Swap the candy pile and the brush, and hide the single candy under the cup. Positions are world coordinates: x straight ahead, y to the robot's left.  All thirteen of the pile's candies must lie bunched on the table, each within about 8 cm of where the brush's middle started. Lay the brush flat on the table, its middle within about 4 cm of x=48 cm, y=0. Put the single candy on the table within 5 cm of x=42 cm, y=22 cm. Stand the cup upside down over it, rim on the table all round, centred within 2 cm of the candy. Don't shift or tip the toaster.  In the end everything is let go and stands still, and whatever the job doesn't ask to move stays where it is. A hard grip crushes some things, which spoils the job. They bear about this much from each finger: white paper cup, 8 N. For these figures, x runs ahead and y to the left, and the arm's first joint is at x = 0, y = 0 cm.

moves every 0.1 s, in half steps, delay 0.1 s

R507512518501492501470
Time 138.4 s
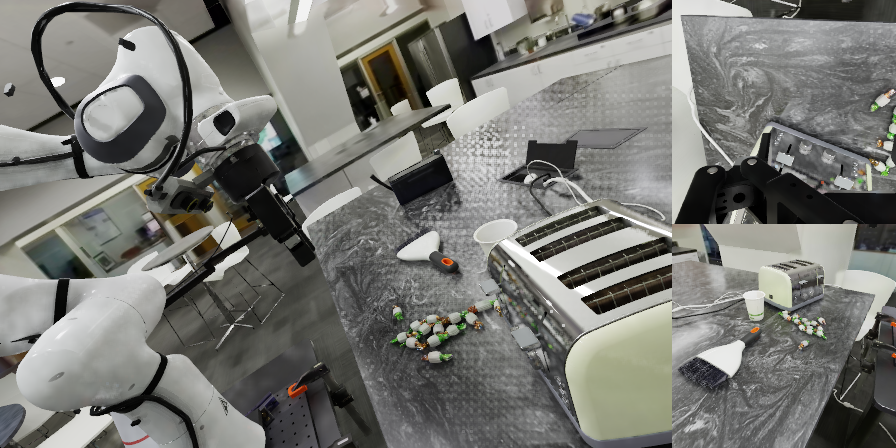C518 R470547349514597479479524595088e343465348

R516524538501484501470
R534548577504468504472
R546568608506454506483
R555584630507446507494
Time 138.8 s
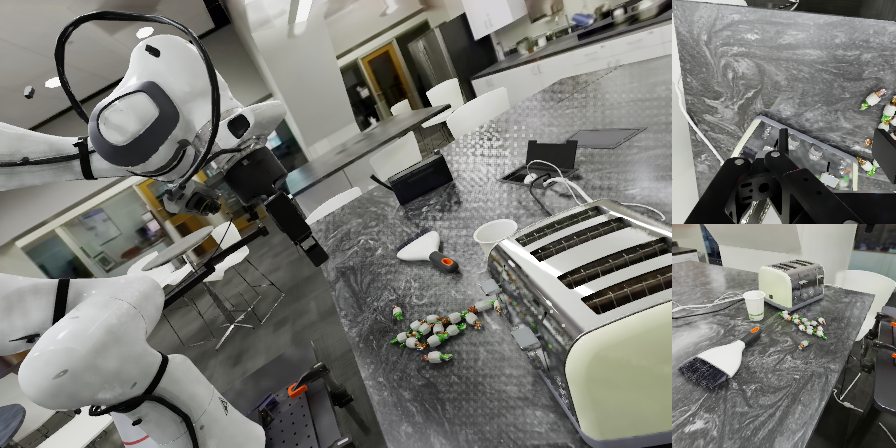C518 R473551355516597480470524593061e347463347

R559592640507442510500
R561592639507442510500
R563588636506444511500
R566582630506446511500
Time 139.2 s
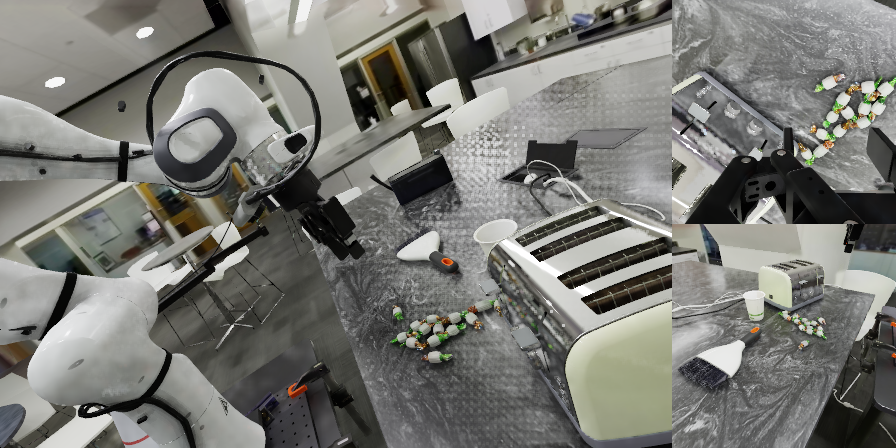C518 R479564375518598488444520581059e362457346

R570576629504448513500
R572576627503448511500
R573576626503448511500
R572578627503448511500
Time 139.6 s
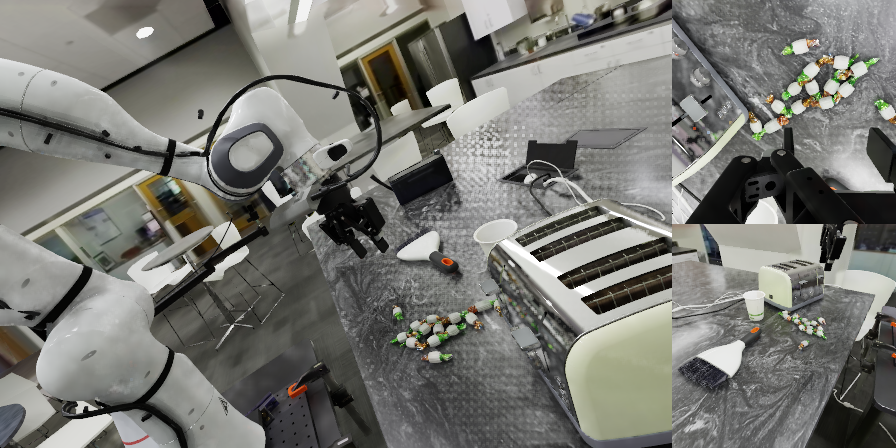C518 R486575394515599495424515563059e383453353

R573580629502448510500
R575582630502448510500
R573582632502448510500
R575584633502448510500
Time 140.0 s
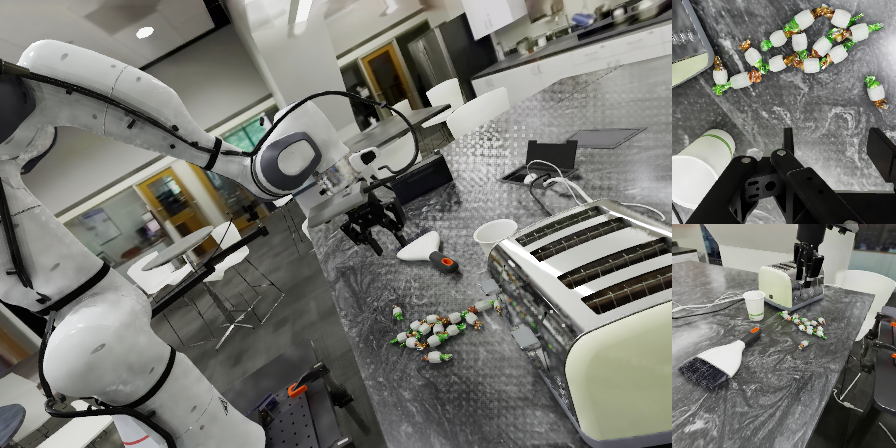C518 R494587412511599499409511540059e402456364

R573582634500448508500
R573580632500450508500
R572578630500450508500
R567574623500454508500
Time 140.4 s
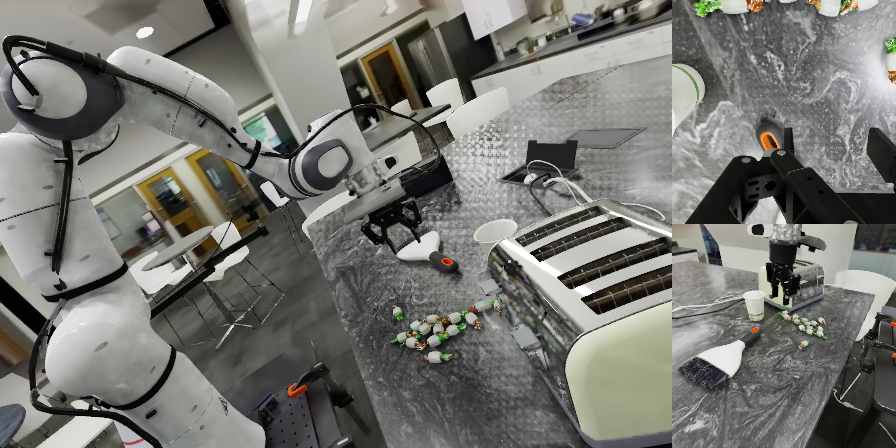C518 R501598430507600500401507515059e418463376

R563572616499456510500
R560566608497458511500
R559562604496460510500
R554554594496462507500
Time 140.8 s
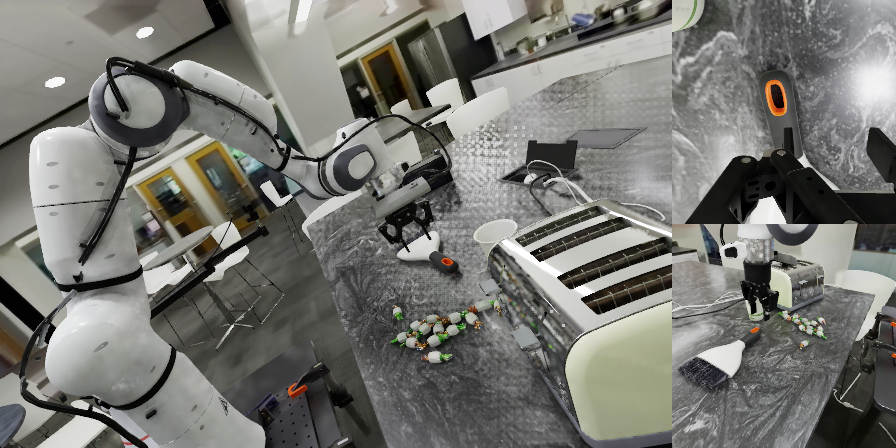C518 R508609446503600501400503493059e430474385

R551550585496466507500
R545540566496472504500
R539530552497478503500
R532516531496484501500
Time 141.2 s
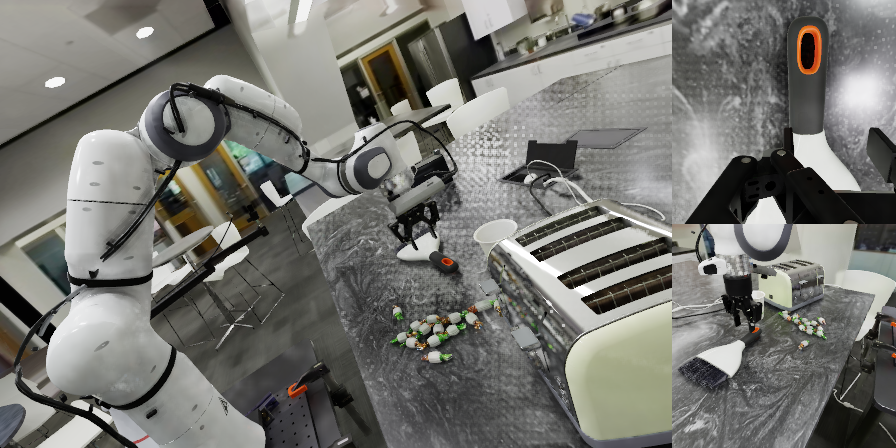C518 R513616457500600501403500477059e438485391

R523506517496490501500
R517498508497494500500
R514496505
R511496503
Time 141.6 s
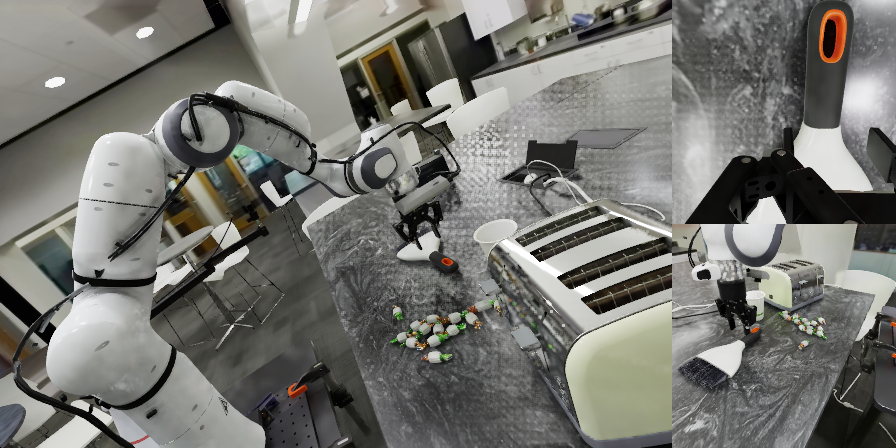C518 R515618460500600501404500474059e440488393

R509496503
R507498501
R504498501
hold
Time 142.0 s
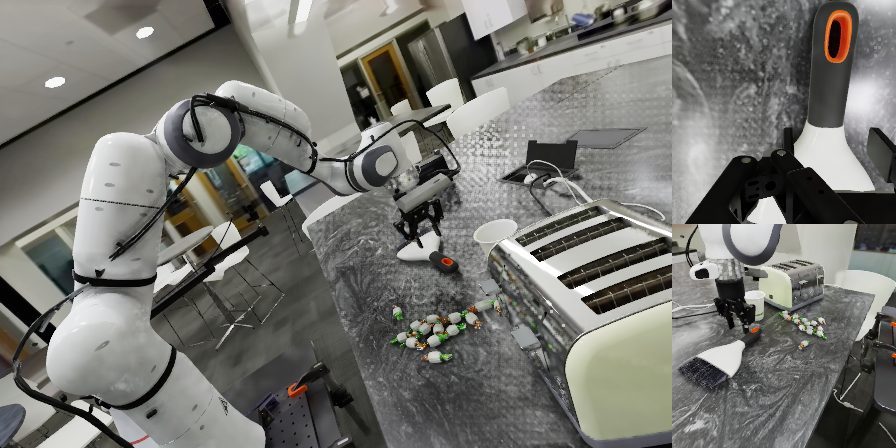C518 R516617460500600500404500472059e441489393

hold
hold
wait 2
R492524500500504500500
R484550502500508500500
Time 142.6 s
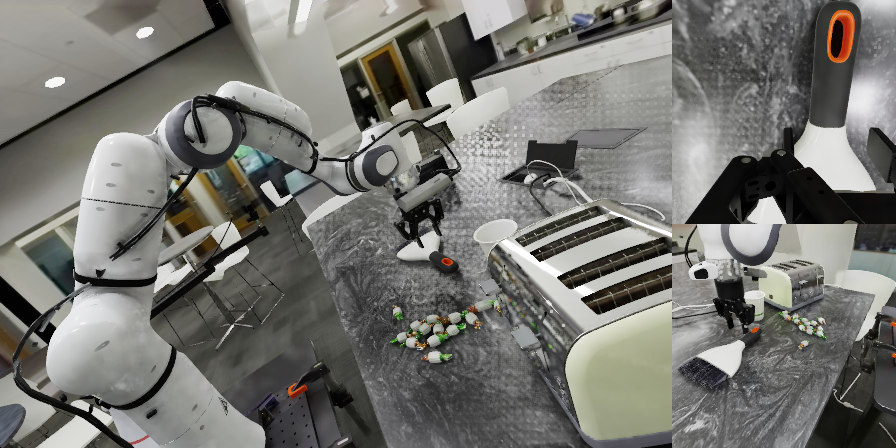C518 R516618461500600500404500472059e441490393

R484570502500508500500
R489582506501508499500
R496570507501508496500
R503554508501506496500
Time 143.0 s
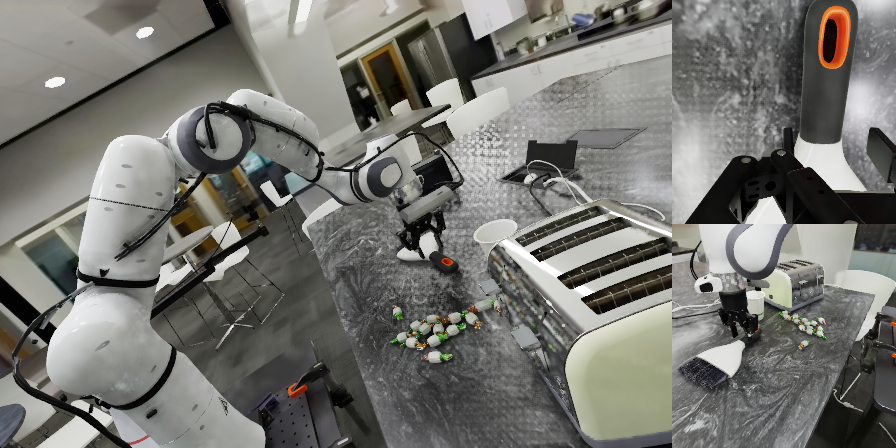C518 R513627460497600499404497473059e443493394

R507530510503506494500
R510512510503506494500
R511502508501506493500
R510498507501506493500
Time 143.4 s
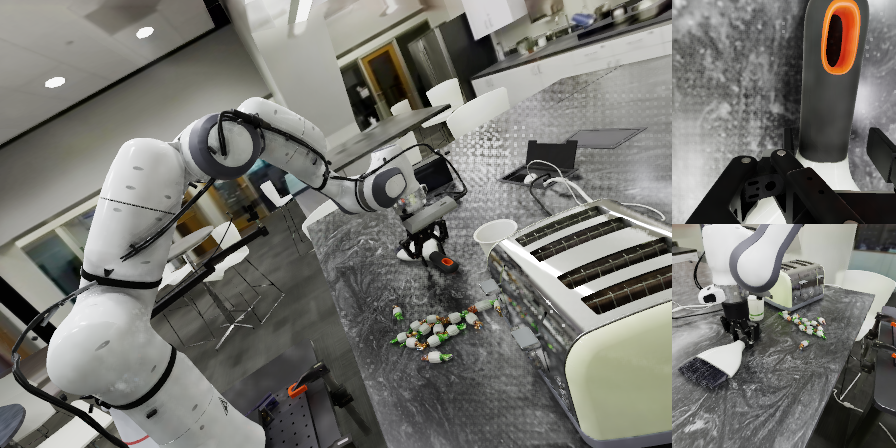C518 R513632460497600499404497473059e444497396

R507500507501506493500
R506500506501506496500
R503502503501504496460
R503502500500502497460
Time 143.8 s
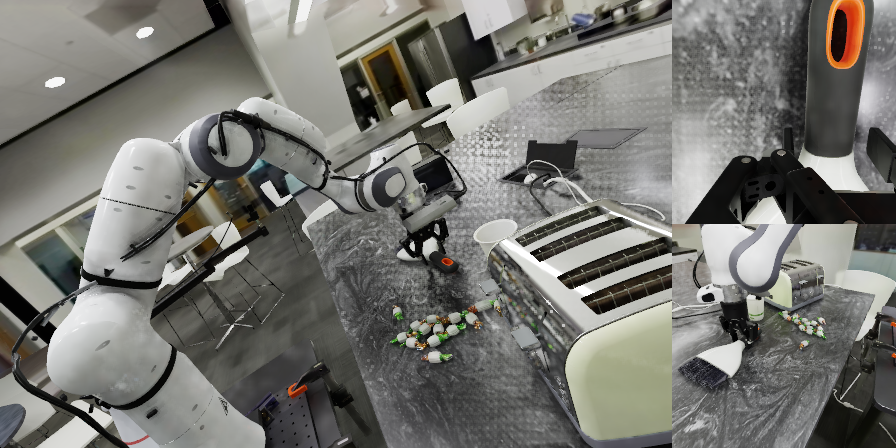C518 R514632461498600500403498475057e444497396

R501502496500502497460
R499502496499502499460
R499500496500500500460
R497500494500500500460
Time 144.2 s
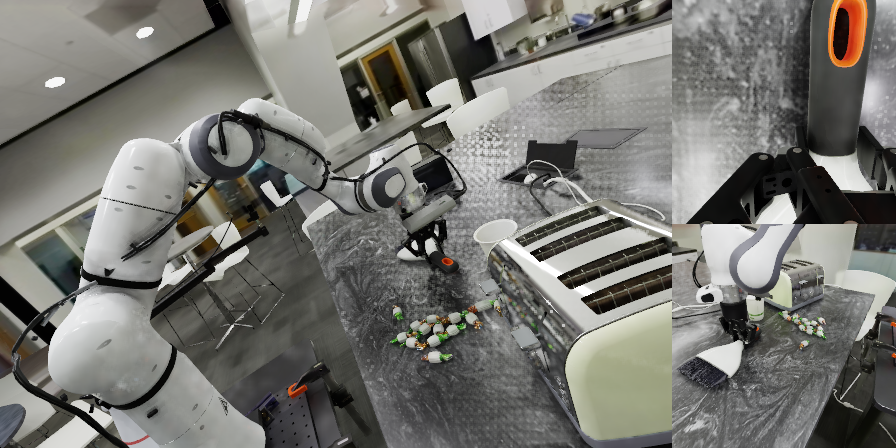C518 R514632461500600500403500476041e444497396

R496480496500500500460
R496458496
R477436506500502500490
R456414516500504500490
R416418536499512501490
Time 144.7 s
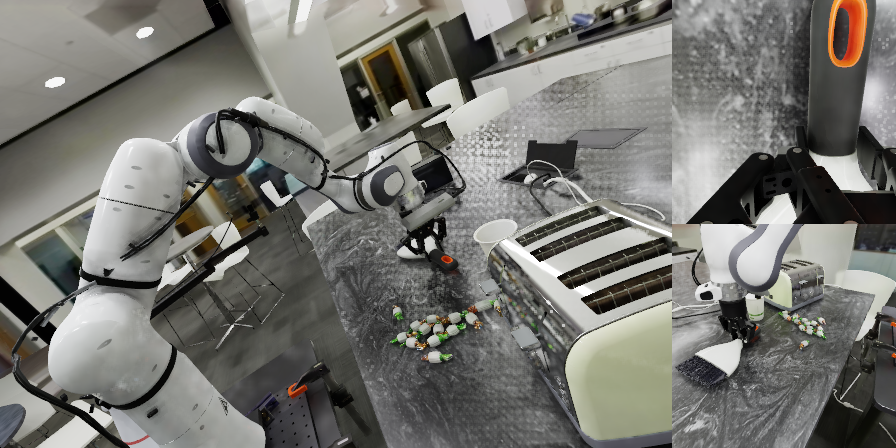C518 R514629462501600500403501477041e443495396

R382428550497518503490
R358448558497524506490
R351462559497526506490
R354476557499526504490
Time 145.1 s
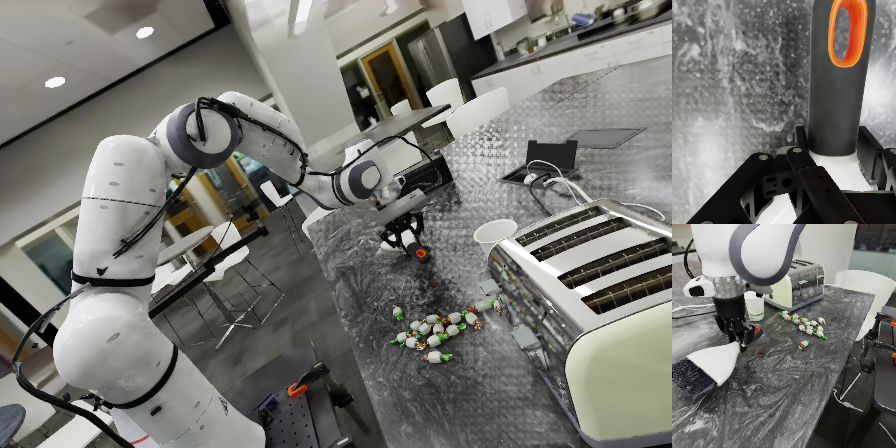C518 R500622471501600500401501486041e435489399

R362484554500528503490
R388500545501522501490
R410512533501518501490
R445520517501512501490
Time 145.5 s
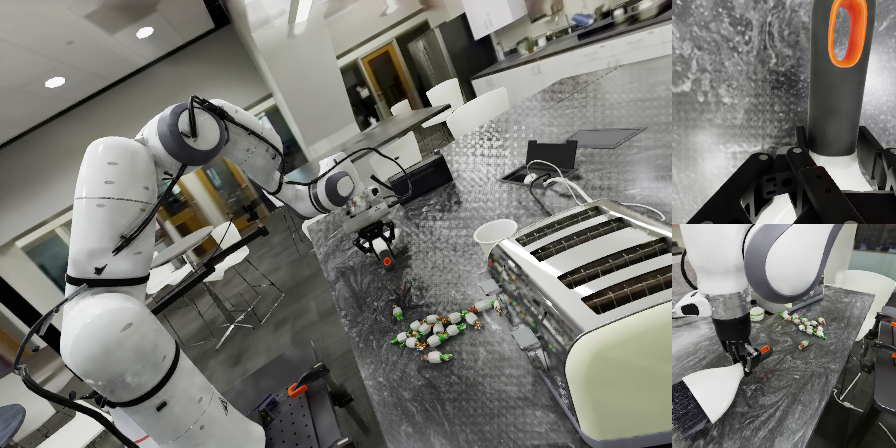C518 R480623481500600499400500498041e428486403

R470524508501506501490
R490524502
R499524501
R503520503
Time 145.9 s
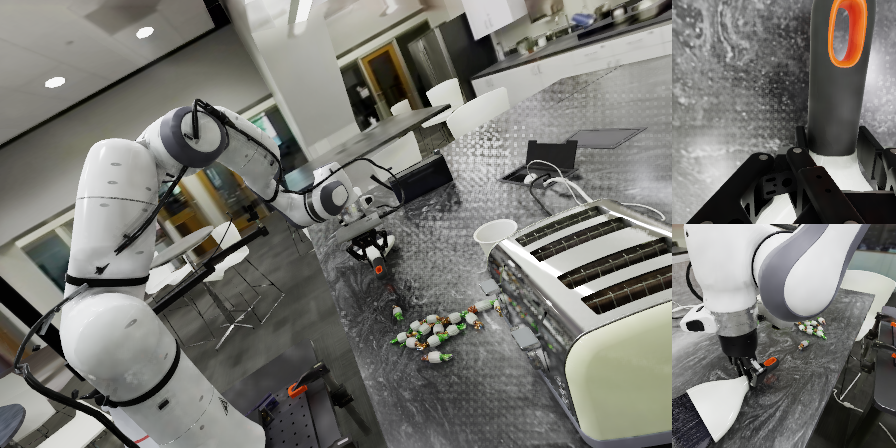C518 R474627482500600499400500501041e427487406

R501516504
R502510507
R503506508
R502500510
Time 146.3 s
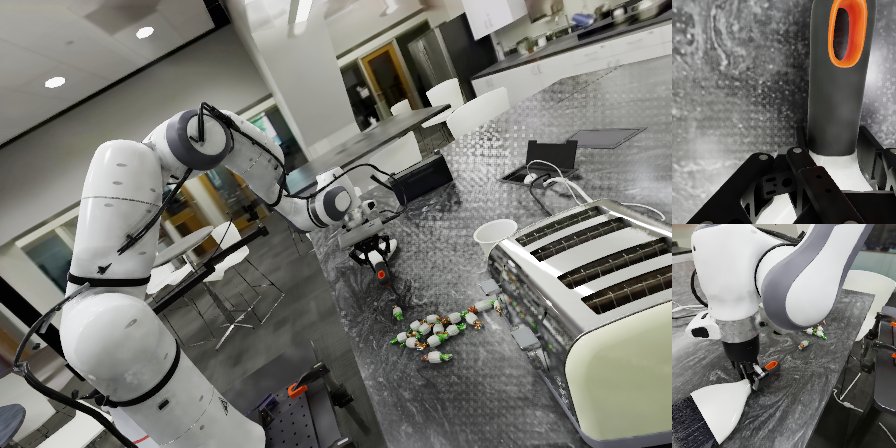C518 R474631482500600499400500501041e428489407

R503496511
R503496508
R503496508
R503496508
R503496508
R503496508
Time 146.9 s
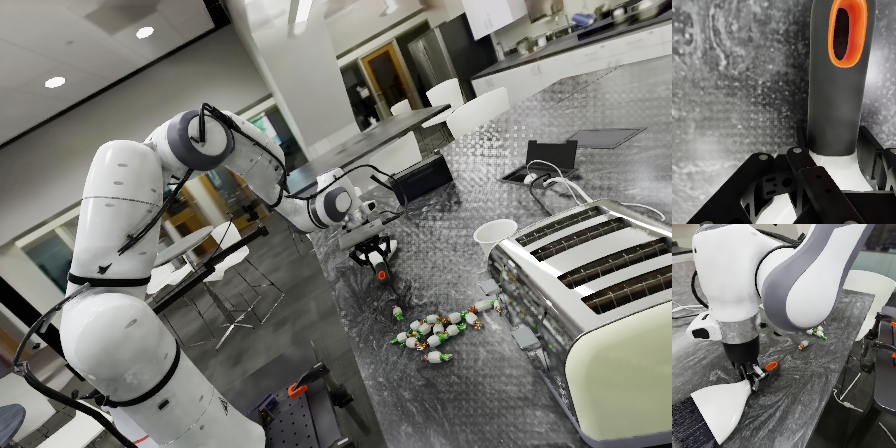C518 R474631482500600500400500501041e428489407

R502498507
R499498504
R499500501
hold
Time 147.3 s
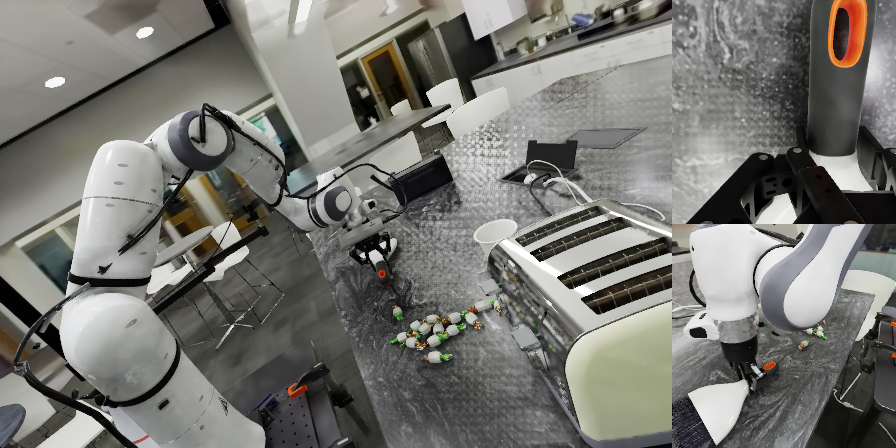C518 R475631483500600500400500501041e428489407

hold
hold
R497498500499500501514
R497496500499500501512
R499496499499500501512
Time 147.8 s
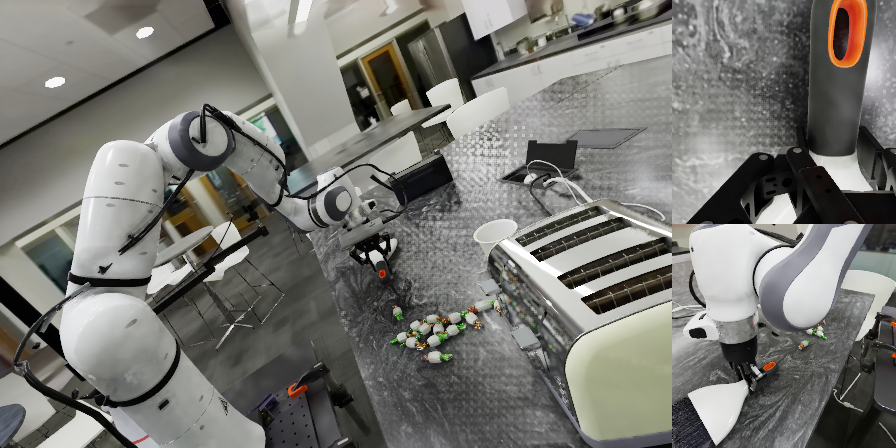C518 R475631483500600500400500501044e428489407

R497496497499502501506
R497472494
R497448492
R501424459500510500500
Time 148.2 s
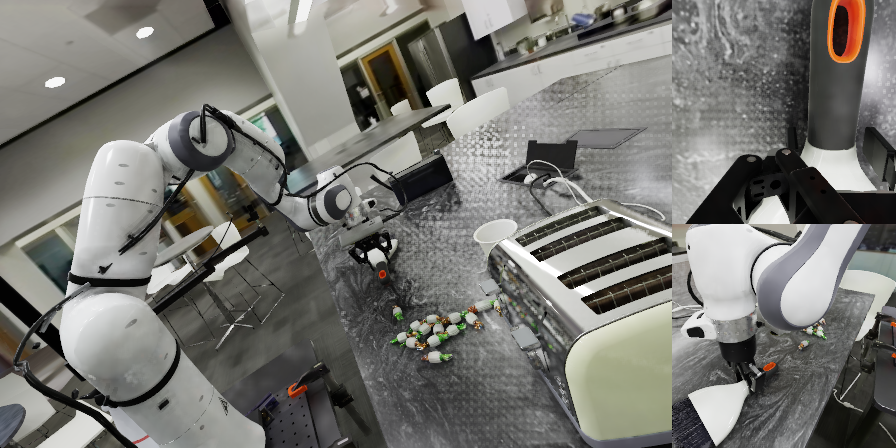C518 R475630484500600500400500501053e427488406

R503408425500520500500
R505418377500546503486
R504434337500568503486
R502450310500586503488
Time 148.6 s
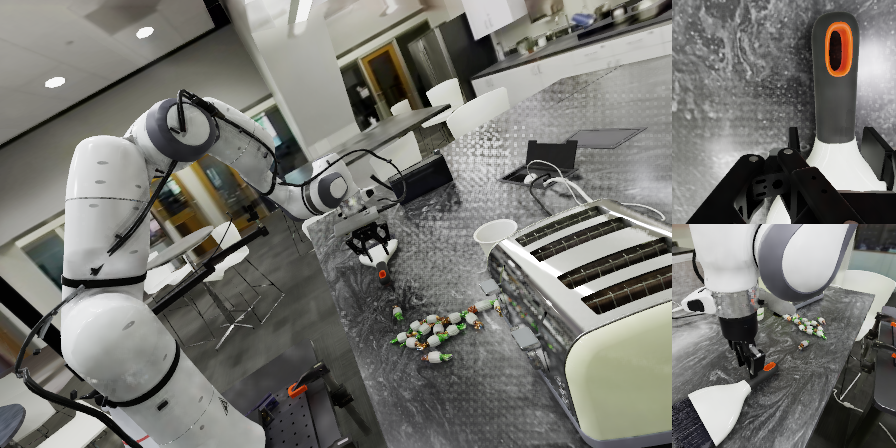C518 R478620477500600500401500515046e425481401

R499460299501594501500
R499466299504600499500
R498470301503602497500
R496480302504604496500
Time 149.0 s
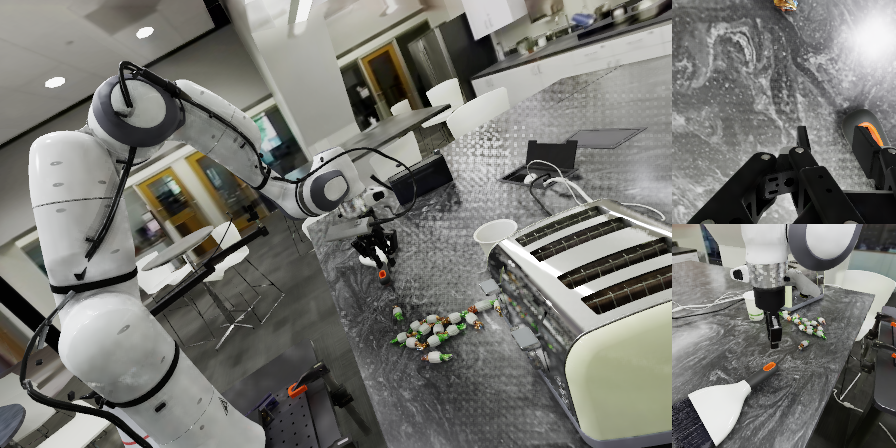C518 R482615449499600498419500558039e421471390

R496486308504604496500
R496500311506606497500
R498510312506606497500
R501518315504606496500
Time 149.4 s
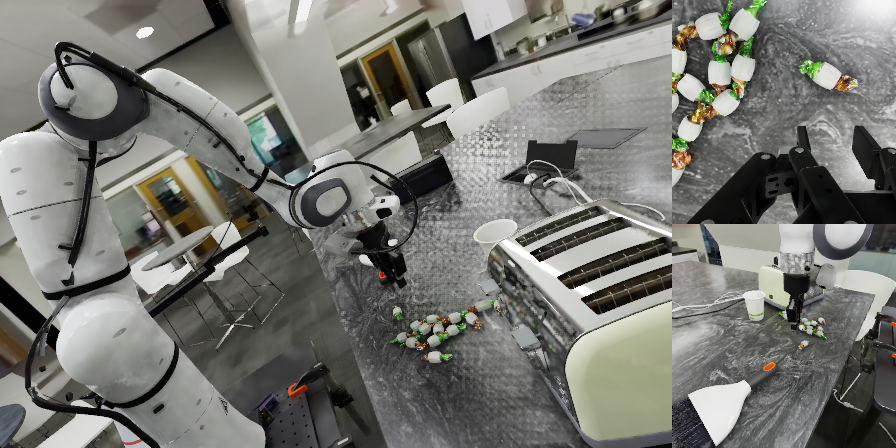C518 R485615421498600498460501592039e419465381

R501522318504604496500
R502524325504594496500
R502524330504586496500
R502518360503560494500
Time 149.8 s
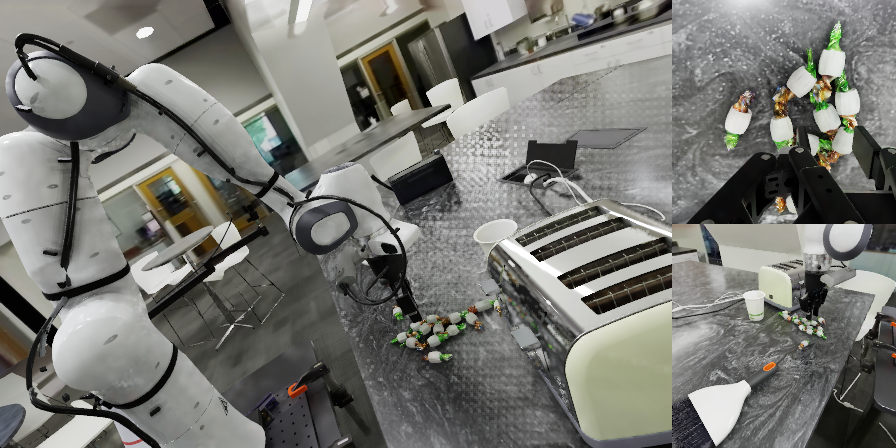C518 R488619394498600499510501600039e420464375

R499516388503538494500
R496510435501520496500
R494508466501510496500
R493506485
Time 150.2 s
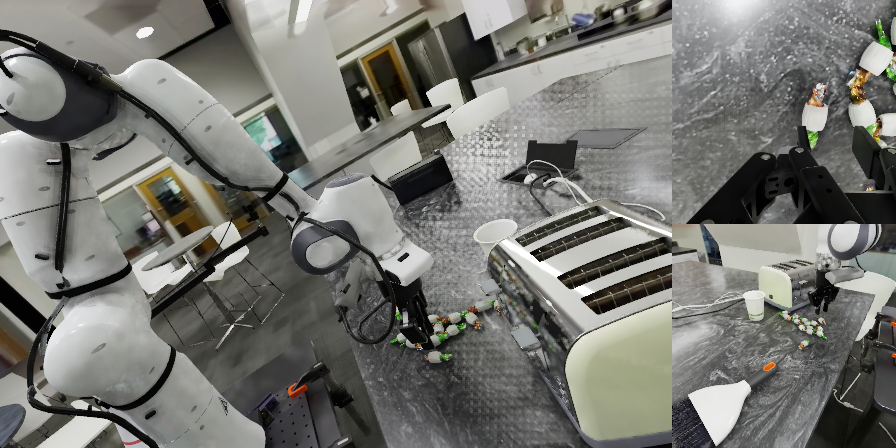C518 R489621379498600500530501595039e423464371

R493504490
R490504490
R490504490
R491502492
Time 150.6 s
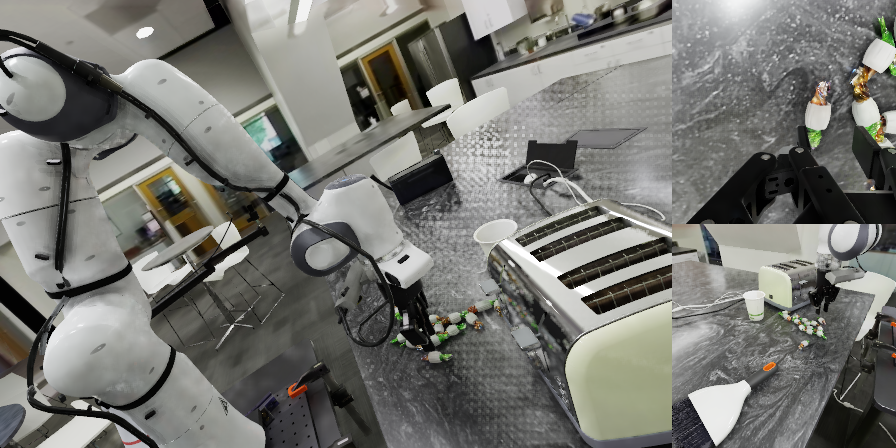C518 R489622378499600500531500595039e423464371

R494500494
R497498497
hold
hold
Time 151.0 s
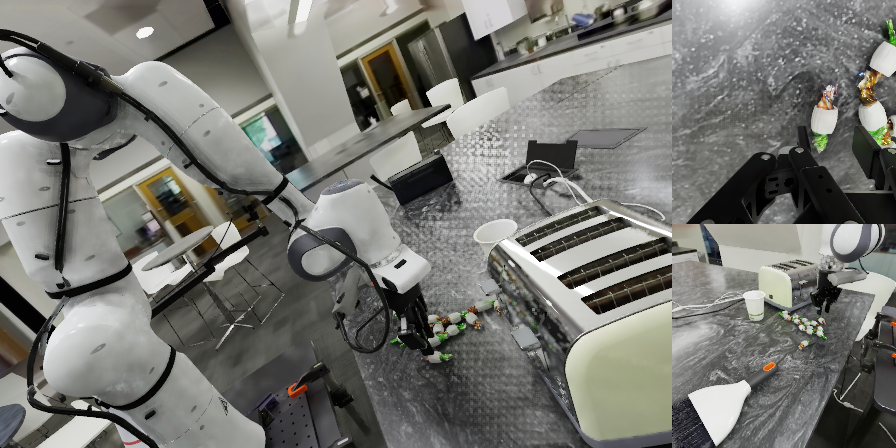C518 R488622377500600500532500595039e423464371

hold
hold
hold
hold
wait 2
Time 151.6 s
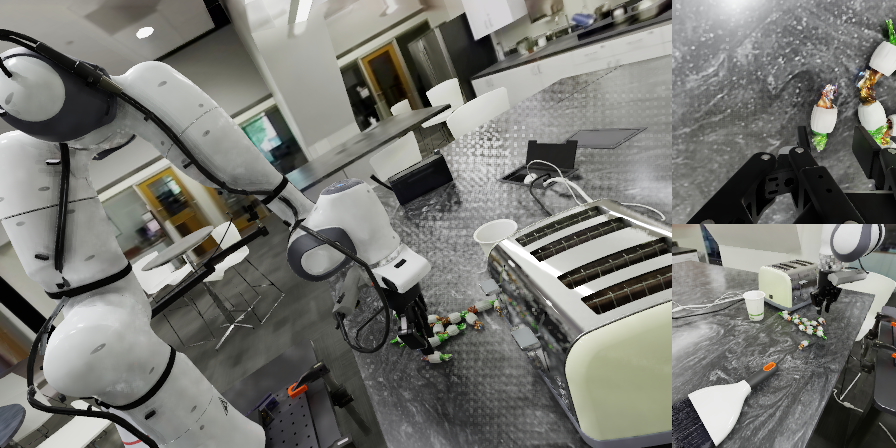C518 R488622377500600500531500595039e423464370

hold
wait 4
R501518499500510500500
R503536497500522500500
R503550497499520501500
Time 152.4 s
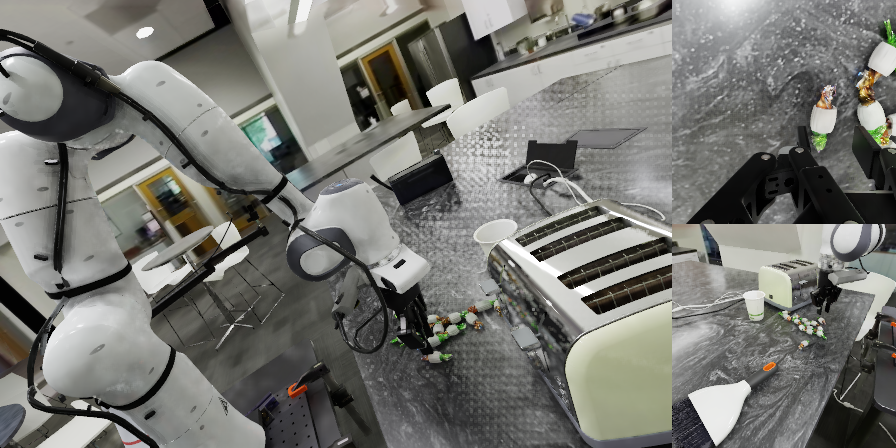C518 R488622377500600501533499594039e423464370

R507562496497516500500
R510562498497510500500
R514556500497506500500
R518542501
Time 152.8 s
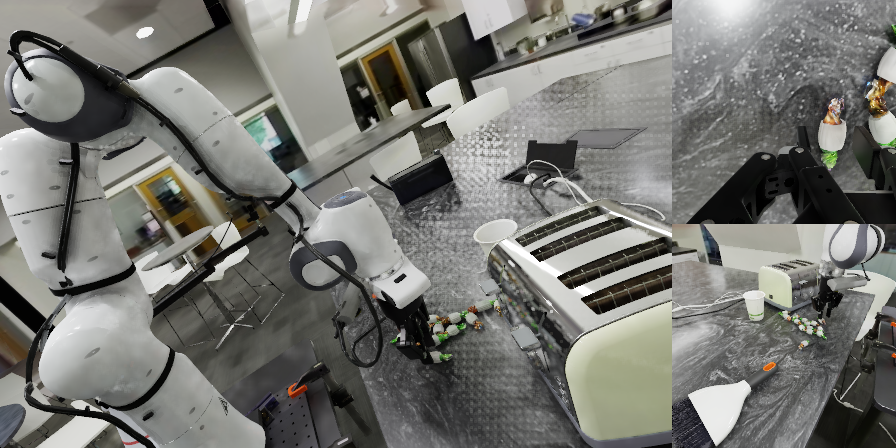C518 R486628377499600501539499592039e427467371

R521528501
R521520501
R518516501
R518516501
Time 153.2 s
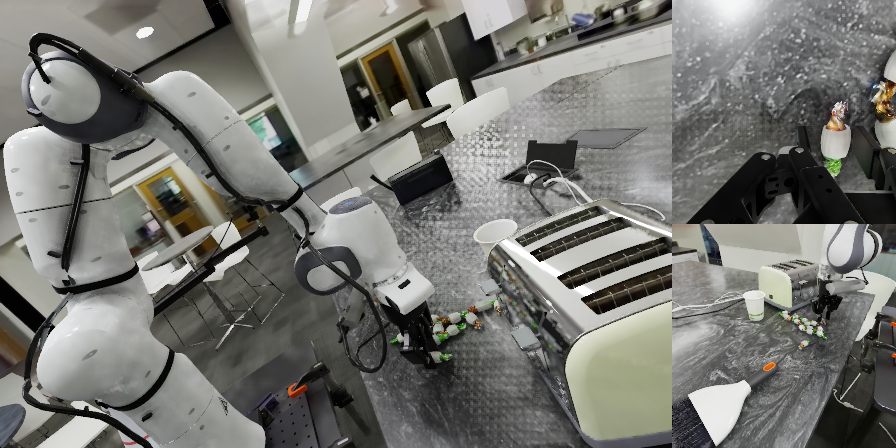C518 R486630377499600501540500592039e429469372

R516516501
R514514500499502499461
R508512500499502499461
R506508500499502499464
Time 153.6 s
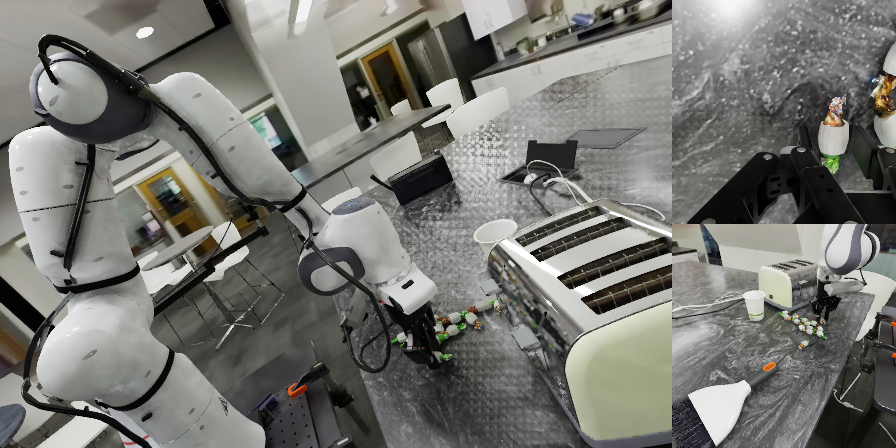C518 R488631377499600501540500592031e430470373

R503502500500500500474
R500500500500500500480
R497500500500500500480
R497482500500500500480
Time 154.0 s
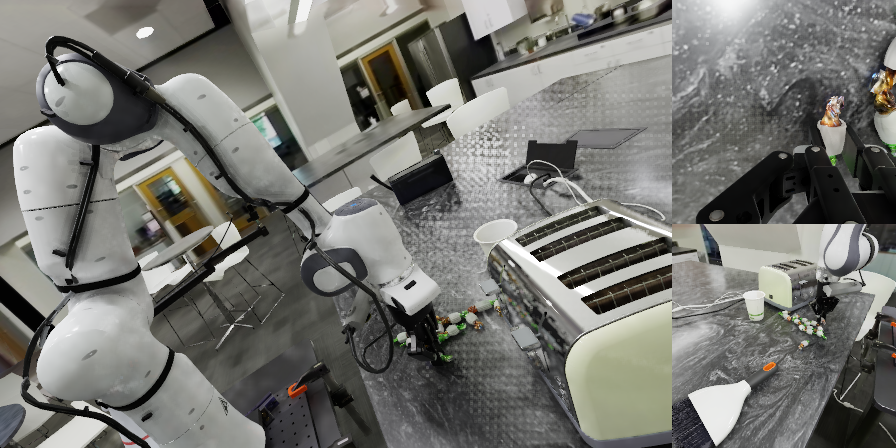C518 R489632377500600500540500591021e431470373

R497462500
R502438527500498500490
R508414555500494500490
R512418609500476503490
R518432648500462503490
R523454669499450504490
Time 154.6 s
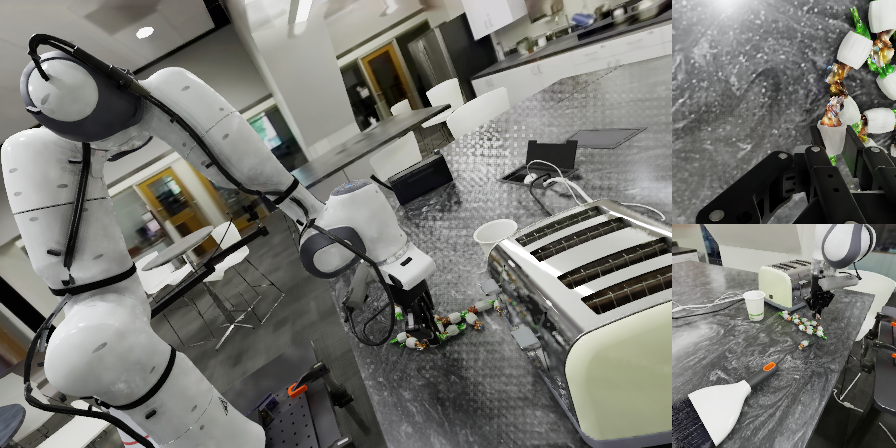C518 R492624386501600501534499594021e426467375

R526474675497444503490
R532486672496440504490
R539496668494436503490
R543502658494436503490
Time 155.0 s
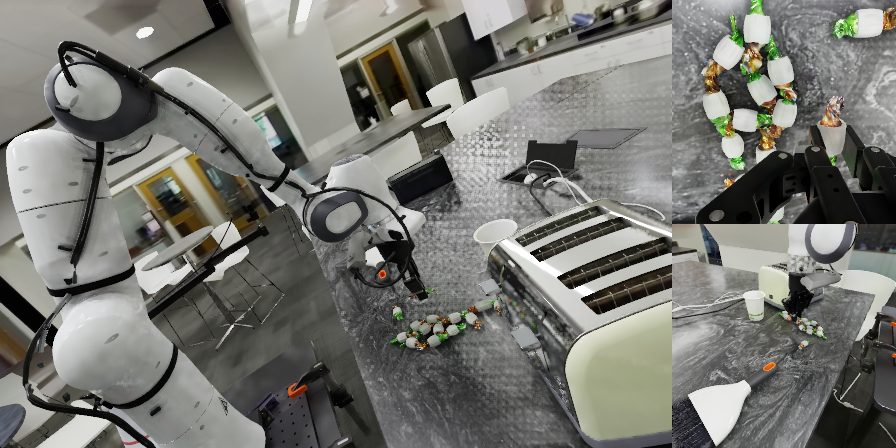C518 R496619415501600503507497600021e424469381

R545504652493438502490
R545504643493440502490
R544502639493442502490
R542502629493446502490
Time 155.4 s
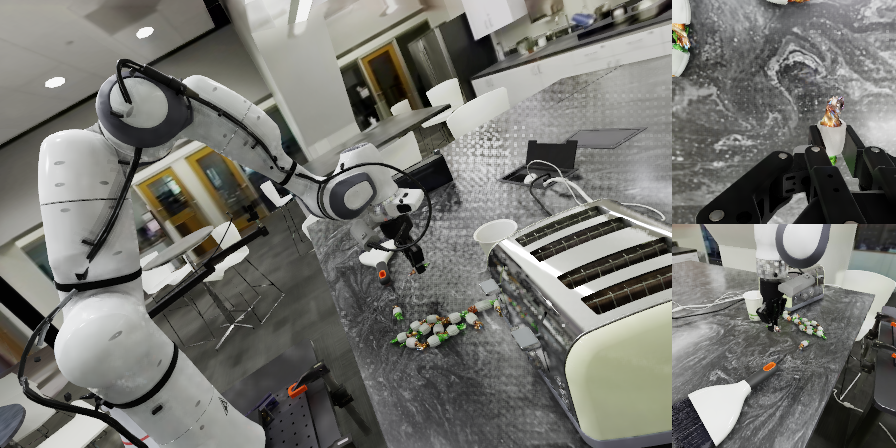C518 R501619440501600504477497597021e429475389

R542500624492448500490
R540500617492450500490
R540500614492452500490
R539500607492454500490
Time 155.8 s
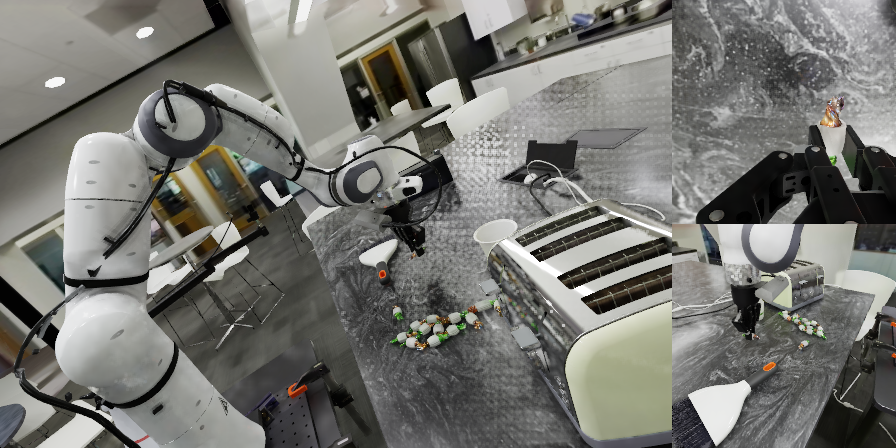C518 R505619459499600504454496589021e433484396

R539500601491456497490
R539506595491464497490
R534512591491468497490
R533524579491476497490
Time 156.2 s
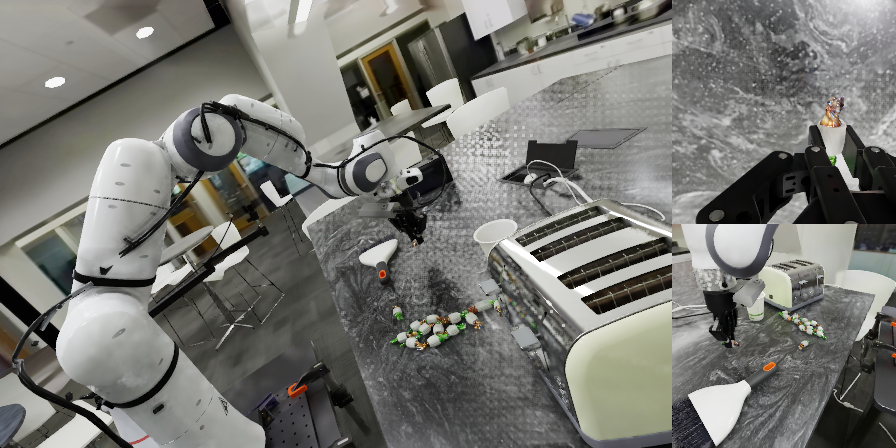C518 R509620475499600504439496579021e437493402

R531534569491482497490
R525544546491488497490
R520550528491490497490
R516544512491492497490
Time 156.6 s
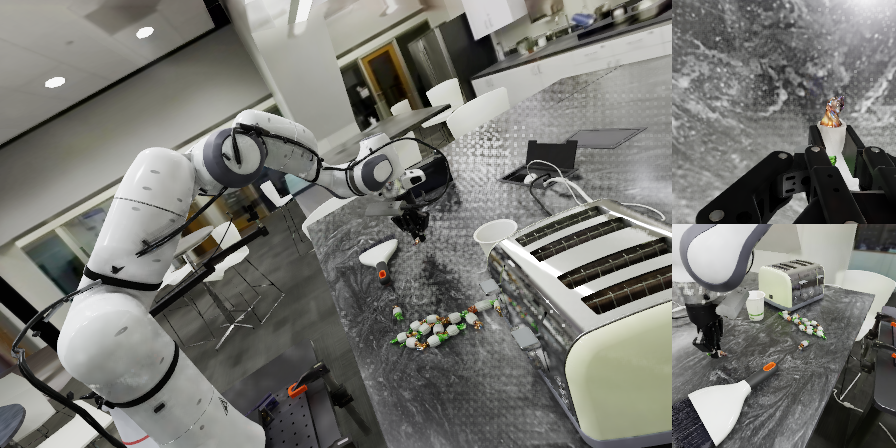C518 R511626485498600504434496575021e439504407

R513534504493494496490
R511514503493494496490
R510498501493494496490
R508494500493494496490
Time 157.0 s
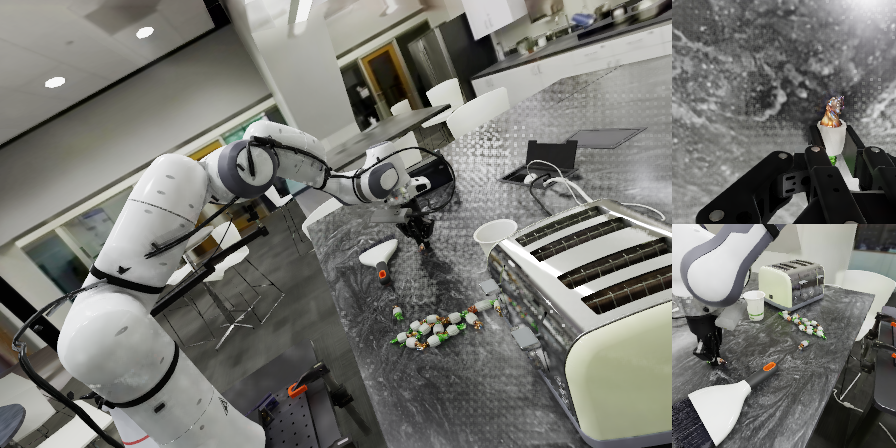C518 R512632486497600503434496575021e441510408

R506494497493494496490
R504494496493494496490
R504494496493494496490
R501494496493494496490
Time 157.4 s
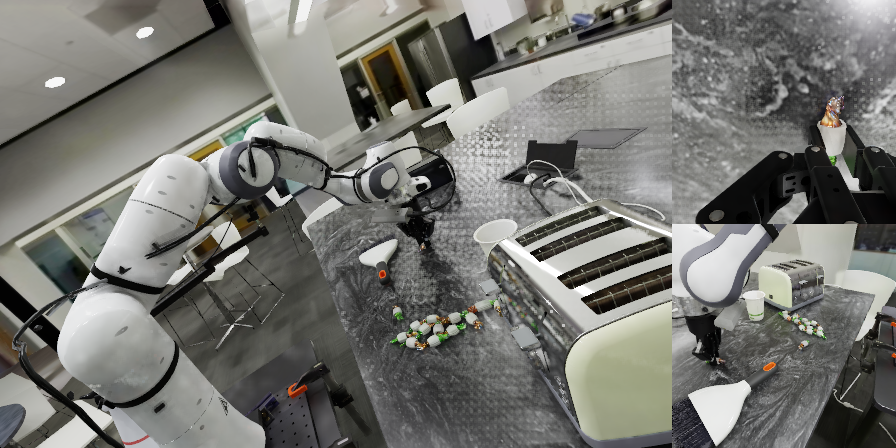C518 R513632487498600503433497574021e441510409

R501494499494496497490
R501494499
R503496497
R504498496
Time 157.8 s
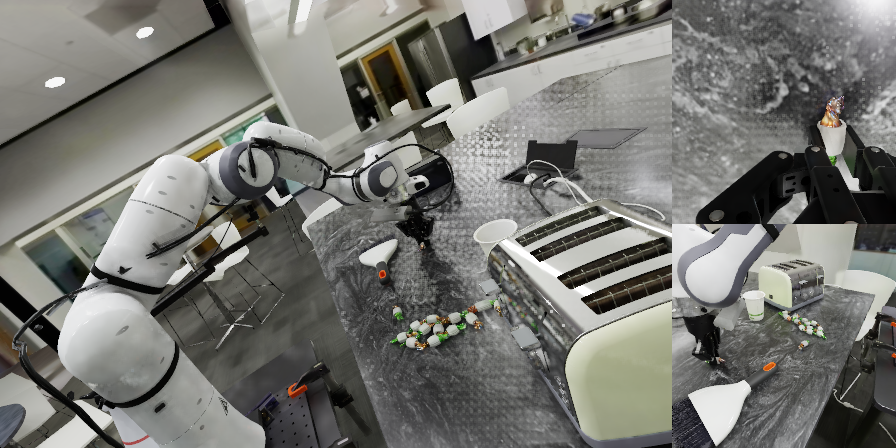C518 R513631487499600501431499573021e441510409

R503500497
hold
hold
hold
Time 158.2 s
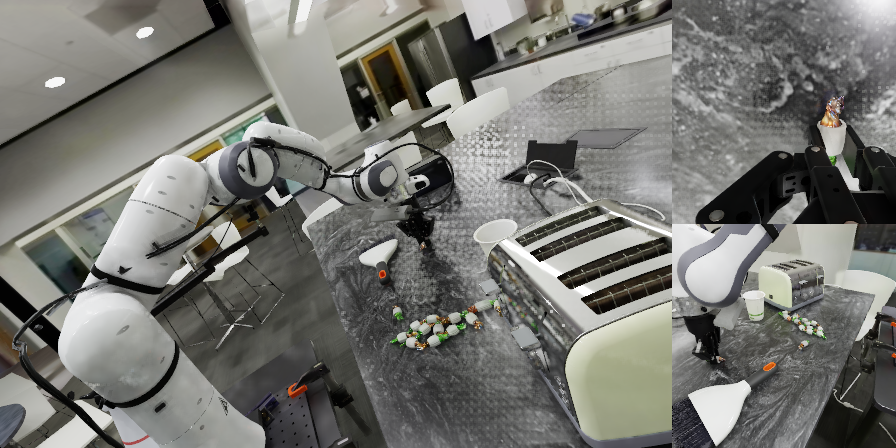C518 R513631486500600500431500573021e440510409

hold
R500500500500502500514
R500498500500502500506
R499476499500502500506
R499454499
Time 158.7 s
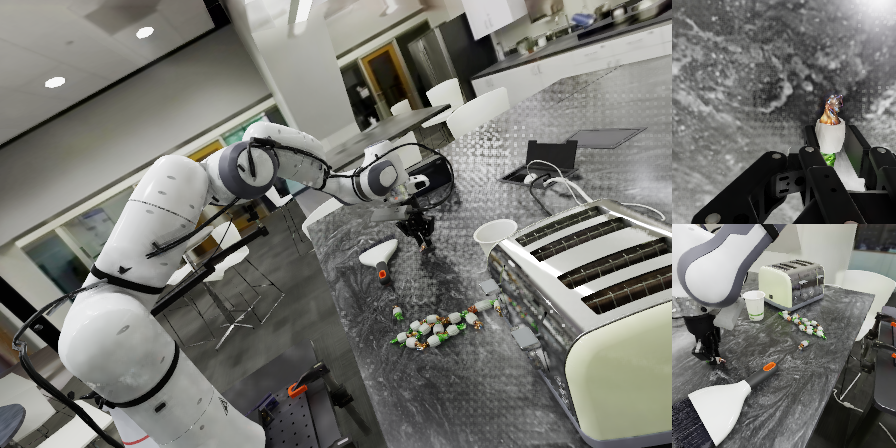C518 R513631486500600500431500573027e440510409

R494436480
R488426461
R477434434499506501513
R467450410500508503513
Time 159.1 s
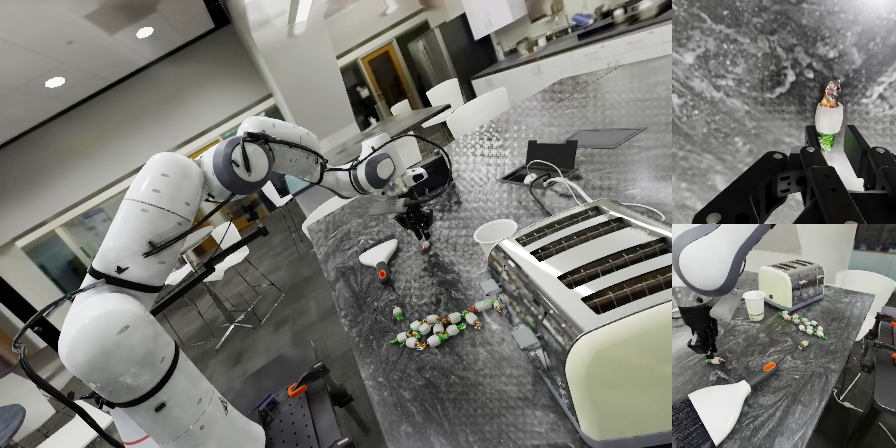C518 R515625486501600500432500573027e440506408

R460466395500512503511
R457478386501514501500
R452486382504516501500
R448490378504518501500
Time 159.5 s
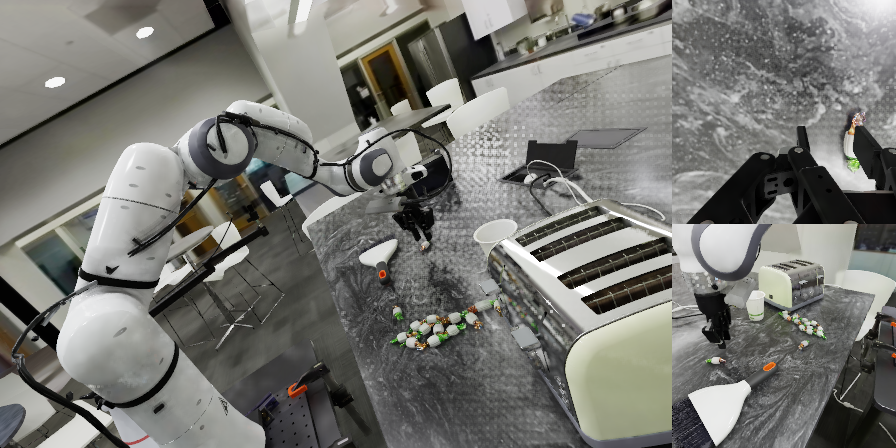C518 R513621473500600498436501577040e438496403

R445490372504520501500
R442488370506522500500
R439488364506524500500
R436486361507524501500
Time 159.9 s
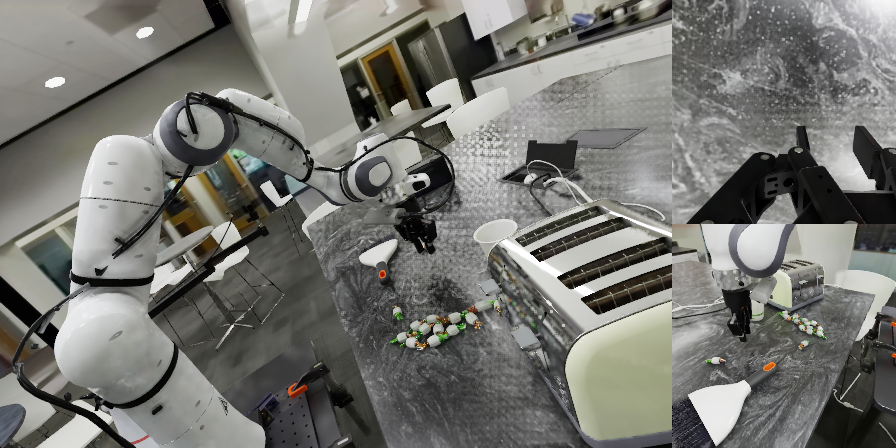C518 R510622456500600497443502582040e436487397

R435486354507526501500
R435486349508526500500
R433486339507528498500
R430486333507530498500
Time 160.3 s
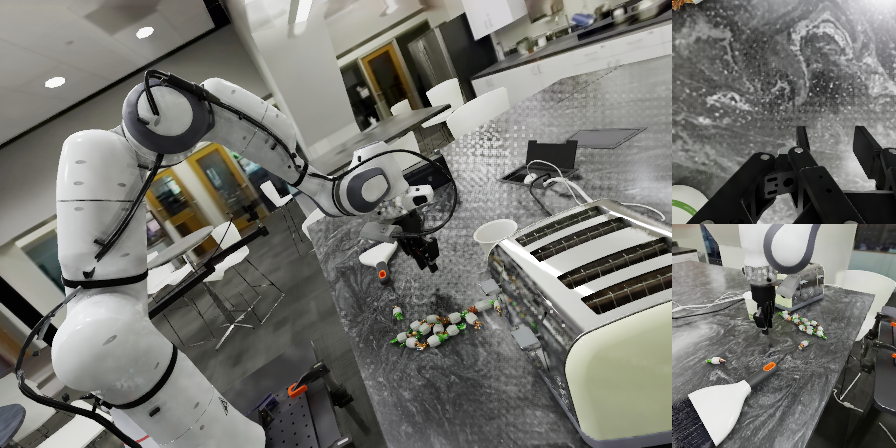C518 R505623435499600497453502588040e433479389

R427486327507530498500
R426484323507532498500
R427484330508528497500
R430484339507522496500
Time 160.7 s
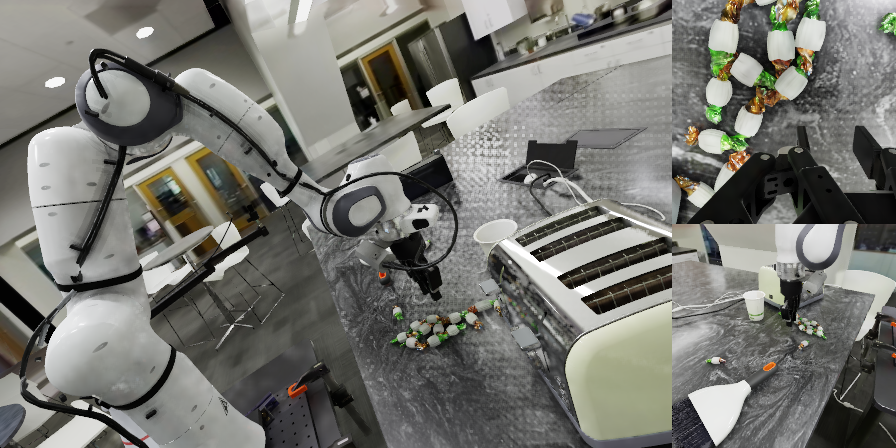C518 R499624410498600497468502595040e430472380

R438484371507514496500
R447484399507506496500
R459482444507502496500
R470484474507500496500
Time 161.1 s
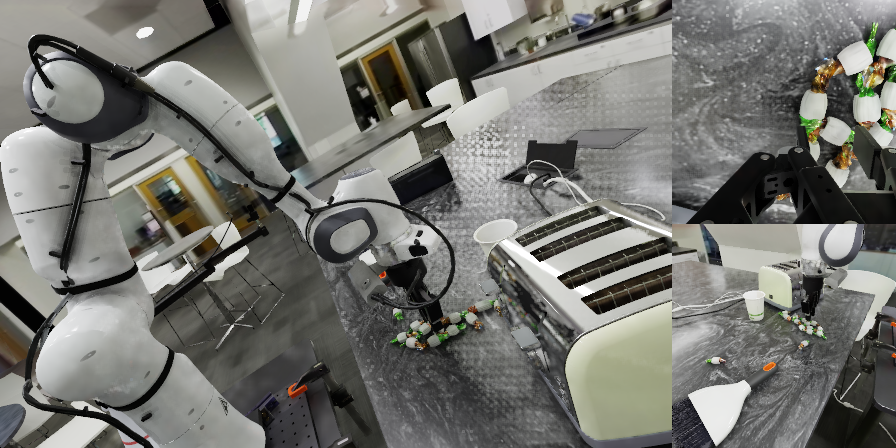C518 R493624390498600498476502597040e428468372

R477484492506498497500
R480486498506498497500
R482488496504498496500
R482488496504498496500
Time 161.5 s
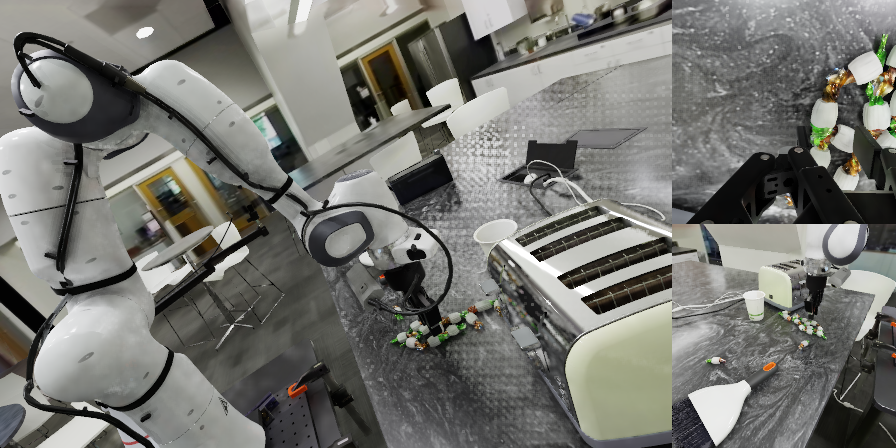C518 R492624388498600498477501597040e427467371

R483488498504498496500
R486490497
R492494500
hold
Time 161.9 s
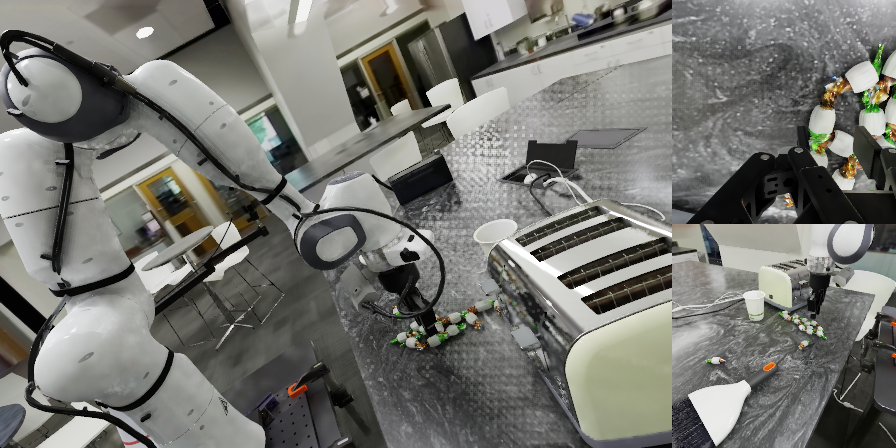C518 R490622388500600500476500597040e425465370

hold
R504504499
R504504499
R504504501
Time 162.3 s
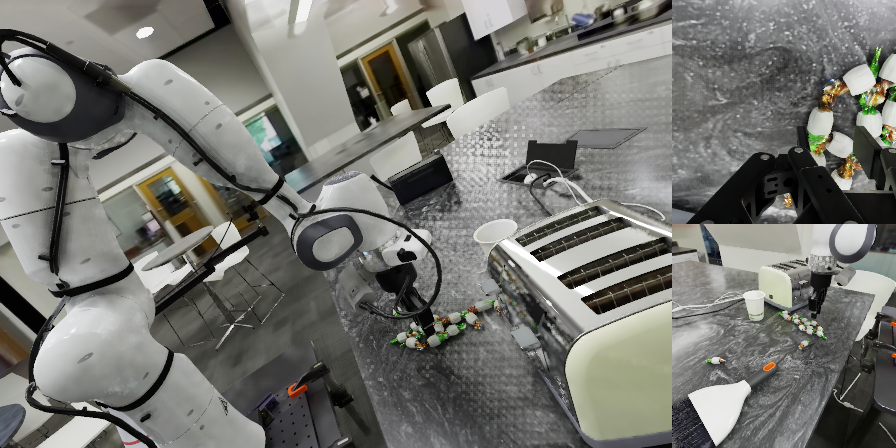C518 R490622388500600500476500597040e424465370

R504504501
R504504501
R504504501
R504504501
R504504501
R503522503
R500538506
R500552506
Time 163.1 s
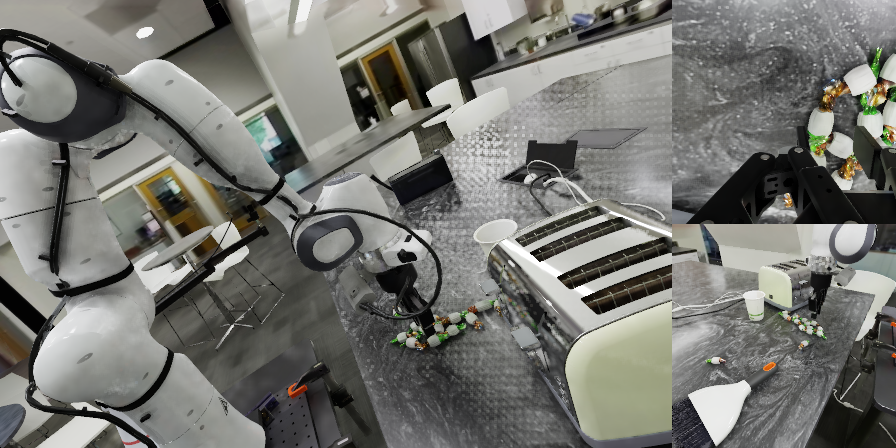C518 R489622388500600500476500597040e425465370

R501558504
R506552503
R507542501
R509526503
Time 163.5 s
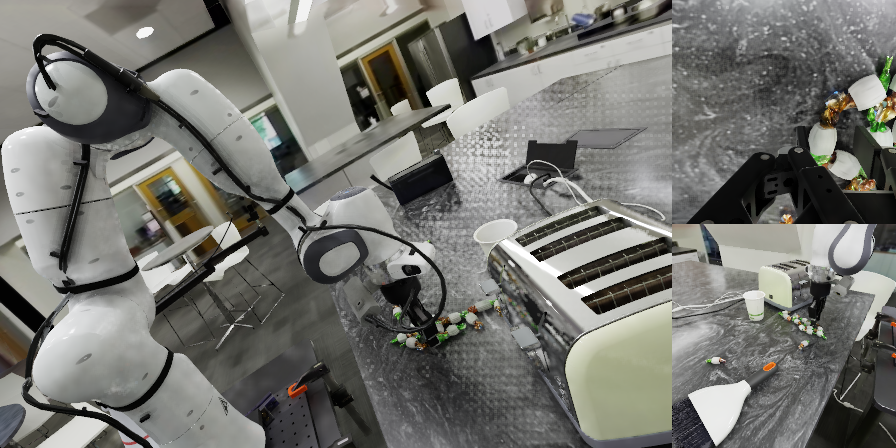C518 R489630388500600500476500597040e430469372

R509514503
R507506501
R506502503
R504500501
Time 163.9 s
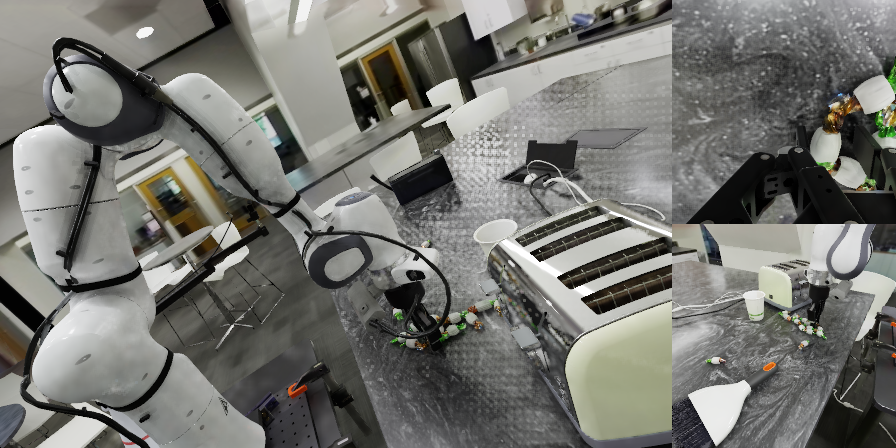C518 R489632388500600500476500597040e432471373

R504500501
R503500500501500501461
R503502500501500501461
R500502500499500501464
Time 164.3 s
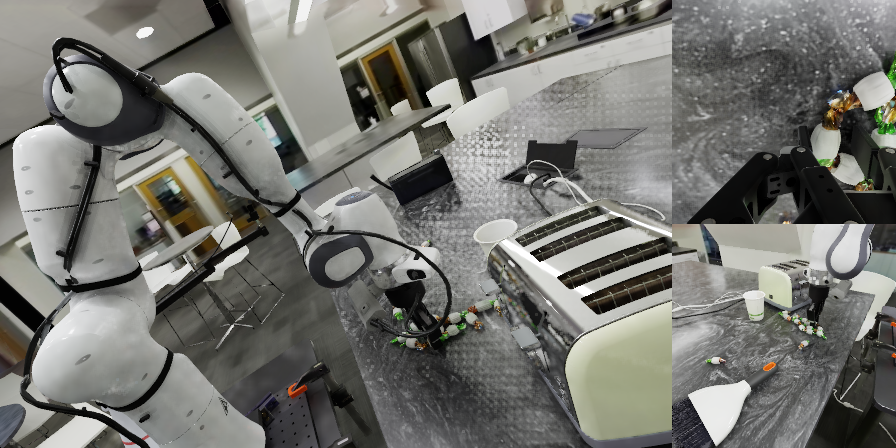C518 R490632389500600500476500597032e432471373

R499502499499500501474
R497502500499500501480
R497500500499500501480
R497482500499500501480
R497464500
R506438525499498501490
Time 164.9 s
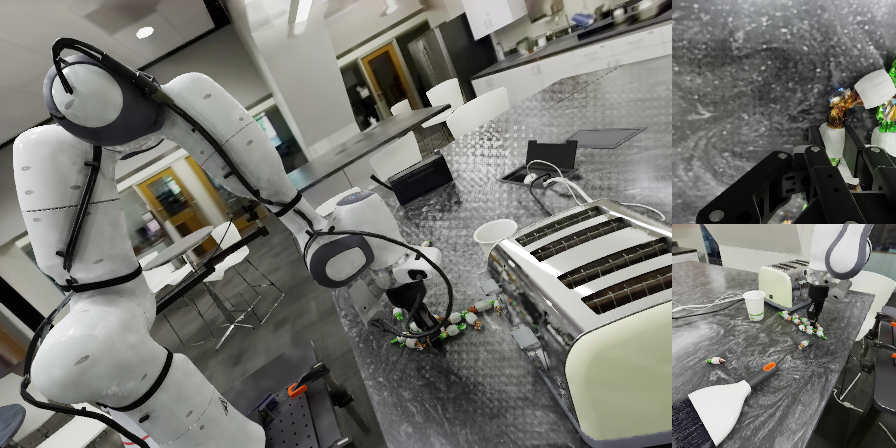C518 R490632389500600501476499597021e432471373

R514416549499496501490
R527418598500488500490
R537432635499480499490
R543456655497476500490
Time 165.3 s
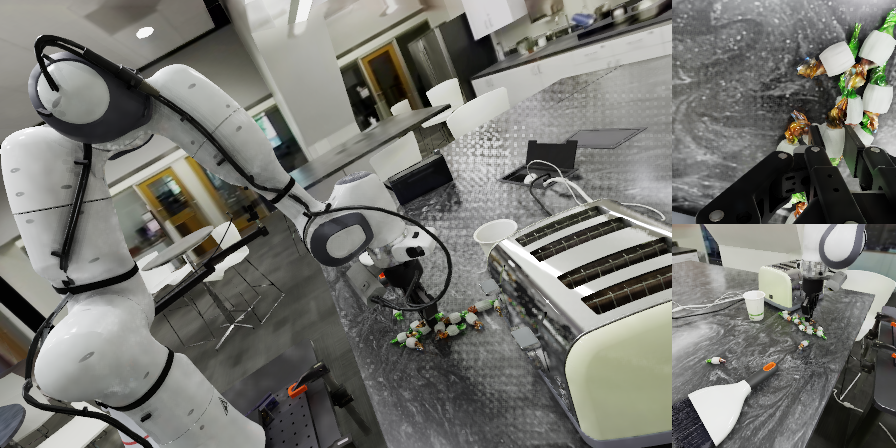C518 R493624398500600502471498596021e428468374

R546478663497474500490
R551494655496474501490
R555504647494476500490
R558510636494476500490
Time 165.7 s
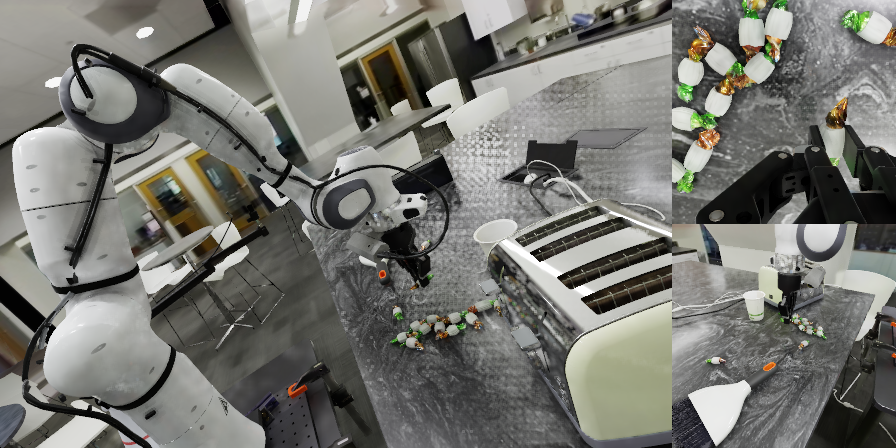C518 R499618423500600503457497590021e428471380

R558510633494478500490
R556508626494478500490
R556506623494480500490
R555504616496480499490
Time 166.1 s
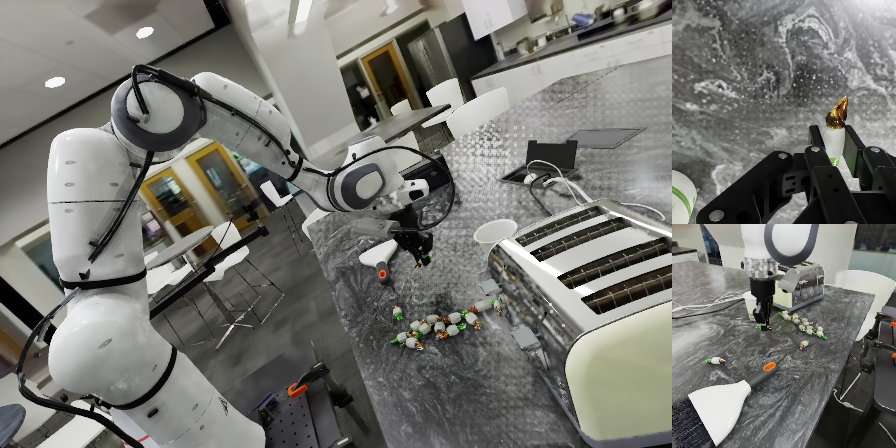C518 R505619444499600502446497584021e433478388

R553504612496480499490
R550504607494480497490
R549506602494480497490
R546510597494482497490
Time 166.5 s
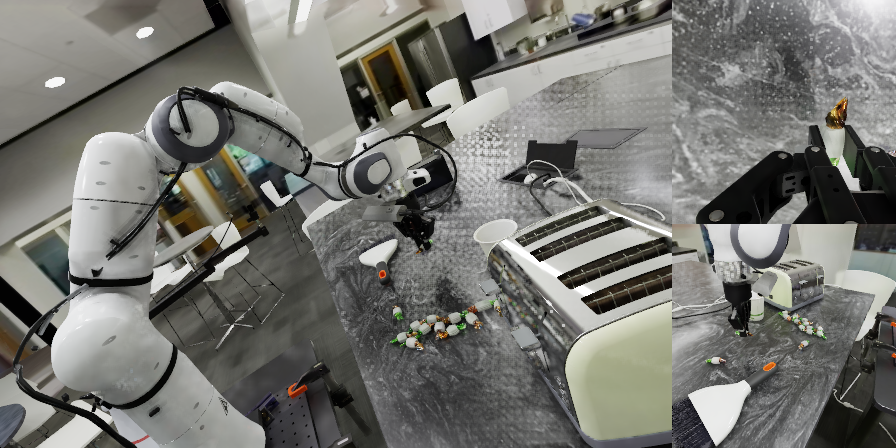C518 R511618461499600502439497579021e437487395

R544516592496484499490
R543528580496488499490
R540538569494490497490
R535550547494494497490
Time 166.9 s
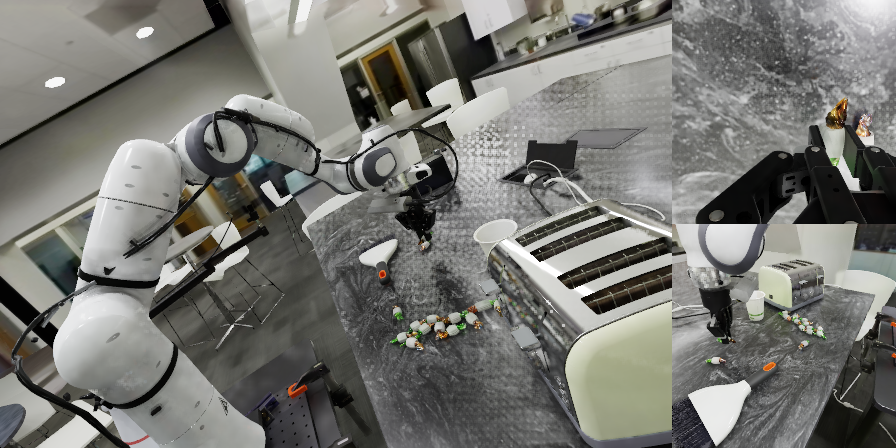C518 R515621474498600502433497575021e441497401

R527556532496496496490
R520552517496496496490
R517542508496498496490
R507524515496498496490
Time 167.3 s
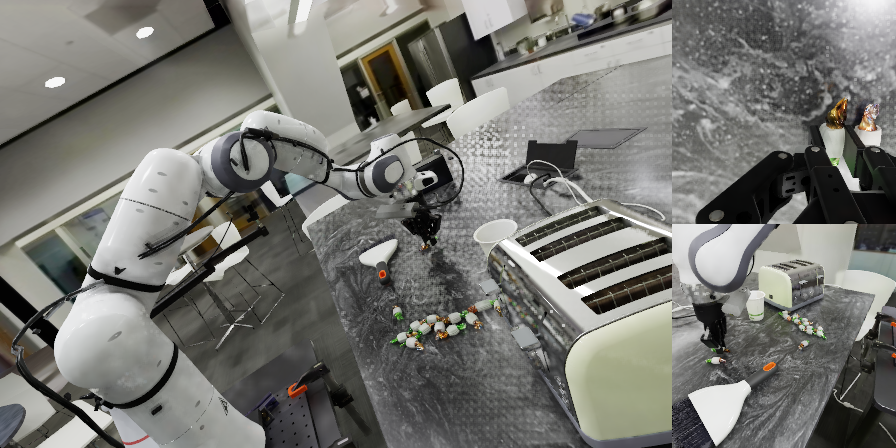C518 R517629478497600501432497574021e443506404

R498510526497498494490
R498500523497498494490
R500496517497498494490
R506496508497500494490
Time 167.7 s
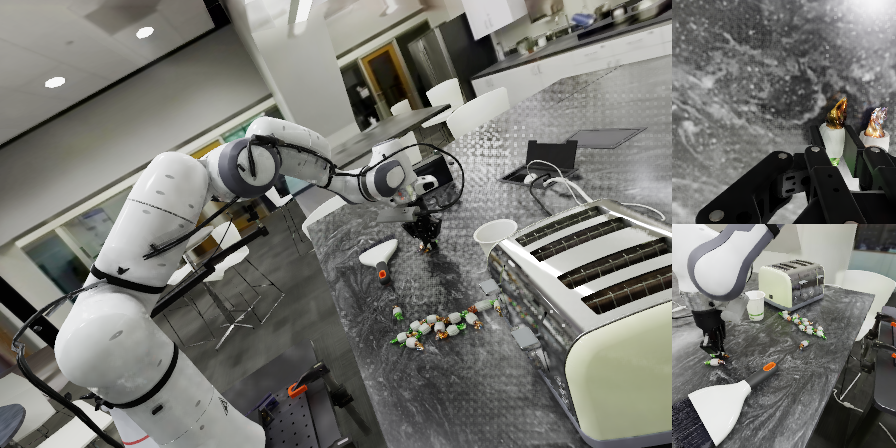C518 R516632481497600501431497573021e443509406

R509496503497500494490
R510496501497502494490
R510496501497502494490
R507498501
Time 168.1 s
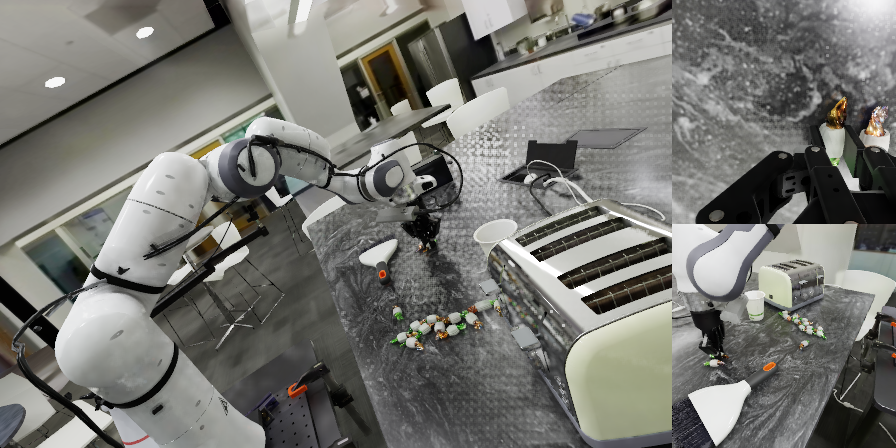C518 R516632481498600501431498572021e443509406

R504498501
hold
hold
hold
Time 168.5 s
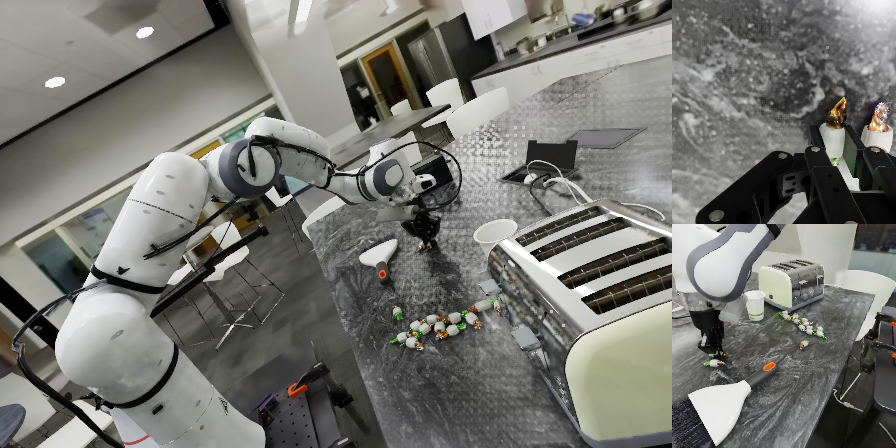C518 R517631481499600500432499573021e443509406

hold
hold
hold
R501500499500500500514
R501498499500500500506
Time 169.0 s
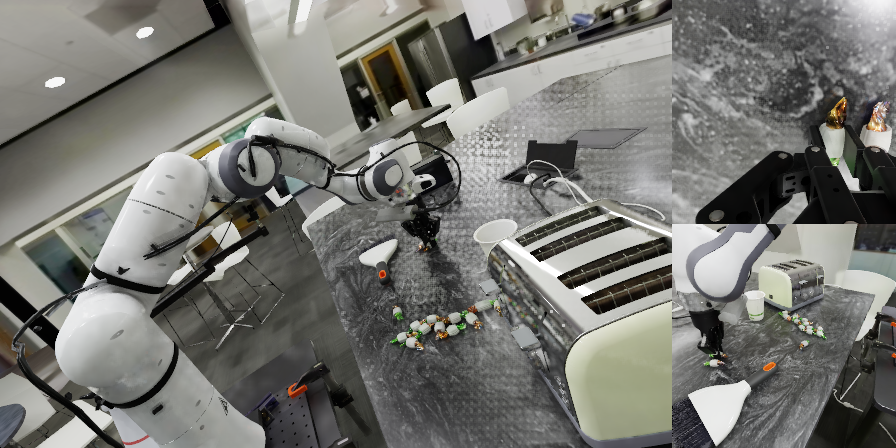C518 R516631482500600500432500573021e443509406

R501476499500498500506
R501454499
R500436477500502500500
R496424455499504501500
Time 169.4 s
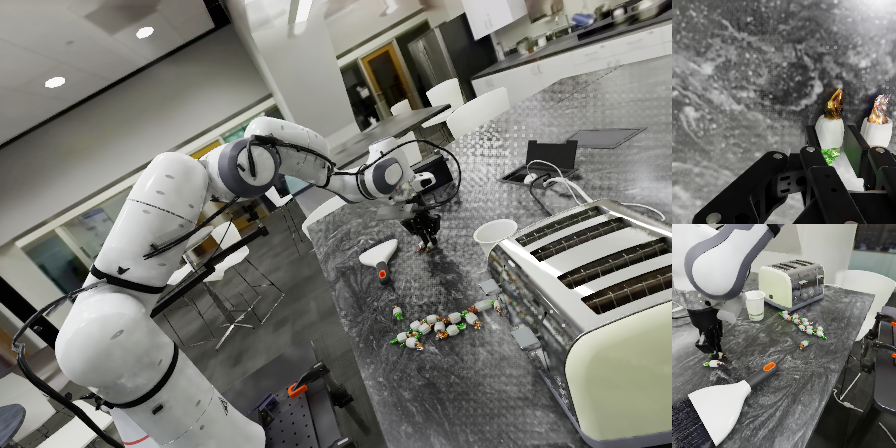C518 R518629482501600501432500573026e443508406

R490434424499512501516
R481448399499520501516
R476466380503528500514
R471478375504532499500
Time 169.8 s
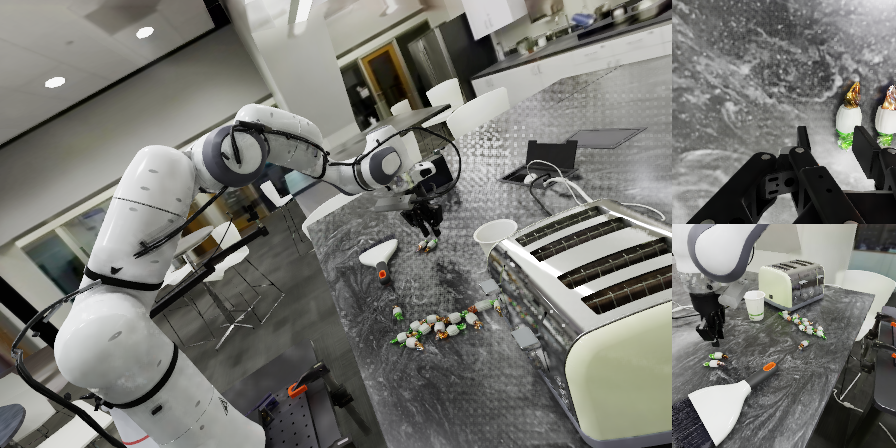C518 R521622476503600501437501577041e442501402

R468488366506536497500
R463490362506540497500
R462488355508544497500
R462486349510546496500
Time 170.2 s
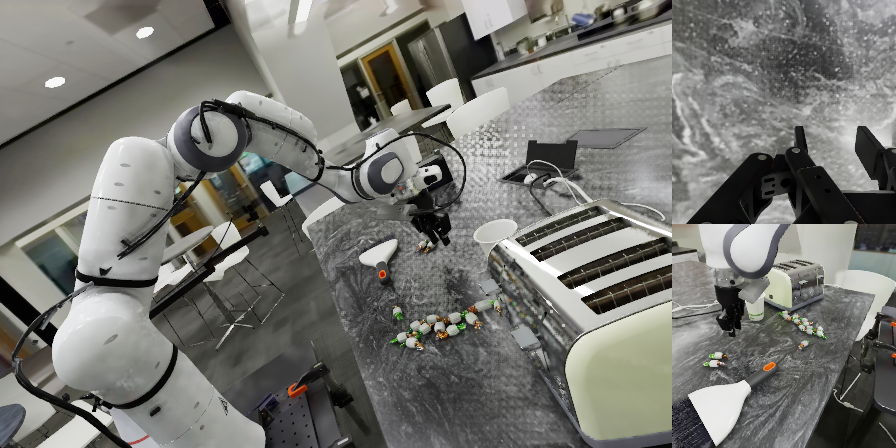C518 R522622458507600502451502587043e440492396

R461486335508552494500
R461486324507554493500
R461486315507558490500
R460486311507562490500
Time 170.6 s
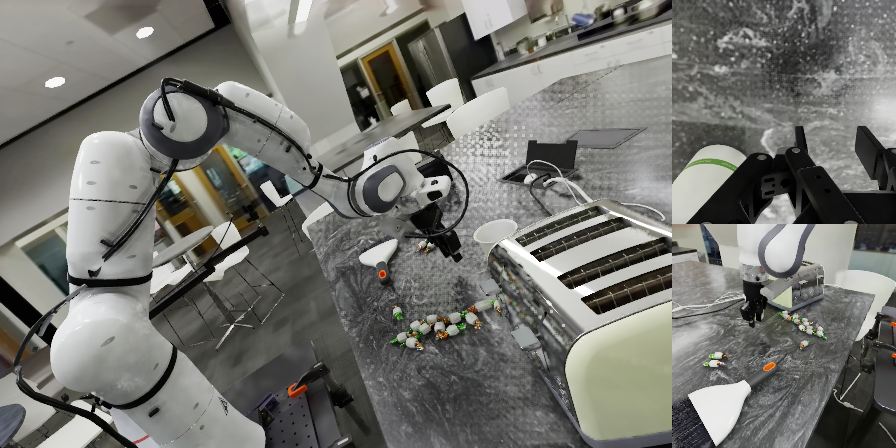C518 R523623435513599501475502597043e438484390

R460488317507558490500
R460488325505554491500
R460488359506538494500
R463486392506524497500
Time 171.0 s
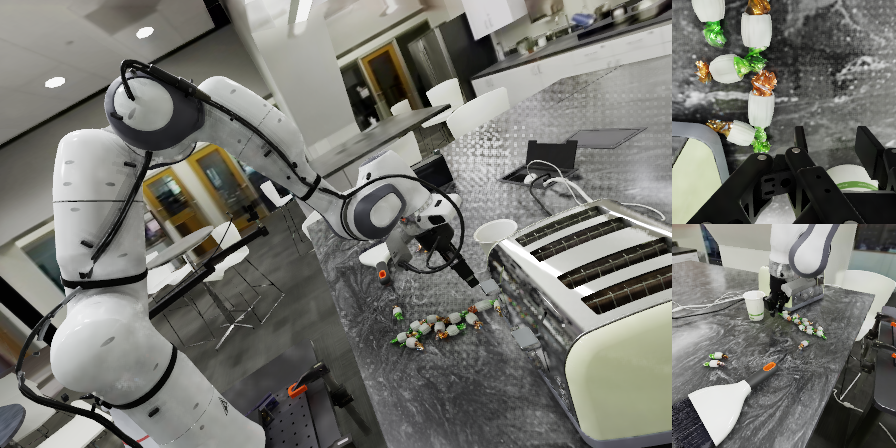C518 R523624409520598497502502600043e435478385

R463486437506514500500
R467486468506508503500
R471486486506504503500
R473486493504504501500
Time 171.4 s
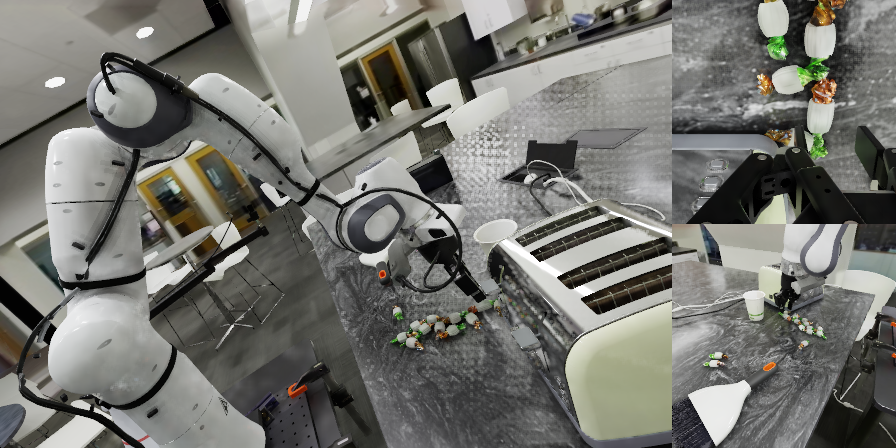C518 R522624399521598496509502600043e435476382

R473488493
R473488493
R476488496
R483490498
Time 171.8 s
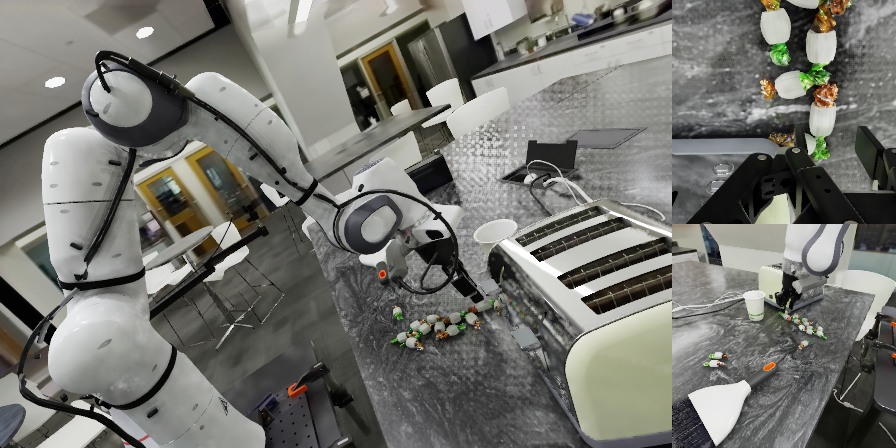C518 R520623398521598497511501599043e434475381

R490494499
hold
hold
R506504500
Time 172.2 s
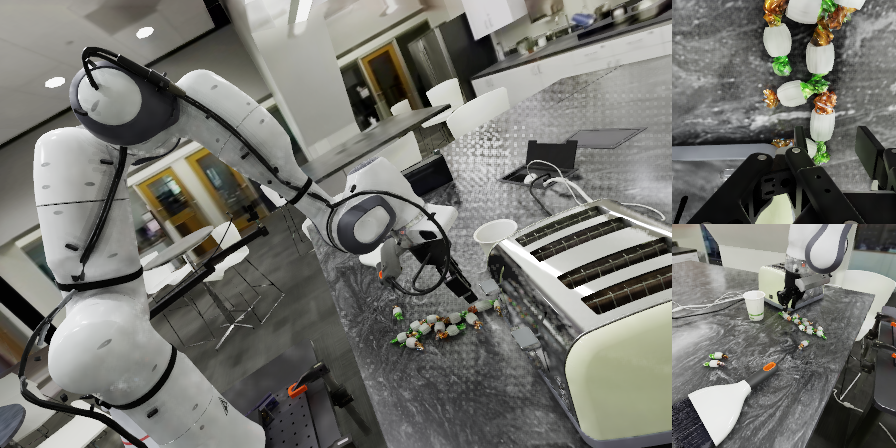C518 R518621398521598498512500599043e432474380

R506504500
R506504500
R506504500
R506504500
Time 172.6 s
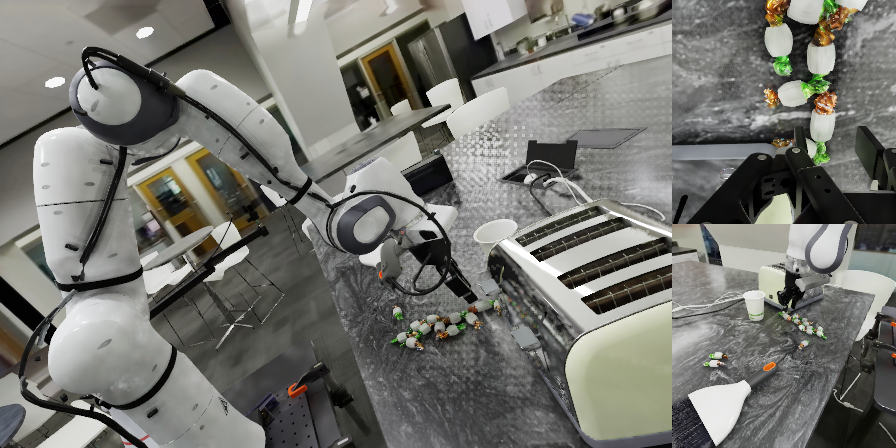C518 R518621398521598498511500599043e433474380

R506504500
R506504500
R506504500
R514520503
R523536505
R526550505
R526558502
R521552501
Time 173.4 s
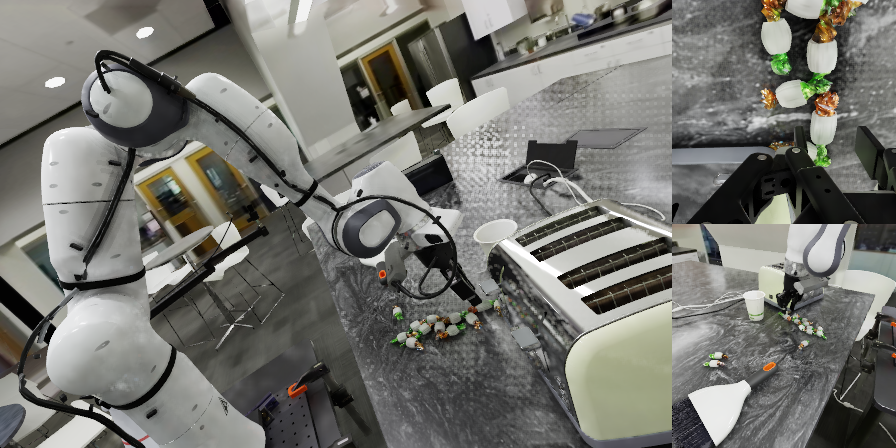C518 R519625398521598498511500599043e435476381

R518544501
R514526503
R510514504
R509504505
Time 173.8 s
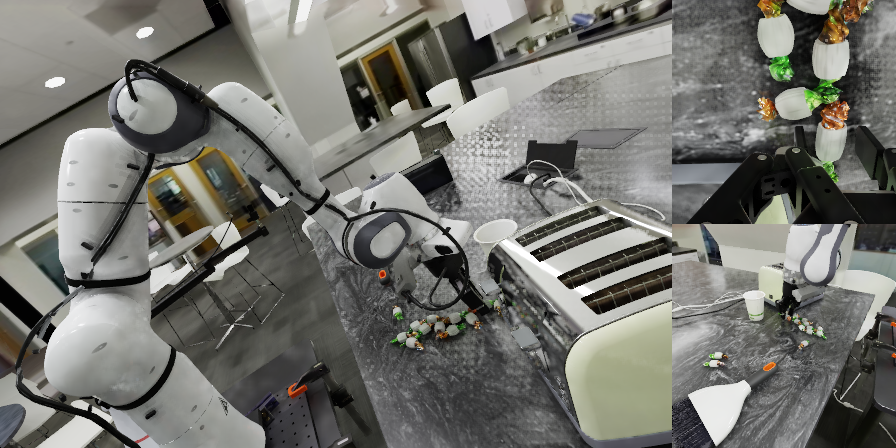C518 R521631398520598498511500599043e439481382

R507500504
R506500503
R504500501
R501500501500500500460
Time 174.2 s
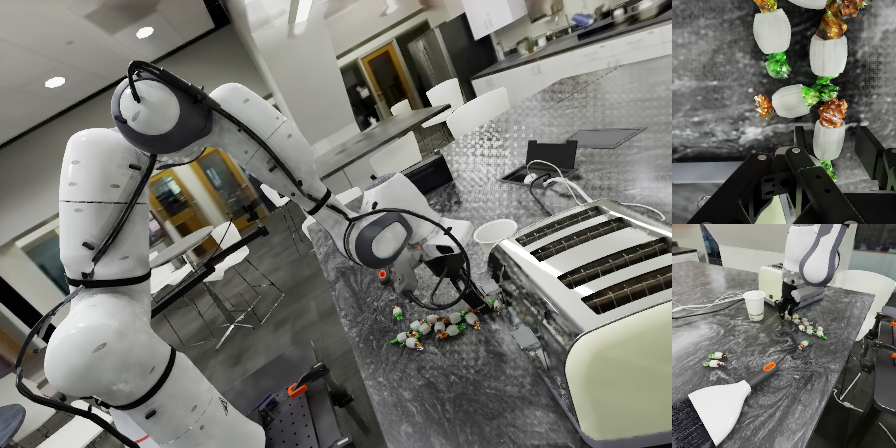C518 R522632398521598498511500599043e440481383

R501502501501500501460
R500502500501500501460
R500502500500500500471
R500500497499500501480
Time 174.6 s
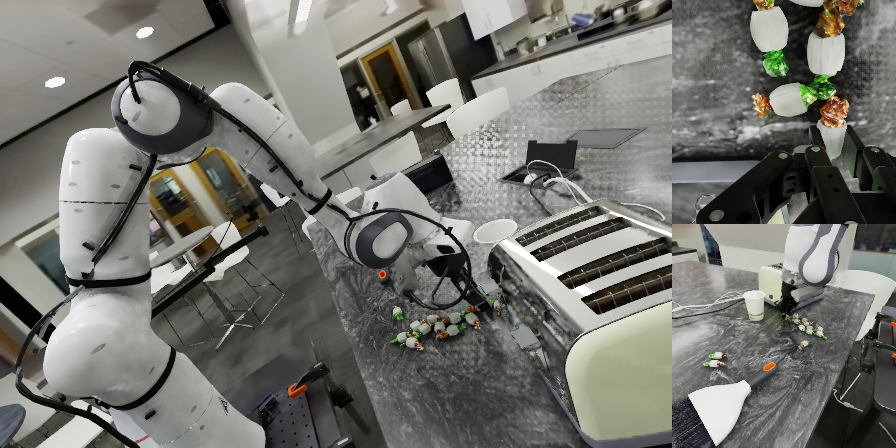C518 R522632398521598498511499599021e440481382

R499500499499500501480
R494482500499500501480
R490462502
R481440526499494501490
R471418550499490504490
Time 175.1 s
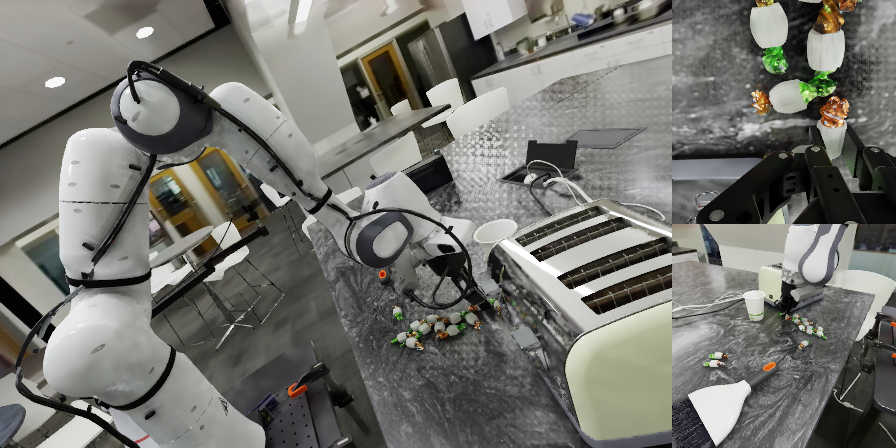C518 R522631399521598499510499599021e439481382

R459422597497472509490
R453432632497456511490
R456452658496444516490
R466470665495438517490
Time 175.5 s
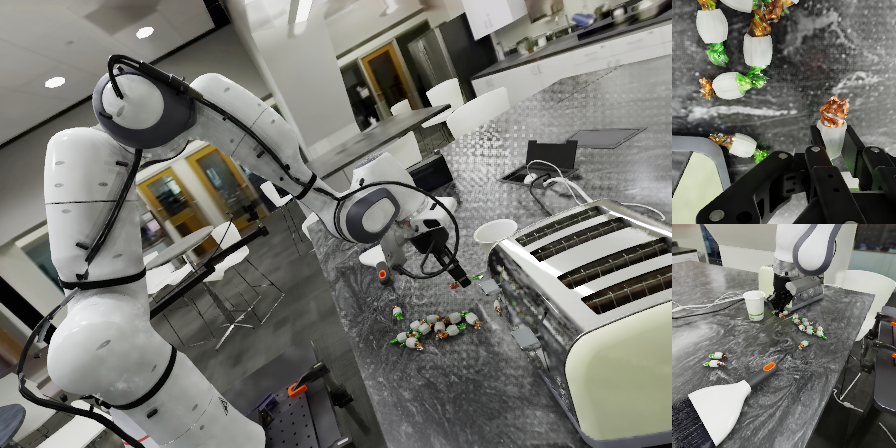C518 R518622415518598502496498600021e434477383

R485482652492440514490
R501490640492444511490
R517500621490450510490
R525506610490454510490
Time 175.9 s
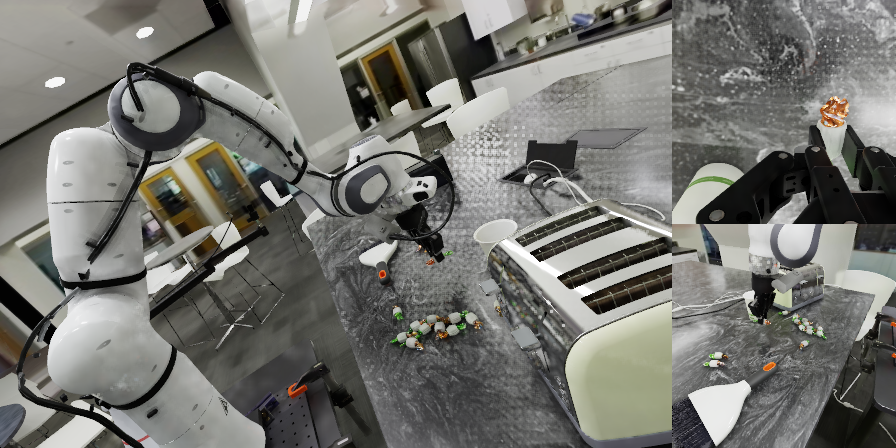C518 R514617440509599506467497594021e434478387

R532508600490458507490
R536508593489460506490
R537510586490464504490
R537510583490466504490
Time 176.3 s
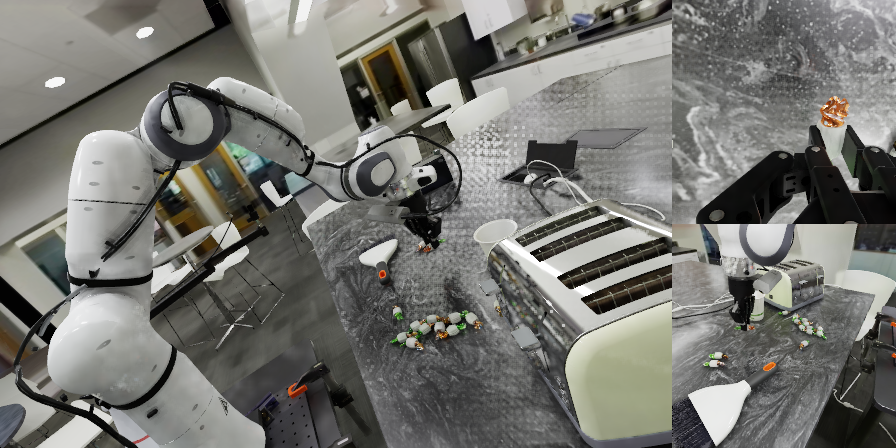C518 R516617456503600505447497585021e438485391

R534514580489470503490
R534520577489472503490
R531532569490480502490
R529542562490484499490
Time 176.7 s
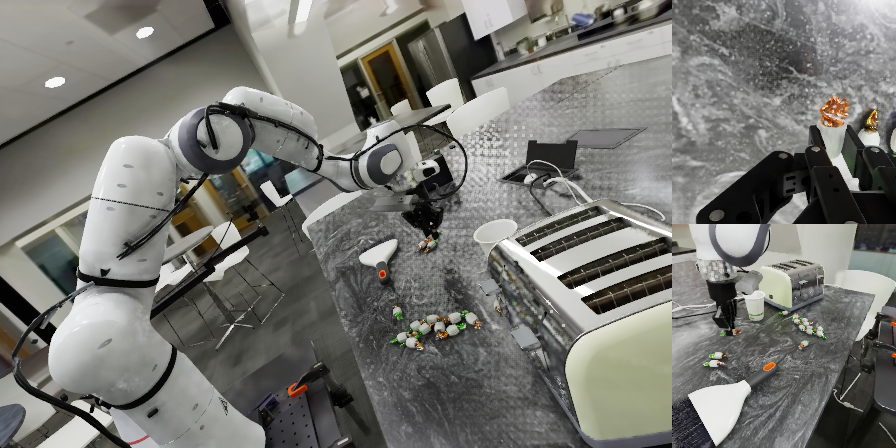C518 R519618468499600504436496576021e442494396

R525552541491490497490
R520558525493494496490
R514552511493496496490
R513542504493498496490
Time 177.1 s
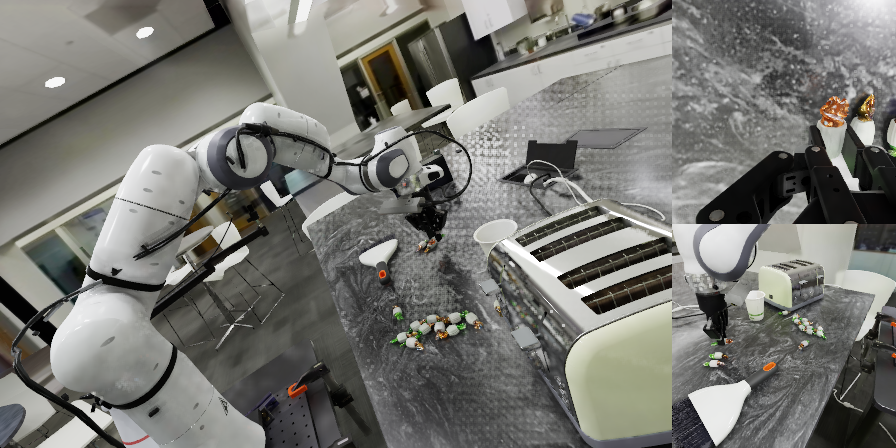C518 R521626474497600503432496574021e445504400

R504526513494498494490
R495514523494498494490
R495504520494498494490
R497500514494498494490
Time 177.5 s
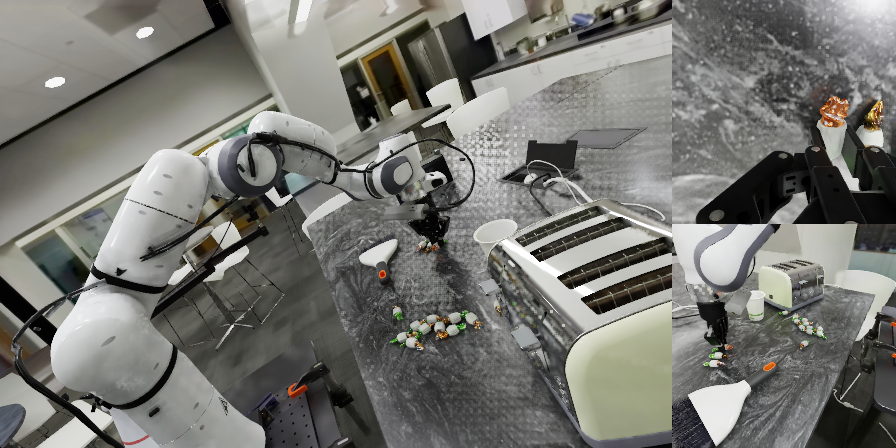C518 R521630476497600503432496573021e446508402

R503500506494500494490
R506500500494502494490
R504500499494502494490
R504500499494502494490
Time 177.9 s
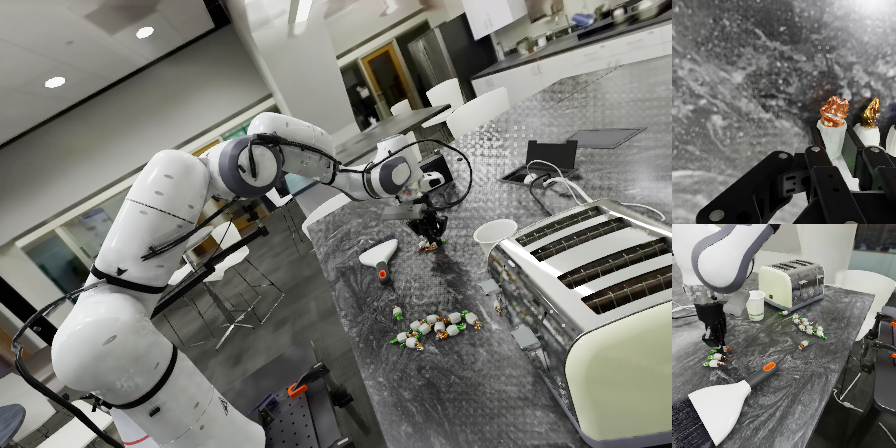C518 R520630477497600503431496572021e446508402

R504500499494502494490
R503500500496502496490
hold
hold
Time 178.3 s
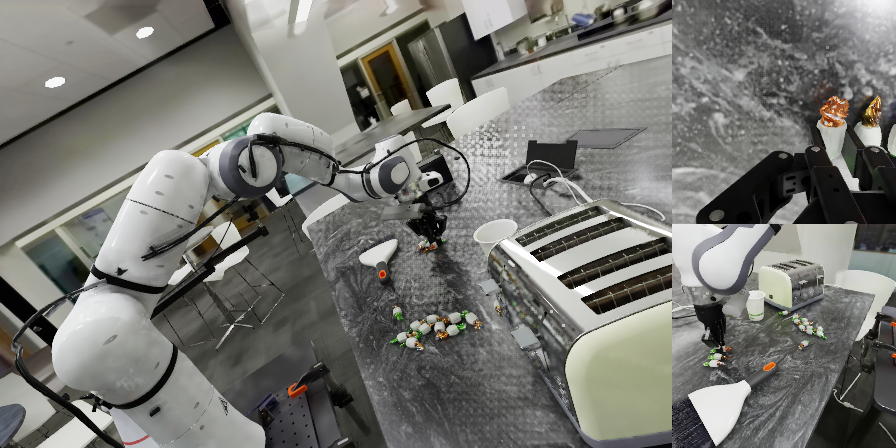C518 R520630477499600501431498573021e445509403

R503500497
hold
hold
hold
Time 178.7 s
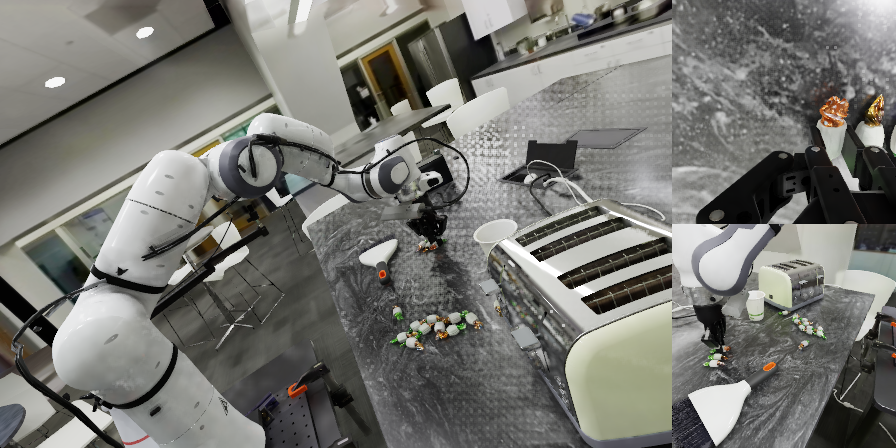C518 R521630477500600500432500573021e445509403

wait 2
R499500499500500500514
R499498499500500500506
R499474499500500500506
R497452497
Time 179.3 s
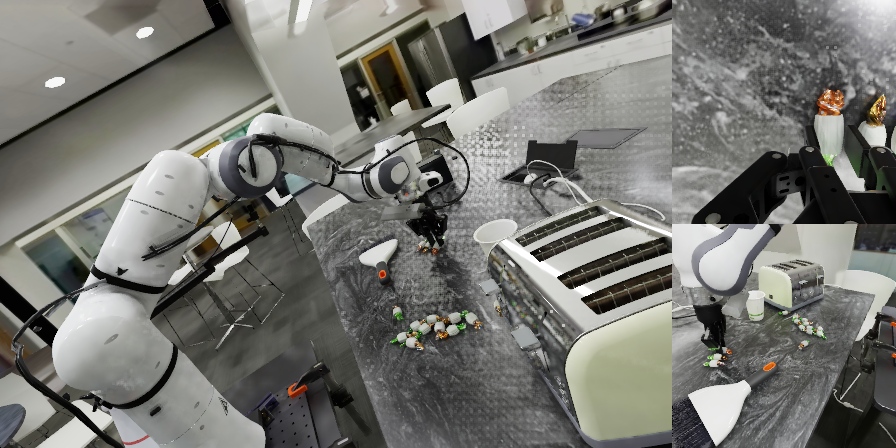C518 R521630477500600500432500573026e445508403

R487436482499502501500
R475426465499504501500
R459436444499510501516
R445450422500516503516
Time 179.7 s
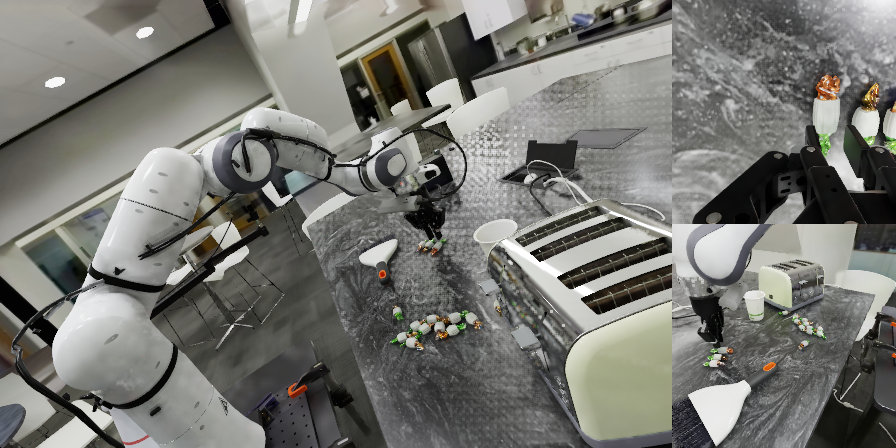C518 R521624477501600500433500574027e444505402

R433468408500524503514
R430478402503530503500
R423486398504534501500
R419490397506536500500
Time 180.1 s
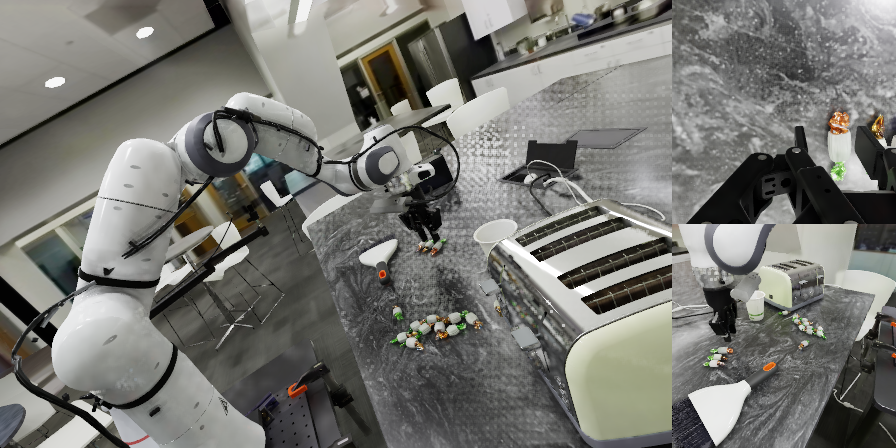C518 R516620466500600498441502581042e441494398

R414490393506538500500
R410488391507540501500
R409486387507542501500
R407486383507544501500
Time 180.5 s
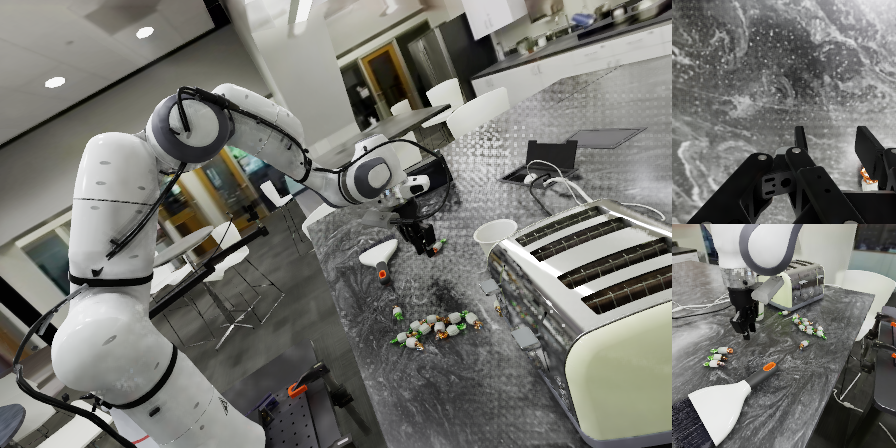C518 R508622453500600497457502590042e436485393

R406486379506546500500
R403486376506548500500
R400486373507550498500
R398486372507550498500
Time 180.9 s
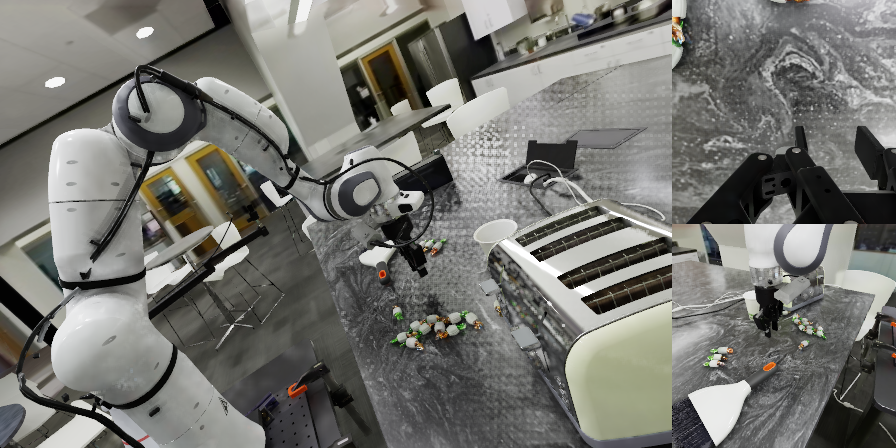C518 R498623437499600497478502598042e431476388

R396486366507552498500
R393486363506554497500
R394486365506550497500
R397486368506544497500
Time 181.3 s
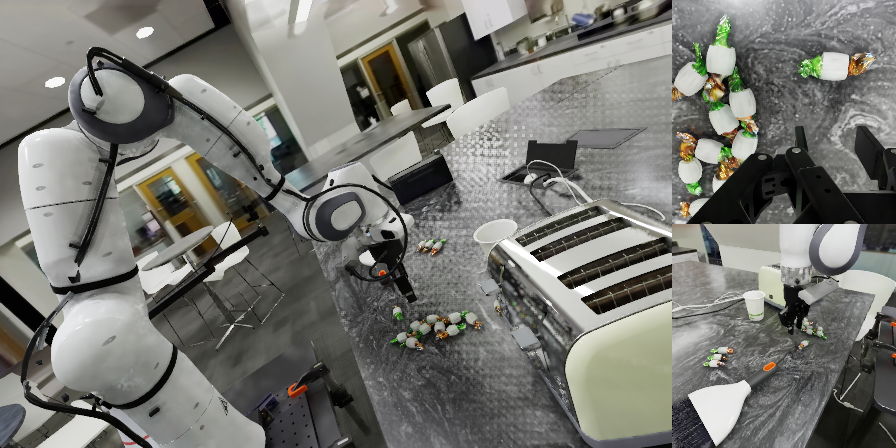C518 R487624419499600497504503600042e425470382

R410484391506532497500
R425482411506520497500
R448482444507512496500
R464482468507508496500
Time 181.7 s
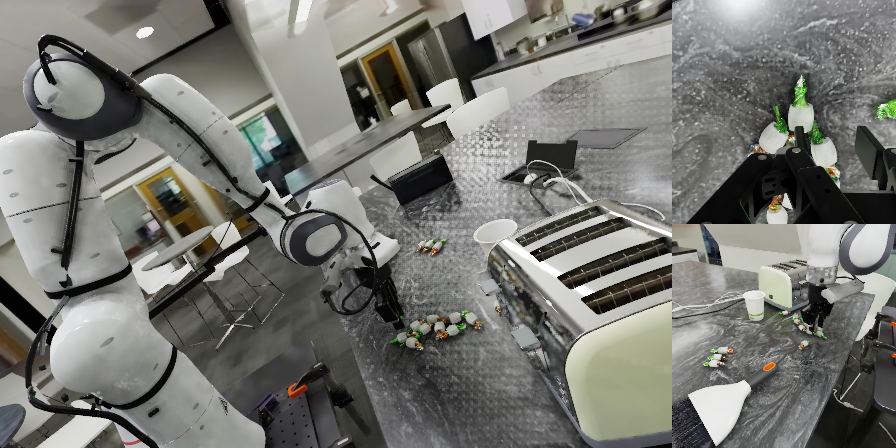C518 R477624403498600497518503598042e421465377

R476484482506506497500
R481486488506504497500
R484486490506504497500
R484488490506502497500
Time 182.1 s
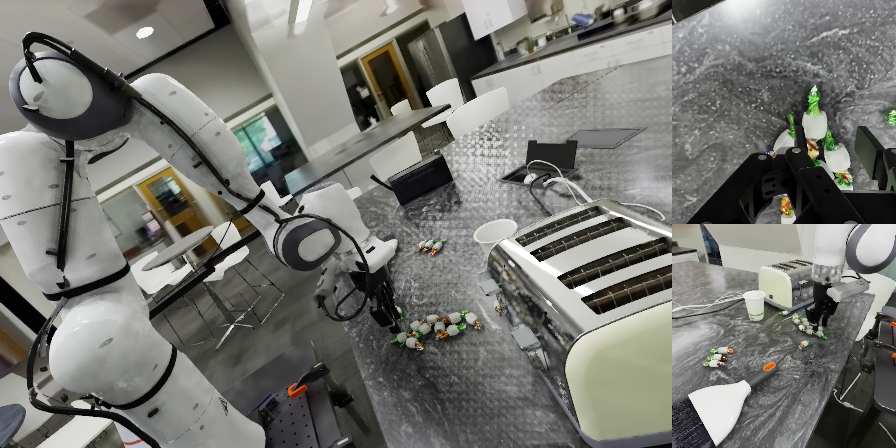C518 R475623402499600498520502598042e419464375

R484488490
R487490493
R493494496
hold
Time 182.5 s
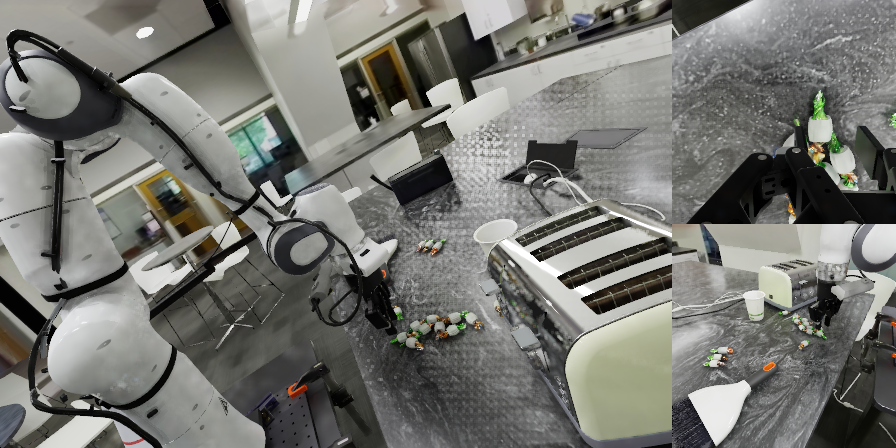C518 R473622400500600500522500598042e417462374

hold
R503504503
R503504503
R503504503
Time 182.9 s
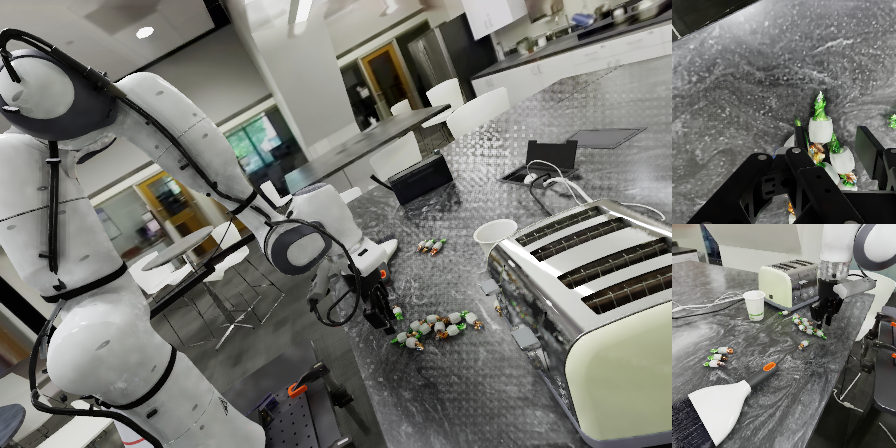C518 R473621400500600501521499598042e417462373

R504504501
R504504501
R504504501
R504504501
R504504501
R506522500
R508538497
R508552497
R507560498
R506552500
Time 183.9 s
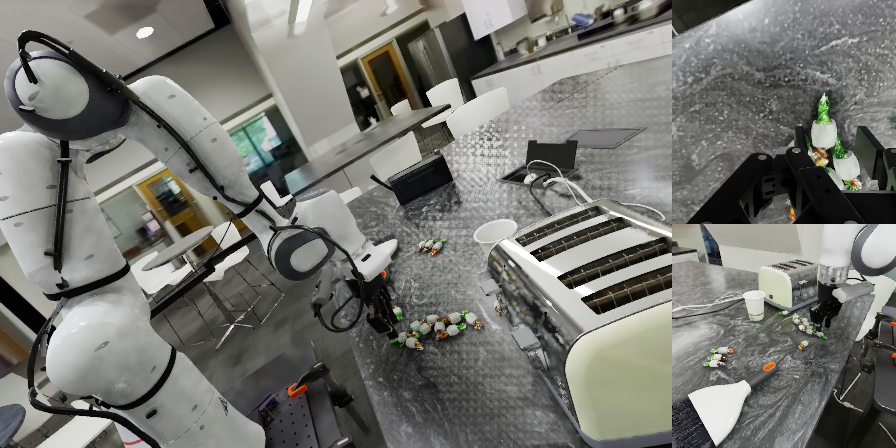C518 R473625400500600501521499598042e420464375

R506544503
R506528503
R506514503
R506506503
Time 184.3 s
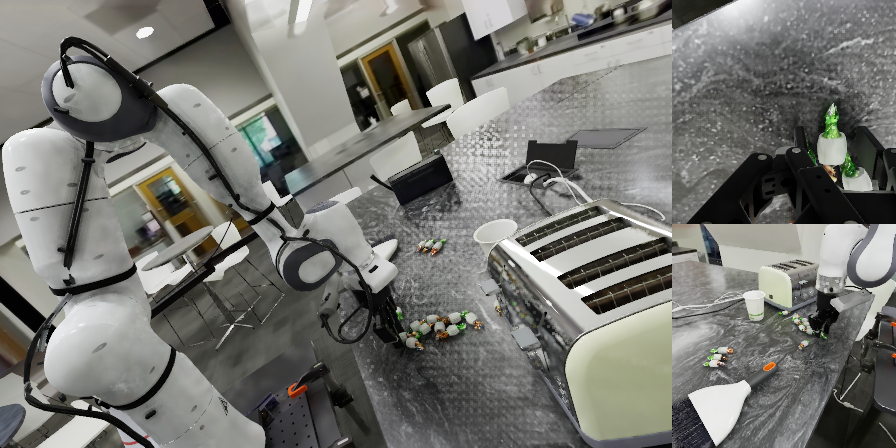C518 R473632399500600500521500598042e425468378

R504502504
R503500503
hold
R501500501500500500460
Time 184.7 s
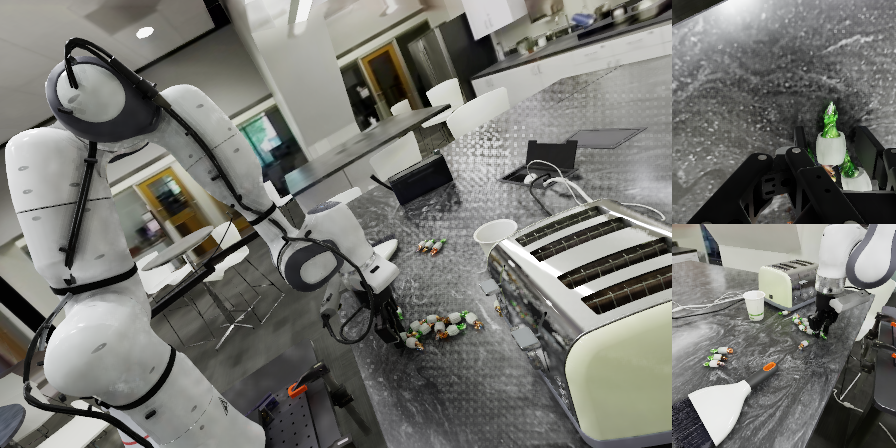C518 R473632400500600500521500598042e426468378

R501500501500500500460
R500500500500500500460
R500500500500500500471
R500500500500500500480
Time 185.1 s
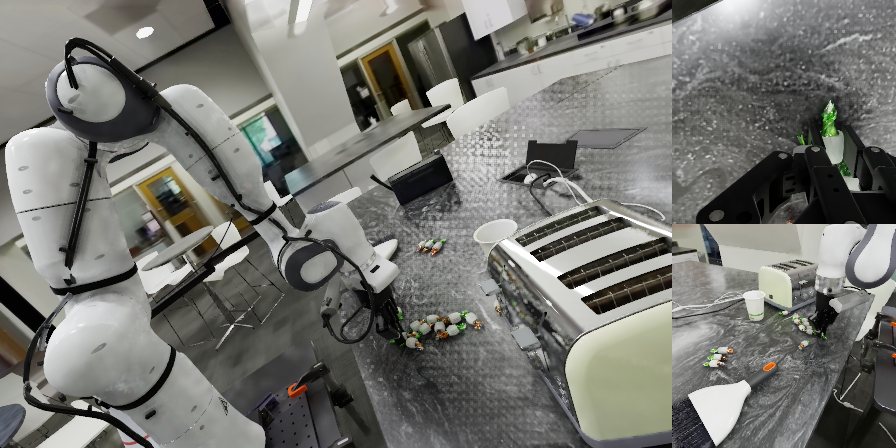C518 R474632400500600501521499598021e426468378

R500500500500500500480
R500484500500500500480
R500468500
R510444515
R520422528499496501490
R542422560499482501490
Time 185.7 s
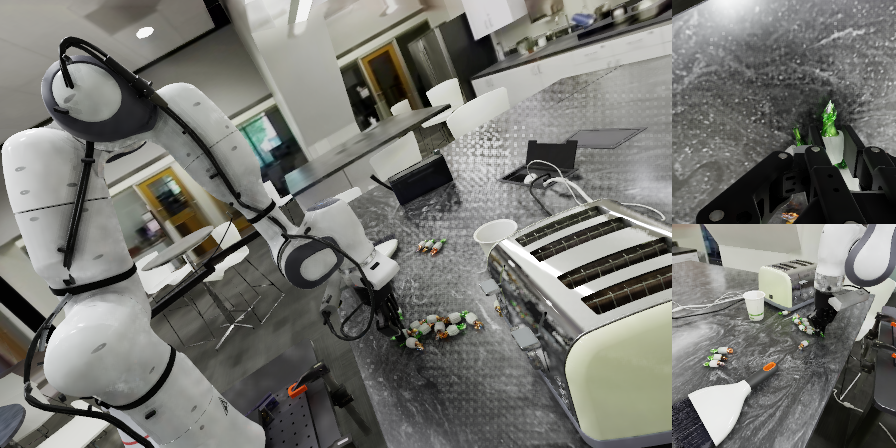C518 R475630401501600501520499598021e425467377

R558430587499468501490
R570452600496458501490
R574474605494452503490
R577492602494450503490
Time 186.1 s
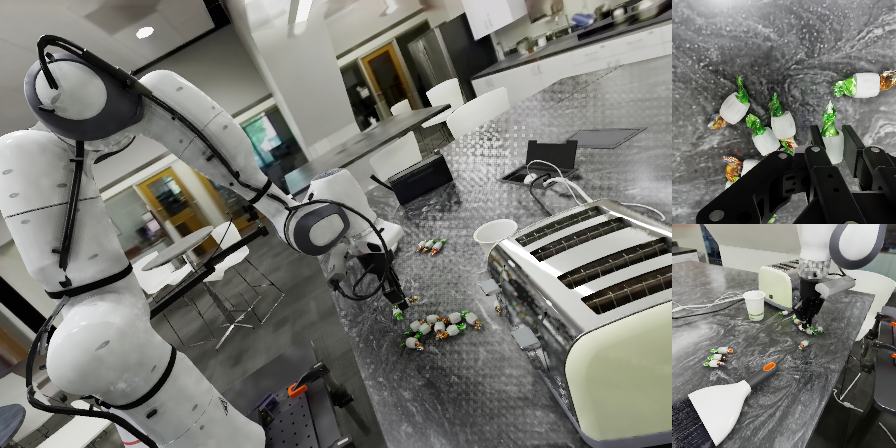C518 R484620414501600503506497600021e422466377

R578504600493450502490
R580510596493452502490
R580512593493452502490
R578510592493454502490
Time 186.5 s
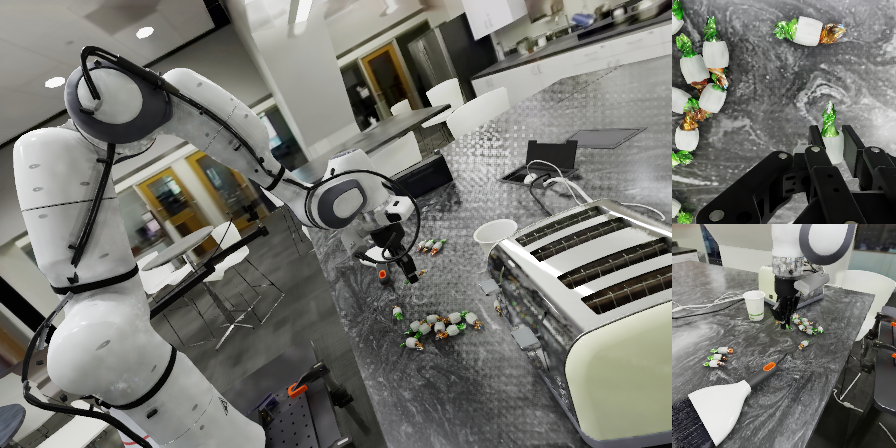C518 R495618430501600503482497598021e427471382

R578508589493454502490
R577506585493456502490
R577506582493458502490
R575506578492460500490
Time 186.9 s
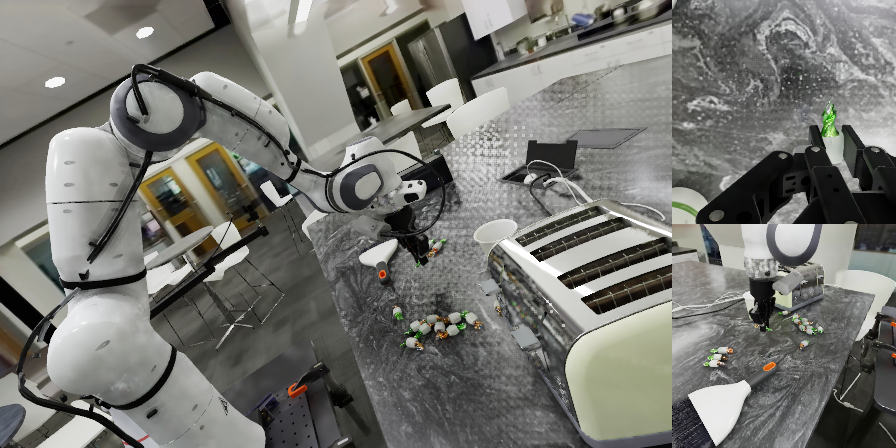C518 R505618445500600504460497592021e434478387

R574506576492462500490
R571508574492464500490
R568508571493464499490
R566514567493468499490
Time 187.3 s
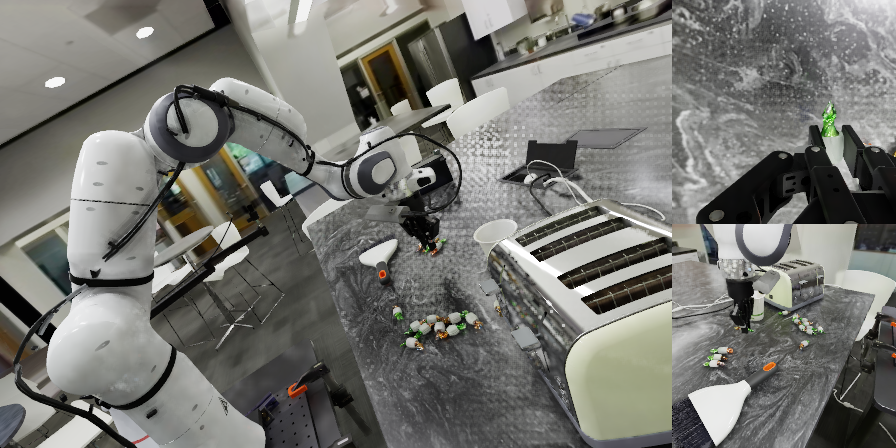C518 R514618457499600503444497582021e439487392

R563520564493472499490
R556532554493480499490
R550540549493486499490
R537550533493492499490
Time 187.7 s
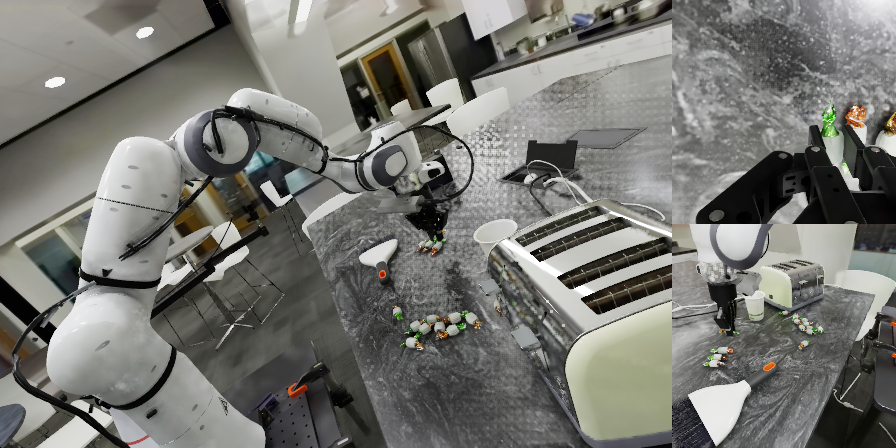C518 R522621466499600504434496575021e444496395

R527556521490494499490
R517550511490496499490
R511542505491496497490
R499526513490496496490
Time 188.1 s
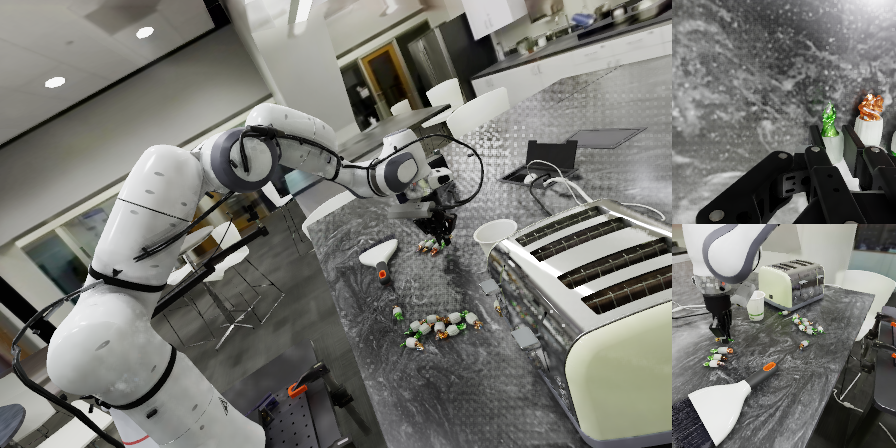C518 R525629469498600504433495574021e447505398

R489512520491496495490
R489502520491496495490
R495498514491498495490
R502496507491500495490
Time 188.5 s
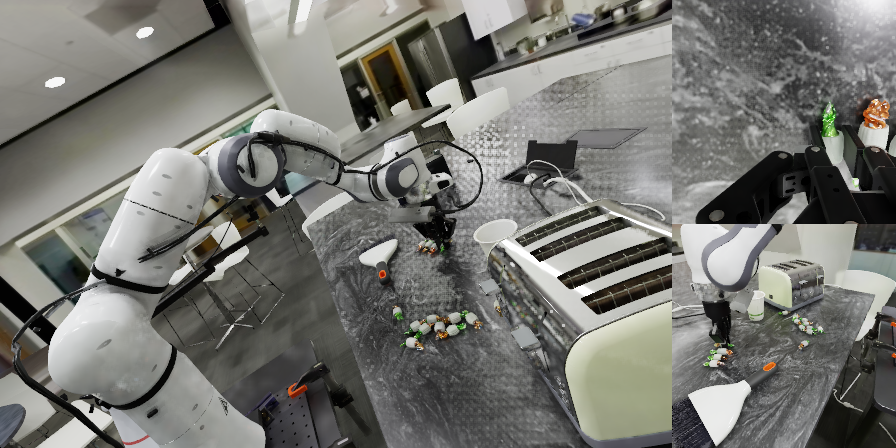C518 R523632471497600504432495573021e448508399

R506498500491500495490
R506498497491502495490
R504500496491502495490
R503500497493502496490
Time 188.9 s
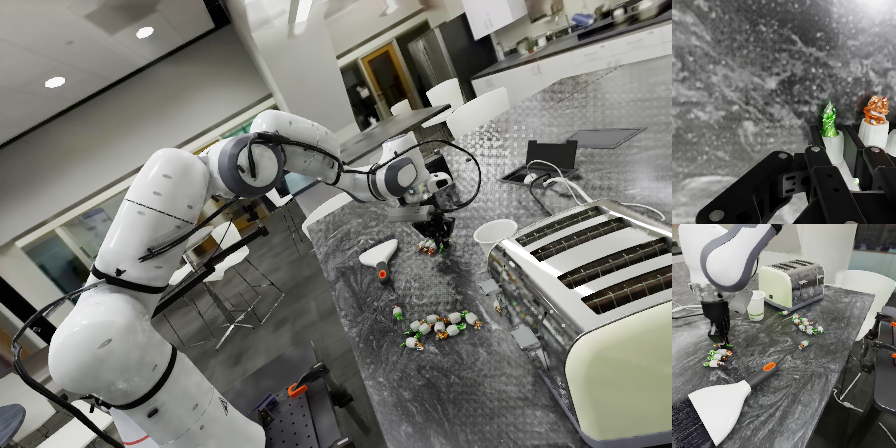C518 R523631472498600503431496572021e447508400

R501500499494502497490
hold
hold
R501500496
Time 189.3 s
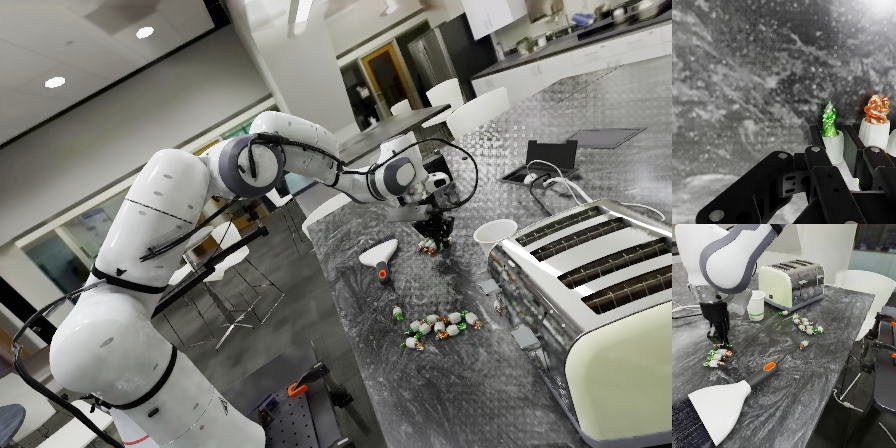C518 R524631472500600501432499573021e447508401

hold
hold
hold
R497498500500498500514
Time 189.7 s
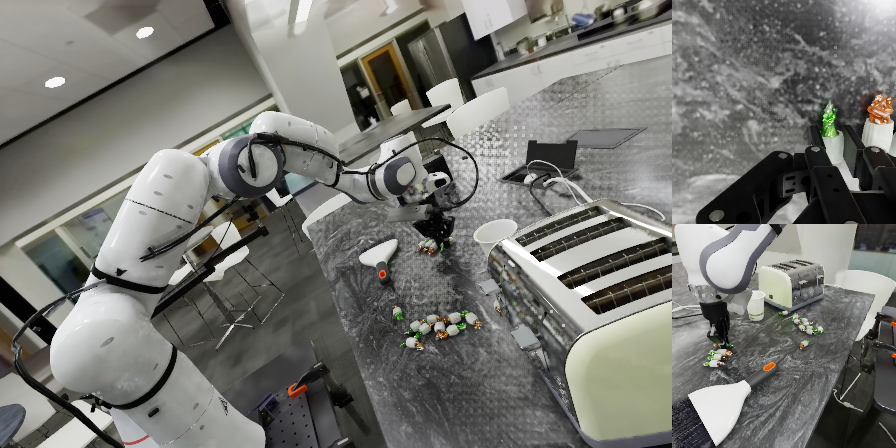C518 R524631472500600500432500573021e447508401

R497496500500498500506
R499472499500498500506
R497448497
R490432479500506503500
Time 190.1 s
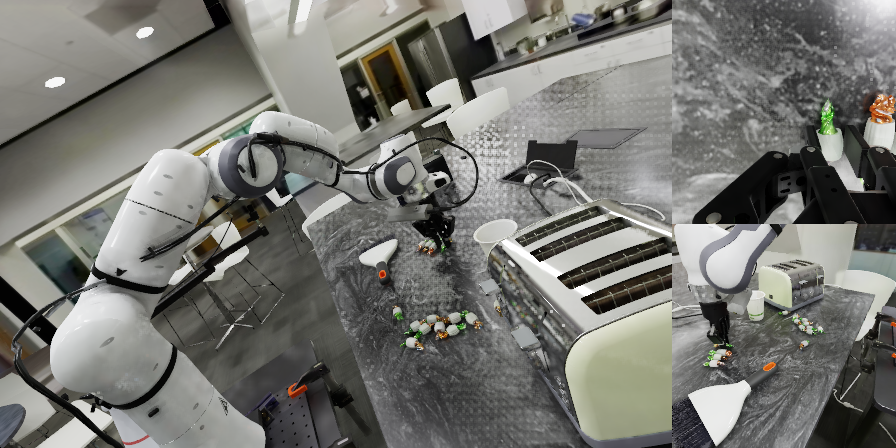C518 R524631472500600500432500573026e447508400

R482422458500512503500
R469434428500530503516
R456452405500544503516
R445470386503558503514
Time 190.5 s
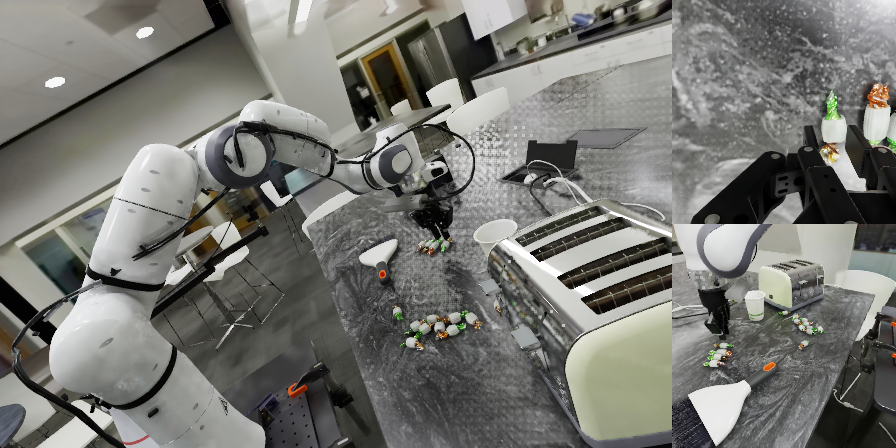C518 R525622468501600499438501579034e445501398

R440482381504568501500
R434488373507578501500
R431490367507584501500
R434490356506592500500
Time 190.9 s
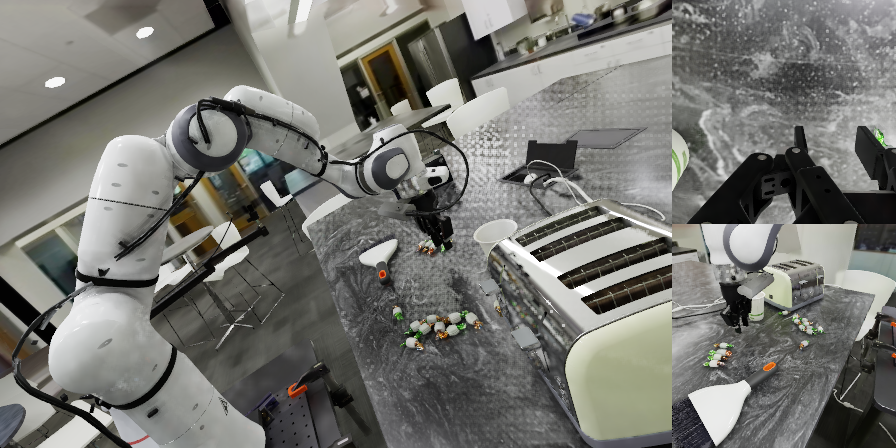C518 R521622452500600497468502595043e442491393

R436488347506598500500
R445488341507602498500
R452488340506604497500
R462488341506606497500
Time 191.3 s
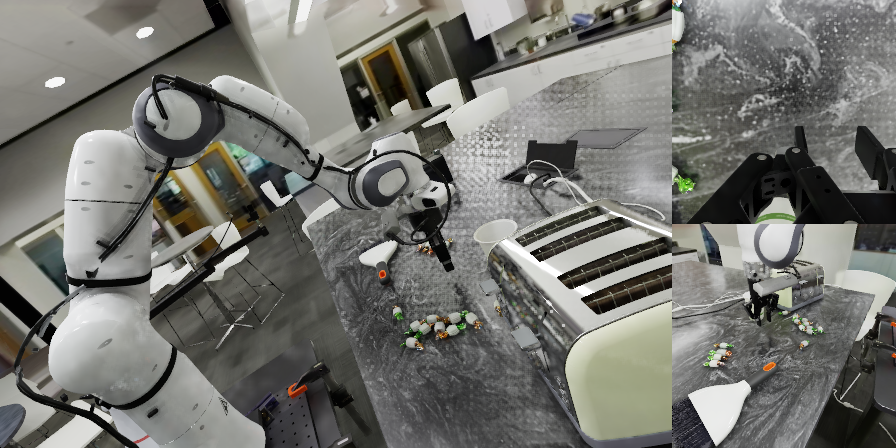C518 R517623430499600497517503599043e438482388

R469488342506606497500
R476490346507600496500
R479490349507594496500
R479492375507568496500
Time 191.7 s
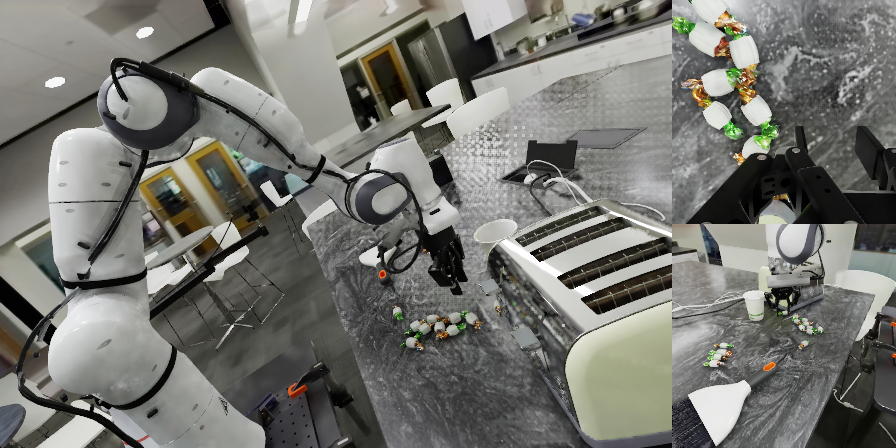C518 R516623405499600497564503577043e435477383

R480490397507544498500
R479490441507524498500
R481488473507514496500
R480488495507508496500
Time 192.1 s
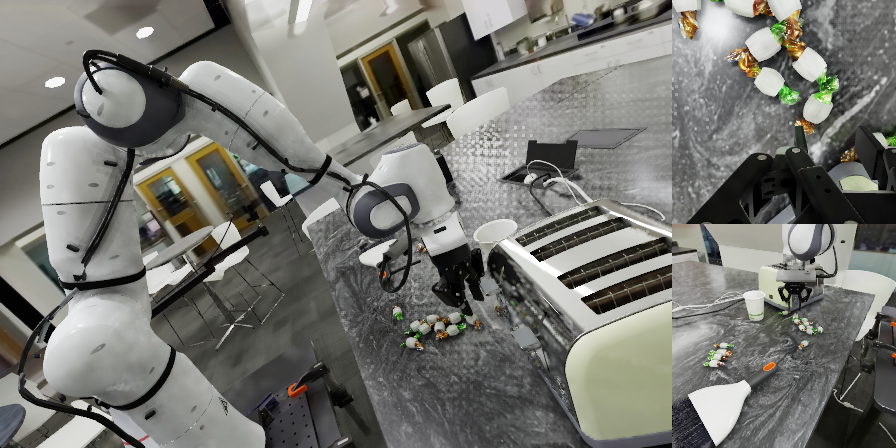C518 R516623390498600497579503561043e436475378

R480490503507506496500
R480490503506506497500
R480490503506506497500
R482492502504504499500
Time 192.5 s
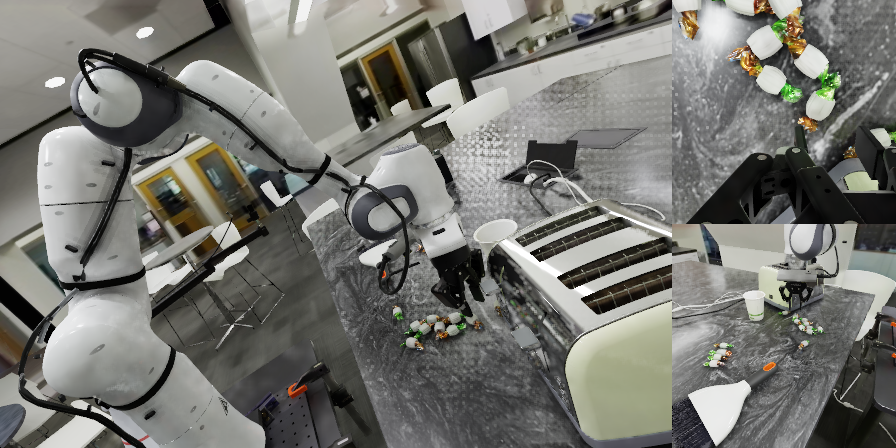C518 R515623389499600498580502560043e435475378

R487492502
R492496500
hold
hold
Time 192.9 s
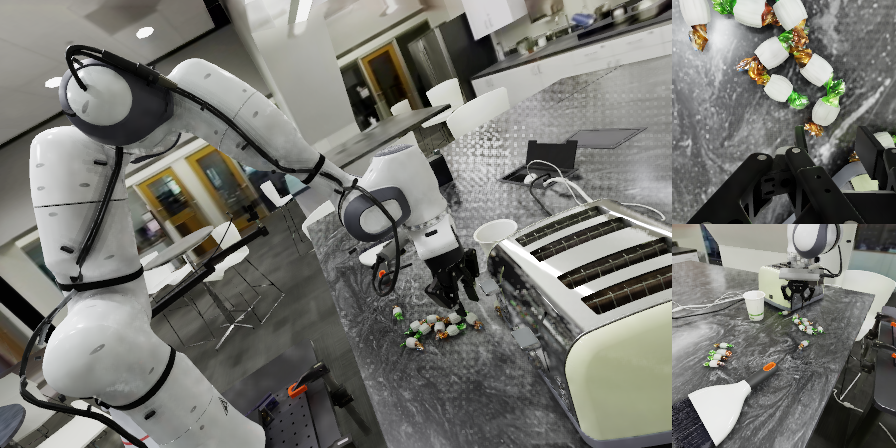C518 R513622390500600500581500558043e433473377

R504504499
R506504500
R506504500
R506504500
R506504500
R506504500
R506502500
R506502500
R506518497500512500500
R503534494500526500500
R503550494500526500500
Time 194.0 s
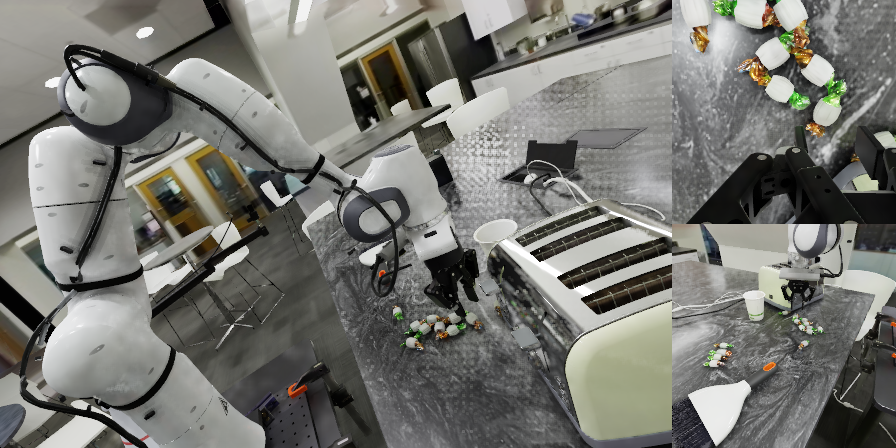C518 R513622390500600501583500556043e434473377

R504558496499522499500
R506554500499514499500
R507544501499508499500
R509528503
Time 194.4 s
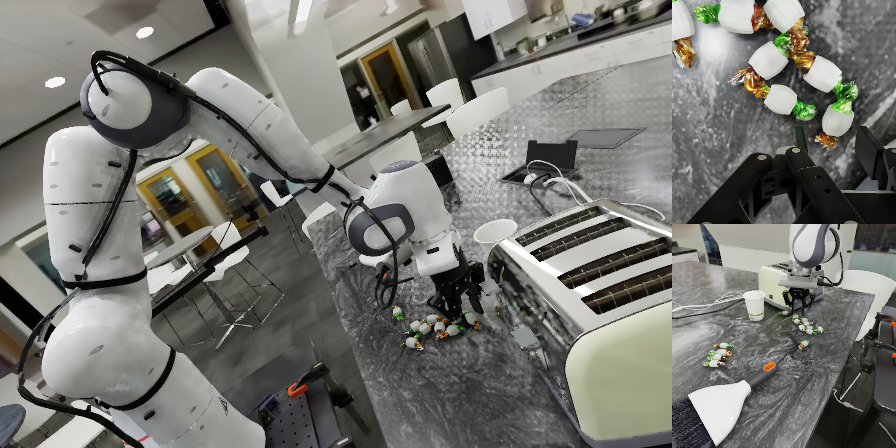C518 R512629389500600500587500549043e437477379

R509514503
R507504501
R506500503
R504500501
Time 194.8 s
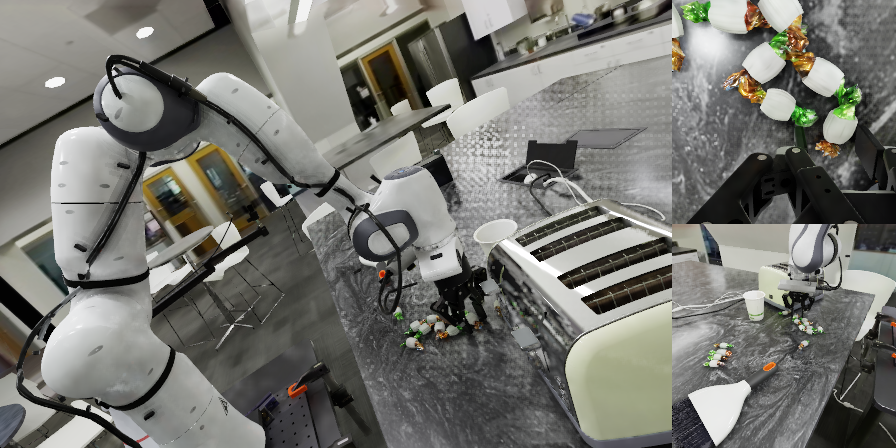C518 R513632389500600500588500548043e439479379

hold
R501502501500502500460
R500502500500502500460
R500502500500500500460
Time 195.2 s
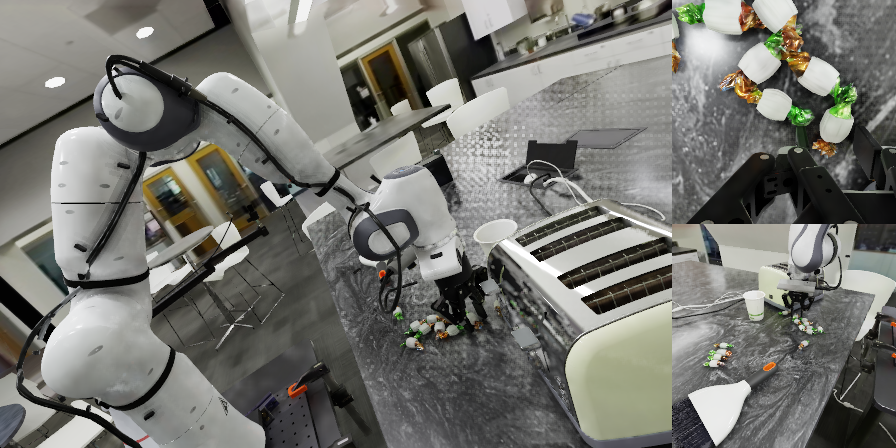C518 R513632389500600500588500547035e439479379

R500502500500500500471
R500500500500500500480
R500500500500500500480
R500478500500500500480
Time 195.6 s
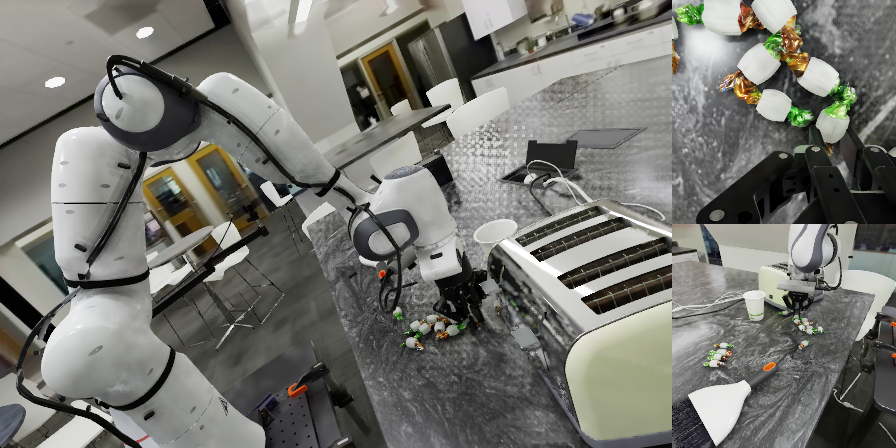C518 R513632389500600500588499547020e439479379

R499458501
R496436530500490500490
R490416557499482501490
R478422595499454504490
R471436622496430504490
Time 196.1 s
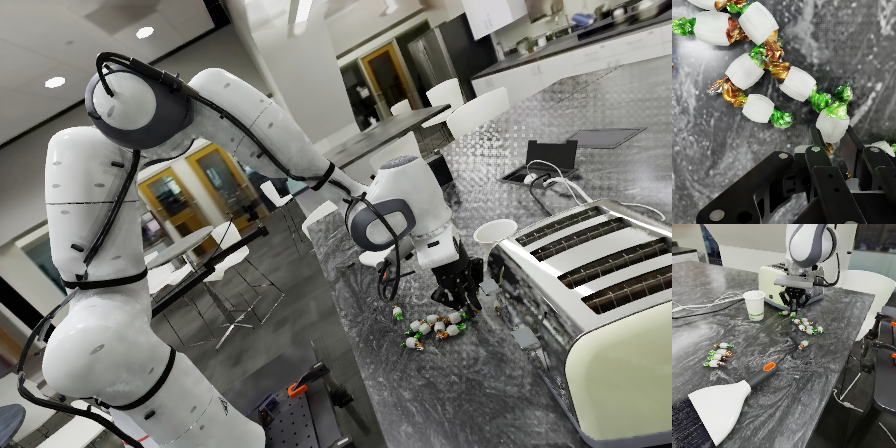C518 R515626394502600502586497551020e436477380

R467458635496412504490
R469476636494404503490
R473486629494400503490
R478492626494400503490
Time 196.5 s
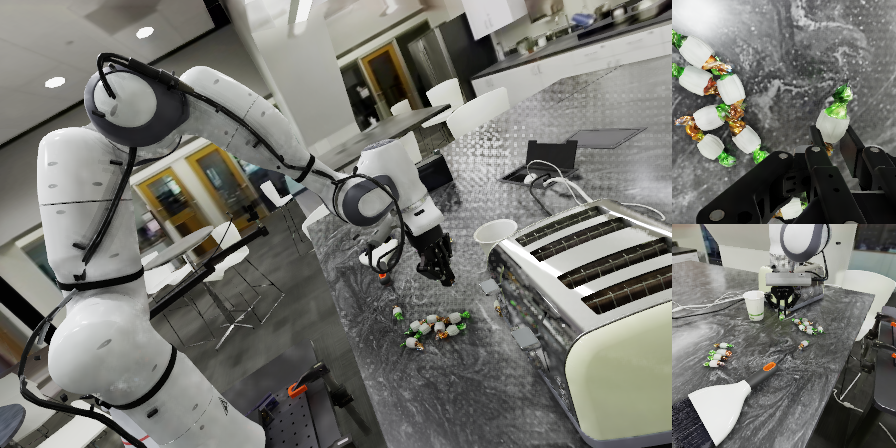C518 R511620417502600503559497580020e432475383

R484496626493398502490
R488500628493398502490
R490502629493398502490
R491502630492398500490
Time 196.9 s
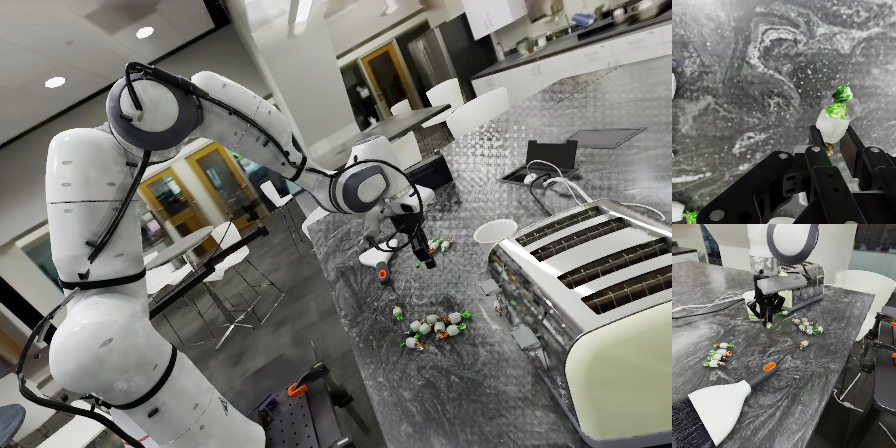C518 R508619439501600504514496599020e433478387

R494502630492398500490
R495502632492396500490
R495508632492402500490
R498514629490406499490
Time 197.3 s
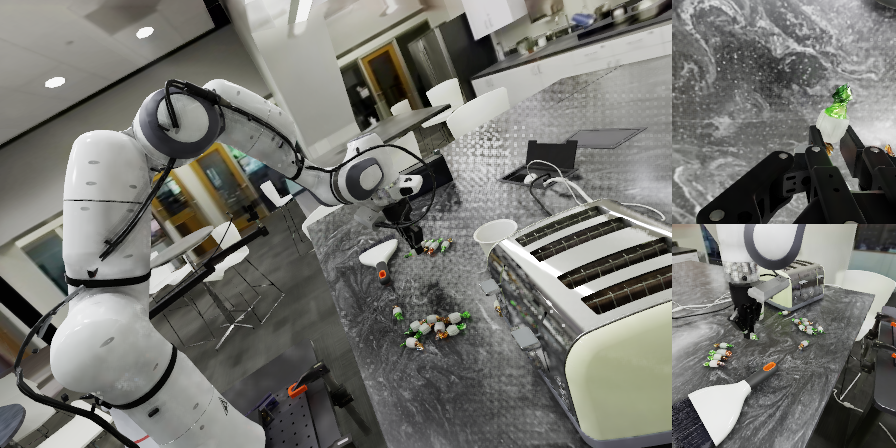C518 R505618461500600504465496594020e435484393

R501532609491428497490
R503546592491448497490
R507558556491468497490
R510564529491480497490
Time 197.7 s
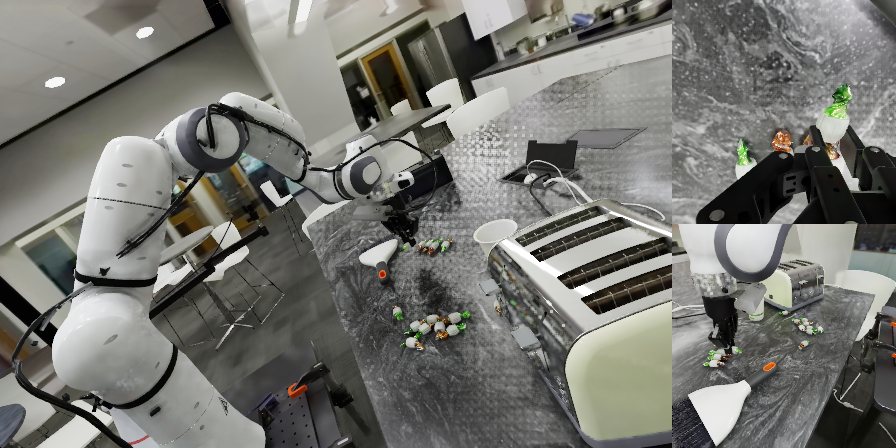C518 R503622478499600504437496578020e438492399

R511554508491486497490
R511544500491488497490
R517526502493488496490
R520514505493490496490
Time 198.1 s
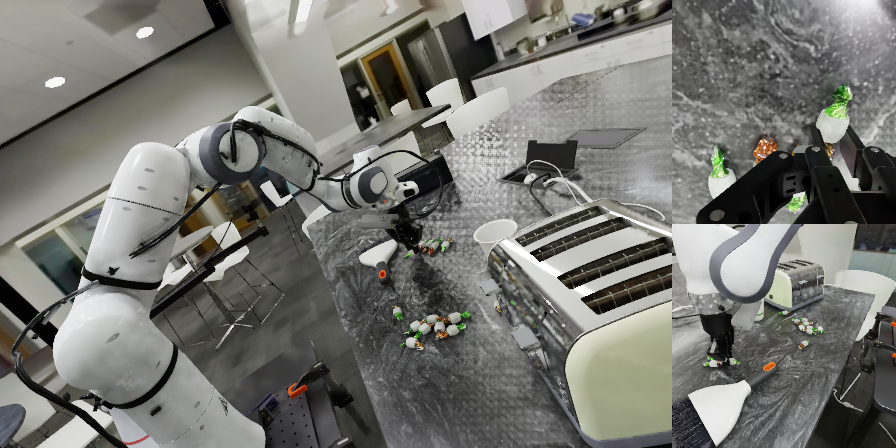C518 R503630481498600503435496576020e441500403

R518504504493490496490
R513502501493490496490
R507500496491490497490
R504500493491490497490
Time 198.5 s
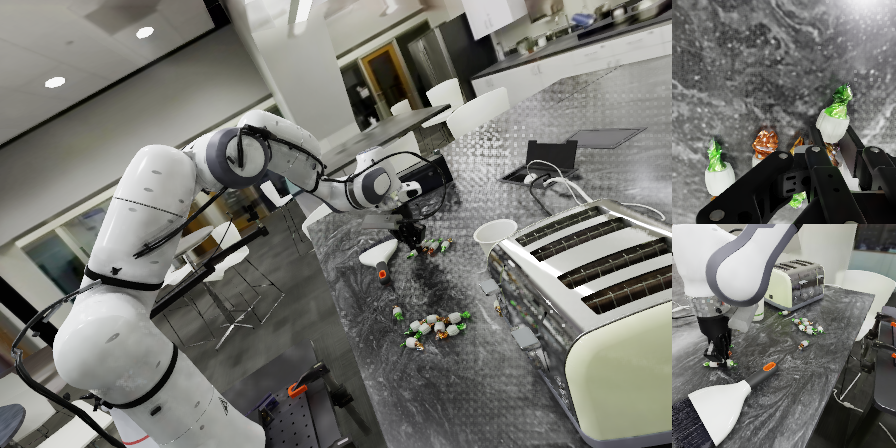C518 R505631483498600504435496576020e442502403

R503498491491490497490
R501498490491490497490
R501498493491492497490
R501500496494494497490
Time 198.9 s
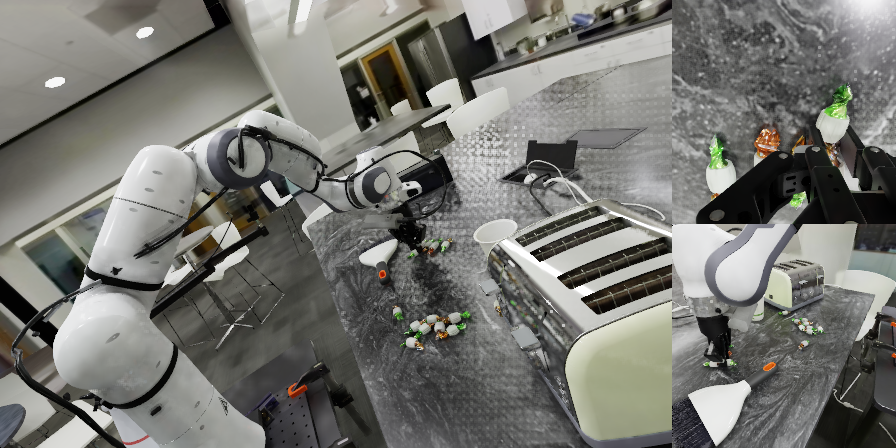C518 R505631482498600502433497574020e442502404

hold
hold
R501502496
hold
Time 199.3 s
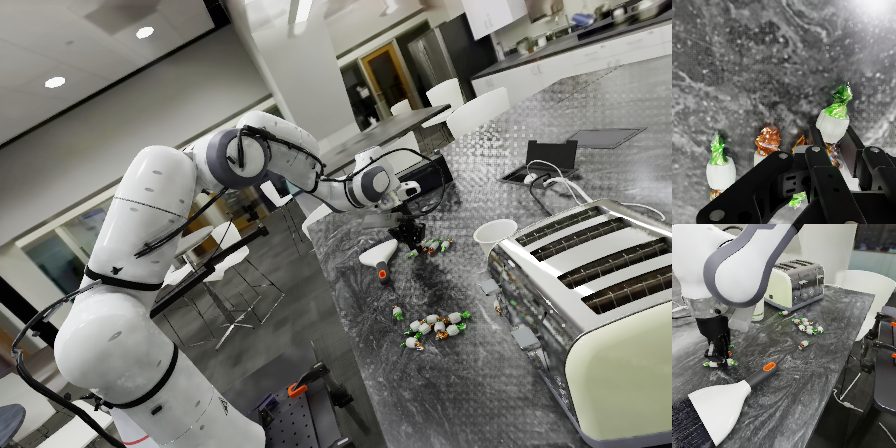C518 R505631482499600500431499573020e441503404

hold
hold
hold
hold
R499498501500500500514
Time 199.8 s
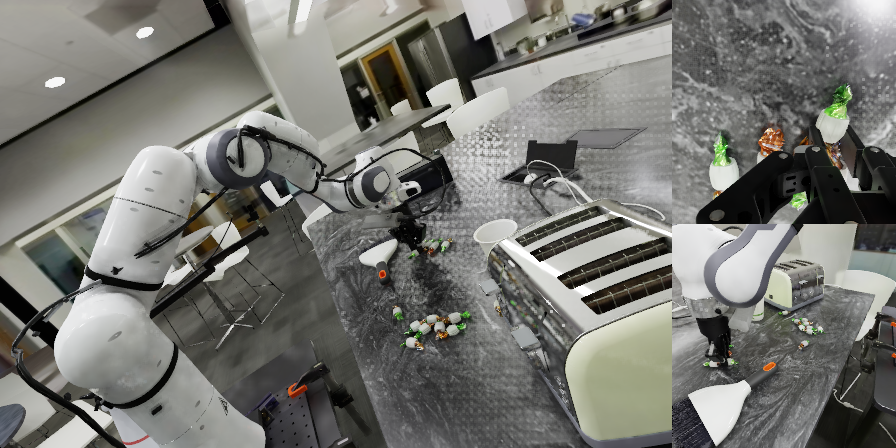C518 R505631482500600500431500573020e441503404

R499496501500500500506
R500474500500502500506
R499452499
R498434476500504500500
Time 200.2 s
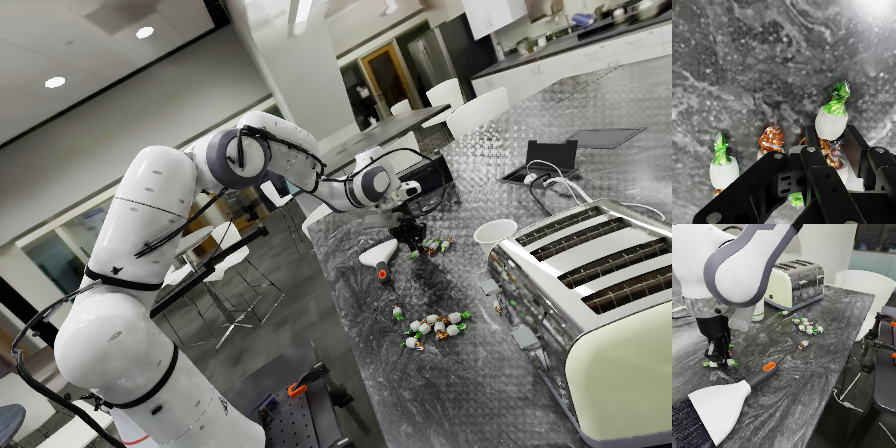C518 R506631482500600500431500573026e441502404

R495420453499508501500
R491432414500520503509
R486448381500530503509
R482470355500542503507
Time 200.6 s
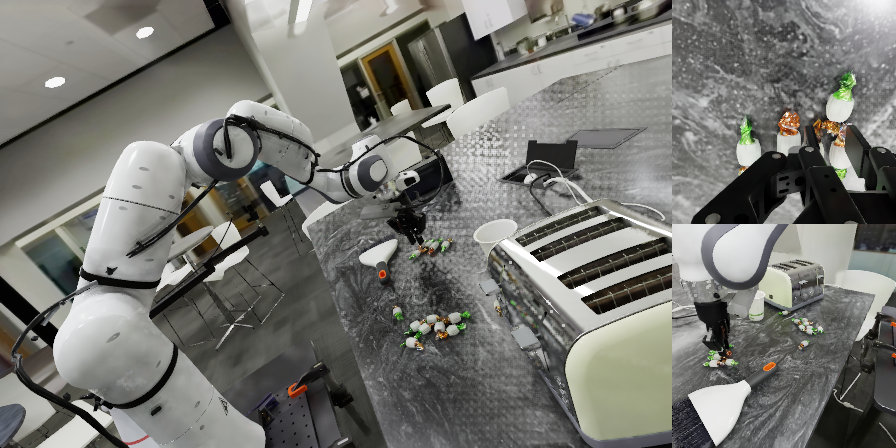C518 R508622477501600499434501575032e440496401

R479484343503550503500
R476490332504558501500
R473492327506562500500
R474492319506564500500
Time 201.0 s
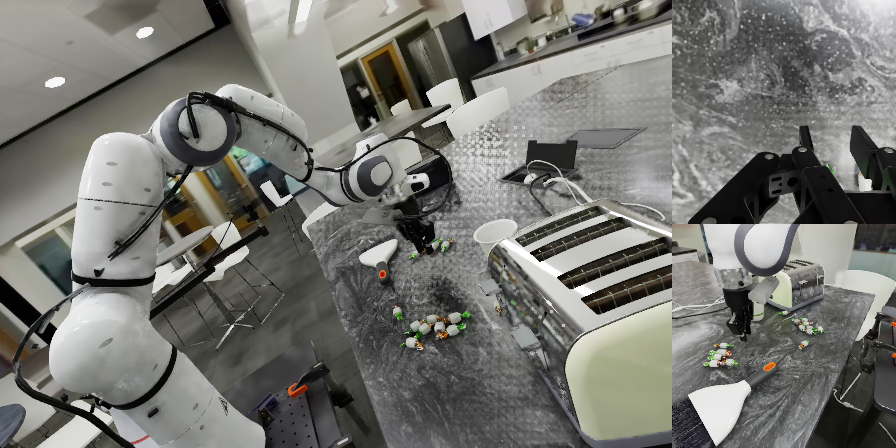C518 R510622455500600498452502588035e439487393

R472490315506566500500
R472488315506568500500
R474488317504570499500
R474488328506564497500
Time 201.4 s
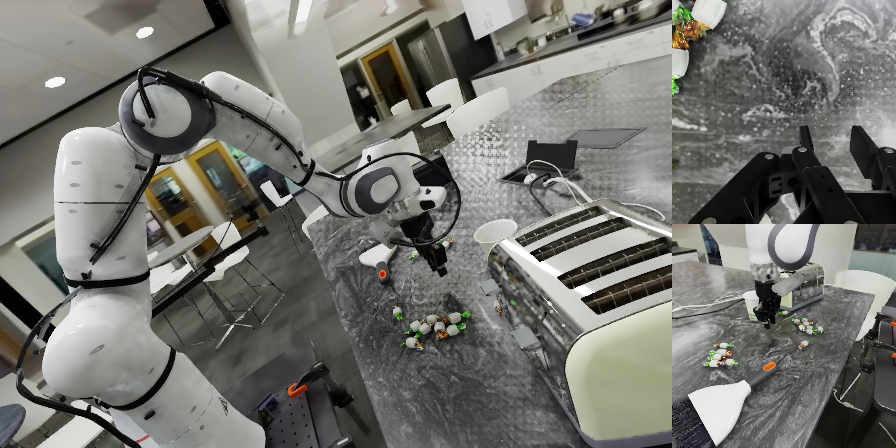C518 R510623427499600498480502598035e437479384

R474488339506558497500
R473488372506542497500
R475486401506528497500
R476486447506518497500
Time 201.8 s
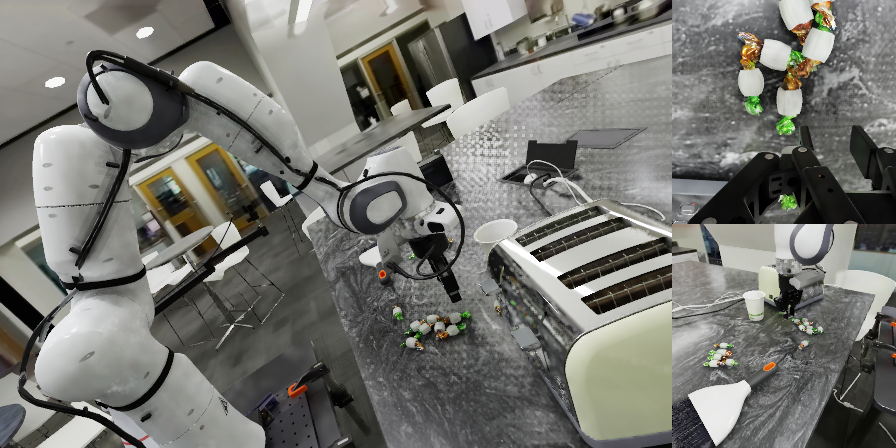C518 R510624403499600498504502600035e436475376

R478486479506512497500
R482486496506508497500
R484488502506506497500
R484488502506506497500
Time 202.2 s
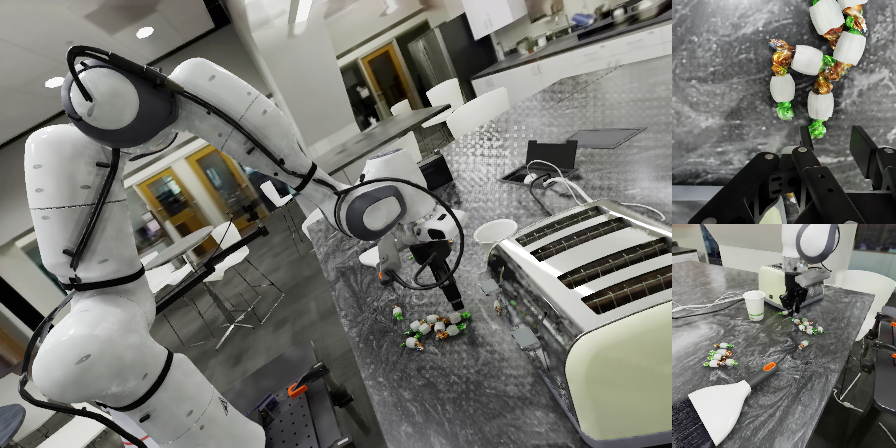C518 R509623398499600498508502600035e435473374

R484488502506506497500
R484490502504506499500
R489492500
R494494500
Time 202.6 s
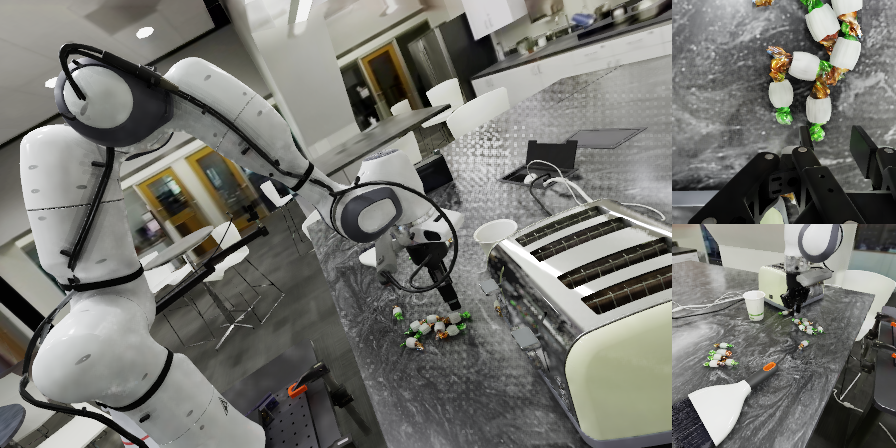C518 R508623398500600500510500599035e434472374

hold
hold
R503504500
R503504500
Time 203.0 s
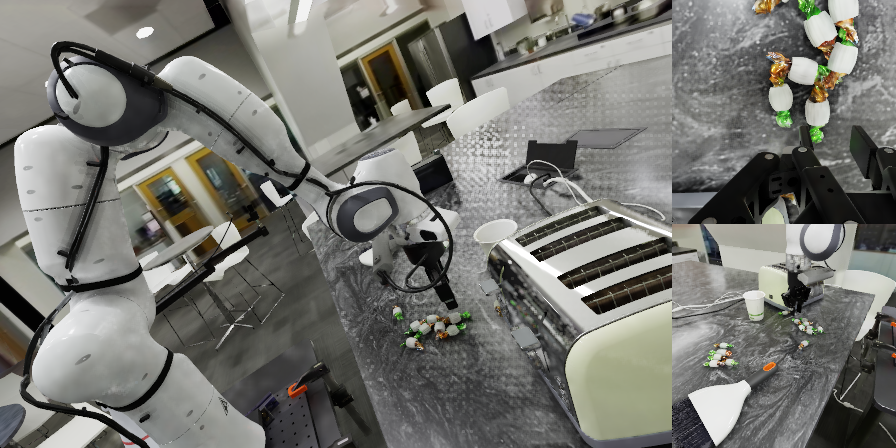C518 R507622398500600500511500599035e433471373

R503504500
R503504500
R503504500
R503504500
R503504500
R501504501
R503522503500488500500
R503538503500476500500
R504552501500476500500
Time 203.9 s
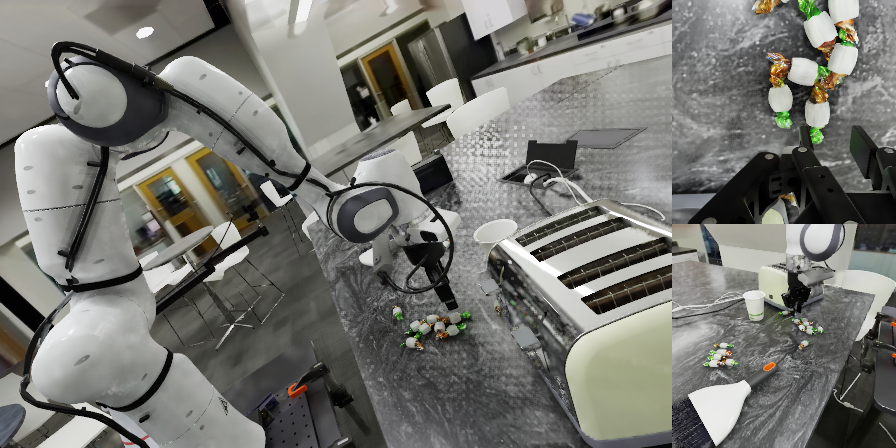C518 R507622399500600501509499600035e433472373

R506558497500482500500
R508550497497488500500
R513540498499492499500
R514524500499492499500
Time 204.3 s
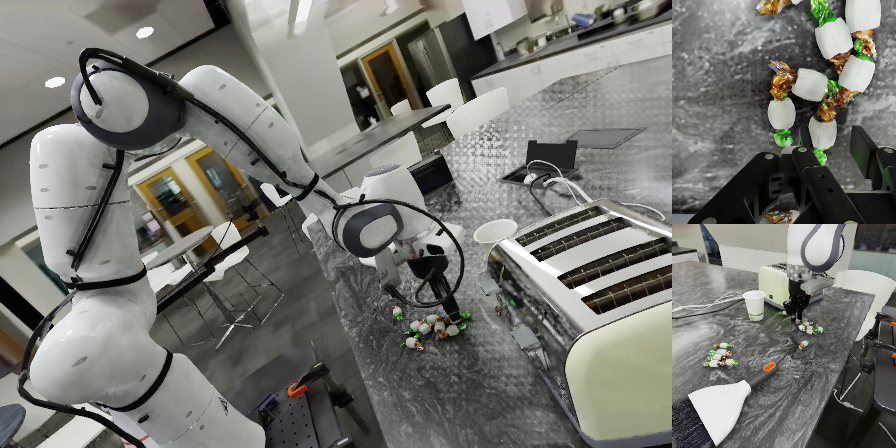C518 R505630399499600501503499600035e437475374

R514512500499492499500
R514504500499492499500
R514500500499494499500
R513500498499494499500
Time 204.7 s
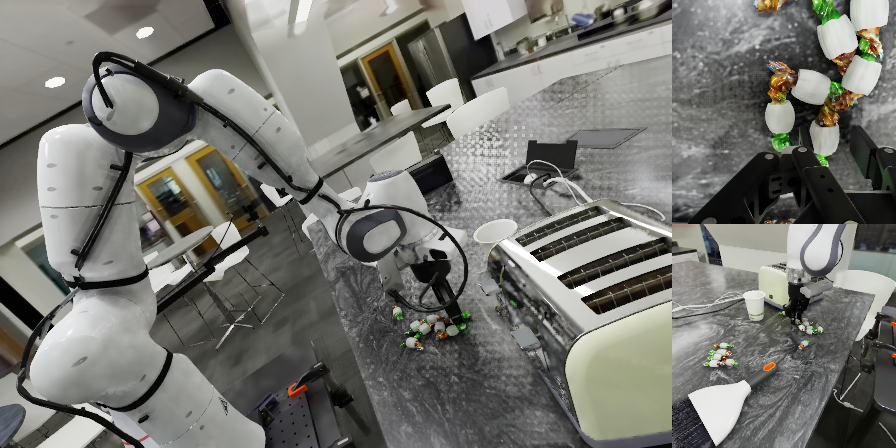C518 R506632399499600501503499600035e439477375

R510502498
R506504497497496500465
R503504497499498501465
R500502497499498501468
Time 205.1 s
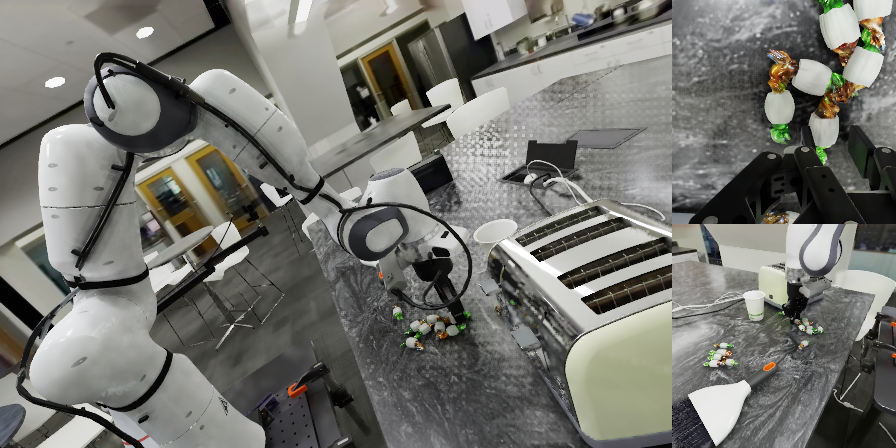C518 R507632399500600501500499600027e439477375

R500500497499500501479
R497500497499500501480
R497500497499500501481
R497500497499500501480
R497500497
R497500497
hold
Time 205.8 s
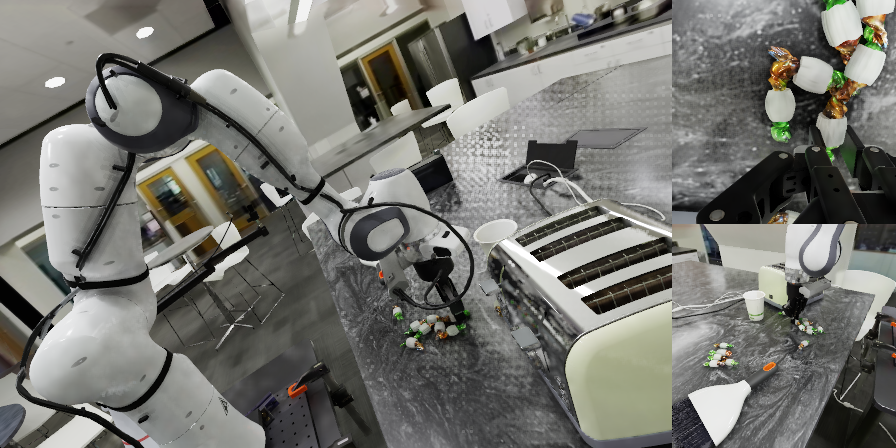C518 R508632399500600501500499600020e440477375

hold
hold
R497478500
R499458501
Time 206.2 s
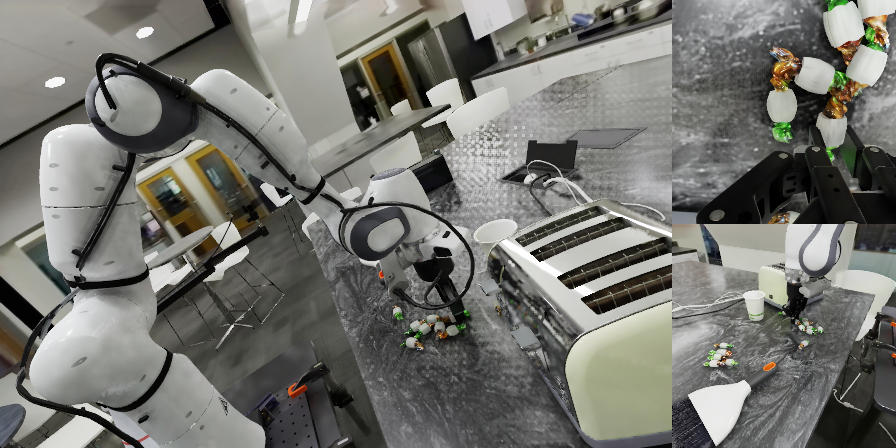C518 R508632399500600500500500600020e439477375

R499434530500496500490
R501414557501492499490
R501422609501474499490
R499436649501460499490
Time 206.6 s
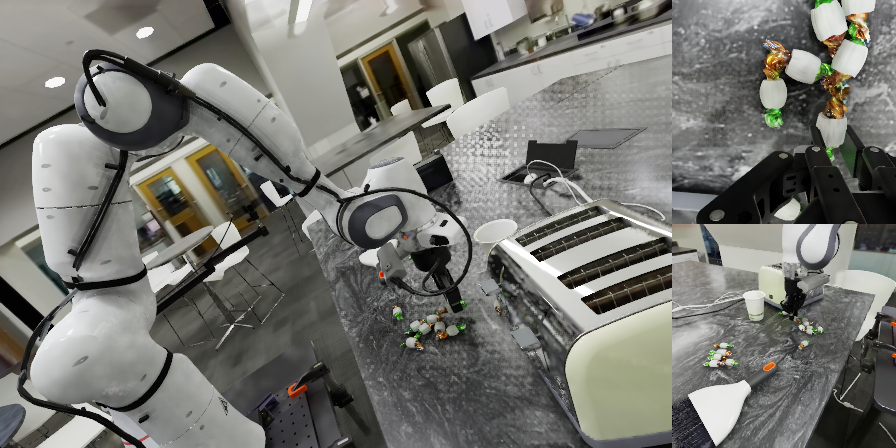C518 R508626402499600500496500600020e437475375

R498460675501450499490
R501478684501446499490
R506492681503444500490
R513502679501444501490
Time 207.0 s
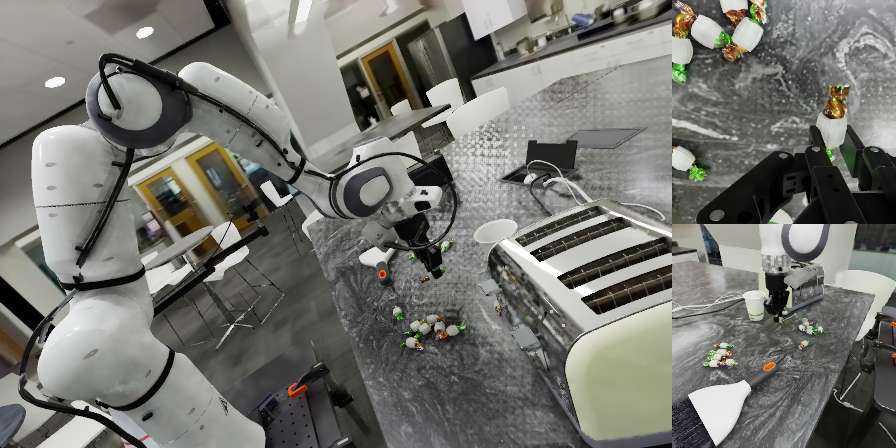C518 R507619427500600500472500596020e434475381

R516506671501446501490
R520508667501448501490
R520512658503452500490
R519516651503456500490
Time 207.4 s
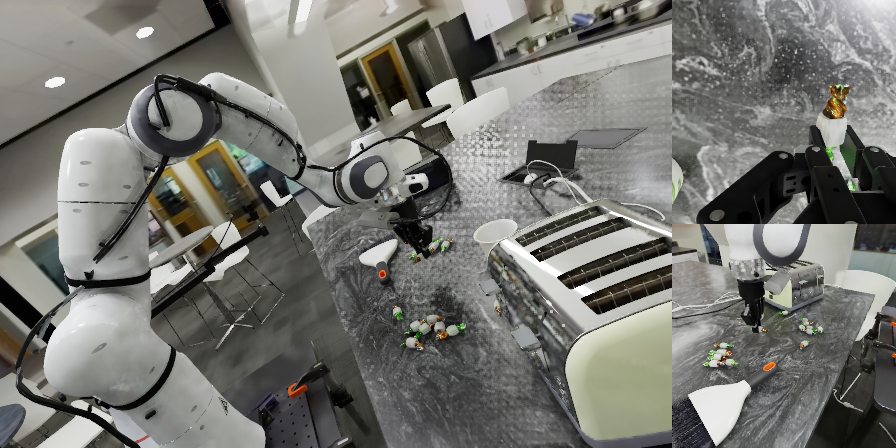C518 R508618451499600499447501585020e437482389

R517530630503466500490
R514544613503476500490
R511554580503486500490
R511560555503492500490
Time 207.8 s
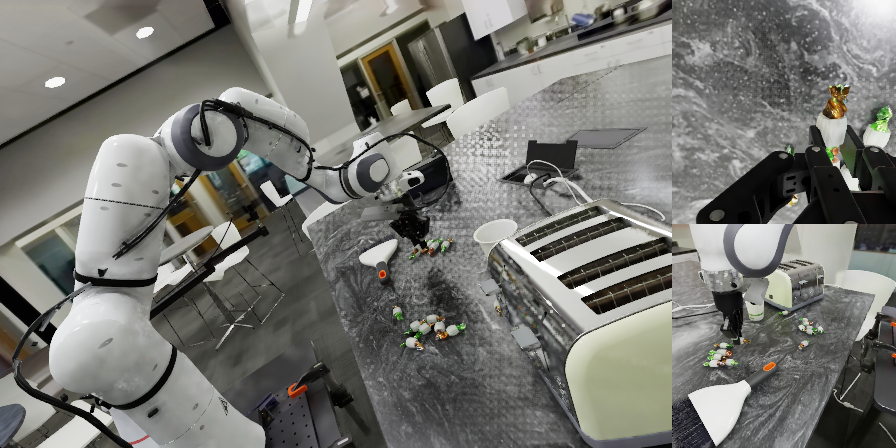C518 R509622468500600499434501575020e440491396

R511552535
R509542525
R504524537
R500512550
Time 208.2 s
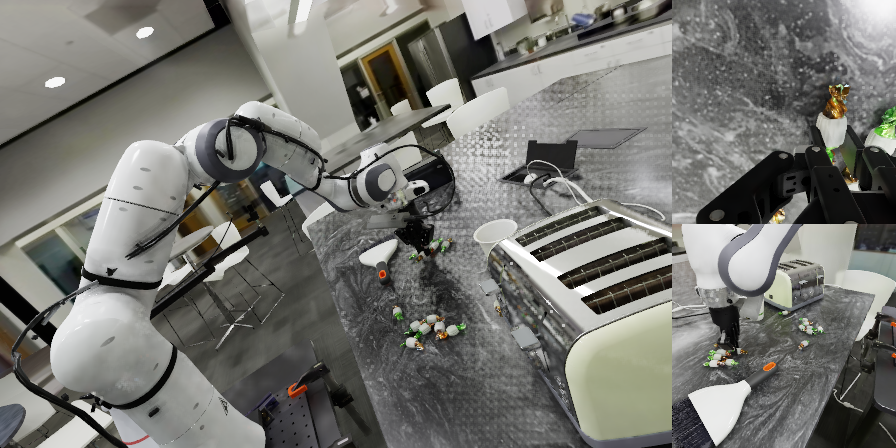C518 R509630471499600498432501574020e443499400

R498502548
R498498540
R498498528
R500498520
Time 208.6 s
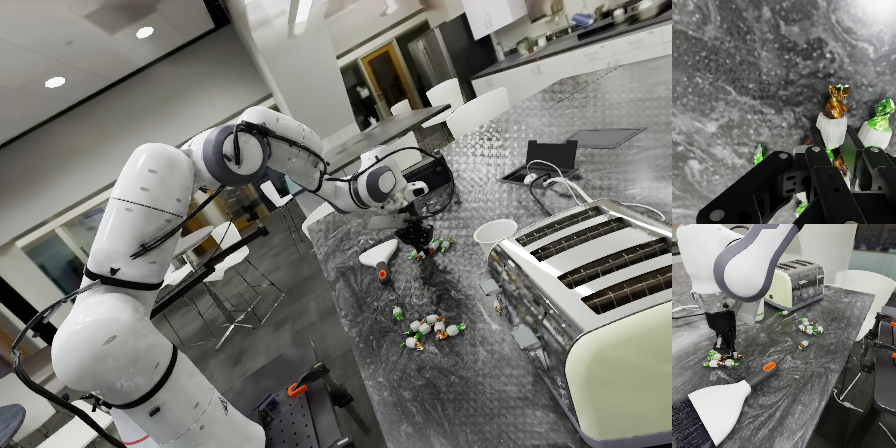C518 R509631475500600499431500573020e443501401

R500498514
R499500510
R497500506
R496500504
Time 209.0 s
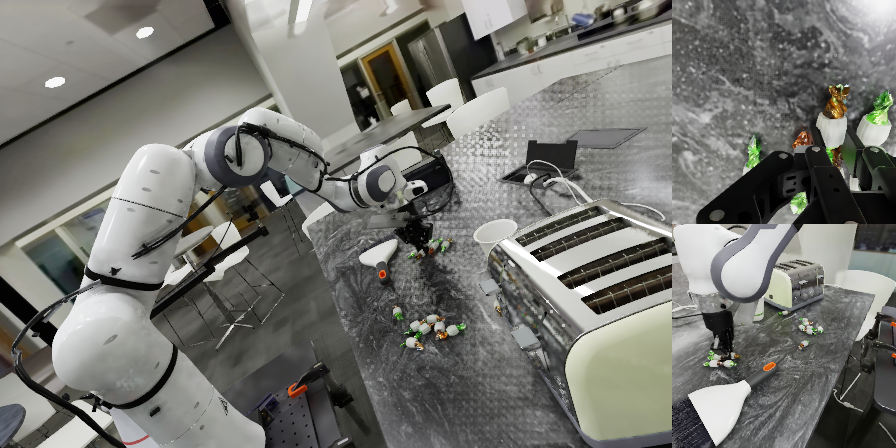C518 R509631477500600500431500572020e443502402

R496500501
hold
hold
hold
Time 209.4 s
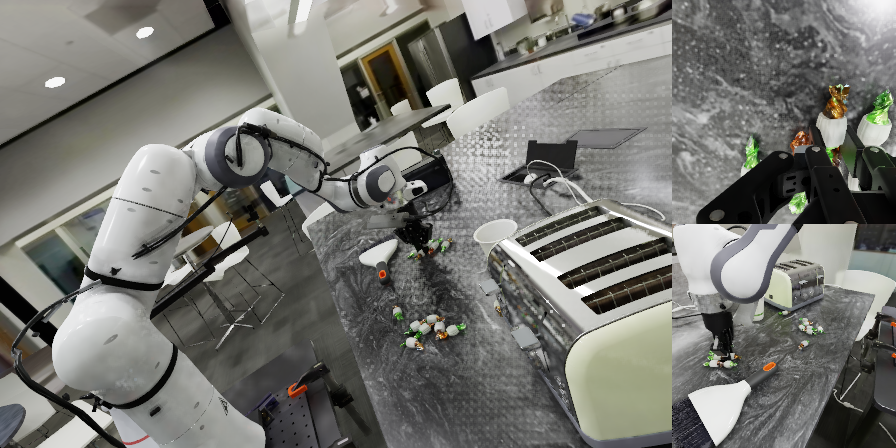C518 R509631477500600500431500573020e443502402

R497498500501500501514
R497498500501500501506
R499474499501500501506
R497448497
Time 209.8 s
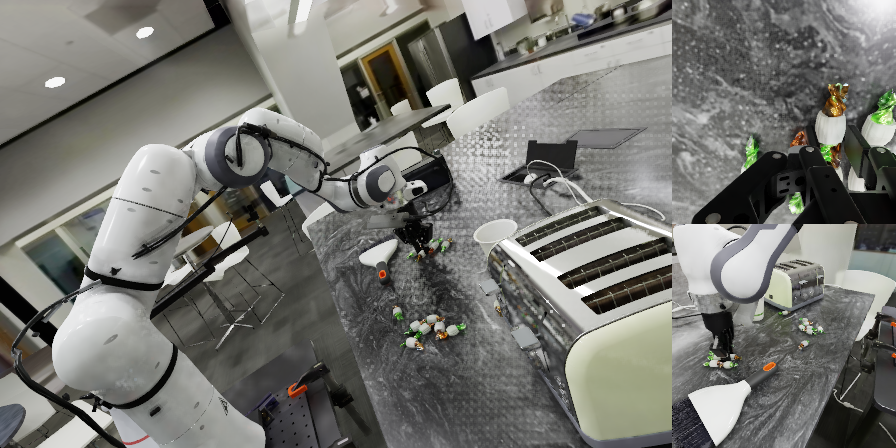C518 R509631477500600500431500573026e442501402

R495430473501504501500
R492418445500508503500
R483432403499518504516
R475450370499526504516
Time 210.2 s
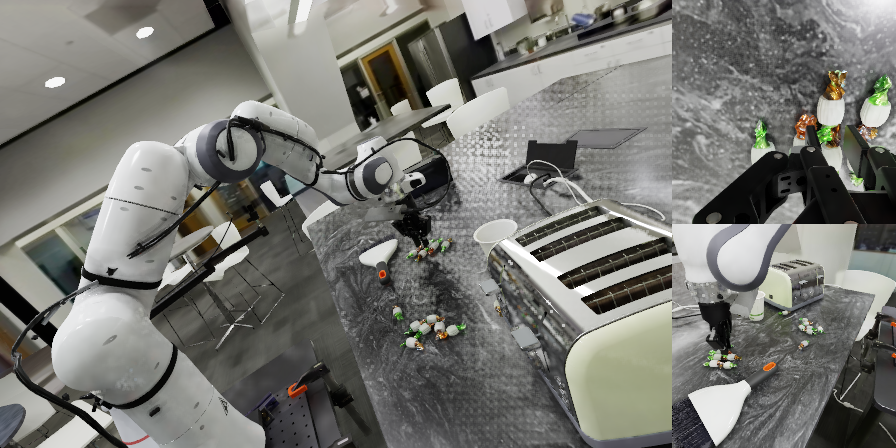C518 R511624476501600501433500575027e441497400

R469472348499534504514
R467484338500538500500
R464492327500544500500
R463492320501548499500
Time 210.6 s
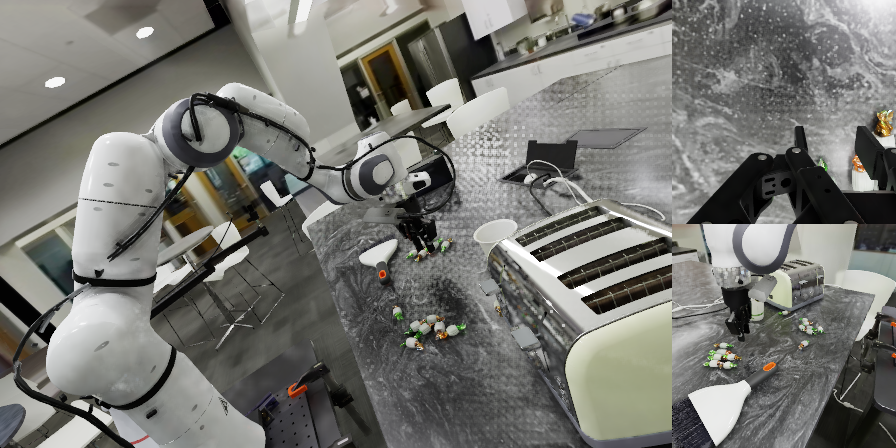C518 R510621456499600500447500585042e440487392

R461490310501552499500
R461488301501554499500
R459486297501556499500
R459486300503556497500
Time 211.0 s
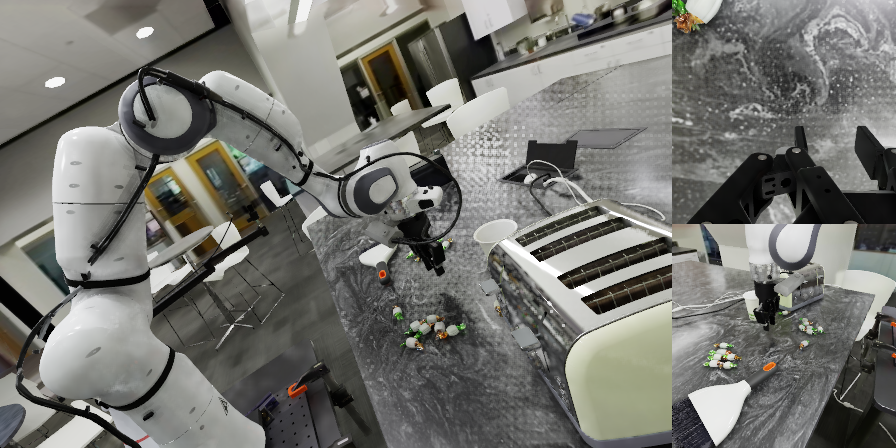C518 R508623430498600499471500596042e437479383

R459486308501552496500
R460486320501548496500
R463486356503534497500
R467486390503520497500
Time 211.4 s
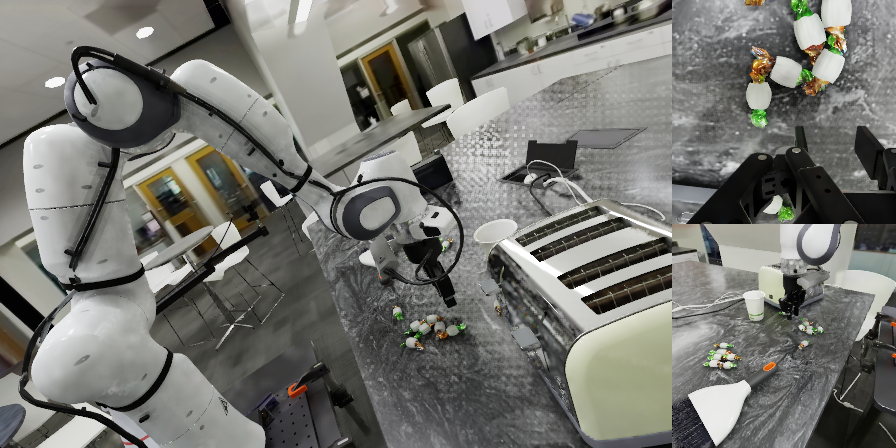C518 R506624401498600499497501600042e434473374

R473484435503510497500
R478486468
R483486489
R486486495
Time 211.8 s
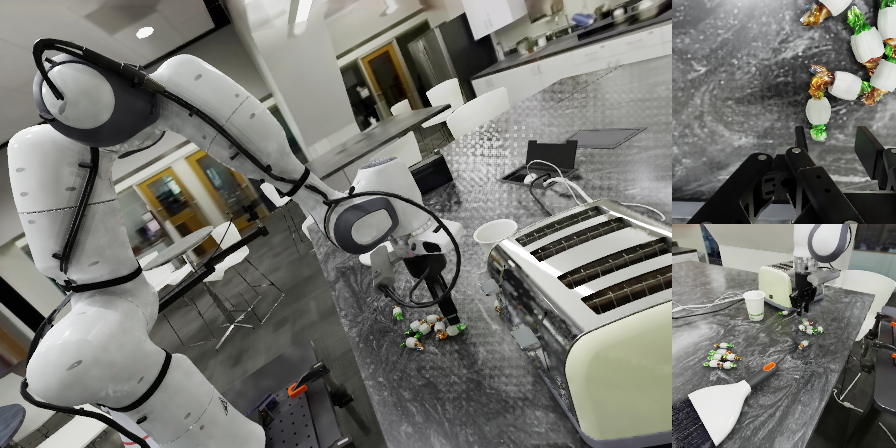C518 R504624391498600499505501600042e433471370

R489488495
R489488495
R489488495
R491490495
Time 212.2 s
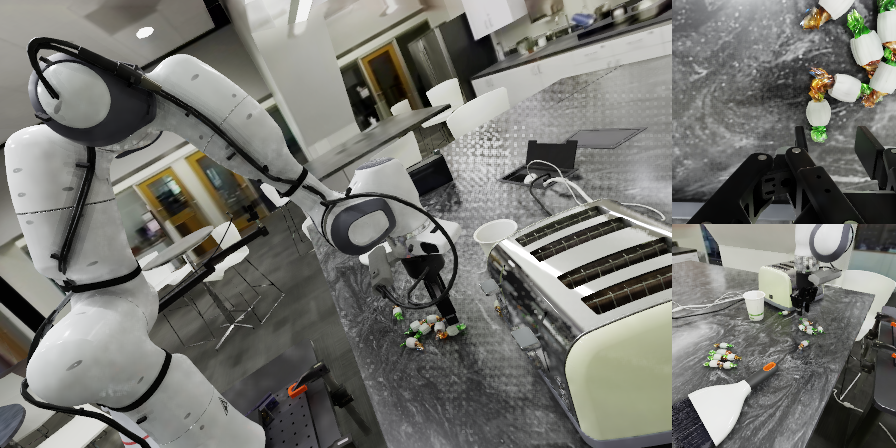C518 R503623391499600500505500600042e432470369

R496494496
hold
hold
R504504499
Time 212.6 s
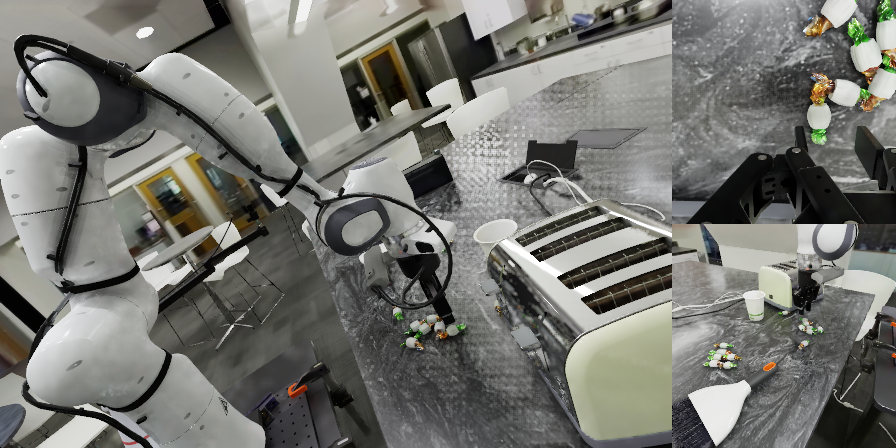C518 R502622390500600500504500600042e431469369

R504504499
R503504500
R503504500
R504504501
R503504503
R503504503
R503504503
R503522500
R501538499
R501552499
R503558500
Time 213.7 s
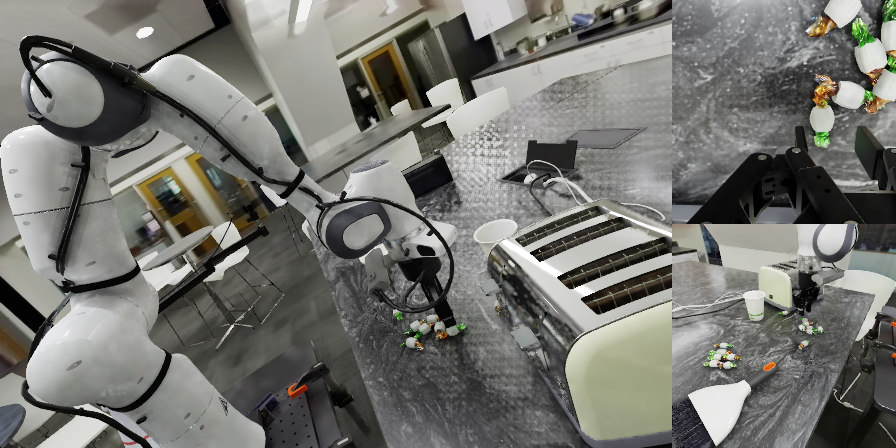C518 R502624390500600500504500600042e432470369

R504550501
R509540503
R510524504
R510512504
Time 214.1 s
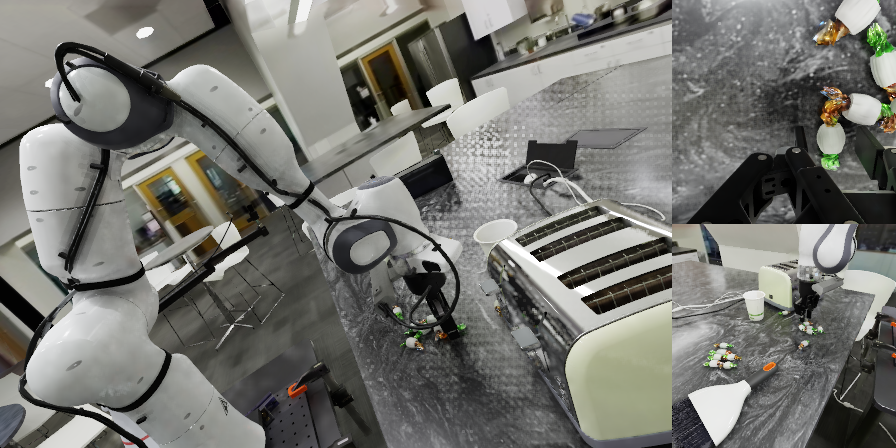C518 R501631389499600500504500600042e436473370

R510504504
R510502504
R506500503
R504502501
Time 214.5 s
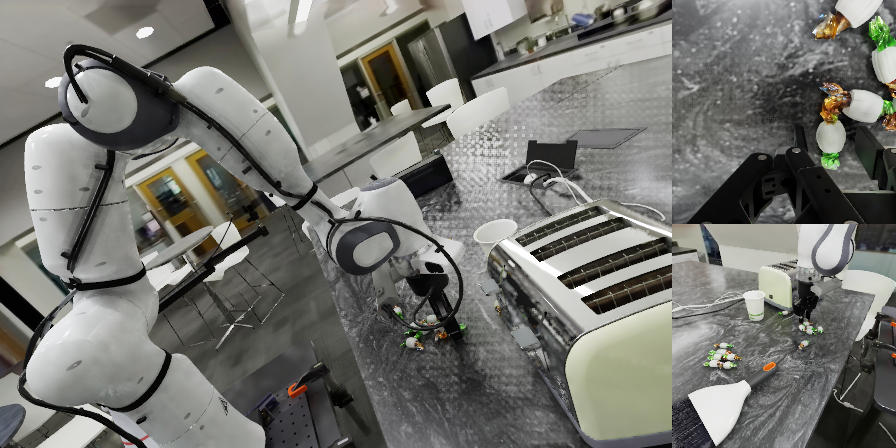C518 R502632390500600500504500600042e437474371

R500502500500498500460
R499502501500498500460
R497500500500500500460
R499500501500500500471
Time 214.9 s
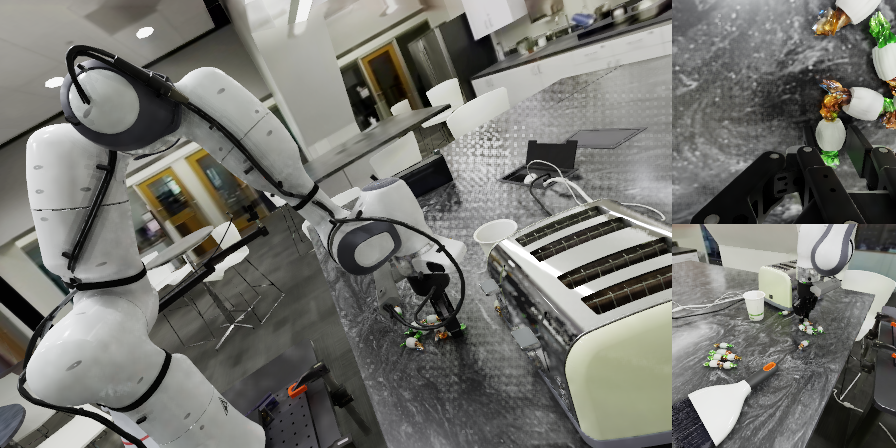C518 R502632390500600500504500600025e438475371

R500498500500500500481
R500498500500500500481
R500478500500500500481
R500456500
R503432531500494500490
R504414559499488501490
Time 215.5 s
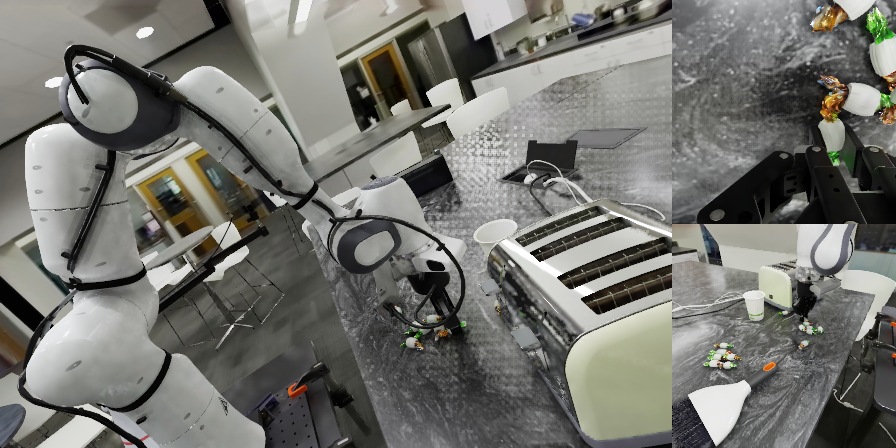C518 R503631390501600501503499600020e437474371

R506422612497472503490
R510440648497456503490
R513464674496446501490
R516484679496440501490
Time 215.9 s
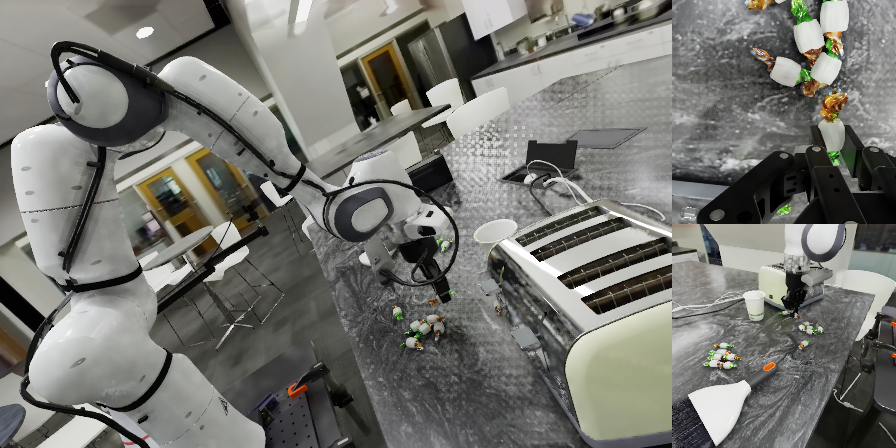C518 R505620408501600503489498599020e433471373

R523498672494440503490
R530508665493440502490
R536510656493444502490
R537512649493446502490
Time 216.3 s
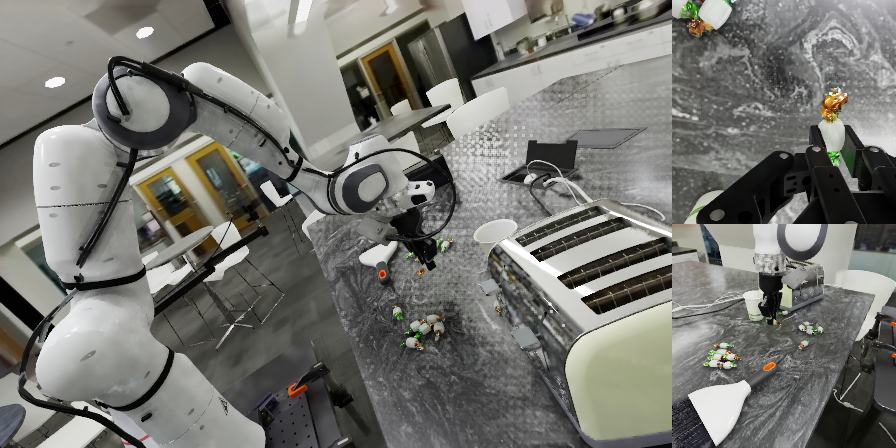C518 R507617435500600503460497592020e435476381

R535514639493450502490
R535518634493454499490
R532532617493464499490
R529546603493474499490
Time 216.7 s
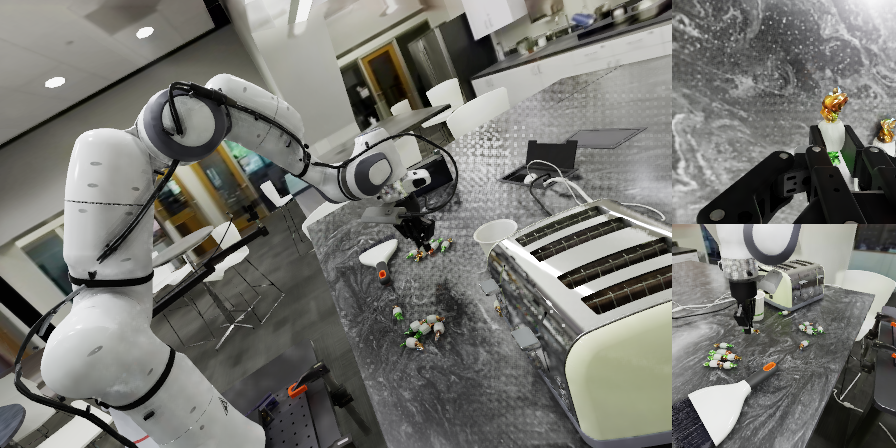C518 R510618457499600503439497579020e440485389

R521560570493484499490
R518568542493490499490
R515562520493494499490
R513552507493494499490
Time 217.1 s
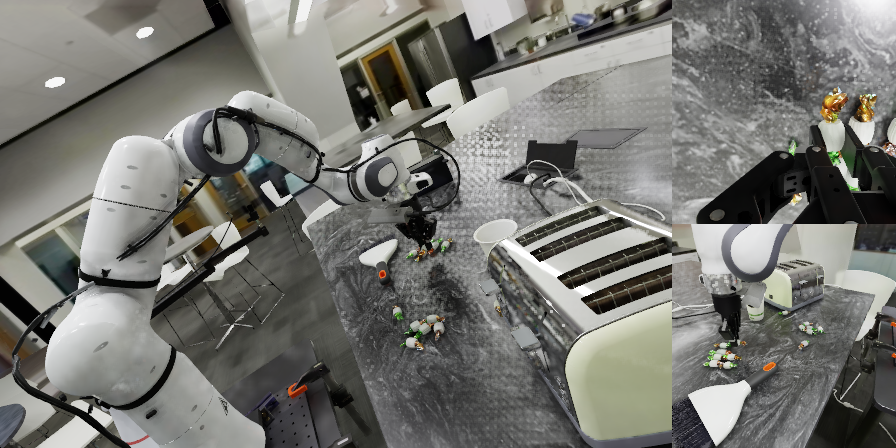C518 R512626468498600503433497574020e443495395

R507534515494496497490
R501518528493496496490
R499508527494496494490
R499504521493496496490
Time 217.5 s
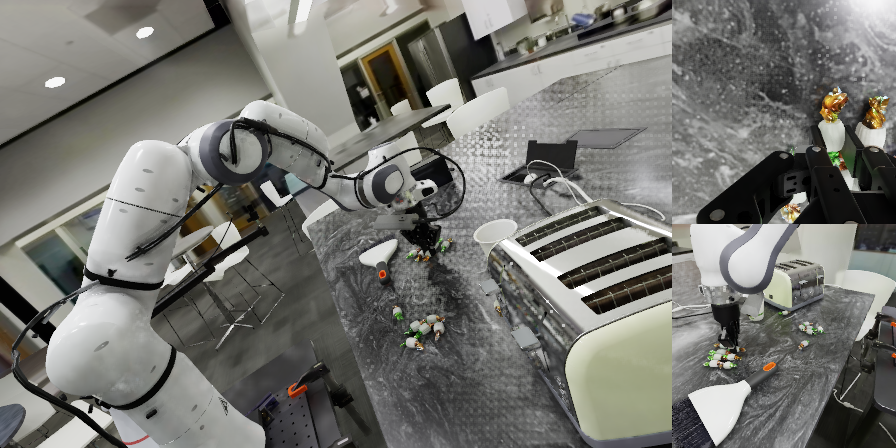C518 R512631470498600503432496574020e445500397

R500502508493498496490
R503502500493500496490
R503502497491500497490
R503502497491500497490
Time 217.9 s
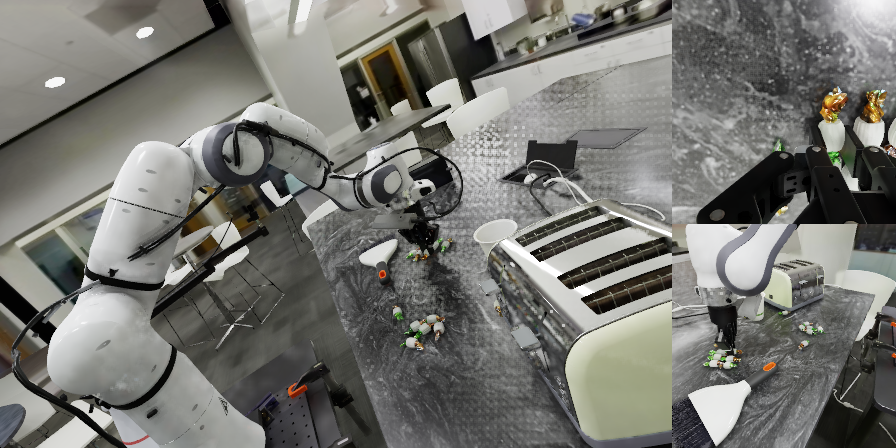C518 R512631472498600504432496573020e445501398

R503502497493500496490
R501502499494502497490
hold
hold
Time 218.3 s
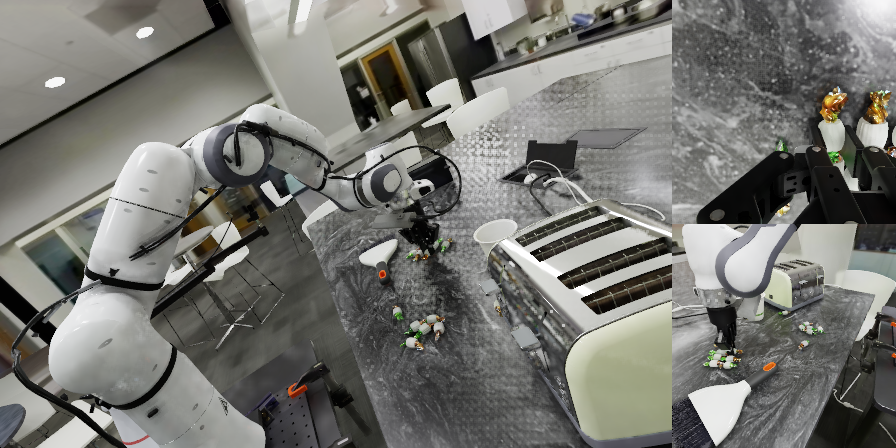C518 R512631472499600501431499573020e444501399

hold
hold
hold
R500500500500500500514
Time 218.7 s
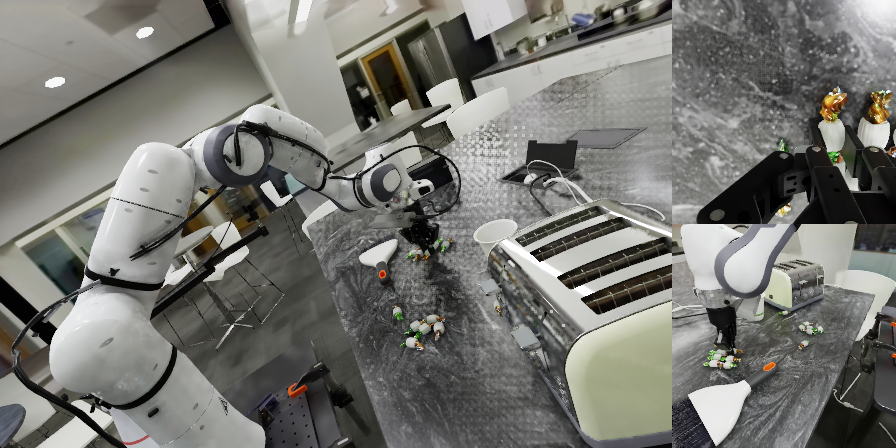C518 R512631472500600500432500573020e444501399

R499498501500500500506
R499474499500500500506
R499452499
R492434476500508500500
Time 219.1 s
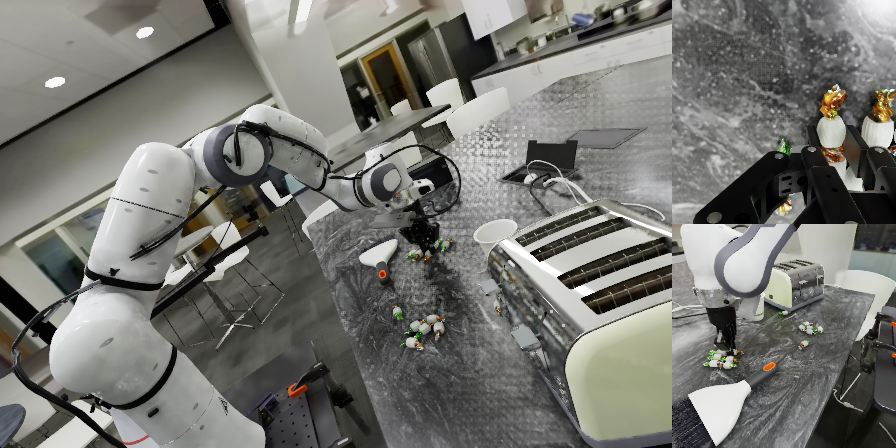C518 R513631472500600500432500573025e444501399

R484422454501518501500
R473434418501544501517
R461450390501568504517
R452468376503586503514
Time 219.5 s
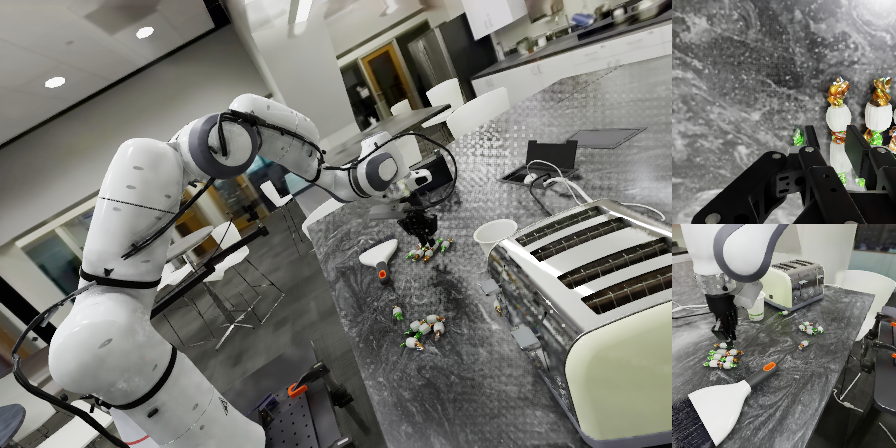C518 R514623467501600499442501581032e442495397

R449480374504594501505
R445488375506598500500
R444490377506600500500
R445490378506600497500
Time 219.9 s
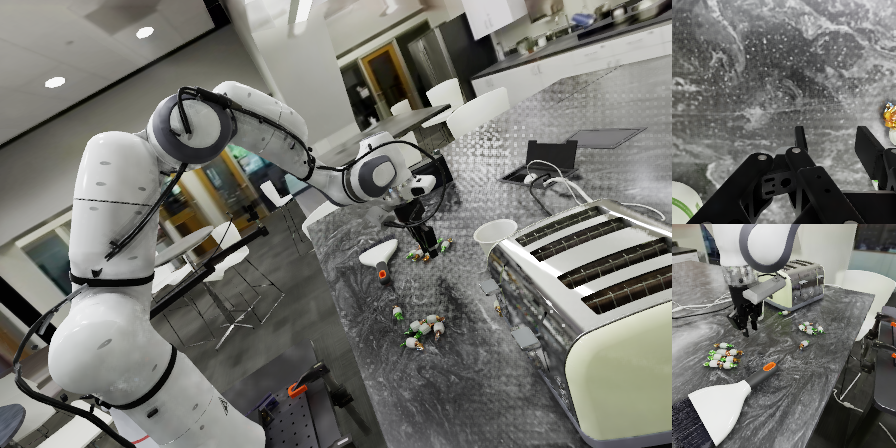C518 R511622450499600498485502599042e438485392

R445488381506602497500
R445488384506602497500
R447488385506602497500
R448488384506602497500
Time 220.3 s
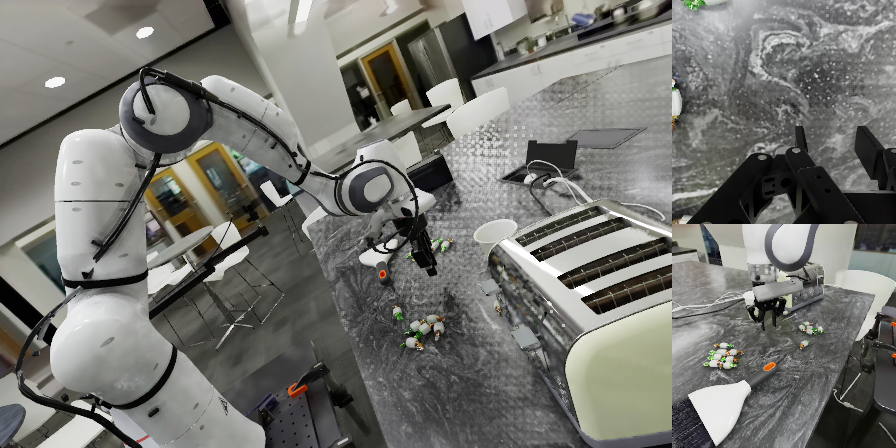C518 R507622433499600498536503593042e434479388

R448488384506602497500
R450488385506602497500
R450488385506602497500
R450488385504598496500
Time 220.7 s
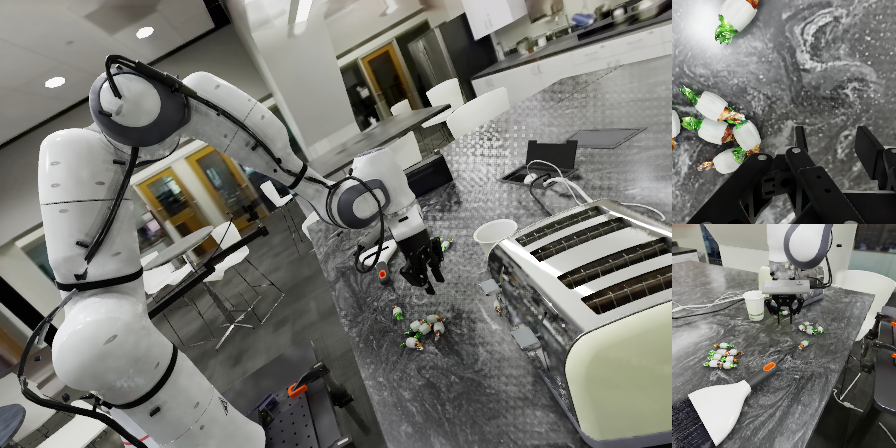C518 R504623416499600498578503563042e430474385

R450490385504594496500
R451490398504568496500
R454488412507546496500
R462488444507526496500
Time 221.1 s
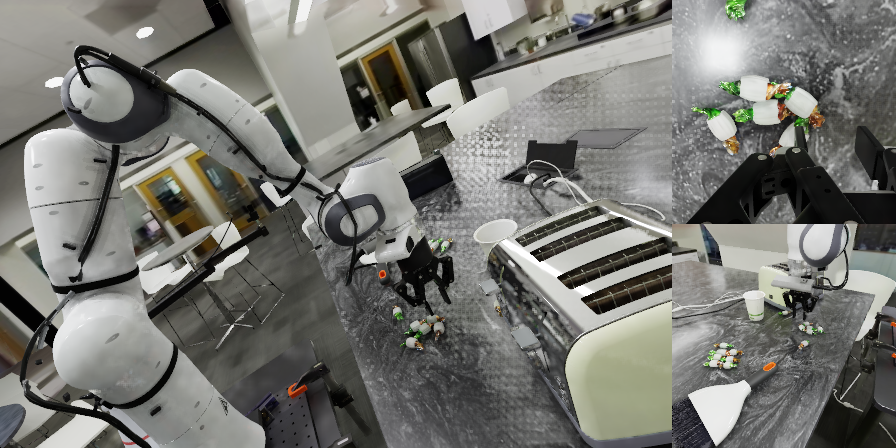C518 R500624399499600497597502526042e428471382

R471486469507516496500
R477486486506510497500
R481486493506506497500
R483488495506504497500
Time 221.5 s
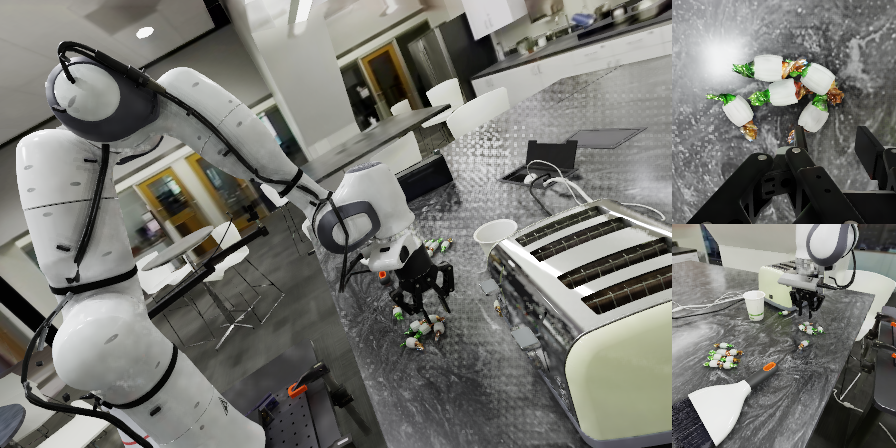C518 R498623395499600498598502519042e427469380

R483490495506504497500
R484490493506504497500
R487492496
R493494499
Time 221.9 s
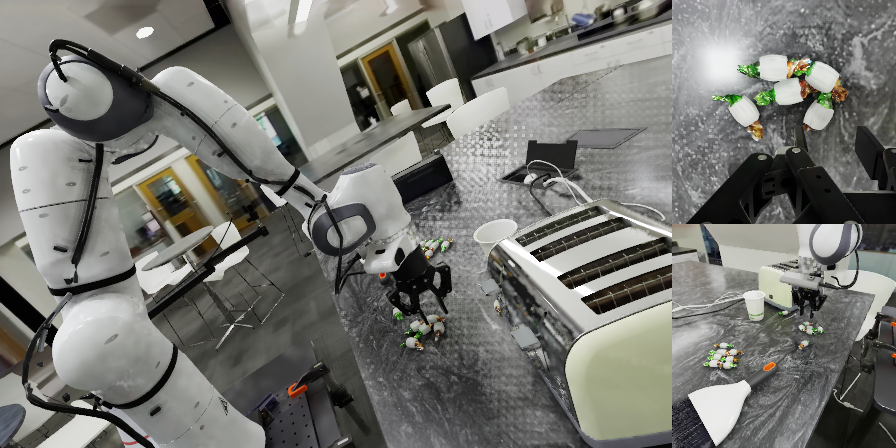C518 R496622394500600499599500516042e426468379

hold
hold
R504504501
R503504500
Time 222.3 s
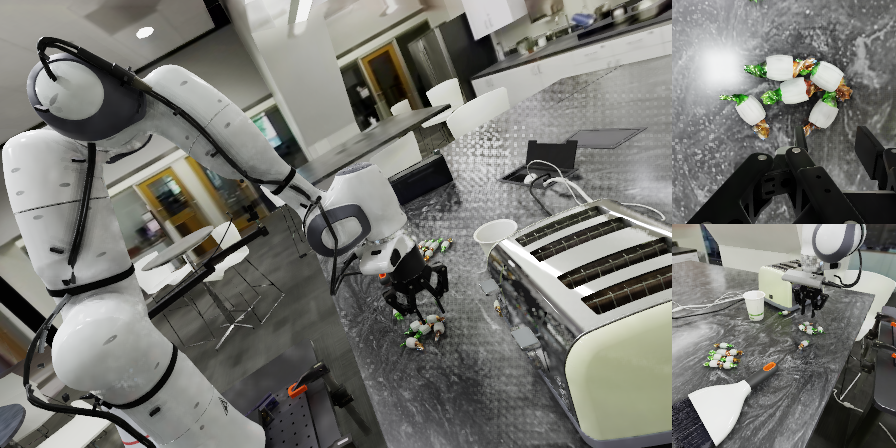C518 R495621394500600501599500517042e424467377

R503504500
R503504500
R503504500
R503504500
R503504500
R503504500
R503522497
R501540493
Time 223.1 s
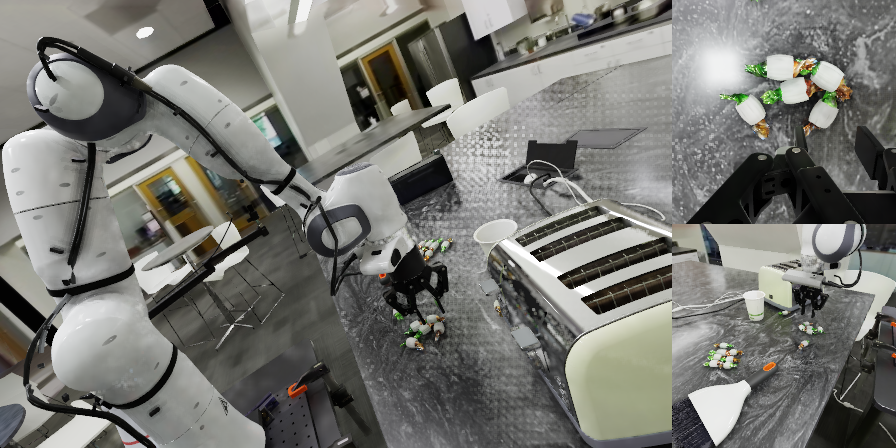C518 R495622394500600501599500517042e425467377

R501552493
R501558493
R503550497
R507540501
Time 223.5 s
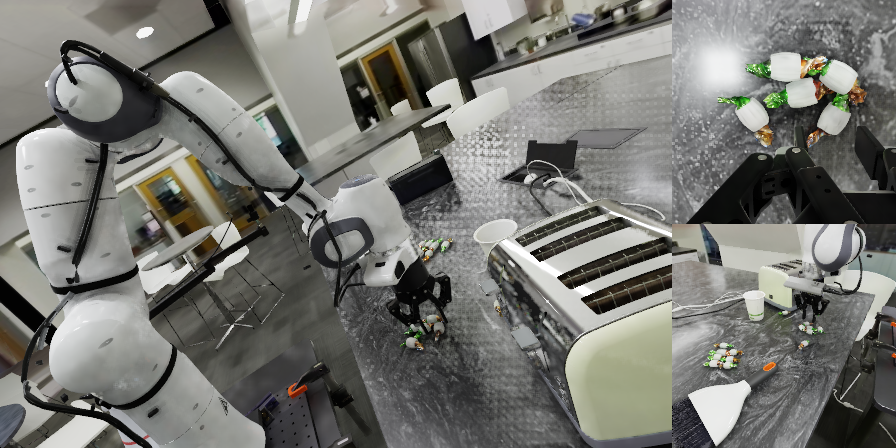C518 R494628392500600501599500517042e428470379

R510526504
R511514505
R511506505
R510502504
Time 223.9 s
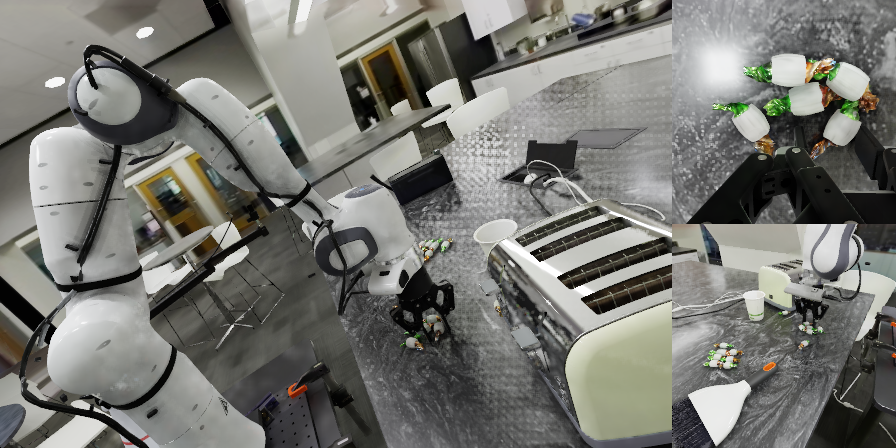C518 R494632392500600500599500517042e431473380

R509500503
R507502501
R504502501499500501460
R501502501499500501460
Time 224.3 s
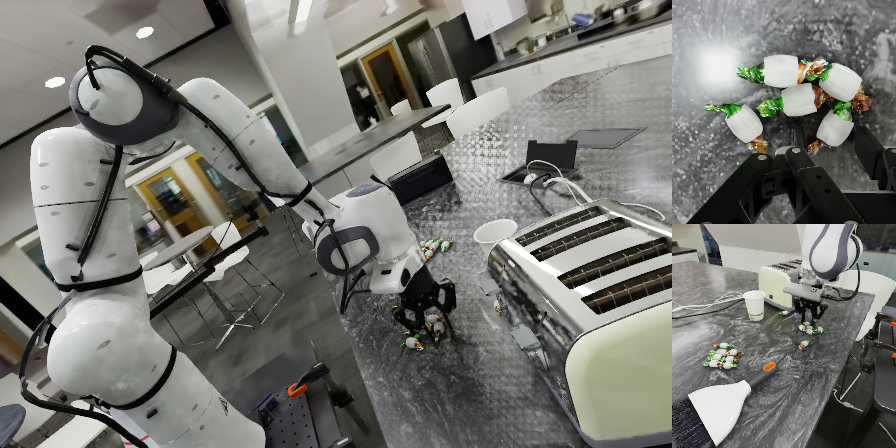C518 R495632393501600501599499517041e432473380

R499502501499500501461
R497500500499500501471
R496500499499500501477
R496500499499500501477
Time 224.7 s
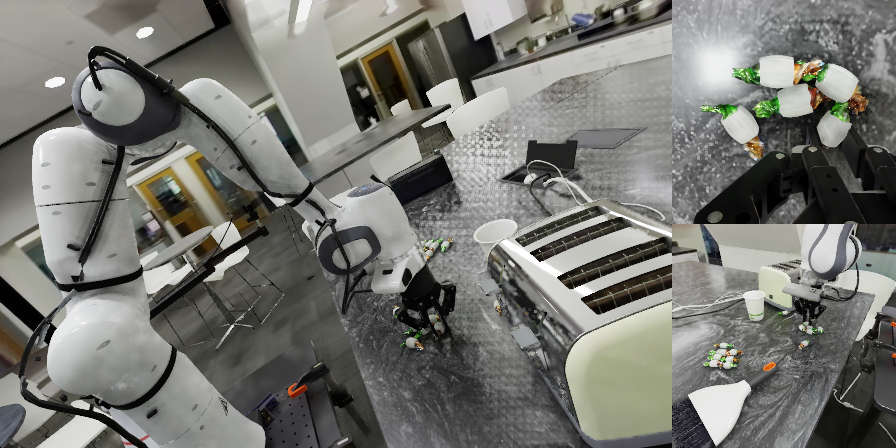C518 R496632393501600501599499517024e432473381

R496480499499500501477
R496460499
R503438523499488501490
R511416546500478500490
R517422572500454500490
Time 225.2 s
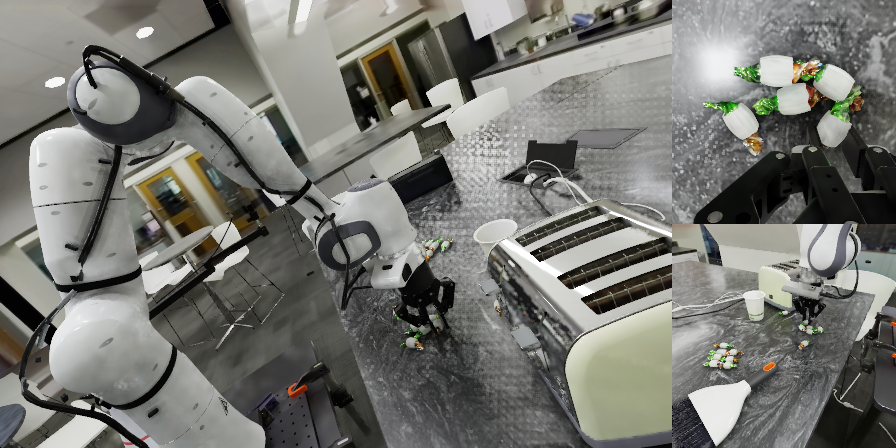C518 R496629394500600500598500520024e430472381

R521436584500434500490
R523458589500416500490
R527476590500408500490
R531488591499404499490
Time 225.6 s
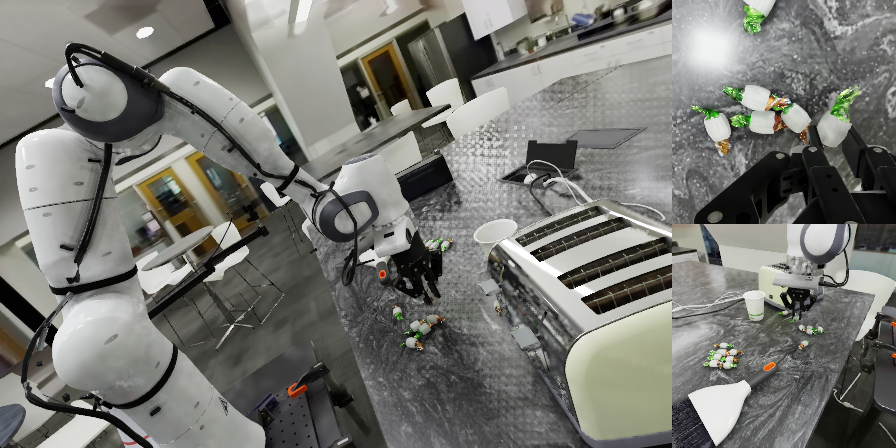C518 R500620408500600501586499551024e427470381

R536496590497402500490
R539502590497402500490
R543504591497402500490
R544504592499402501490
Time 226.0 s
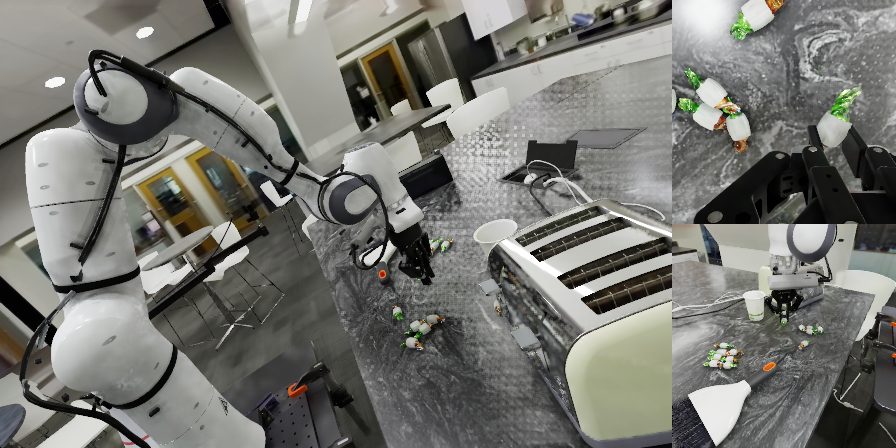C518 R503619423500600501551499586024e429472384

R544504592499402501490
R546504594499400499490
R547502595499400499490
R547504595499402499490
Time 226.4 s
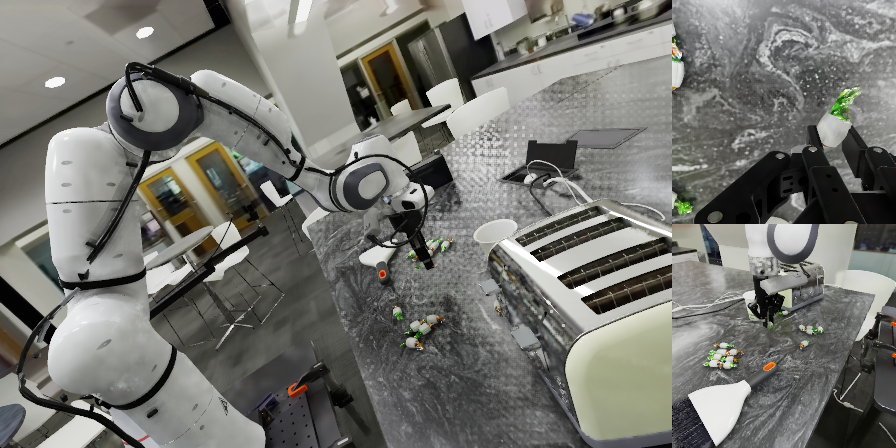C518 R507619438500600501503499600024e433478387

R546504597499402499490
R549510597499404499490
R549516599499408499490
R546530588499428499490
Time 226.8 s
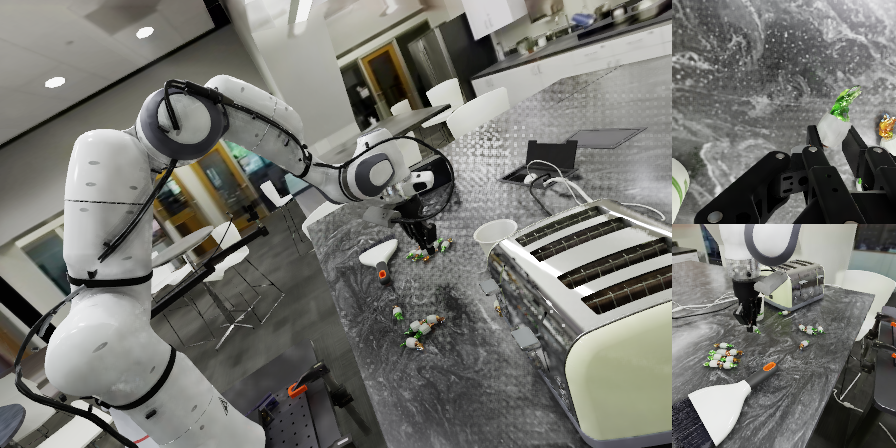C518 R512619452499600501455499589024e439484390

R544542578500448500490
R535554553499470499490
R529560533499484499490
R522552518499490499490
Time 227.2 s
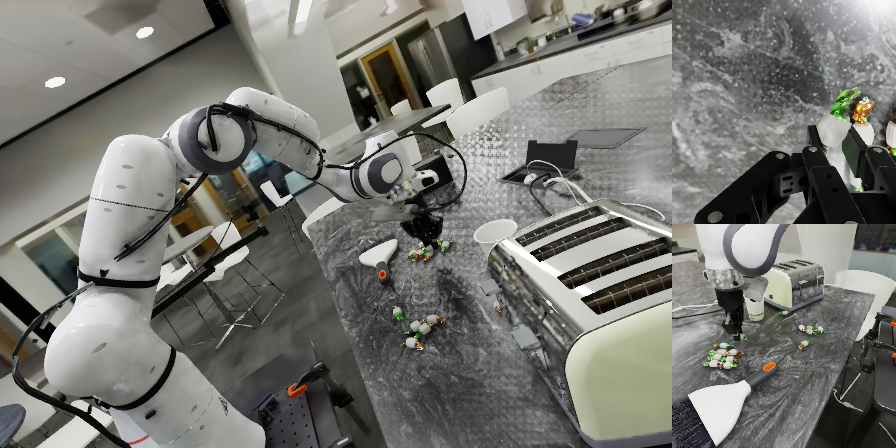C518 R516624463498600501434498575024e444494394

R517542514499494499490
R510524524499496496490
R505512538499496496490
R503504534500496494490
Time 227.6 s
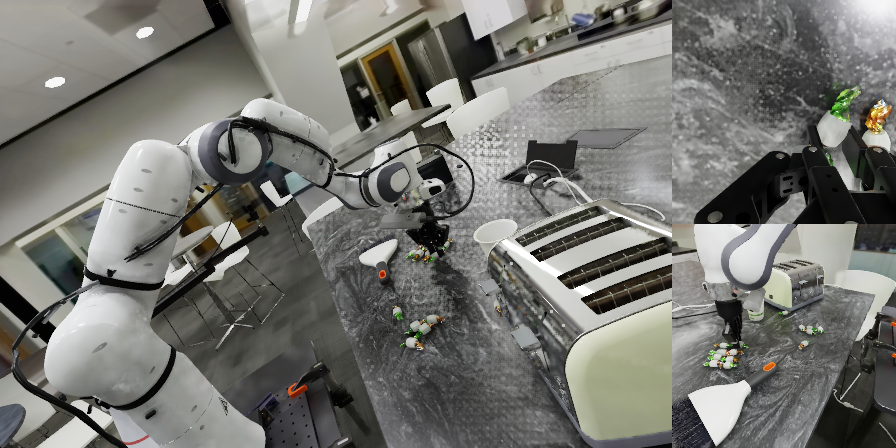C518 R516631464497600501433498574024e446500395

R503500525
R506498514
R509496505
R510496504
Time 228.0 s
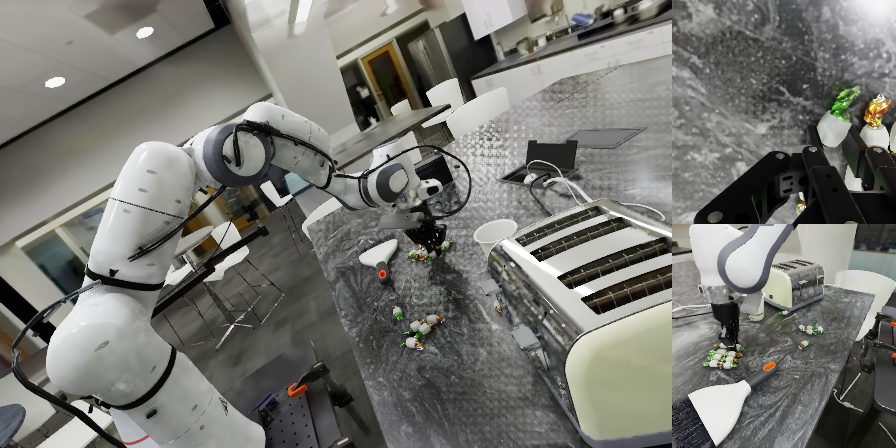C518 R516631467498600501431498573024e446501397

R507498504
R503500503
hold
hold
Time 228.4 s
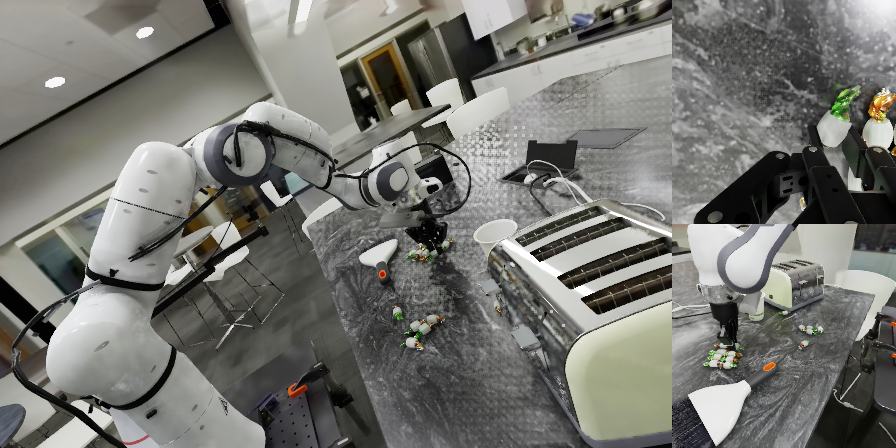C518 R517631468500600500431499573024e446501397

hold
hold
hold
R500498500500500500514
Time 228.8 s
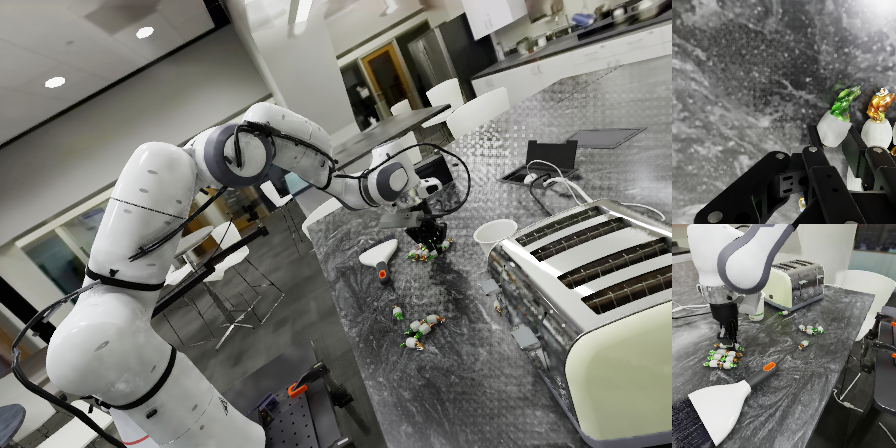C518 R517631468500600500432500573024e446502397

R500498500500500500506
R500476500500500500506
R500454500
R493436479499504501500
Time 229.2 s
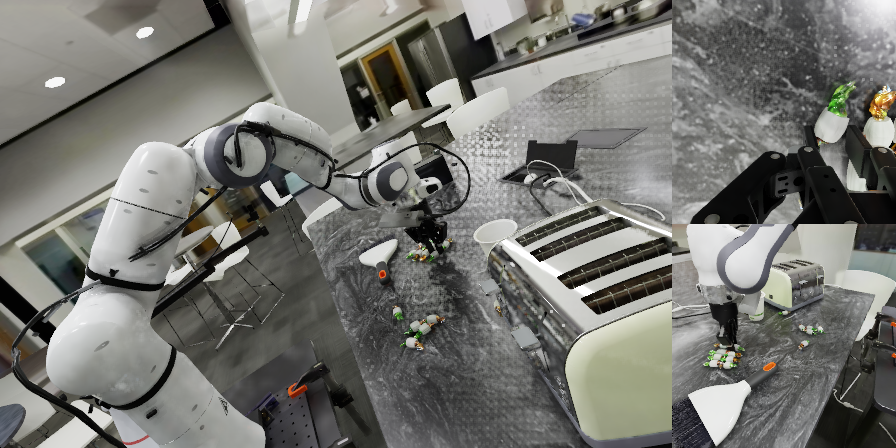C518 R517631468500600501432500573029e446501397

R482424455499510501500
R469434426499522501513
R456448399499532504513
R445468378499540504511
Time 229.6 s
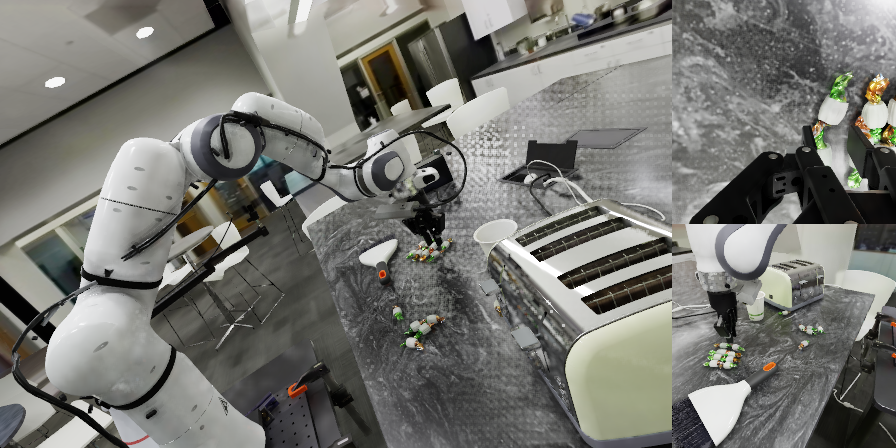C518 R518623465501600500436501577036e444496395

R442480372501546504500
R438488365504552501500
R435490363504556501500
R431490356503560500500
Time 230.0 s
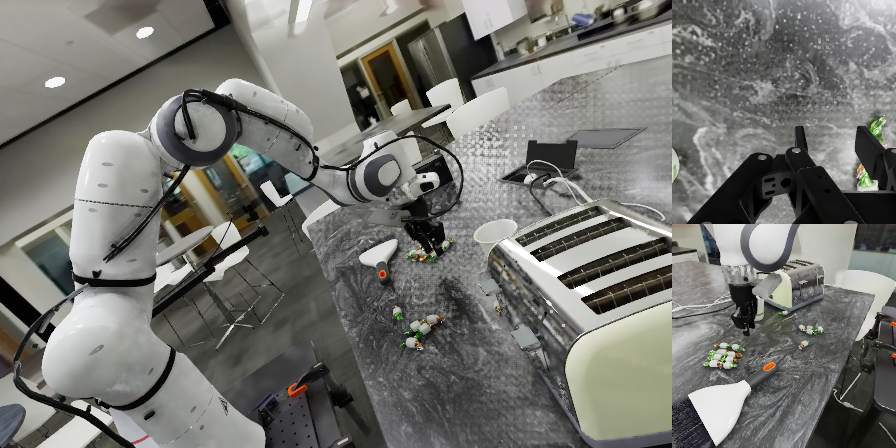C518 R514622449500600499455501589042e441486389

R429488351503562500500
R429488346504566499500
R426486340504568499500
R426486340504566499500
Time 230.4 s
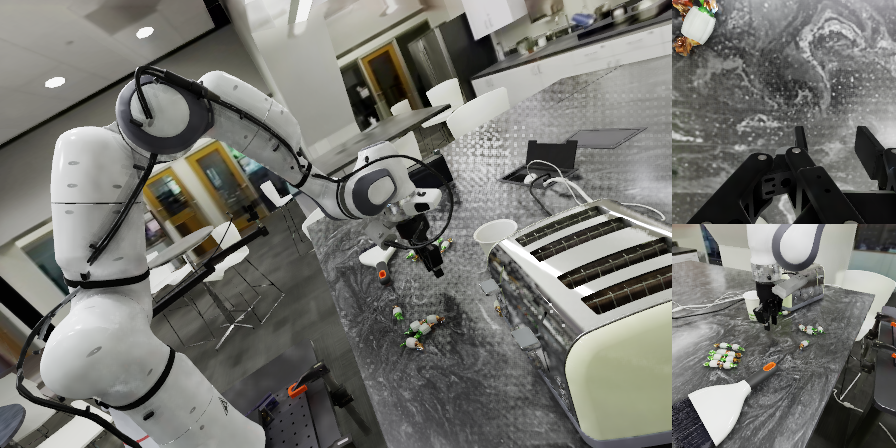C518 R507623429499600498484502599042e436478383

R426486343504562499500
R435484371504546499500
R443484395504532499500
R456482436504518499500
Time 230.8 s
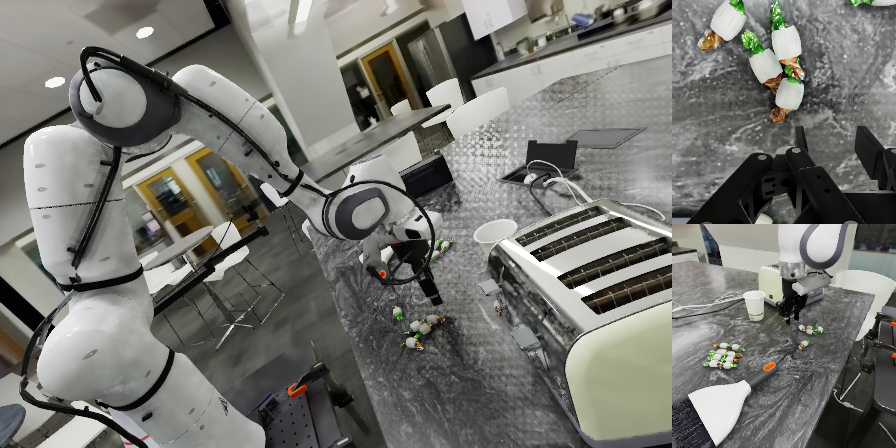C518 R500624408499600498511502599042e432472377

R468482464506510497500
R476484482506508497500
R481486488504506499500
R483488489504506499500
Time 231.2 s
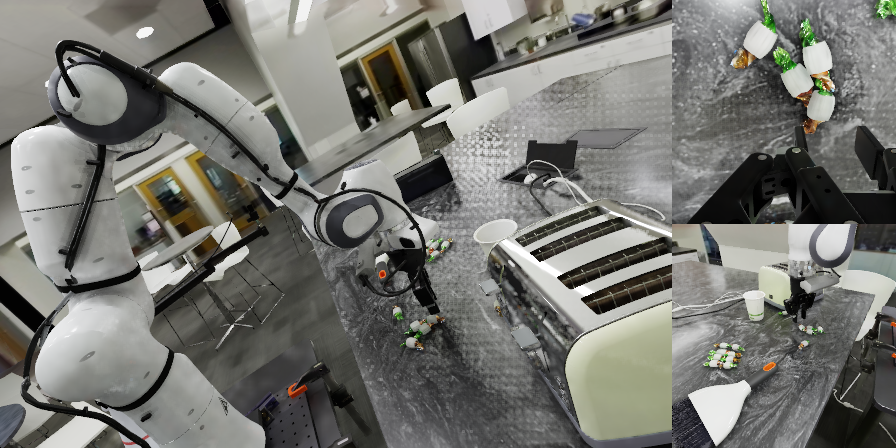C518 R498624404499600498515502599042e430470375

R484488488504504499500
R486488489
R490490490
R496492493
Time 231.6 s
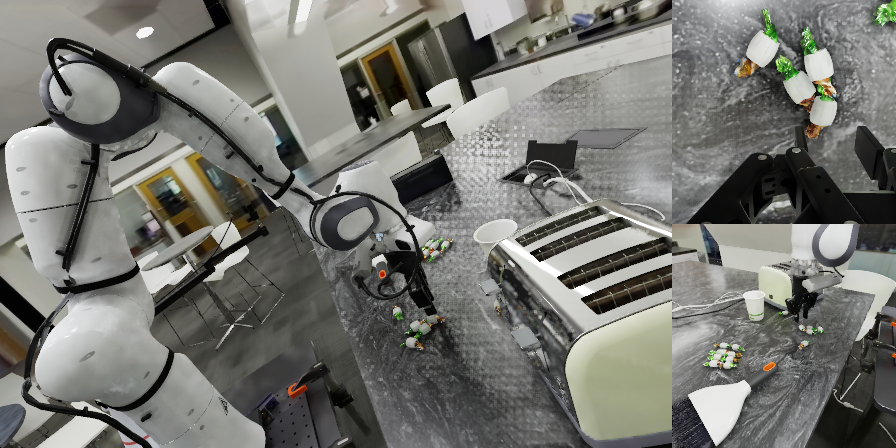C518 R496623403500600500518500598042e429469374

R500496497
R501500499
R503504500
R503504503
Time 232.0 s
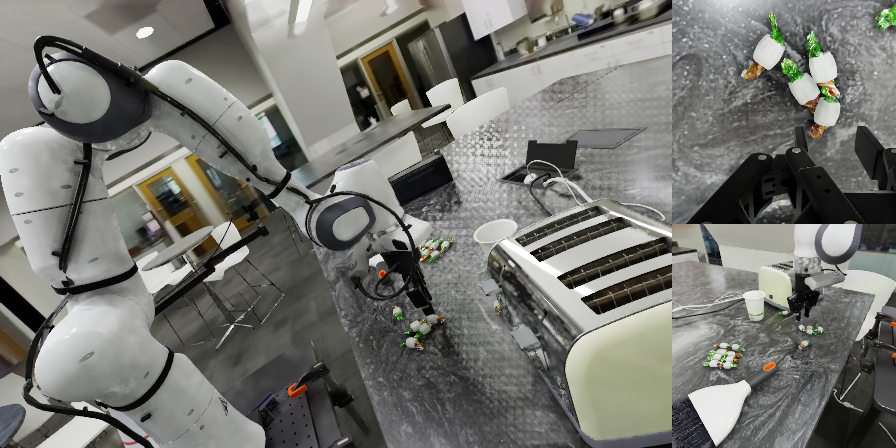C518 R495621402500600500517500598042e427468373

R503504503
R503504503
R503504503
R503504503
R503504503
R503504503
R507522501500512500500
R510540501500524500500
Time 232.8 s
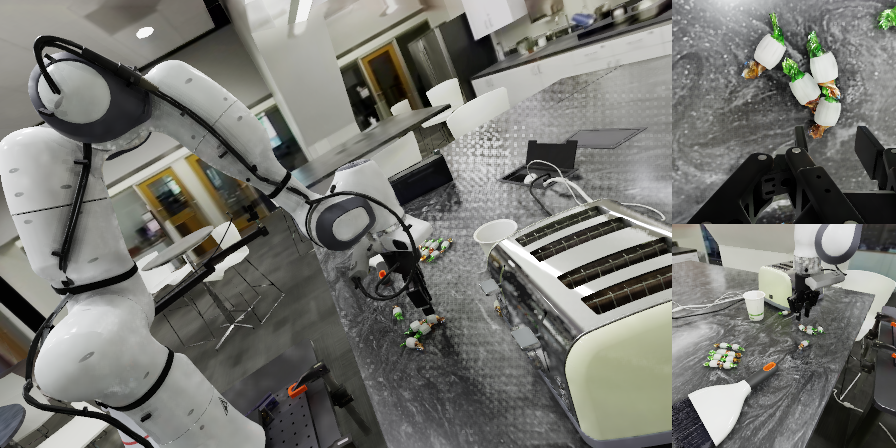C518 R495622402500600500517500599042e428468374

R511552503500522500500
R511558503499518501500
R511552503499512501500
R511542503499508499500
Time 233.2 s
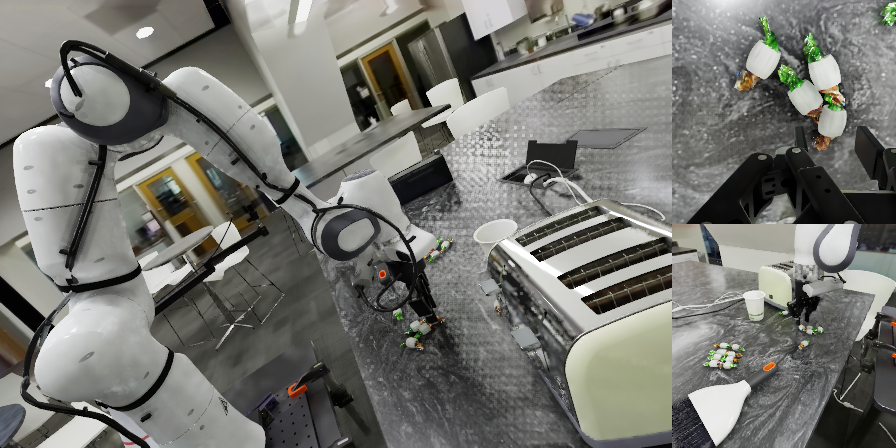C518 R495628402500600501524499597042e432471375

R511526503499506499500
R510514504499506499500
R509504503499506499500
R509500503
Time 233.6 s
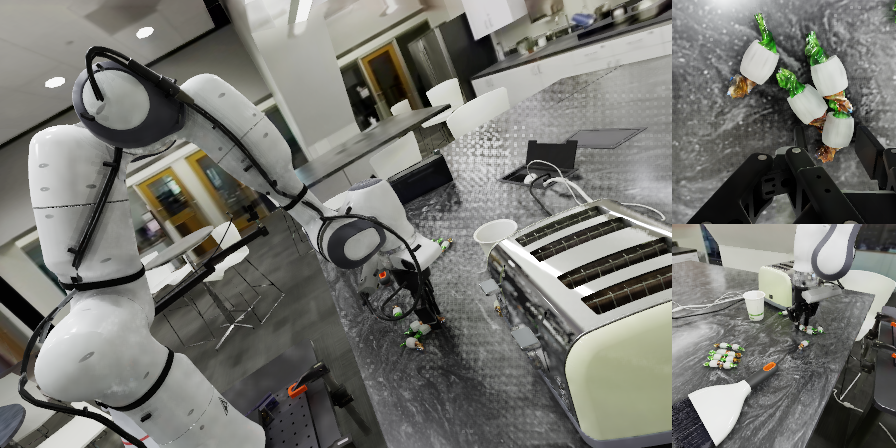C518 R496632402500600501525499597042e435474377

R509500503
R507500501
R504502501497504500460
R503502500499502501460
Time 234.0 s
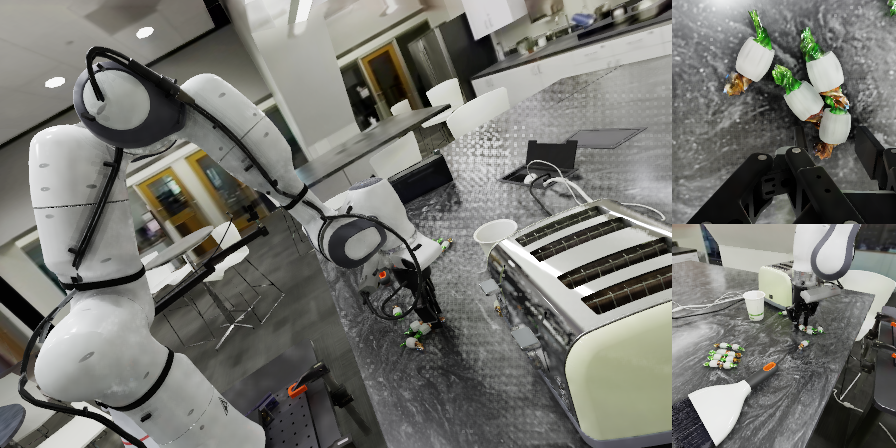C518 R497632402500600501527499596041e435474377

R500502500499500501461
R500502500499500501471
R499500499499500501481
R499500499499500501481
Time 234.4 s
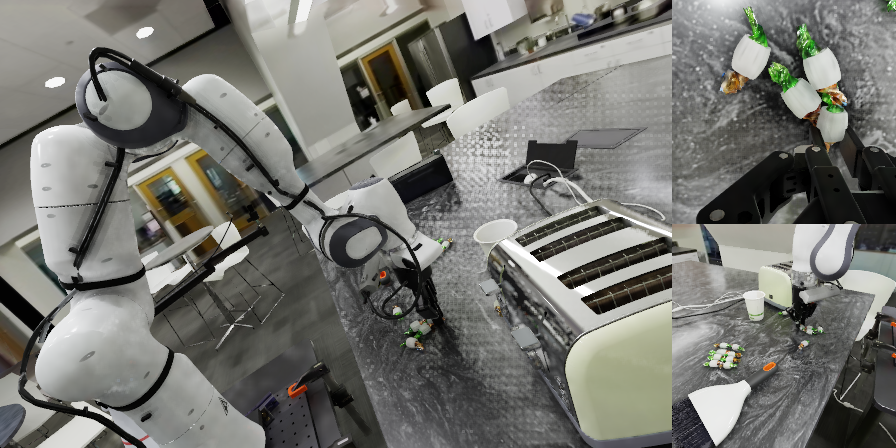C518 R497632402500600501528499596020e435474377

R497500497499498501481
hold
hold
hold
hold
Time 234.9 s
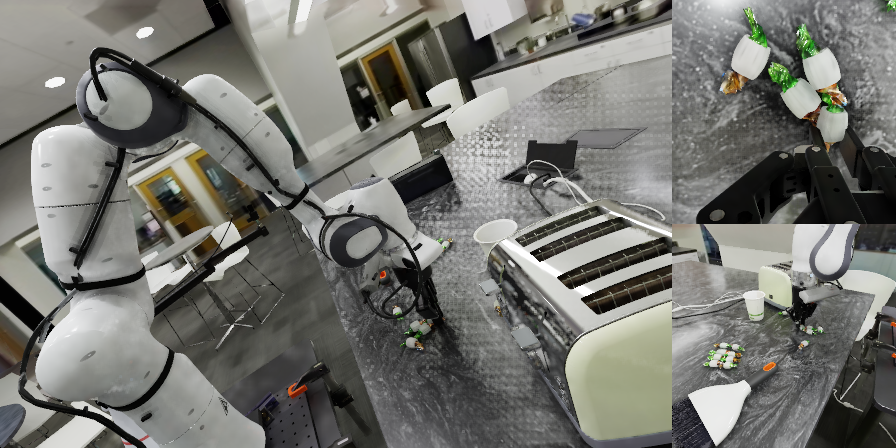C518 R497632402500600501528499596020e435474377

R499480499
R499458499
R512434528500490500490
R524414556501480499490
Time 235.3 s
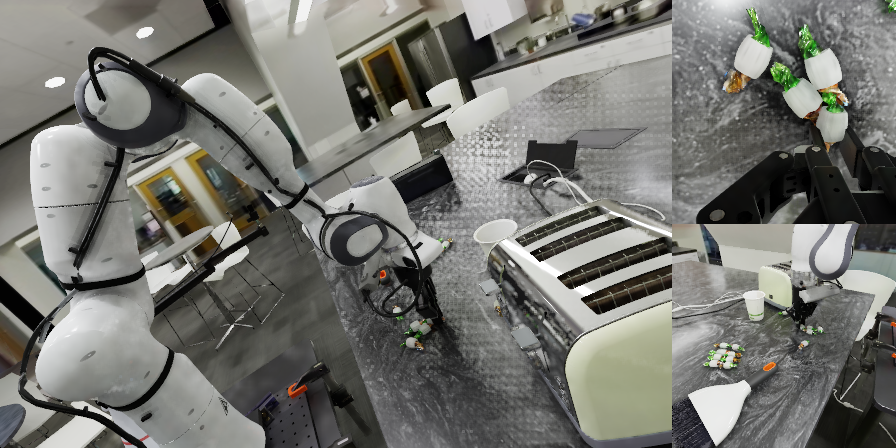C518 R497631402499600500527500596020e434474377

R540420597501456499490
R551438626501436499490
R555462639503426500490
R559484640503422500490
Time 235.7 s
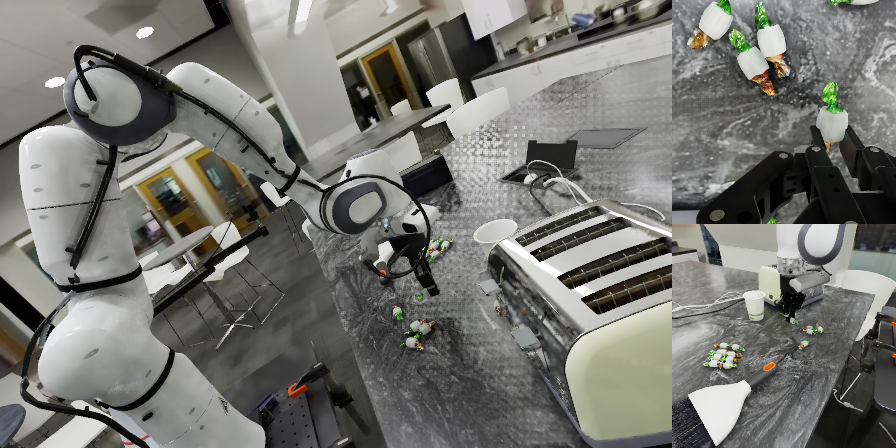C518 R503620416500600499506501600020e431472378

R563500633501424501490
R566508627501426501490
R566510625501430501490
R565510623504432501490
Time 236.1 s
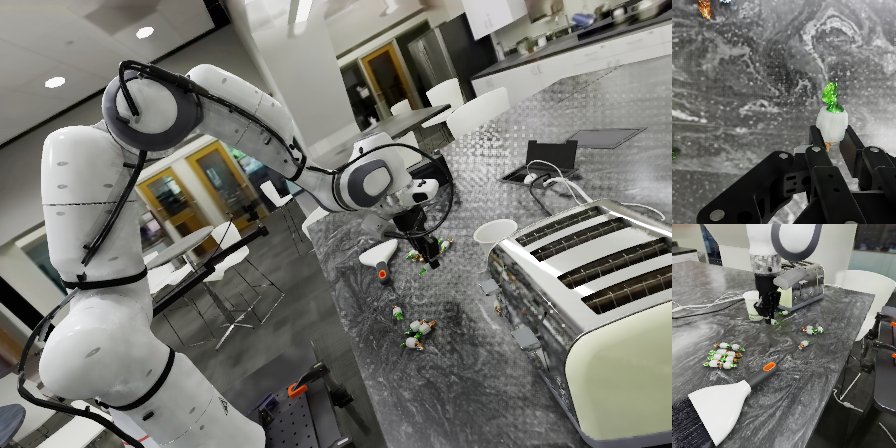C518 R510618434500600499469501595020e436478383

R562512620504436501490
R557516616504440501490
R553528604504452501490
R549540594504464501490
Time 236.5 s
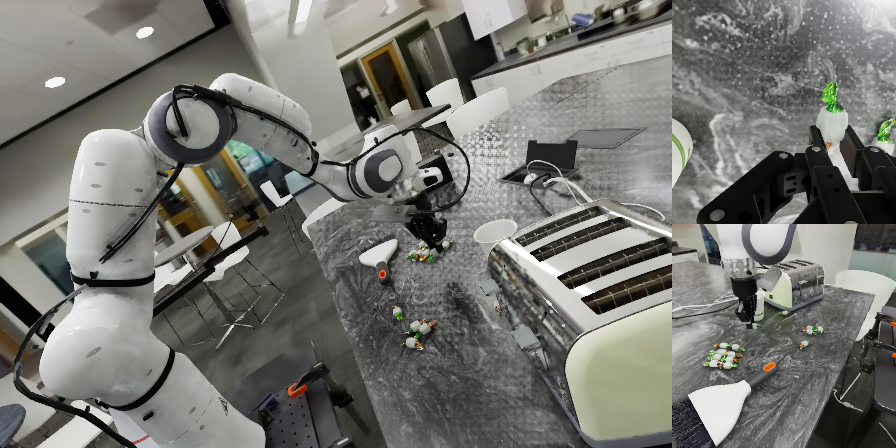C518 R517619450500600499442501581020e442487388

R537552569504476501490
R528560552504486501490
R519554535504490501490
R515542525503494500490
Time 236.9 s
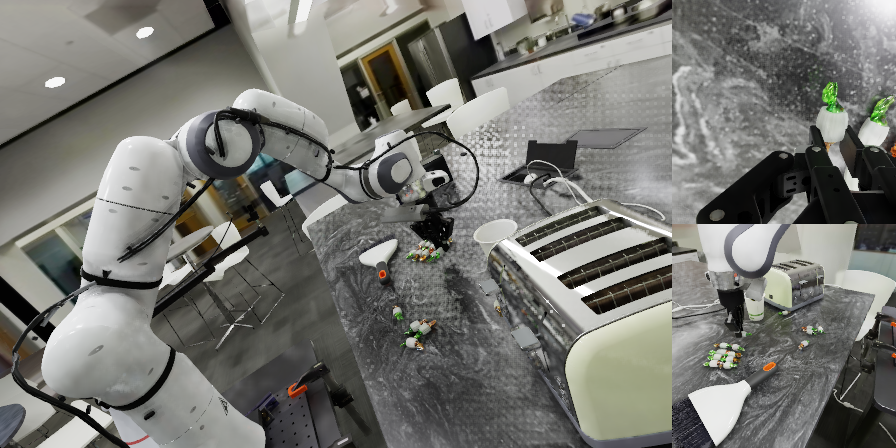C518 R521627458499600498433501575020e446496392

R506524534504494499490
R502510547504496499490
R501500542504496499490
R503498534
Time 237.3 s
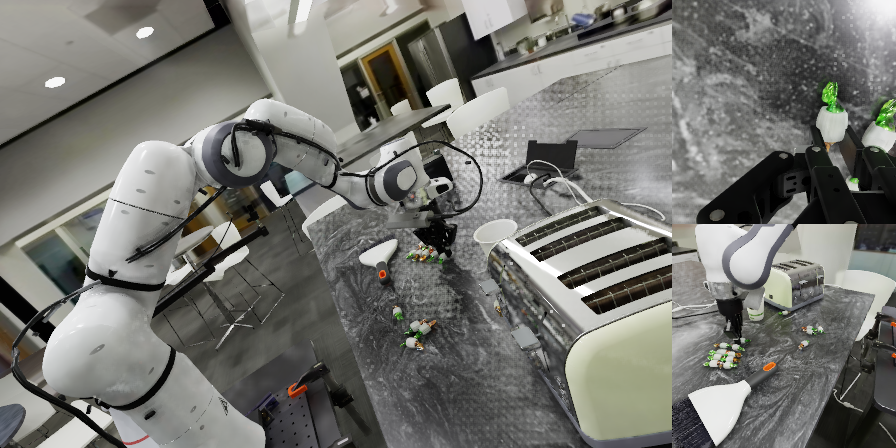C518 R521632461499600498432501574020e448501394

R505496521
R506496514
R506496511
R506496511
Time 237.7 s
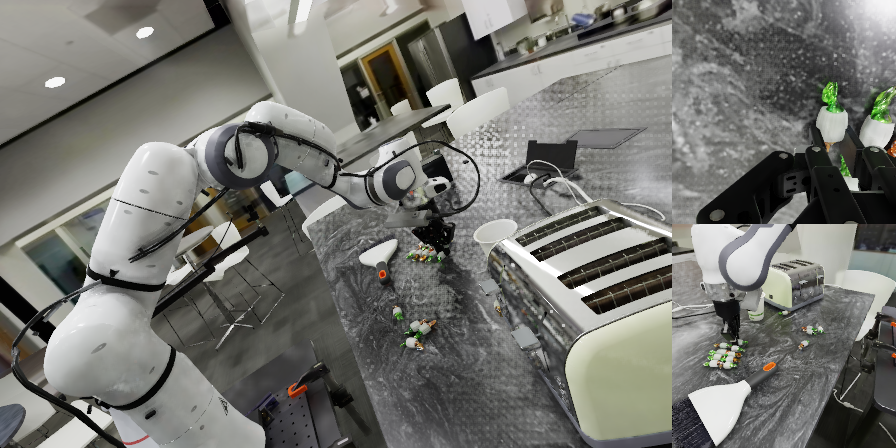C518 R521632463499600498432501573020e448502395

R503498511
R502498510
R499500507
R497500506
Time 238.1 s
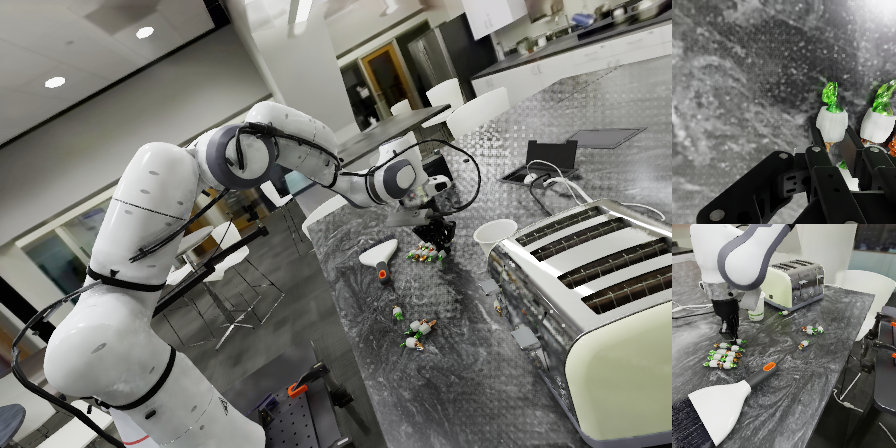C518 R522631463500600499432501573020e448503396

R496500504
R497500503
hold
hold
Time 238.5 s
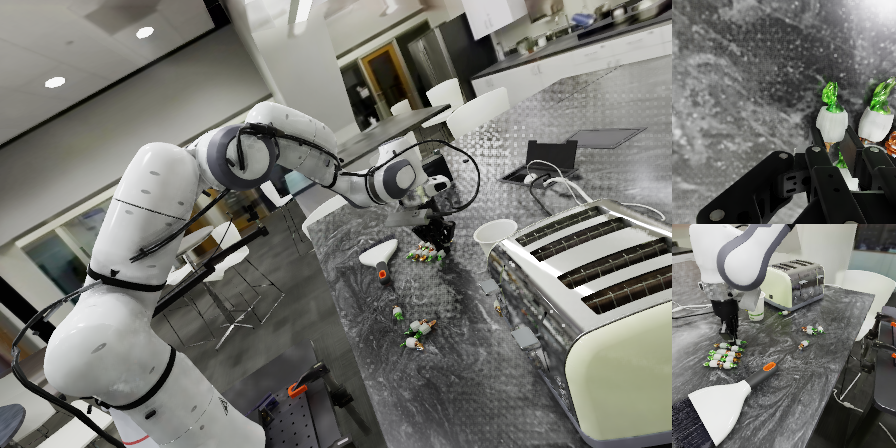C518 R522631464500600499432500573020e448503396

hold
R500498500501500501514
R500498500501500501506
R499476499501500501506
R499454499
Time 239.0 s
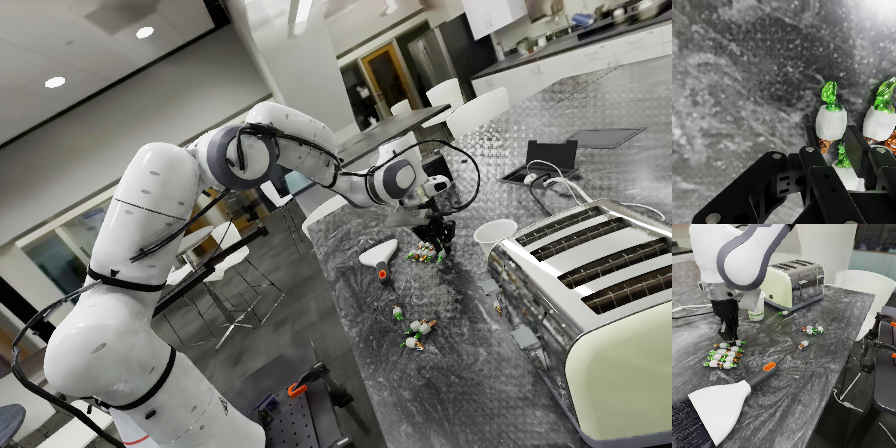C518 R522631464500600499432500573026e448502396

R488436480
R477424461500502500500
R459434436499506501540
R442448413499510501540
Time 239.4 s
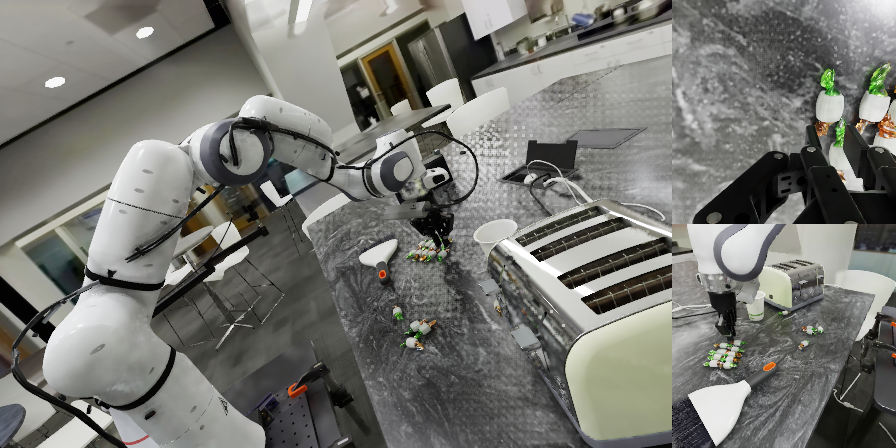C518 R523625464500600501433500574027e447499394

R430466400499514501537
R426478393500518500528
R423486387501520499518
R421490383501522499508
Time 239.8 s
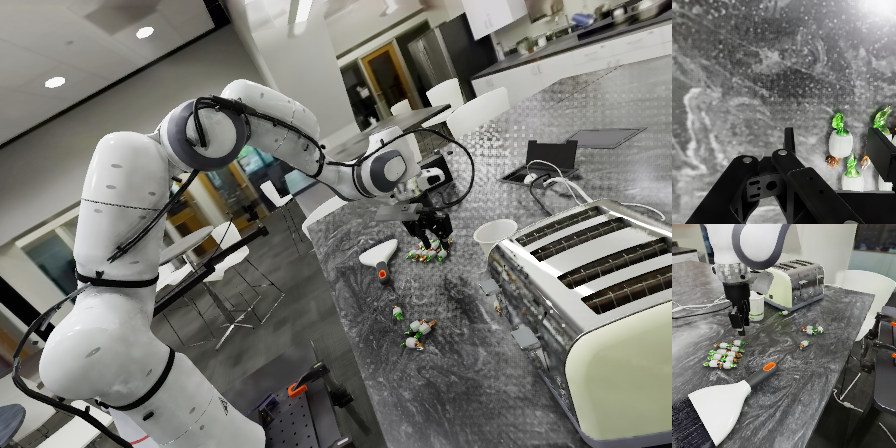C518 R517621453498600500437499577062e443489388

R418490377500524497500
R418488374500524497500
R414486370500526497500
R413486369501526496500
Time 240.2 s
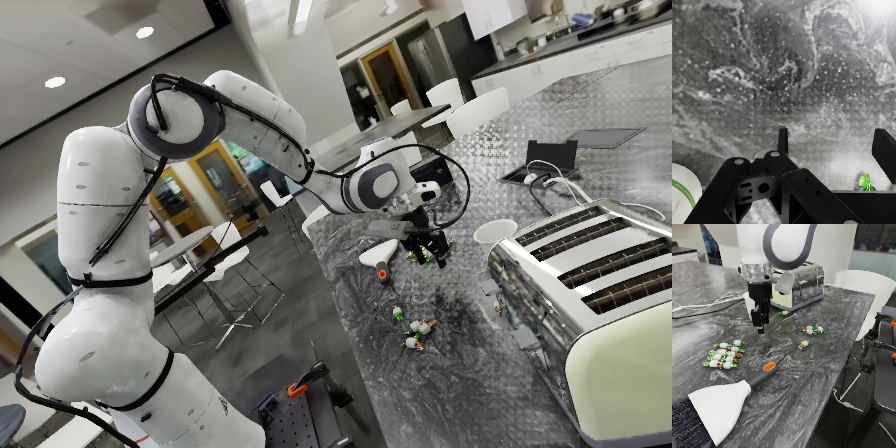C518 R508623437498600500444499583065e439481382

R410486363500528494500
R410486360500528494500
R410484363501528496500
R411484367501526496500
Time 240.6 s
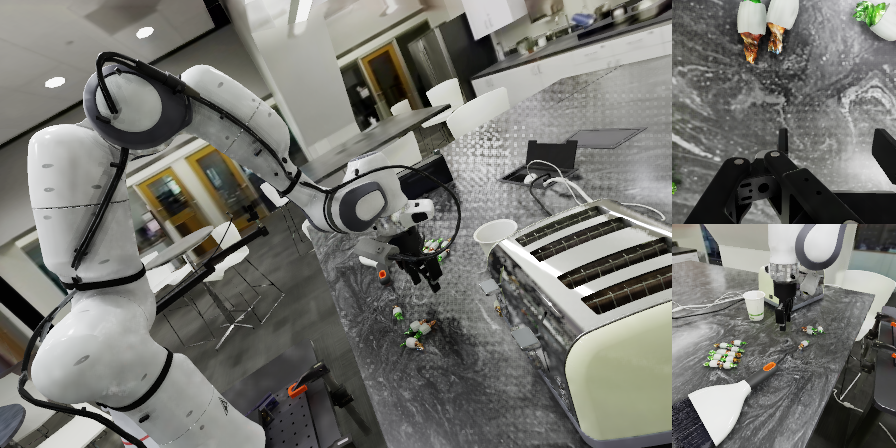C518 R498624419498600500455499589065e434473377

R423482387501520496500
R433482408500514494500
R452482443501508496500
R468482467501504496500
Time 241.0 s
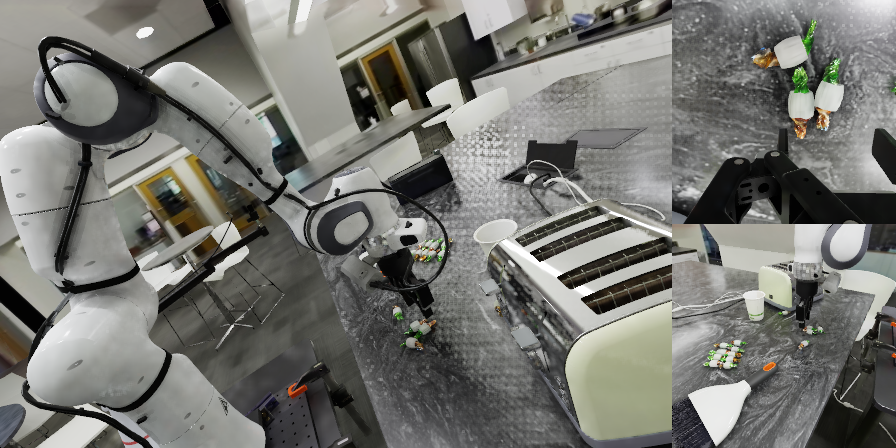C518 R489624404497600500463499593065e429468371

R478482482
R486484486
R487486488
R487486488
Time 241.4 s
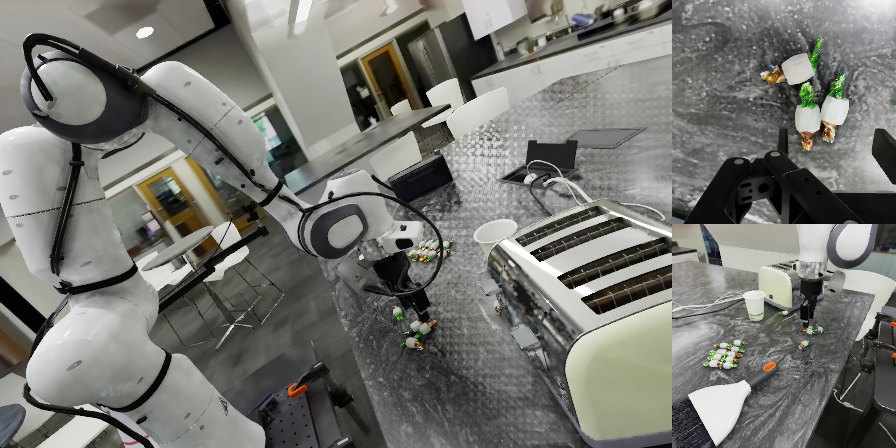C518 R488624403498600500463500593065e427467370

R488488489
R491490492
R497494494
hold
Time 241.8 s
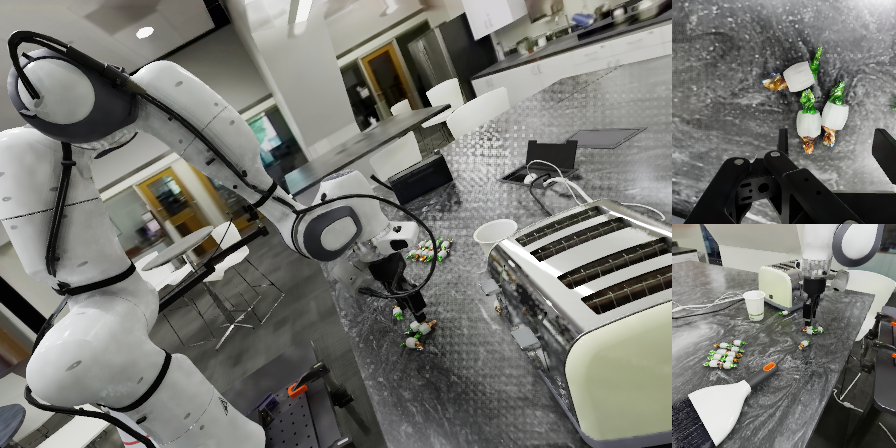C518 R486622401499600500464499593065e426466370

hold
R503504500
R501504501
R501504501
R501504501
R501504501
R501504501
R501504501
R501504501
R489518512500514500469
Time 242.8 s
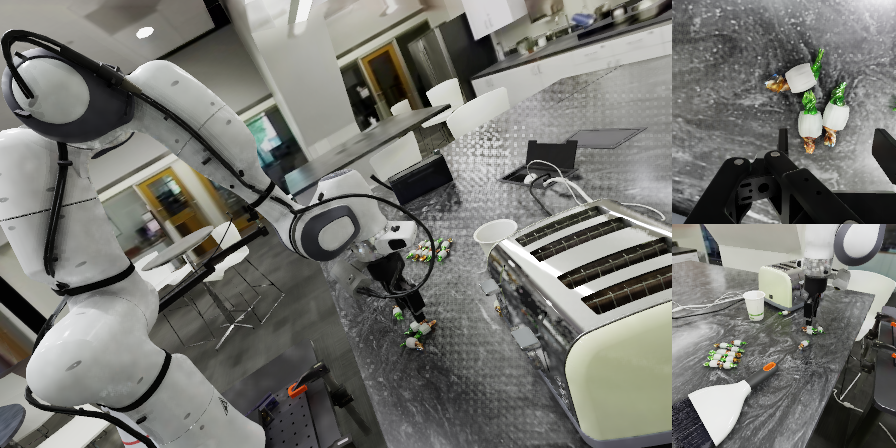C518 R486621401499600500464500593065e425465370

R475532520500530500469
R472546523500532500472
R474556522500526500483
R483552514500518500493
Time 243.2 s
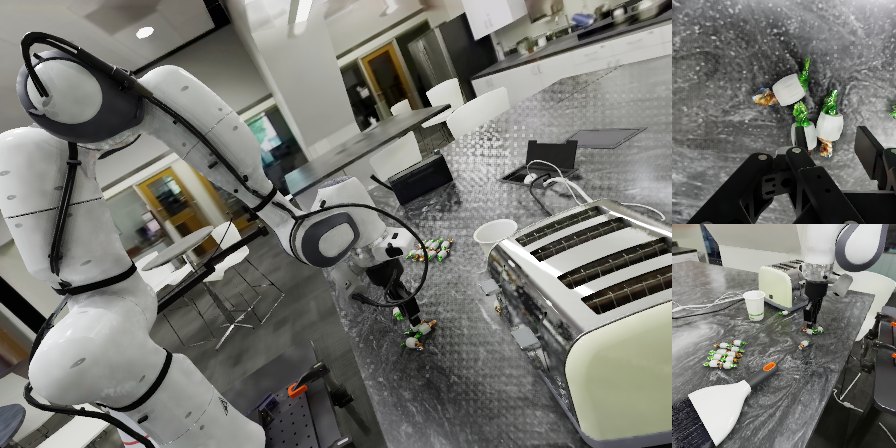C518 R484625403500600501473499596038e427467372

R492544506499512499500
R499528504499508499500
R500514506499506499500
R503504508
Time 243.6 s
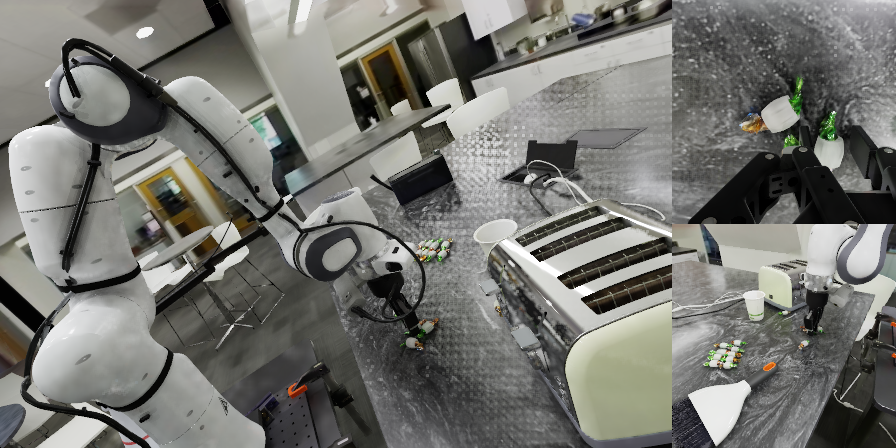C518 R481632403500600501477499597035e431470374

R504500510
R503500508
R503500508
R504500507499504501465
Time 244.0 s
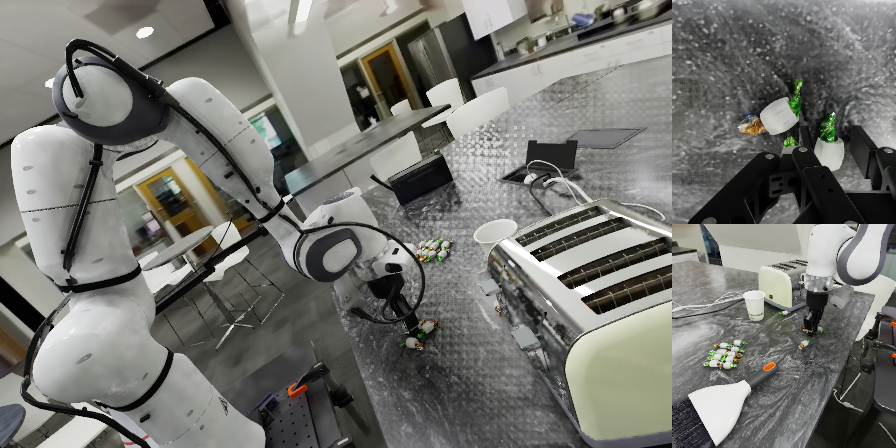C518 R481632403500600501478499598035e431470375

R504500504499502501465
R503502500499500501468
R499502499499500501478
R497502497499500501480
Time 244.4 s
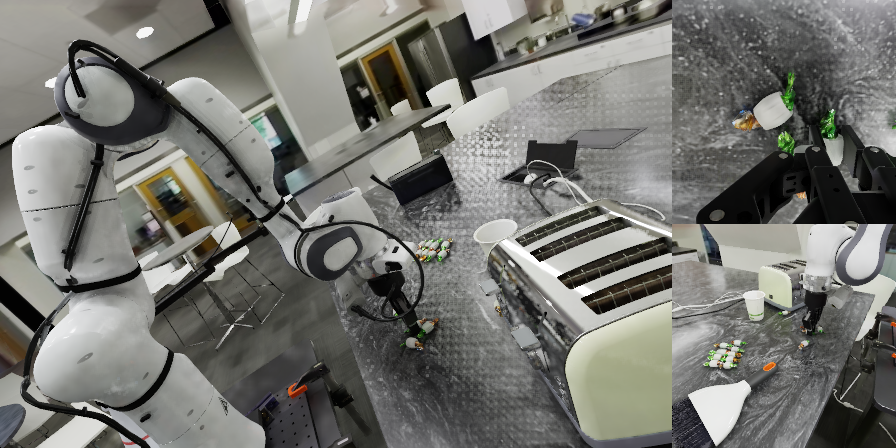C518 R482632404500600501480499598020e431470375

R497502497499498501480
R497502497499498501480
R497502497
R497502497
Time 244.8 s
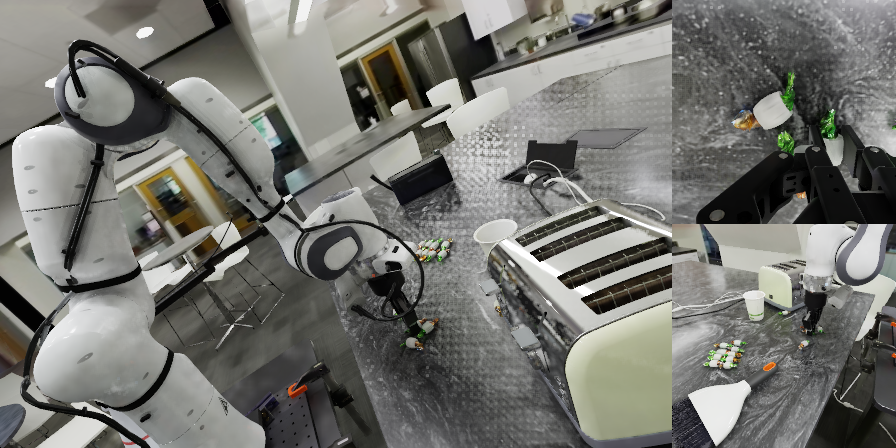C518 R482632404500600501479499598020e431470375

R497502497
R497502497
R497502497
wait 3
R499482499
R499464499
R505438527500496500490
R512414556501490499490
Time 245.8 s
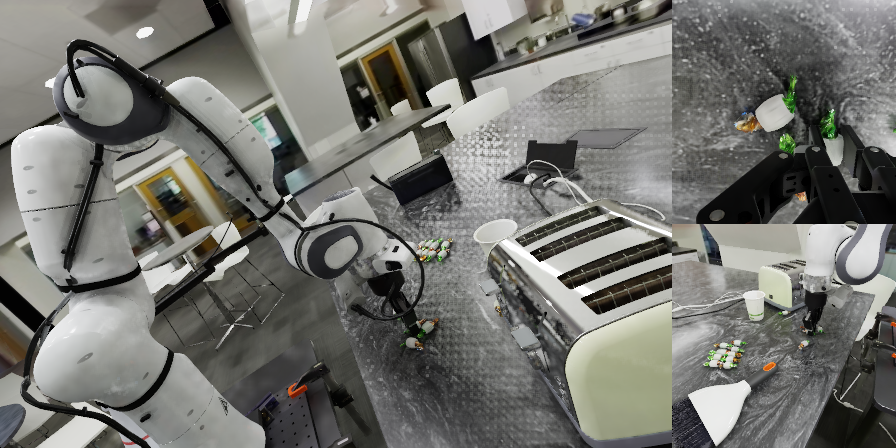C518 R482631404499600500479500598020e430470375

R526416611503476497490
R534426652503464497490
R537450675503454497490
R539470682501452499490
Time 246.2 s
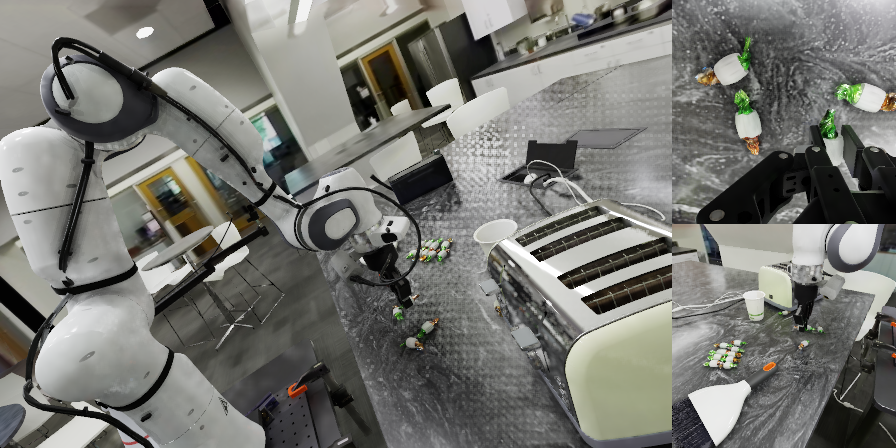C518 R485622418499600499468500595020e426468376

R540486675503452500490
R544498667503452500490
R546504660503454500490
R547508656503456500490
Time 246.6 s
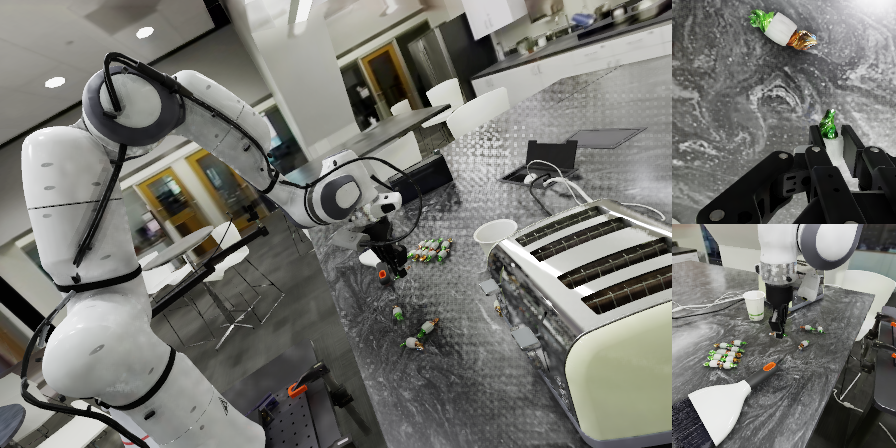C518 R489619442500600499448501586020e429473384

R541522642503462500490
R535534631504470501490
R526548597504480501490
R520554569504486501490
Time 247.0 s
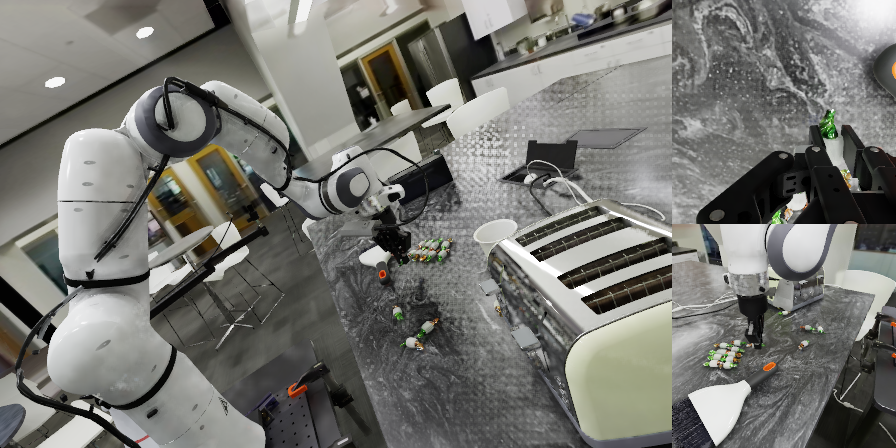C518 R493622460500600499435501576020e434482391

R515548545503490500490
R513538532503492500490
R516518532504492499490
R519504535506494497490
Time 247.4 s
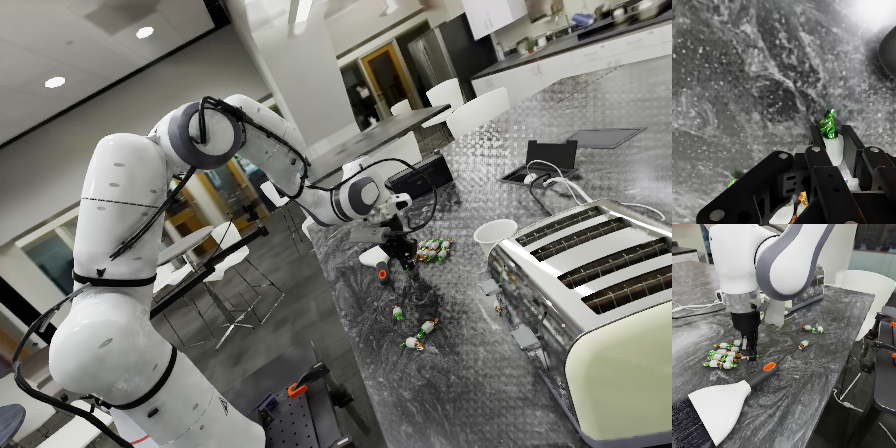C518 R494631464498600498434501575020e439489396

R516496532506494497490
R510496527504494499490
R506496523504494499490
R503496520504494499490
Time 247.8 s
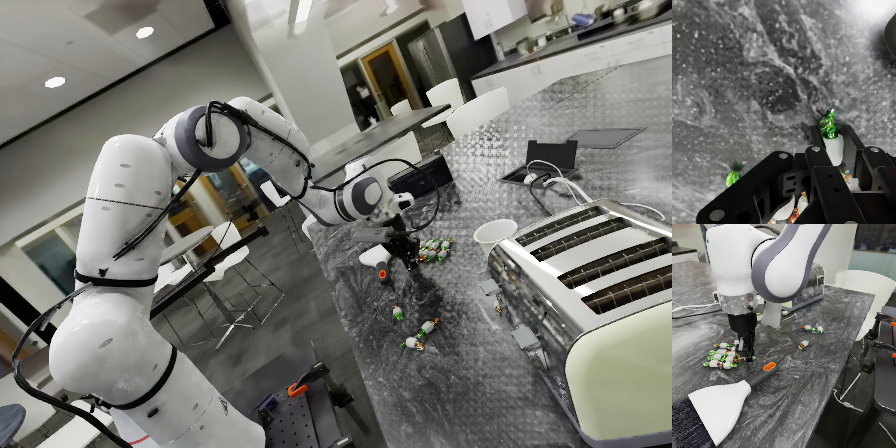C518 R496632466499600499434500575020e440491396

R502496518504494499490
R502496518504494499490
R502496518503494500490
R502496516
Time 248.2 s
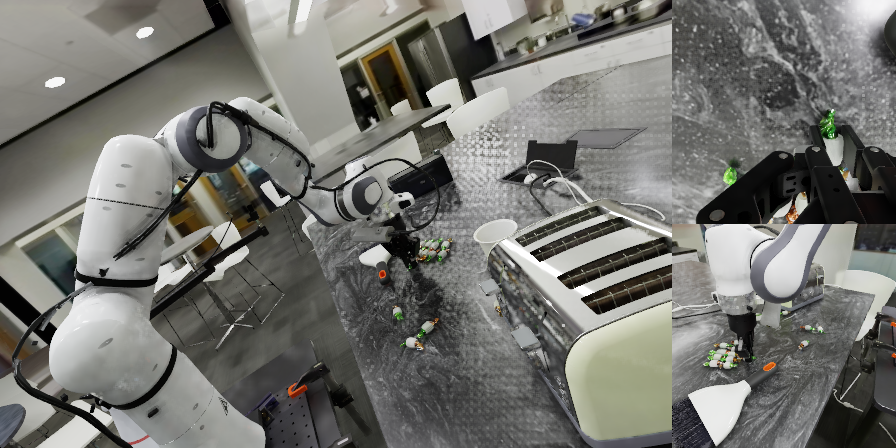C518 R496632466499600499432500574020e440491397

R502496510
R500496506
R500496503
R500496500
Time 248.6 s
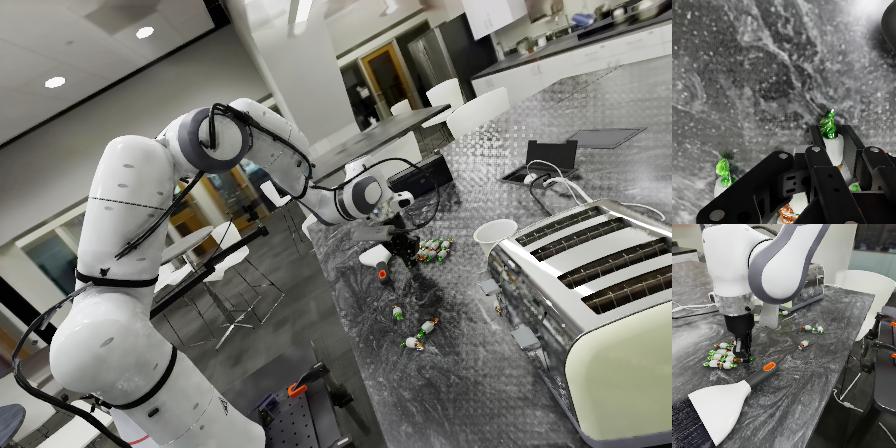C518 R497632468499600500431500572020e440492397

hold
hold
hold
hold
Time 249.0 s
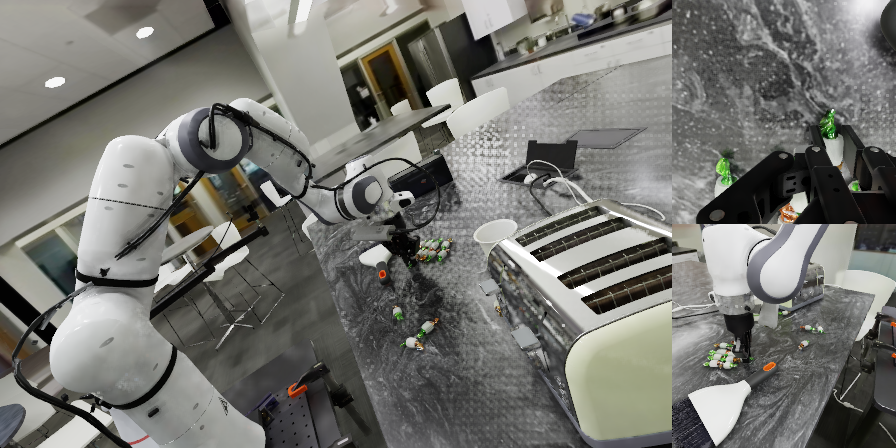C518 R497631468499600500431499573020e440492397

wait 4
R499496499500500500514
R499496499500500500506
R499474499500500500506
R497452497
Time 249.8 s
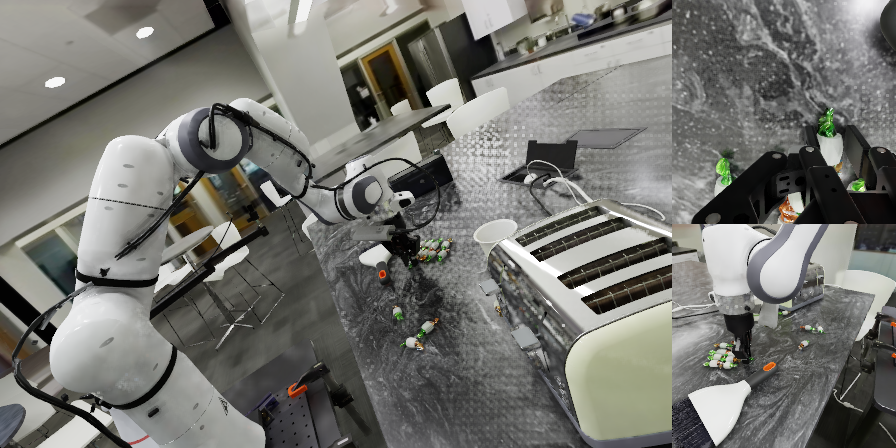C518 R497631468499600500431499573026e439491397

R494434475500502500500
R488424446499504501500
R478438407499510501517
R472456373499514501517
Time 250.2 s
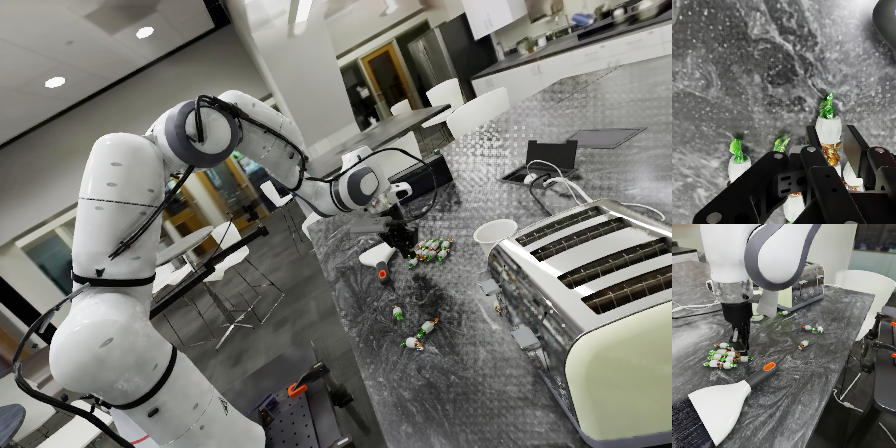C518 R498624467500600501433500574027e437487394

R466478351499518501514
R464490341500522500500
R461498332501524499500
R461500327501526499500
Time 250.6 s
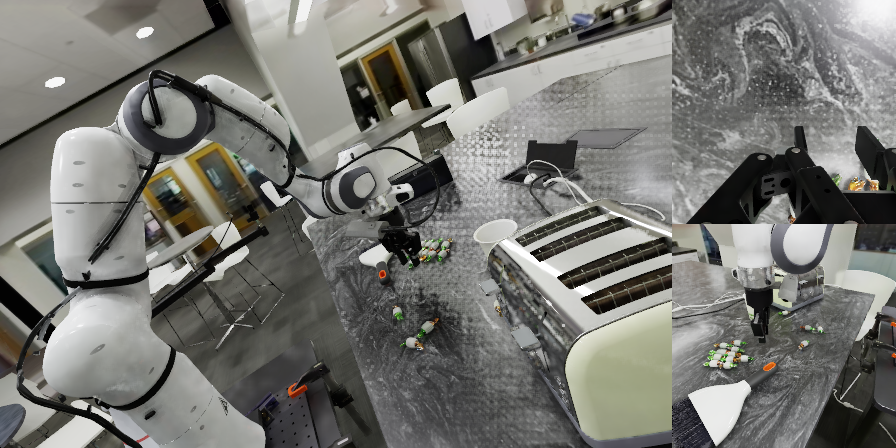C518 R497621447499600499440500580043e434478386

R460500323503526497500
R461498321503526497500
R461496330503524497500
R463494339503522497500
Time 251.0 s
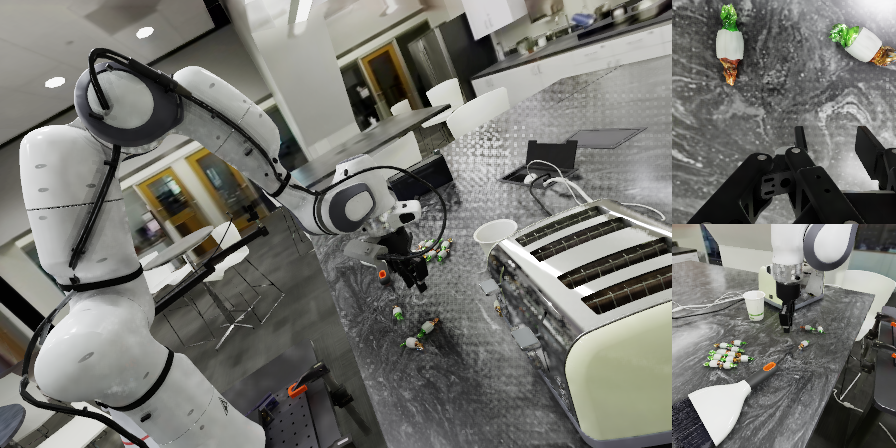C518 R493623421498600499452500588043e431471377

R466492373503516497500
R471492403503508497500
R478490445
R484490476
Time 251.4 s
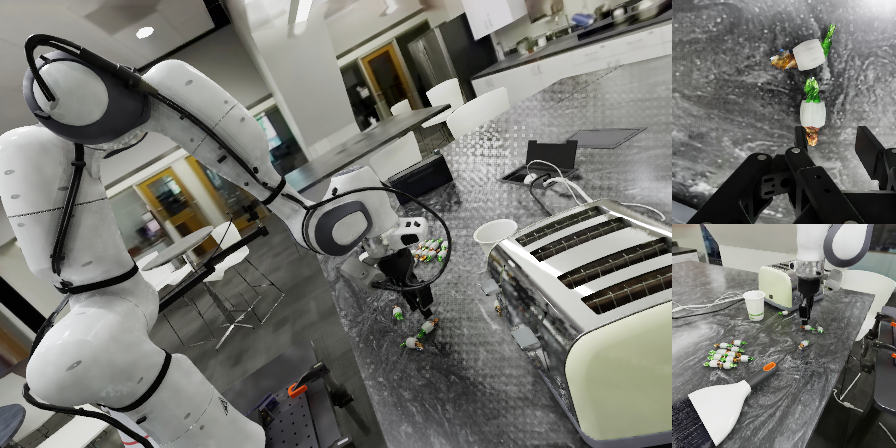C518 R490623401498600499459500591043e428467370

R489492495
R492492500
R492494500
R492494500
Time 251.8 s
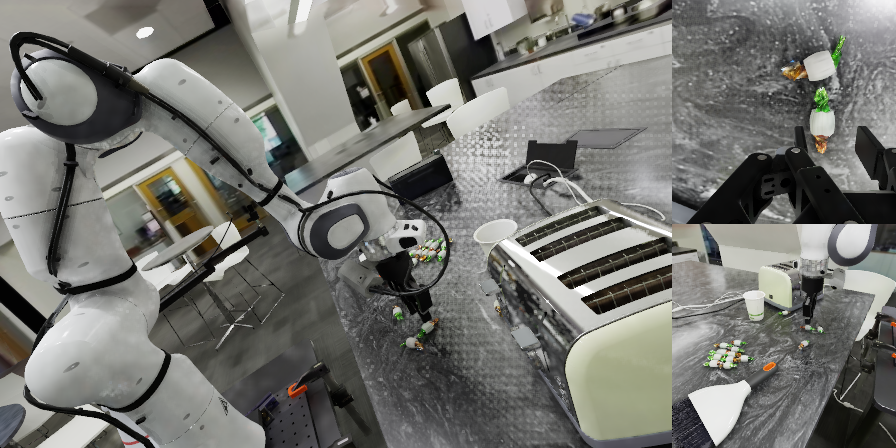C518 R489623399499600499459500591043e427466369

R494496500
hold
hold
hold
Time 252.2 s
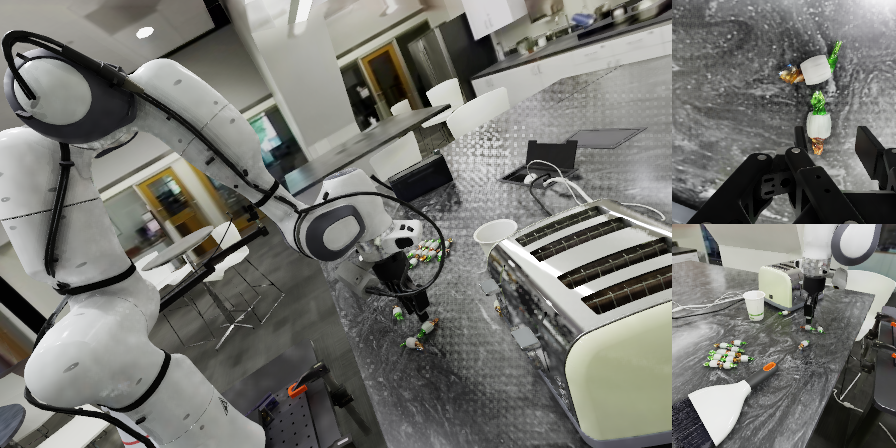C518 R488622399500600500459500591043e426466369

hold
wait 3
R507518501
R513536501
R513552501
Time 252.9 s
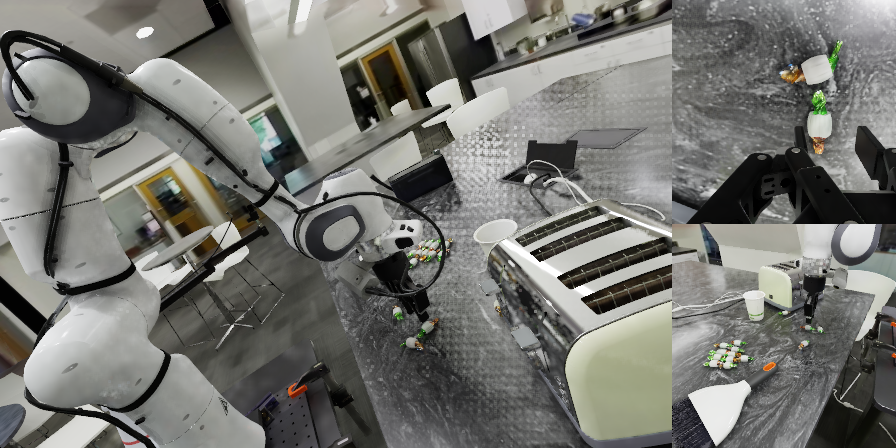C518 R488622399500600500459500591043e427466369

R513564501
R514560500
R517554500
R518538501
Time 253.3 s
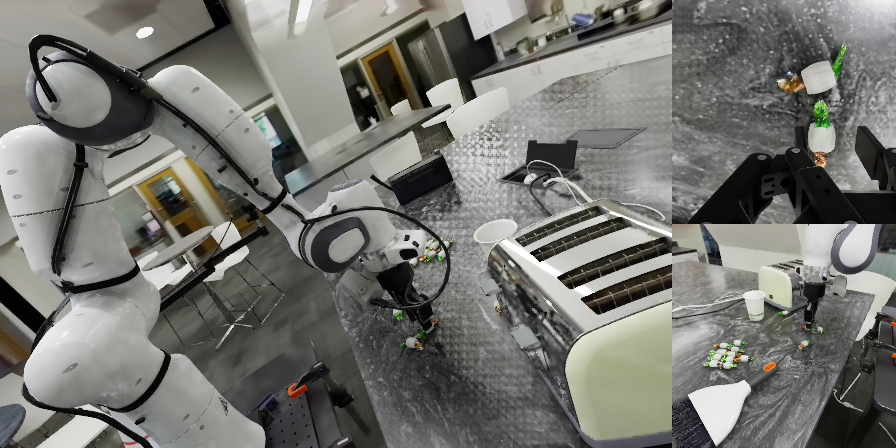C518 R488628399499600502460498591043e431469370

R517526502
R517516502
R516512501
R516512501
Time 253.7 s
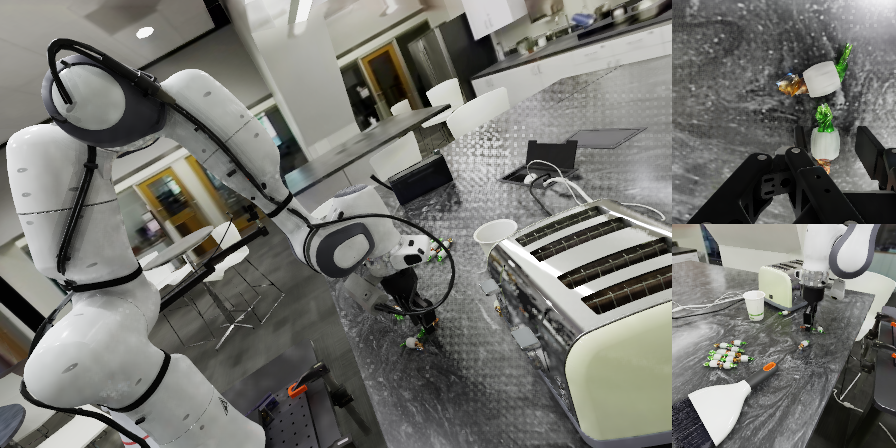C518 R488630399499600502460498592043e433471370

R514512500
R510512501497500500460
R507510501497502500460
R504506501497502500460
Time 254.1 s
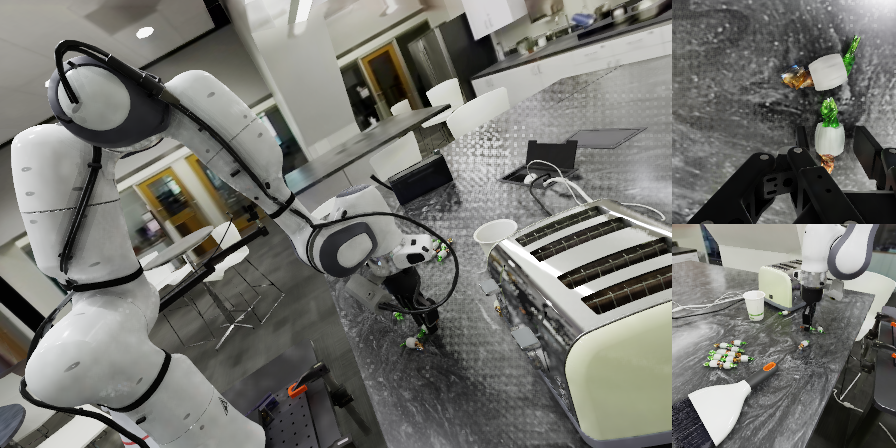C518 R490631399500600501458499591035e434472371

R501502501500502500471
R499500501500502500480
R496500499500502500480
R496480499500502500480
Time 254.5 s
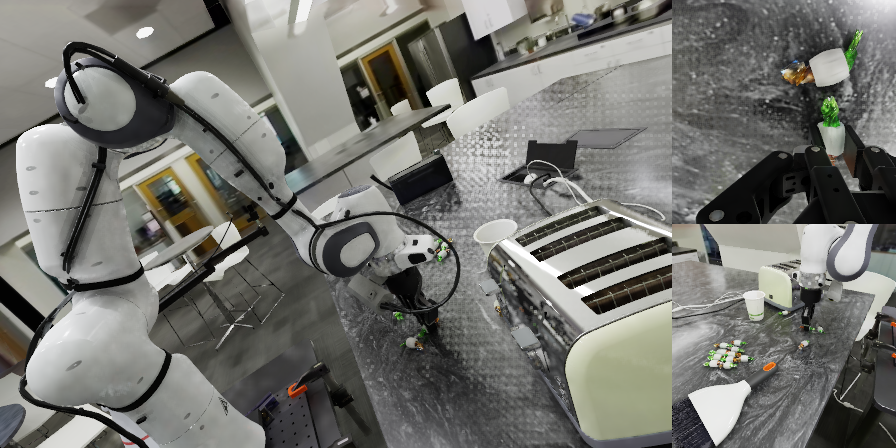C518 R491632399500600500459500591021e435472372

R497460500
R502436527500496500490
R505414552499494501490
R513418604500486503490
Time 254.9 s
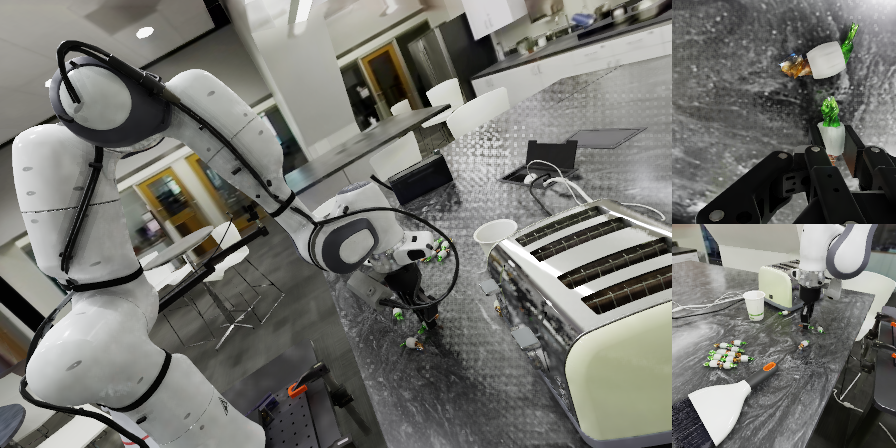C518 R492629401501600500459500591021e433471372

R521432642500478503490
R523456666500474503490
R526476672500472503490
R529492664499472504490
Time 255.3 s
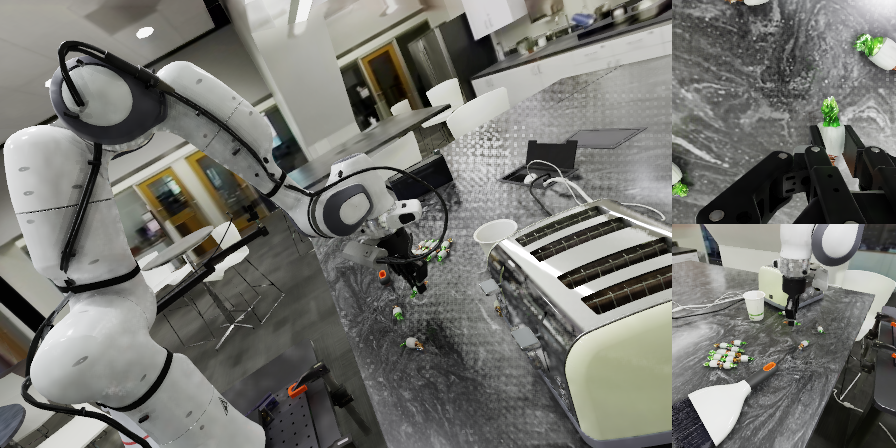C518 R495619421501600501449500586021e430470376

R534502655499474504490
R537510646499476504490
R538514639499476504490
R534530624499480504490
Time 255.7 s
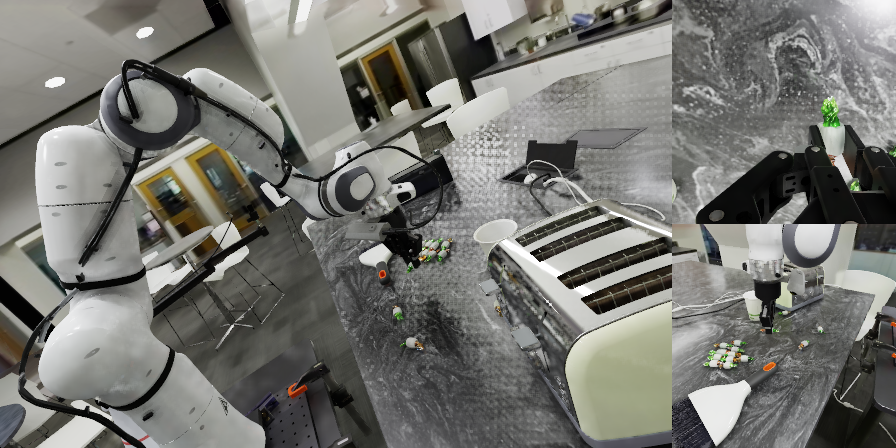C518 R499618445501600501438500578021e433476384

R530542610499484504490
R521554576499490504490
R515562548499494504490
R510554524
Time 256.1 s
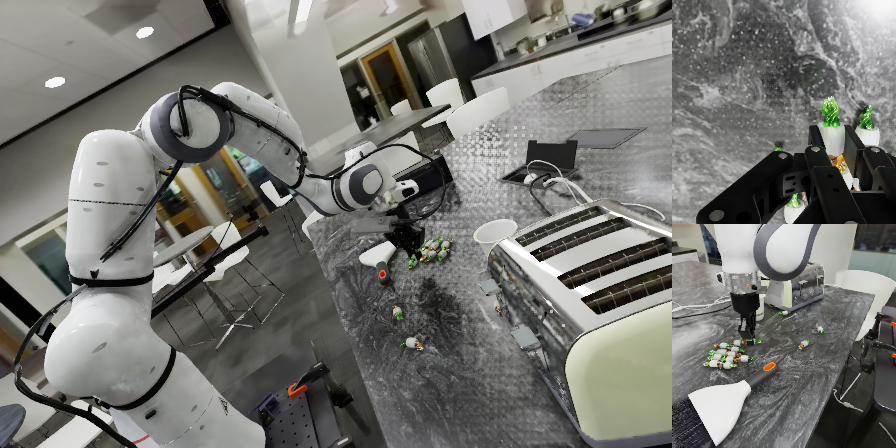C518 R502624460501600501432500574021e439485391

R509542511
R505524521
R498510537
R495500534
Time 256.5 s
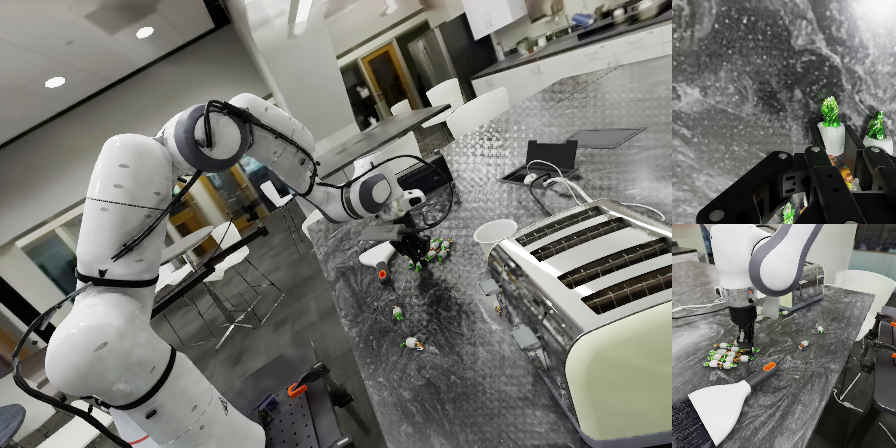C518 R503631461499600500432500573021e442491394

R495496526
R499494513
R503494503
R504494501
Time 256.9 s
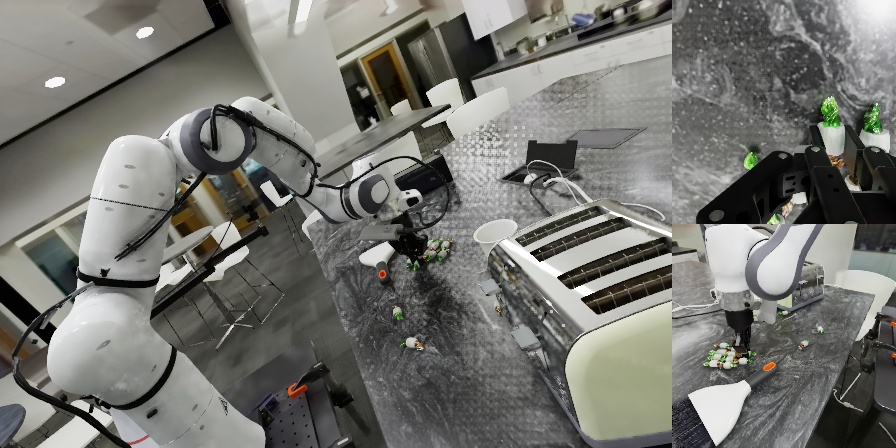C518 R502632465500600500432499573021e442493396

R500496500
hold
hold
hold
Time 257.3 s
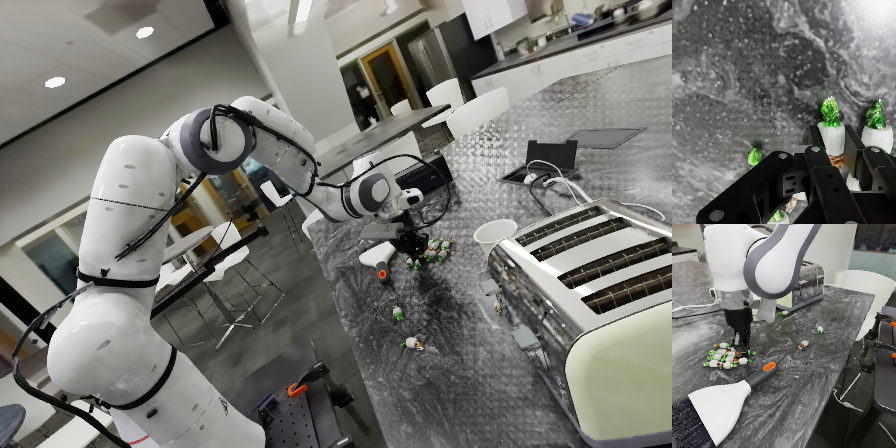C518 R503631465500600500432500573021e442493396

hold
R499498501500498500514
R499498501500500500506
R500474500500500500506
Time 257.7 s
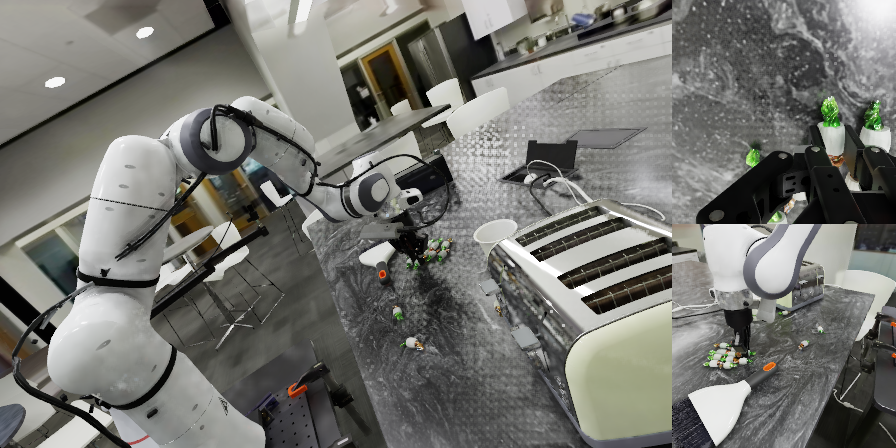C518 R502631465500600500432500573024e441493396

R500450497
R491432475500508500500
R481420451501516501500
R464434416501538501516
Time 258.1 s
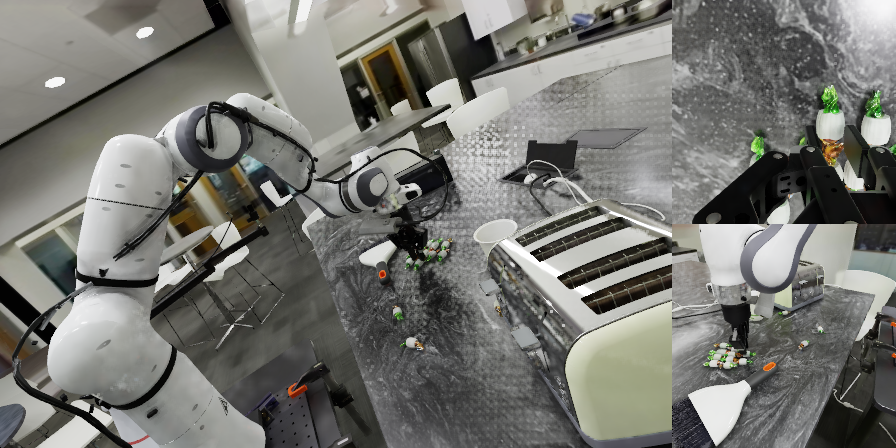C518 R504627465500600499432501574026e440490395

R451450386503558503516
R441470365501572501513
R436484358503582500500
R433490353504588499500
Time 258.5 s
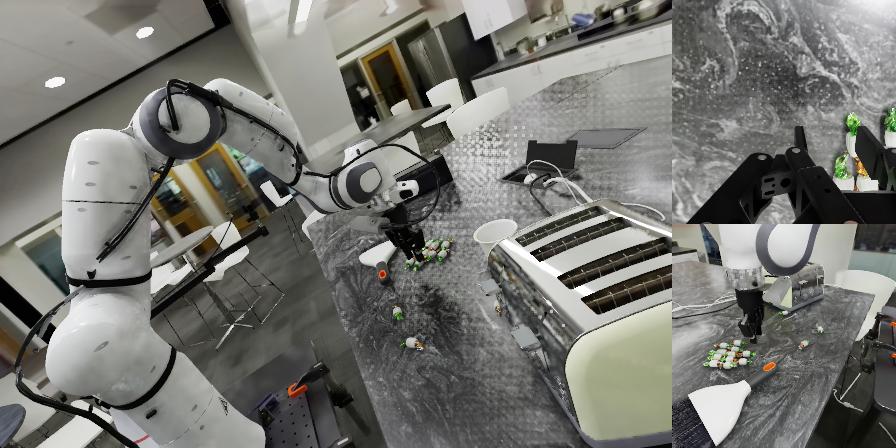C518 R500621452499600498454502589043e436481389

R431492350506594497500
R429490346506598497500
R429488343506600497500
R429488343504602496500
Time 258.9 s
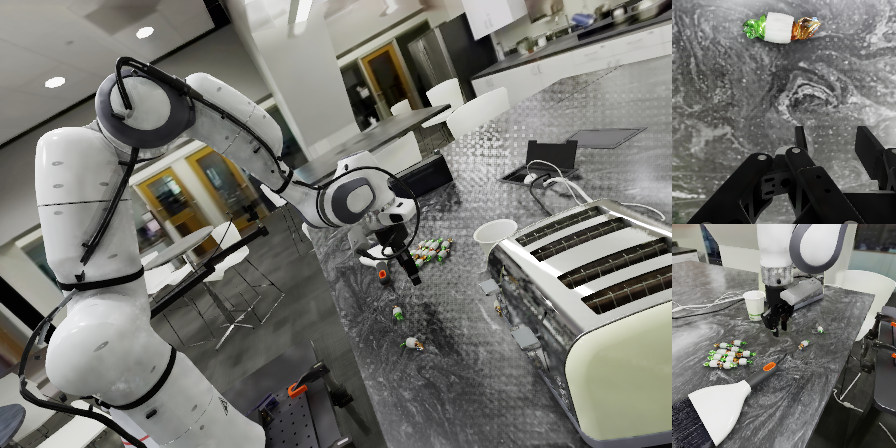C518 R494623431498600498499502600043e430474384

R429488343504604496500
R431488347506598494500
R431488353506592494500
R440486378504566496500
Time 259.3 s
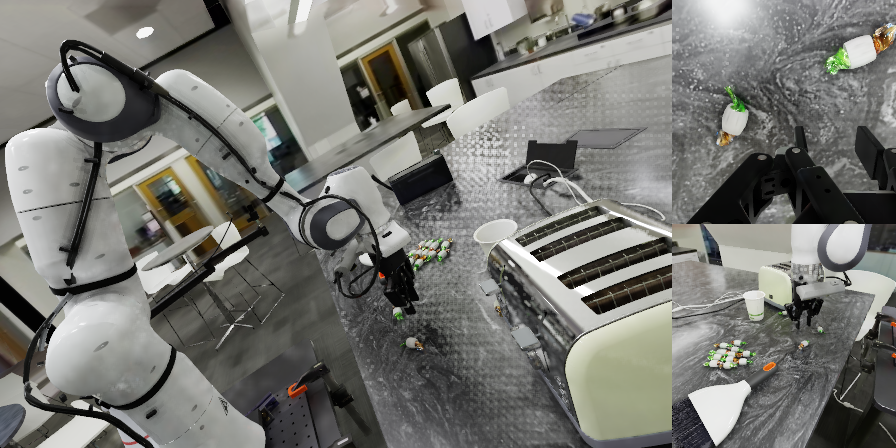C518 R487624408498600498547503588043e425468378

R447486399504544496500
R463484437504526496500
R474484467506516494500
R483486486506510494500
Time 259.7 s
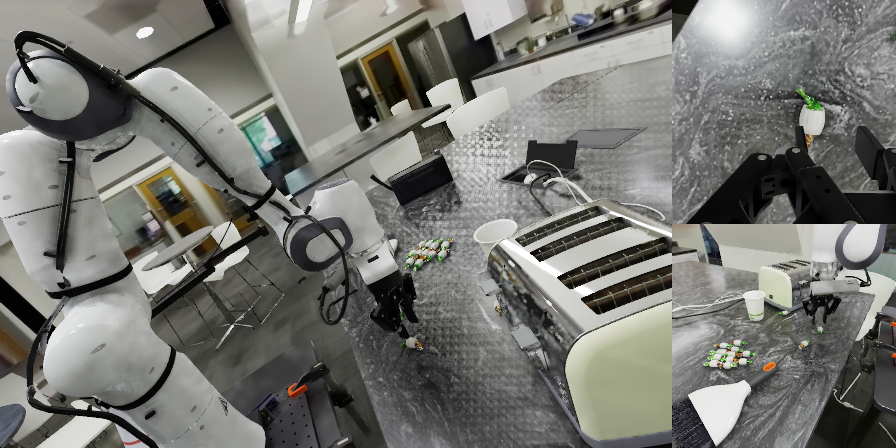C518 R481624394498600498564503577043e422464373

R486488492504508496500
R487488493504506496500
R489490492504506496500
R490490493504506496500
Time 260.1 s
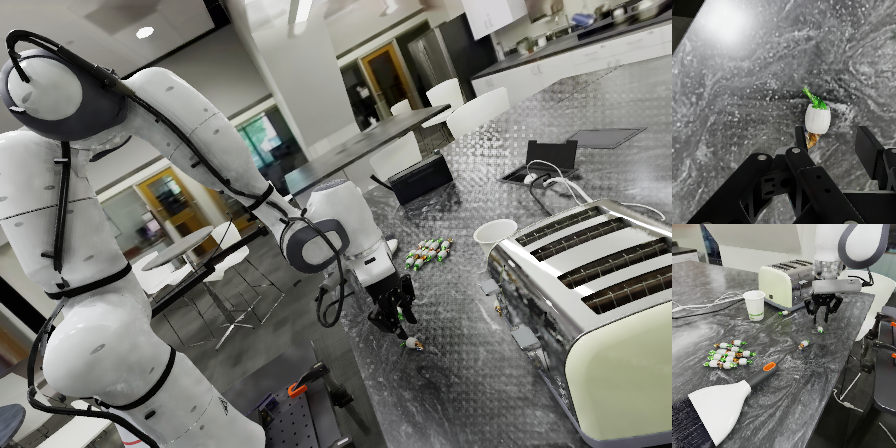C518 R480623393499600499566502576043e421464373

R491492495
R496494499
hold
hold
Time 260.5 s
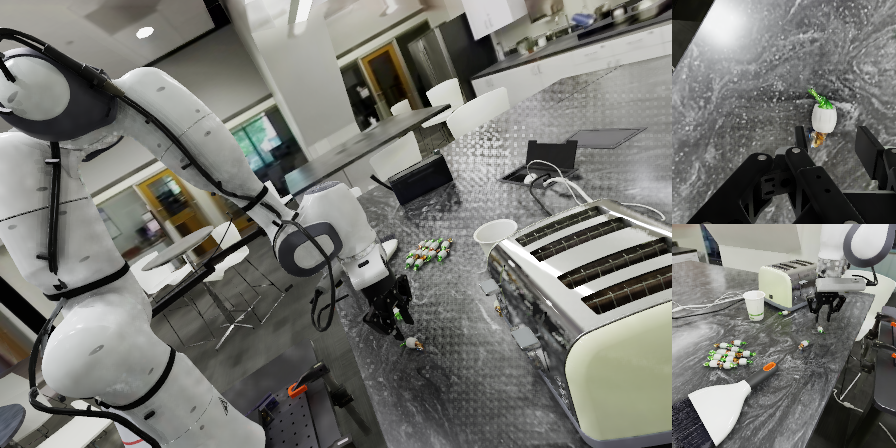C518 R479622392500600501567499574043e419463371

hold
R501504501
R503504500
R503504500
R503504500
R503504500
R503504500
R503504500
R503522497499510501500
R503538497499522501500
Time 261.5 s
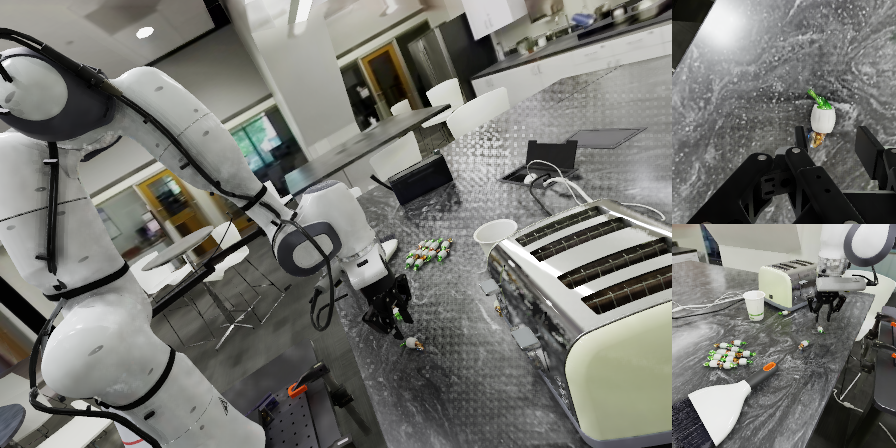C518 R479622393500600501568499574043e419463371

R504552499499520501500
R506558500499514501500
R507552504500508500500
R510544504
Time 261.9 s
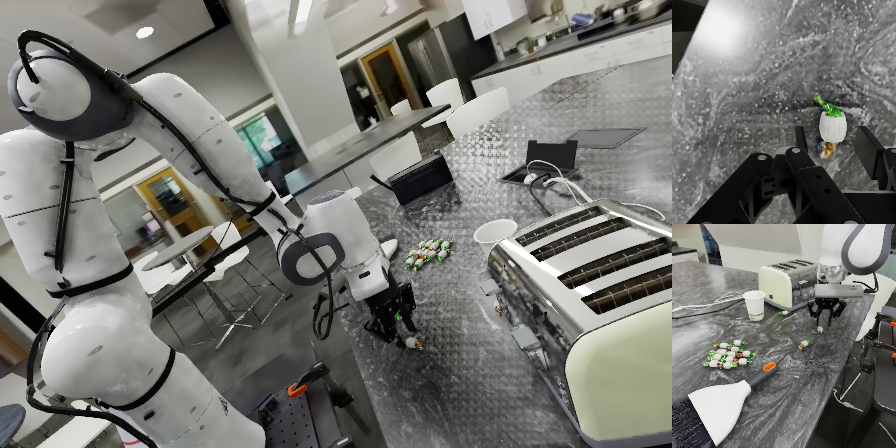C518 R478627392500600501573500568043e423465373

R510528504
R510516504
R510506504
R509502505
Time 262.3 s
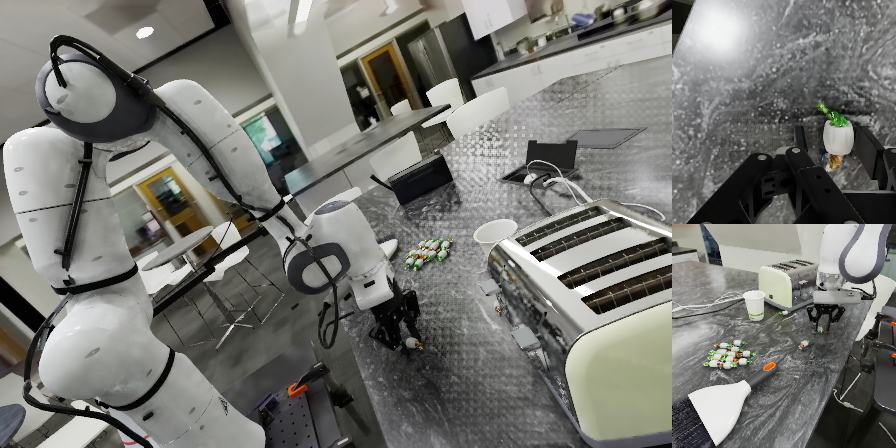C518 R478632392500600501574500567043e428468375

R507502504
R506502503
R503502500499500501460
R500502500499500501460
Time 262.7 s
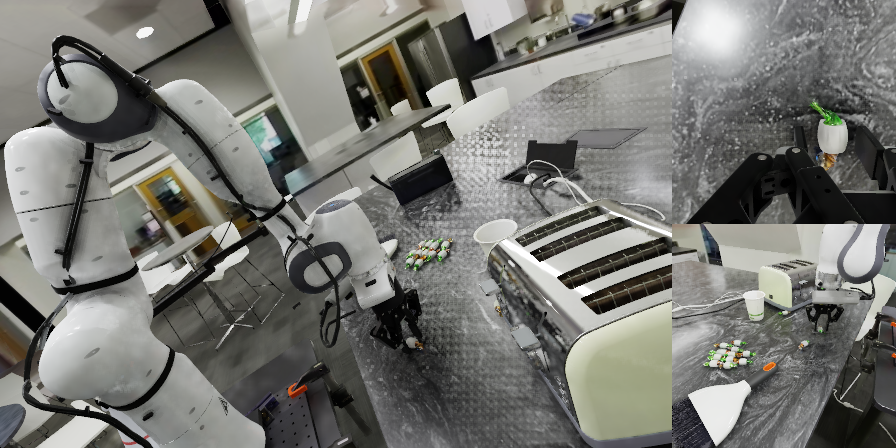C518 R479632392500600501574499567041e428469375

R499502499499500501461
R499500499499500501471
R499500499499500501480
R499500499499500501480
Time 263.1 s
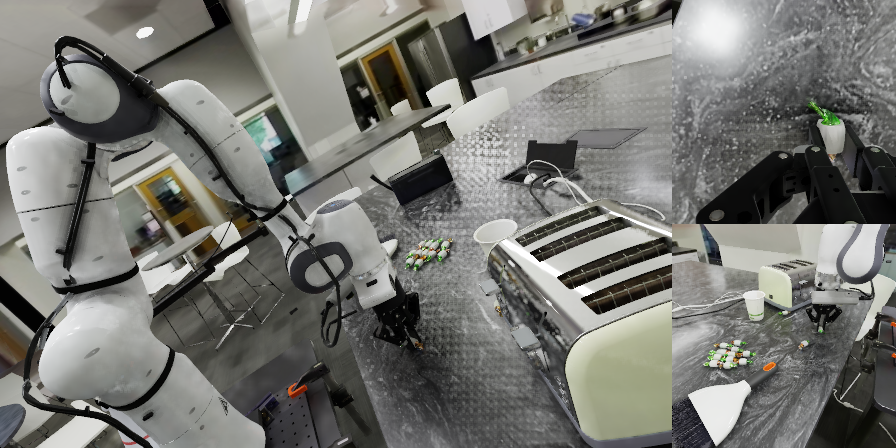C518 R480632392500600501574499567020e428469375

R499482499499500501480
R497466500
R505442518500492500490
R512418537500484500490
R525420569500458500490
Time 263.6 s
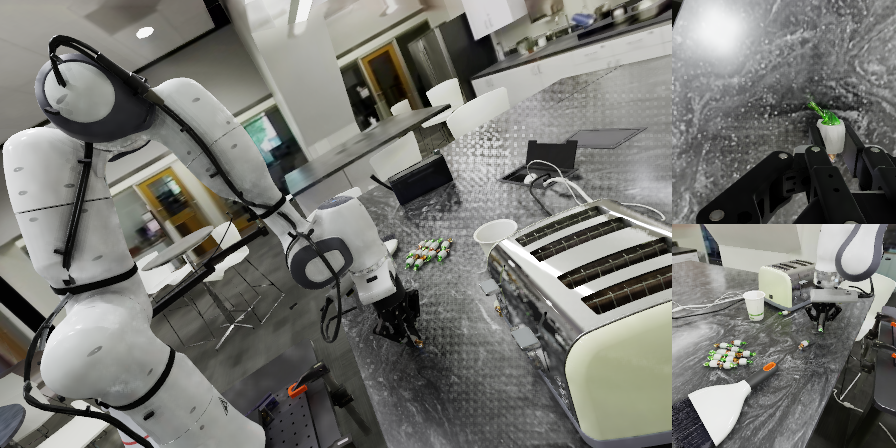C518 R480629393500600500574500567020e426468375

R536430593499436499490
R543454608499416499490
R546474617500406500490
R549488619499400501490
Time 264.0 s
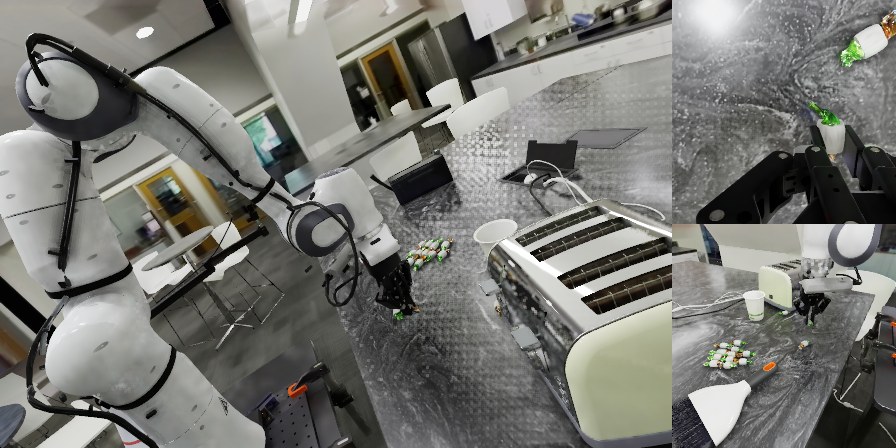C518 R486620408500600501551499586020e422465376

R555500619499398501490
R560506619497396500490
R565508618497396500490
R566508616499396501490
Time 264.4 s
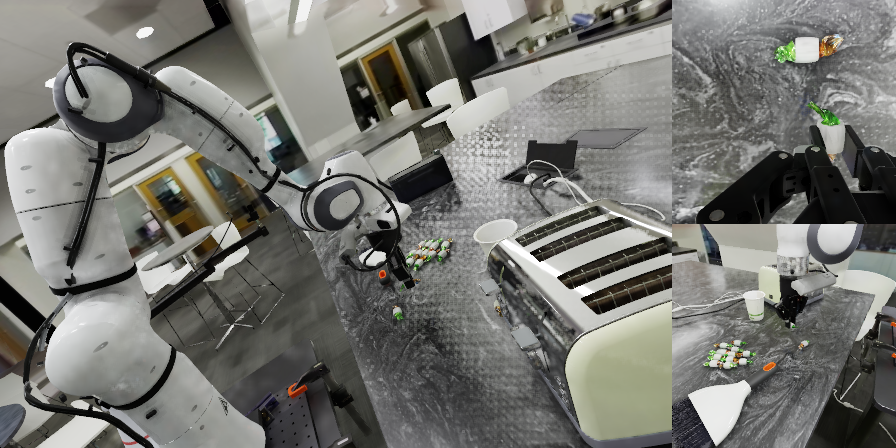C518 R492618427500600501503499600020e426469380

R566508616499398501490
R566512613499404501490
R563516611499408501490
R557532599500428500490
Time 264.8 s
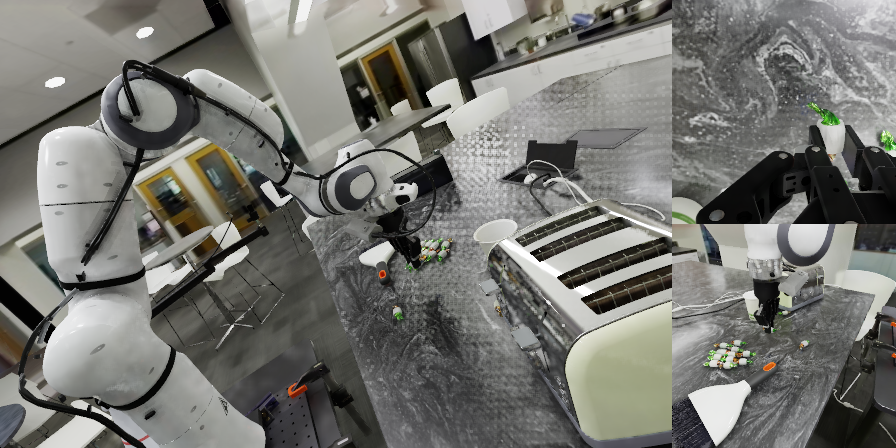C518 R500618444500600500456500590020e433476385

R553546587500446500490
R539558557500466500490
R529564536499478501490
R519556521499486499490
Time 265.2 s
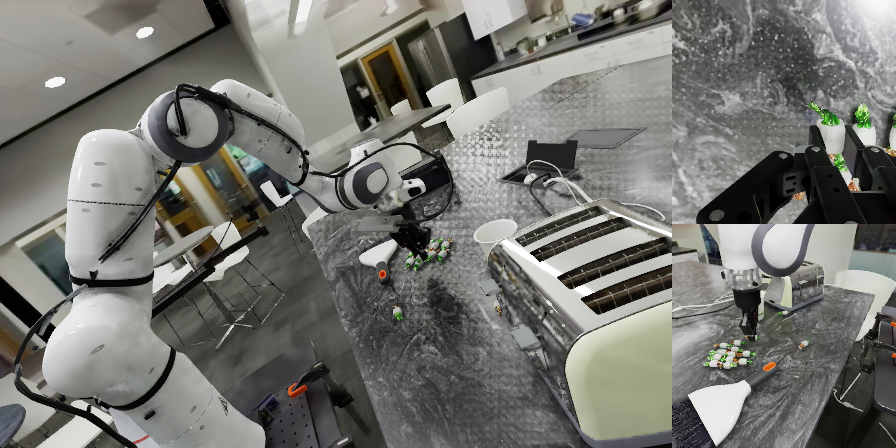C518 R505624455499600501436499577020e439485390

R514544514499488499490
R506526525500490497490
R502514538500490497490
R502504535501492496490
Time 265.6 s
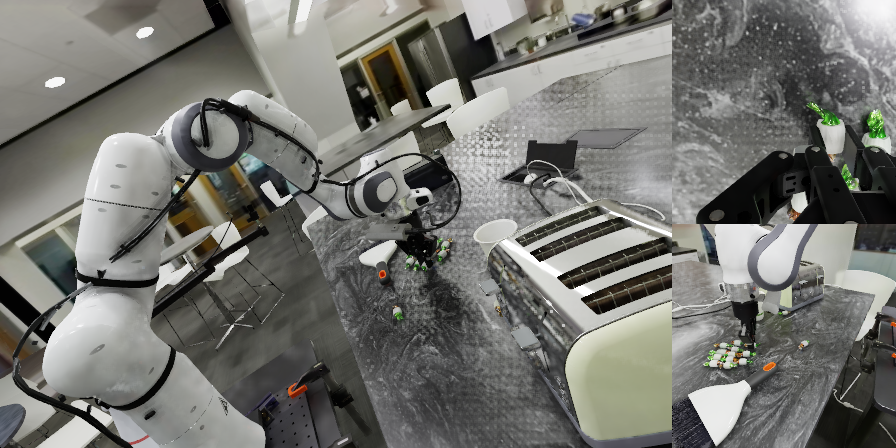C518 R506631457498600500434499575020e443491392

R502500527500492497490
R503498514500494497490
R507498507
R507498504
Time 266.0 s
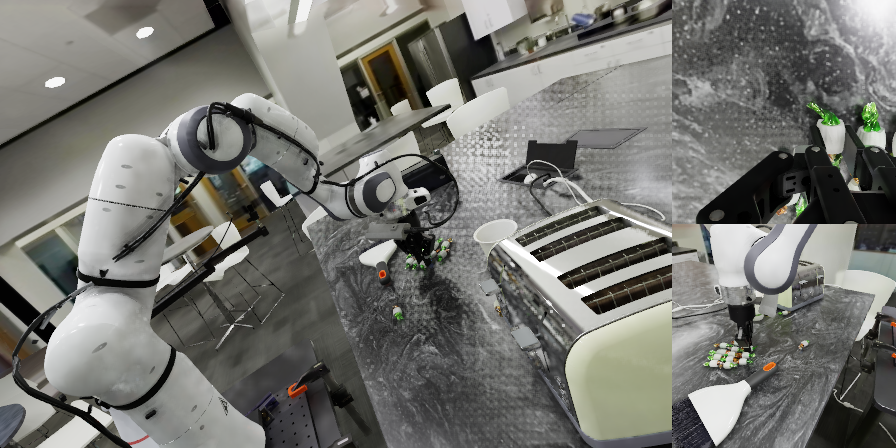C518 R506631460498600501433498574020e443492394

R506498503
R503500503
hold
hold
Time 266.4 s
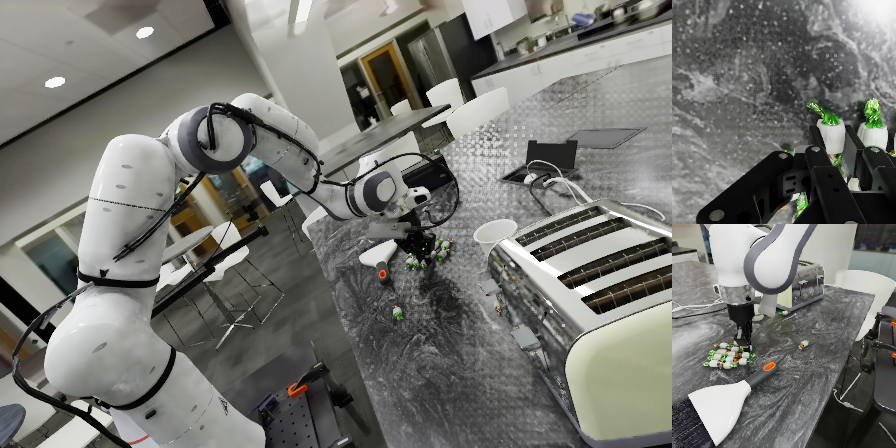C518 R506631460499600500432499573020e443492394

hold
hold
hold
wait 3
R500498500500500500514
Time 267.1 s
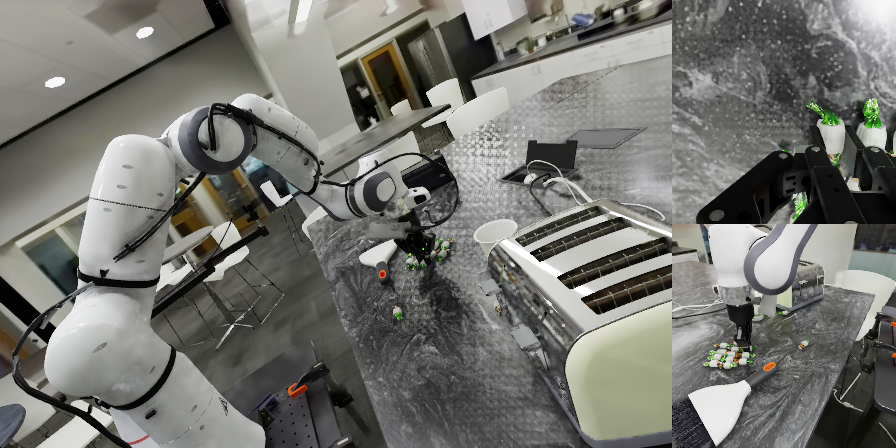C518 R506631461499600500432499573020e443493394

R500496500500500500506
R501472499500500500506
R500448497
R501430467500518500500
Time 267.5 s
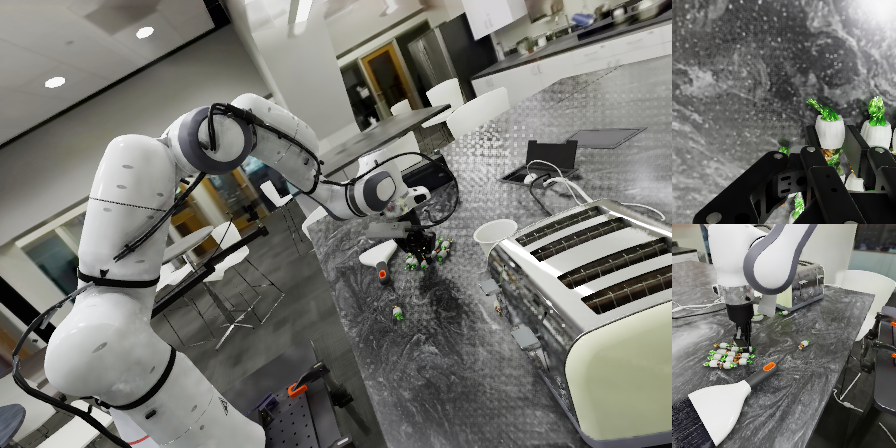C518 R507630461500600500431499573026e443492393

R500418439501536499500
R497432411503564497516
R491452391504586496516
R486472387504598493514
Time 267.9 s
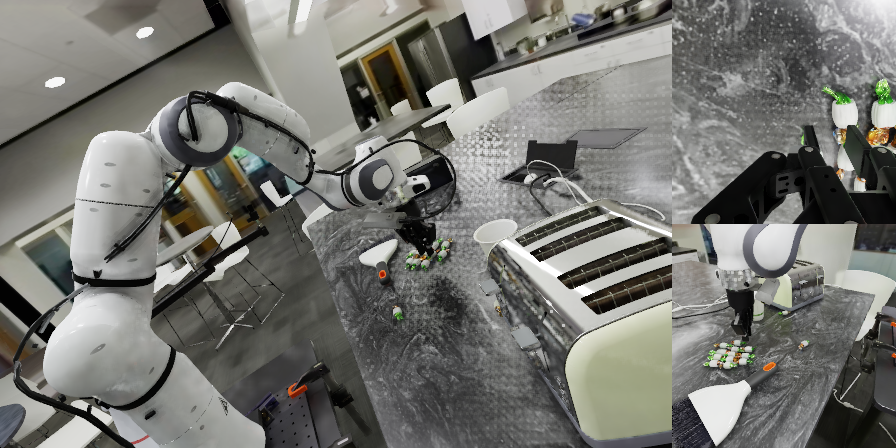C518 R510622456501600500445501583033e440487390

R484484390505604491500
R482490394505606491500
R482490397504608490500
R485490400503608489500
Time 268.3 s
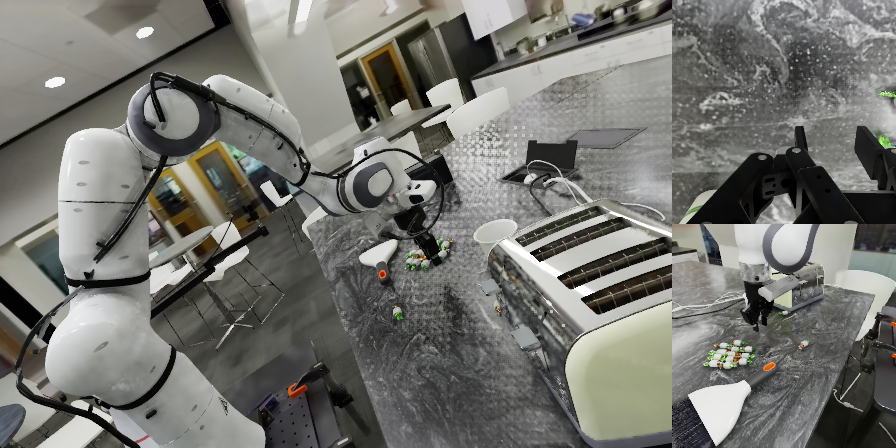C518 R511621440505600499491502600042e436481388

R487488401503608489500
R485488403503608489500
R487488401503608489500
R491490403500608489500
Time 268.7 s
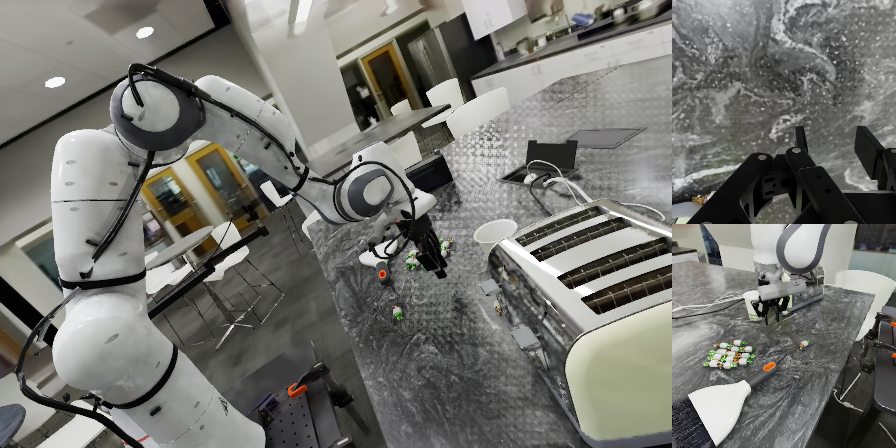C518 R512622425508599493542503591042e432478389

R495490404500608489500
R502492408498610490500
R511494411498610493500
R524496417497610494500
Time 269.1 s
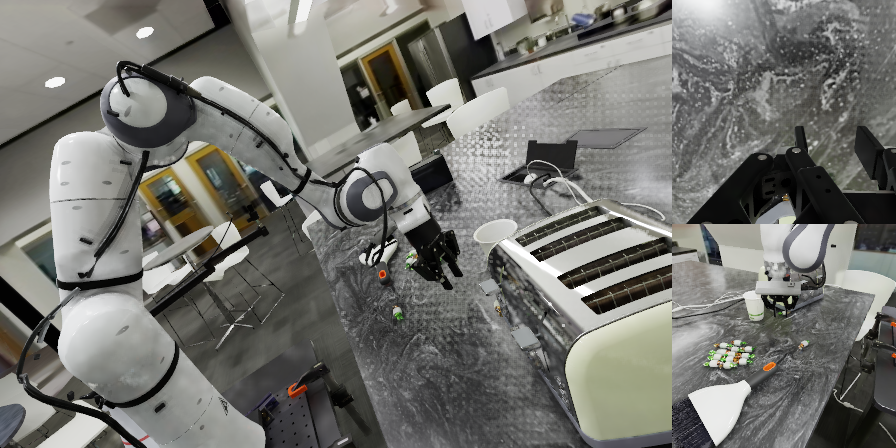C518 R515621411508599486582501558042e430477390

R540500424496608496500
R558504442494596497500
R574508458494584497500
R570510473496560499500
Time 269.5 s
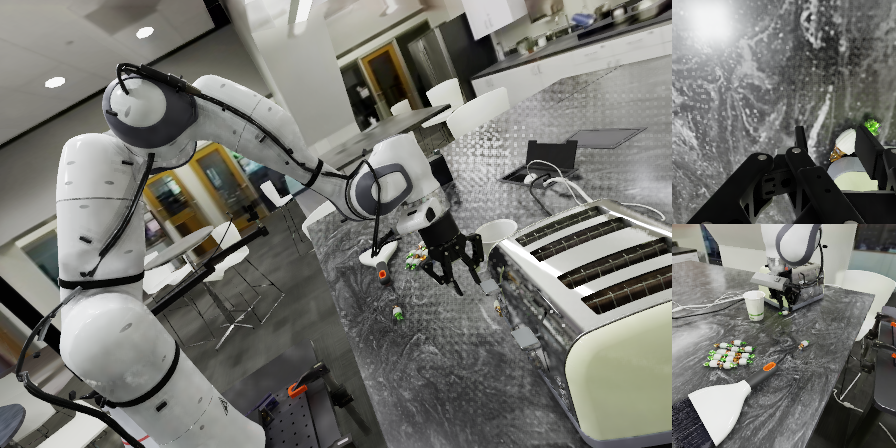C518 R520620400502598480599500512042e432479391

R562512485499540499500
R541512492500526500500
R523510494503518500500
R511506497503514500500
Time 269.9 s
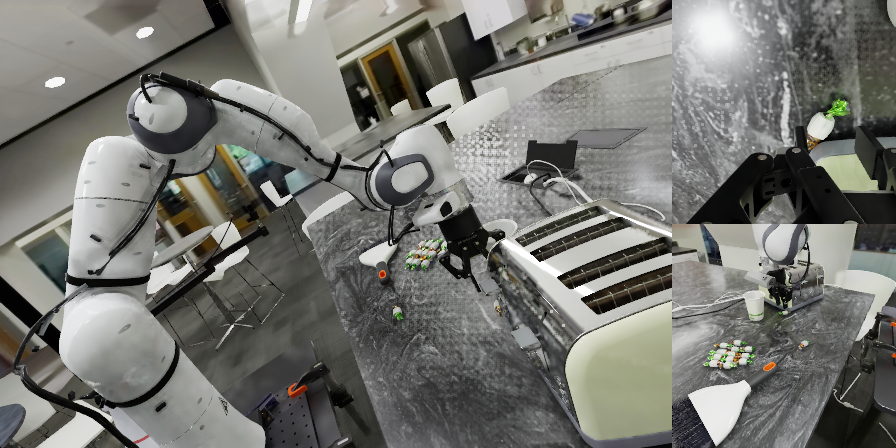C518 R528621397500598478600499495042e436485393

R503502497504512501500
R500500497504510501500
R500498497504510501500
R501500496503508500500
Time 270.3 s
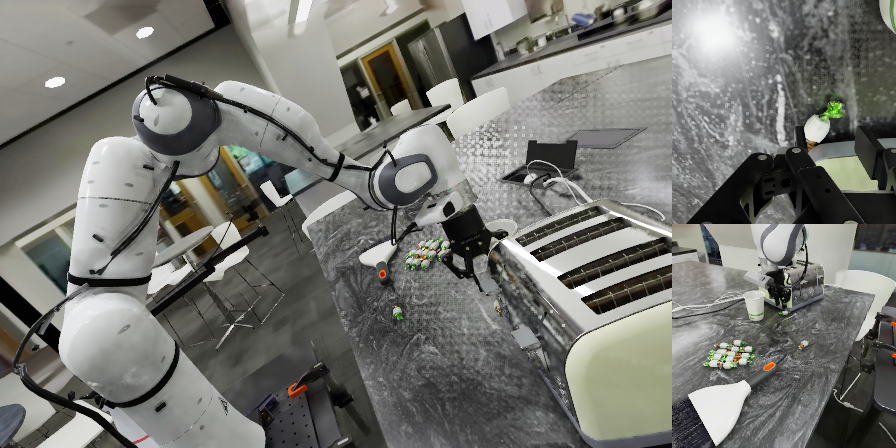C518 R529622397499598478600500493042e437486394

R500500497501506501500
hold
hold
hold
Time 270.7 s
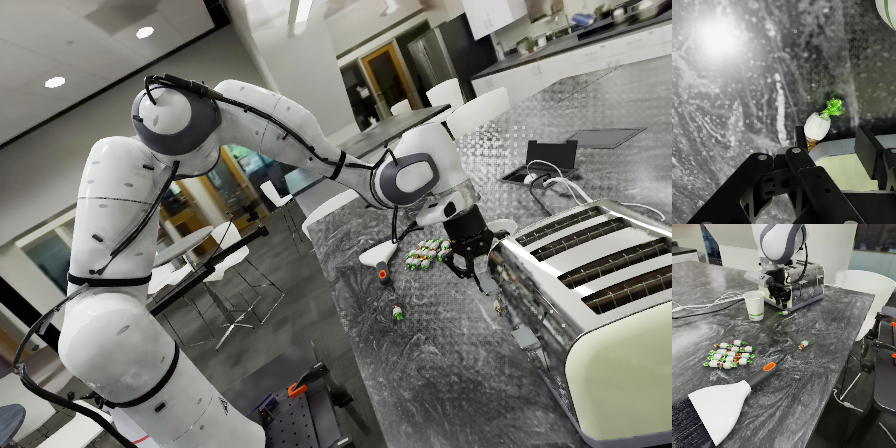C518 R529622397498598479599500490042e438486393

hold
hold
R491516497497510500512
R483530495494522500512
R481544490494522500510
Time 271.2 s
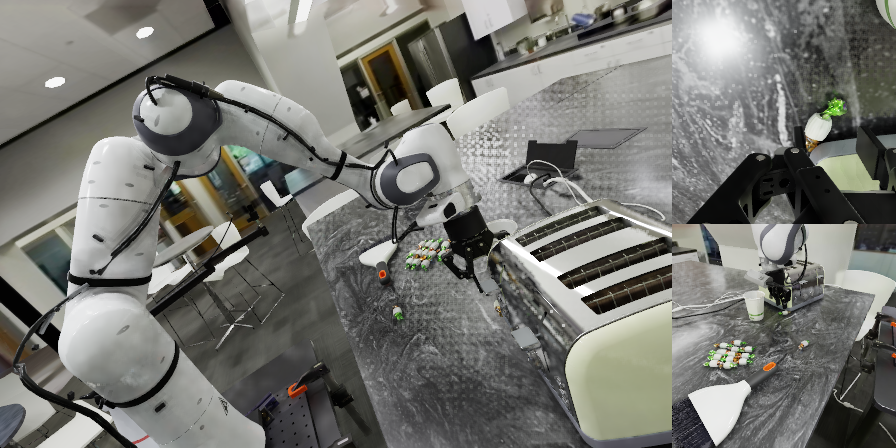C518 R529623396497598479599500487049e438487394

R486552489494516500500
R494546492496510499500
R500538494
R506522500
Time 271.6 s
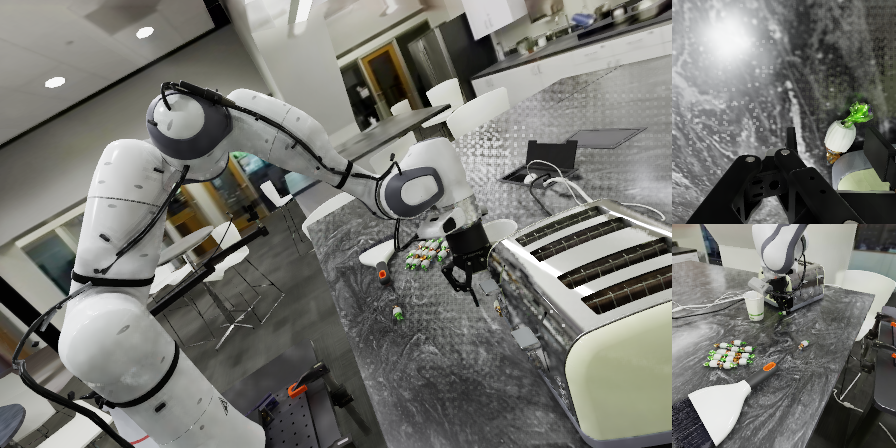C518 R526630394493597477597502478055e440490395

R509510503
R510502504
R510500504
R509500503
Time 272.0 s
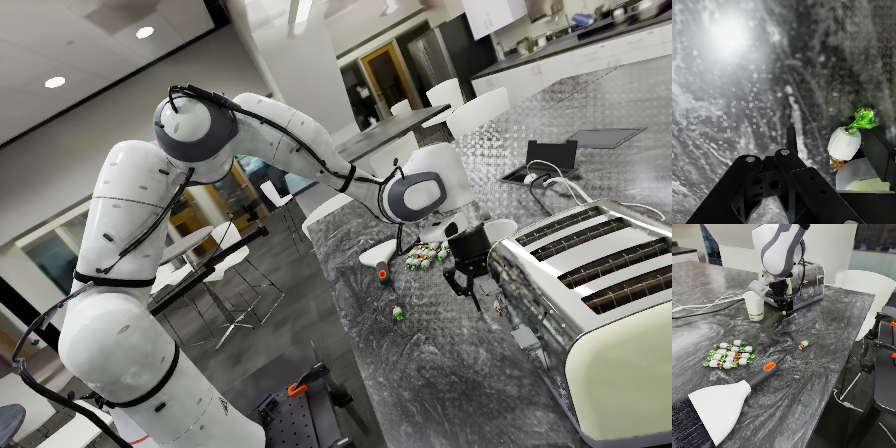C518 R526631394493597476597502477055e440492396

R504500501
R501500501500498497460
R499502499499498499460
R496502499500498500460
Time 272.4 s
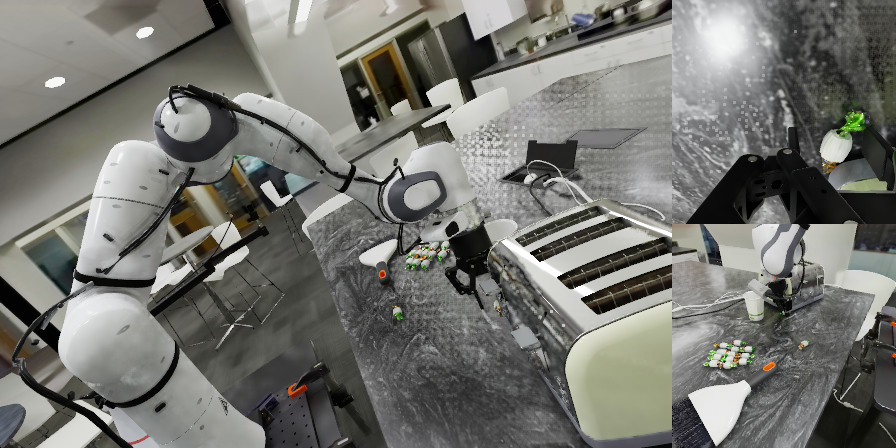C518 R527631395495597477597500477047e440492396

R494500497500500500460
R494500497500500500469
R494498497500500500479
R494498497499500501480
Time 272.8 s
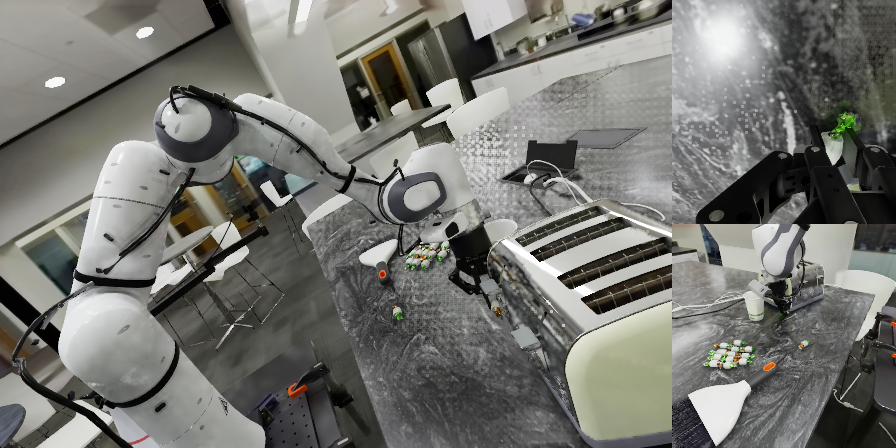C518 R527632395495597477597500477021e440492396

R494498497499500501480
R494498497
R497498497
R497498497
R497498497
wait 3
R497476506
R497454511
R492436531503484500490
R485424547504466499490
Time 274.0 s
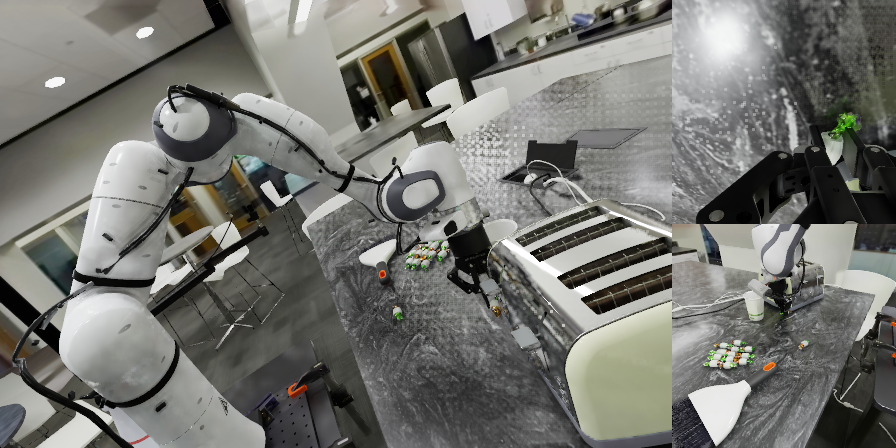C518 R527630395495597476597500478021e439491396

R474434556506440500490
R466448559507420501490
R464466560510408501490
R463476559513402501490
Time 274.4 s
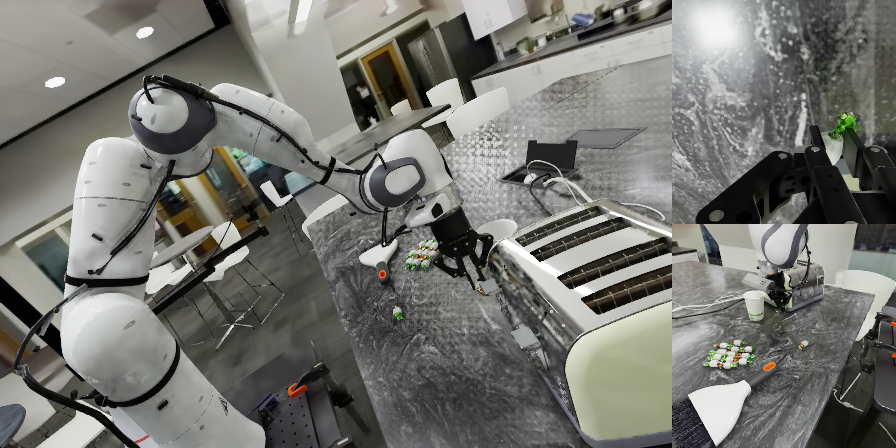C518 R524622403501597478600501505021e434484395

R464482560511400503490
R466484559511398503490
R473484560511398503490
R476482560513398504490
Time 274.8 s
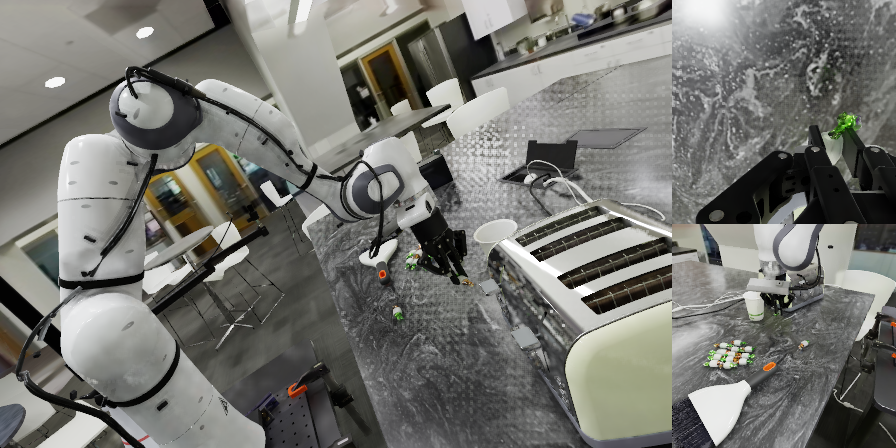C518 R517621413507598484586502551021e431479392

R481482563511398505490
R484482563509398505490
R491482564507398504490
R494484567507398504490
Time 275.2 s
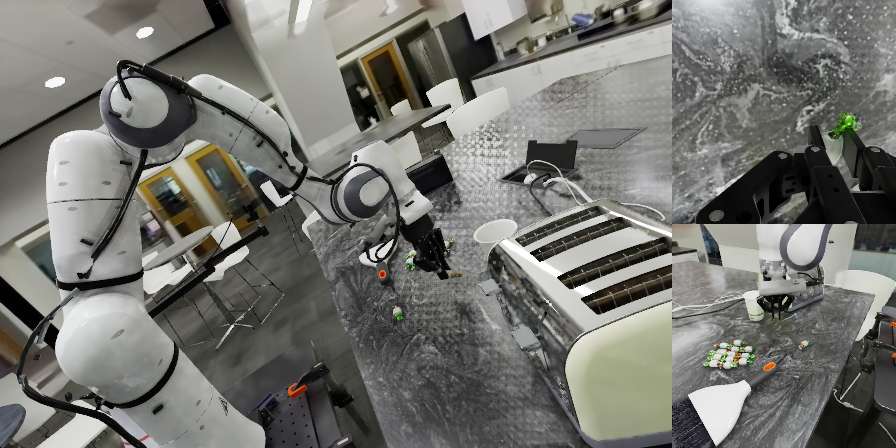C518 R512620423508599493551502586021e431476388

R498486568506398506490
R506486569506398506490
R514486572503398506490
R518488573502398507490
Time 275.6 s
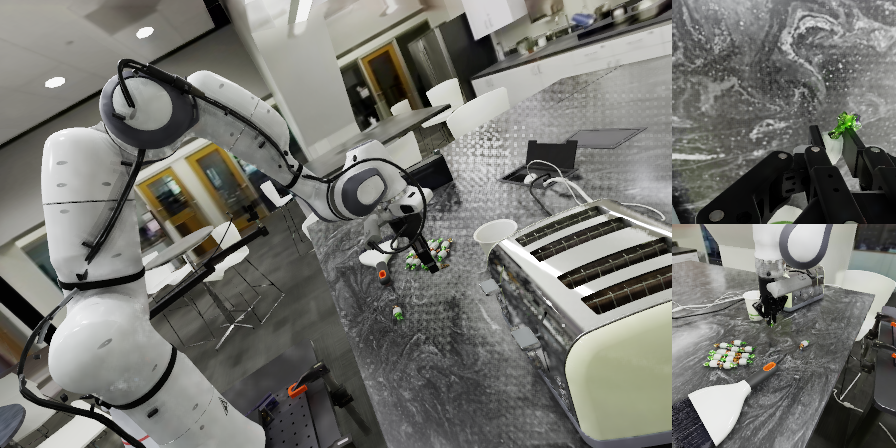C518 R508619432506600499502500600021e432476385

R520498575499398507490
R524506576497398509490
R526526577497412506490
R527542579497426506490
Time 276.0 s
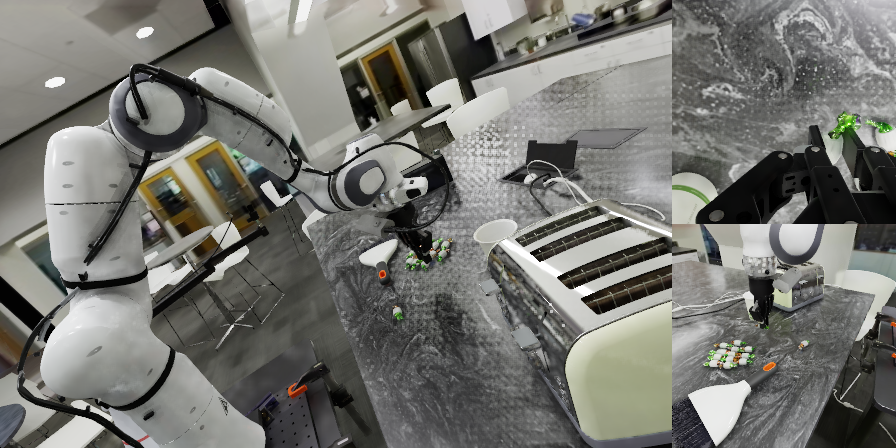C518 R506618442502600501454500589021e435478385

R528558560499450504490
R531566543500470503490
R532558525500484500490
R531548516501492499490
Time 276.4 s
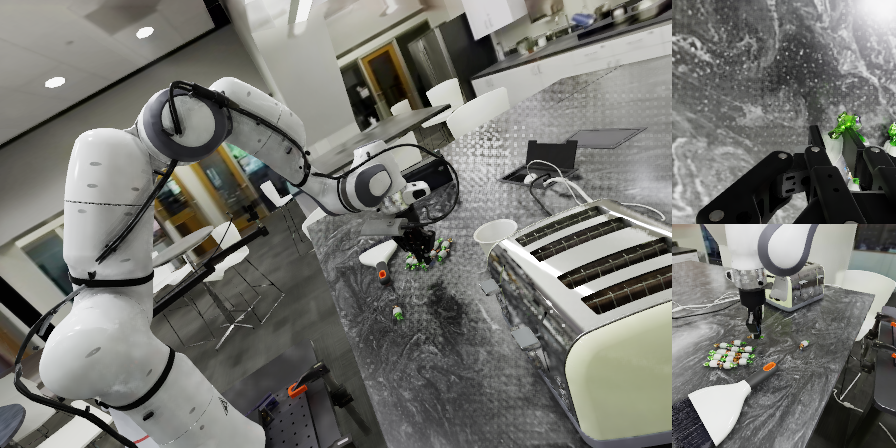C518 R506625449499600499434500575021e440484387

R527530529503494497490
R525518543503494497490
R523510542504494496490
R523506536503496494490
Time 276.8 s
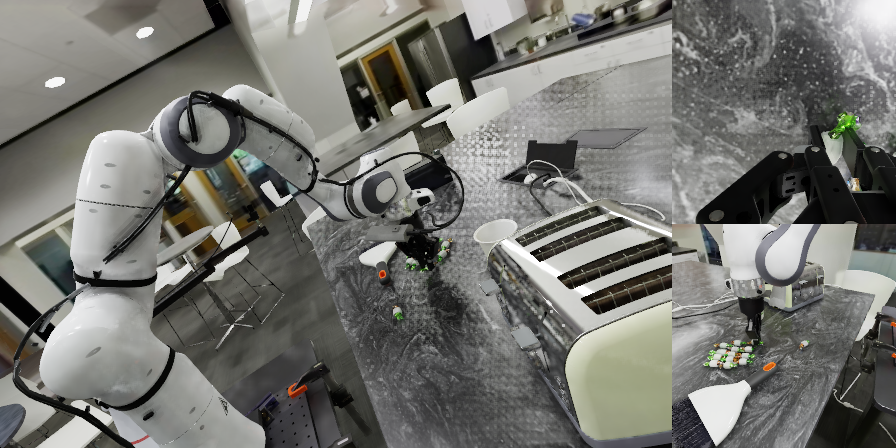C518 R506629451498600499433499574021e442488389

R523504525
R524504518
R527504515
R527504515
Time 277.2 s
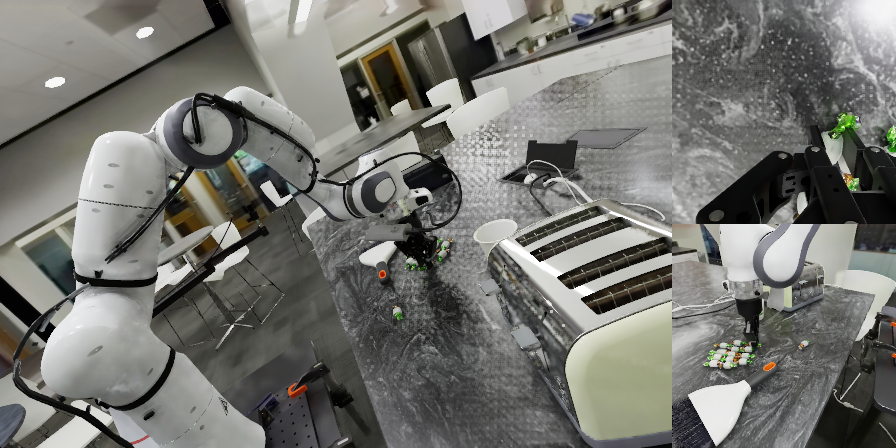C518 R506629453498600499432499573021e442489390

R524504512
R517506508
R510504504
R504502501
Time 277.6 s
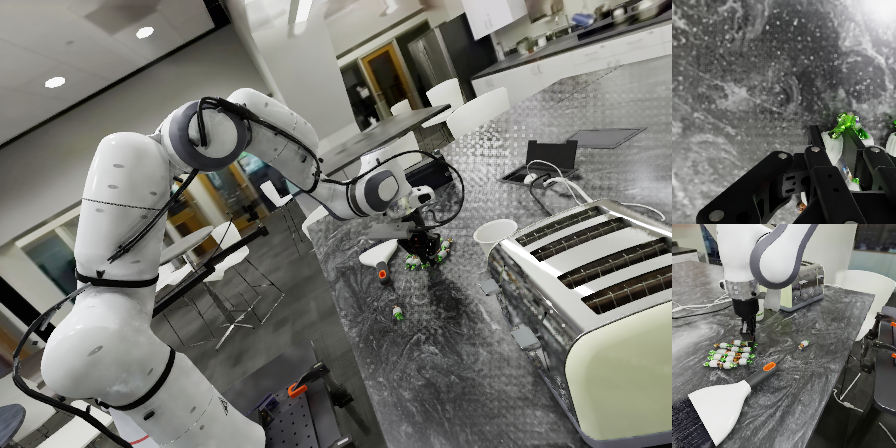C518 R508630455500600500432500573021e443490391

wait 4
R497498497
R497498497
R497498497
R497498497
R497498497
R497498497500500500514
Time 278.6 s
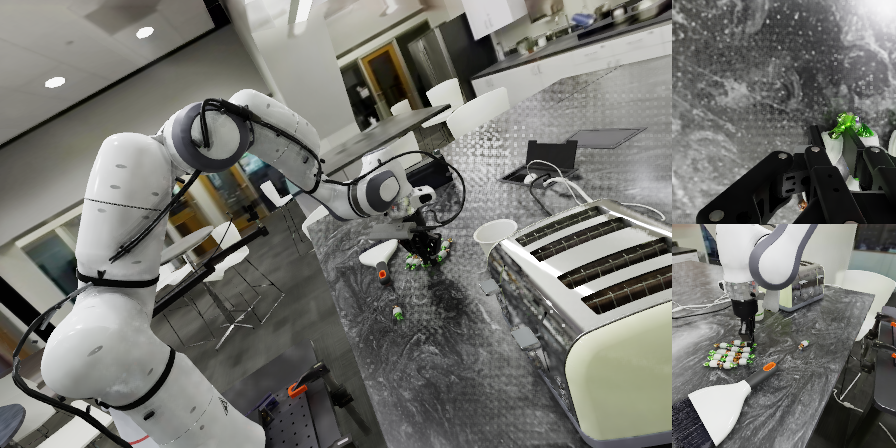C518 R509630455500600500432500573021e444491391

R497496497500500500506
R497474497500498500506
R496450496
R481434482499490501500
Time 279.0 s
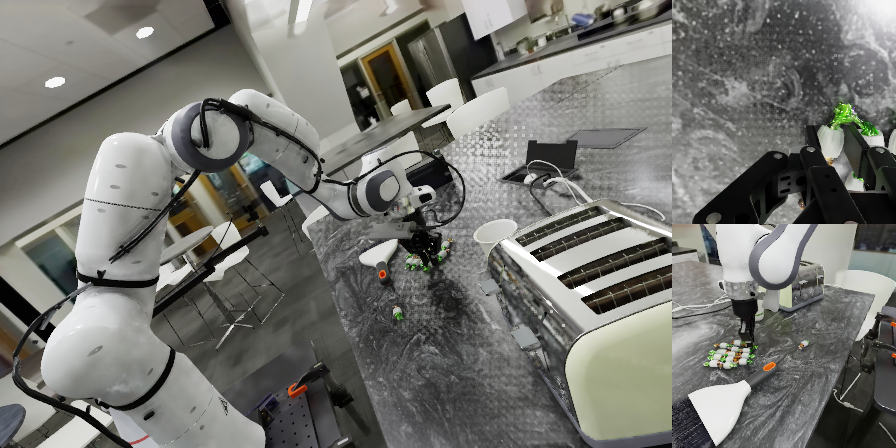C518 R510629455500600500432500573026e443490390

R461426465499482504500
R435442440497462506516
R415458421497448506516
R402478409499436504514
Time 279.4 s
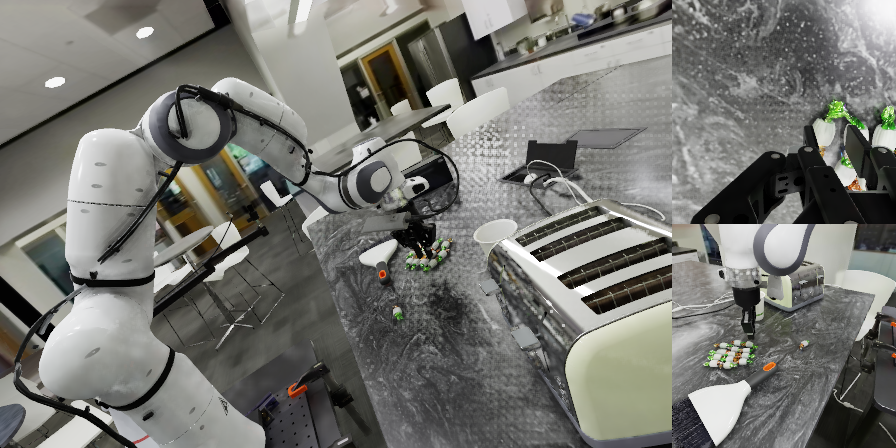C518 R507621452501600501425500566034e440484387

R398490404500430503500
R393496403500426503500
R392498402500422500500
R395498404500424500500
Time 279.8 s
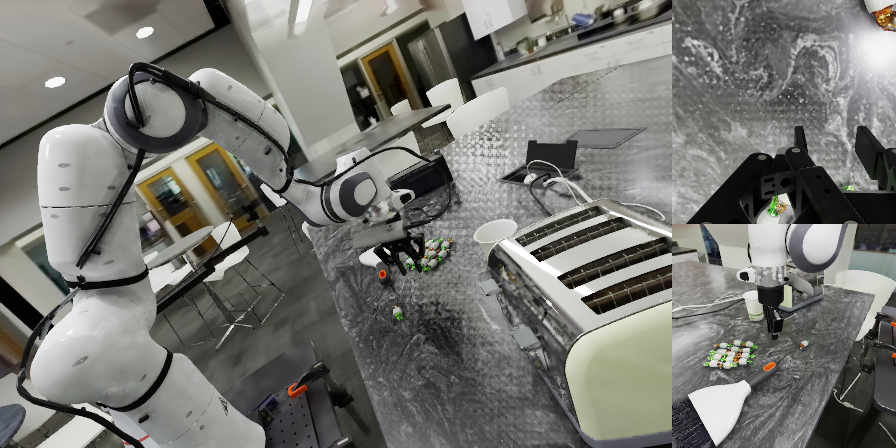C518 R494622439499600499408500538043e435476379

R399496406501426499500
R418492421503446500500
R434490436501464499500
R461486460501478499500
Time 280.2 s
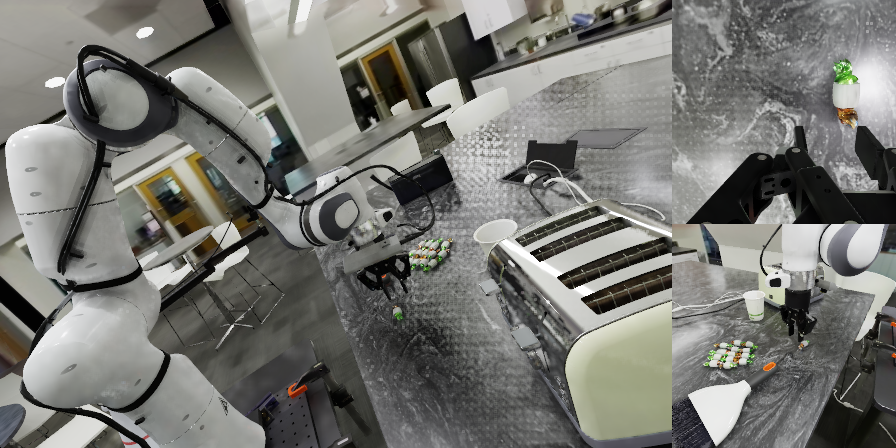C518 R480624427499600499400499508043e431470374

R480486481501486499500
R493486493501490499500
R499488499501492499500
R501490499501494499500
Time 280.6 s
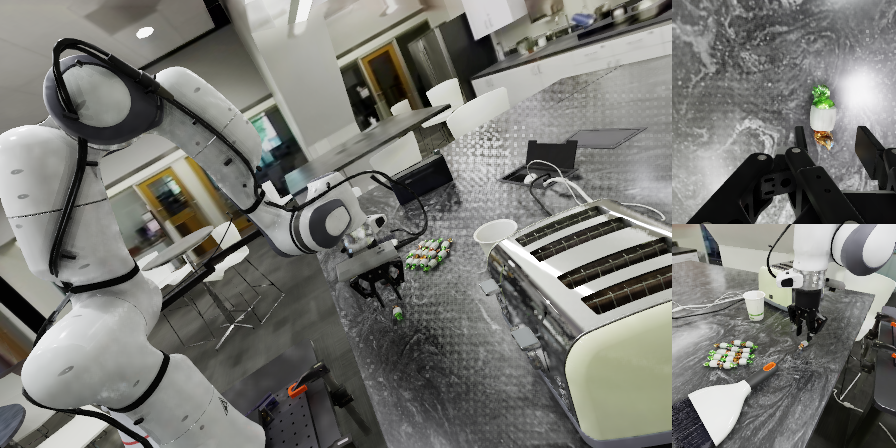C518 R476623423499600499400499503043e428468372

R501490499
R501490499
R501494499
hold
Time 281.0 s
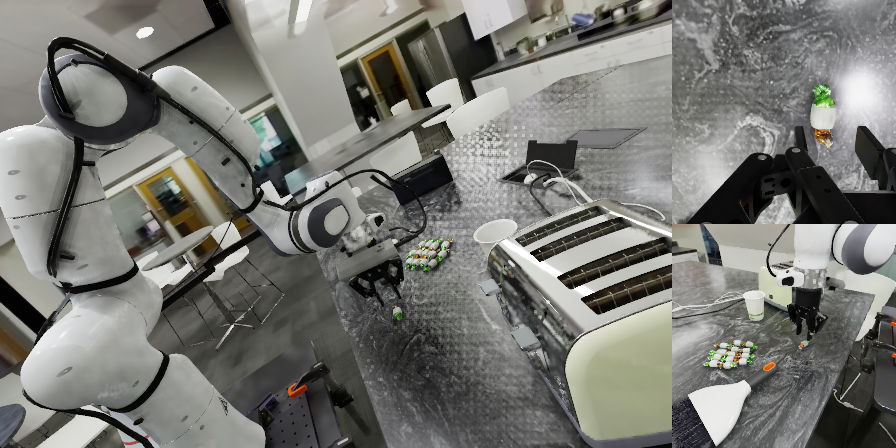C518 R476622423500600500400500500043e428467372

hold
hold
hold
R499518499500490500500
R497536497500478500500
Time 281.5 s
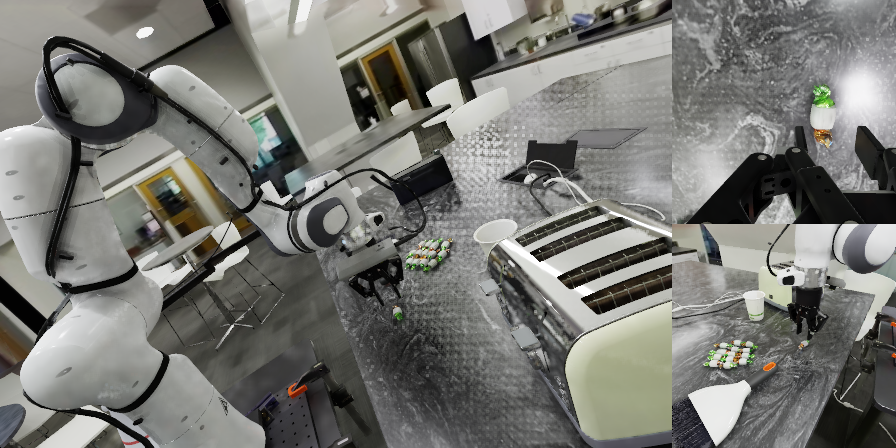C518 R476622423500600500400500499043e427467371

R499550496500480500500
R500562497500486503500
R503560500500494503500
R504554504
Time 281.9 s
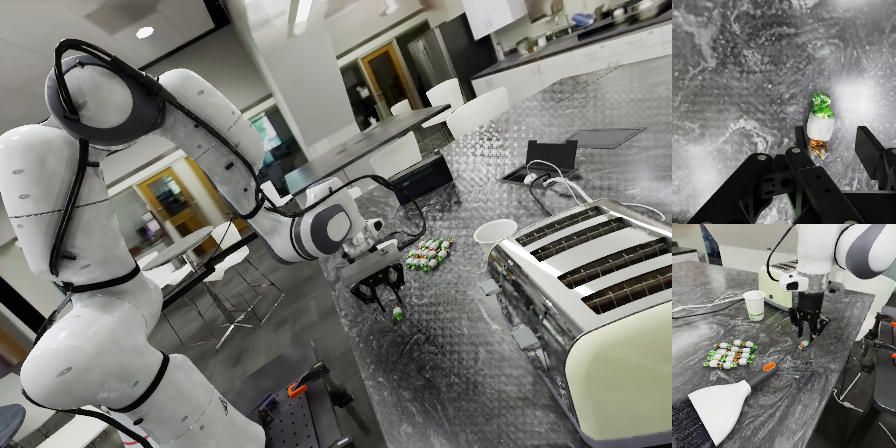C518 R475626422500600500400500491043e430469372

R510540510
R514528511
R514520511
R516516510
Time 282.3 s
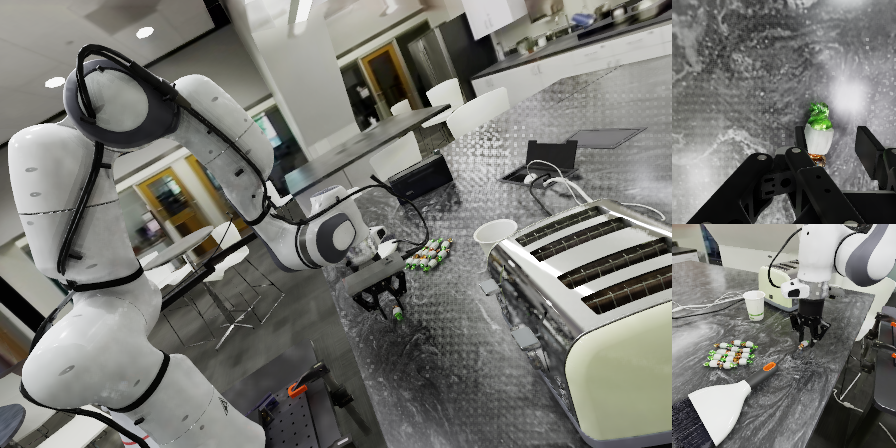C518 R474630421499600501401499490043e433471373

R514514508
R513516507
R510514507499500499460
R506512506499502501460
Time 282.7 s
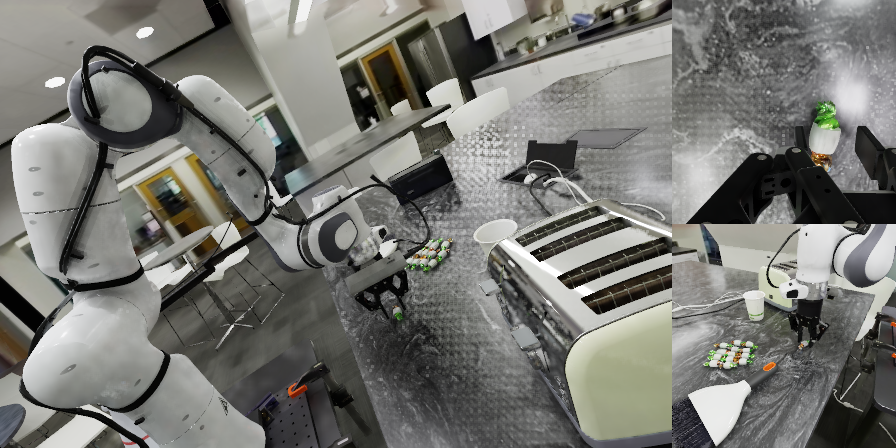C518 R476631422500600500401500489041e434472373

R501506504500502500460
R501502501500502500471
R499500499500500500479
R499500499500500500479
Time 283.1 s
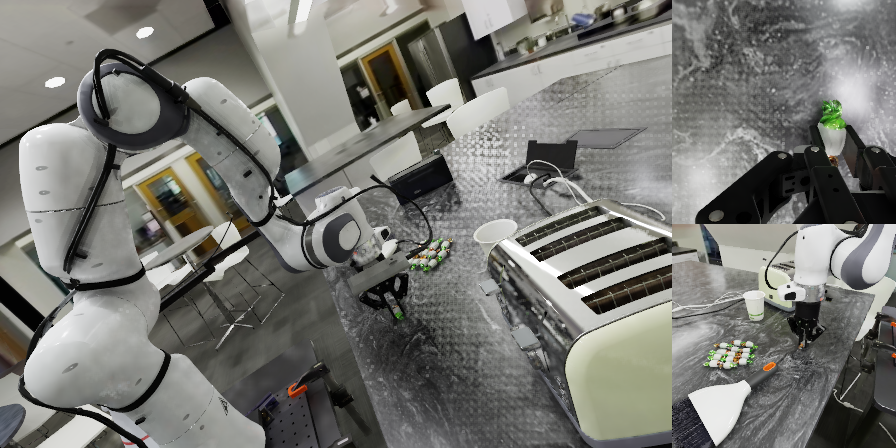C518 R476632423500600500401500490021e435473374

R499478499500500500479
R497456500
R493436507500520500490
R486420512499540501490
R472424523496566501490
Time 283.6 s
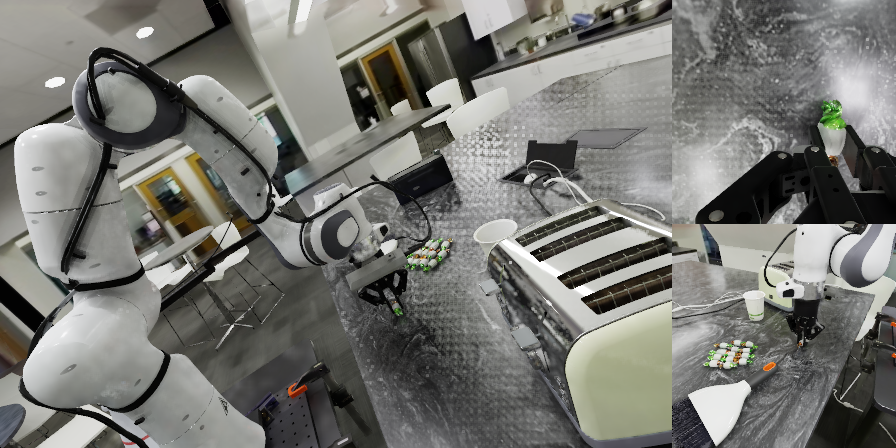C518 R477629425500600501400500494021e433472374

R458432535496584501490
R446456545497596503490
R439476552497600503490
R447502541496590504490
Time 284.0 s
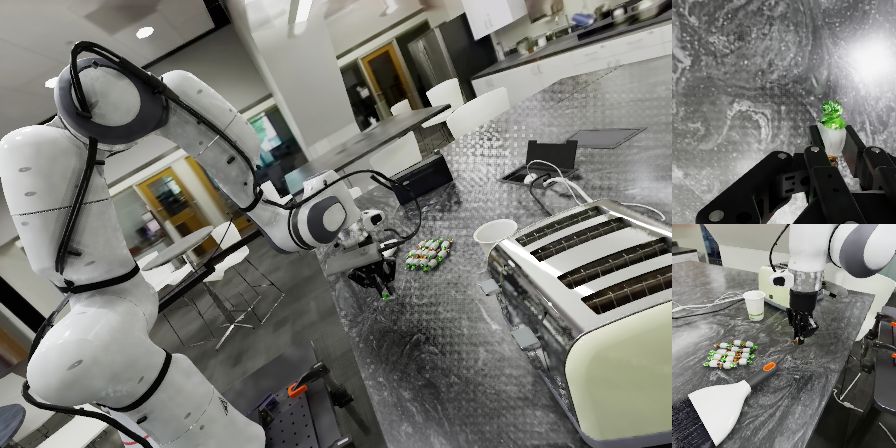C518 R474622433501600502406500535021e427468376

R458522529496580504490
R476536513497554503490
R490550504499532504490
R499548501500516503490
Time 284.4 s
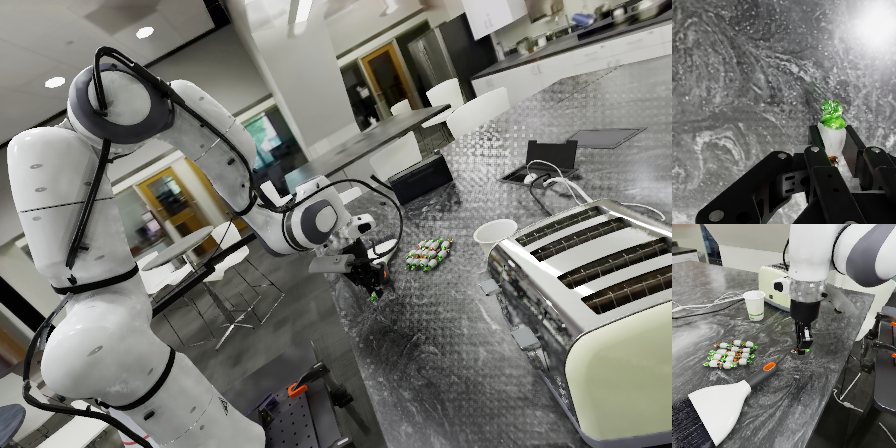C518 R468625438501600500425501566021e425469382

R503544500501508501490
R503526500
R501512501
hold
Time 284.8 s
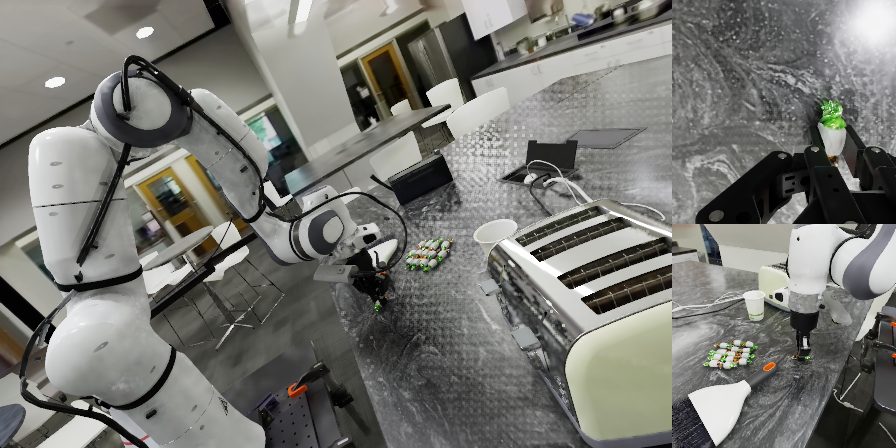C518 R467631438499600500428500570021e428473385

R501496501
R501496501
R500496500
hold
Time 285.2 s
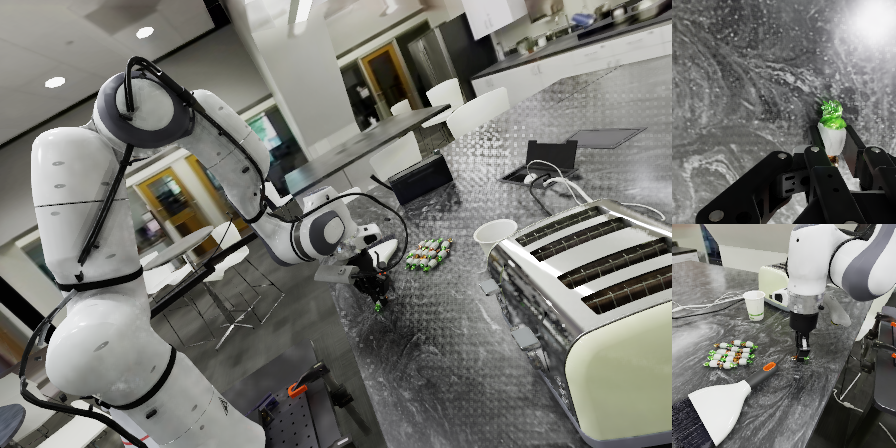C518 R468631438500600500429499570021e428473386

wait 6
R500496497500500500514
R499494499500500500506
R500474497499500501506
R499454496
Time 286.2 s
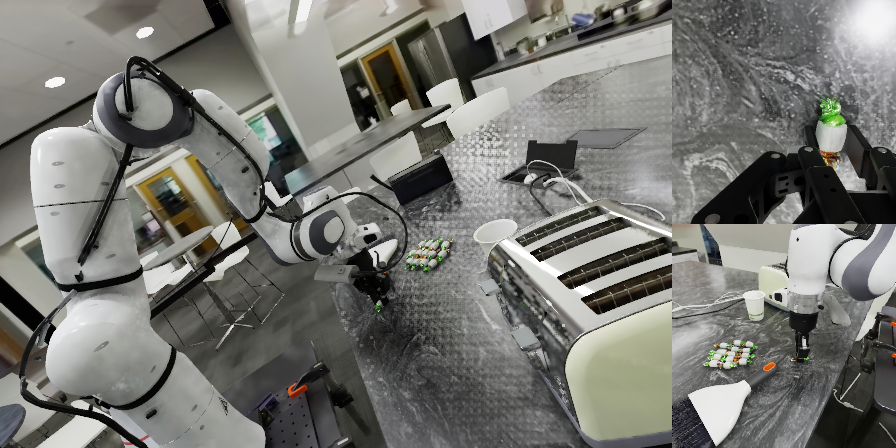C518 R468631439500600501429500570027e428473385

R525418485499488501500
R550390474497476503500
R595384456499452504514
R628390445499432504514
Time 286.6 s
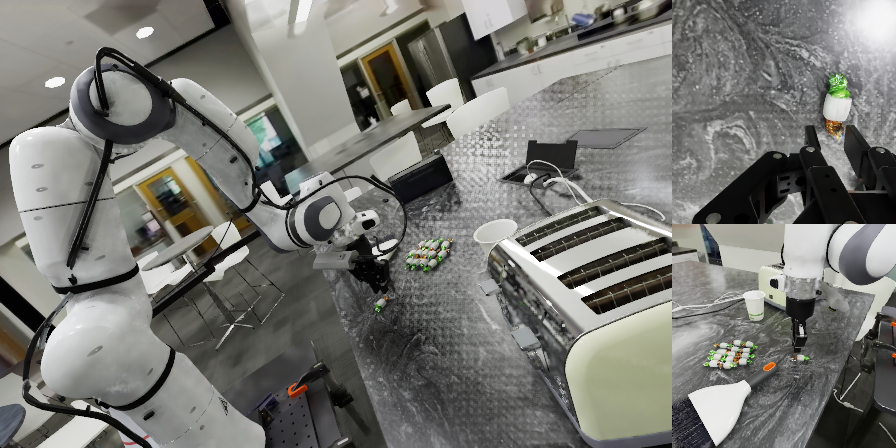C518 R474621438502600500424501565028e425469381

R649406443497420506511
R655422446499416507500
R653440456500414508500
R653452464502414510500
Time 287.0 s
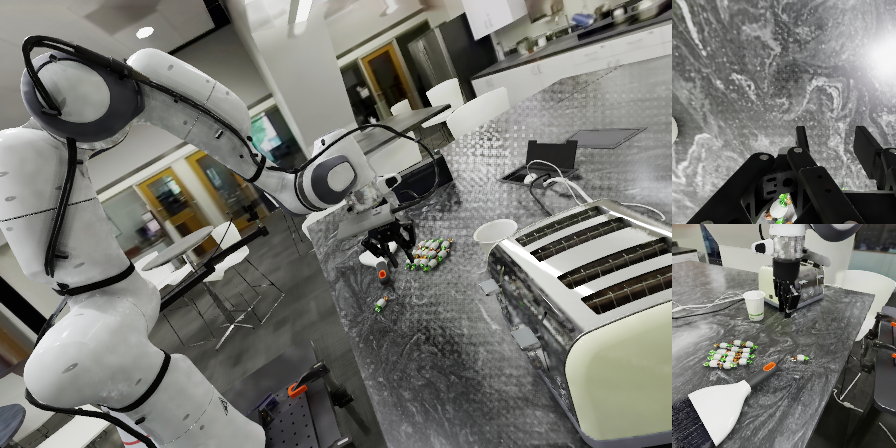C518 R497604427504600498405505532041e424465371

R648476473502418513500
R647494477503422514500
R638514483504434513500
R631526485506444511500
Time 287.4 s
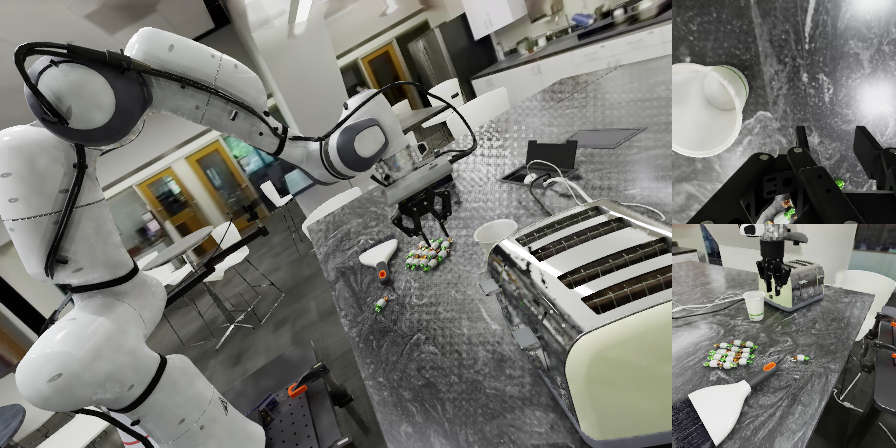C518 R519597419504600497400504493041e431469367

R606532491504460510500
R582530498504474510500
R551524507503484508500
R527518512504490507500
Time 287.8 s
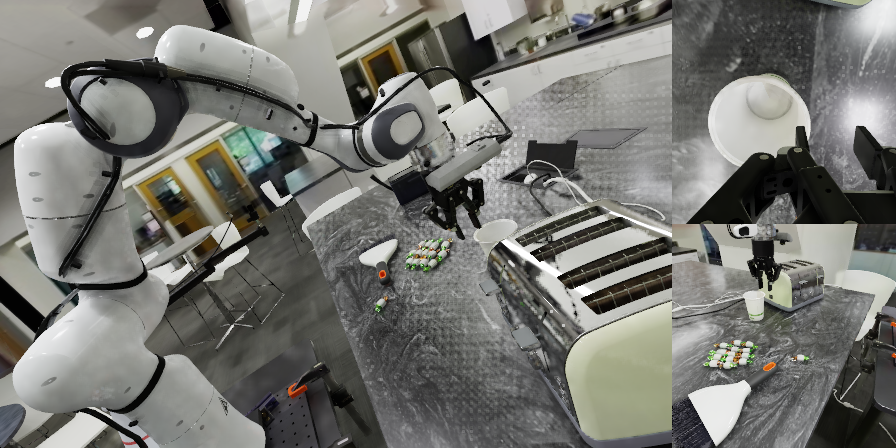C518 R534599415503600498403502475041e440476365

R513512512504492507500
R506510511504492507500
R502508510504494507500
R502510510504494507500
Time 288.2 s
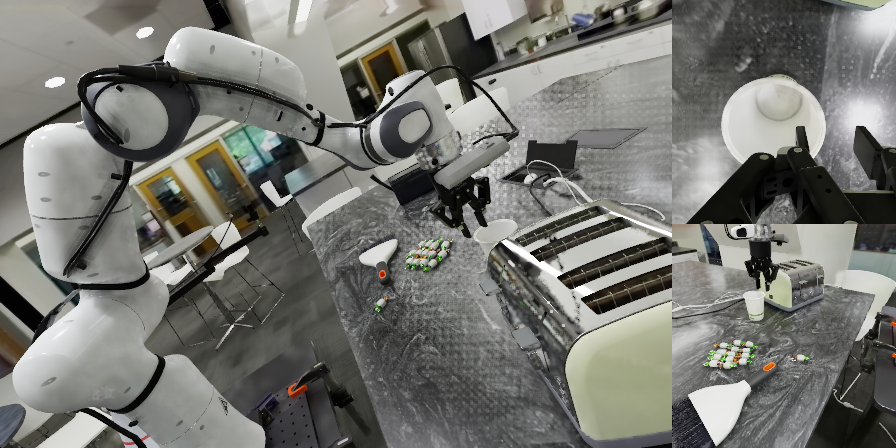C518 R537599415502600498404502474041e443478365

R502510507503496506500
R503508506
R501506504
hold
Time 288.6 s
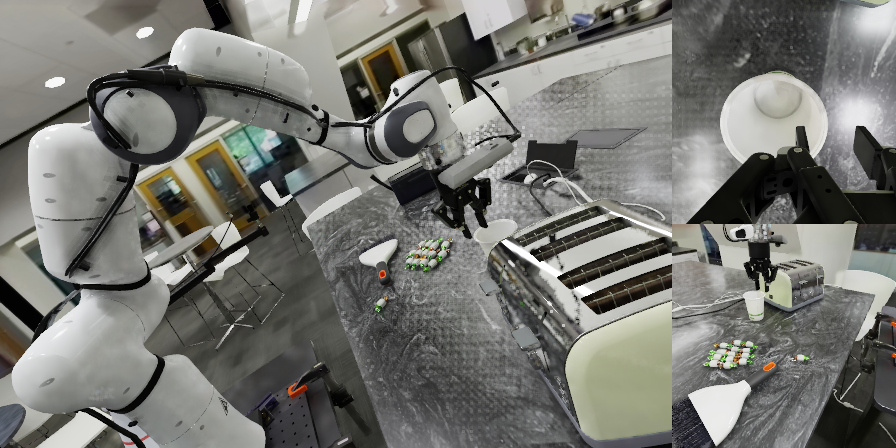C518 R537601416500600499404500472041e444480365

hold
R496496501
R497496500
R497498500
R496498499
R496498499
R496498499
R496498499
R497498497
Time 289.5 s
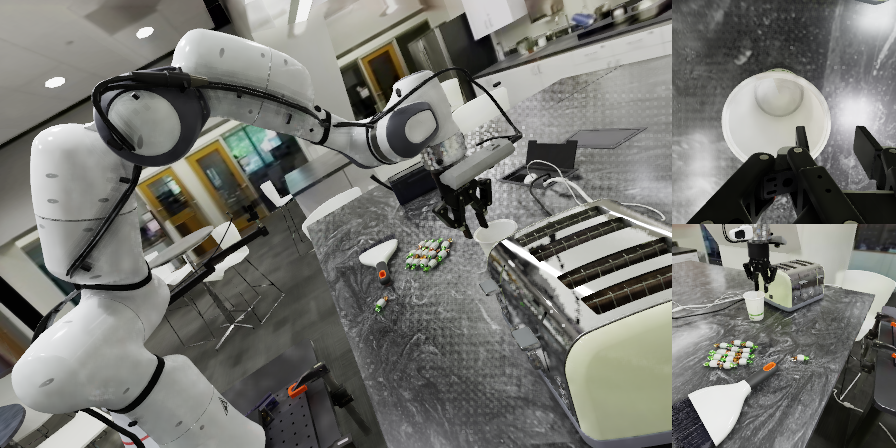C518 R537601417500600500404500471041e445480365

R497518497
R497538497
R499564499
R500586500
R506592503
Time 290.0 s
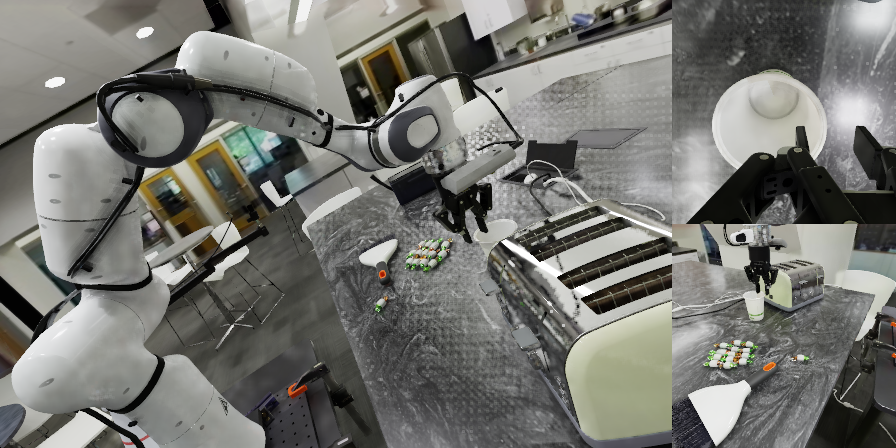C518 R536605416498600500404498472041e446482365

R509590503
R511572503498498493500
R514554503498498493500
R517534502497498492500
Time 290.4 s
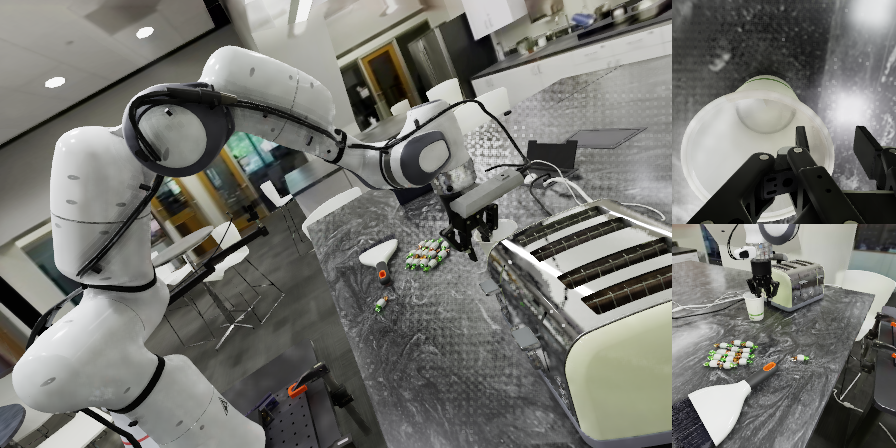C518 R535616416496600501404496472041e450486366

R518520501497498492500
R511512500497498492500
R504510499497498492500
R490510493497498492500
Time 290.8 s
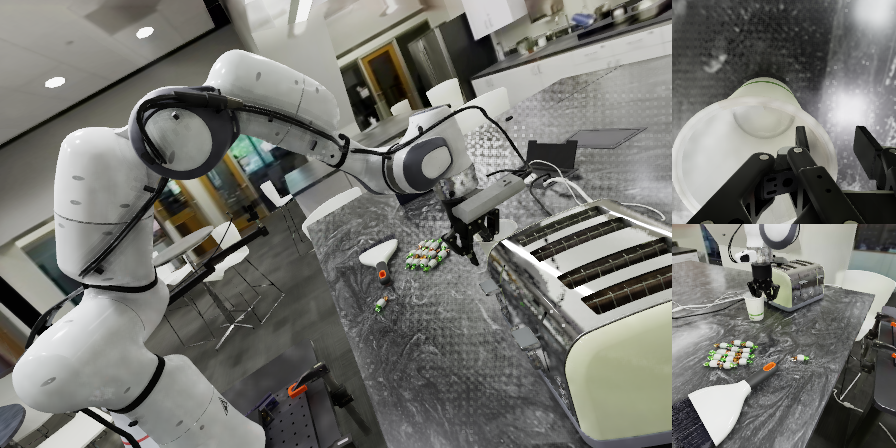C518 R534618416496600501404496472041e451487366

R474510489497498492500
R454508484496502493500
R442502477496504493500
R432496476496510493500
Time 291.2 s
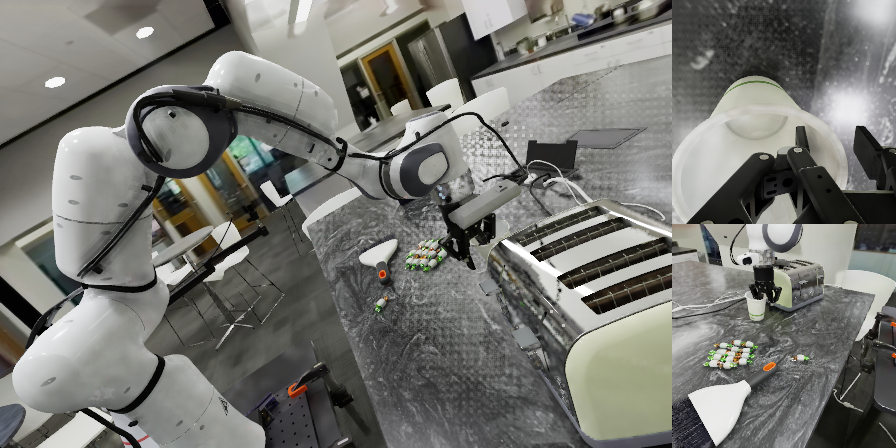C518 R531620416496600501404496471041e450486366

R425492475497514492500
R420492476497520492500
R418492479497524492500
R416494486496532493500
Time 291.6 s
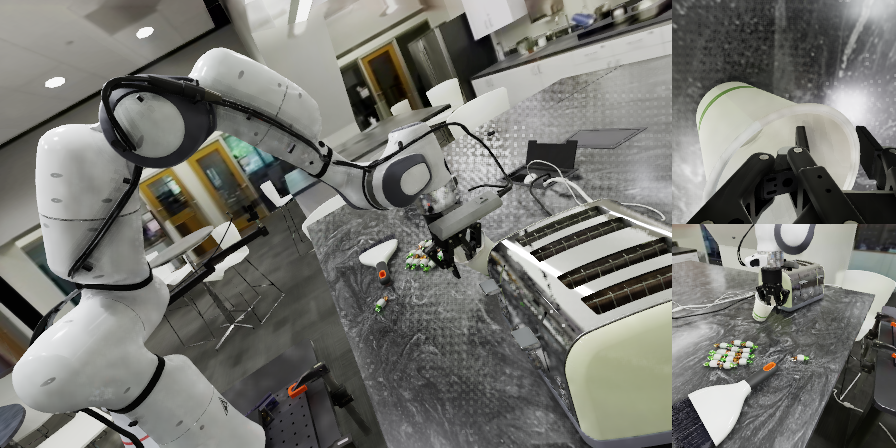C518 R521620415496600501403497477041e445481365

R416494492497536494500
R415494502497542494500
R415496510497546494500
R418496519499554496500
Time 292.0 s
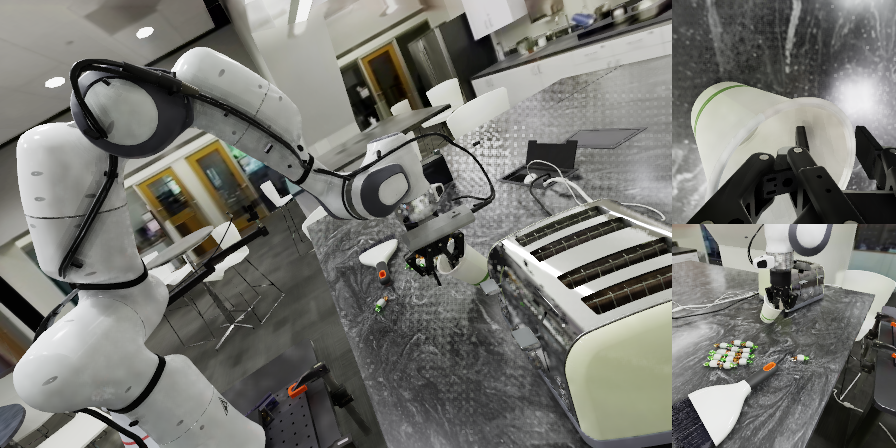C518 R510619415497600500400497494041e440475366

R418496524499558496500
R428498531500564494500
R436498535500570494500
R453500538499572496500
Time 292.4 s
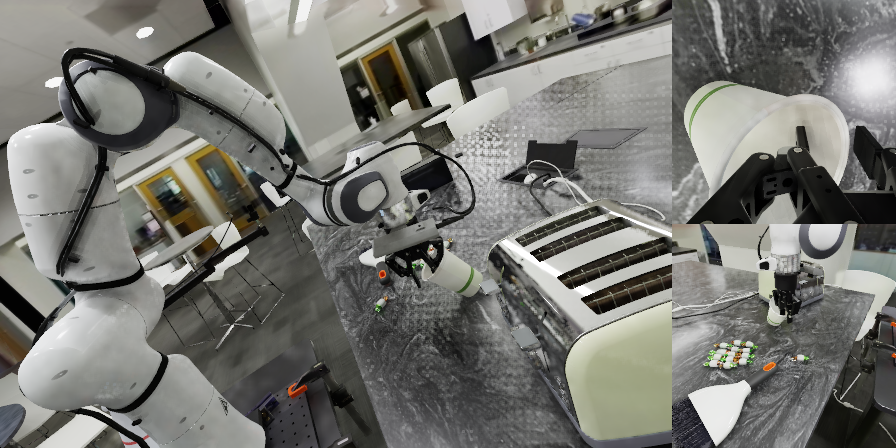C518 R500619420498600500403498523041e435472370

R465500536499574496500
R485500533499574496500
R496500530499576496500
R512496522500576497500
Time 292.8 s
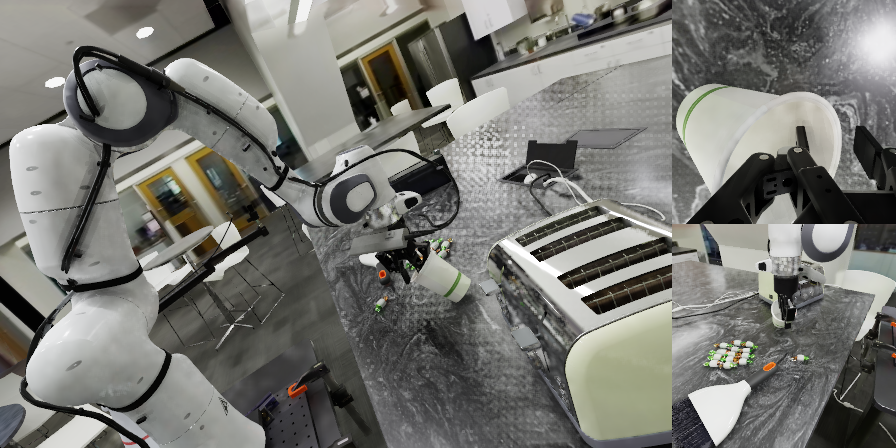C518 R495618425498600500417498556041e431471375

R523494519500576497500
R533488515500576497500
R537486511499576496500
R535486506499576499500
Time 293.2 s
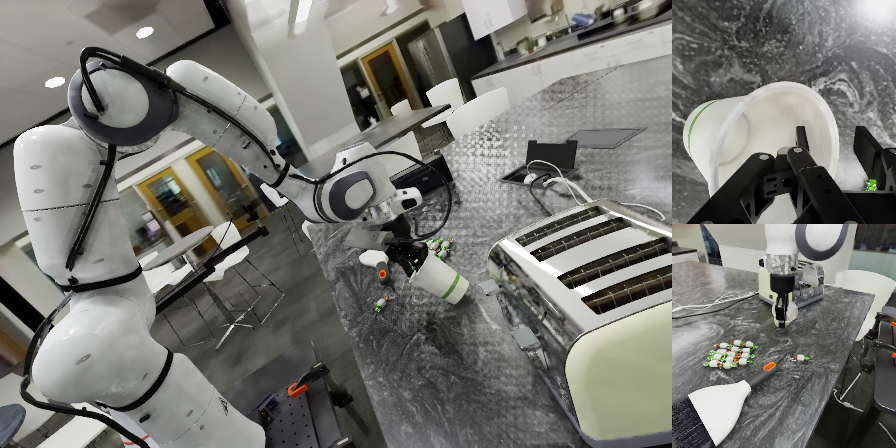C518 R498617428499600501444498583041e430471377

R533486504497574500500
R531488502497572500500
R530490501497570500500
R524496501497560500500
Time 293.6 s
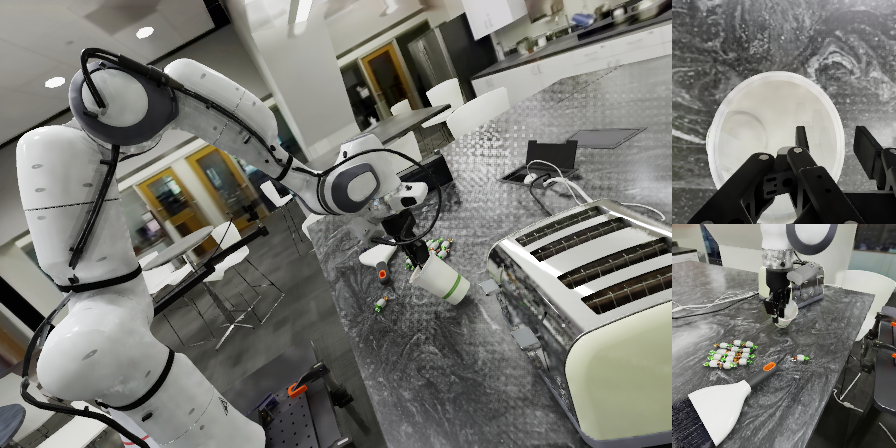C518 R502614428499600502478498597041e430471379

R520500502497550500500
R514504503497532500500
R509506503497520500500
R506508503497512500500
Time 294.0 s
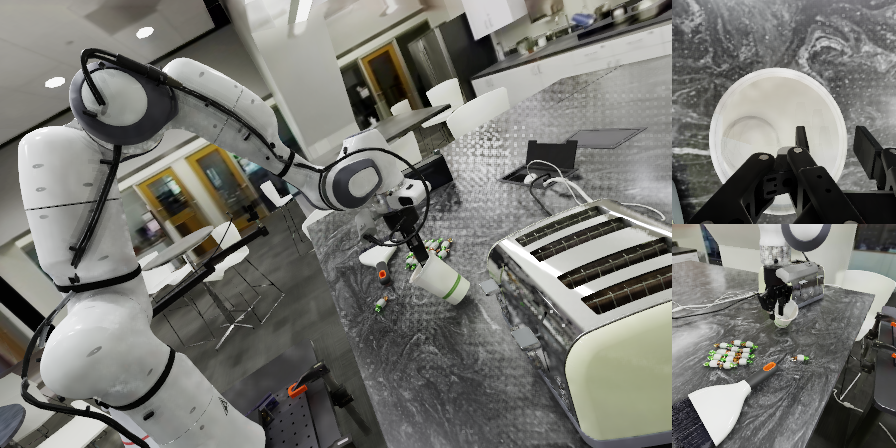C518 R505613428500600502499498600041e429471380

R506508503497508500500
R506508503497506500500
R506508503
R504508504
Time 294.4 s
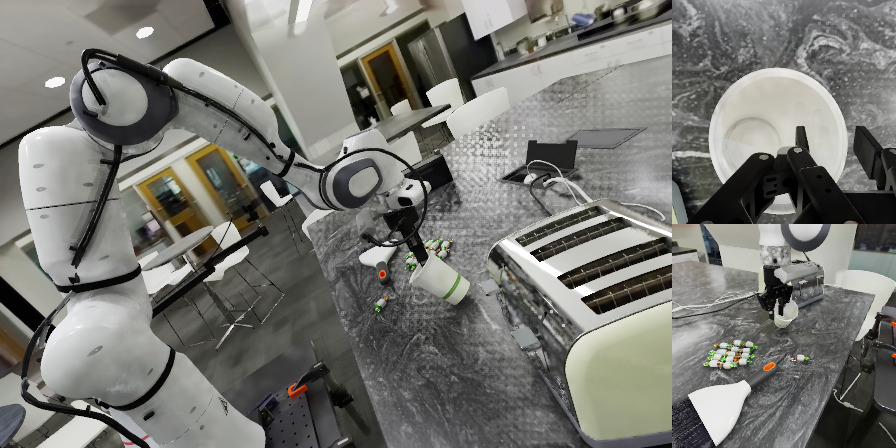C518 R505613428500600501503499600041e429471380

R503506503
R503504500
hold
hold
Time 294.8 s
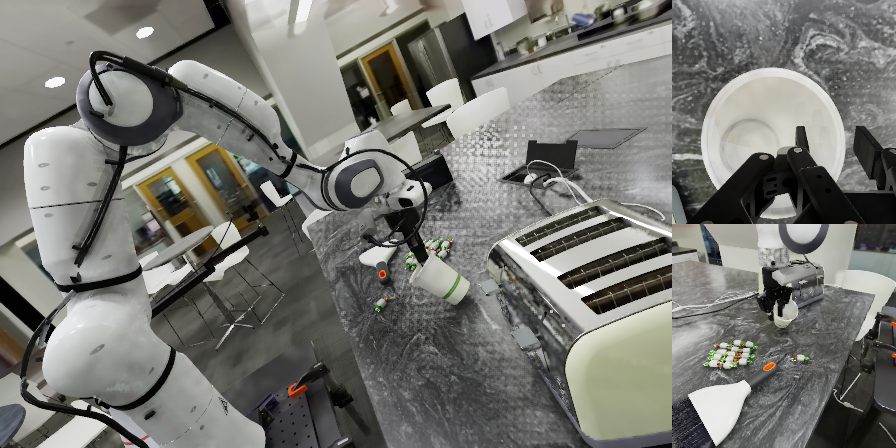C518 R505614429500600501504499600041e430472381

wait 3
R506498494497502500500
R511498491497506500500
R522498485497510500500
R529500481497514500500
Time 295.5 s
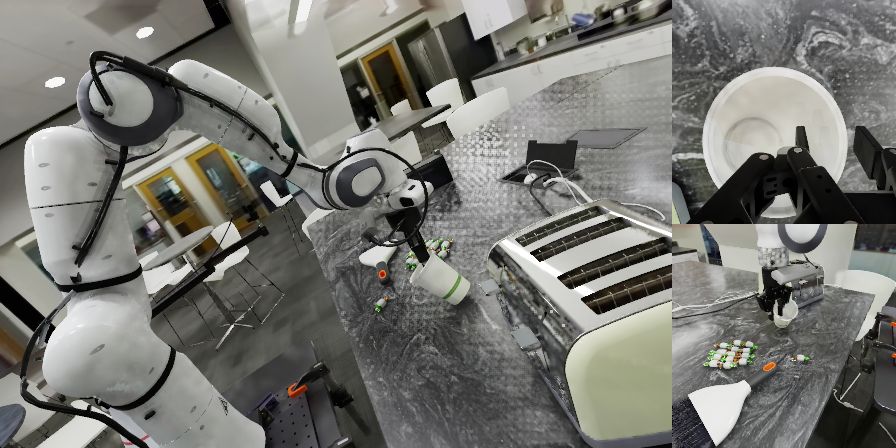C518 R506614428499600500506500600041e430472381

R535502478496516499500
R538504478494518500500
R538506478496518501500
R539506479496518501500
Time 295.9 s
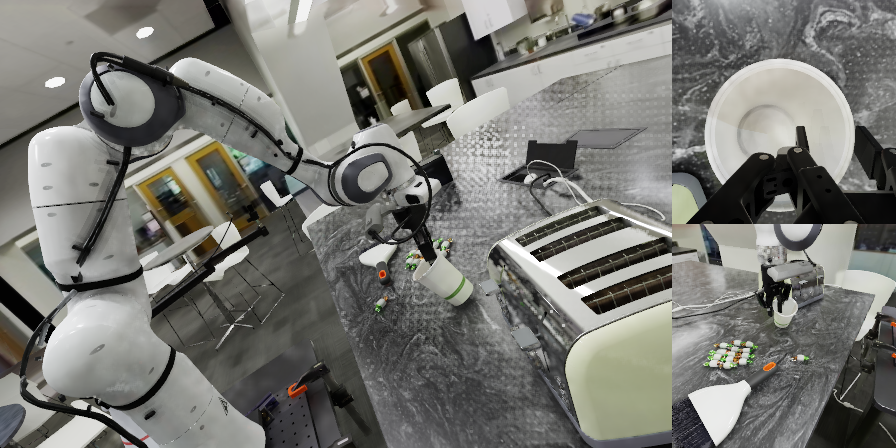C518 R511613424499600498515502599041e432473381

R535506481497518500500
R532506484497516500500
R527504487497514500500
R524504490497512500500
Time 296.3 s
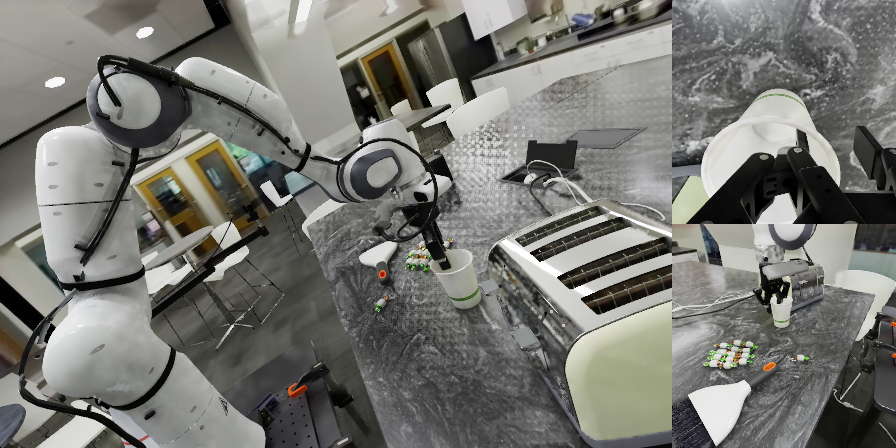C518 R516613421499600497523504597041e433475381

R520504491499510501500
R518504493499510501500
R513504496499506501500
R508504500
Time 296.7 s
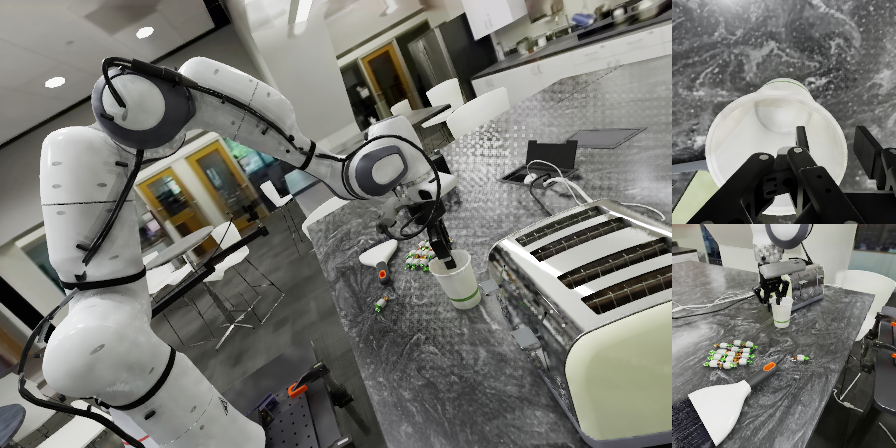C518 R518613419499600495528505596041e435476382

R504504501
R503504500
R503504500
R501504501
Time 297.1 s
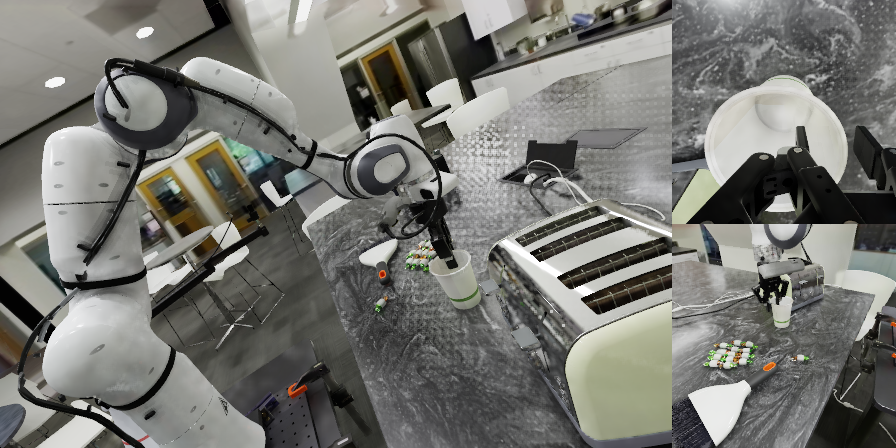C518 R519614419498600495529505596041e435476382

hold
hold
hold
hold
hold
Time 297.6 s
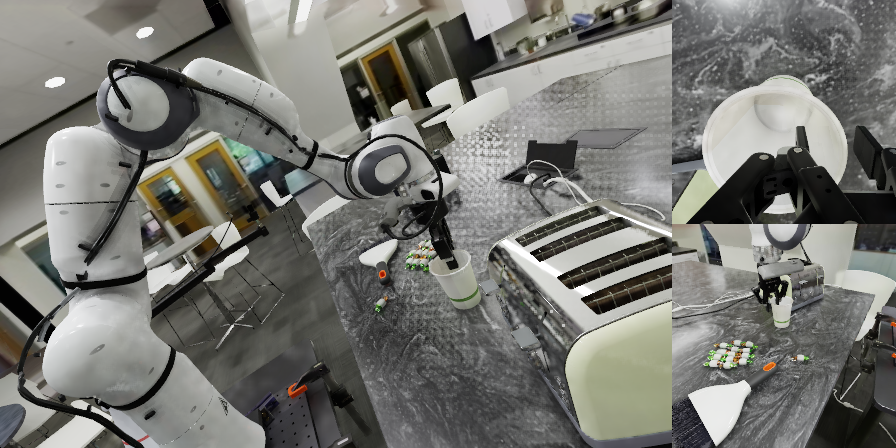C518 R519614419498600495529505596041e435477382

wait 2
R499500499
R499500499500500500474
R499500499500500500474
R499500499500500500477
R499500499500500500487
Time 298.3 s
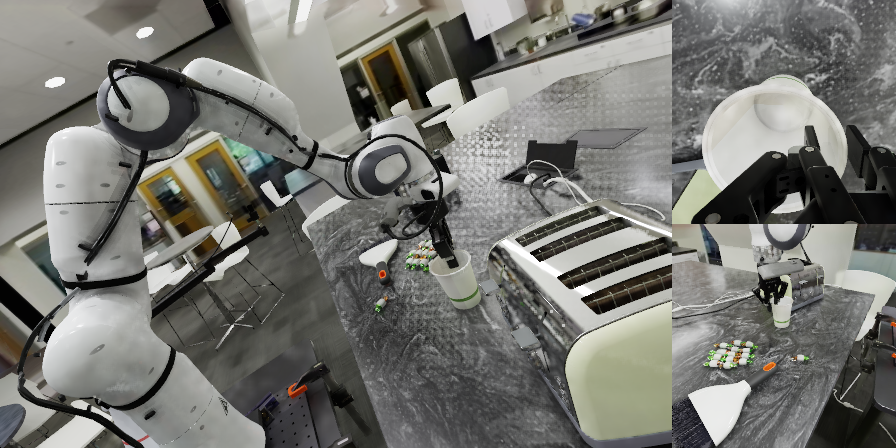C518 R519614419498600495529505596022e436477382

R500500503513500496500
R500498506524500492500
R497492500535500489500
R491484486538498487500
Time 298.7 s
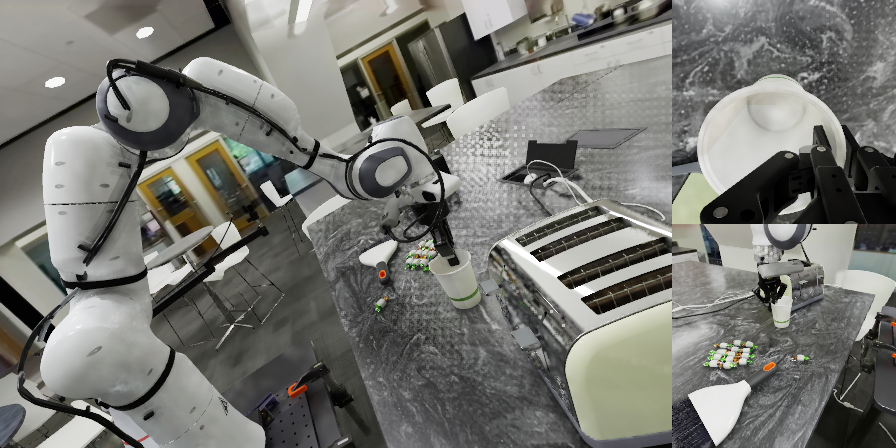C518 R520614420499600501531500595014e436476380

R482470469544496484500
R477464461546496481500
R471462452548496479500
R468464444546496478500
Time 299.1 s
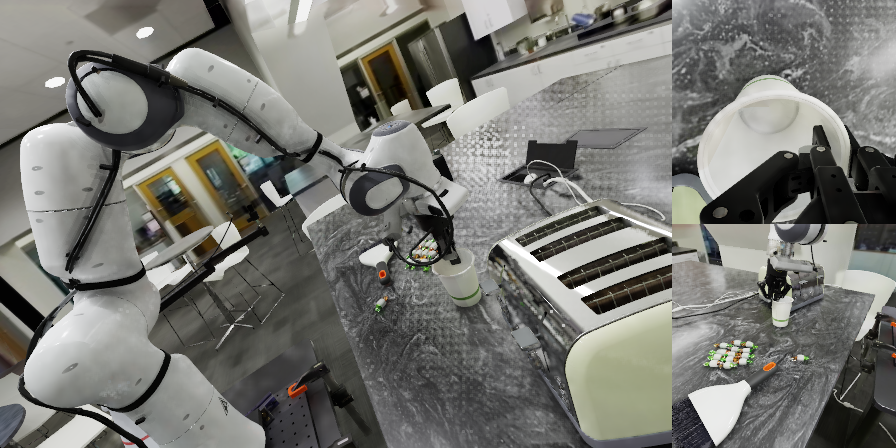C518 R521612419505597525531475592015e436473370

R468468438543496478500
R469474434539496477500
R470480430531498480500
R470486430524498481500
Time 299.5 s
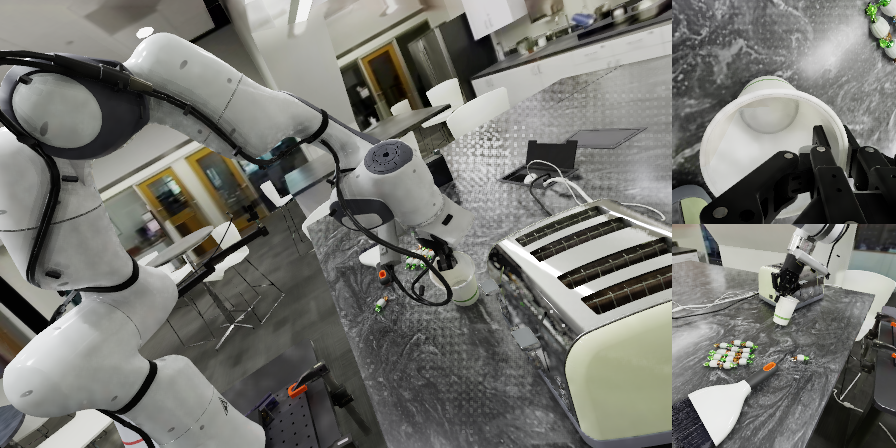C518 R518607412512586550528449581015e435470354

R469494431512498487511
R466498437503496491511
R465502441499496496517
R462502444494496497508
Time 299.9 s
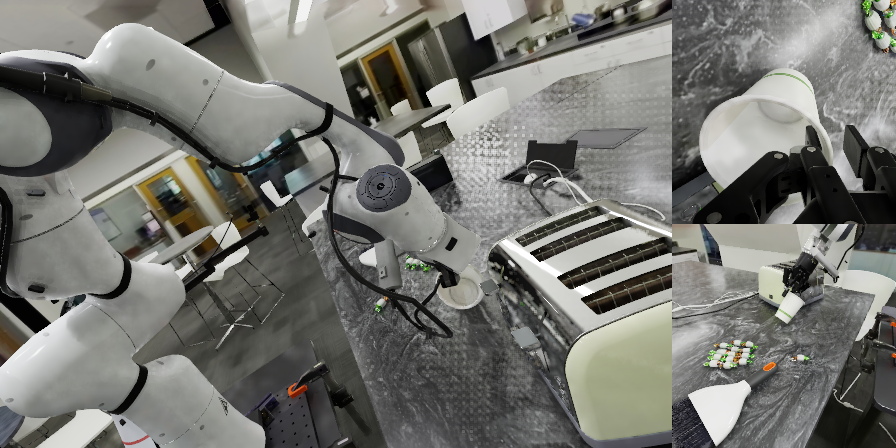C518 R517606403517580558526440575026e433469344

R461506440494496497512
R459510436494496497505
R459518430494498497500
R459524427494498497500
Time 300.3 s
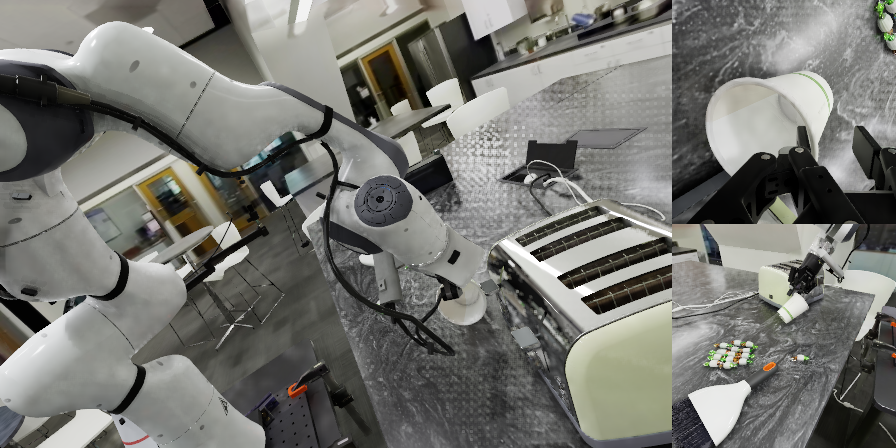C518 R514607396517579559525439575039e431469342

R462528433494498497500
R465530441494498497500
R469526454494498497500
R472522462
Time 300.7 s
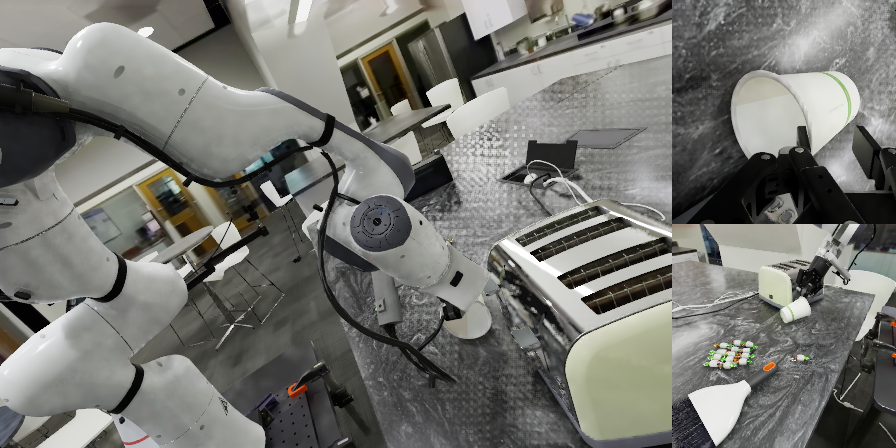C518 R511610389518579558525439576039e430469339

R475516468
R477510467
R474490461
R472474454
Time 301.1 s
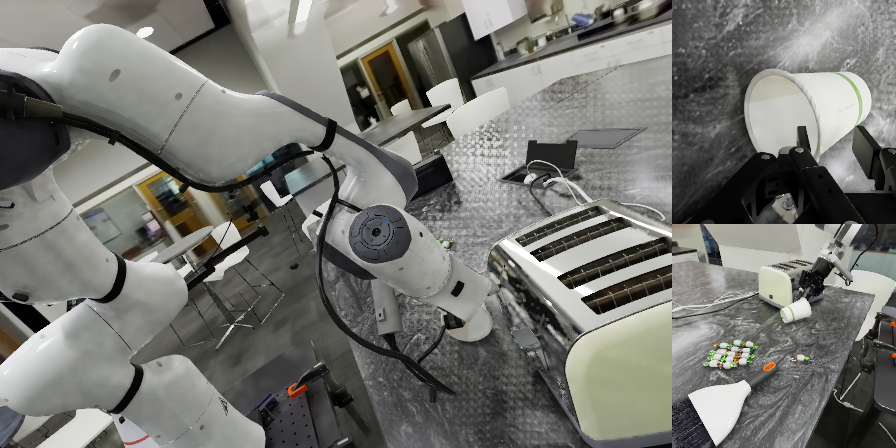C518 R510611386518579558525439575039e430469338

R474460469490494499500
R474452486483490498500
R473462505463476495500
R473472516448464494500
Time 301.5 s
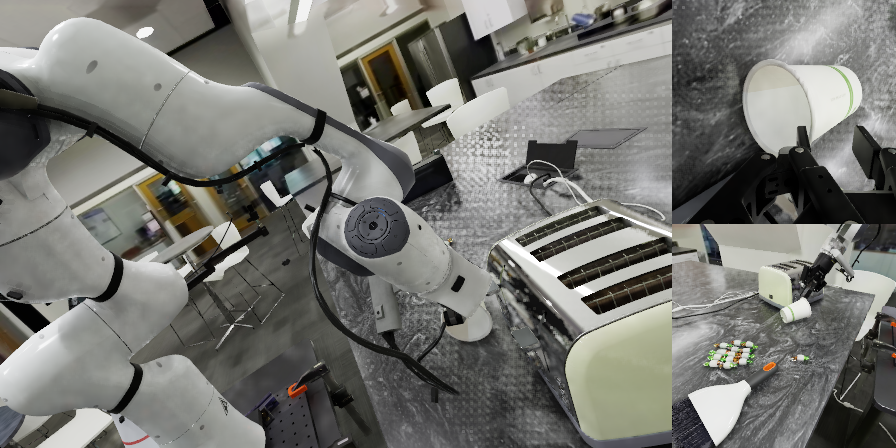C518 R511607384517580558522439577039e427466340

R475482523432452493540
R482488519422448492540
R488490516426446493540
R493490504443460493534
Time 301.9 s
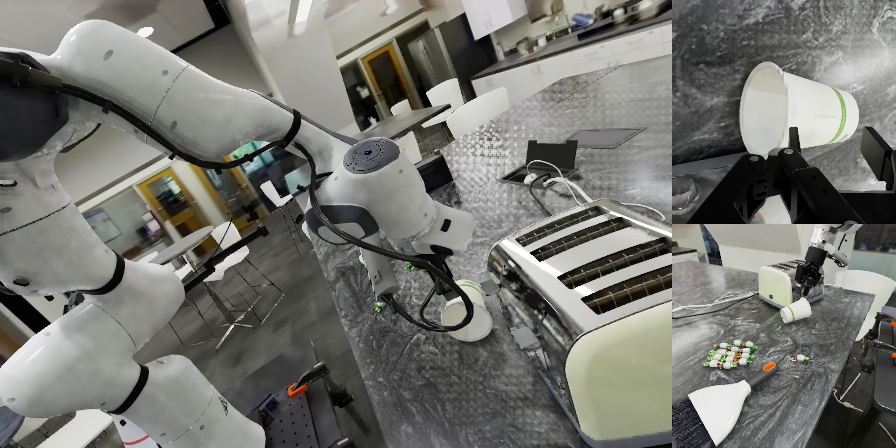C518 R509605390506593536499464593056e424463350

R501488504446458495524
R506486506443450504515
R509486511438442510505
R513486524437438517500
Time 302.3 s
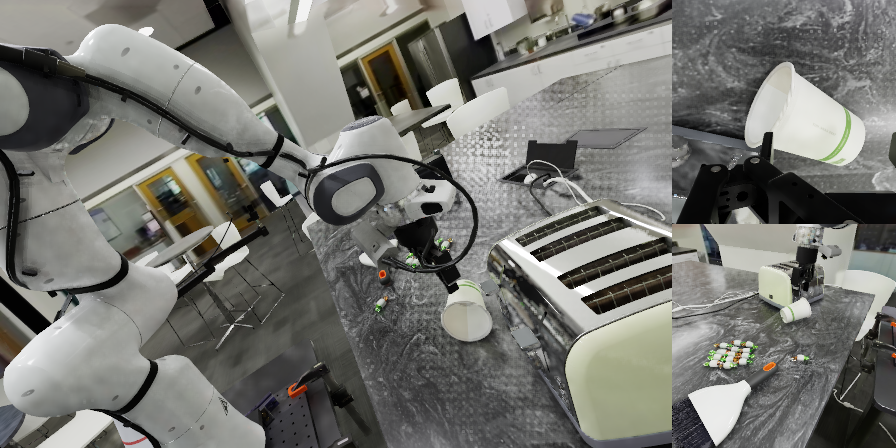C518 R507604392499600508474493596085e424463358

R519492532438436521500
R523500536441436529500
R526506536443438534500
R530512538444438541500
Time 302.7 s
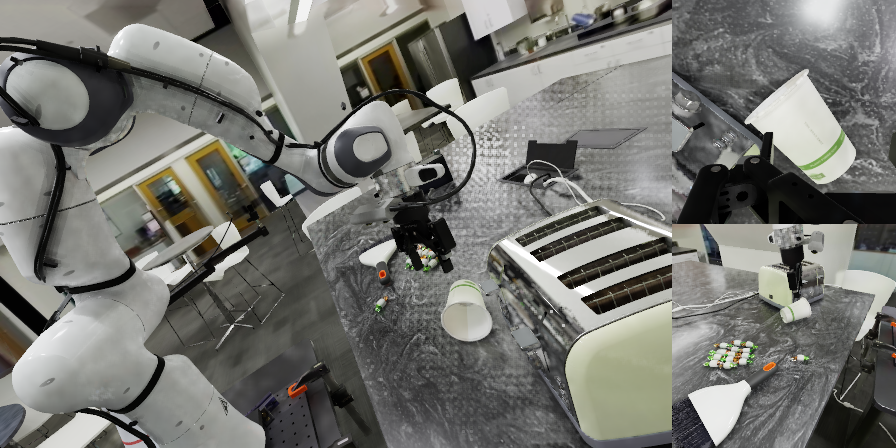C518 R506601397490596474443516581085e429467365

R533516538447438546500
R536522540449440553500
R538526542450442558500
R539534540454448559500
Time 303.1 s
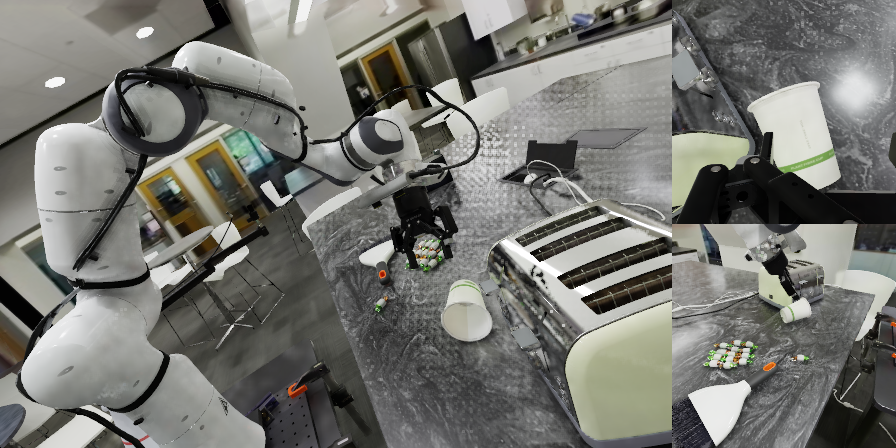C518 R507600401481580444419519555085e441480376

R539540540457454559500
R542560529470468546500
R546578519481478531500
R542582502490486519500
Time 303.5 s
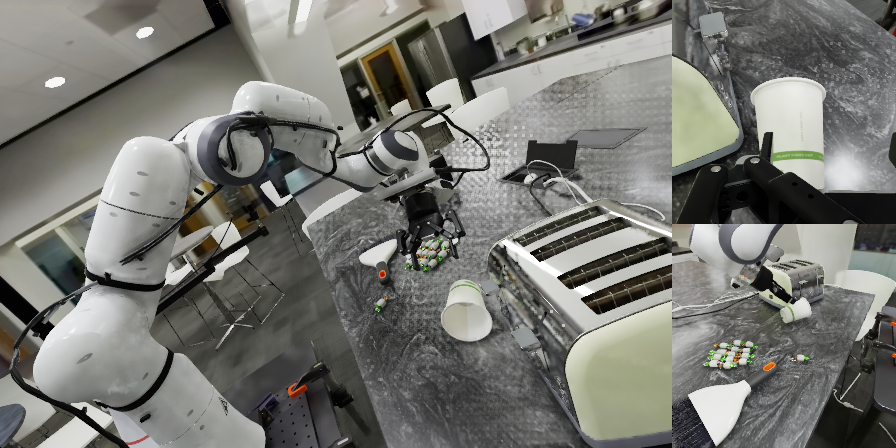C518 R509605405475561425406504534085e450500389

R538576489496492510500
R530548492499494504500
R524522501500494503500
R520506508501492501500
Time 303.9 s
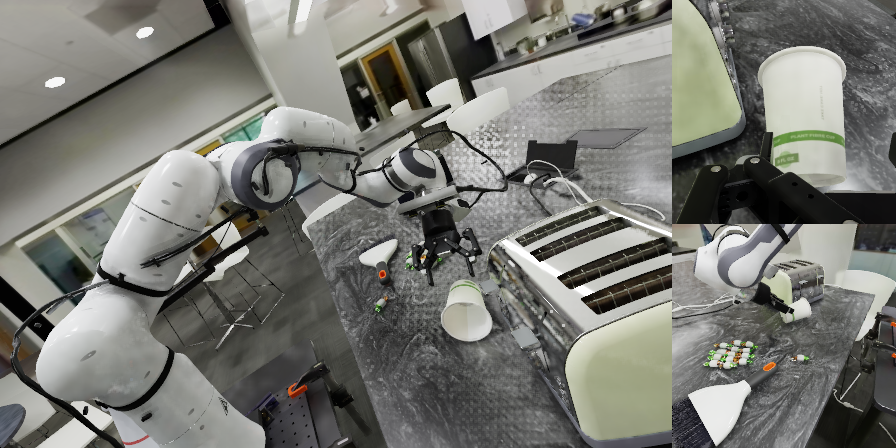C518 R512616402473557422406500533085e454512393

R517498511501492501500
R513498510501492501500
R510500510500492503500
R507502507499492501500
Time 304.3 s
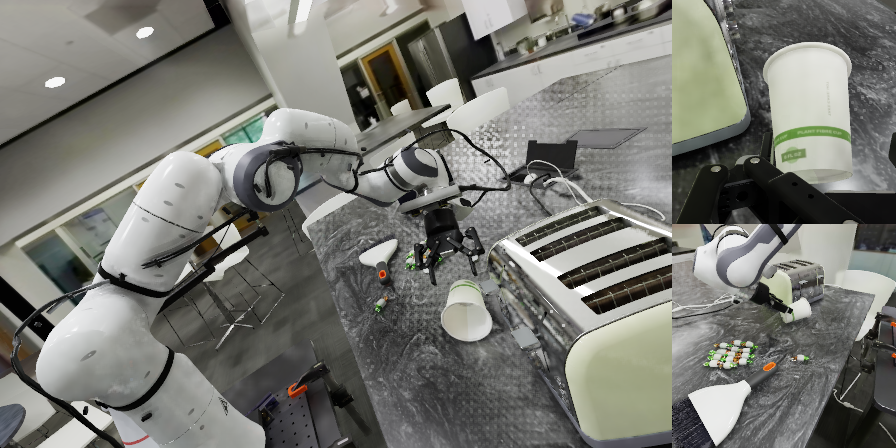C518 R513616403473557423405500532085e454513393

R504504504
R503504503
hold
hold
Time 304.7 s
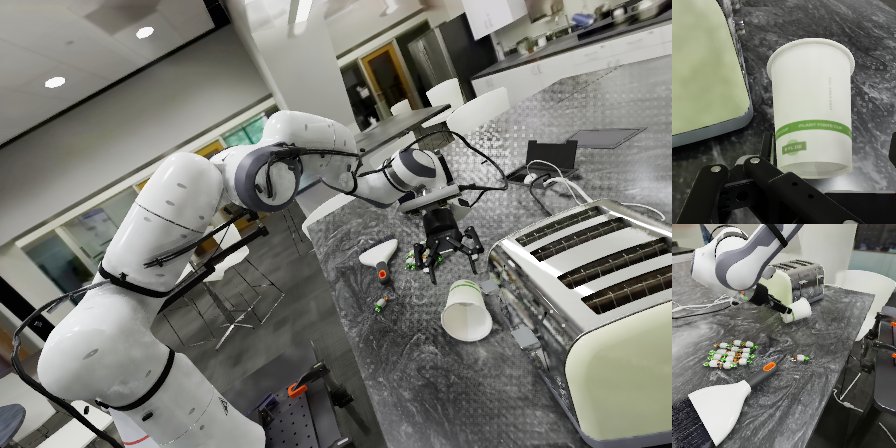C518 R514616404475557421404499529085e453514394

hold
hold
hold
hold
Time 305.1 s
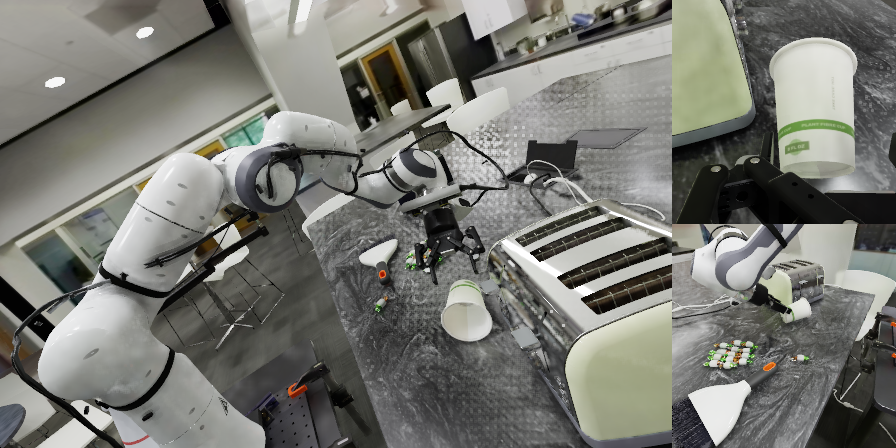C518 R514616404476557421404500529085e453515394

hold
R498510493500502500500
R498522487500504500500
R500532483
R501538482
R504538484
R505534489
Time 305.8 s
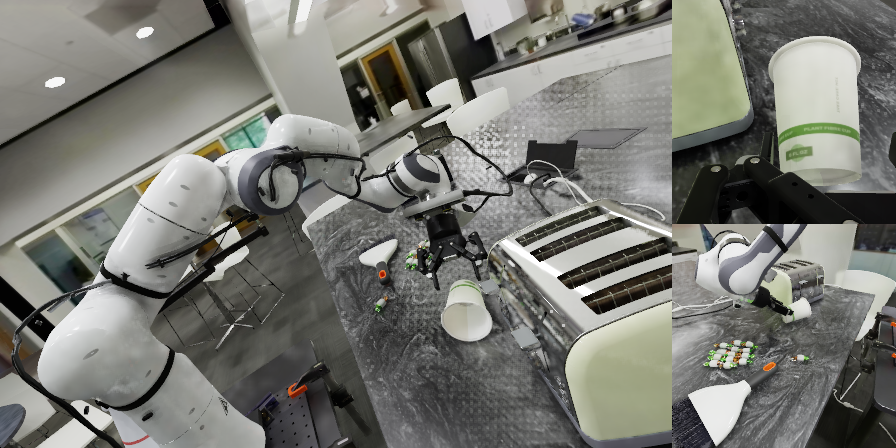C518 R514619401474555421405499530085e454516394

R506524494506502497500
R506516500506502497500
R506510503504502496500
R506510503504500496500
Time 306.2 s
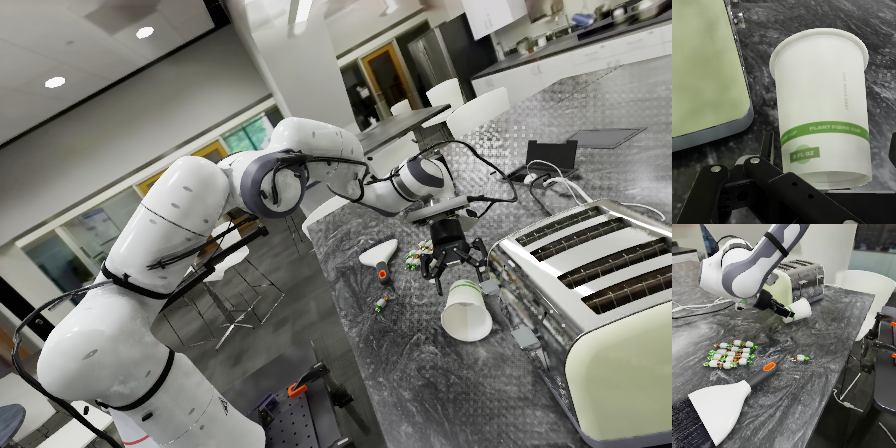C518 R514621400473555421405498531085e455517393

R504510504504500496486
R504510504504500496486
R501508501503502497488
R499506499
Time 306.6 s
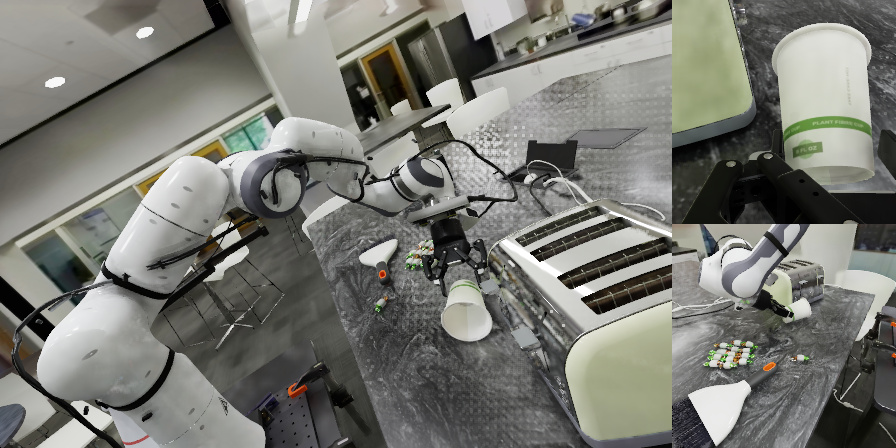C518 R515622400474556421405499530072e455517393

R496504490
R491502483
R488502478
R485498472
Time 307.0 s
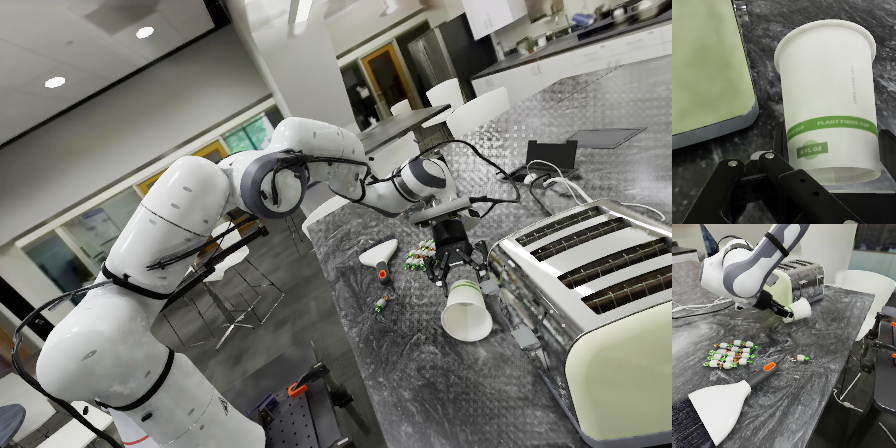C518 R515623399474557422405499531071e455517393

R484492471
R482486469
R482484472
R481482473
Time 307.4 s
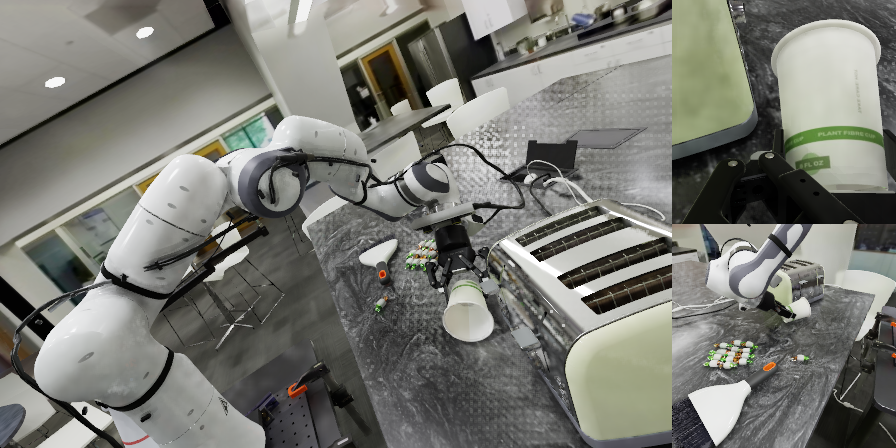C518 R514625395473557422405499532071e456516391

R484482476
R484482479
R487482485
R488484489
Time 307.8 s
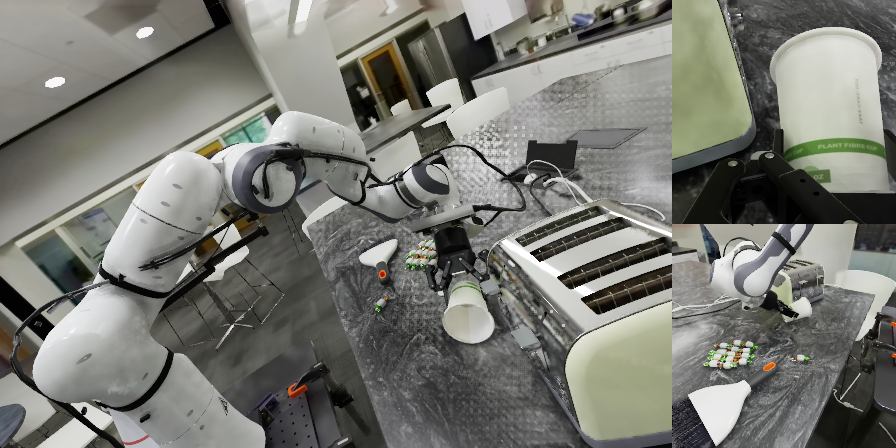C518 R513625393473557423405499532071e456514389

R490484490
R491486492
R493486493
R493486493
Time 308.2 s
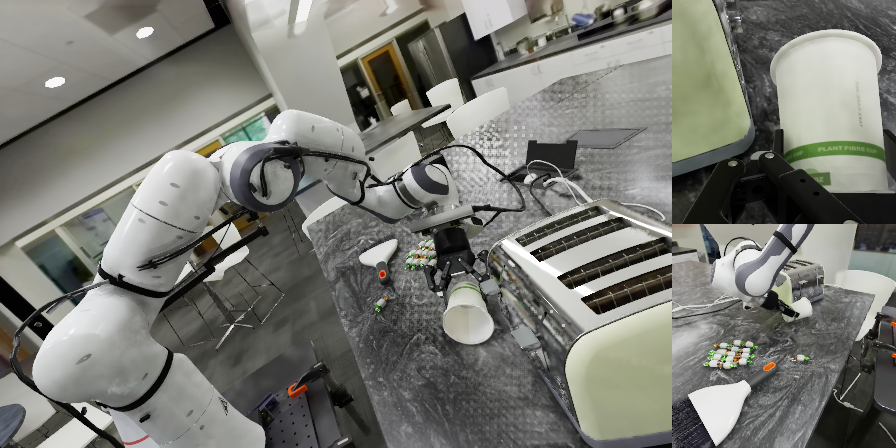C518 R513624392473557422405499532071e456512389

R494486494
R496490496
R497494497
hold
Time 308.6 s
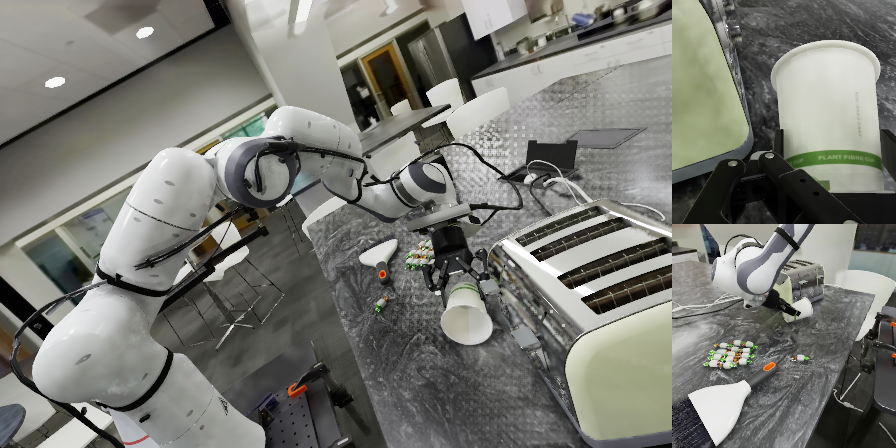C518 R512622392474557422405499531071e455510389

hold
hold
hold
hold
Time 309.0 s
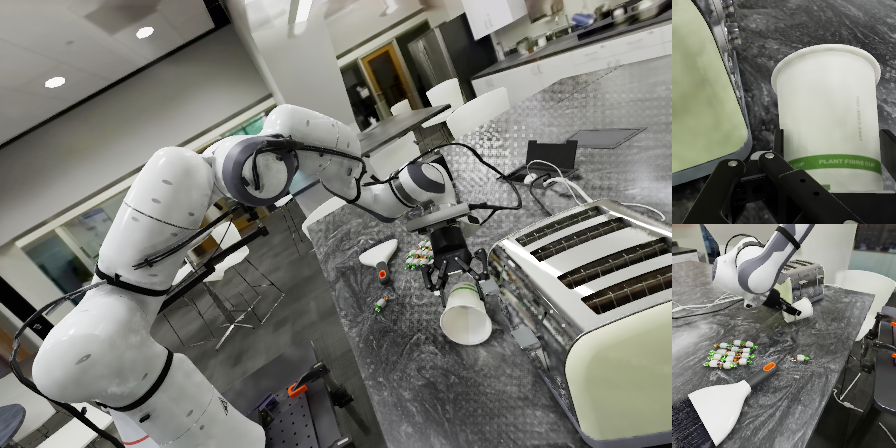C518 R512622391474557422405499531071e455510388

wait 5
R500502497
R498502493
R497502489
R495502485
R494504486
R493504487
R493504490
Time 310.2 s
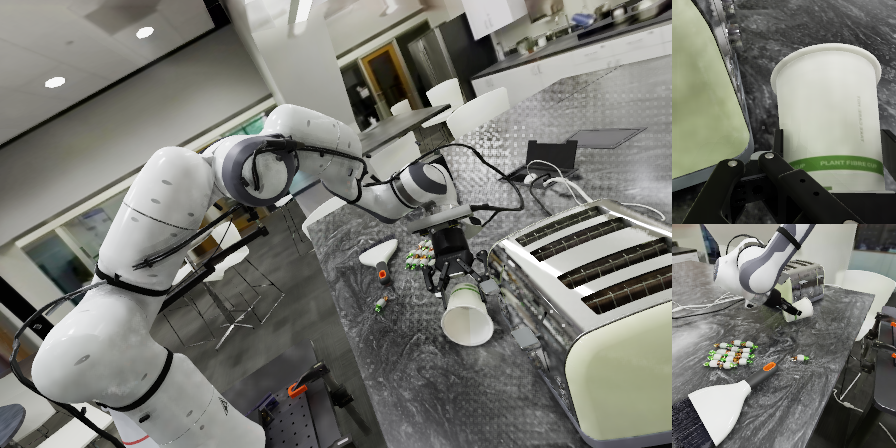C518 R512623390474557422405499532071e455509388

R493506490
R493506490
R493508490
R494508492
R493506493
R493506493
R493506493
R493506493
R494506494
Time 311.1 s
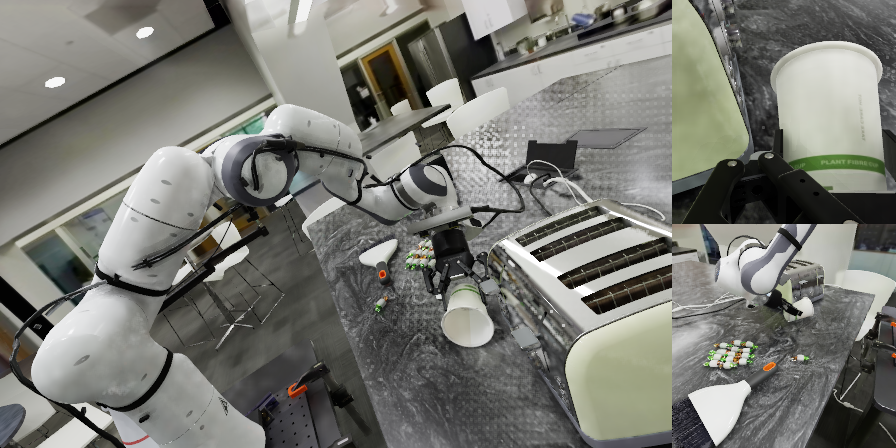C518 R512623389474557422405500531072e455509387

R496504496
R497504497
R497504500
R497504500
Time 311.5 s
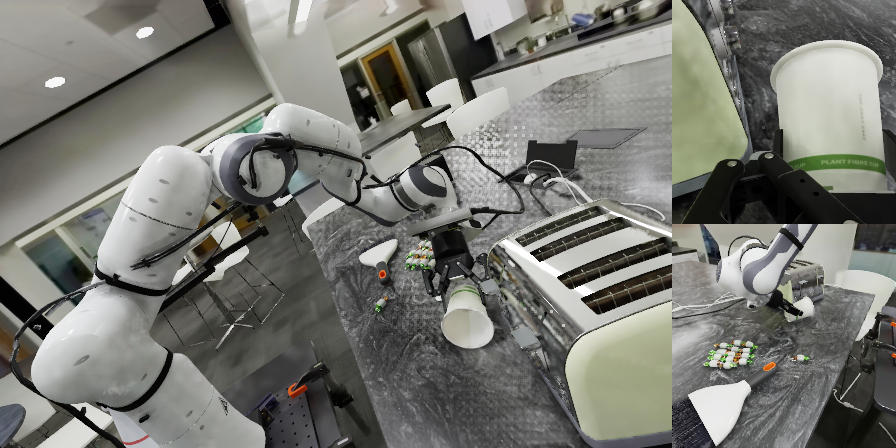C518 R511624388474557422405500531072e455509387

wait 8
R499500501
hold
R499494501
R499490501
R499482501
R499474501
R499466501
R500458503
R501458504
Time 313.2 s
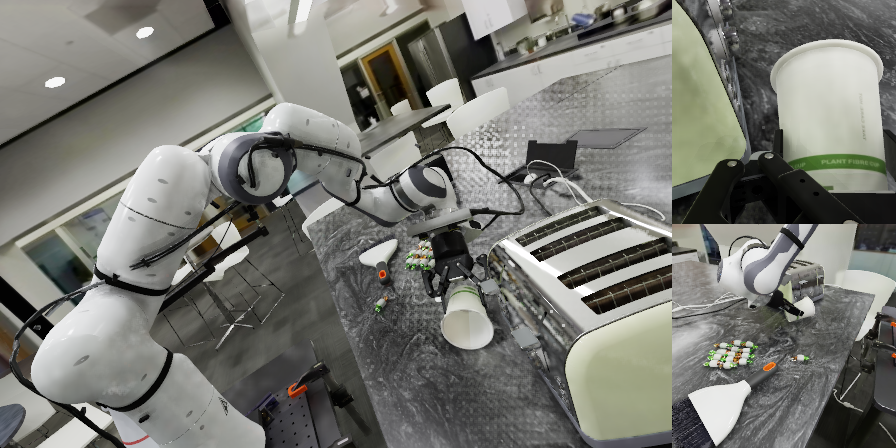C518 R511623388474557422405500531072e455508387

R500462506
R500466506
R500470506
R500470506
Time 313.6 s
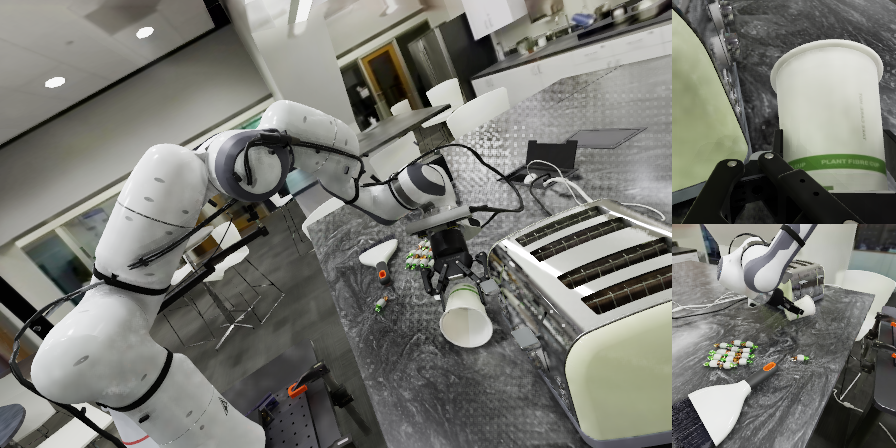C518 R511622388474557422405500531072e455507387

R500470506
R500472506
R499478504
R496486501
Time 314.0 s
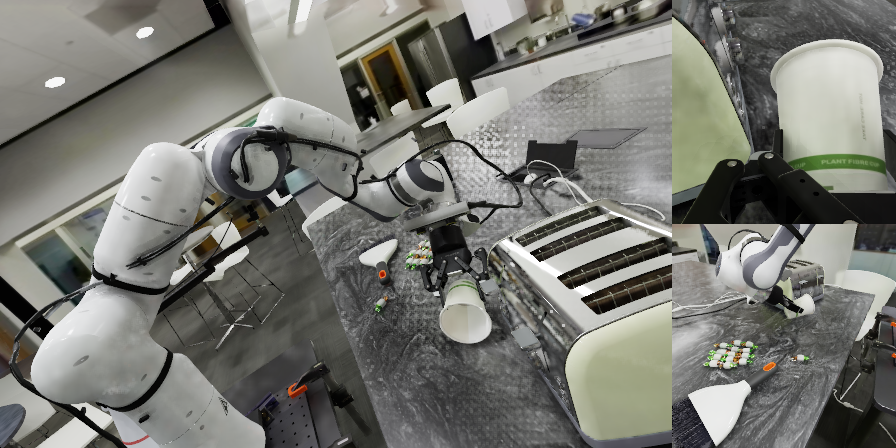C518 R511620389474558423405501532072e454505386

R496494499
hold
hold
hold
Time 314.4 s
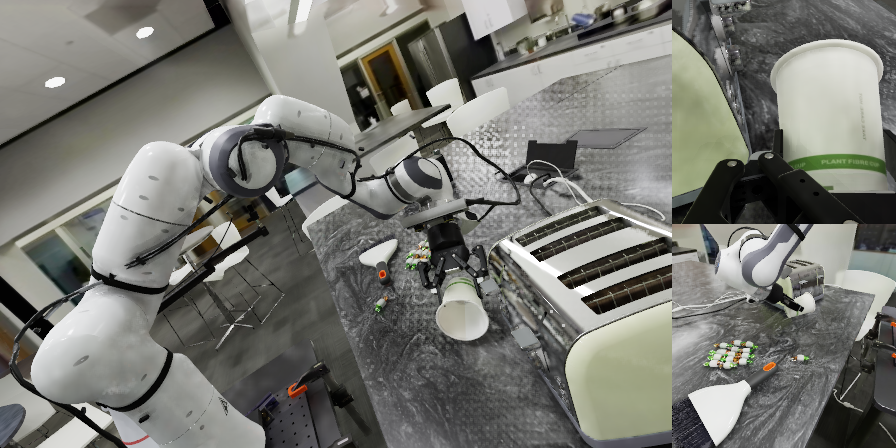C518 R511618389474557422405500532072e454504386

hold
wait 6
R489486512
R476468522
R458450538506498497500
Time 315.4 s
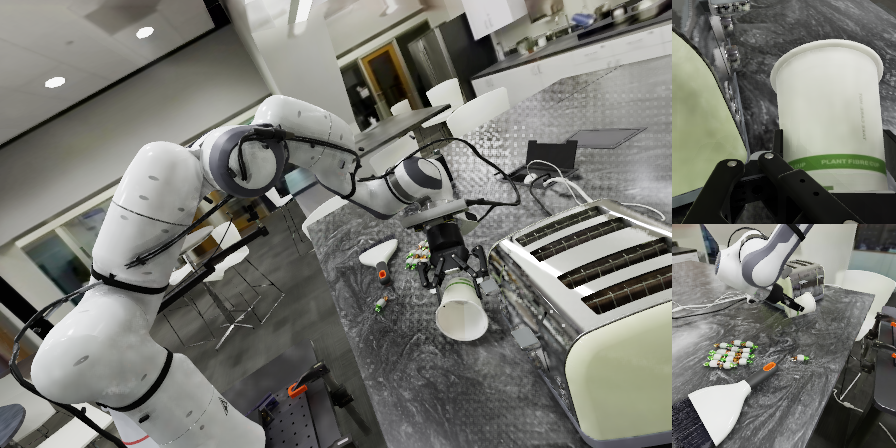C518 R510618389474557422405499531072e453504386

R446434548511496494500
R444436544521492490500
R447444535528490485500
R452458524535488484500
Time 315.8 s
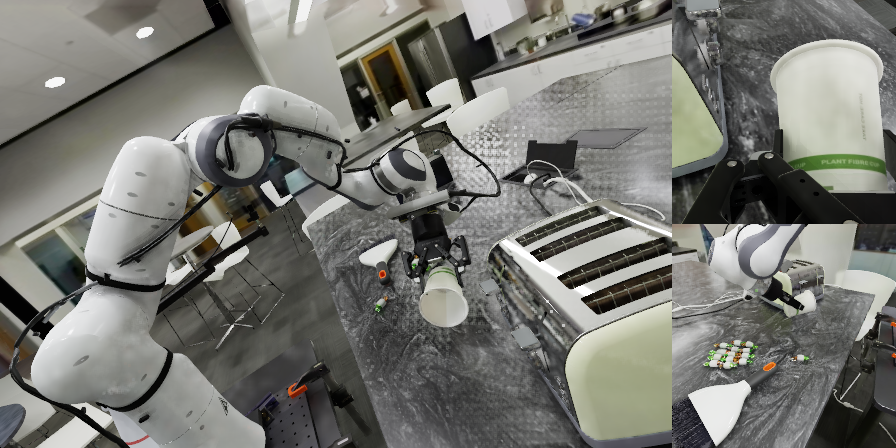C518 R505612397476562425404497528072e450497386

R452468515541488484500
R452474512545488485500
R451476514548488485500
R448476519551484488500
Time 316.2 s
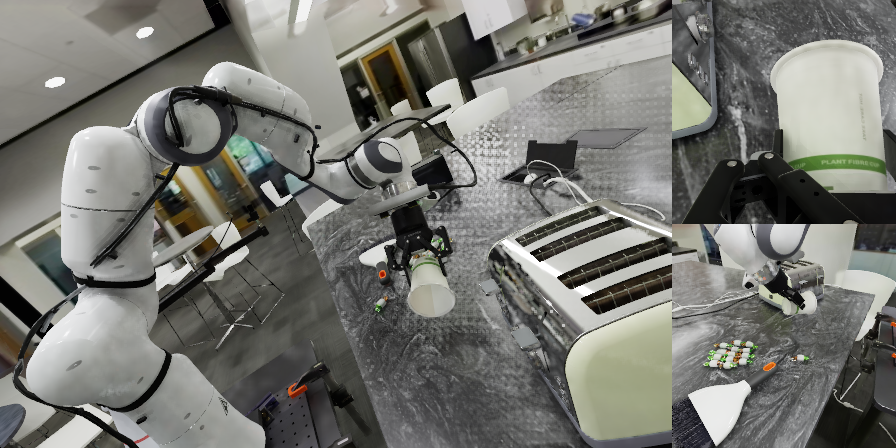C518 R501608403484576437402498522072e442483380

R445476522554482488500
R444478527556480488500
R443480528558480489500
R440482531562478490500
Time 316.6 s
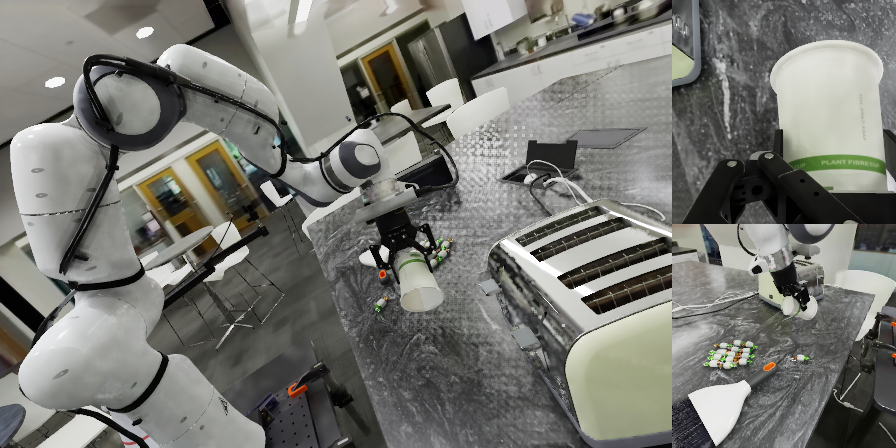C518 R495607409492591460401497513072e433471372

R438486535565478490500
R440488537566476492500
R441488535566476492500
R448488531561478492500
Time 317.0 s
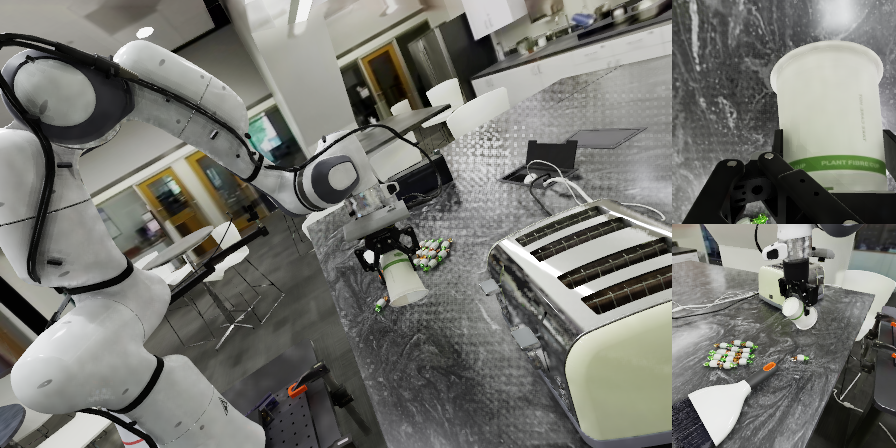C518 R488607418495600494400495502072e423464365

R455490524555480492500
R462490519548482493500
R466494518545482493500
R471496519544482495500
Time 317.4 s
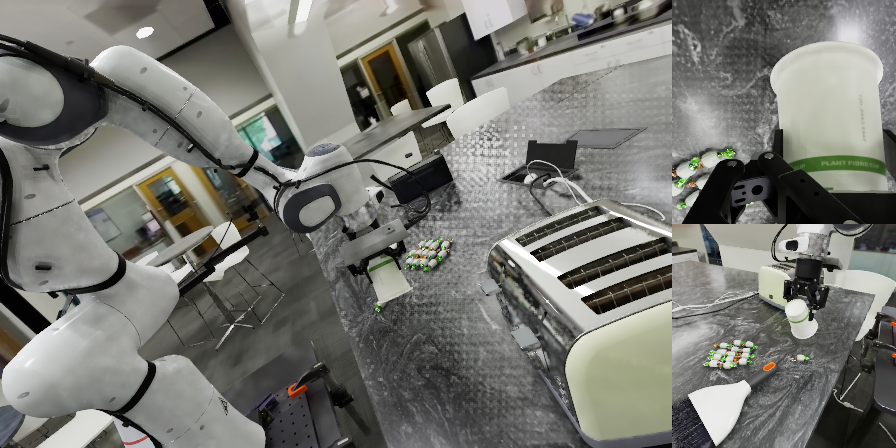C518 R480606426493596525401495491072e419461361

R472500523544484498500
R475502529545484499500
R477504533545486502500
R474504539547486503500
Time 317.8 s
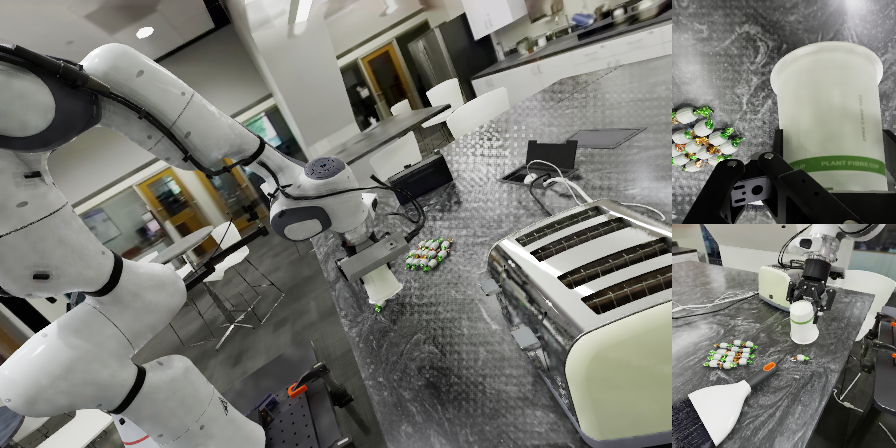C518 R474605430489589545402497481072e422462352

R471504544547488506500
R470504549540492505500
R468504550531494502500
R478502537520498500500
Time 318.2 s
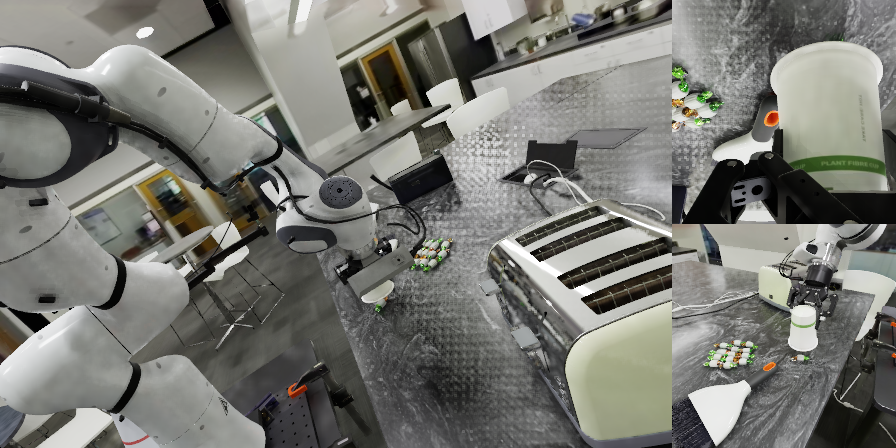C518 R470606435481577561404498474072e432470338

R486500523510500498500
R496500507
hold
R504500493497502494500
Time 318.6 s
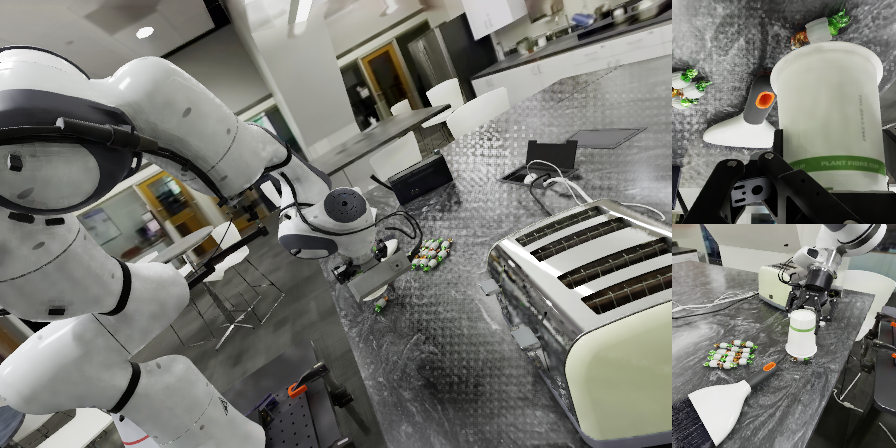C518 R467606440479572566404497472072e437475333

R504500493497502494500
R501502493
R498504493
R497504492
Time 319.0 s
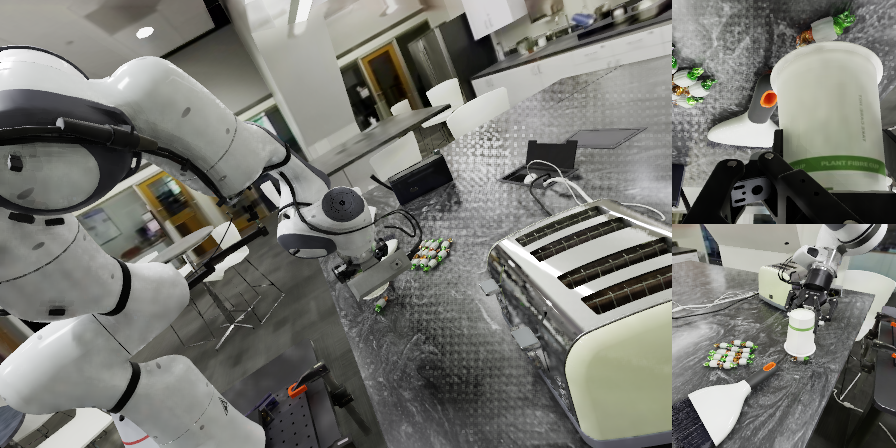C518 R468605440481573566404499473072e437475333

R497502494
R499500496
hold
hold
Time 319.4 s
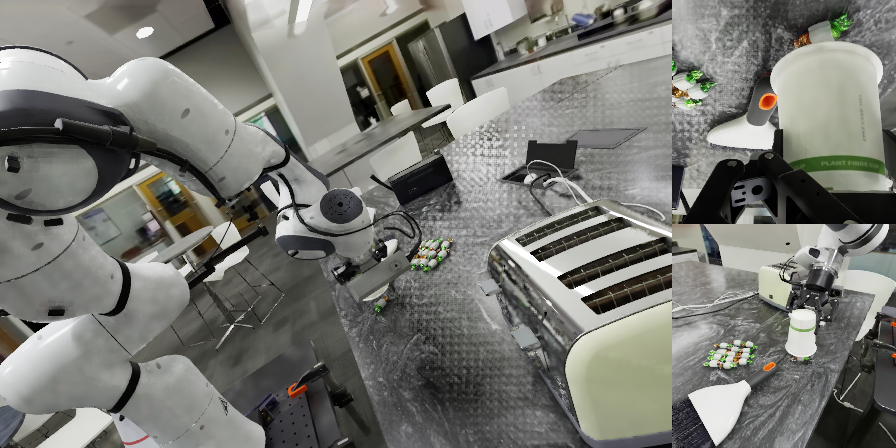C518 R467606439481573566404500473072e436475333

hold
hold
hold
hold
hold
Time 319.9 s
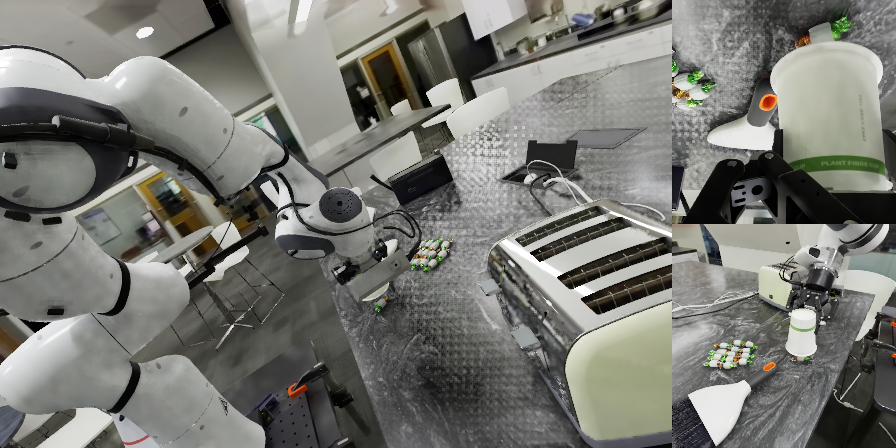C518 R467606439482573565404500473072e436475333

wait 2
R500514500
R500530500
R500546500
R501558504
R503556508
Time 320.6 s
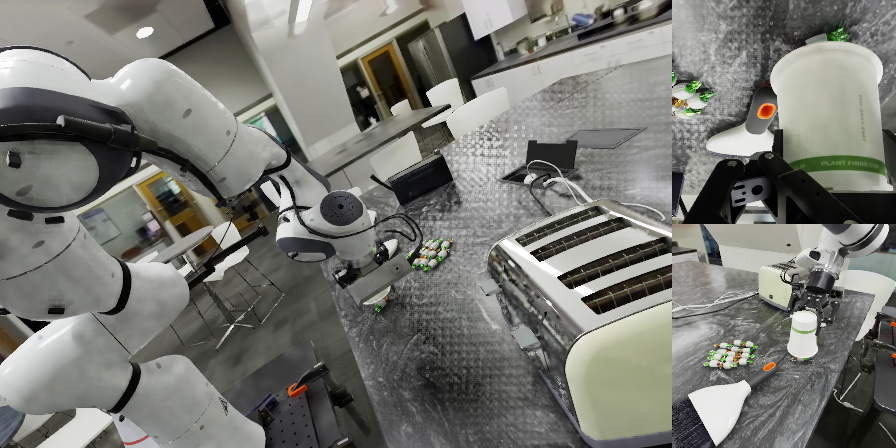C518 R467609438482574564404499474072e437476334

R504552513
R507544515506498500500
R510538515506498500500
R510532515
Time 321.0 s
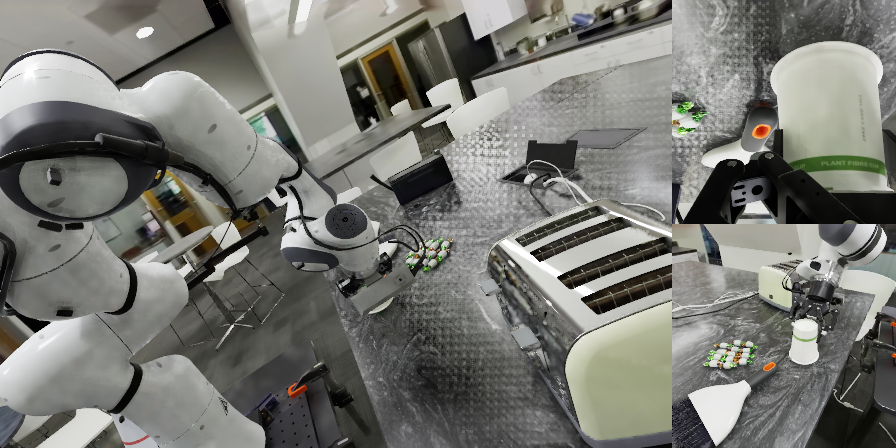C518 R466614437482575564404499474072e442480334

R510530515
R510524515
R509520514
R507516513
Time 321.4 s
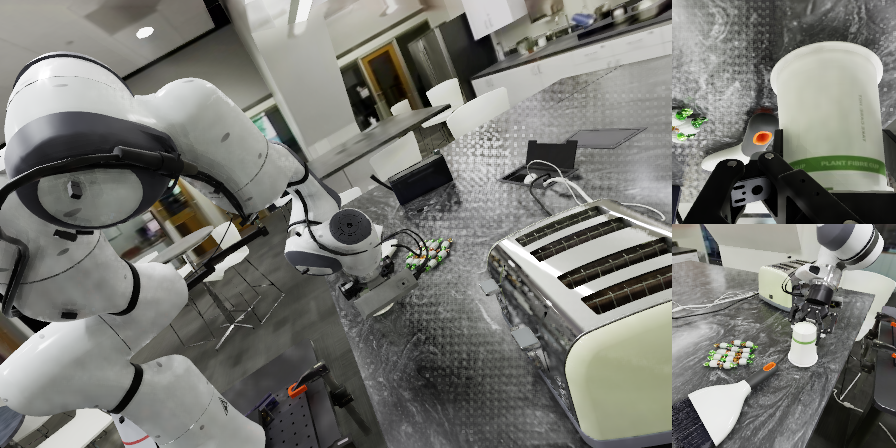C518 R466617437481574565403499474072e444482333

R509516511
R509516511
R507516510
R506514511
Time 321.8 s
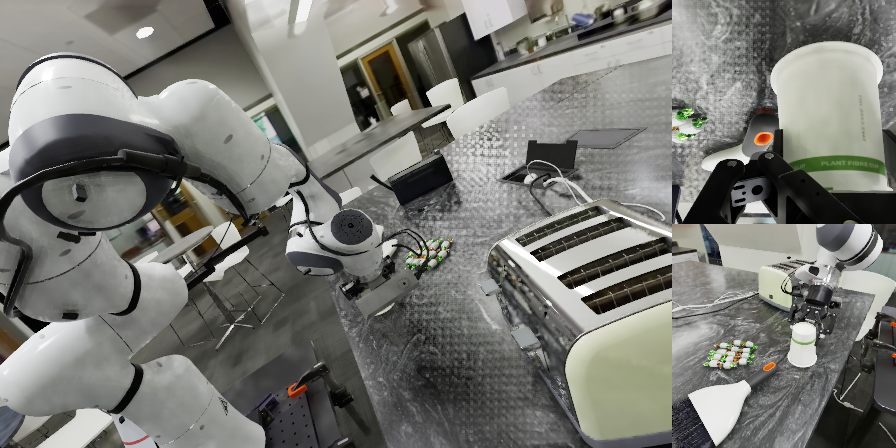C518 R467617438481574565404499473072e444483333

R503510508
R503504506
hold
hold
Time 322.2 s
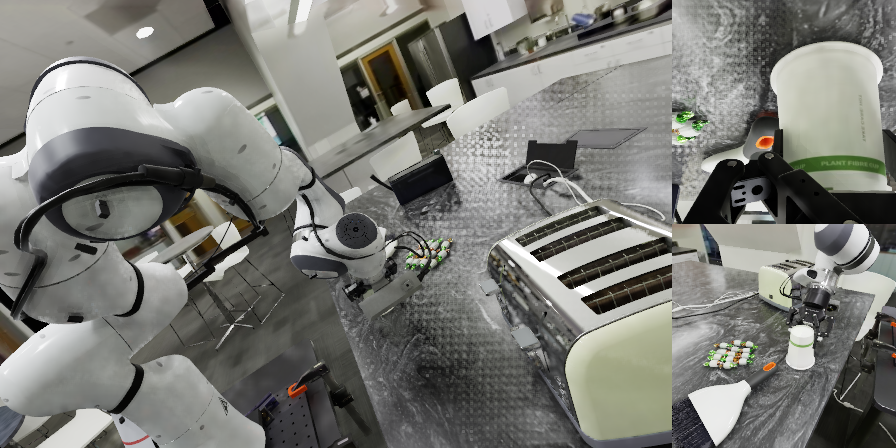C518 R467619439481573566404499473072e447486332

hold
R499498496
R497498497
R497498497
R497498497
R497498497
R497498497
R497498497
R497498497499500499517
R497498497499500499517
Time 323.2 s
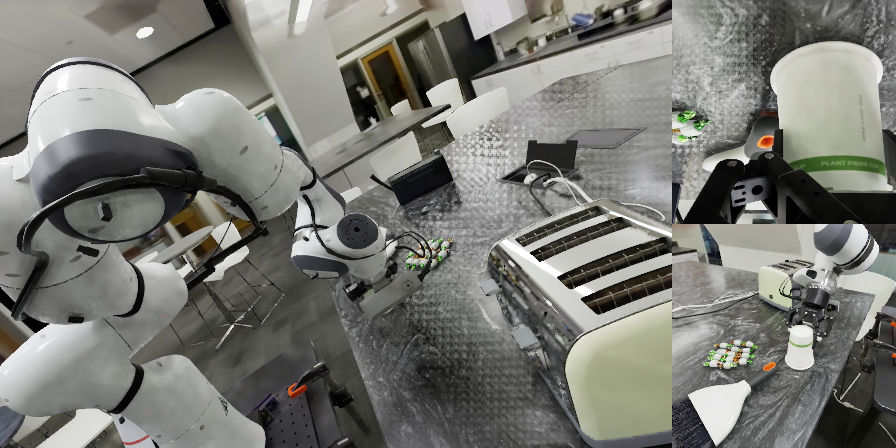C518 R468619439481573566404499473072e447486332

R497498497499500499515
R497498497500500500505
R497498497
hold
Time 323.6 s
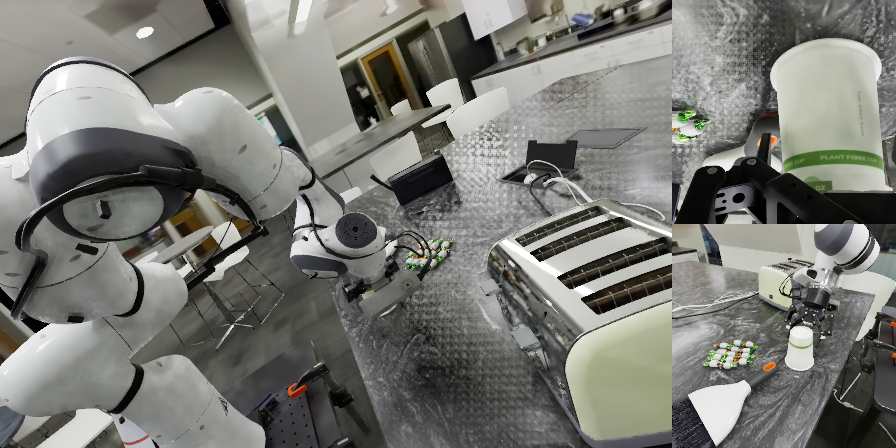C518 R468619439481573565404500473088e447486332

hold
hold
hold
hold
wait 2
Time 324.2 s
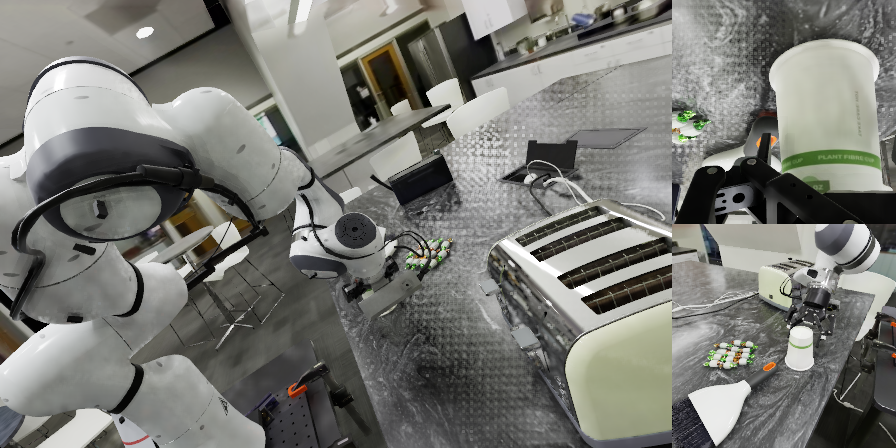C518 R468619439482573565404500473088e446486332

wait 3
R500496497
R501490493
R504482484
R505474477
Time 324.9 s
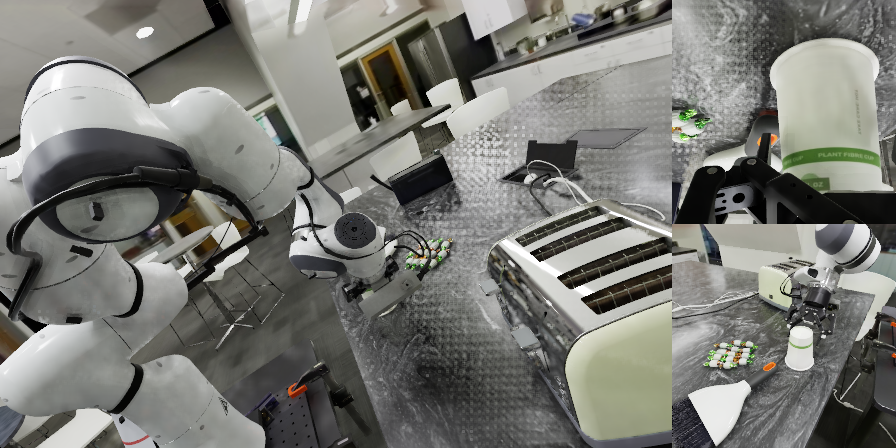C518 R468618438482573566404500473088e446485331

R506462465
R508452455
R512430450
R513414449494498500500
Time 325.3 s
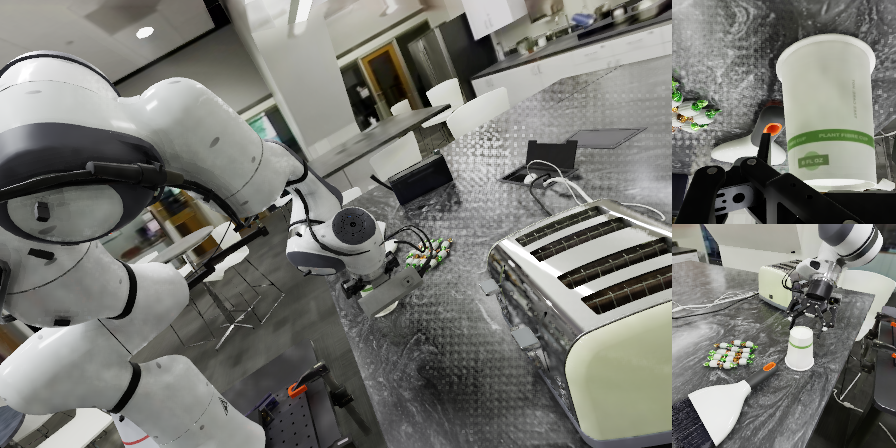C518 R470612435483572567403501474088e441481329

R512412479484500499500
R509418505474504498500
R501438545465506496470
R499452574456510494470
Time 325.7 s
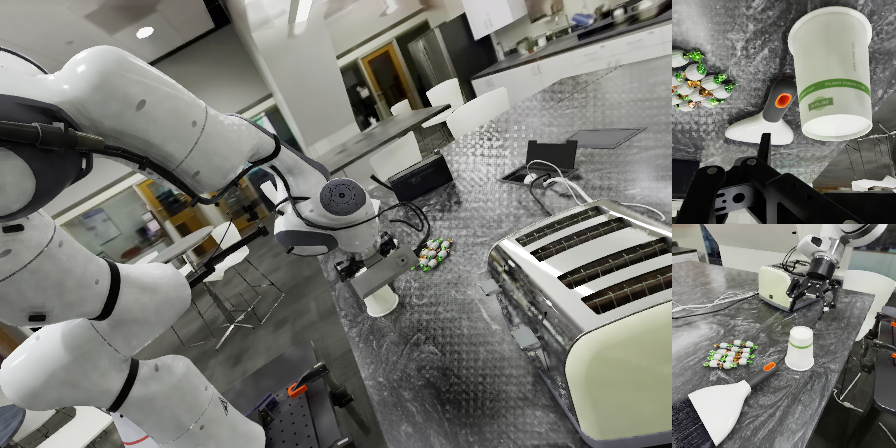C518 R473599433485574566403501476087e429471331

R500470581457512492472
R511476580459512491483
R524482573466514489493
R531486566470514488500
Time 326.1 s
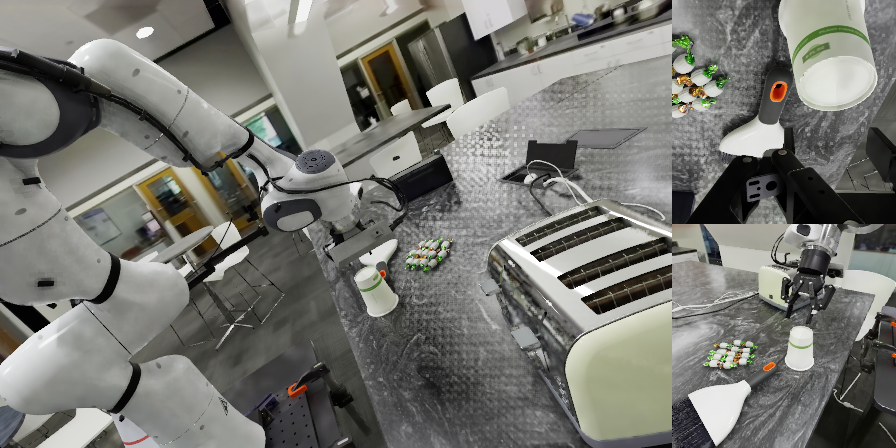C518 R469596445487585550402497480058e421462350

R534492563474512489500
R532498562477512492500
R528506563479512493500
R525512566480512495500
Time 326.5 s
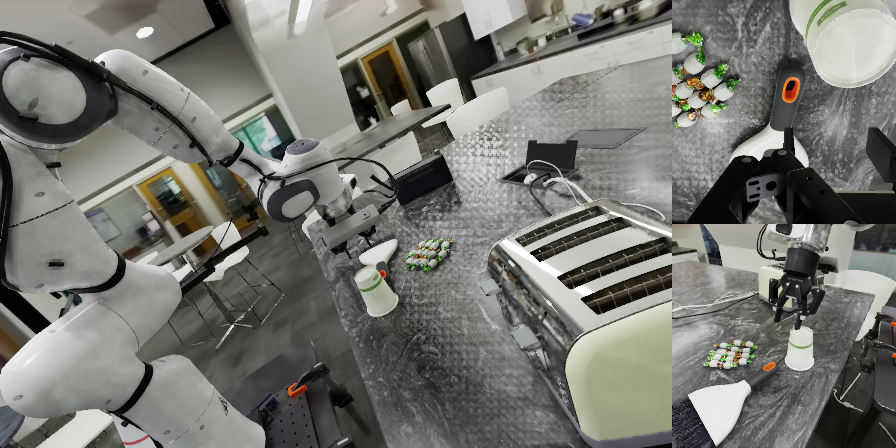C518 R471596453493593537401499485058e418461364

R521522570479512496500
R517532575479512499500
R513548579473514502500
R514562580469514503500
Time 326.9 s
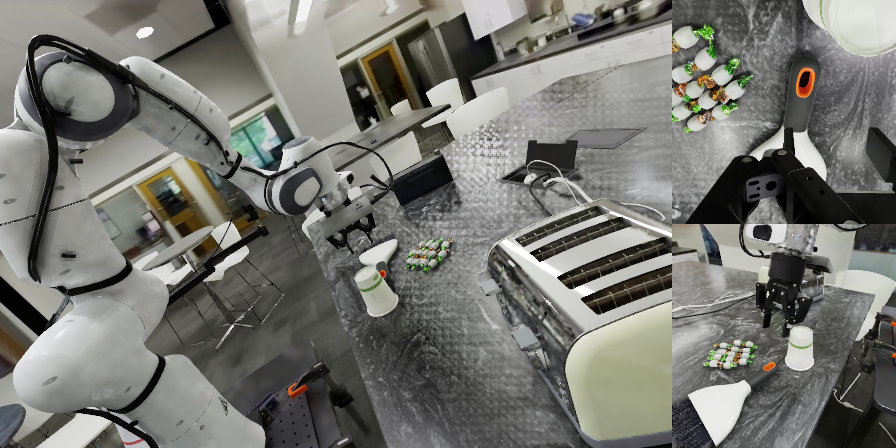C518 R472598461499597526400502490058e419463373

R516570582466514503500
R519576582466514503500
R520578580469514503500
R523578577473512502500
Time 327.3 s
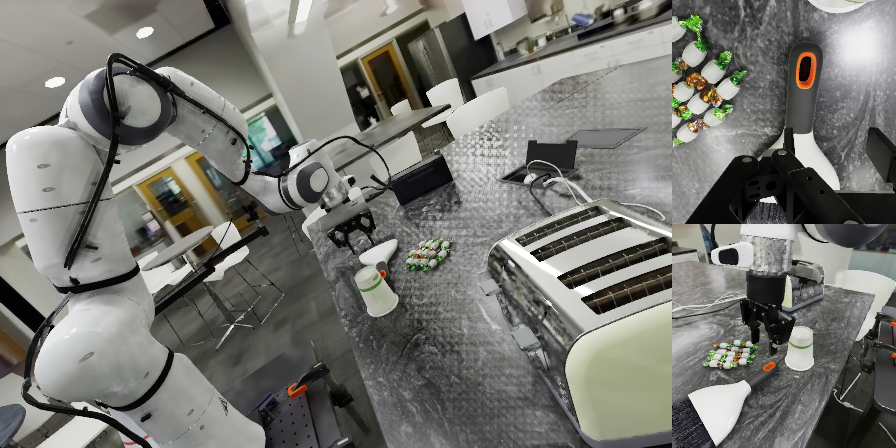C518 R471605472500599511400501497058e424469383

R524572567480508503500
R522566558486506500500
R522552538490504502500
R519538524492502500500
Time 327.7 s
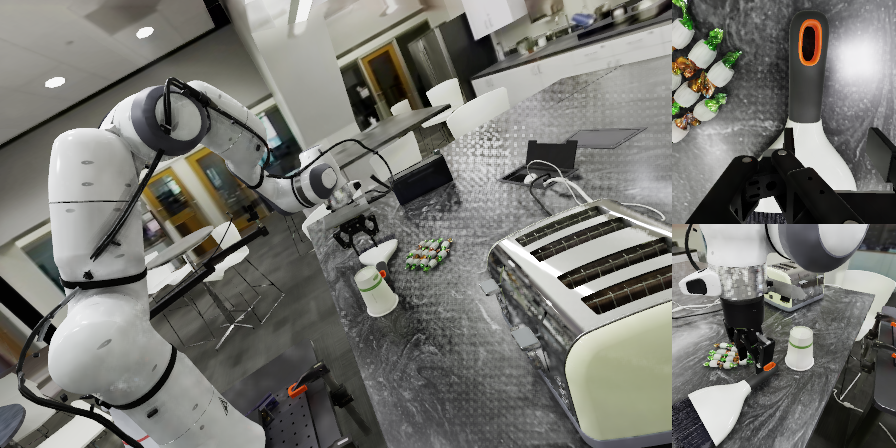C518 R472612481500600503400500501058e429477393

R516528512494502500500
R513522507493500499500
R510520504493500499500
R509520503494500500500
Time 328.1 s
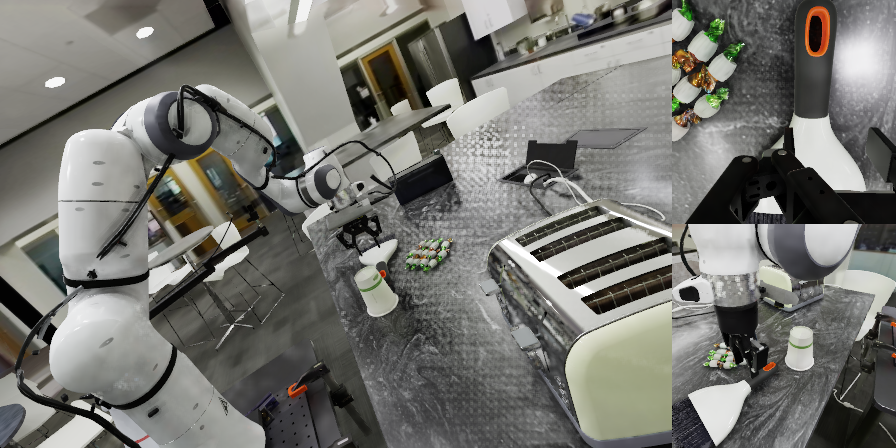C518 R473614482499600502400499502058e430480395

R504518504
R504514504
R503508503
hold
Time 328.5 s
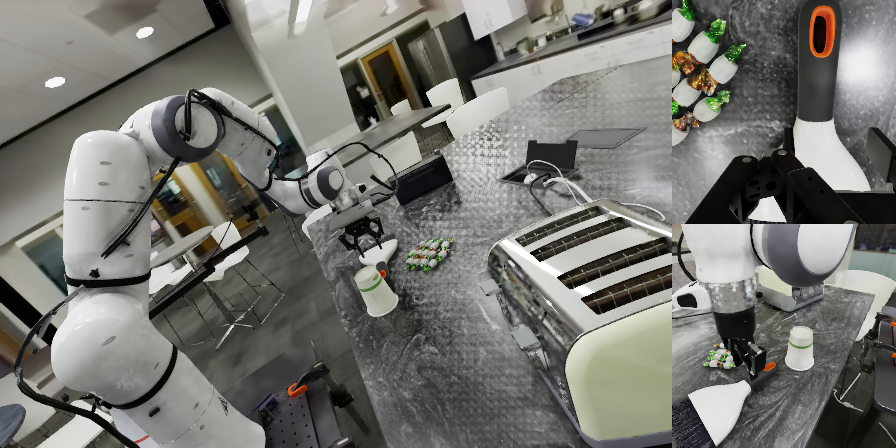C518 R474616483499600500400499502058e431482396

hold
R500496497
R499496496
R499496496
R499496496
R499496496
R499496496
R499496496
R499496496
R500524494
R498552493
R498576493
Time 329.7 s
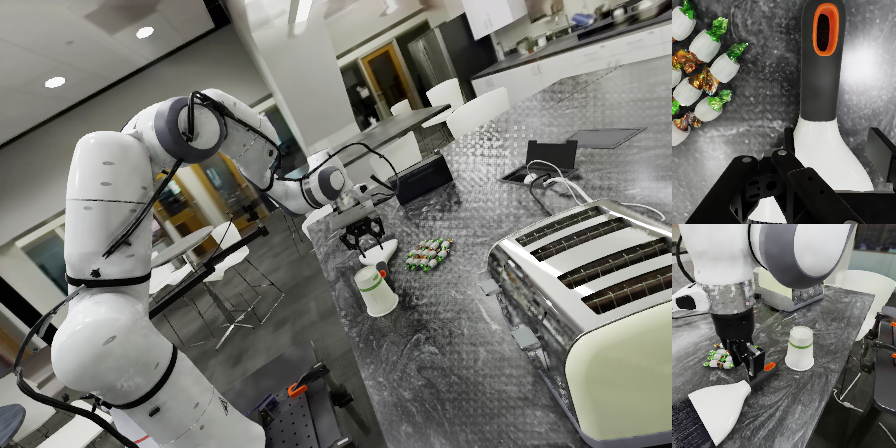C518 R475617483499600500400499502058e432483397

R499592501
R497586509
R500572514
R503546517
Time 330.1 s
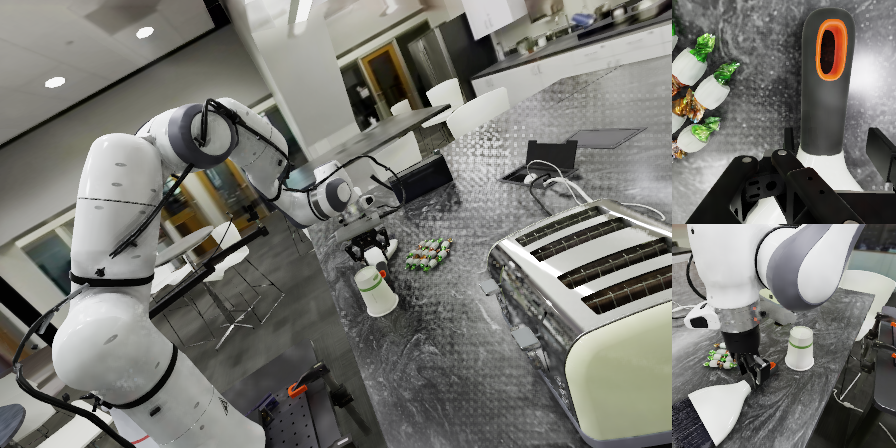C518 R474627480499600498400499501058e434487399

R507526521
R507514521
R507510521
R506512520
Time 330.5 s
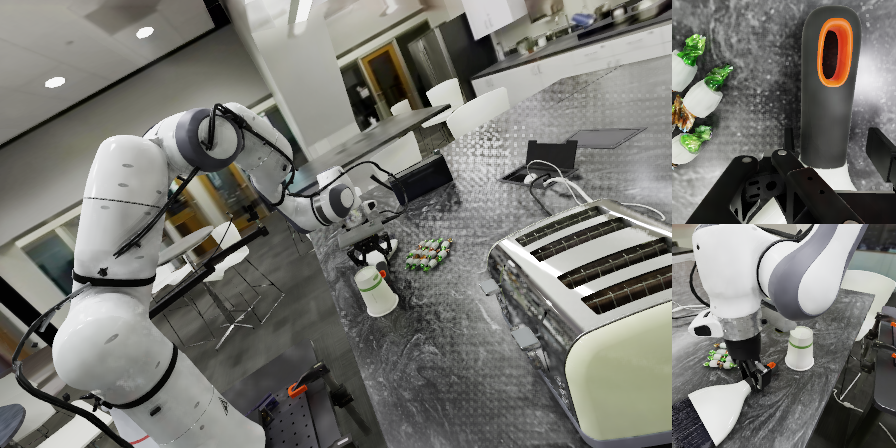C518 R474630480498600498400498501058e435489400

R506512517
R505512515503498497460
R504510510501498499460
R503506506501500499460
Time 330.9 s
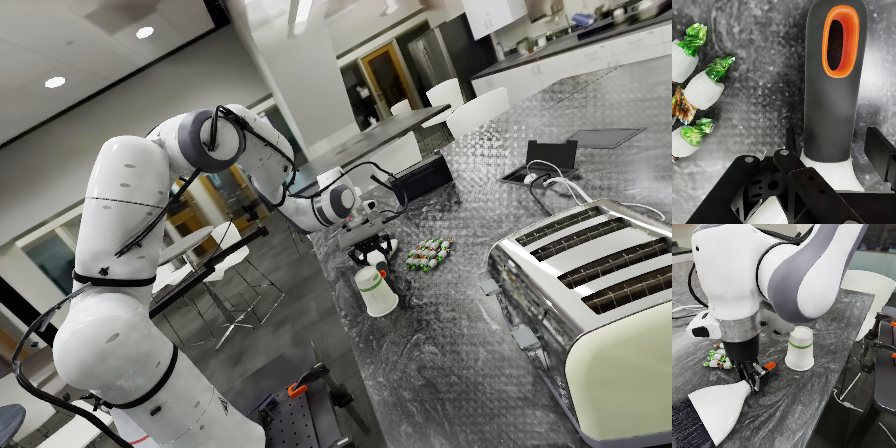C518 R474631482499600499400499501050e435490401

R503502503500500500460
R500494500500500500463
R500494500500500500463
R499470499500500500463
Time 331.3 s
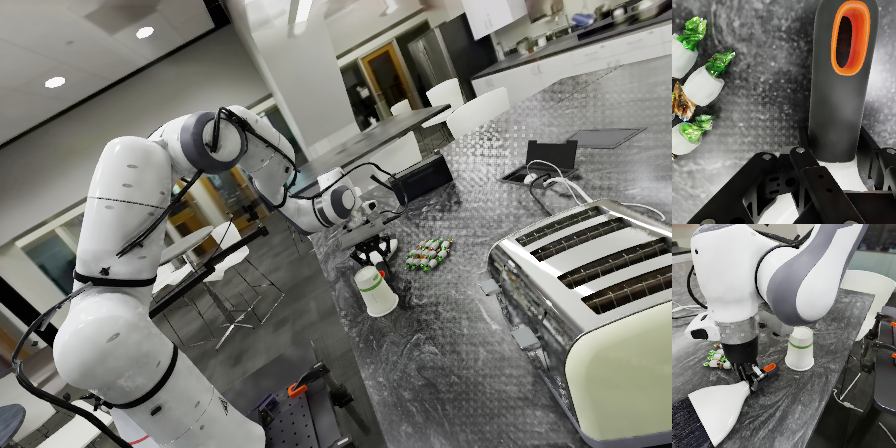C518 R474632482500600500400500501038e435491401

R500444497
R513402496
R524362490
R560360478
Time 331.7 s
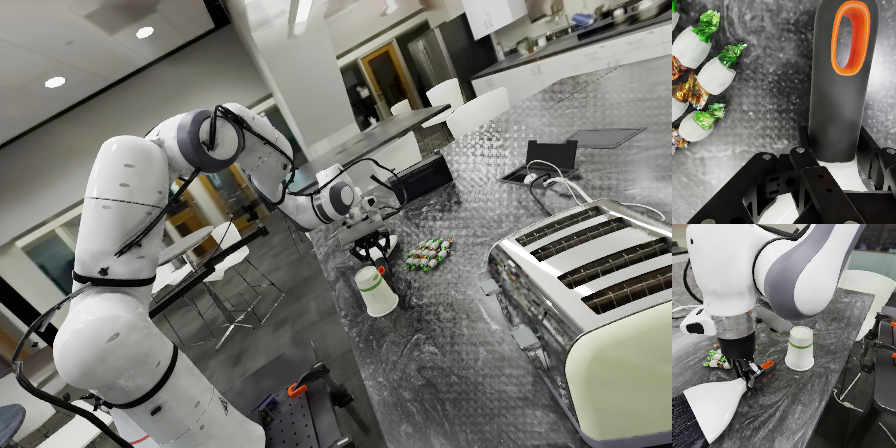C518 R477627484501600501400501501038e434489400

R591374469497502506490
R617418462499502507490
R629458464500500508490
R632486461500500511490
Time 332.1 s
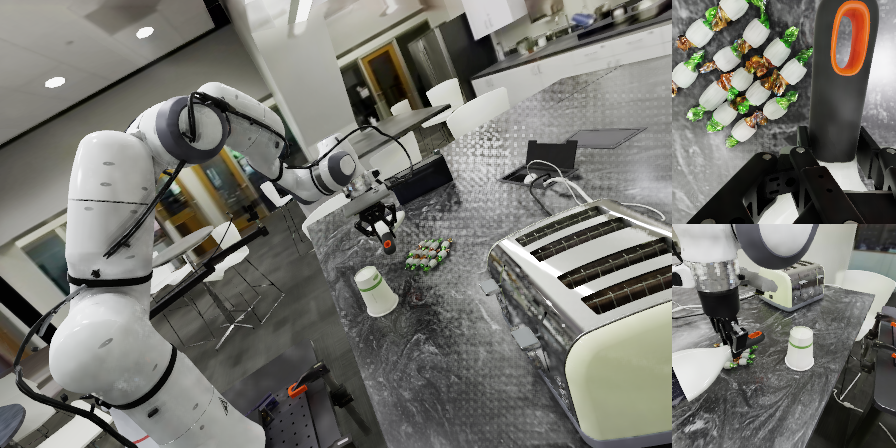C518 R492610480504600500400504504038e435484395

R631502459500500511490
R605510434502500510490
R579512409502498510490
R532508392502498510490
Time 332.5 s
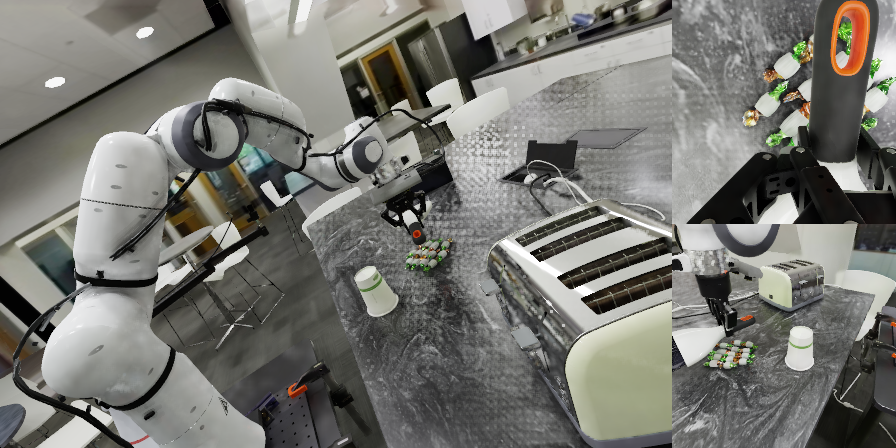C518 R513611471504600499400504506038e441489392

R499500385503498508490
R469494382504498507490
R449488374504498507490
R436484361504500507490
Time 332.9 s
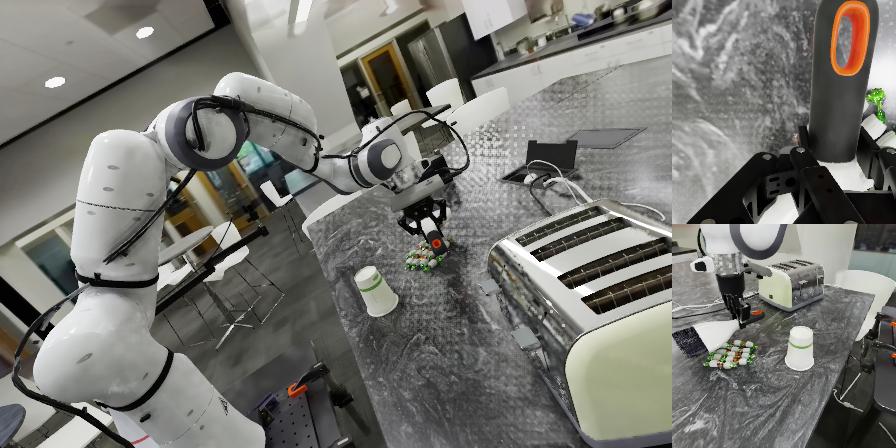C518 R519615455502600498400502508038e444488385

R433480350504500504490
R430480339
R430482333504500504490
R427484330
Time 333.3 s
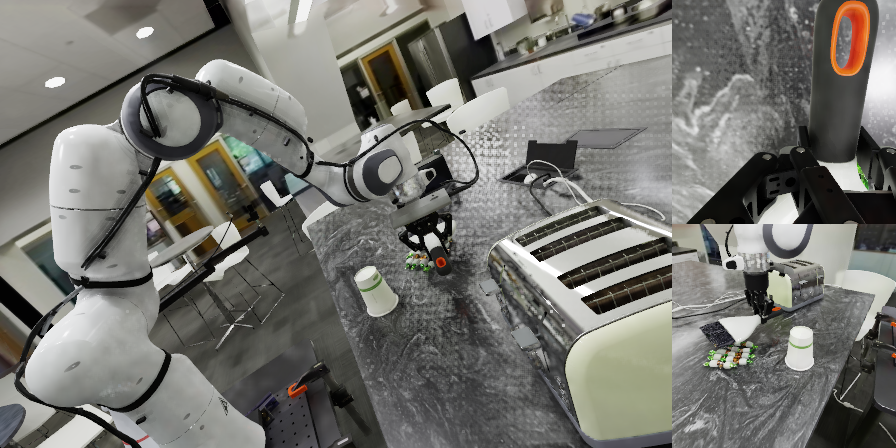C518 R514617435501600498400501509038e441480376

R429484332503500503490
R429484332
R429484334503500500490
R430486336
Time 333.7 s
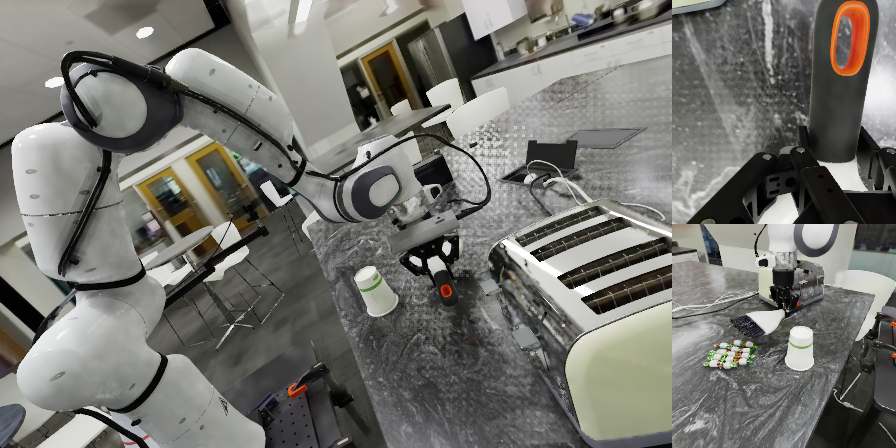C518 R509618411500600498401500510038e437473367

R432490337503502500490
R436502356
R442514372
R452524412
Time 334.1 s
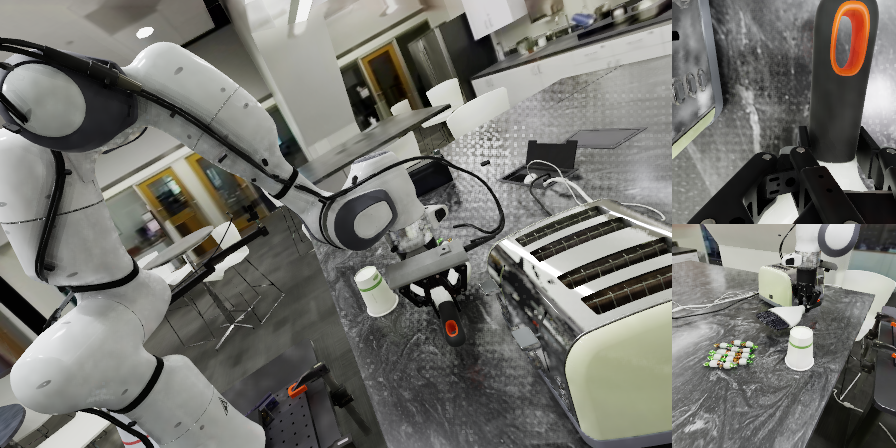C518 R503621387500600498401500513038e433469360

R461530443
R470528471
R479528488
R484524493
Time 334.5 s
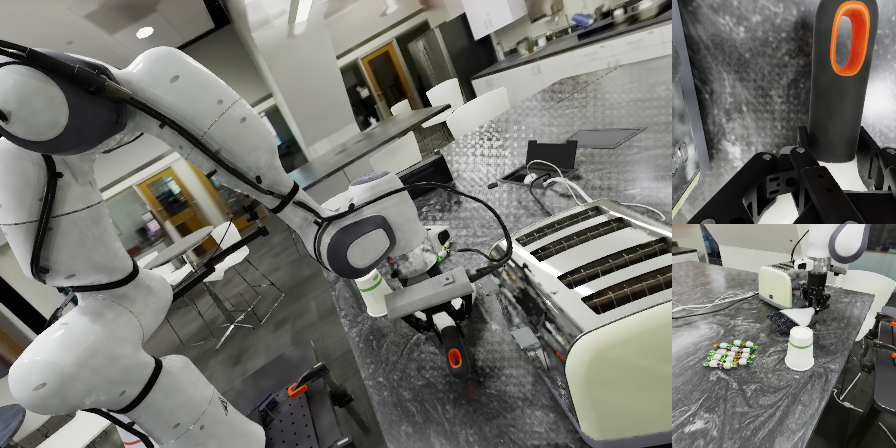C518 R499626378500600499401500514038e434469357

R487520493
R489516495
R491510495
R493504496
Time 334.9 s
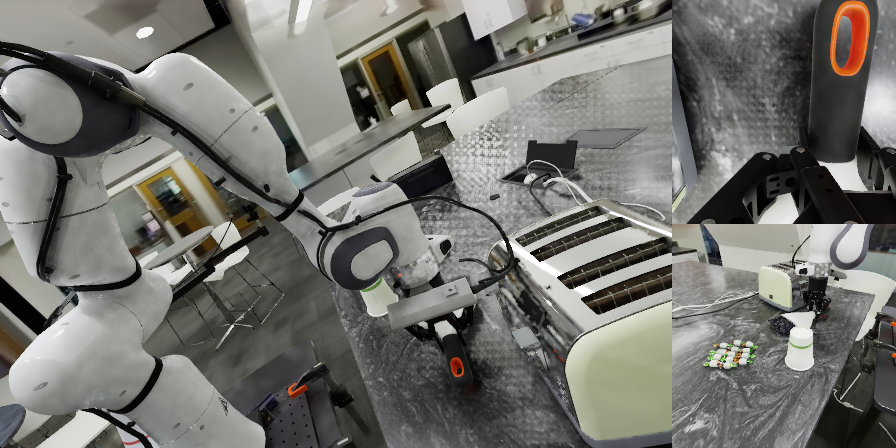C518 R498630378499600500401499513038e436471357

R494500497
R497496497
R497494497
R497494497
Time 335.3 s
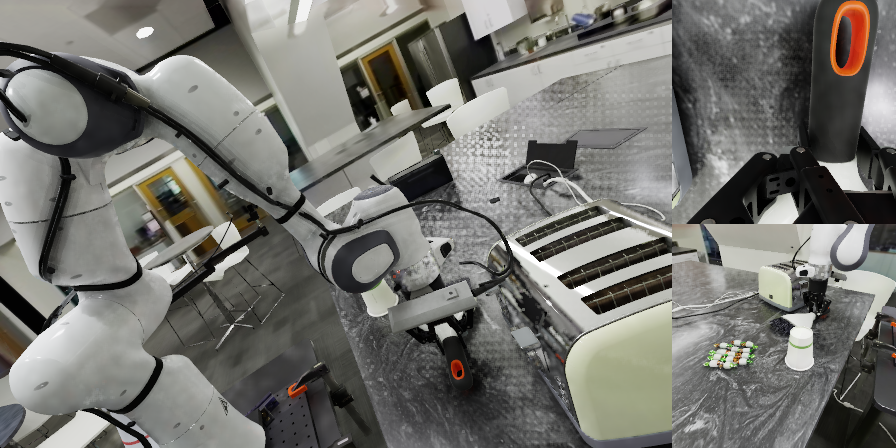C518 R498631378499600500401500512038e437472357

R496494496
R496494496
R496494496
R496494496
R496494496
R496494496
R496494496
R494494497
R494492497500500500514
R496490499500500500512
R499490499500500500512
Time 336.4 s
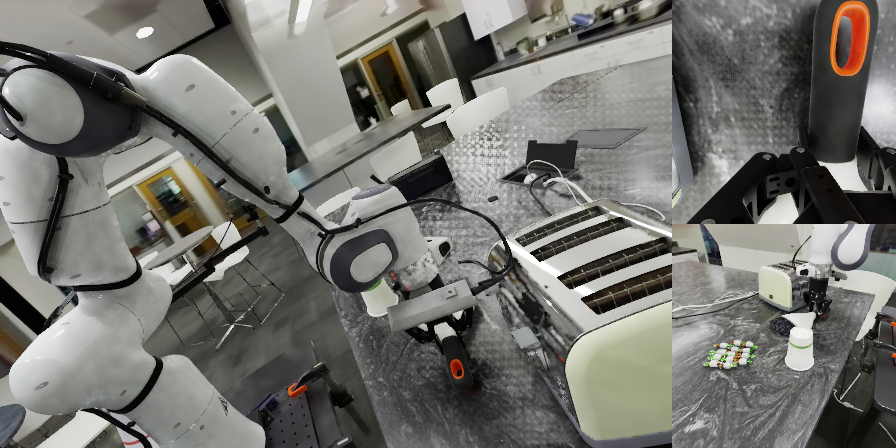C518 R498630378500600500401500511040e436471357

R499492499501500501506
R496480499
R494468500
R492434503
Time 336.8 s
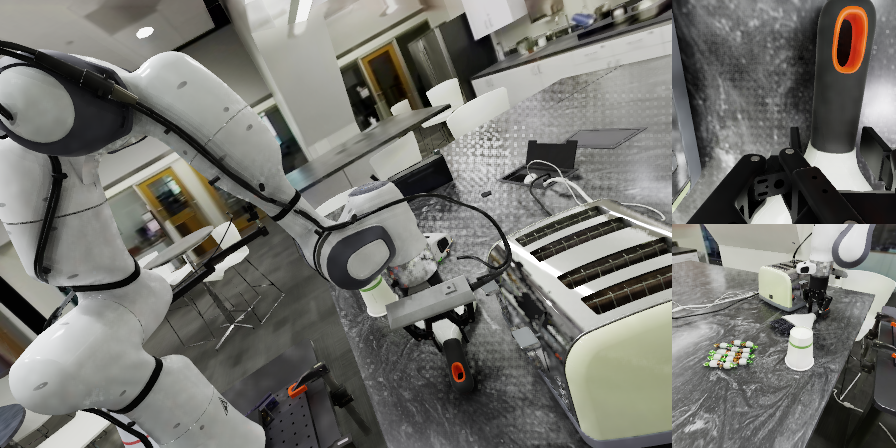C518 R499627377501600500401501511050e434470357

R489402503
R486386503500502506539
R484380502500502506539
R482404502500502506537
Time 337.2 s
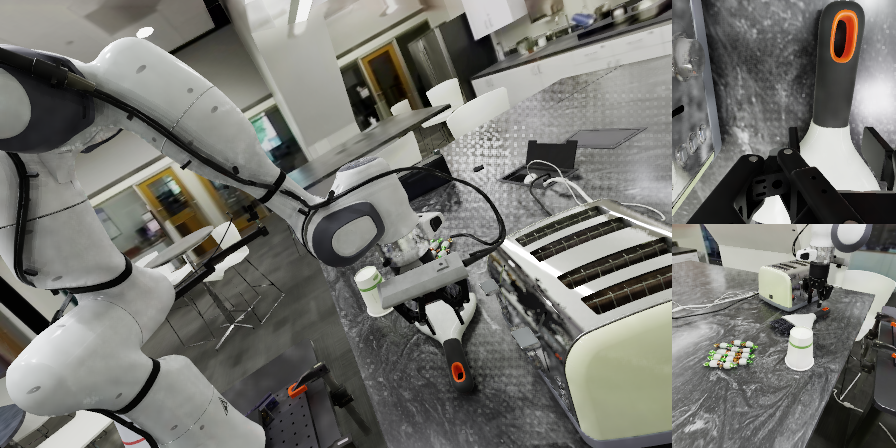C518 R500615377502600500401502511057e425464356

R479428502500502506527
R479462505500502506517
R480486506502502507507
R485500507503502508500
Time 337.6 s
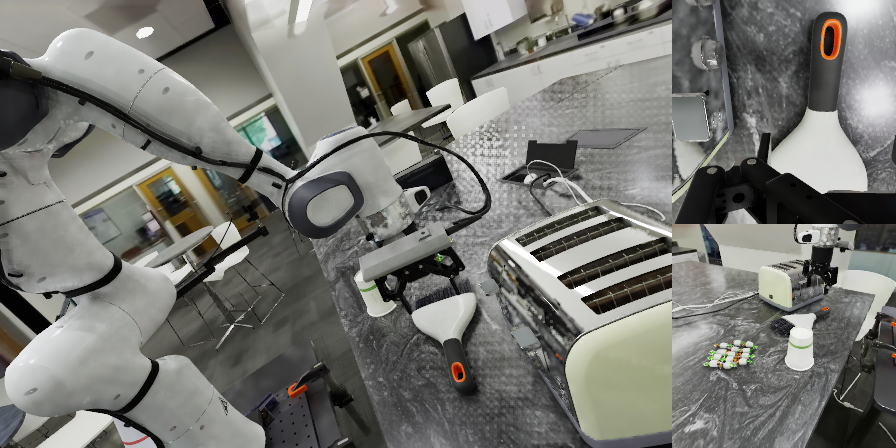C518 R499603377503600498401503510088e415459357

R487504510504502507500
R490504510504502507500
R490504510504502507500
R495502509503502506500
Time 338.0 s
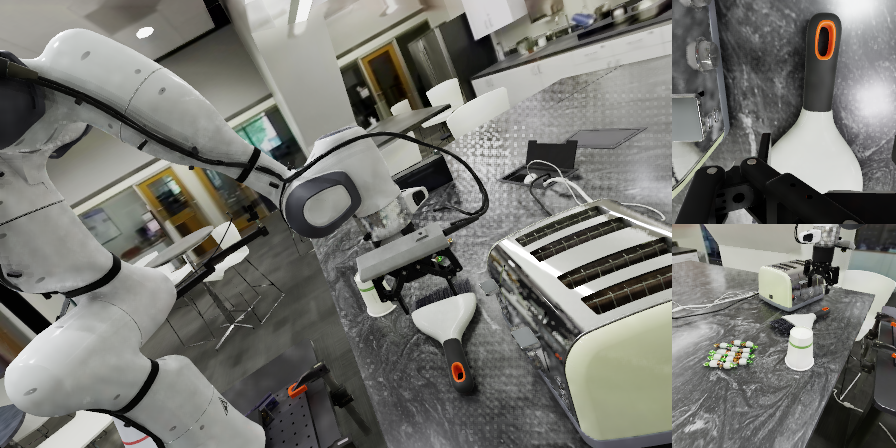C518 R498603377502600499401502511088e414458357

R499502507
R501500504
R506500503
R507500501
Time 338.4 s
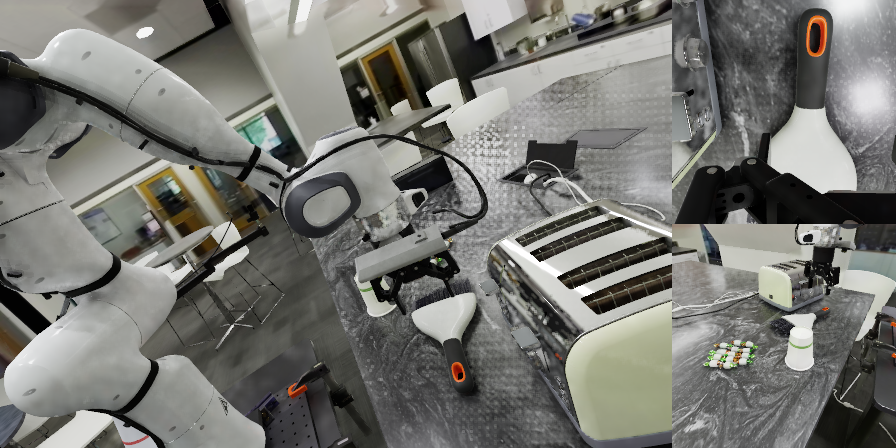C518 R497604378500600500401500511088e414458357

R507500501
R504500501
hold
hold
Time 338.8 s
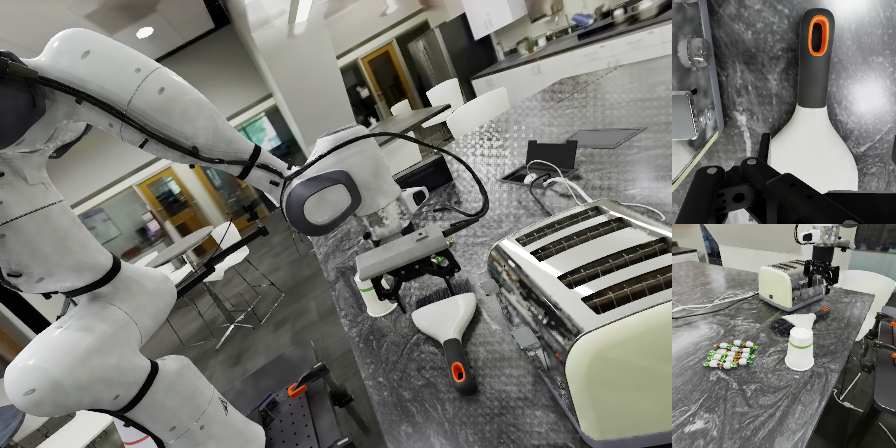C518 R497603378500600500401500511088e414458357

hold
hold
hold
hold
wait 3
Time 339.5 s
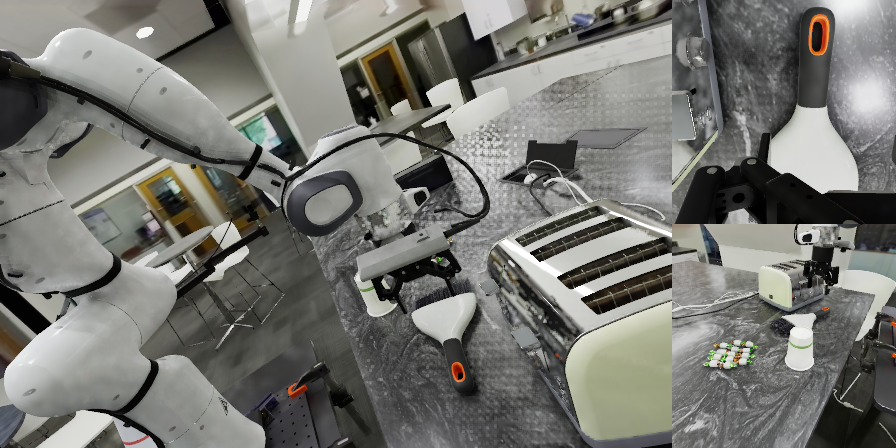C518 R497604378499600500401499511088e414459357

hold
hold
hold
hold
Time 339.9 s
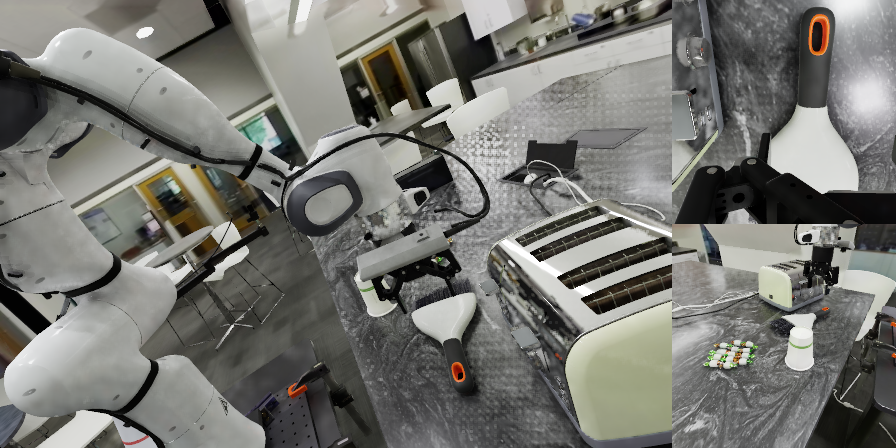C518 R497604378499600500401499511088e414459357

hold
hold
hold
hold
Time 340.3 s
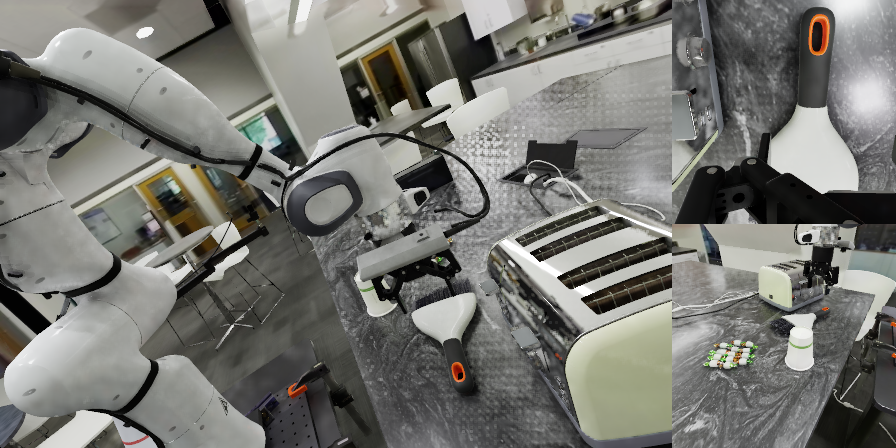C518 R497604378499600500401499511088e414459357

done
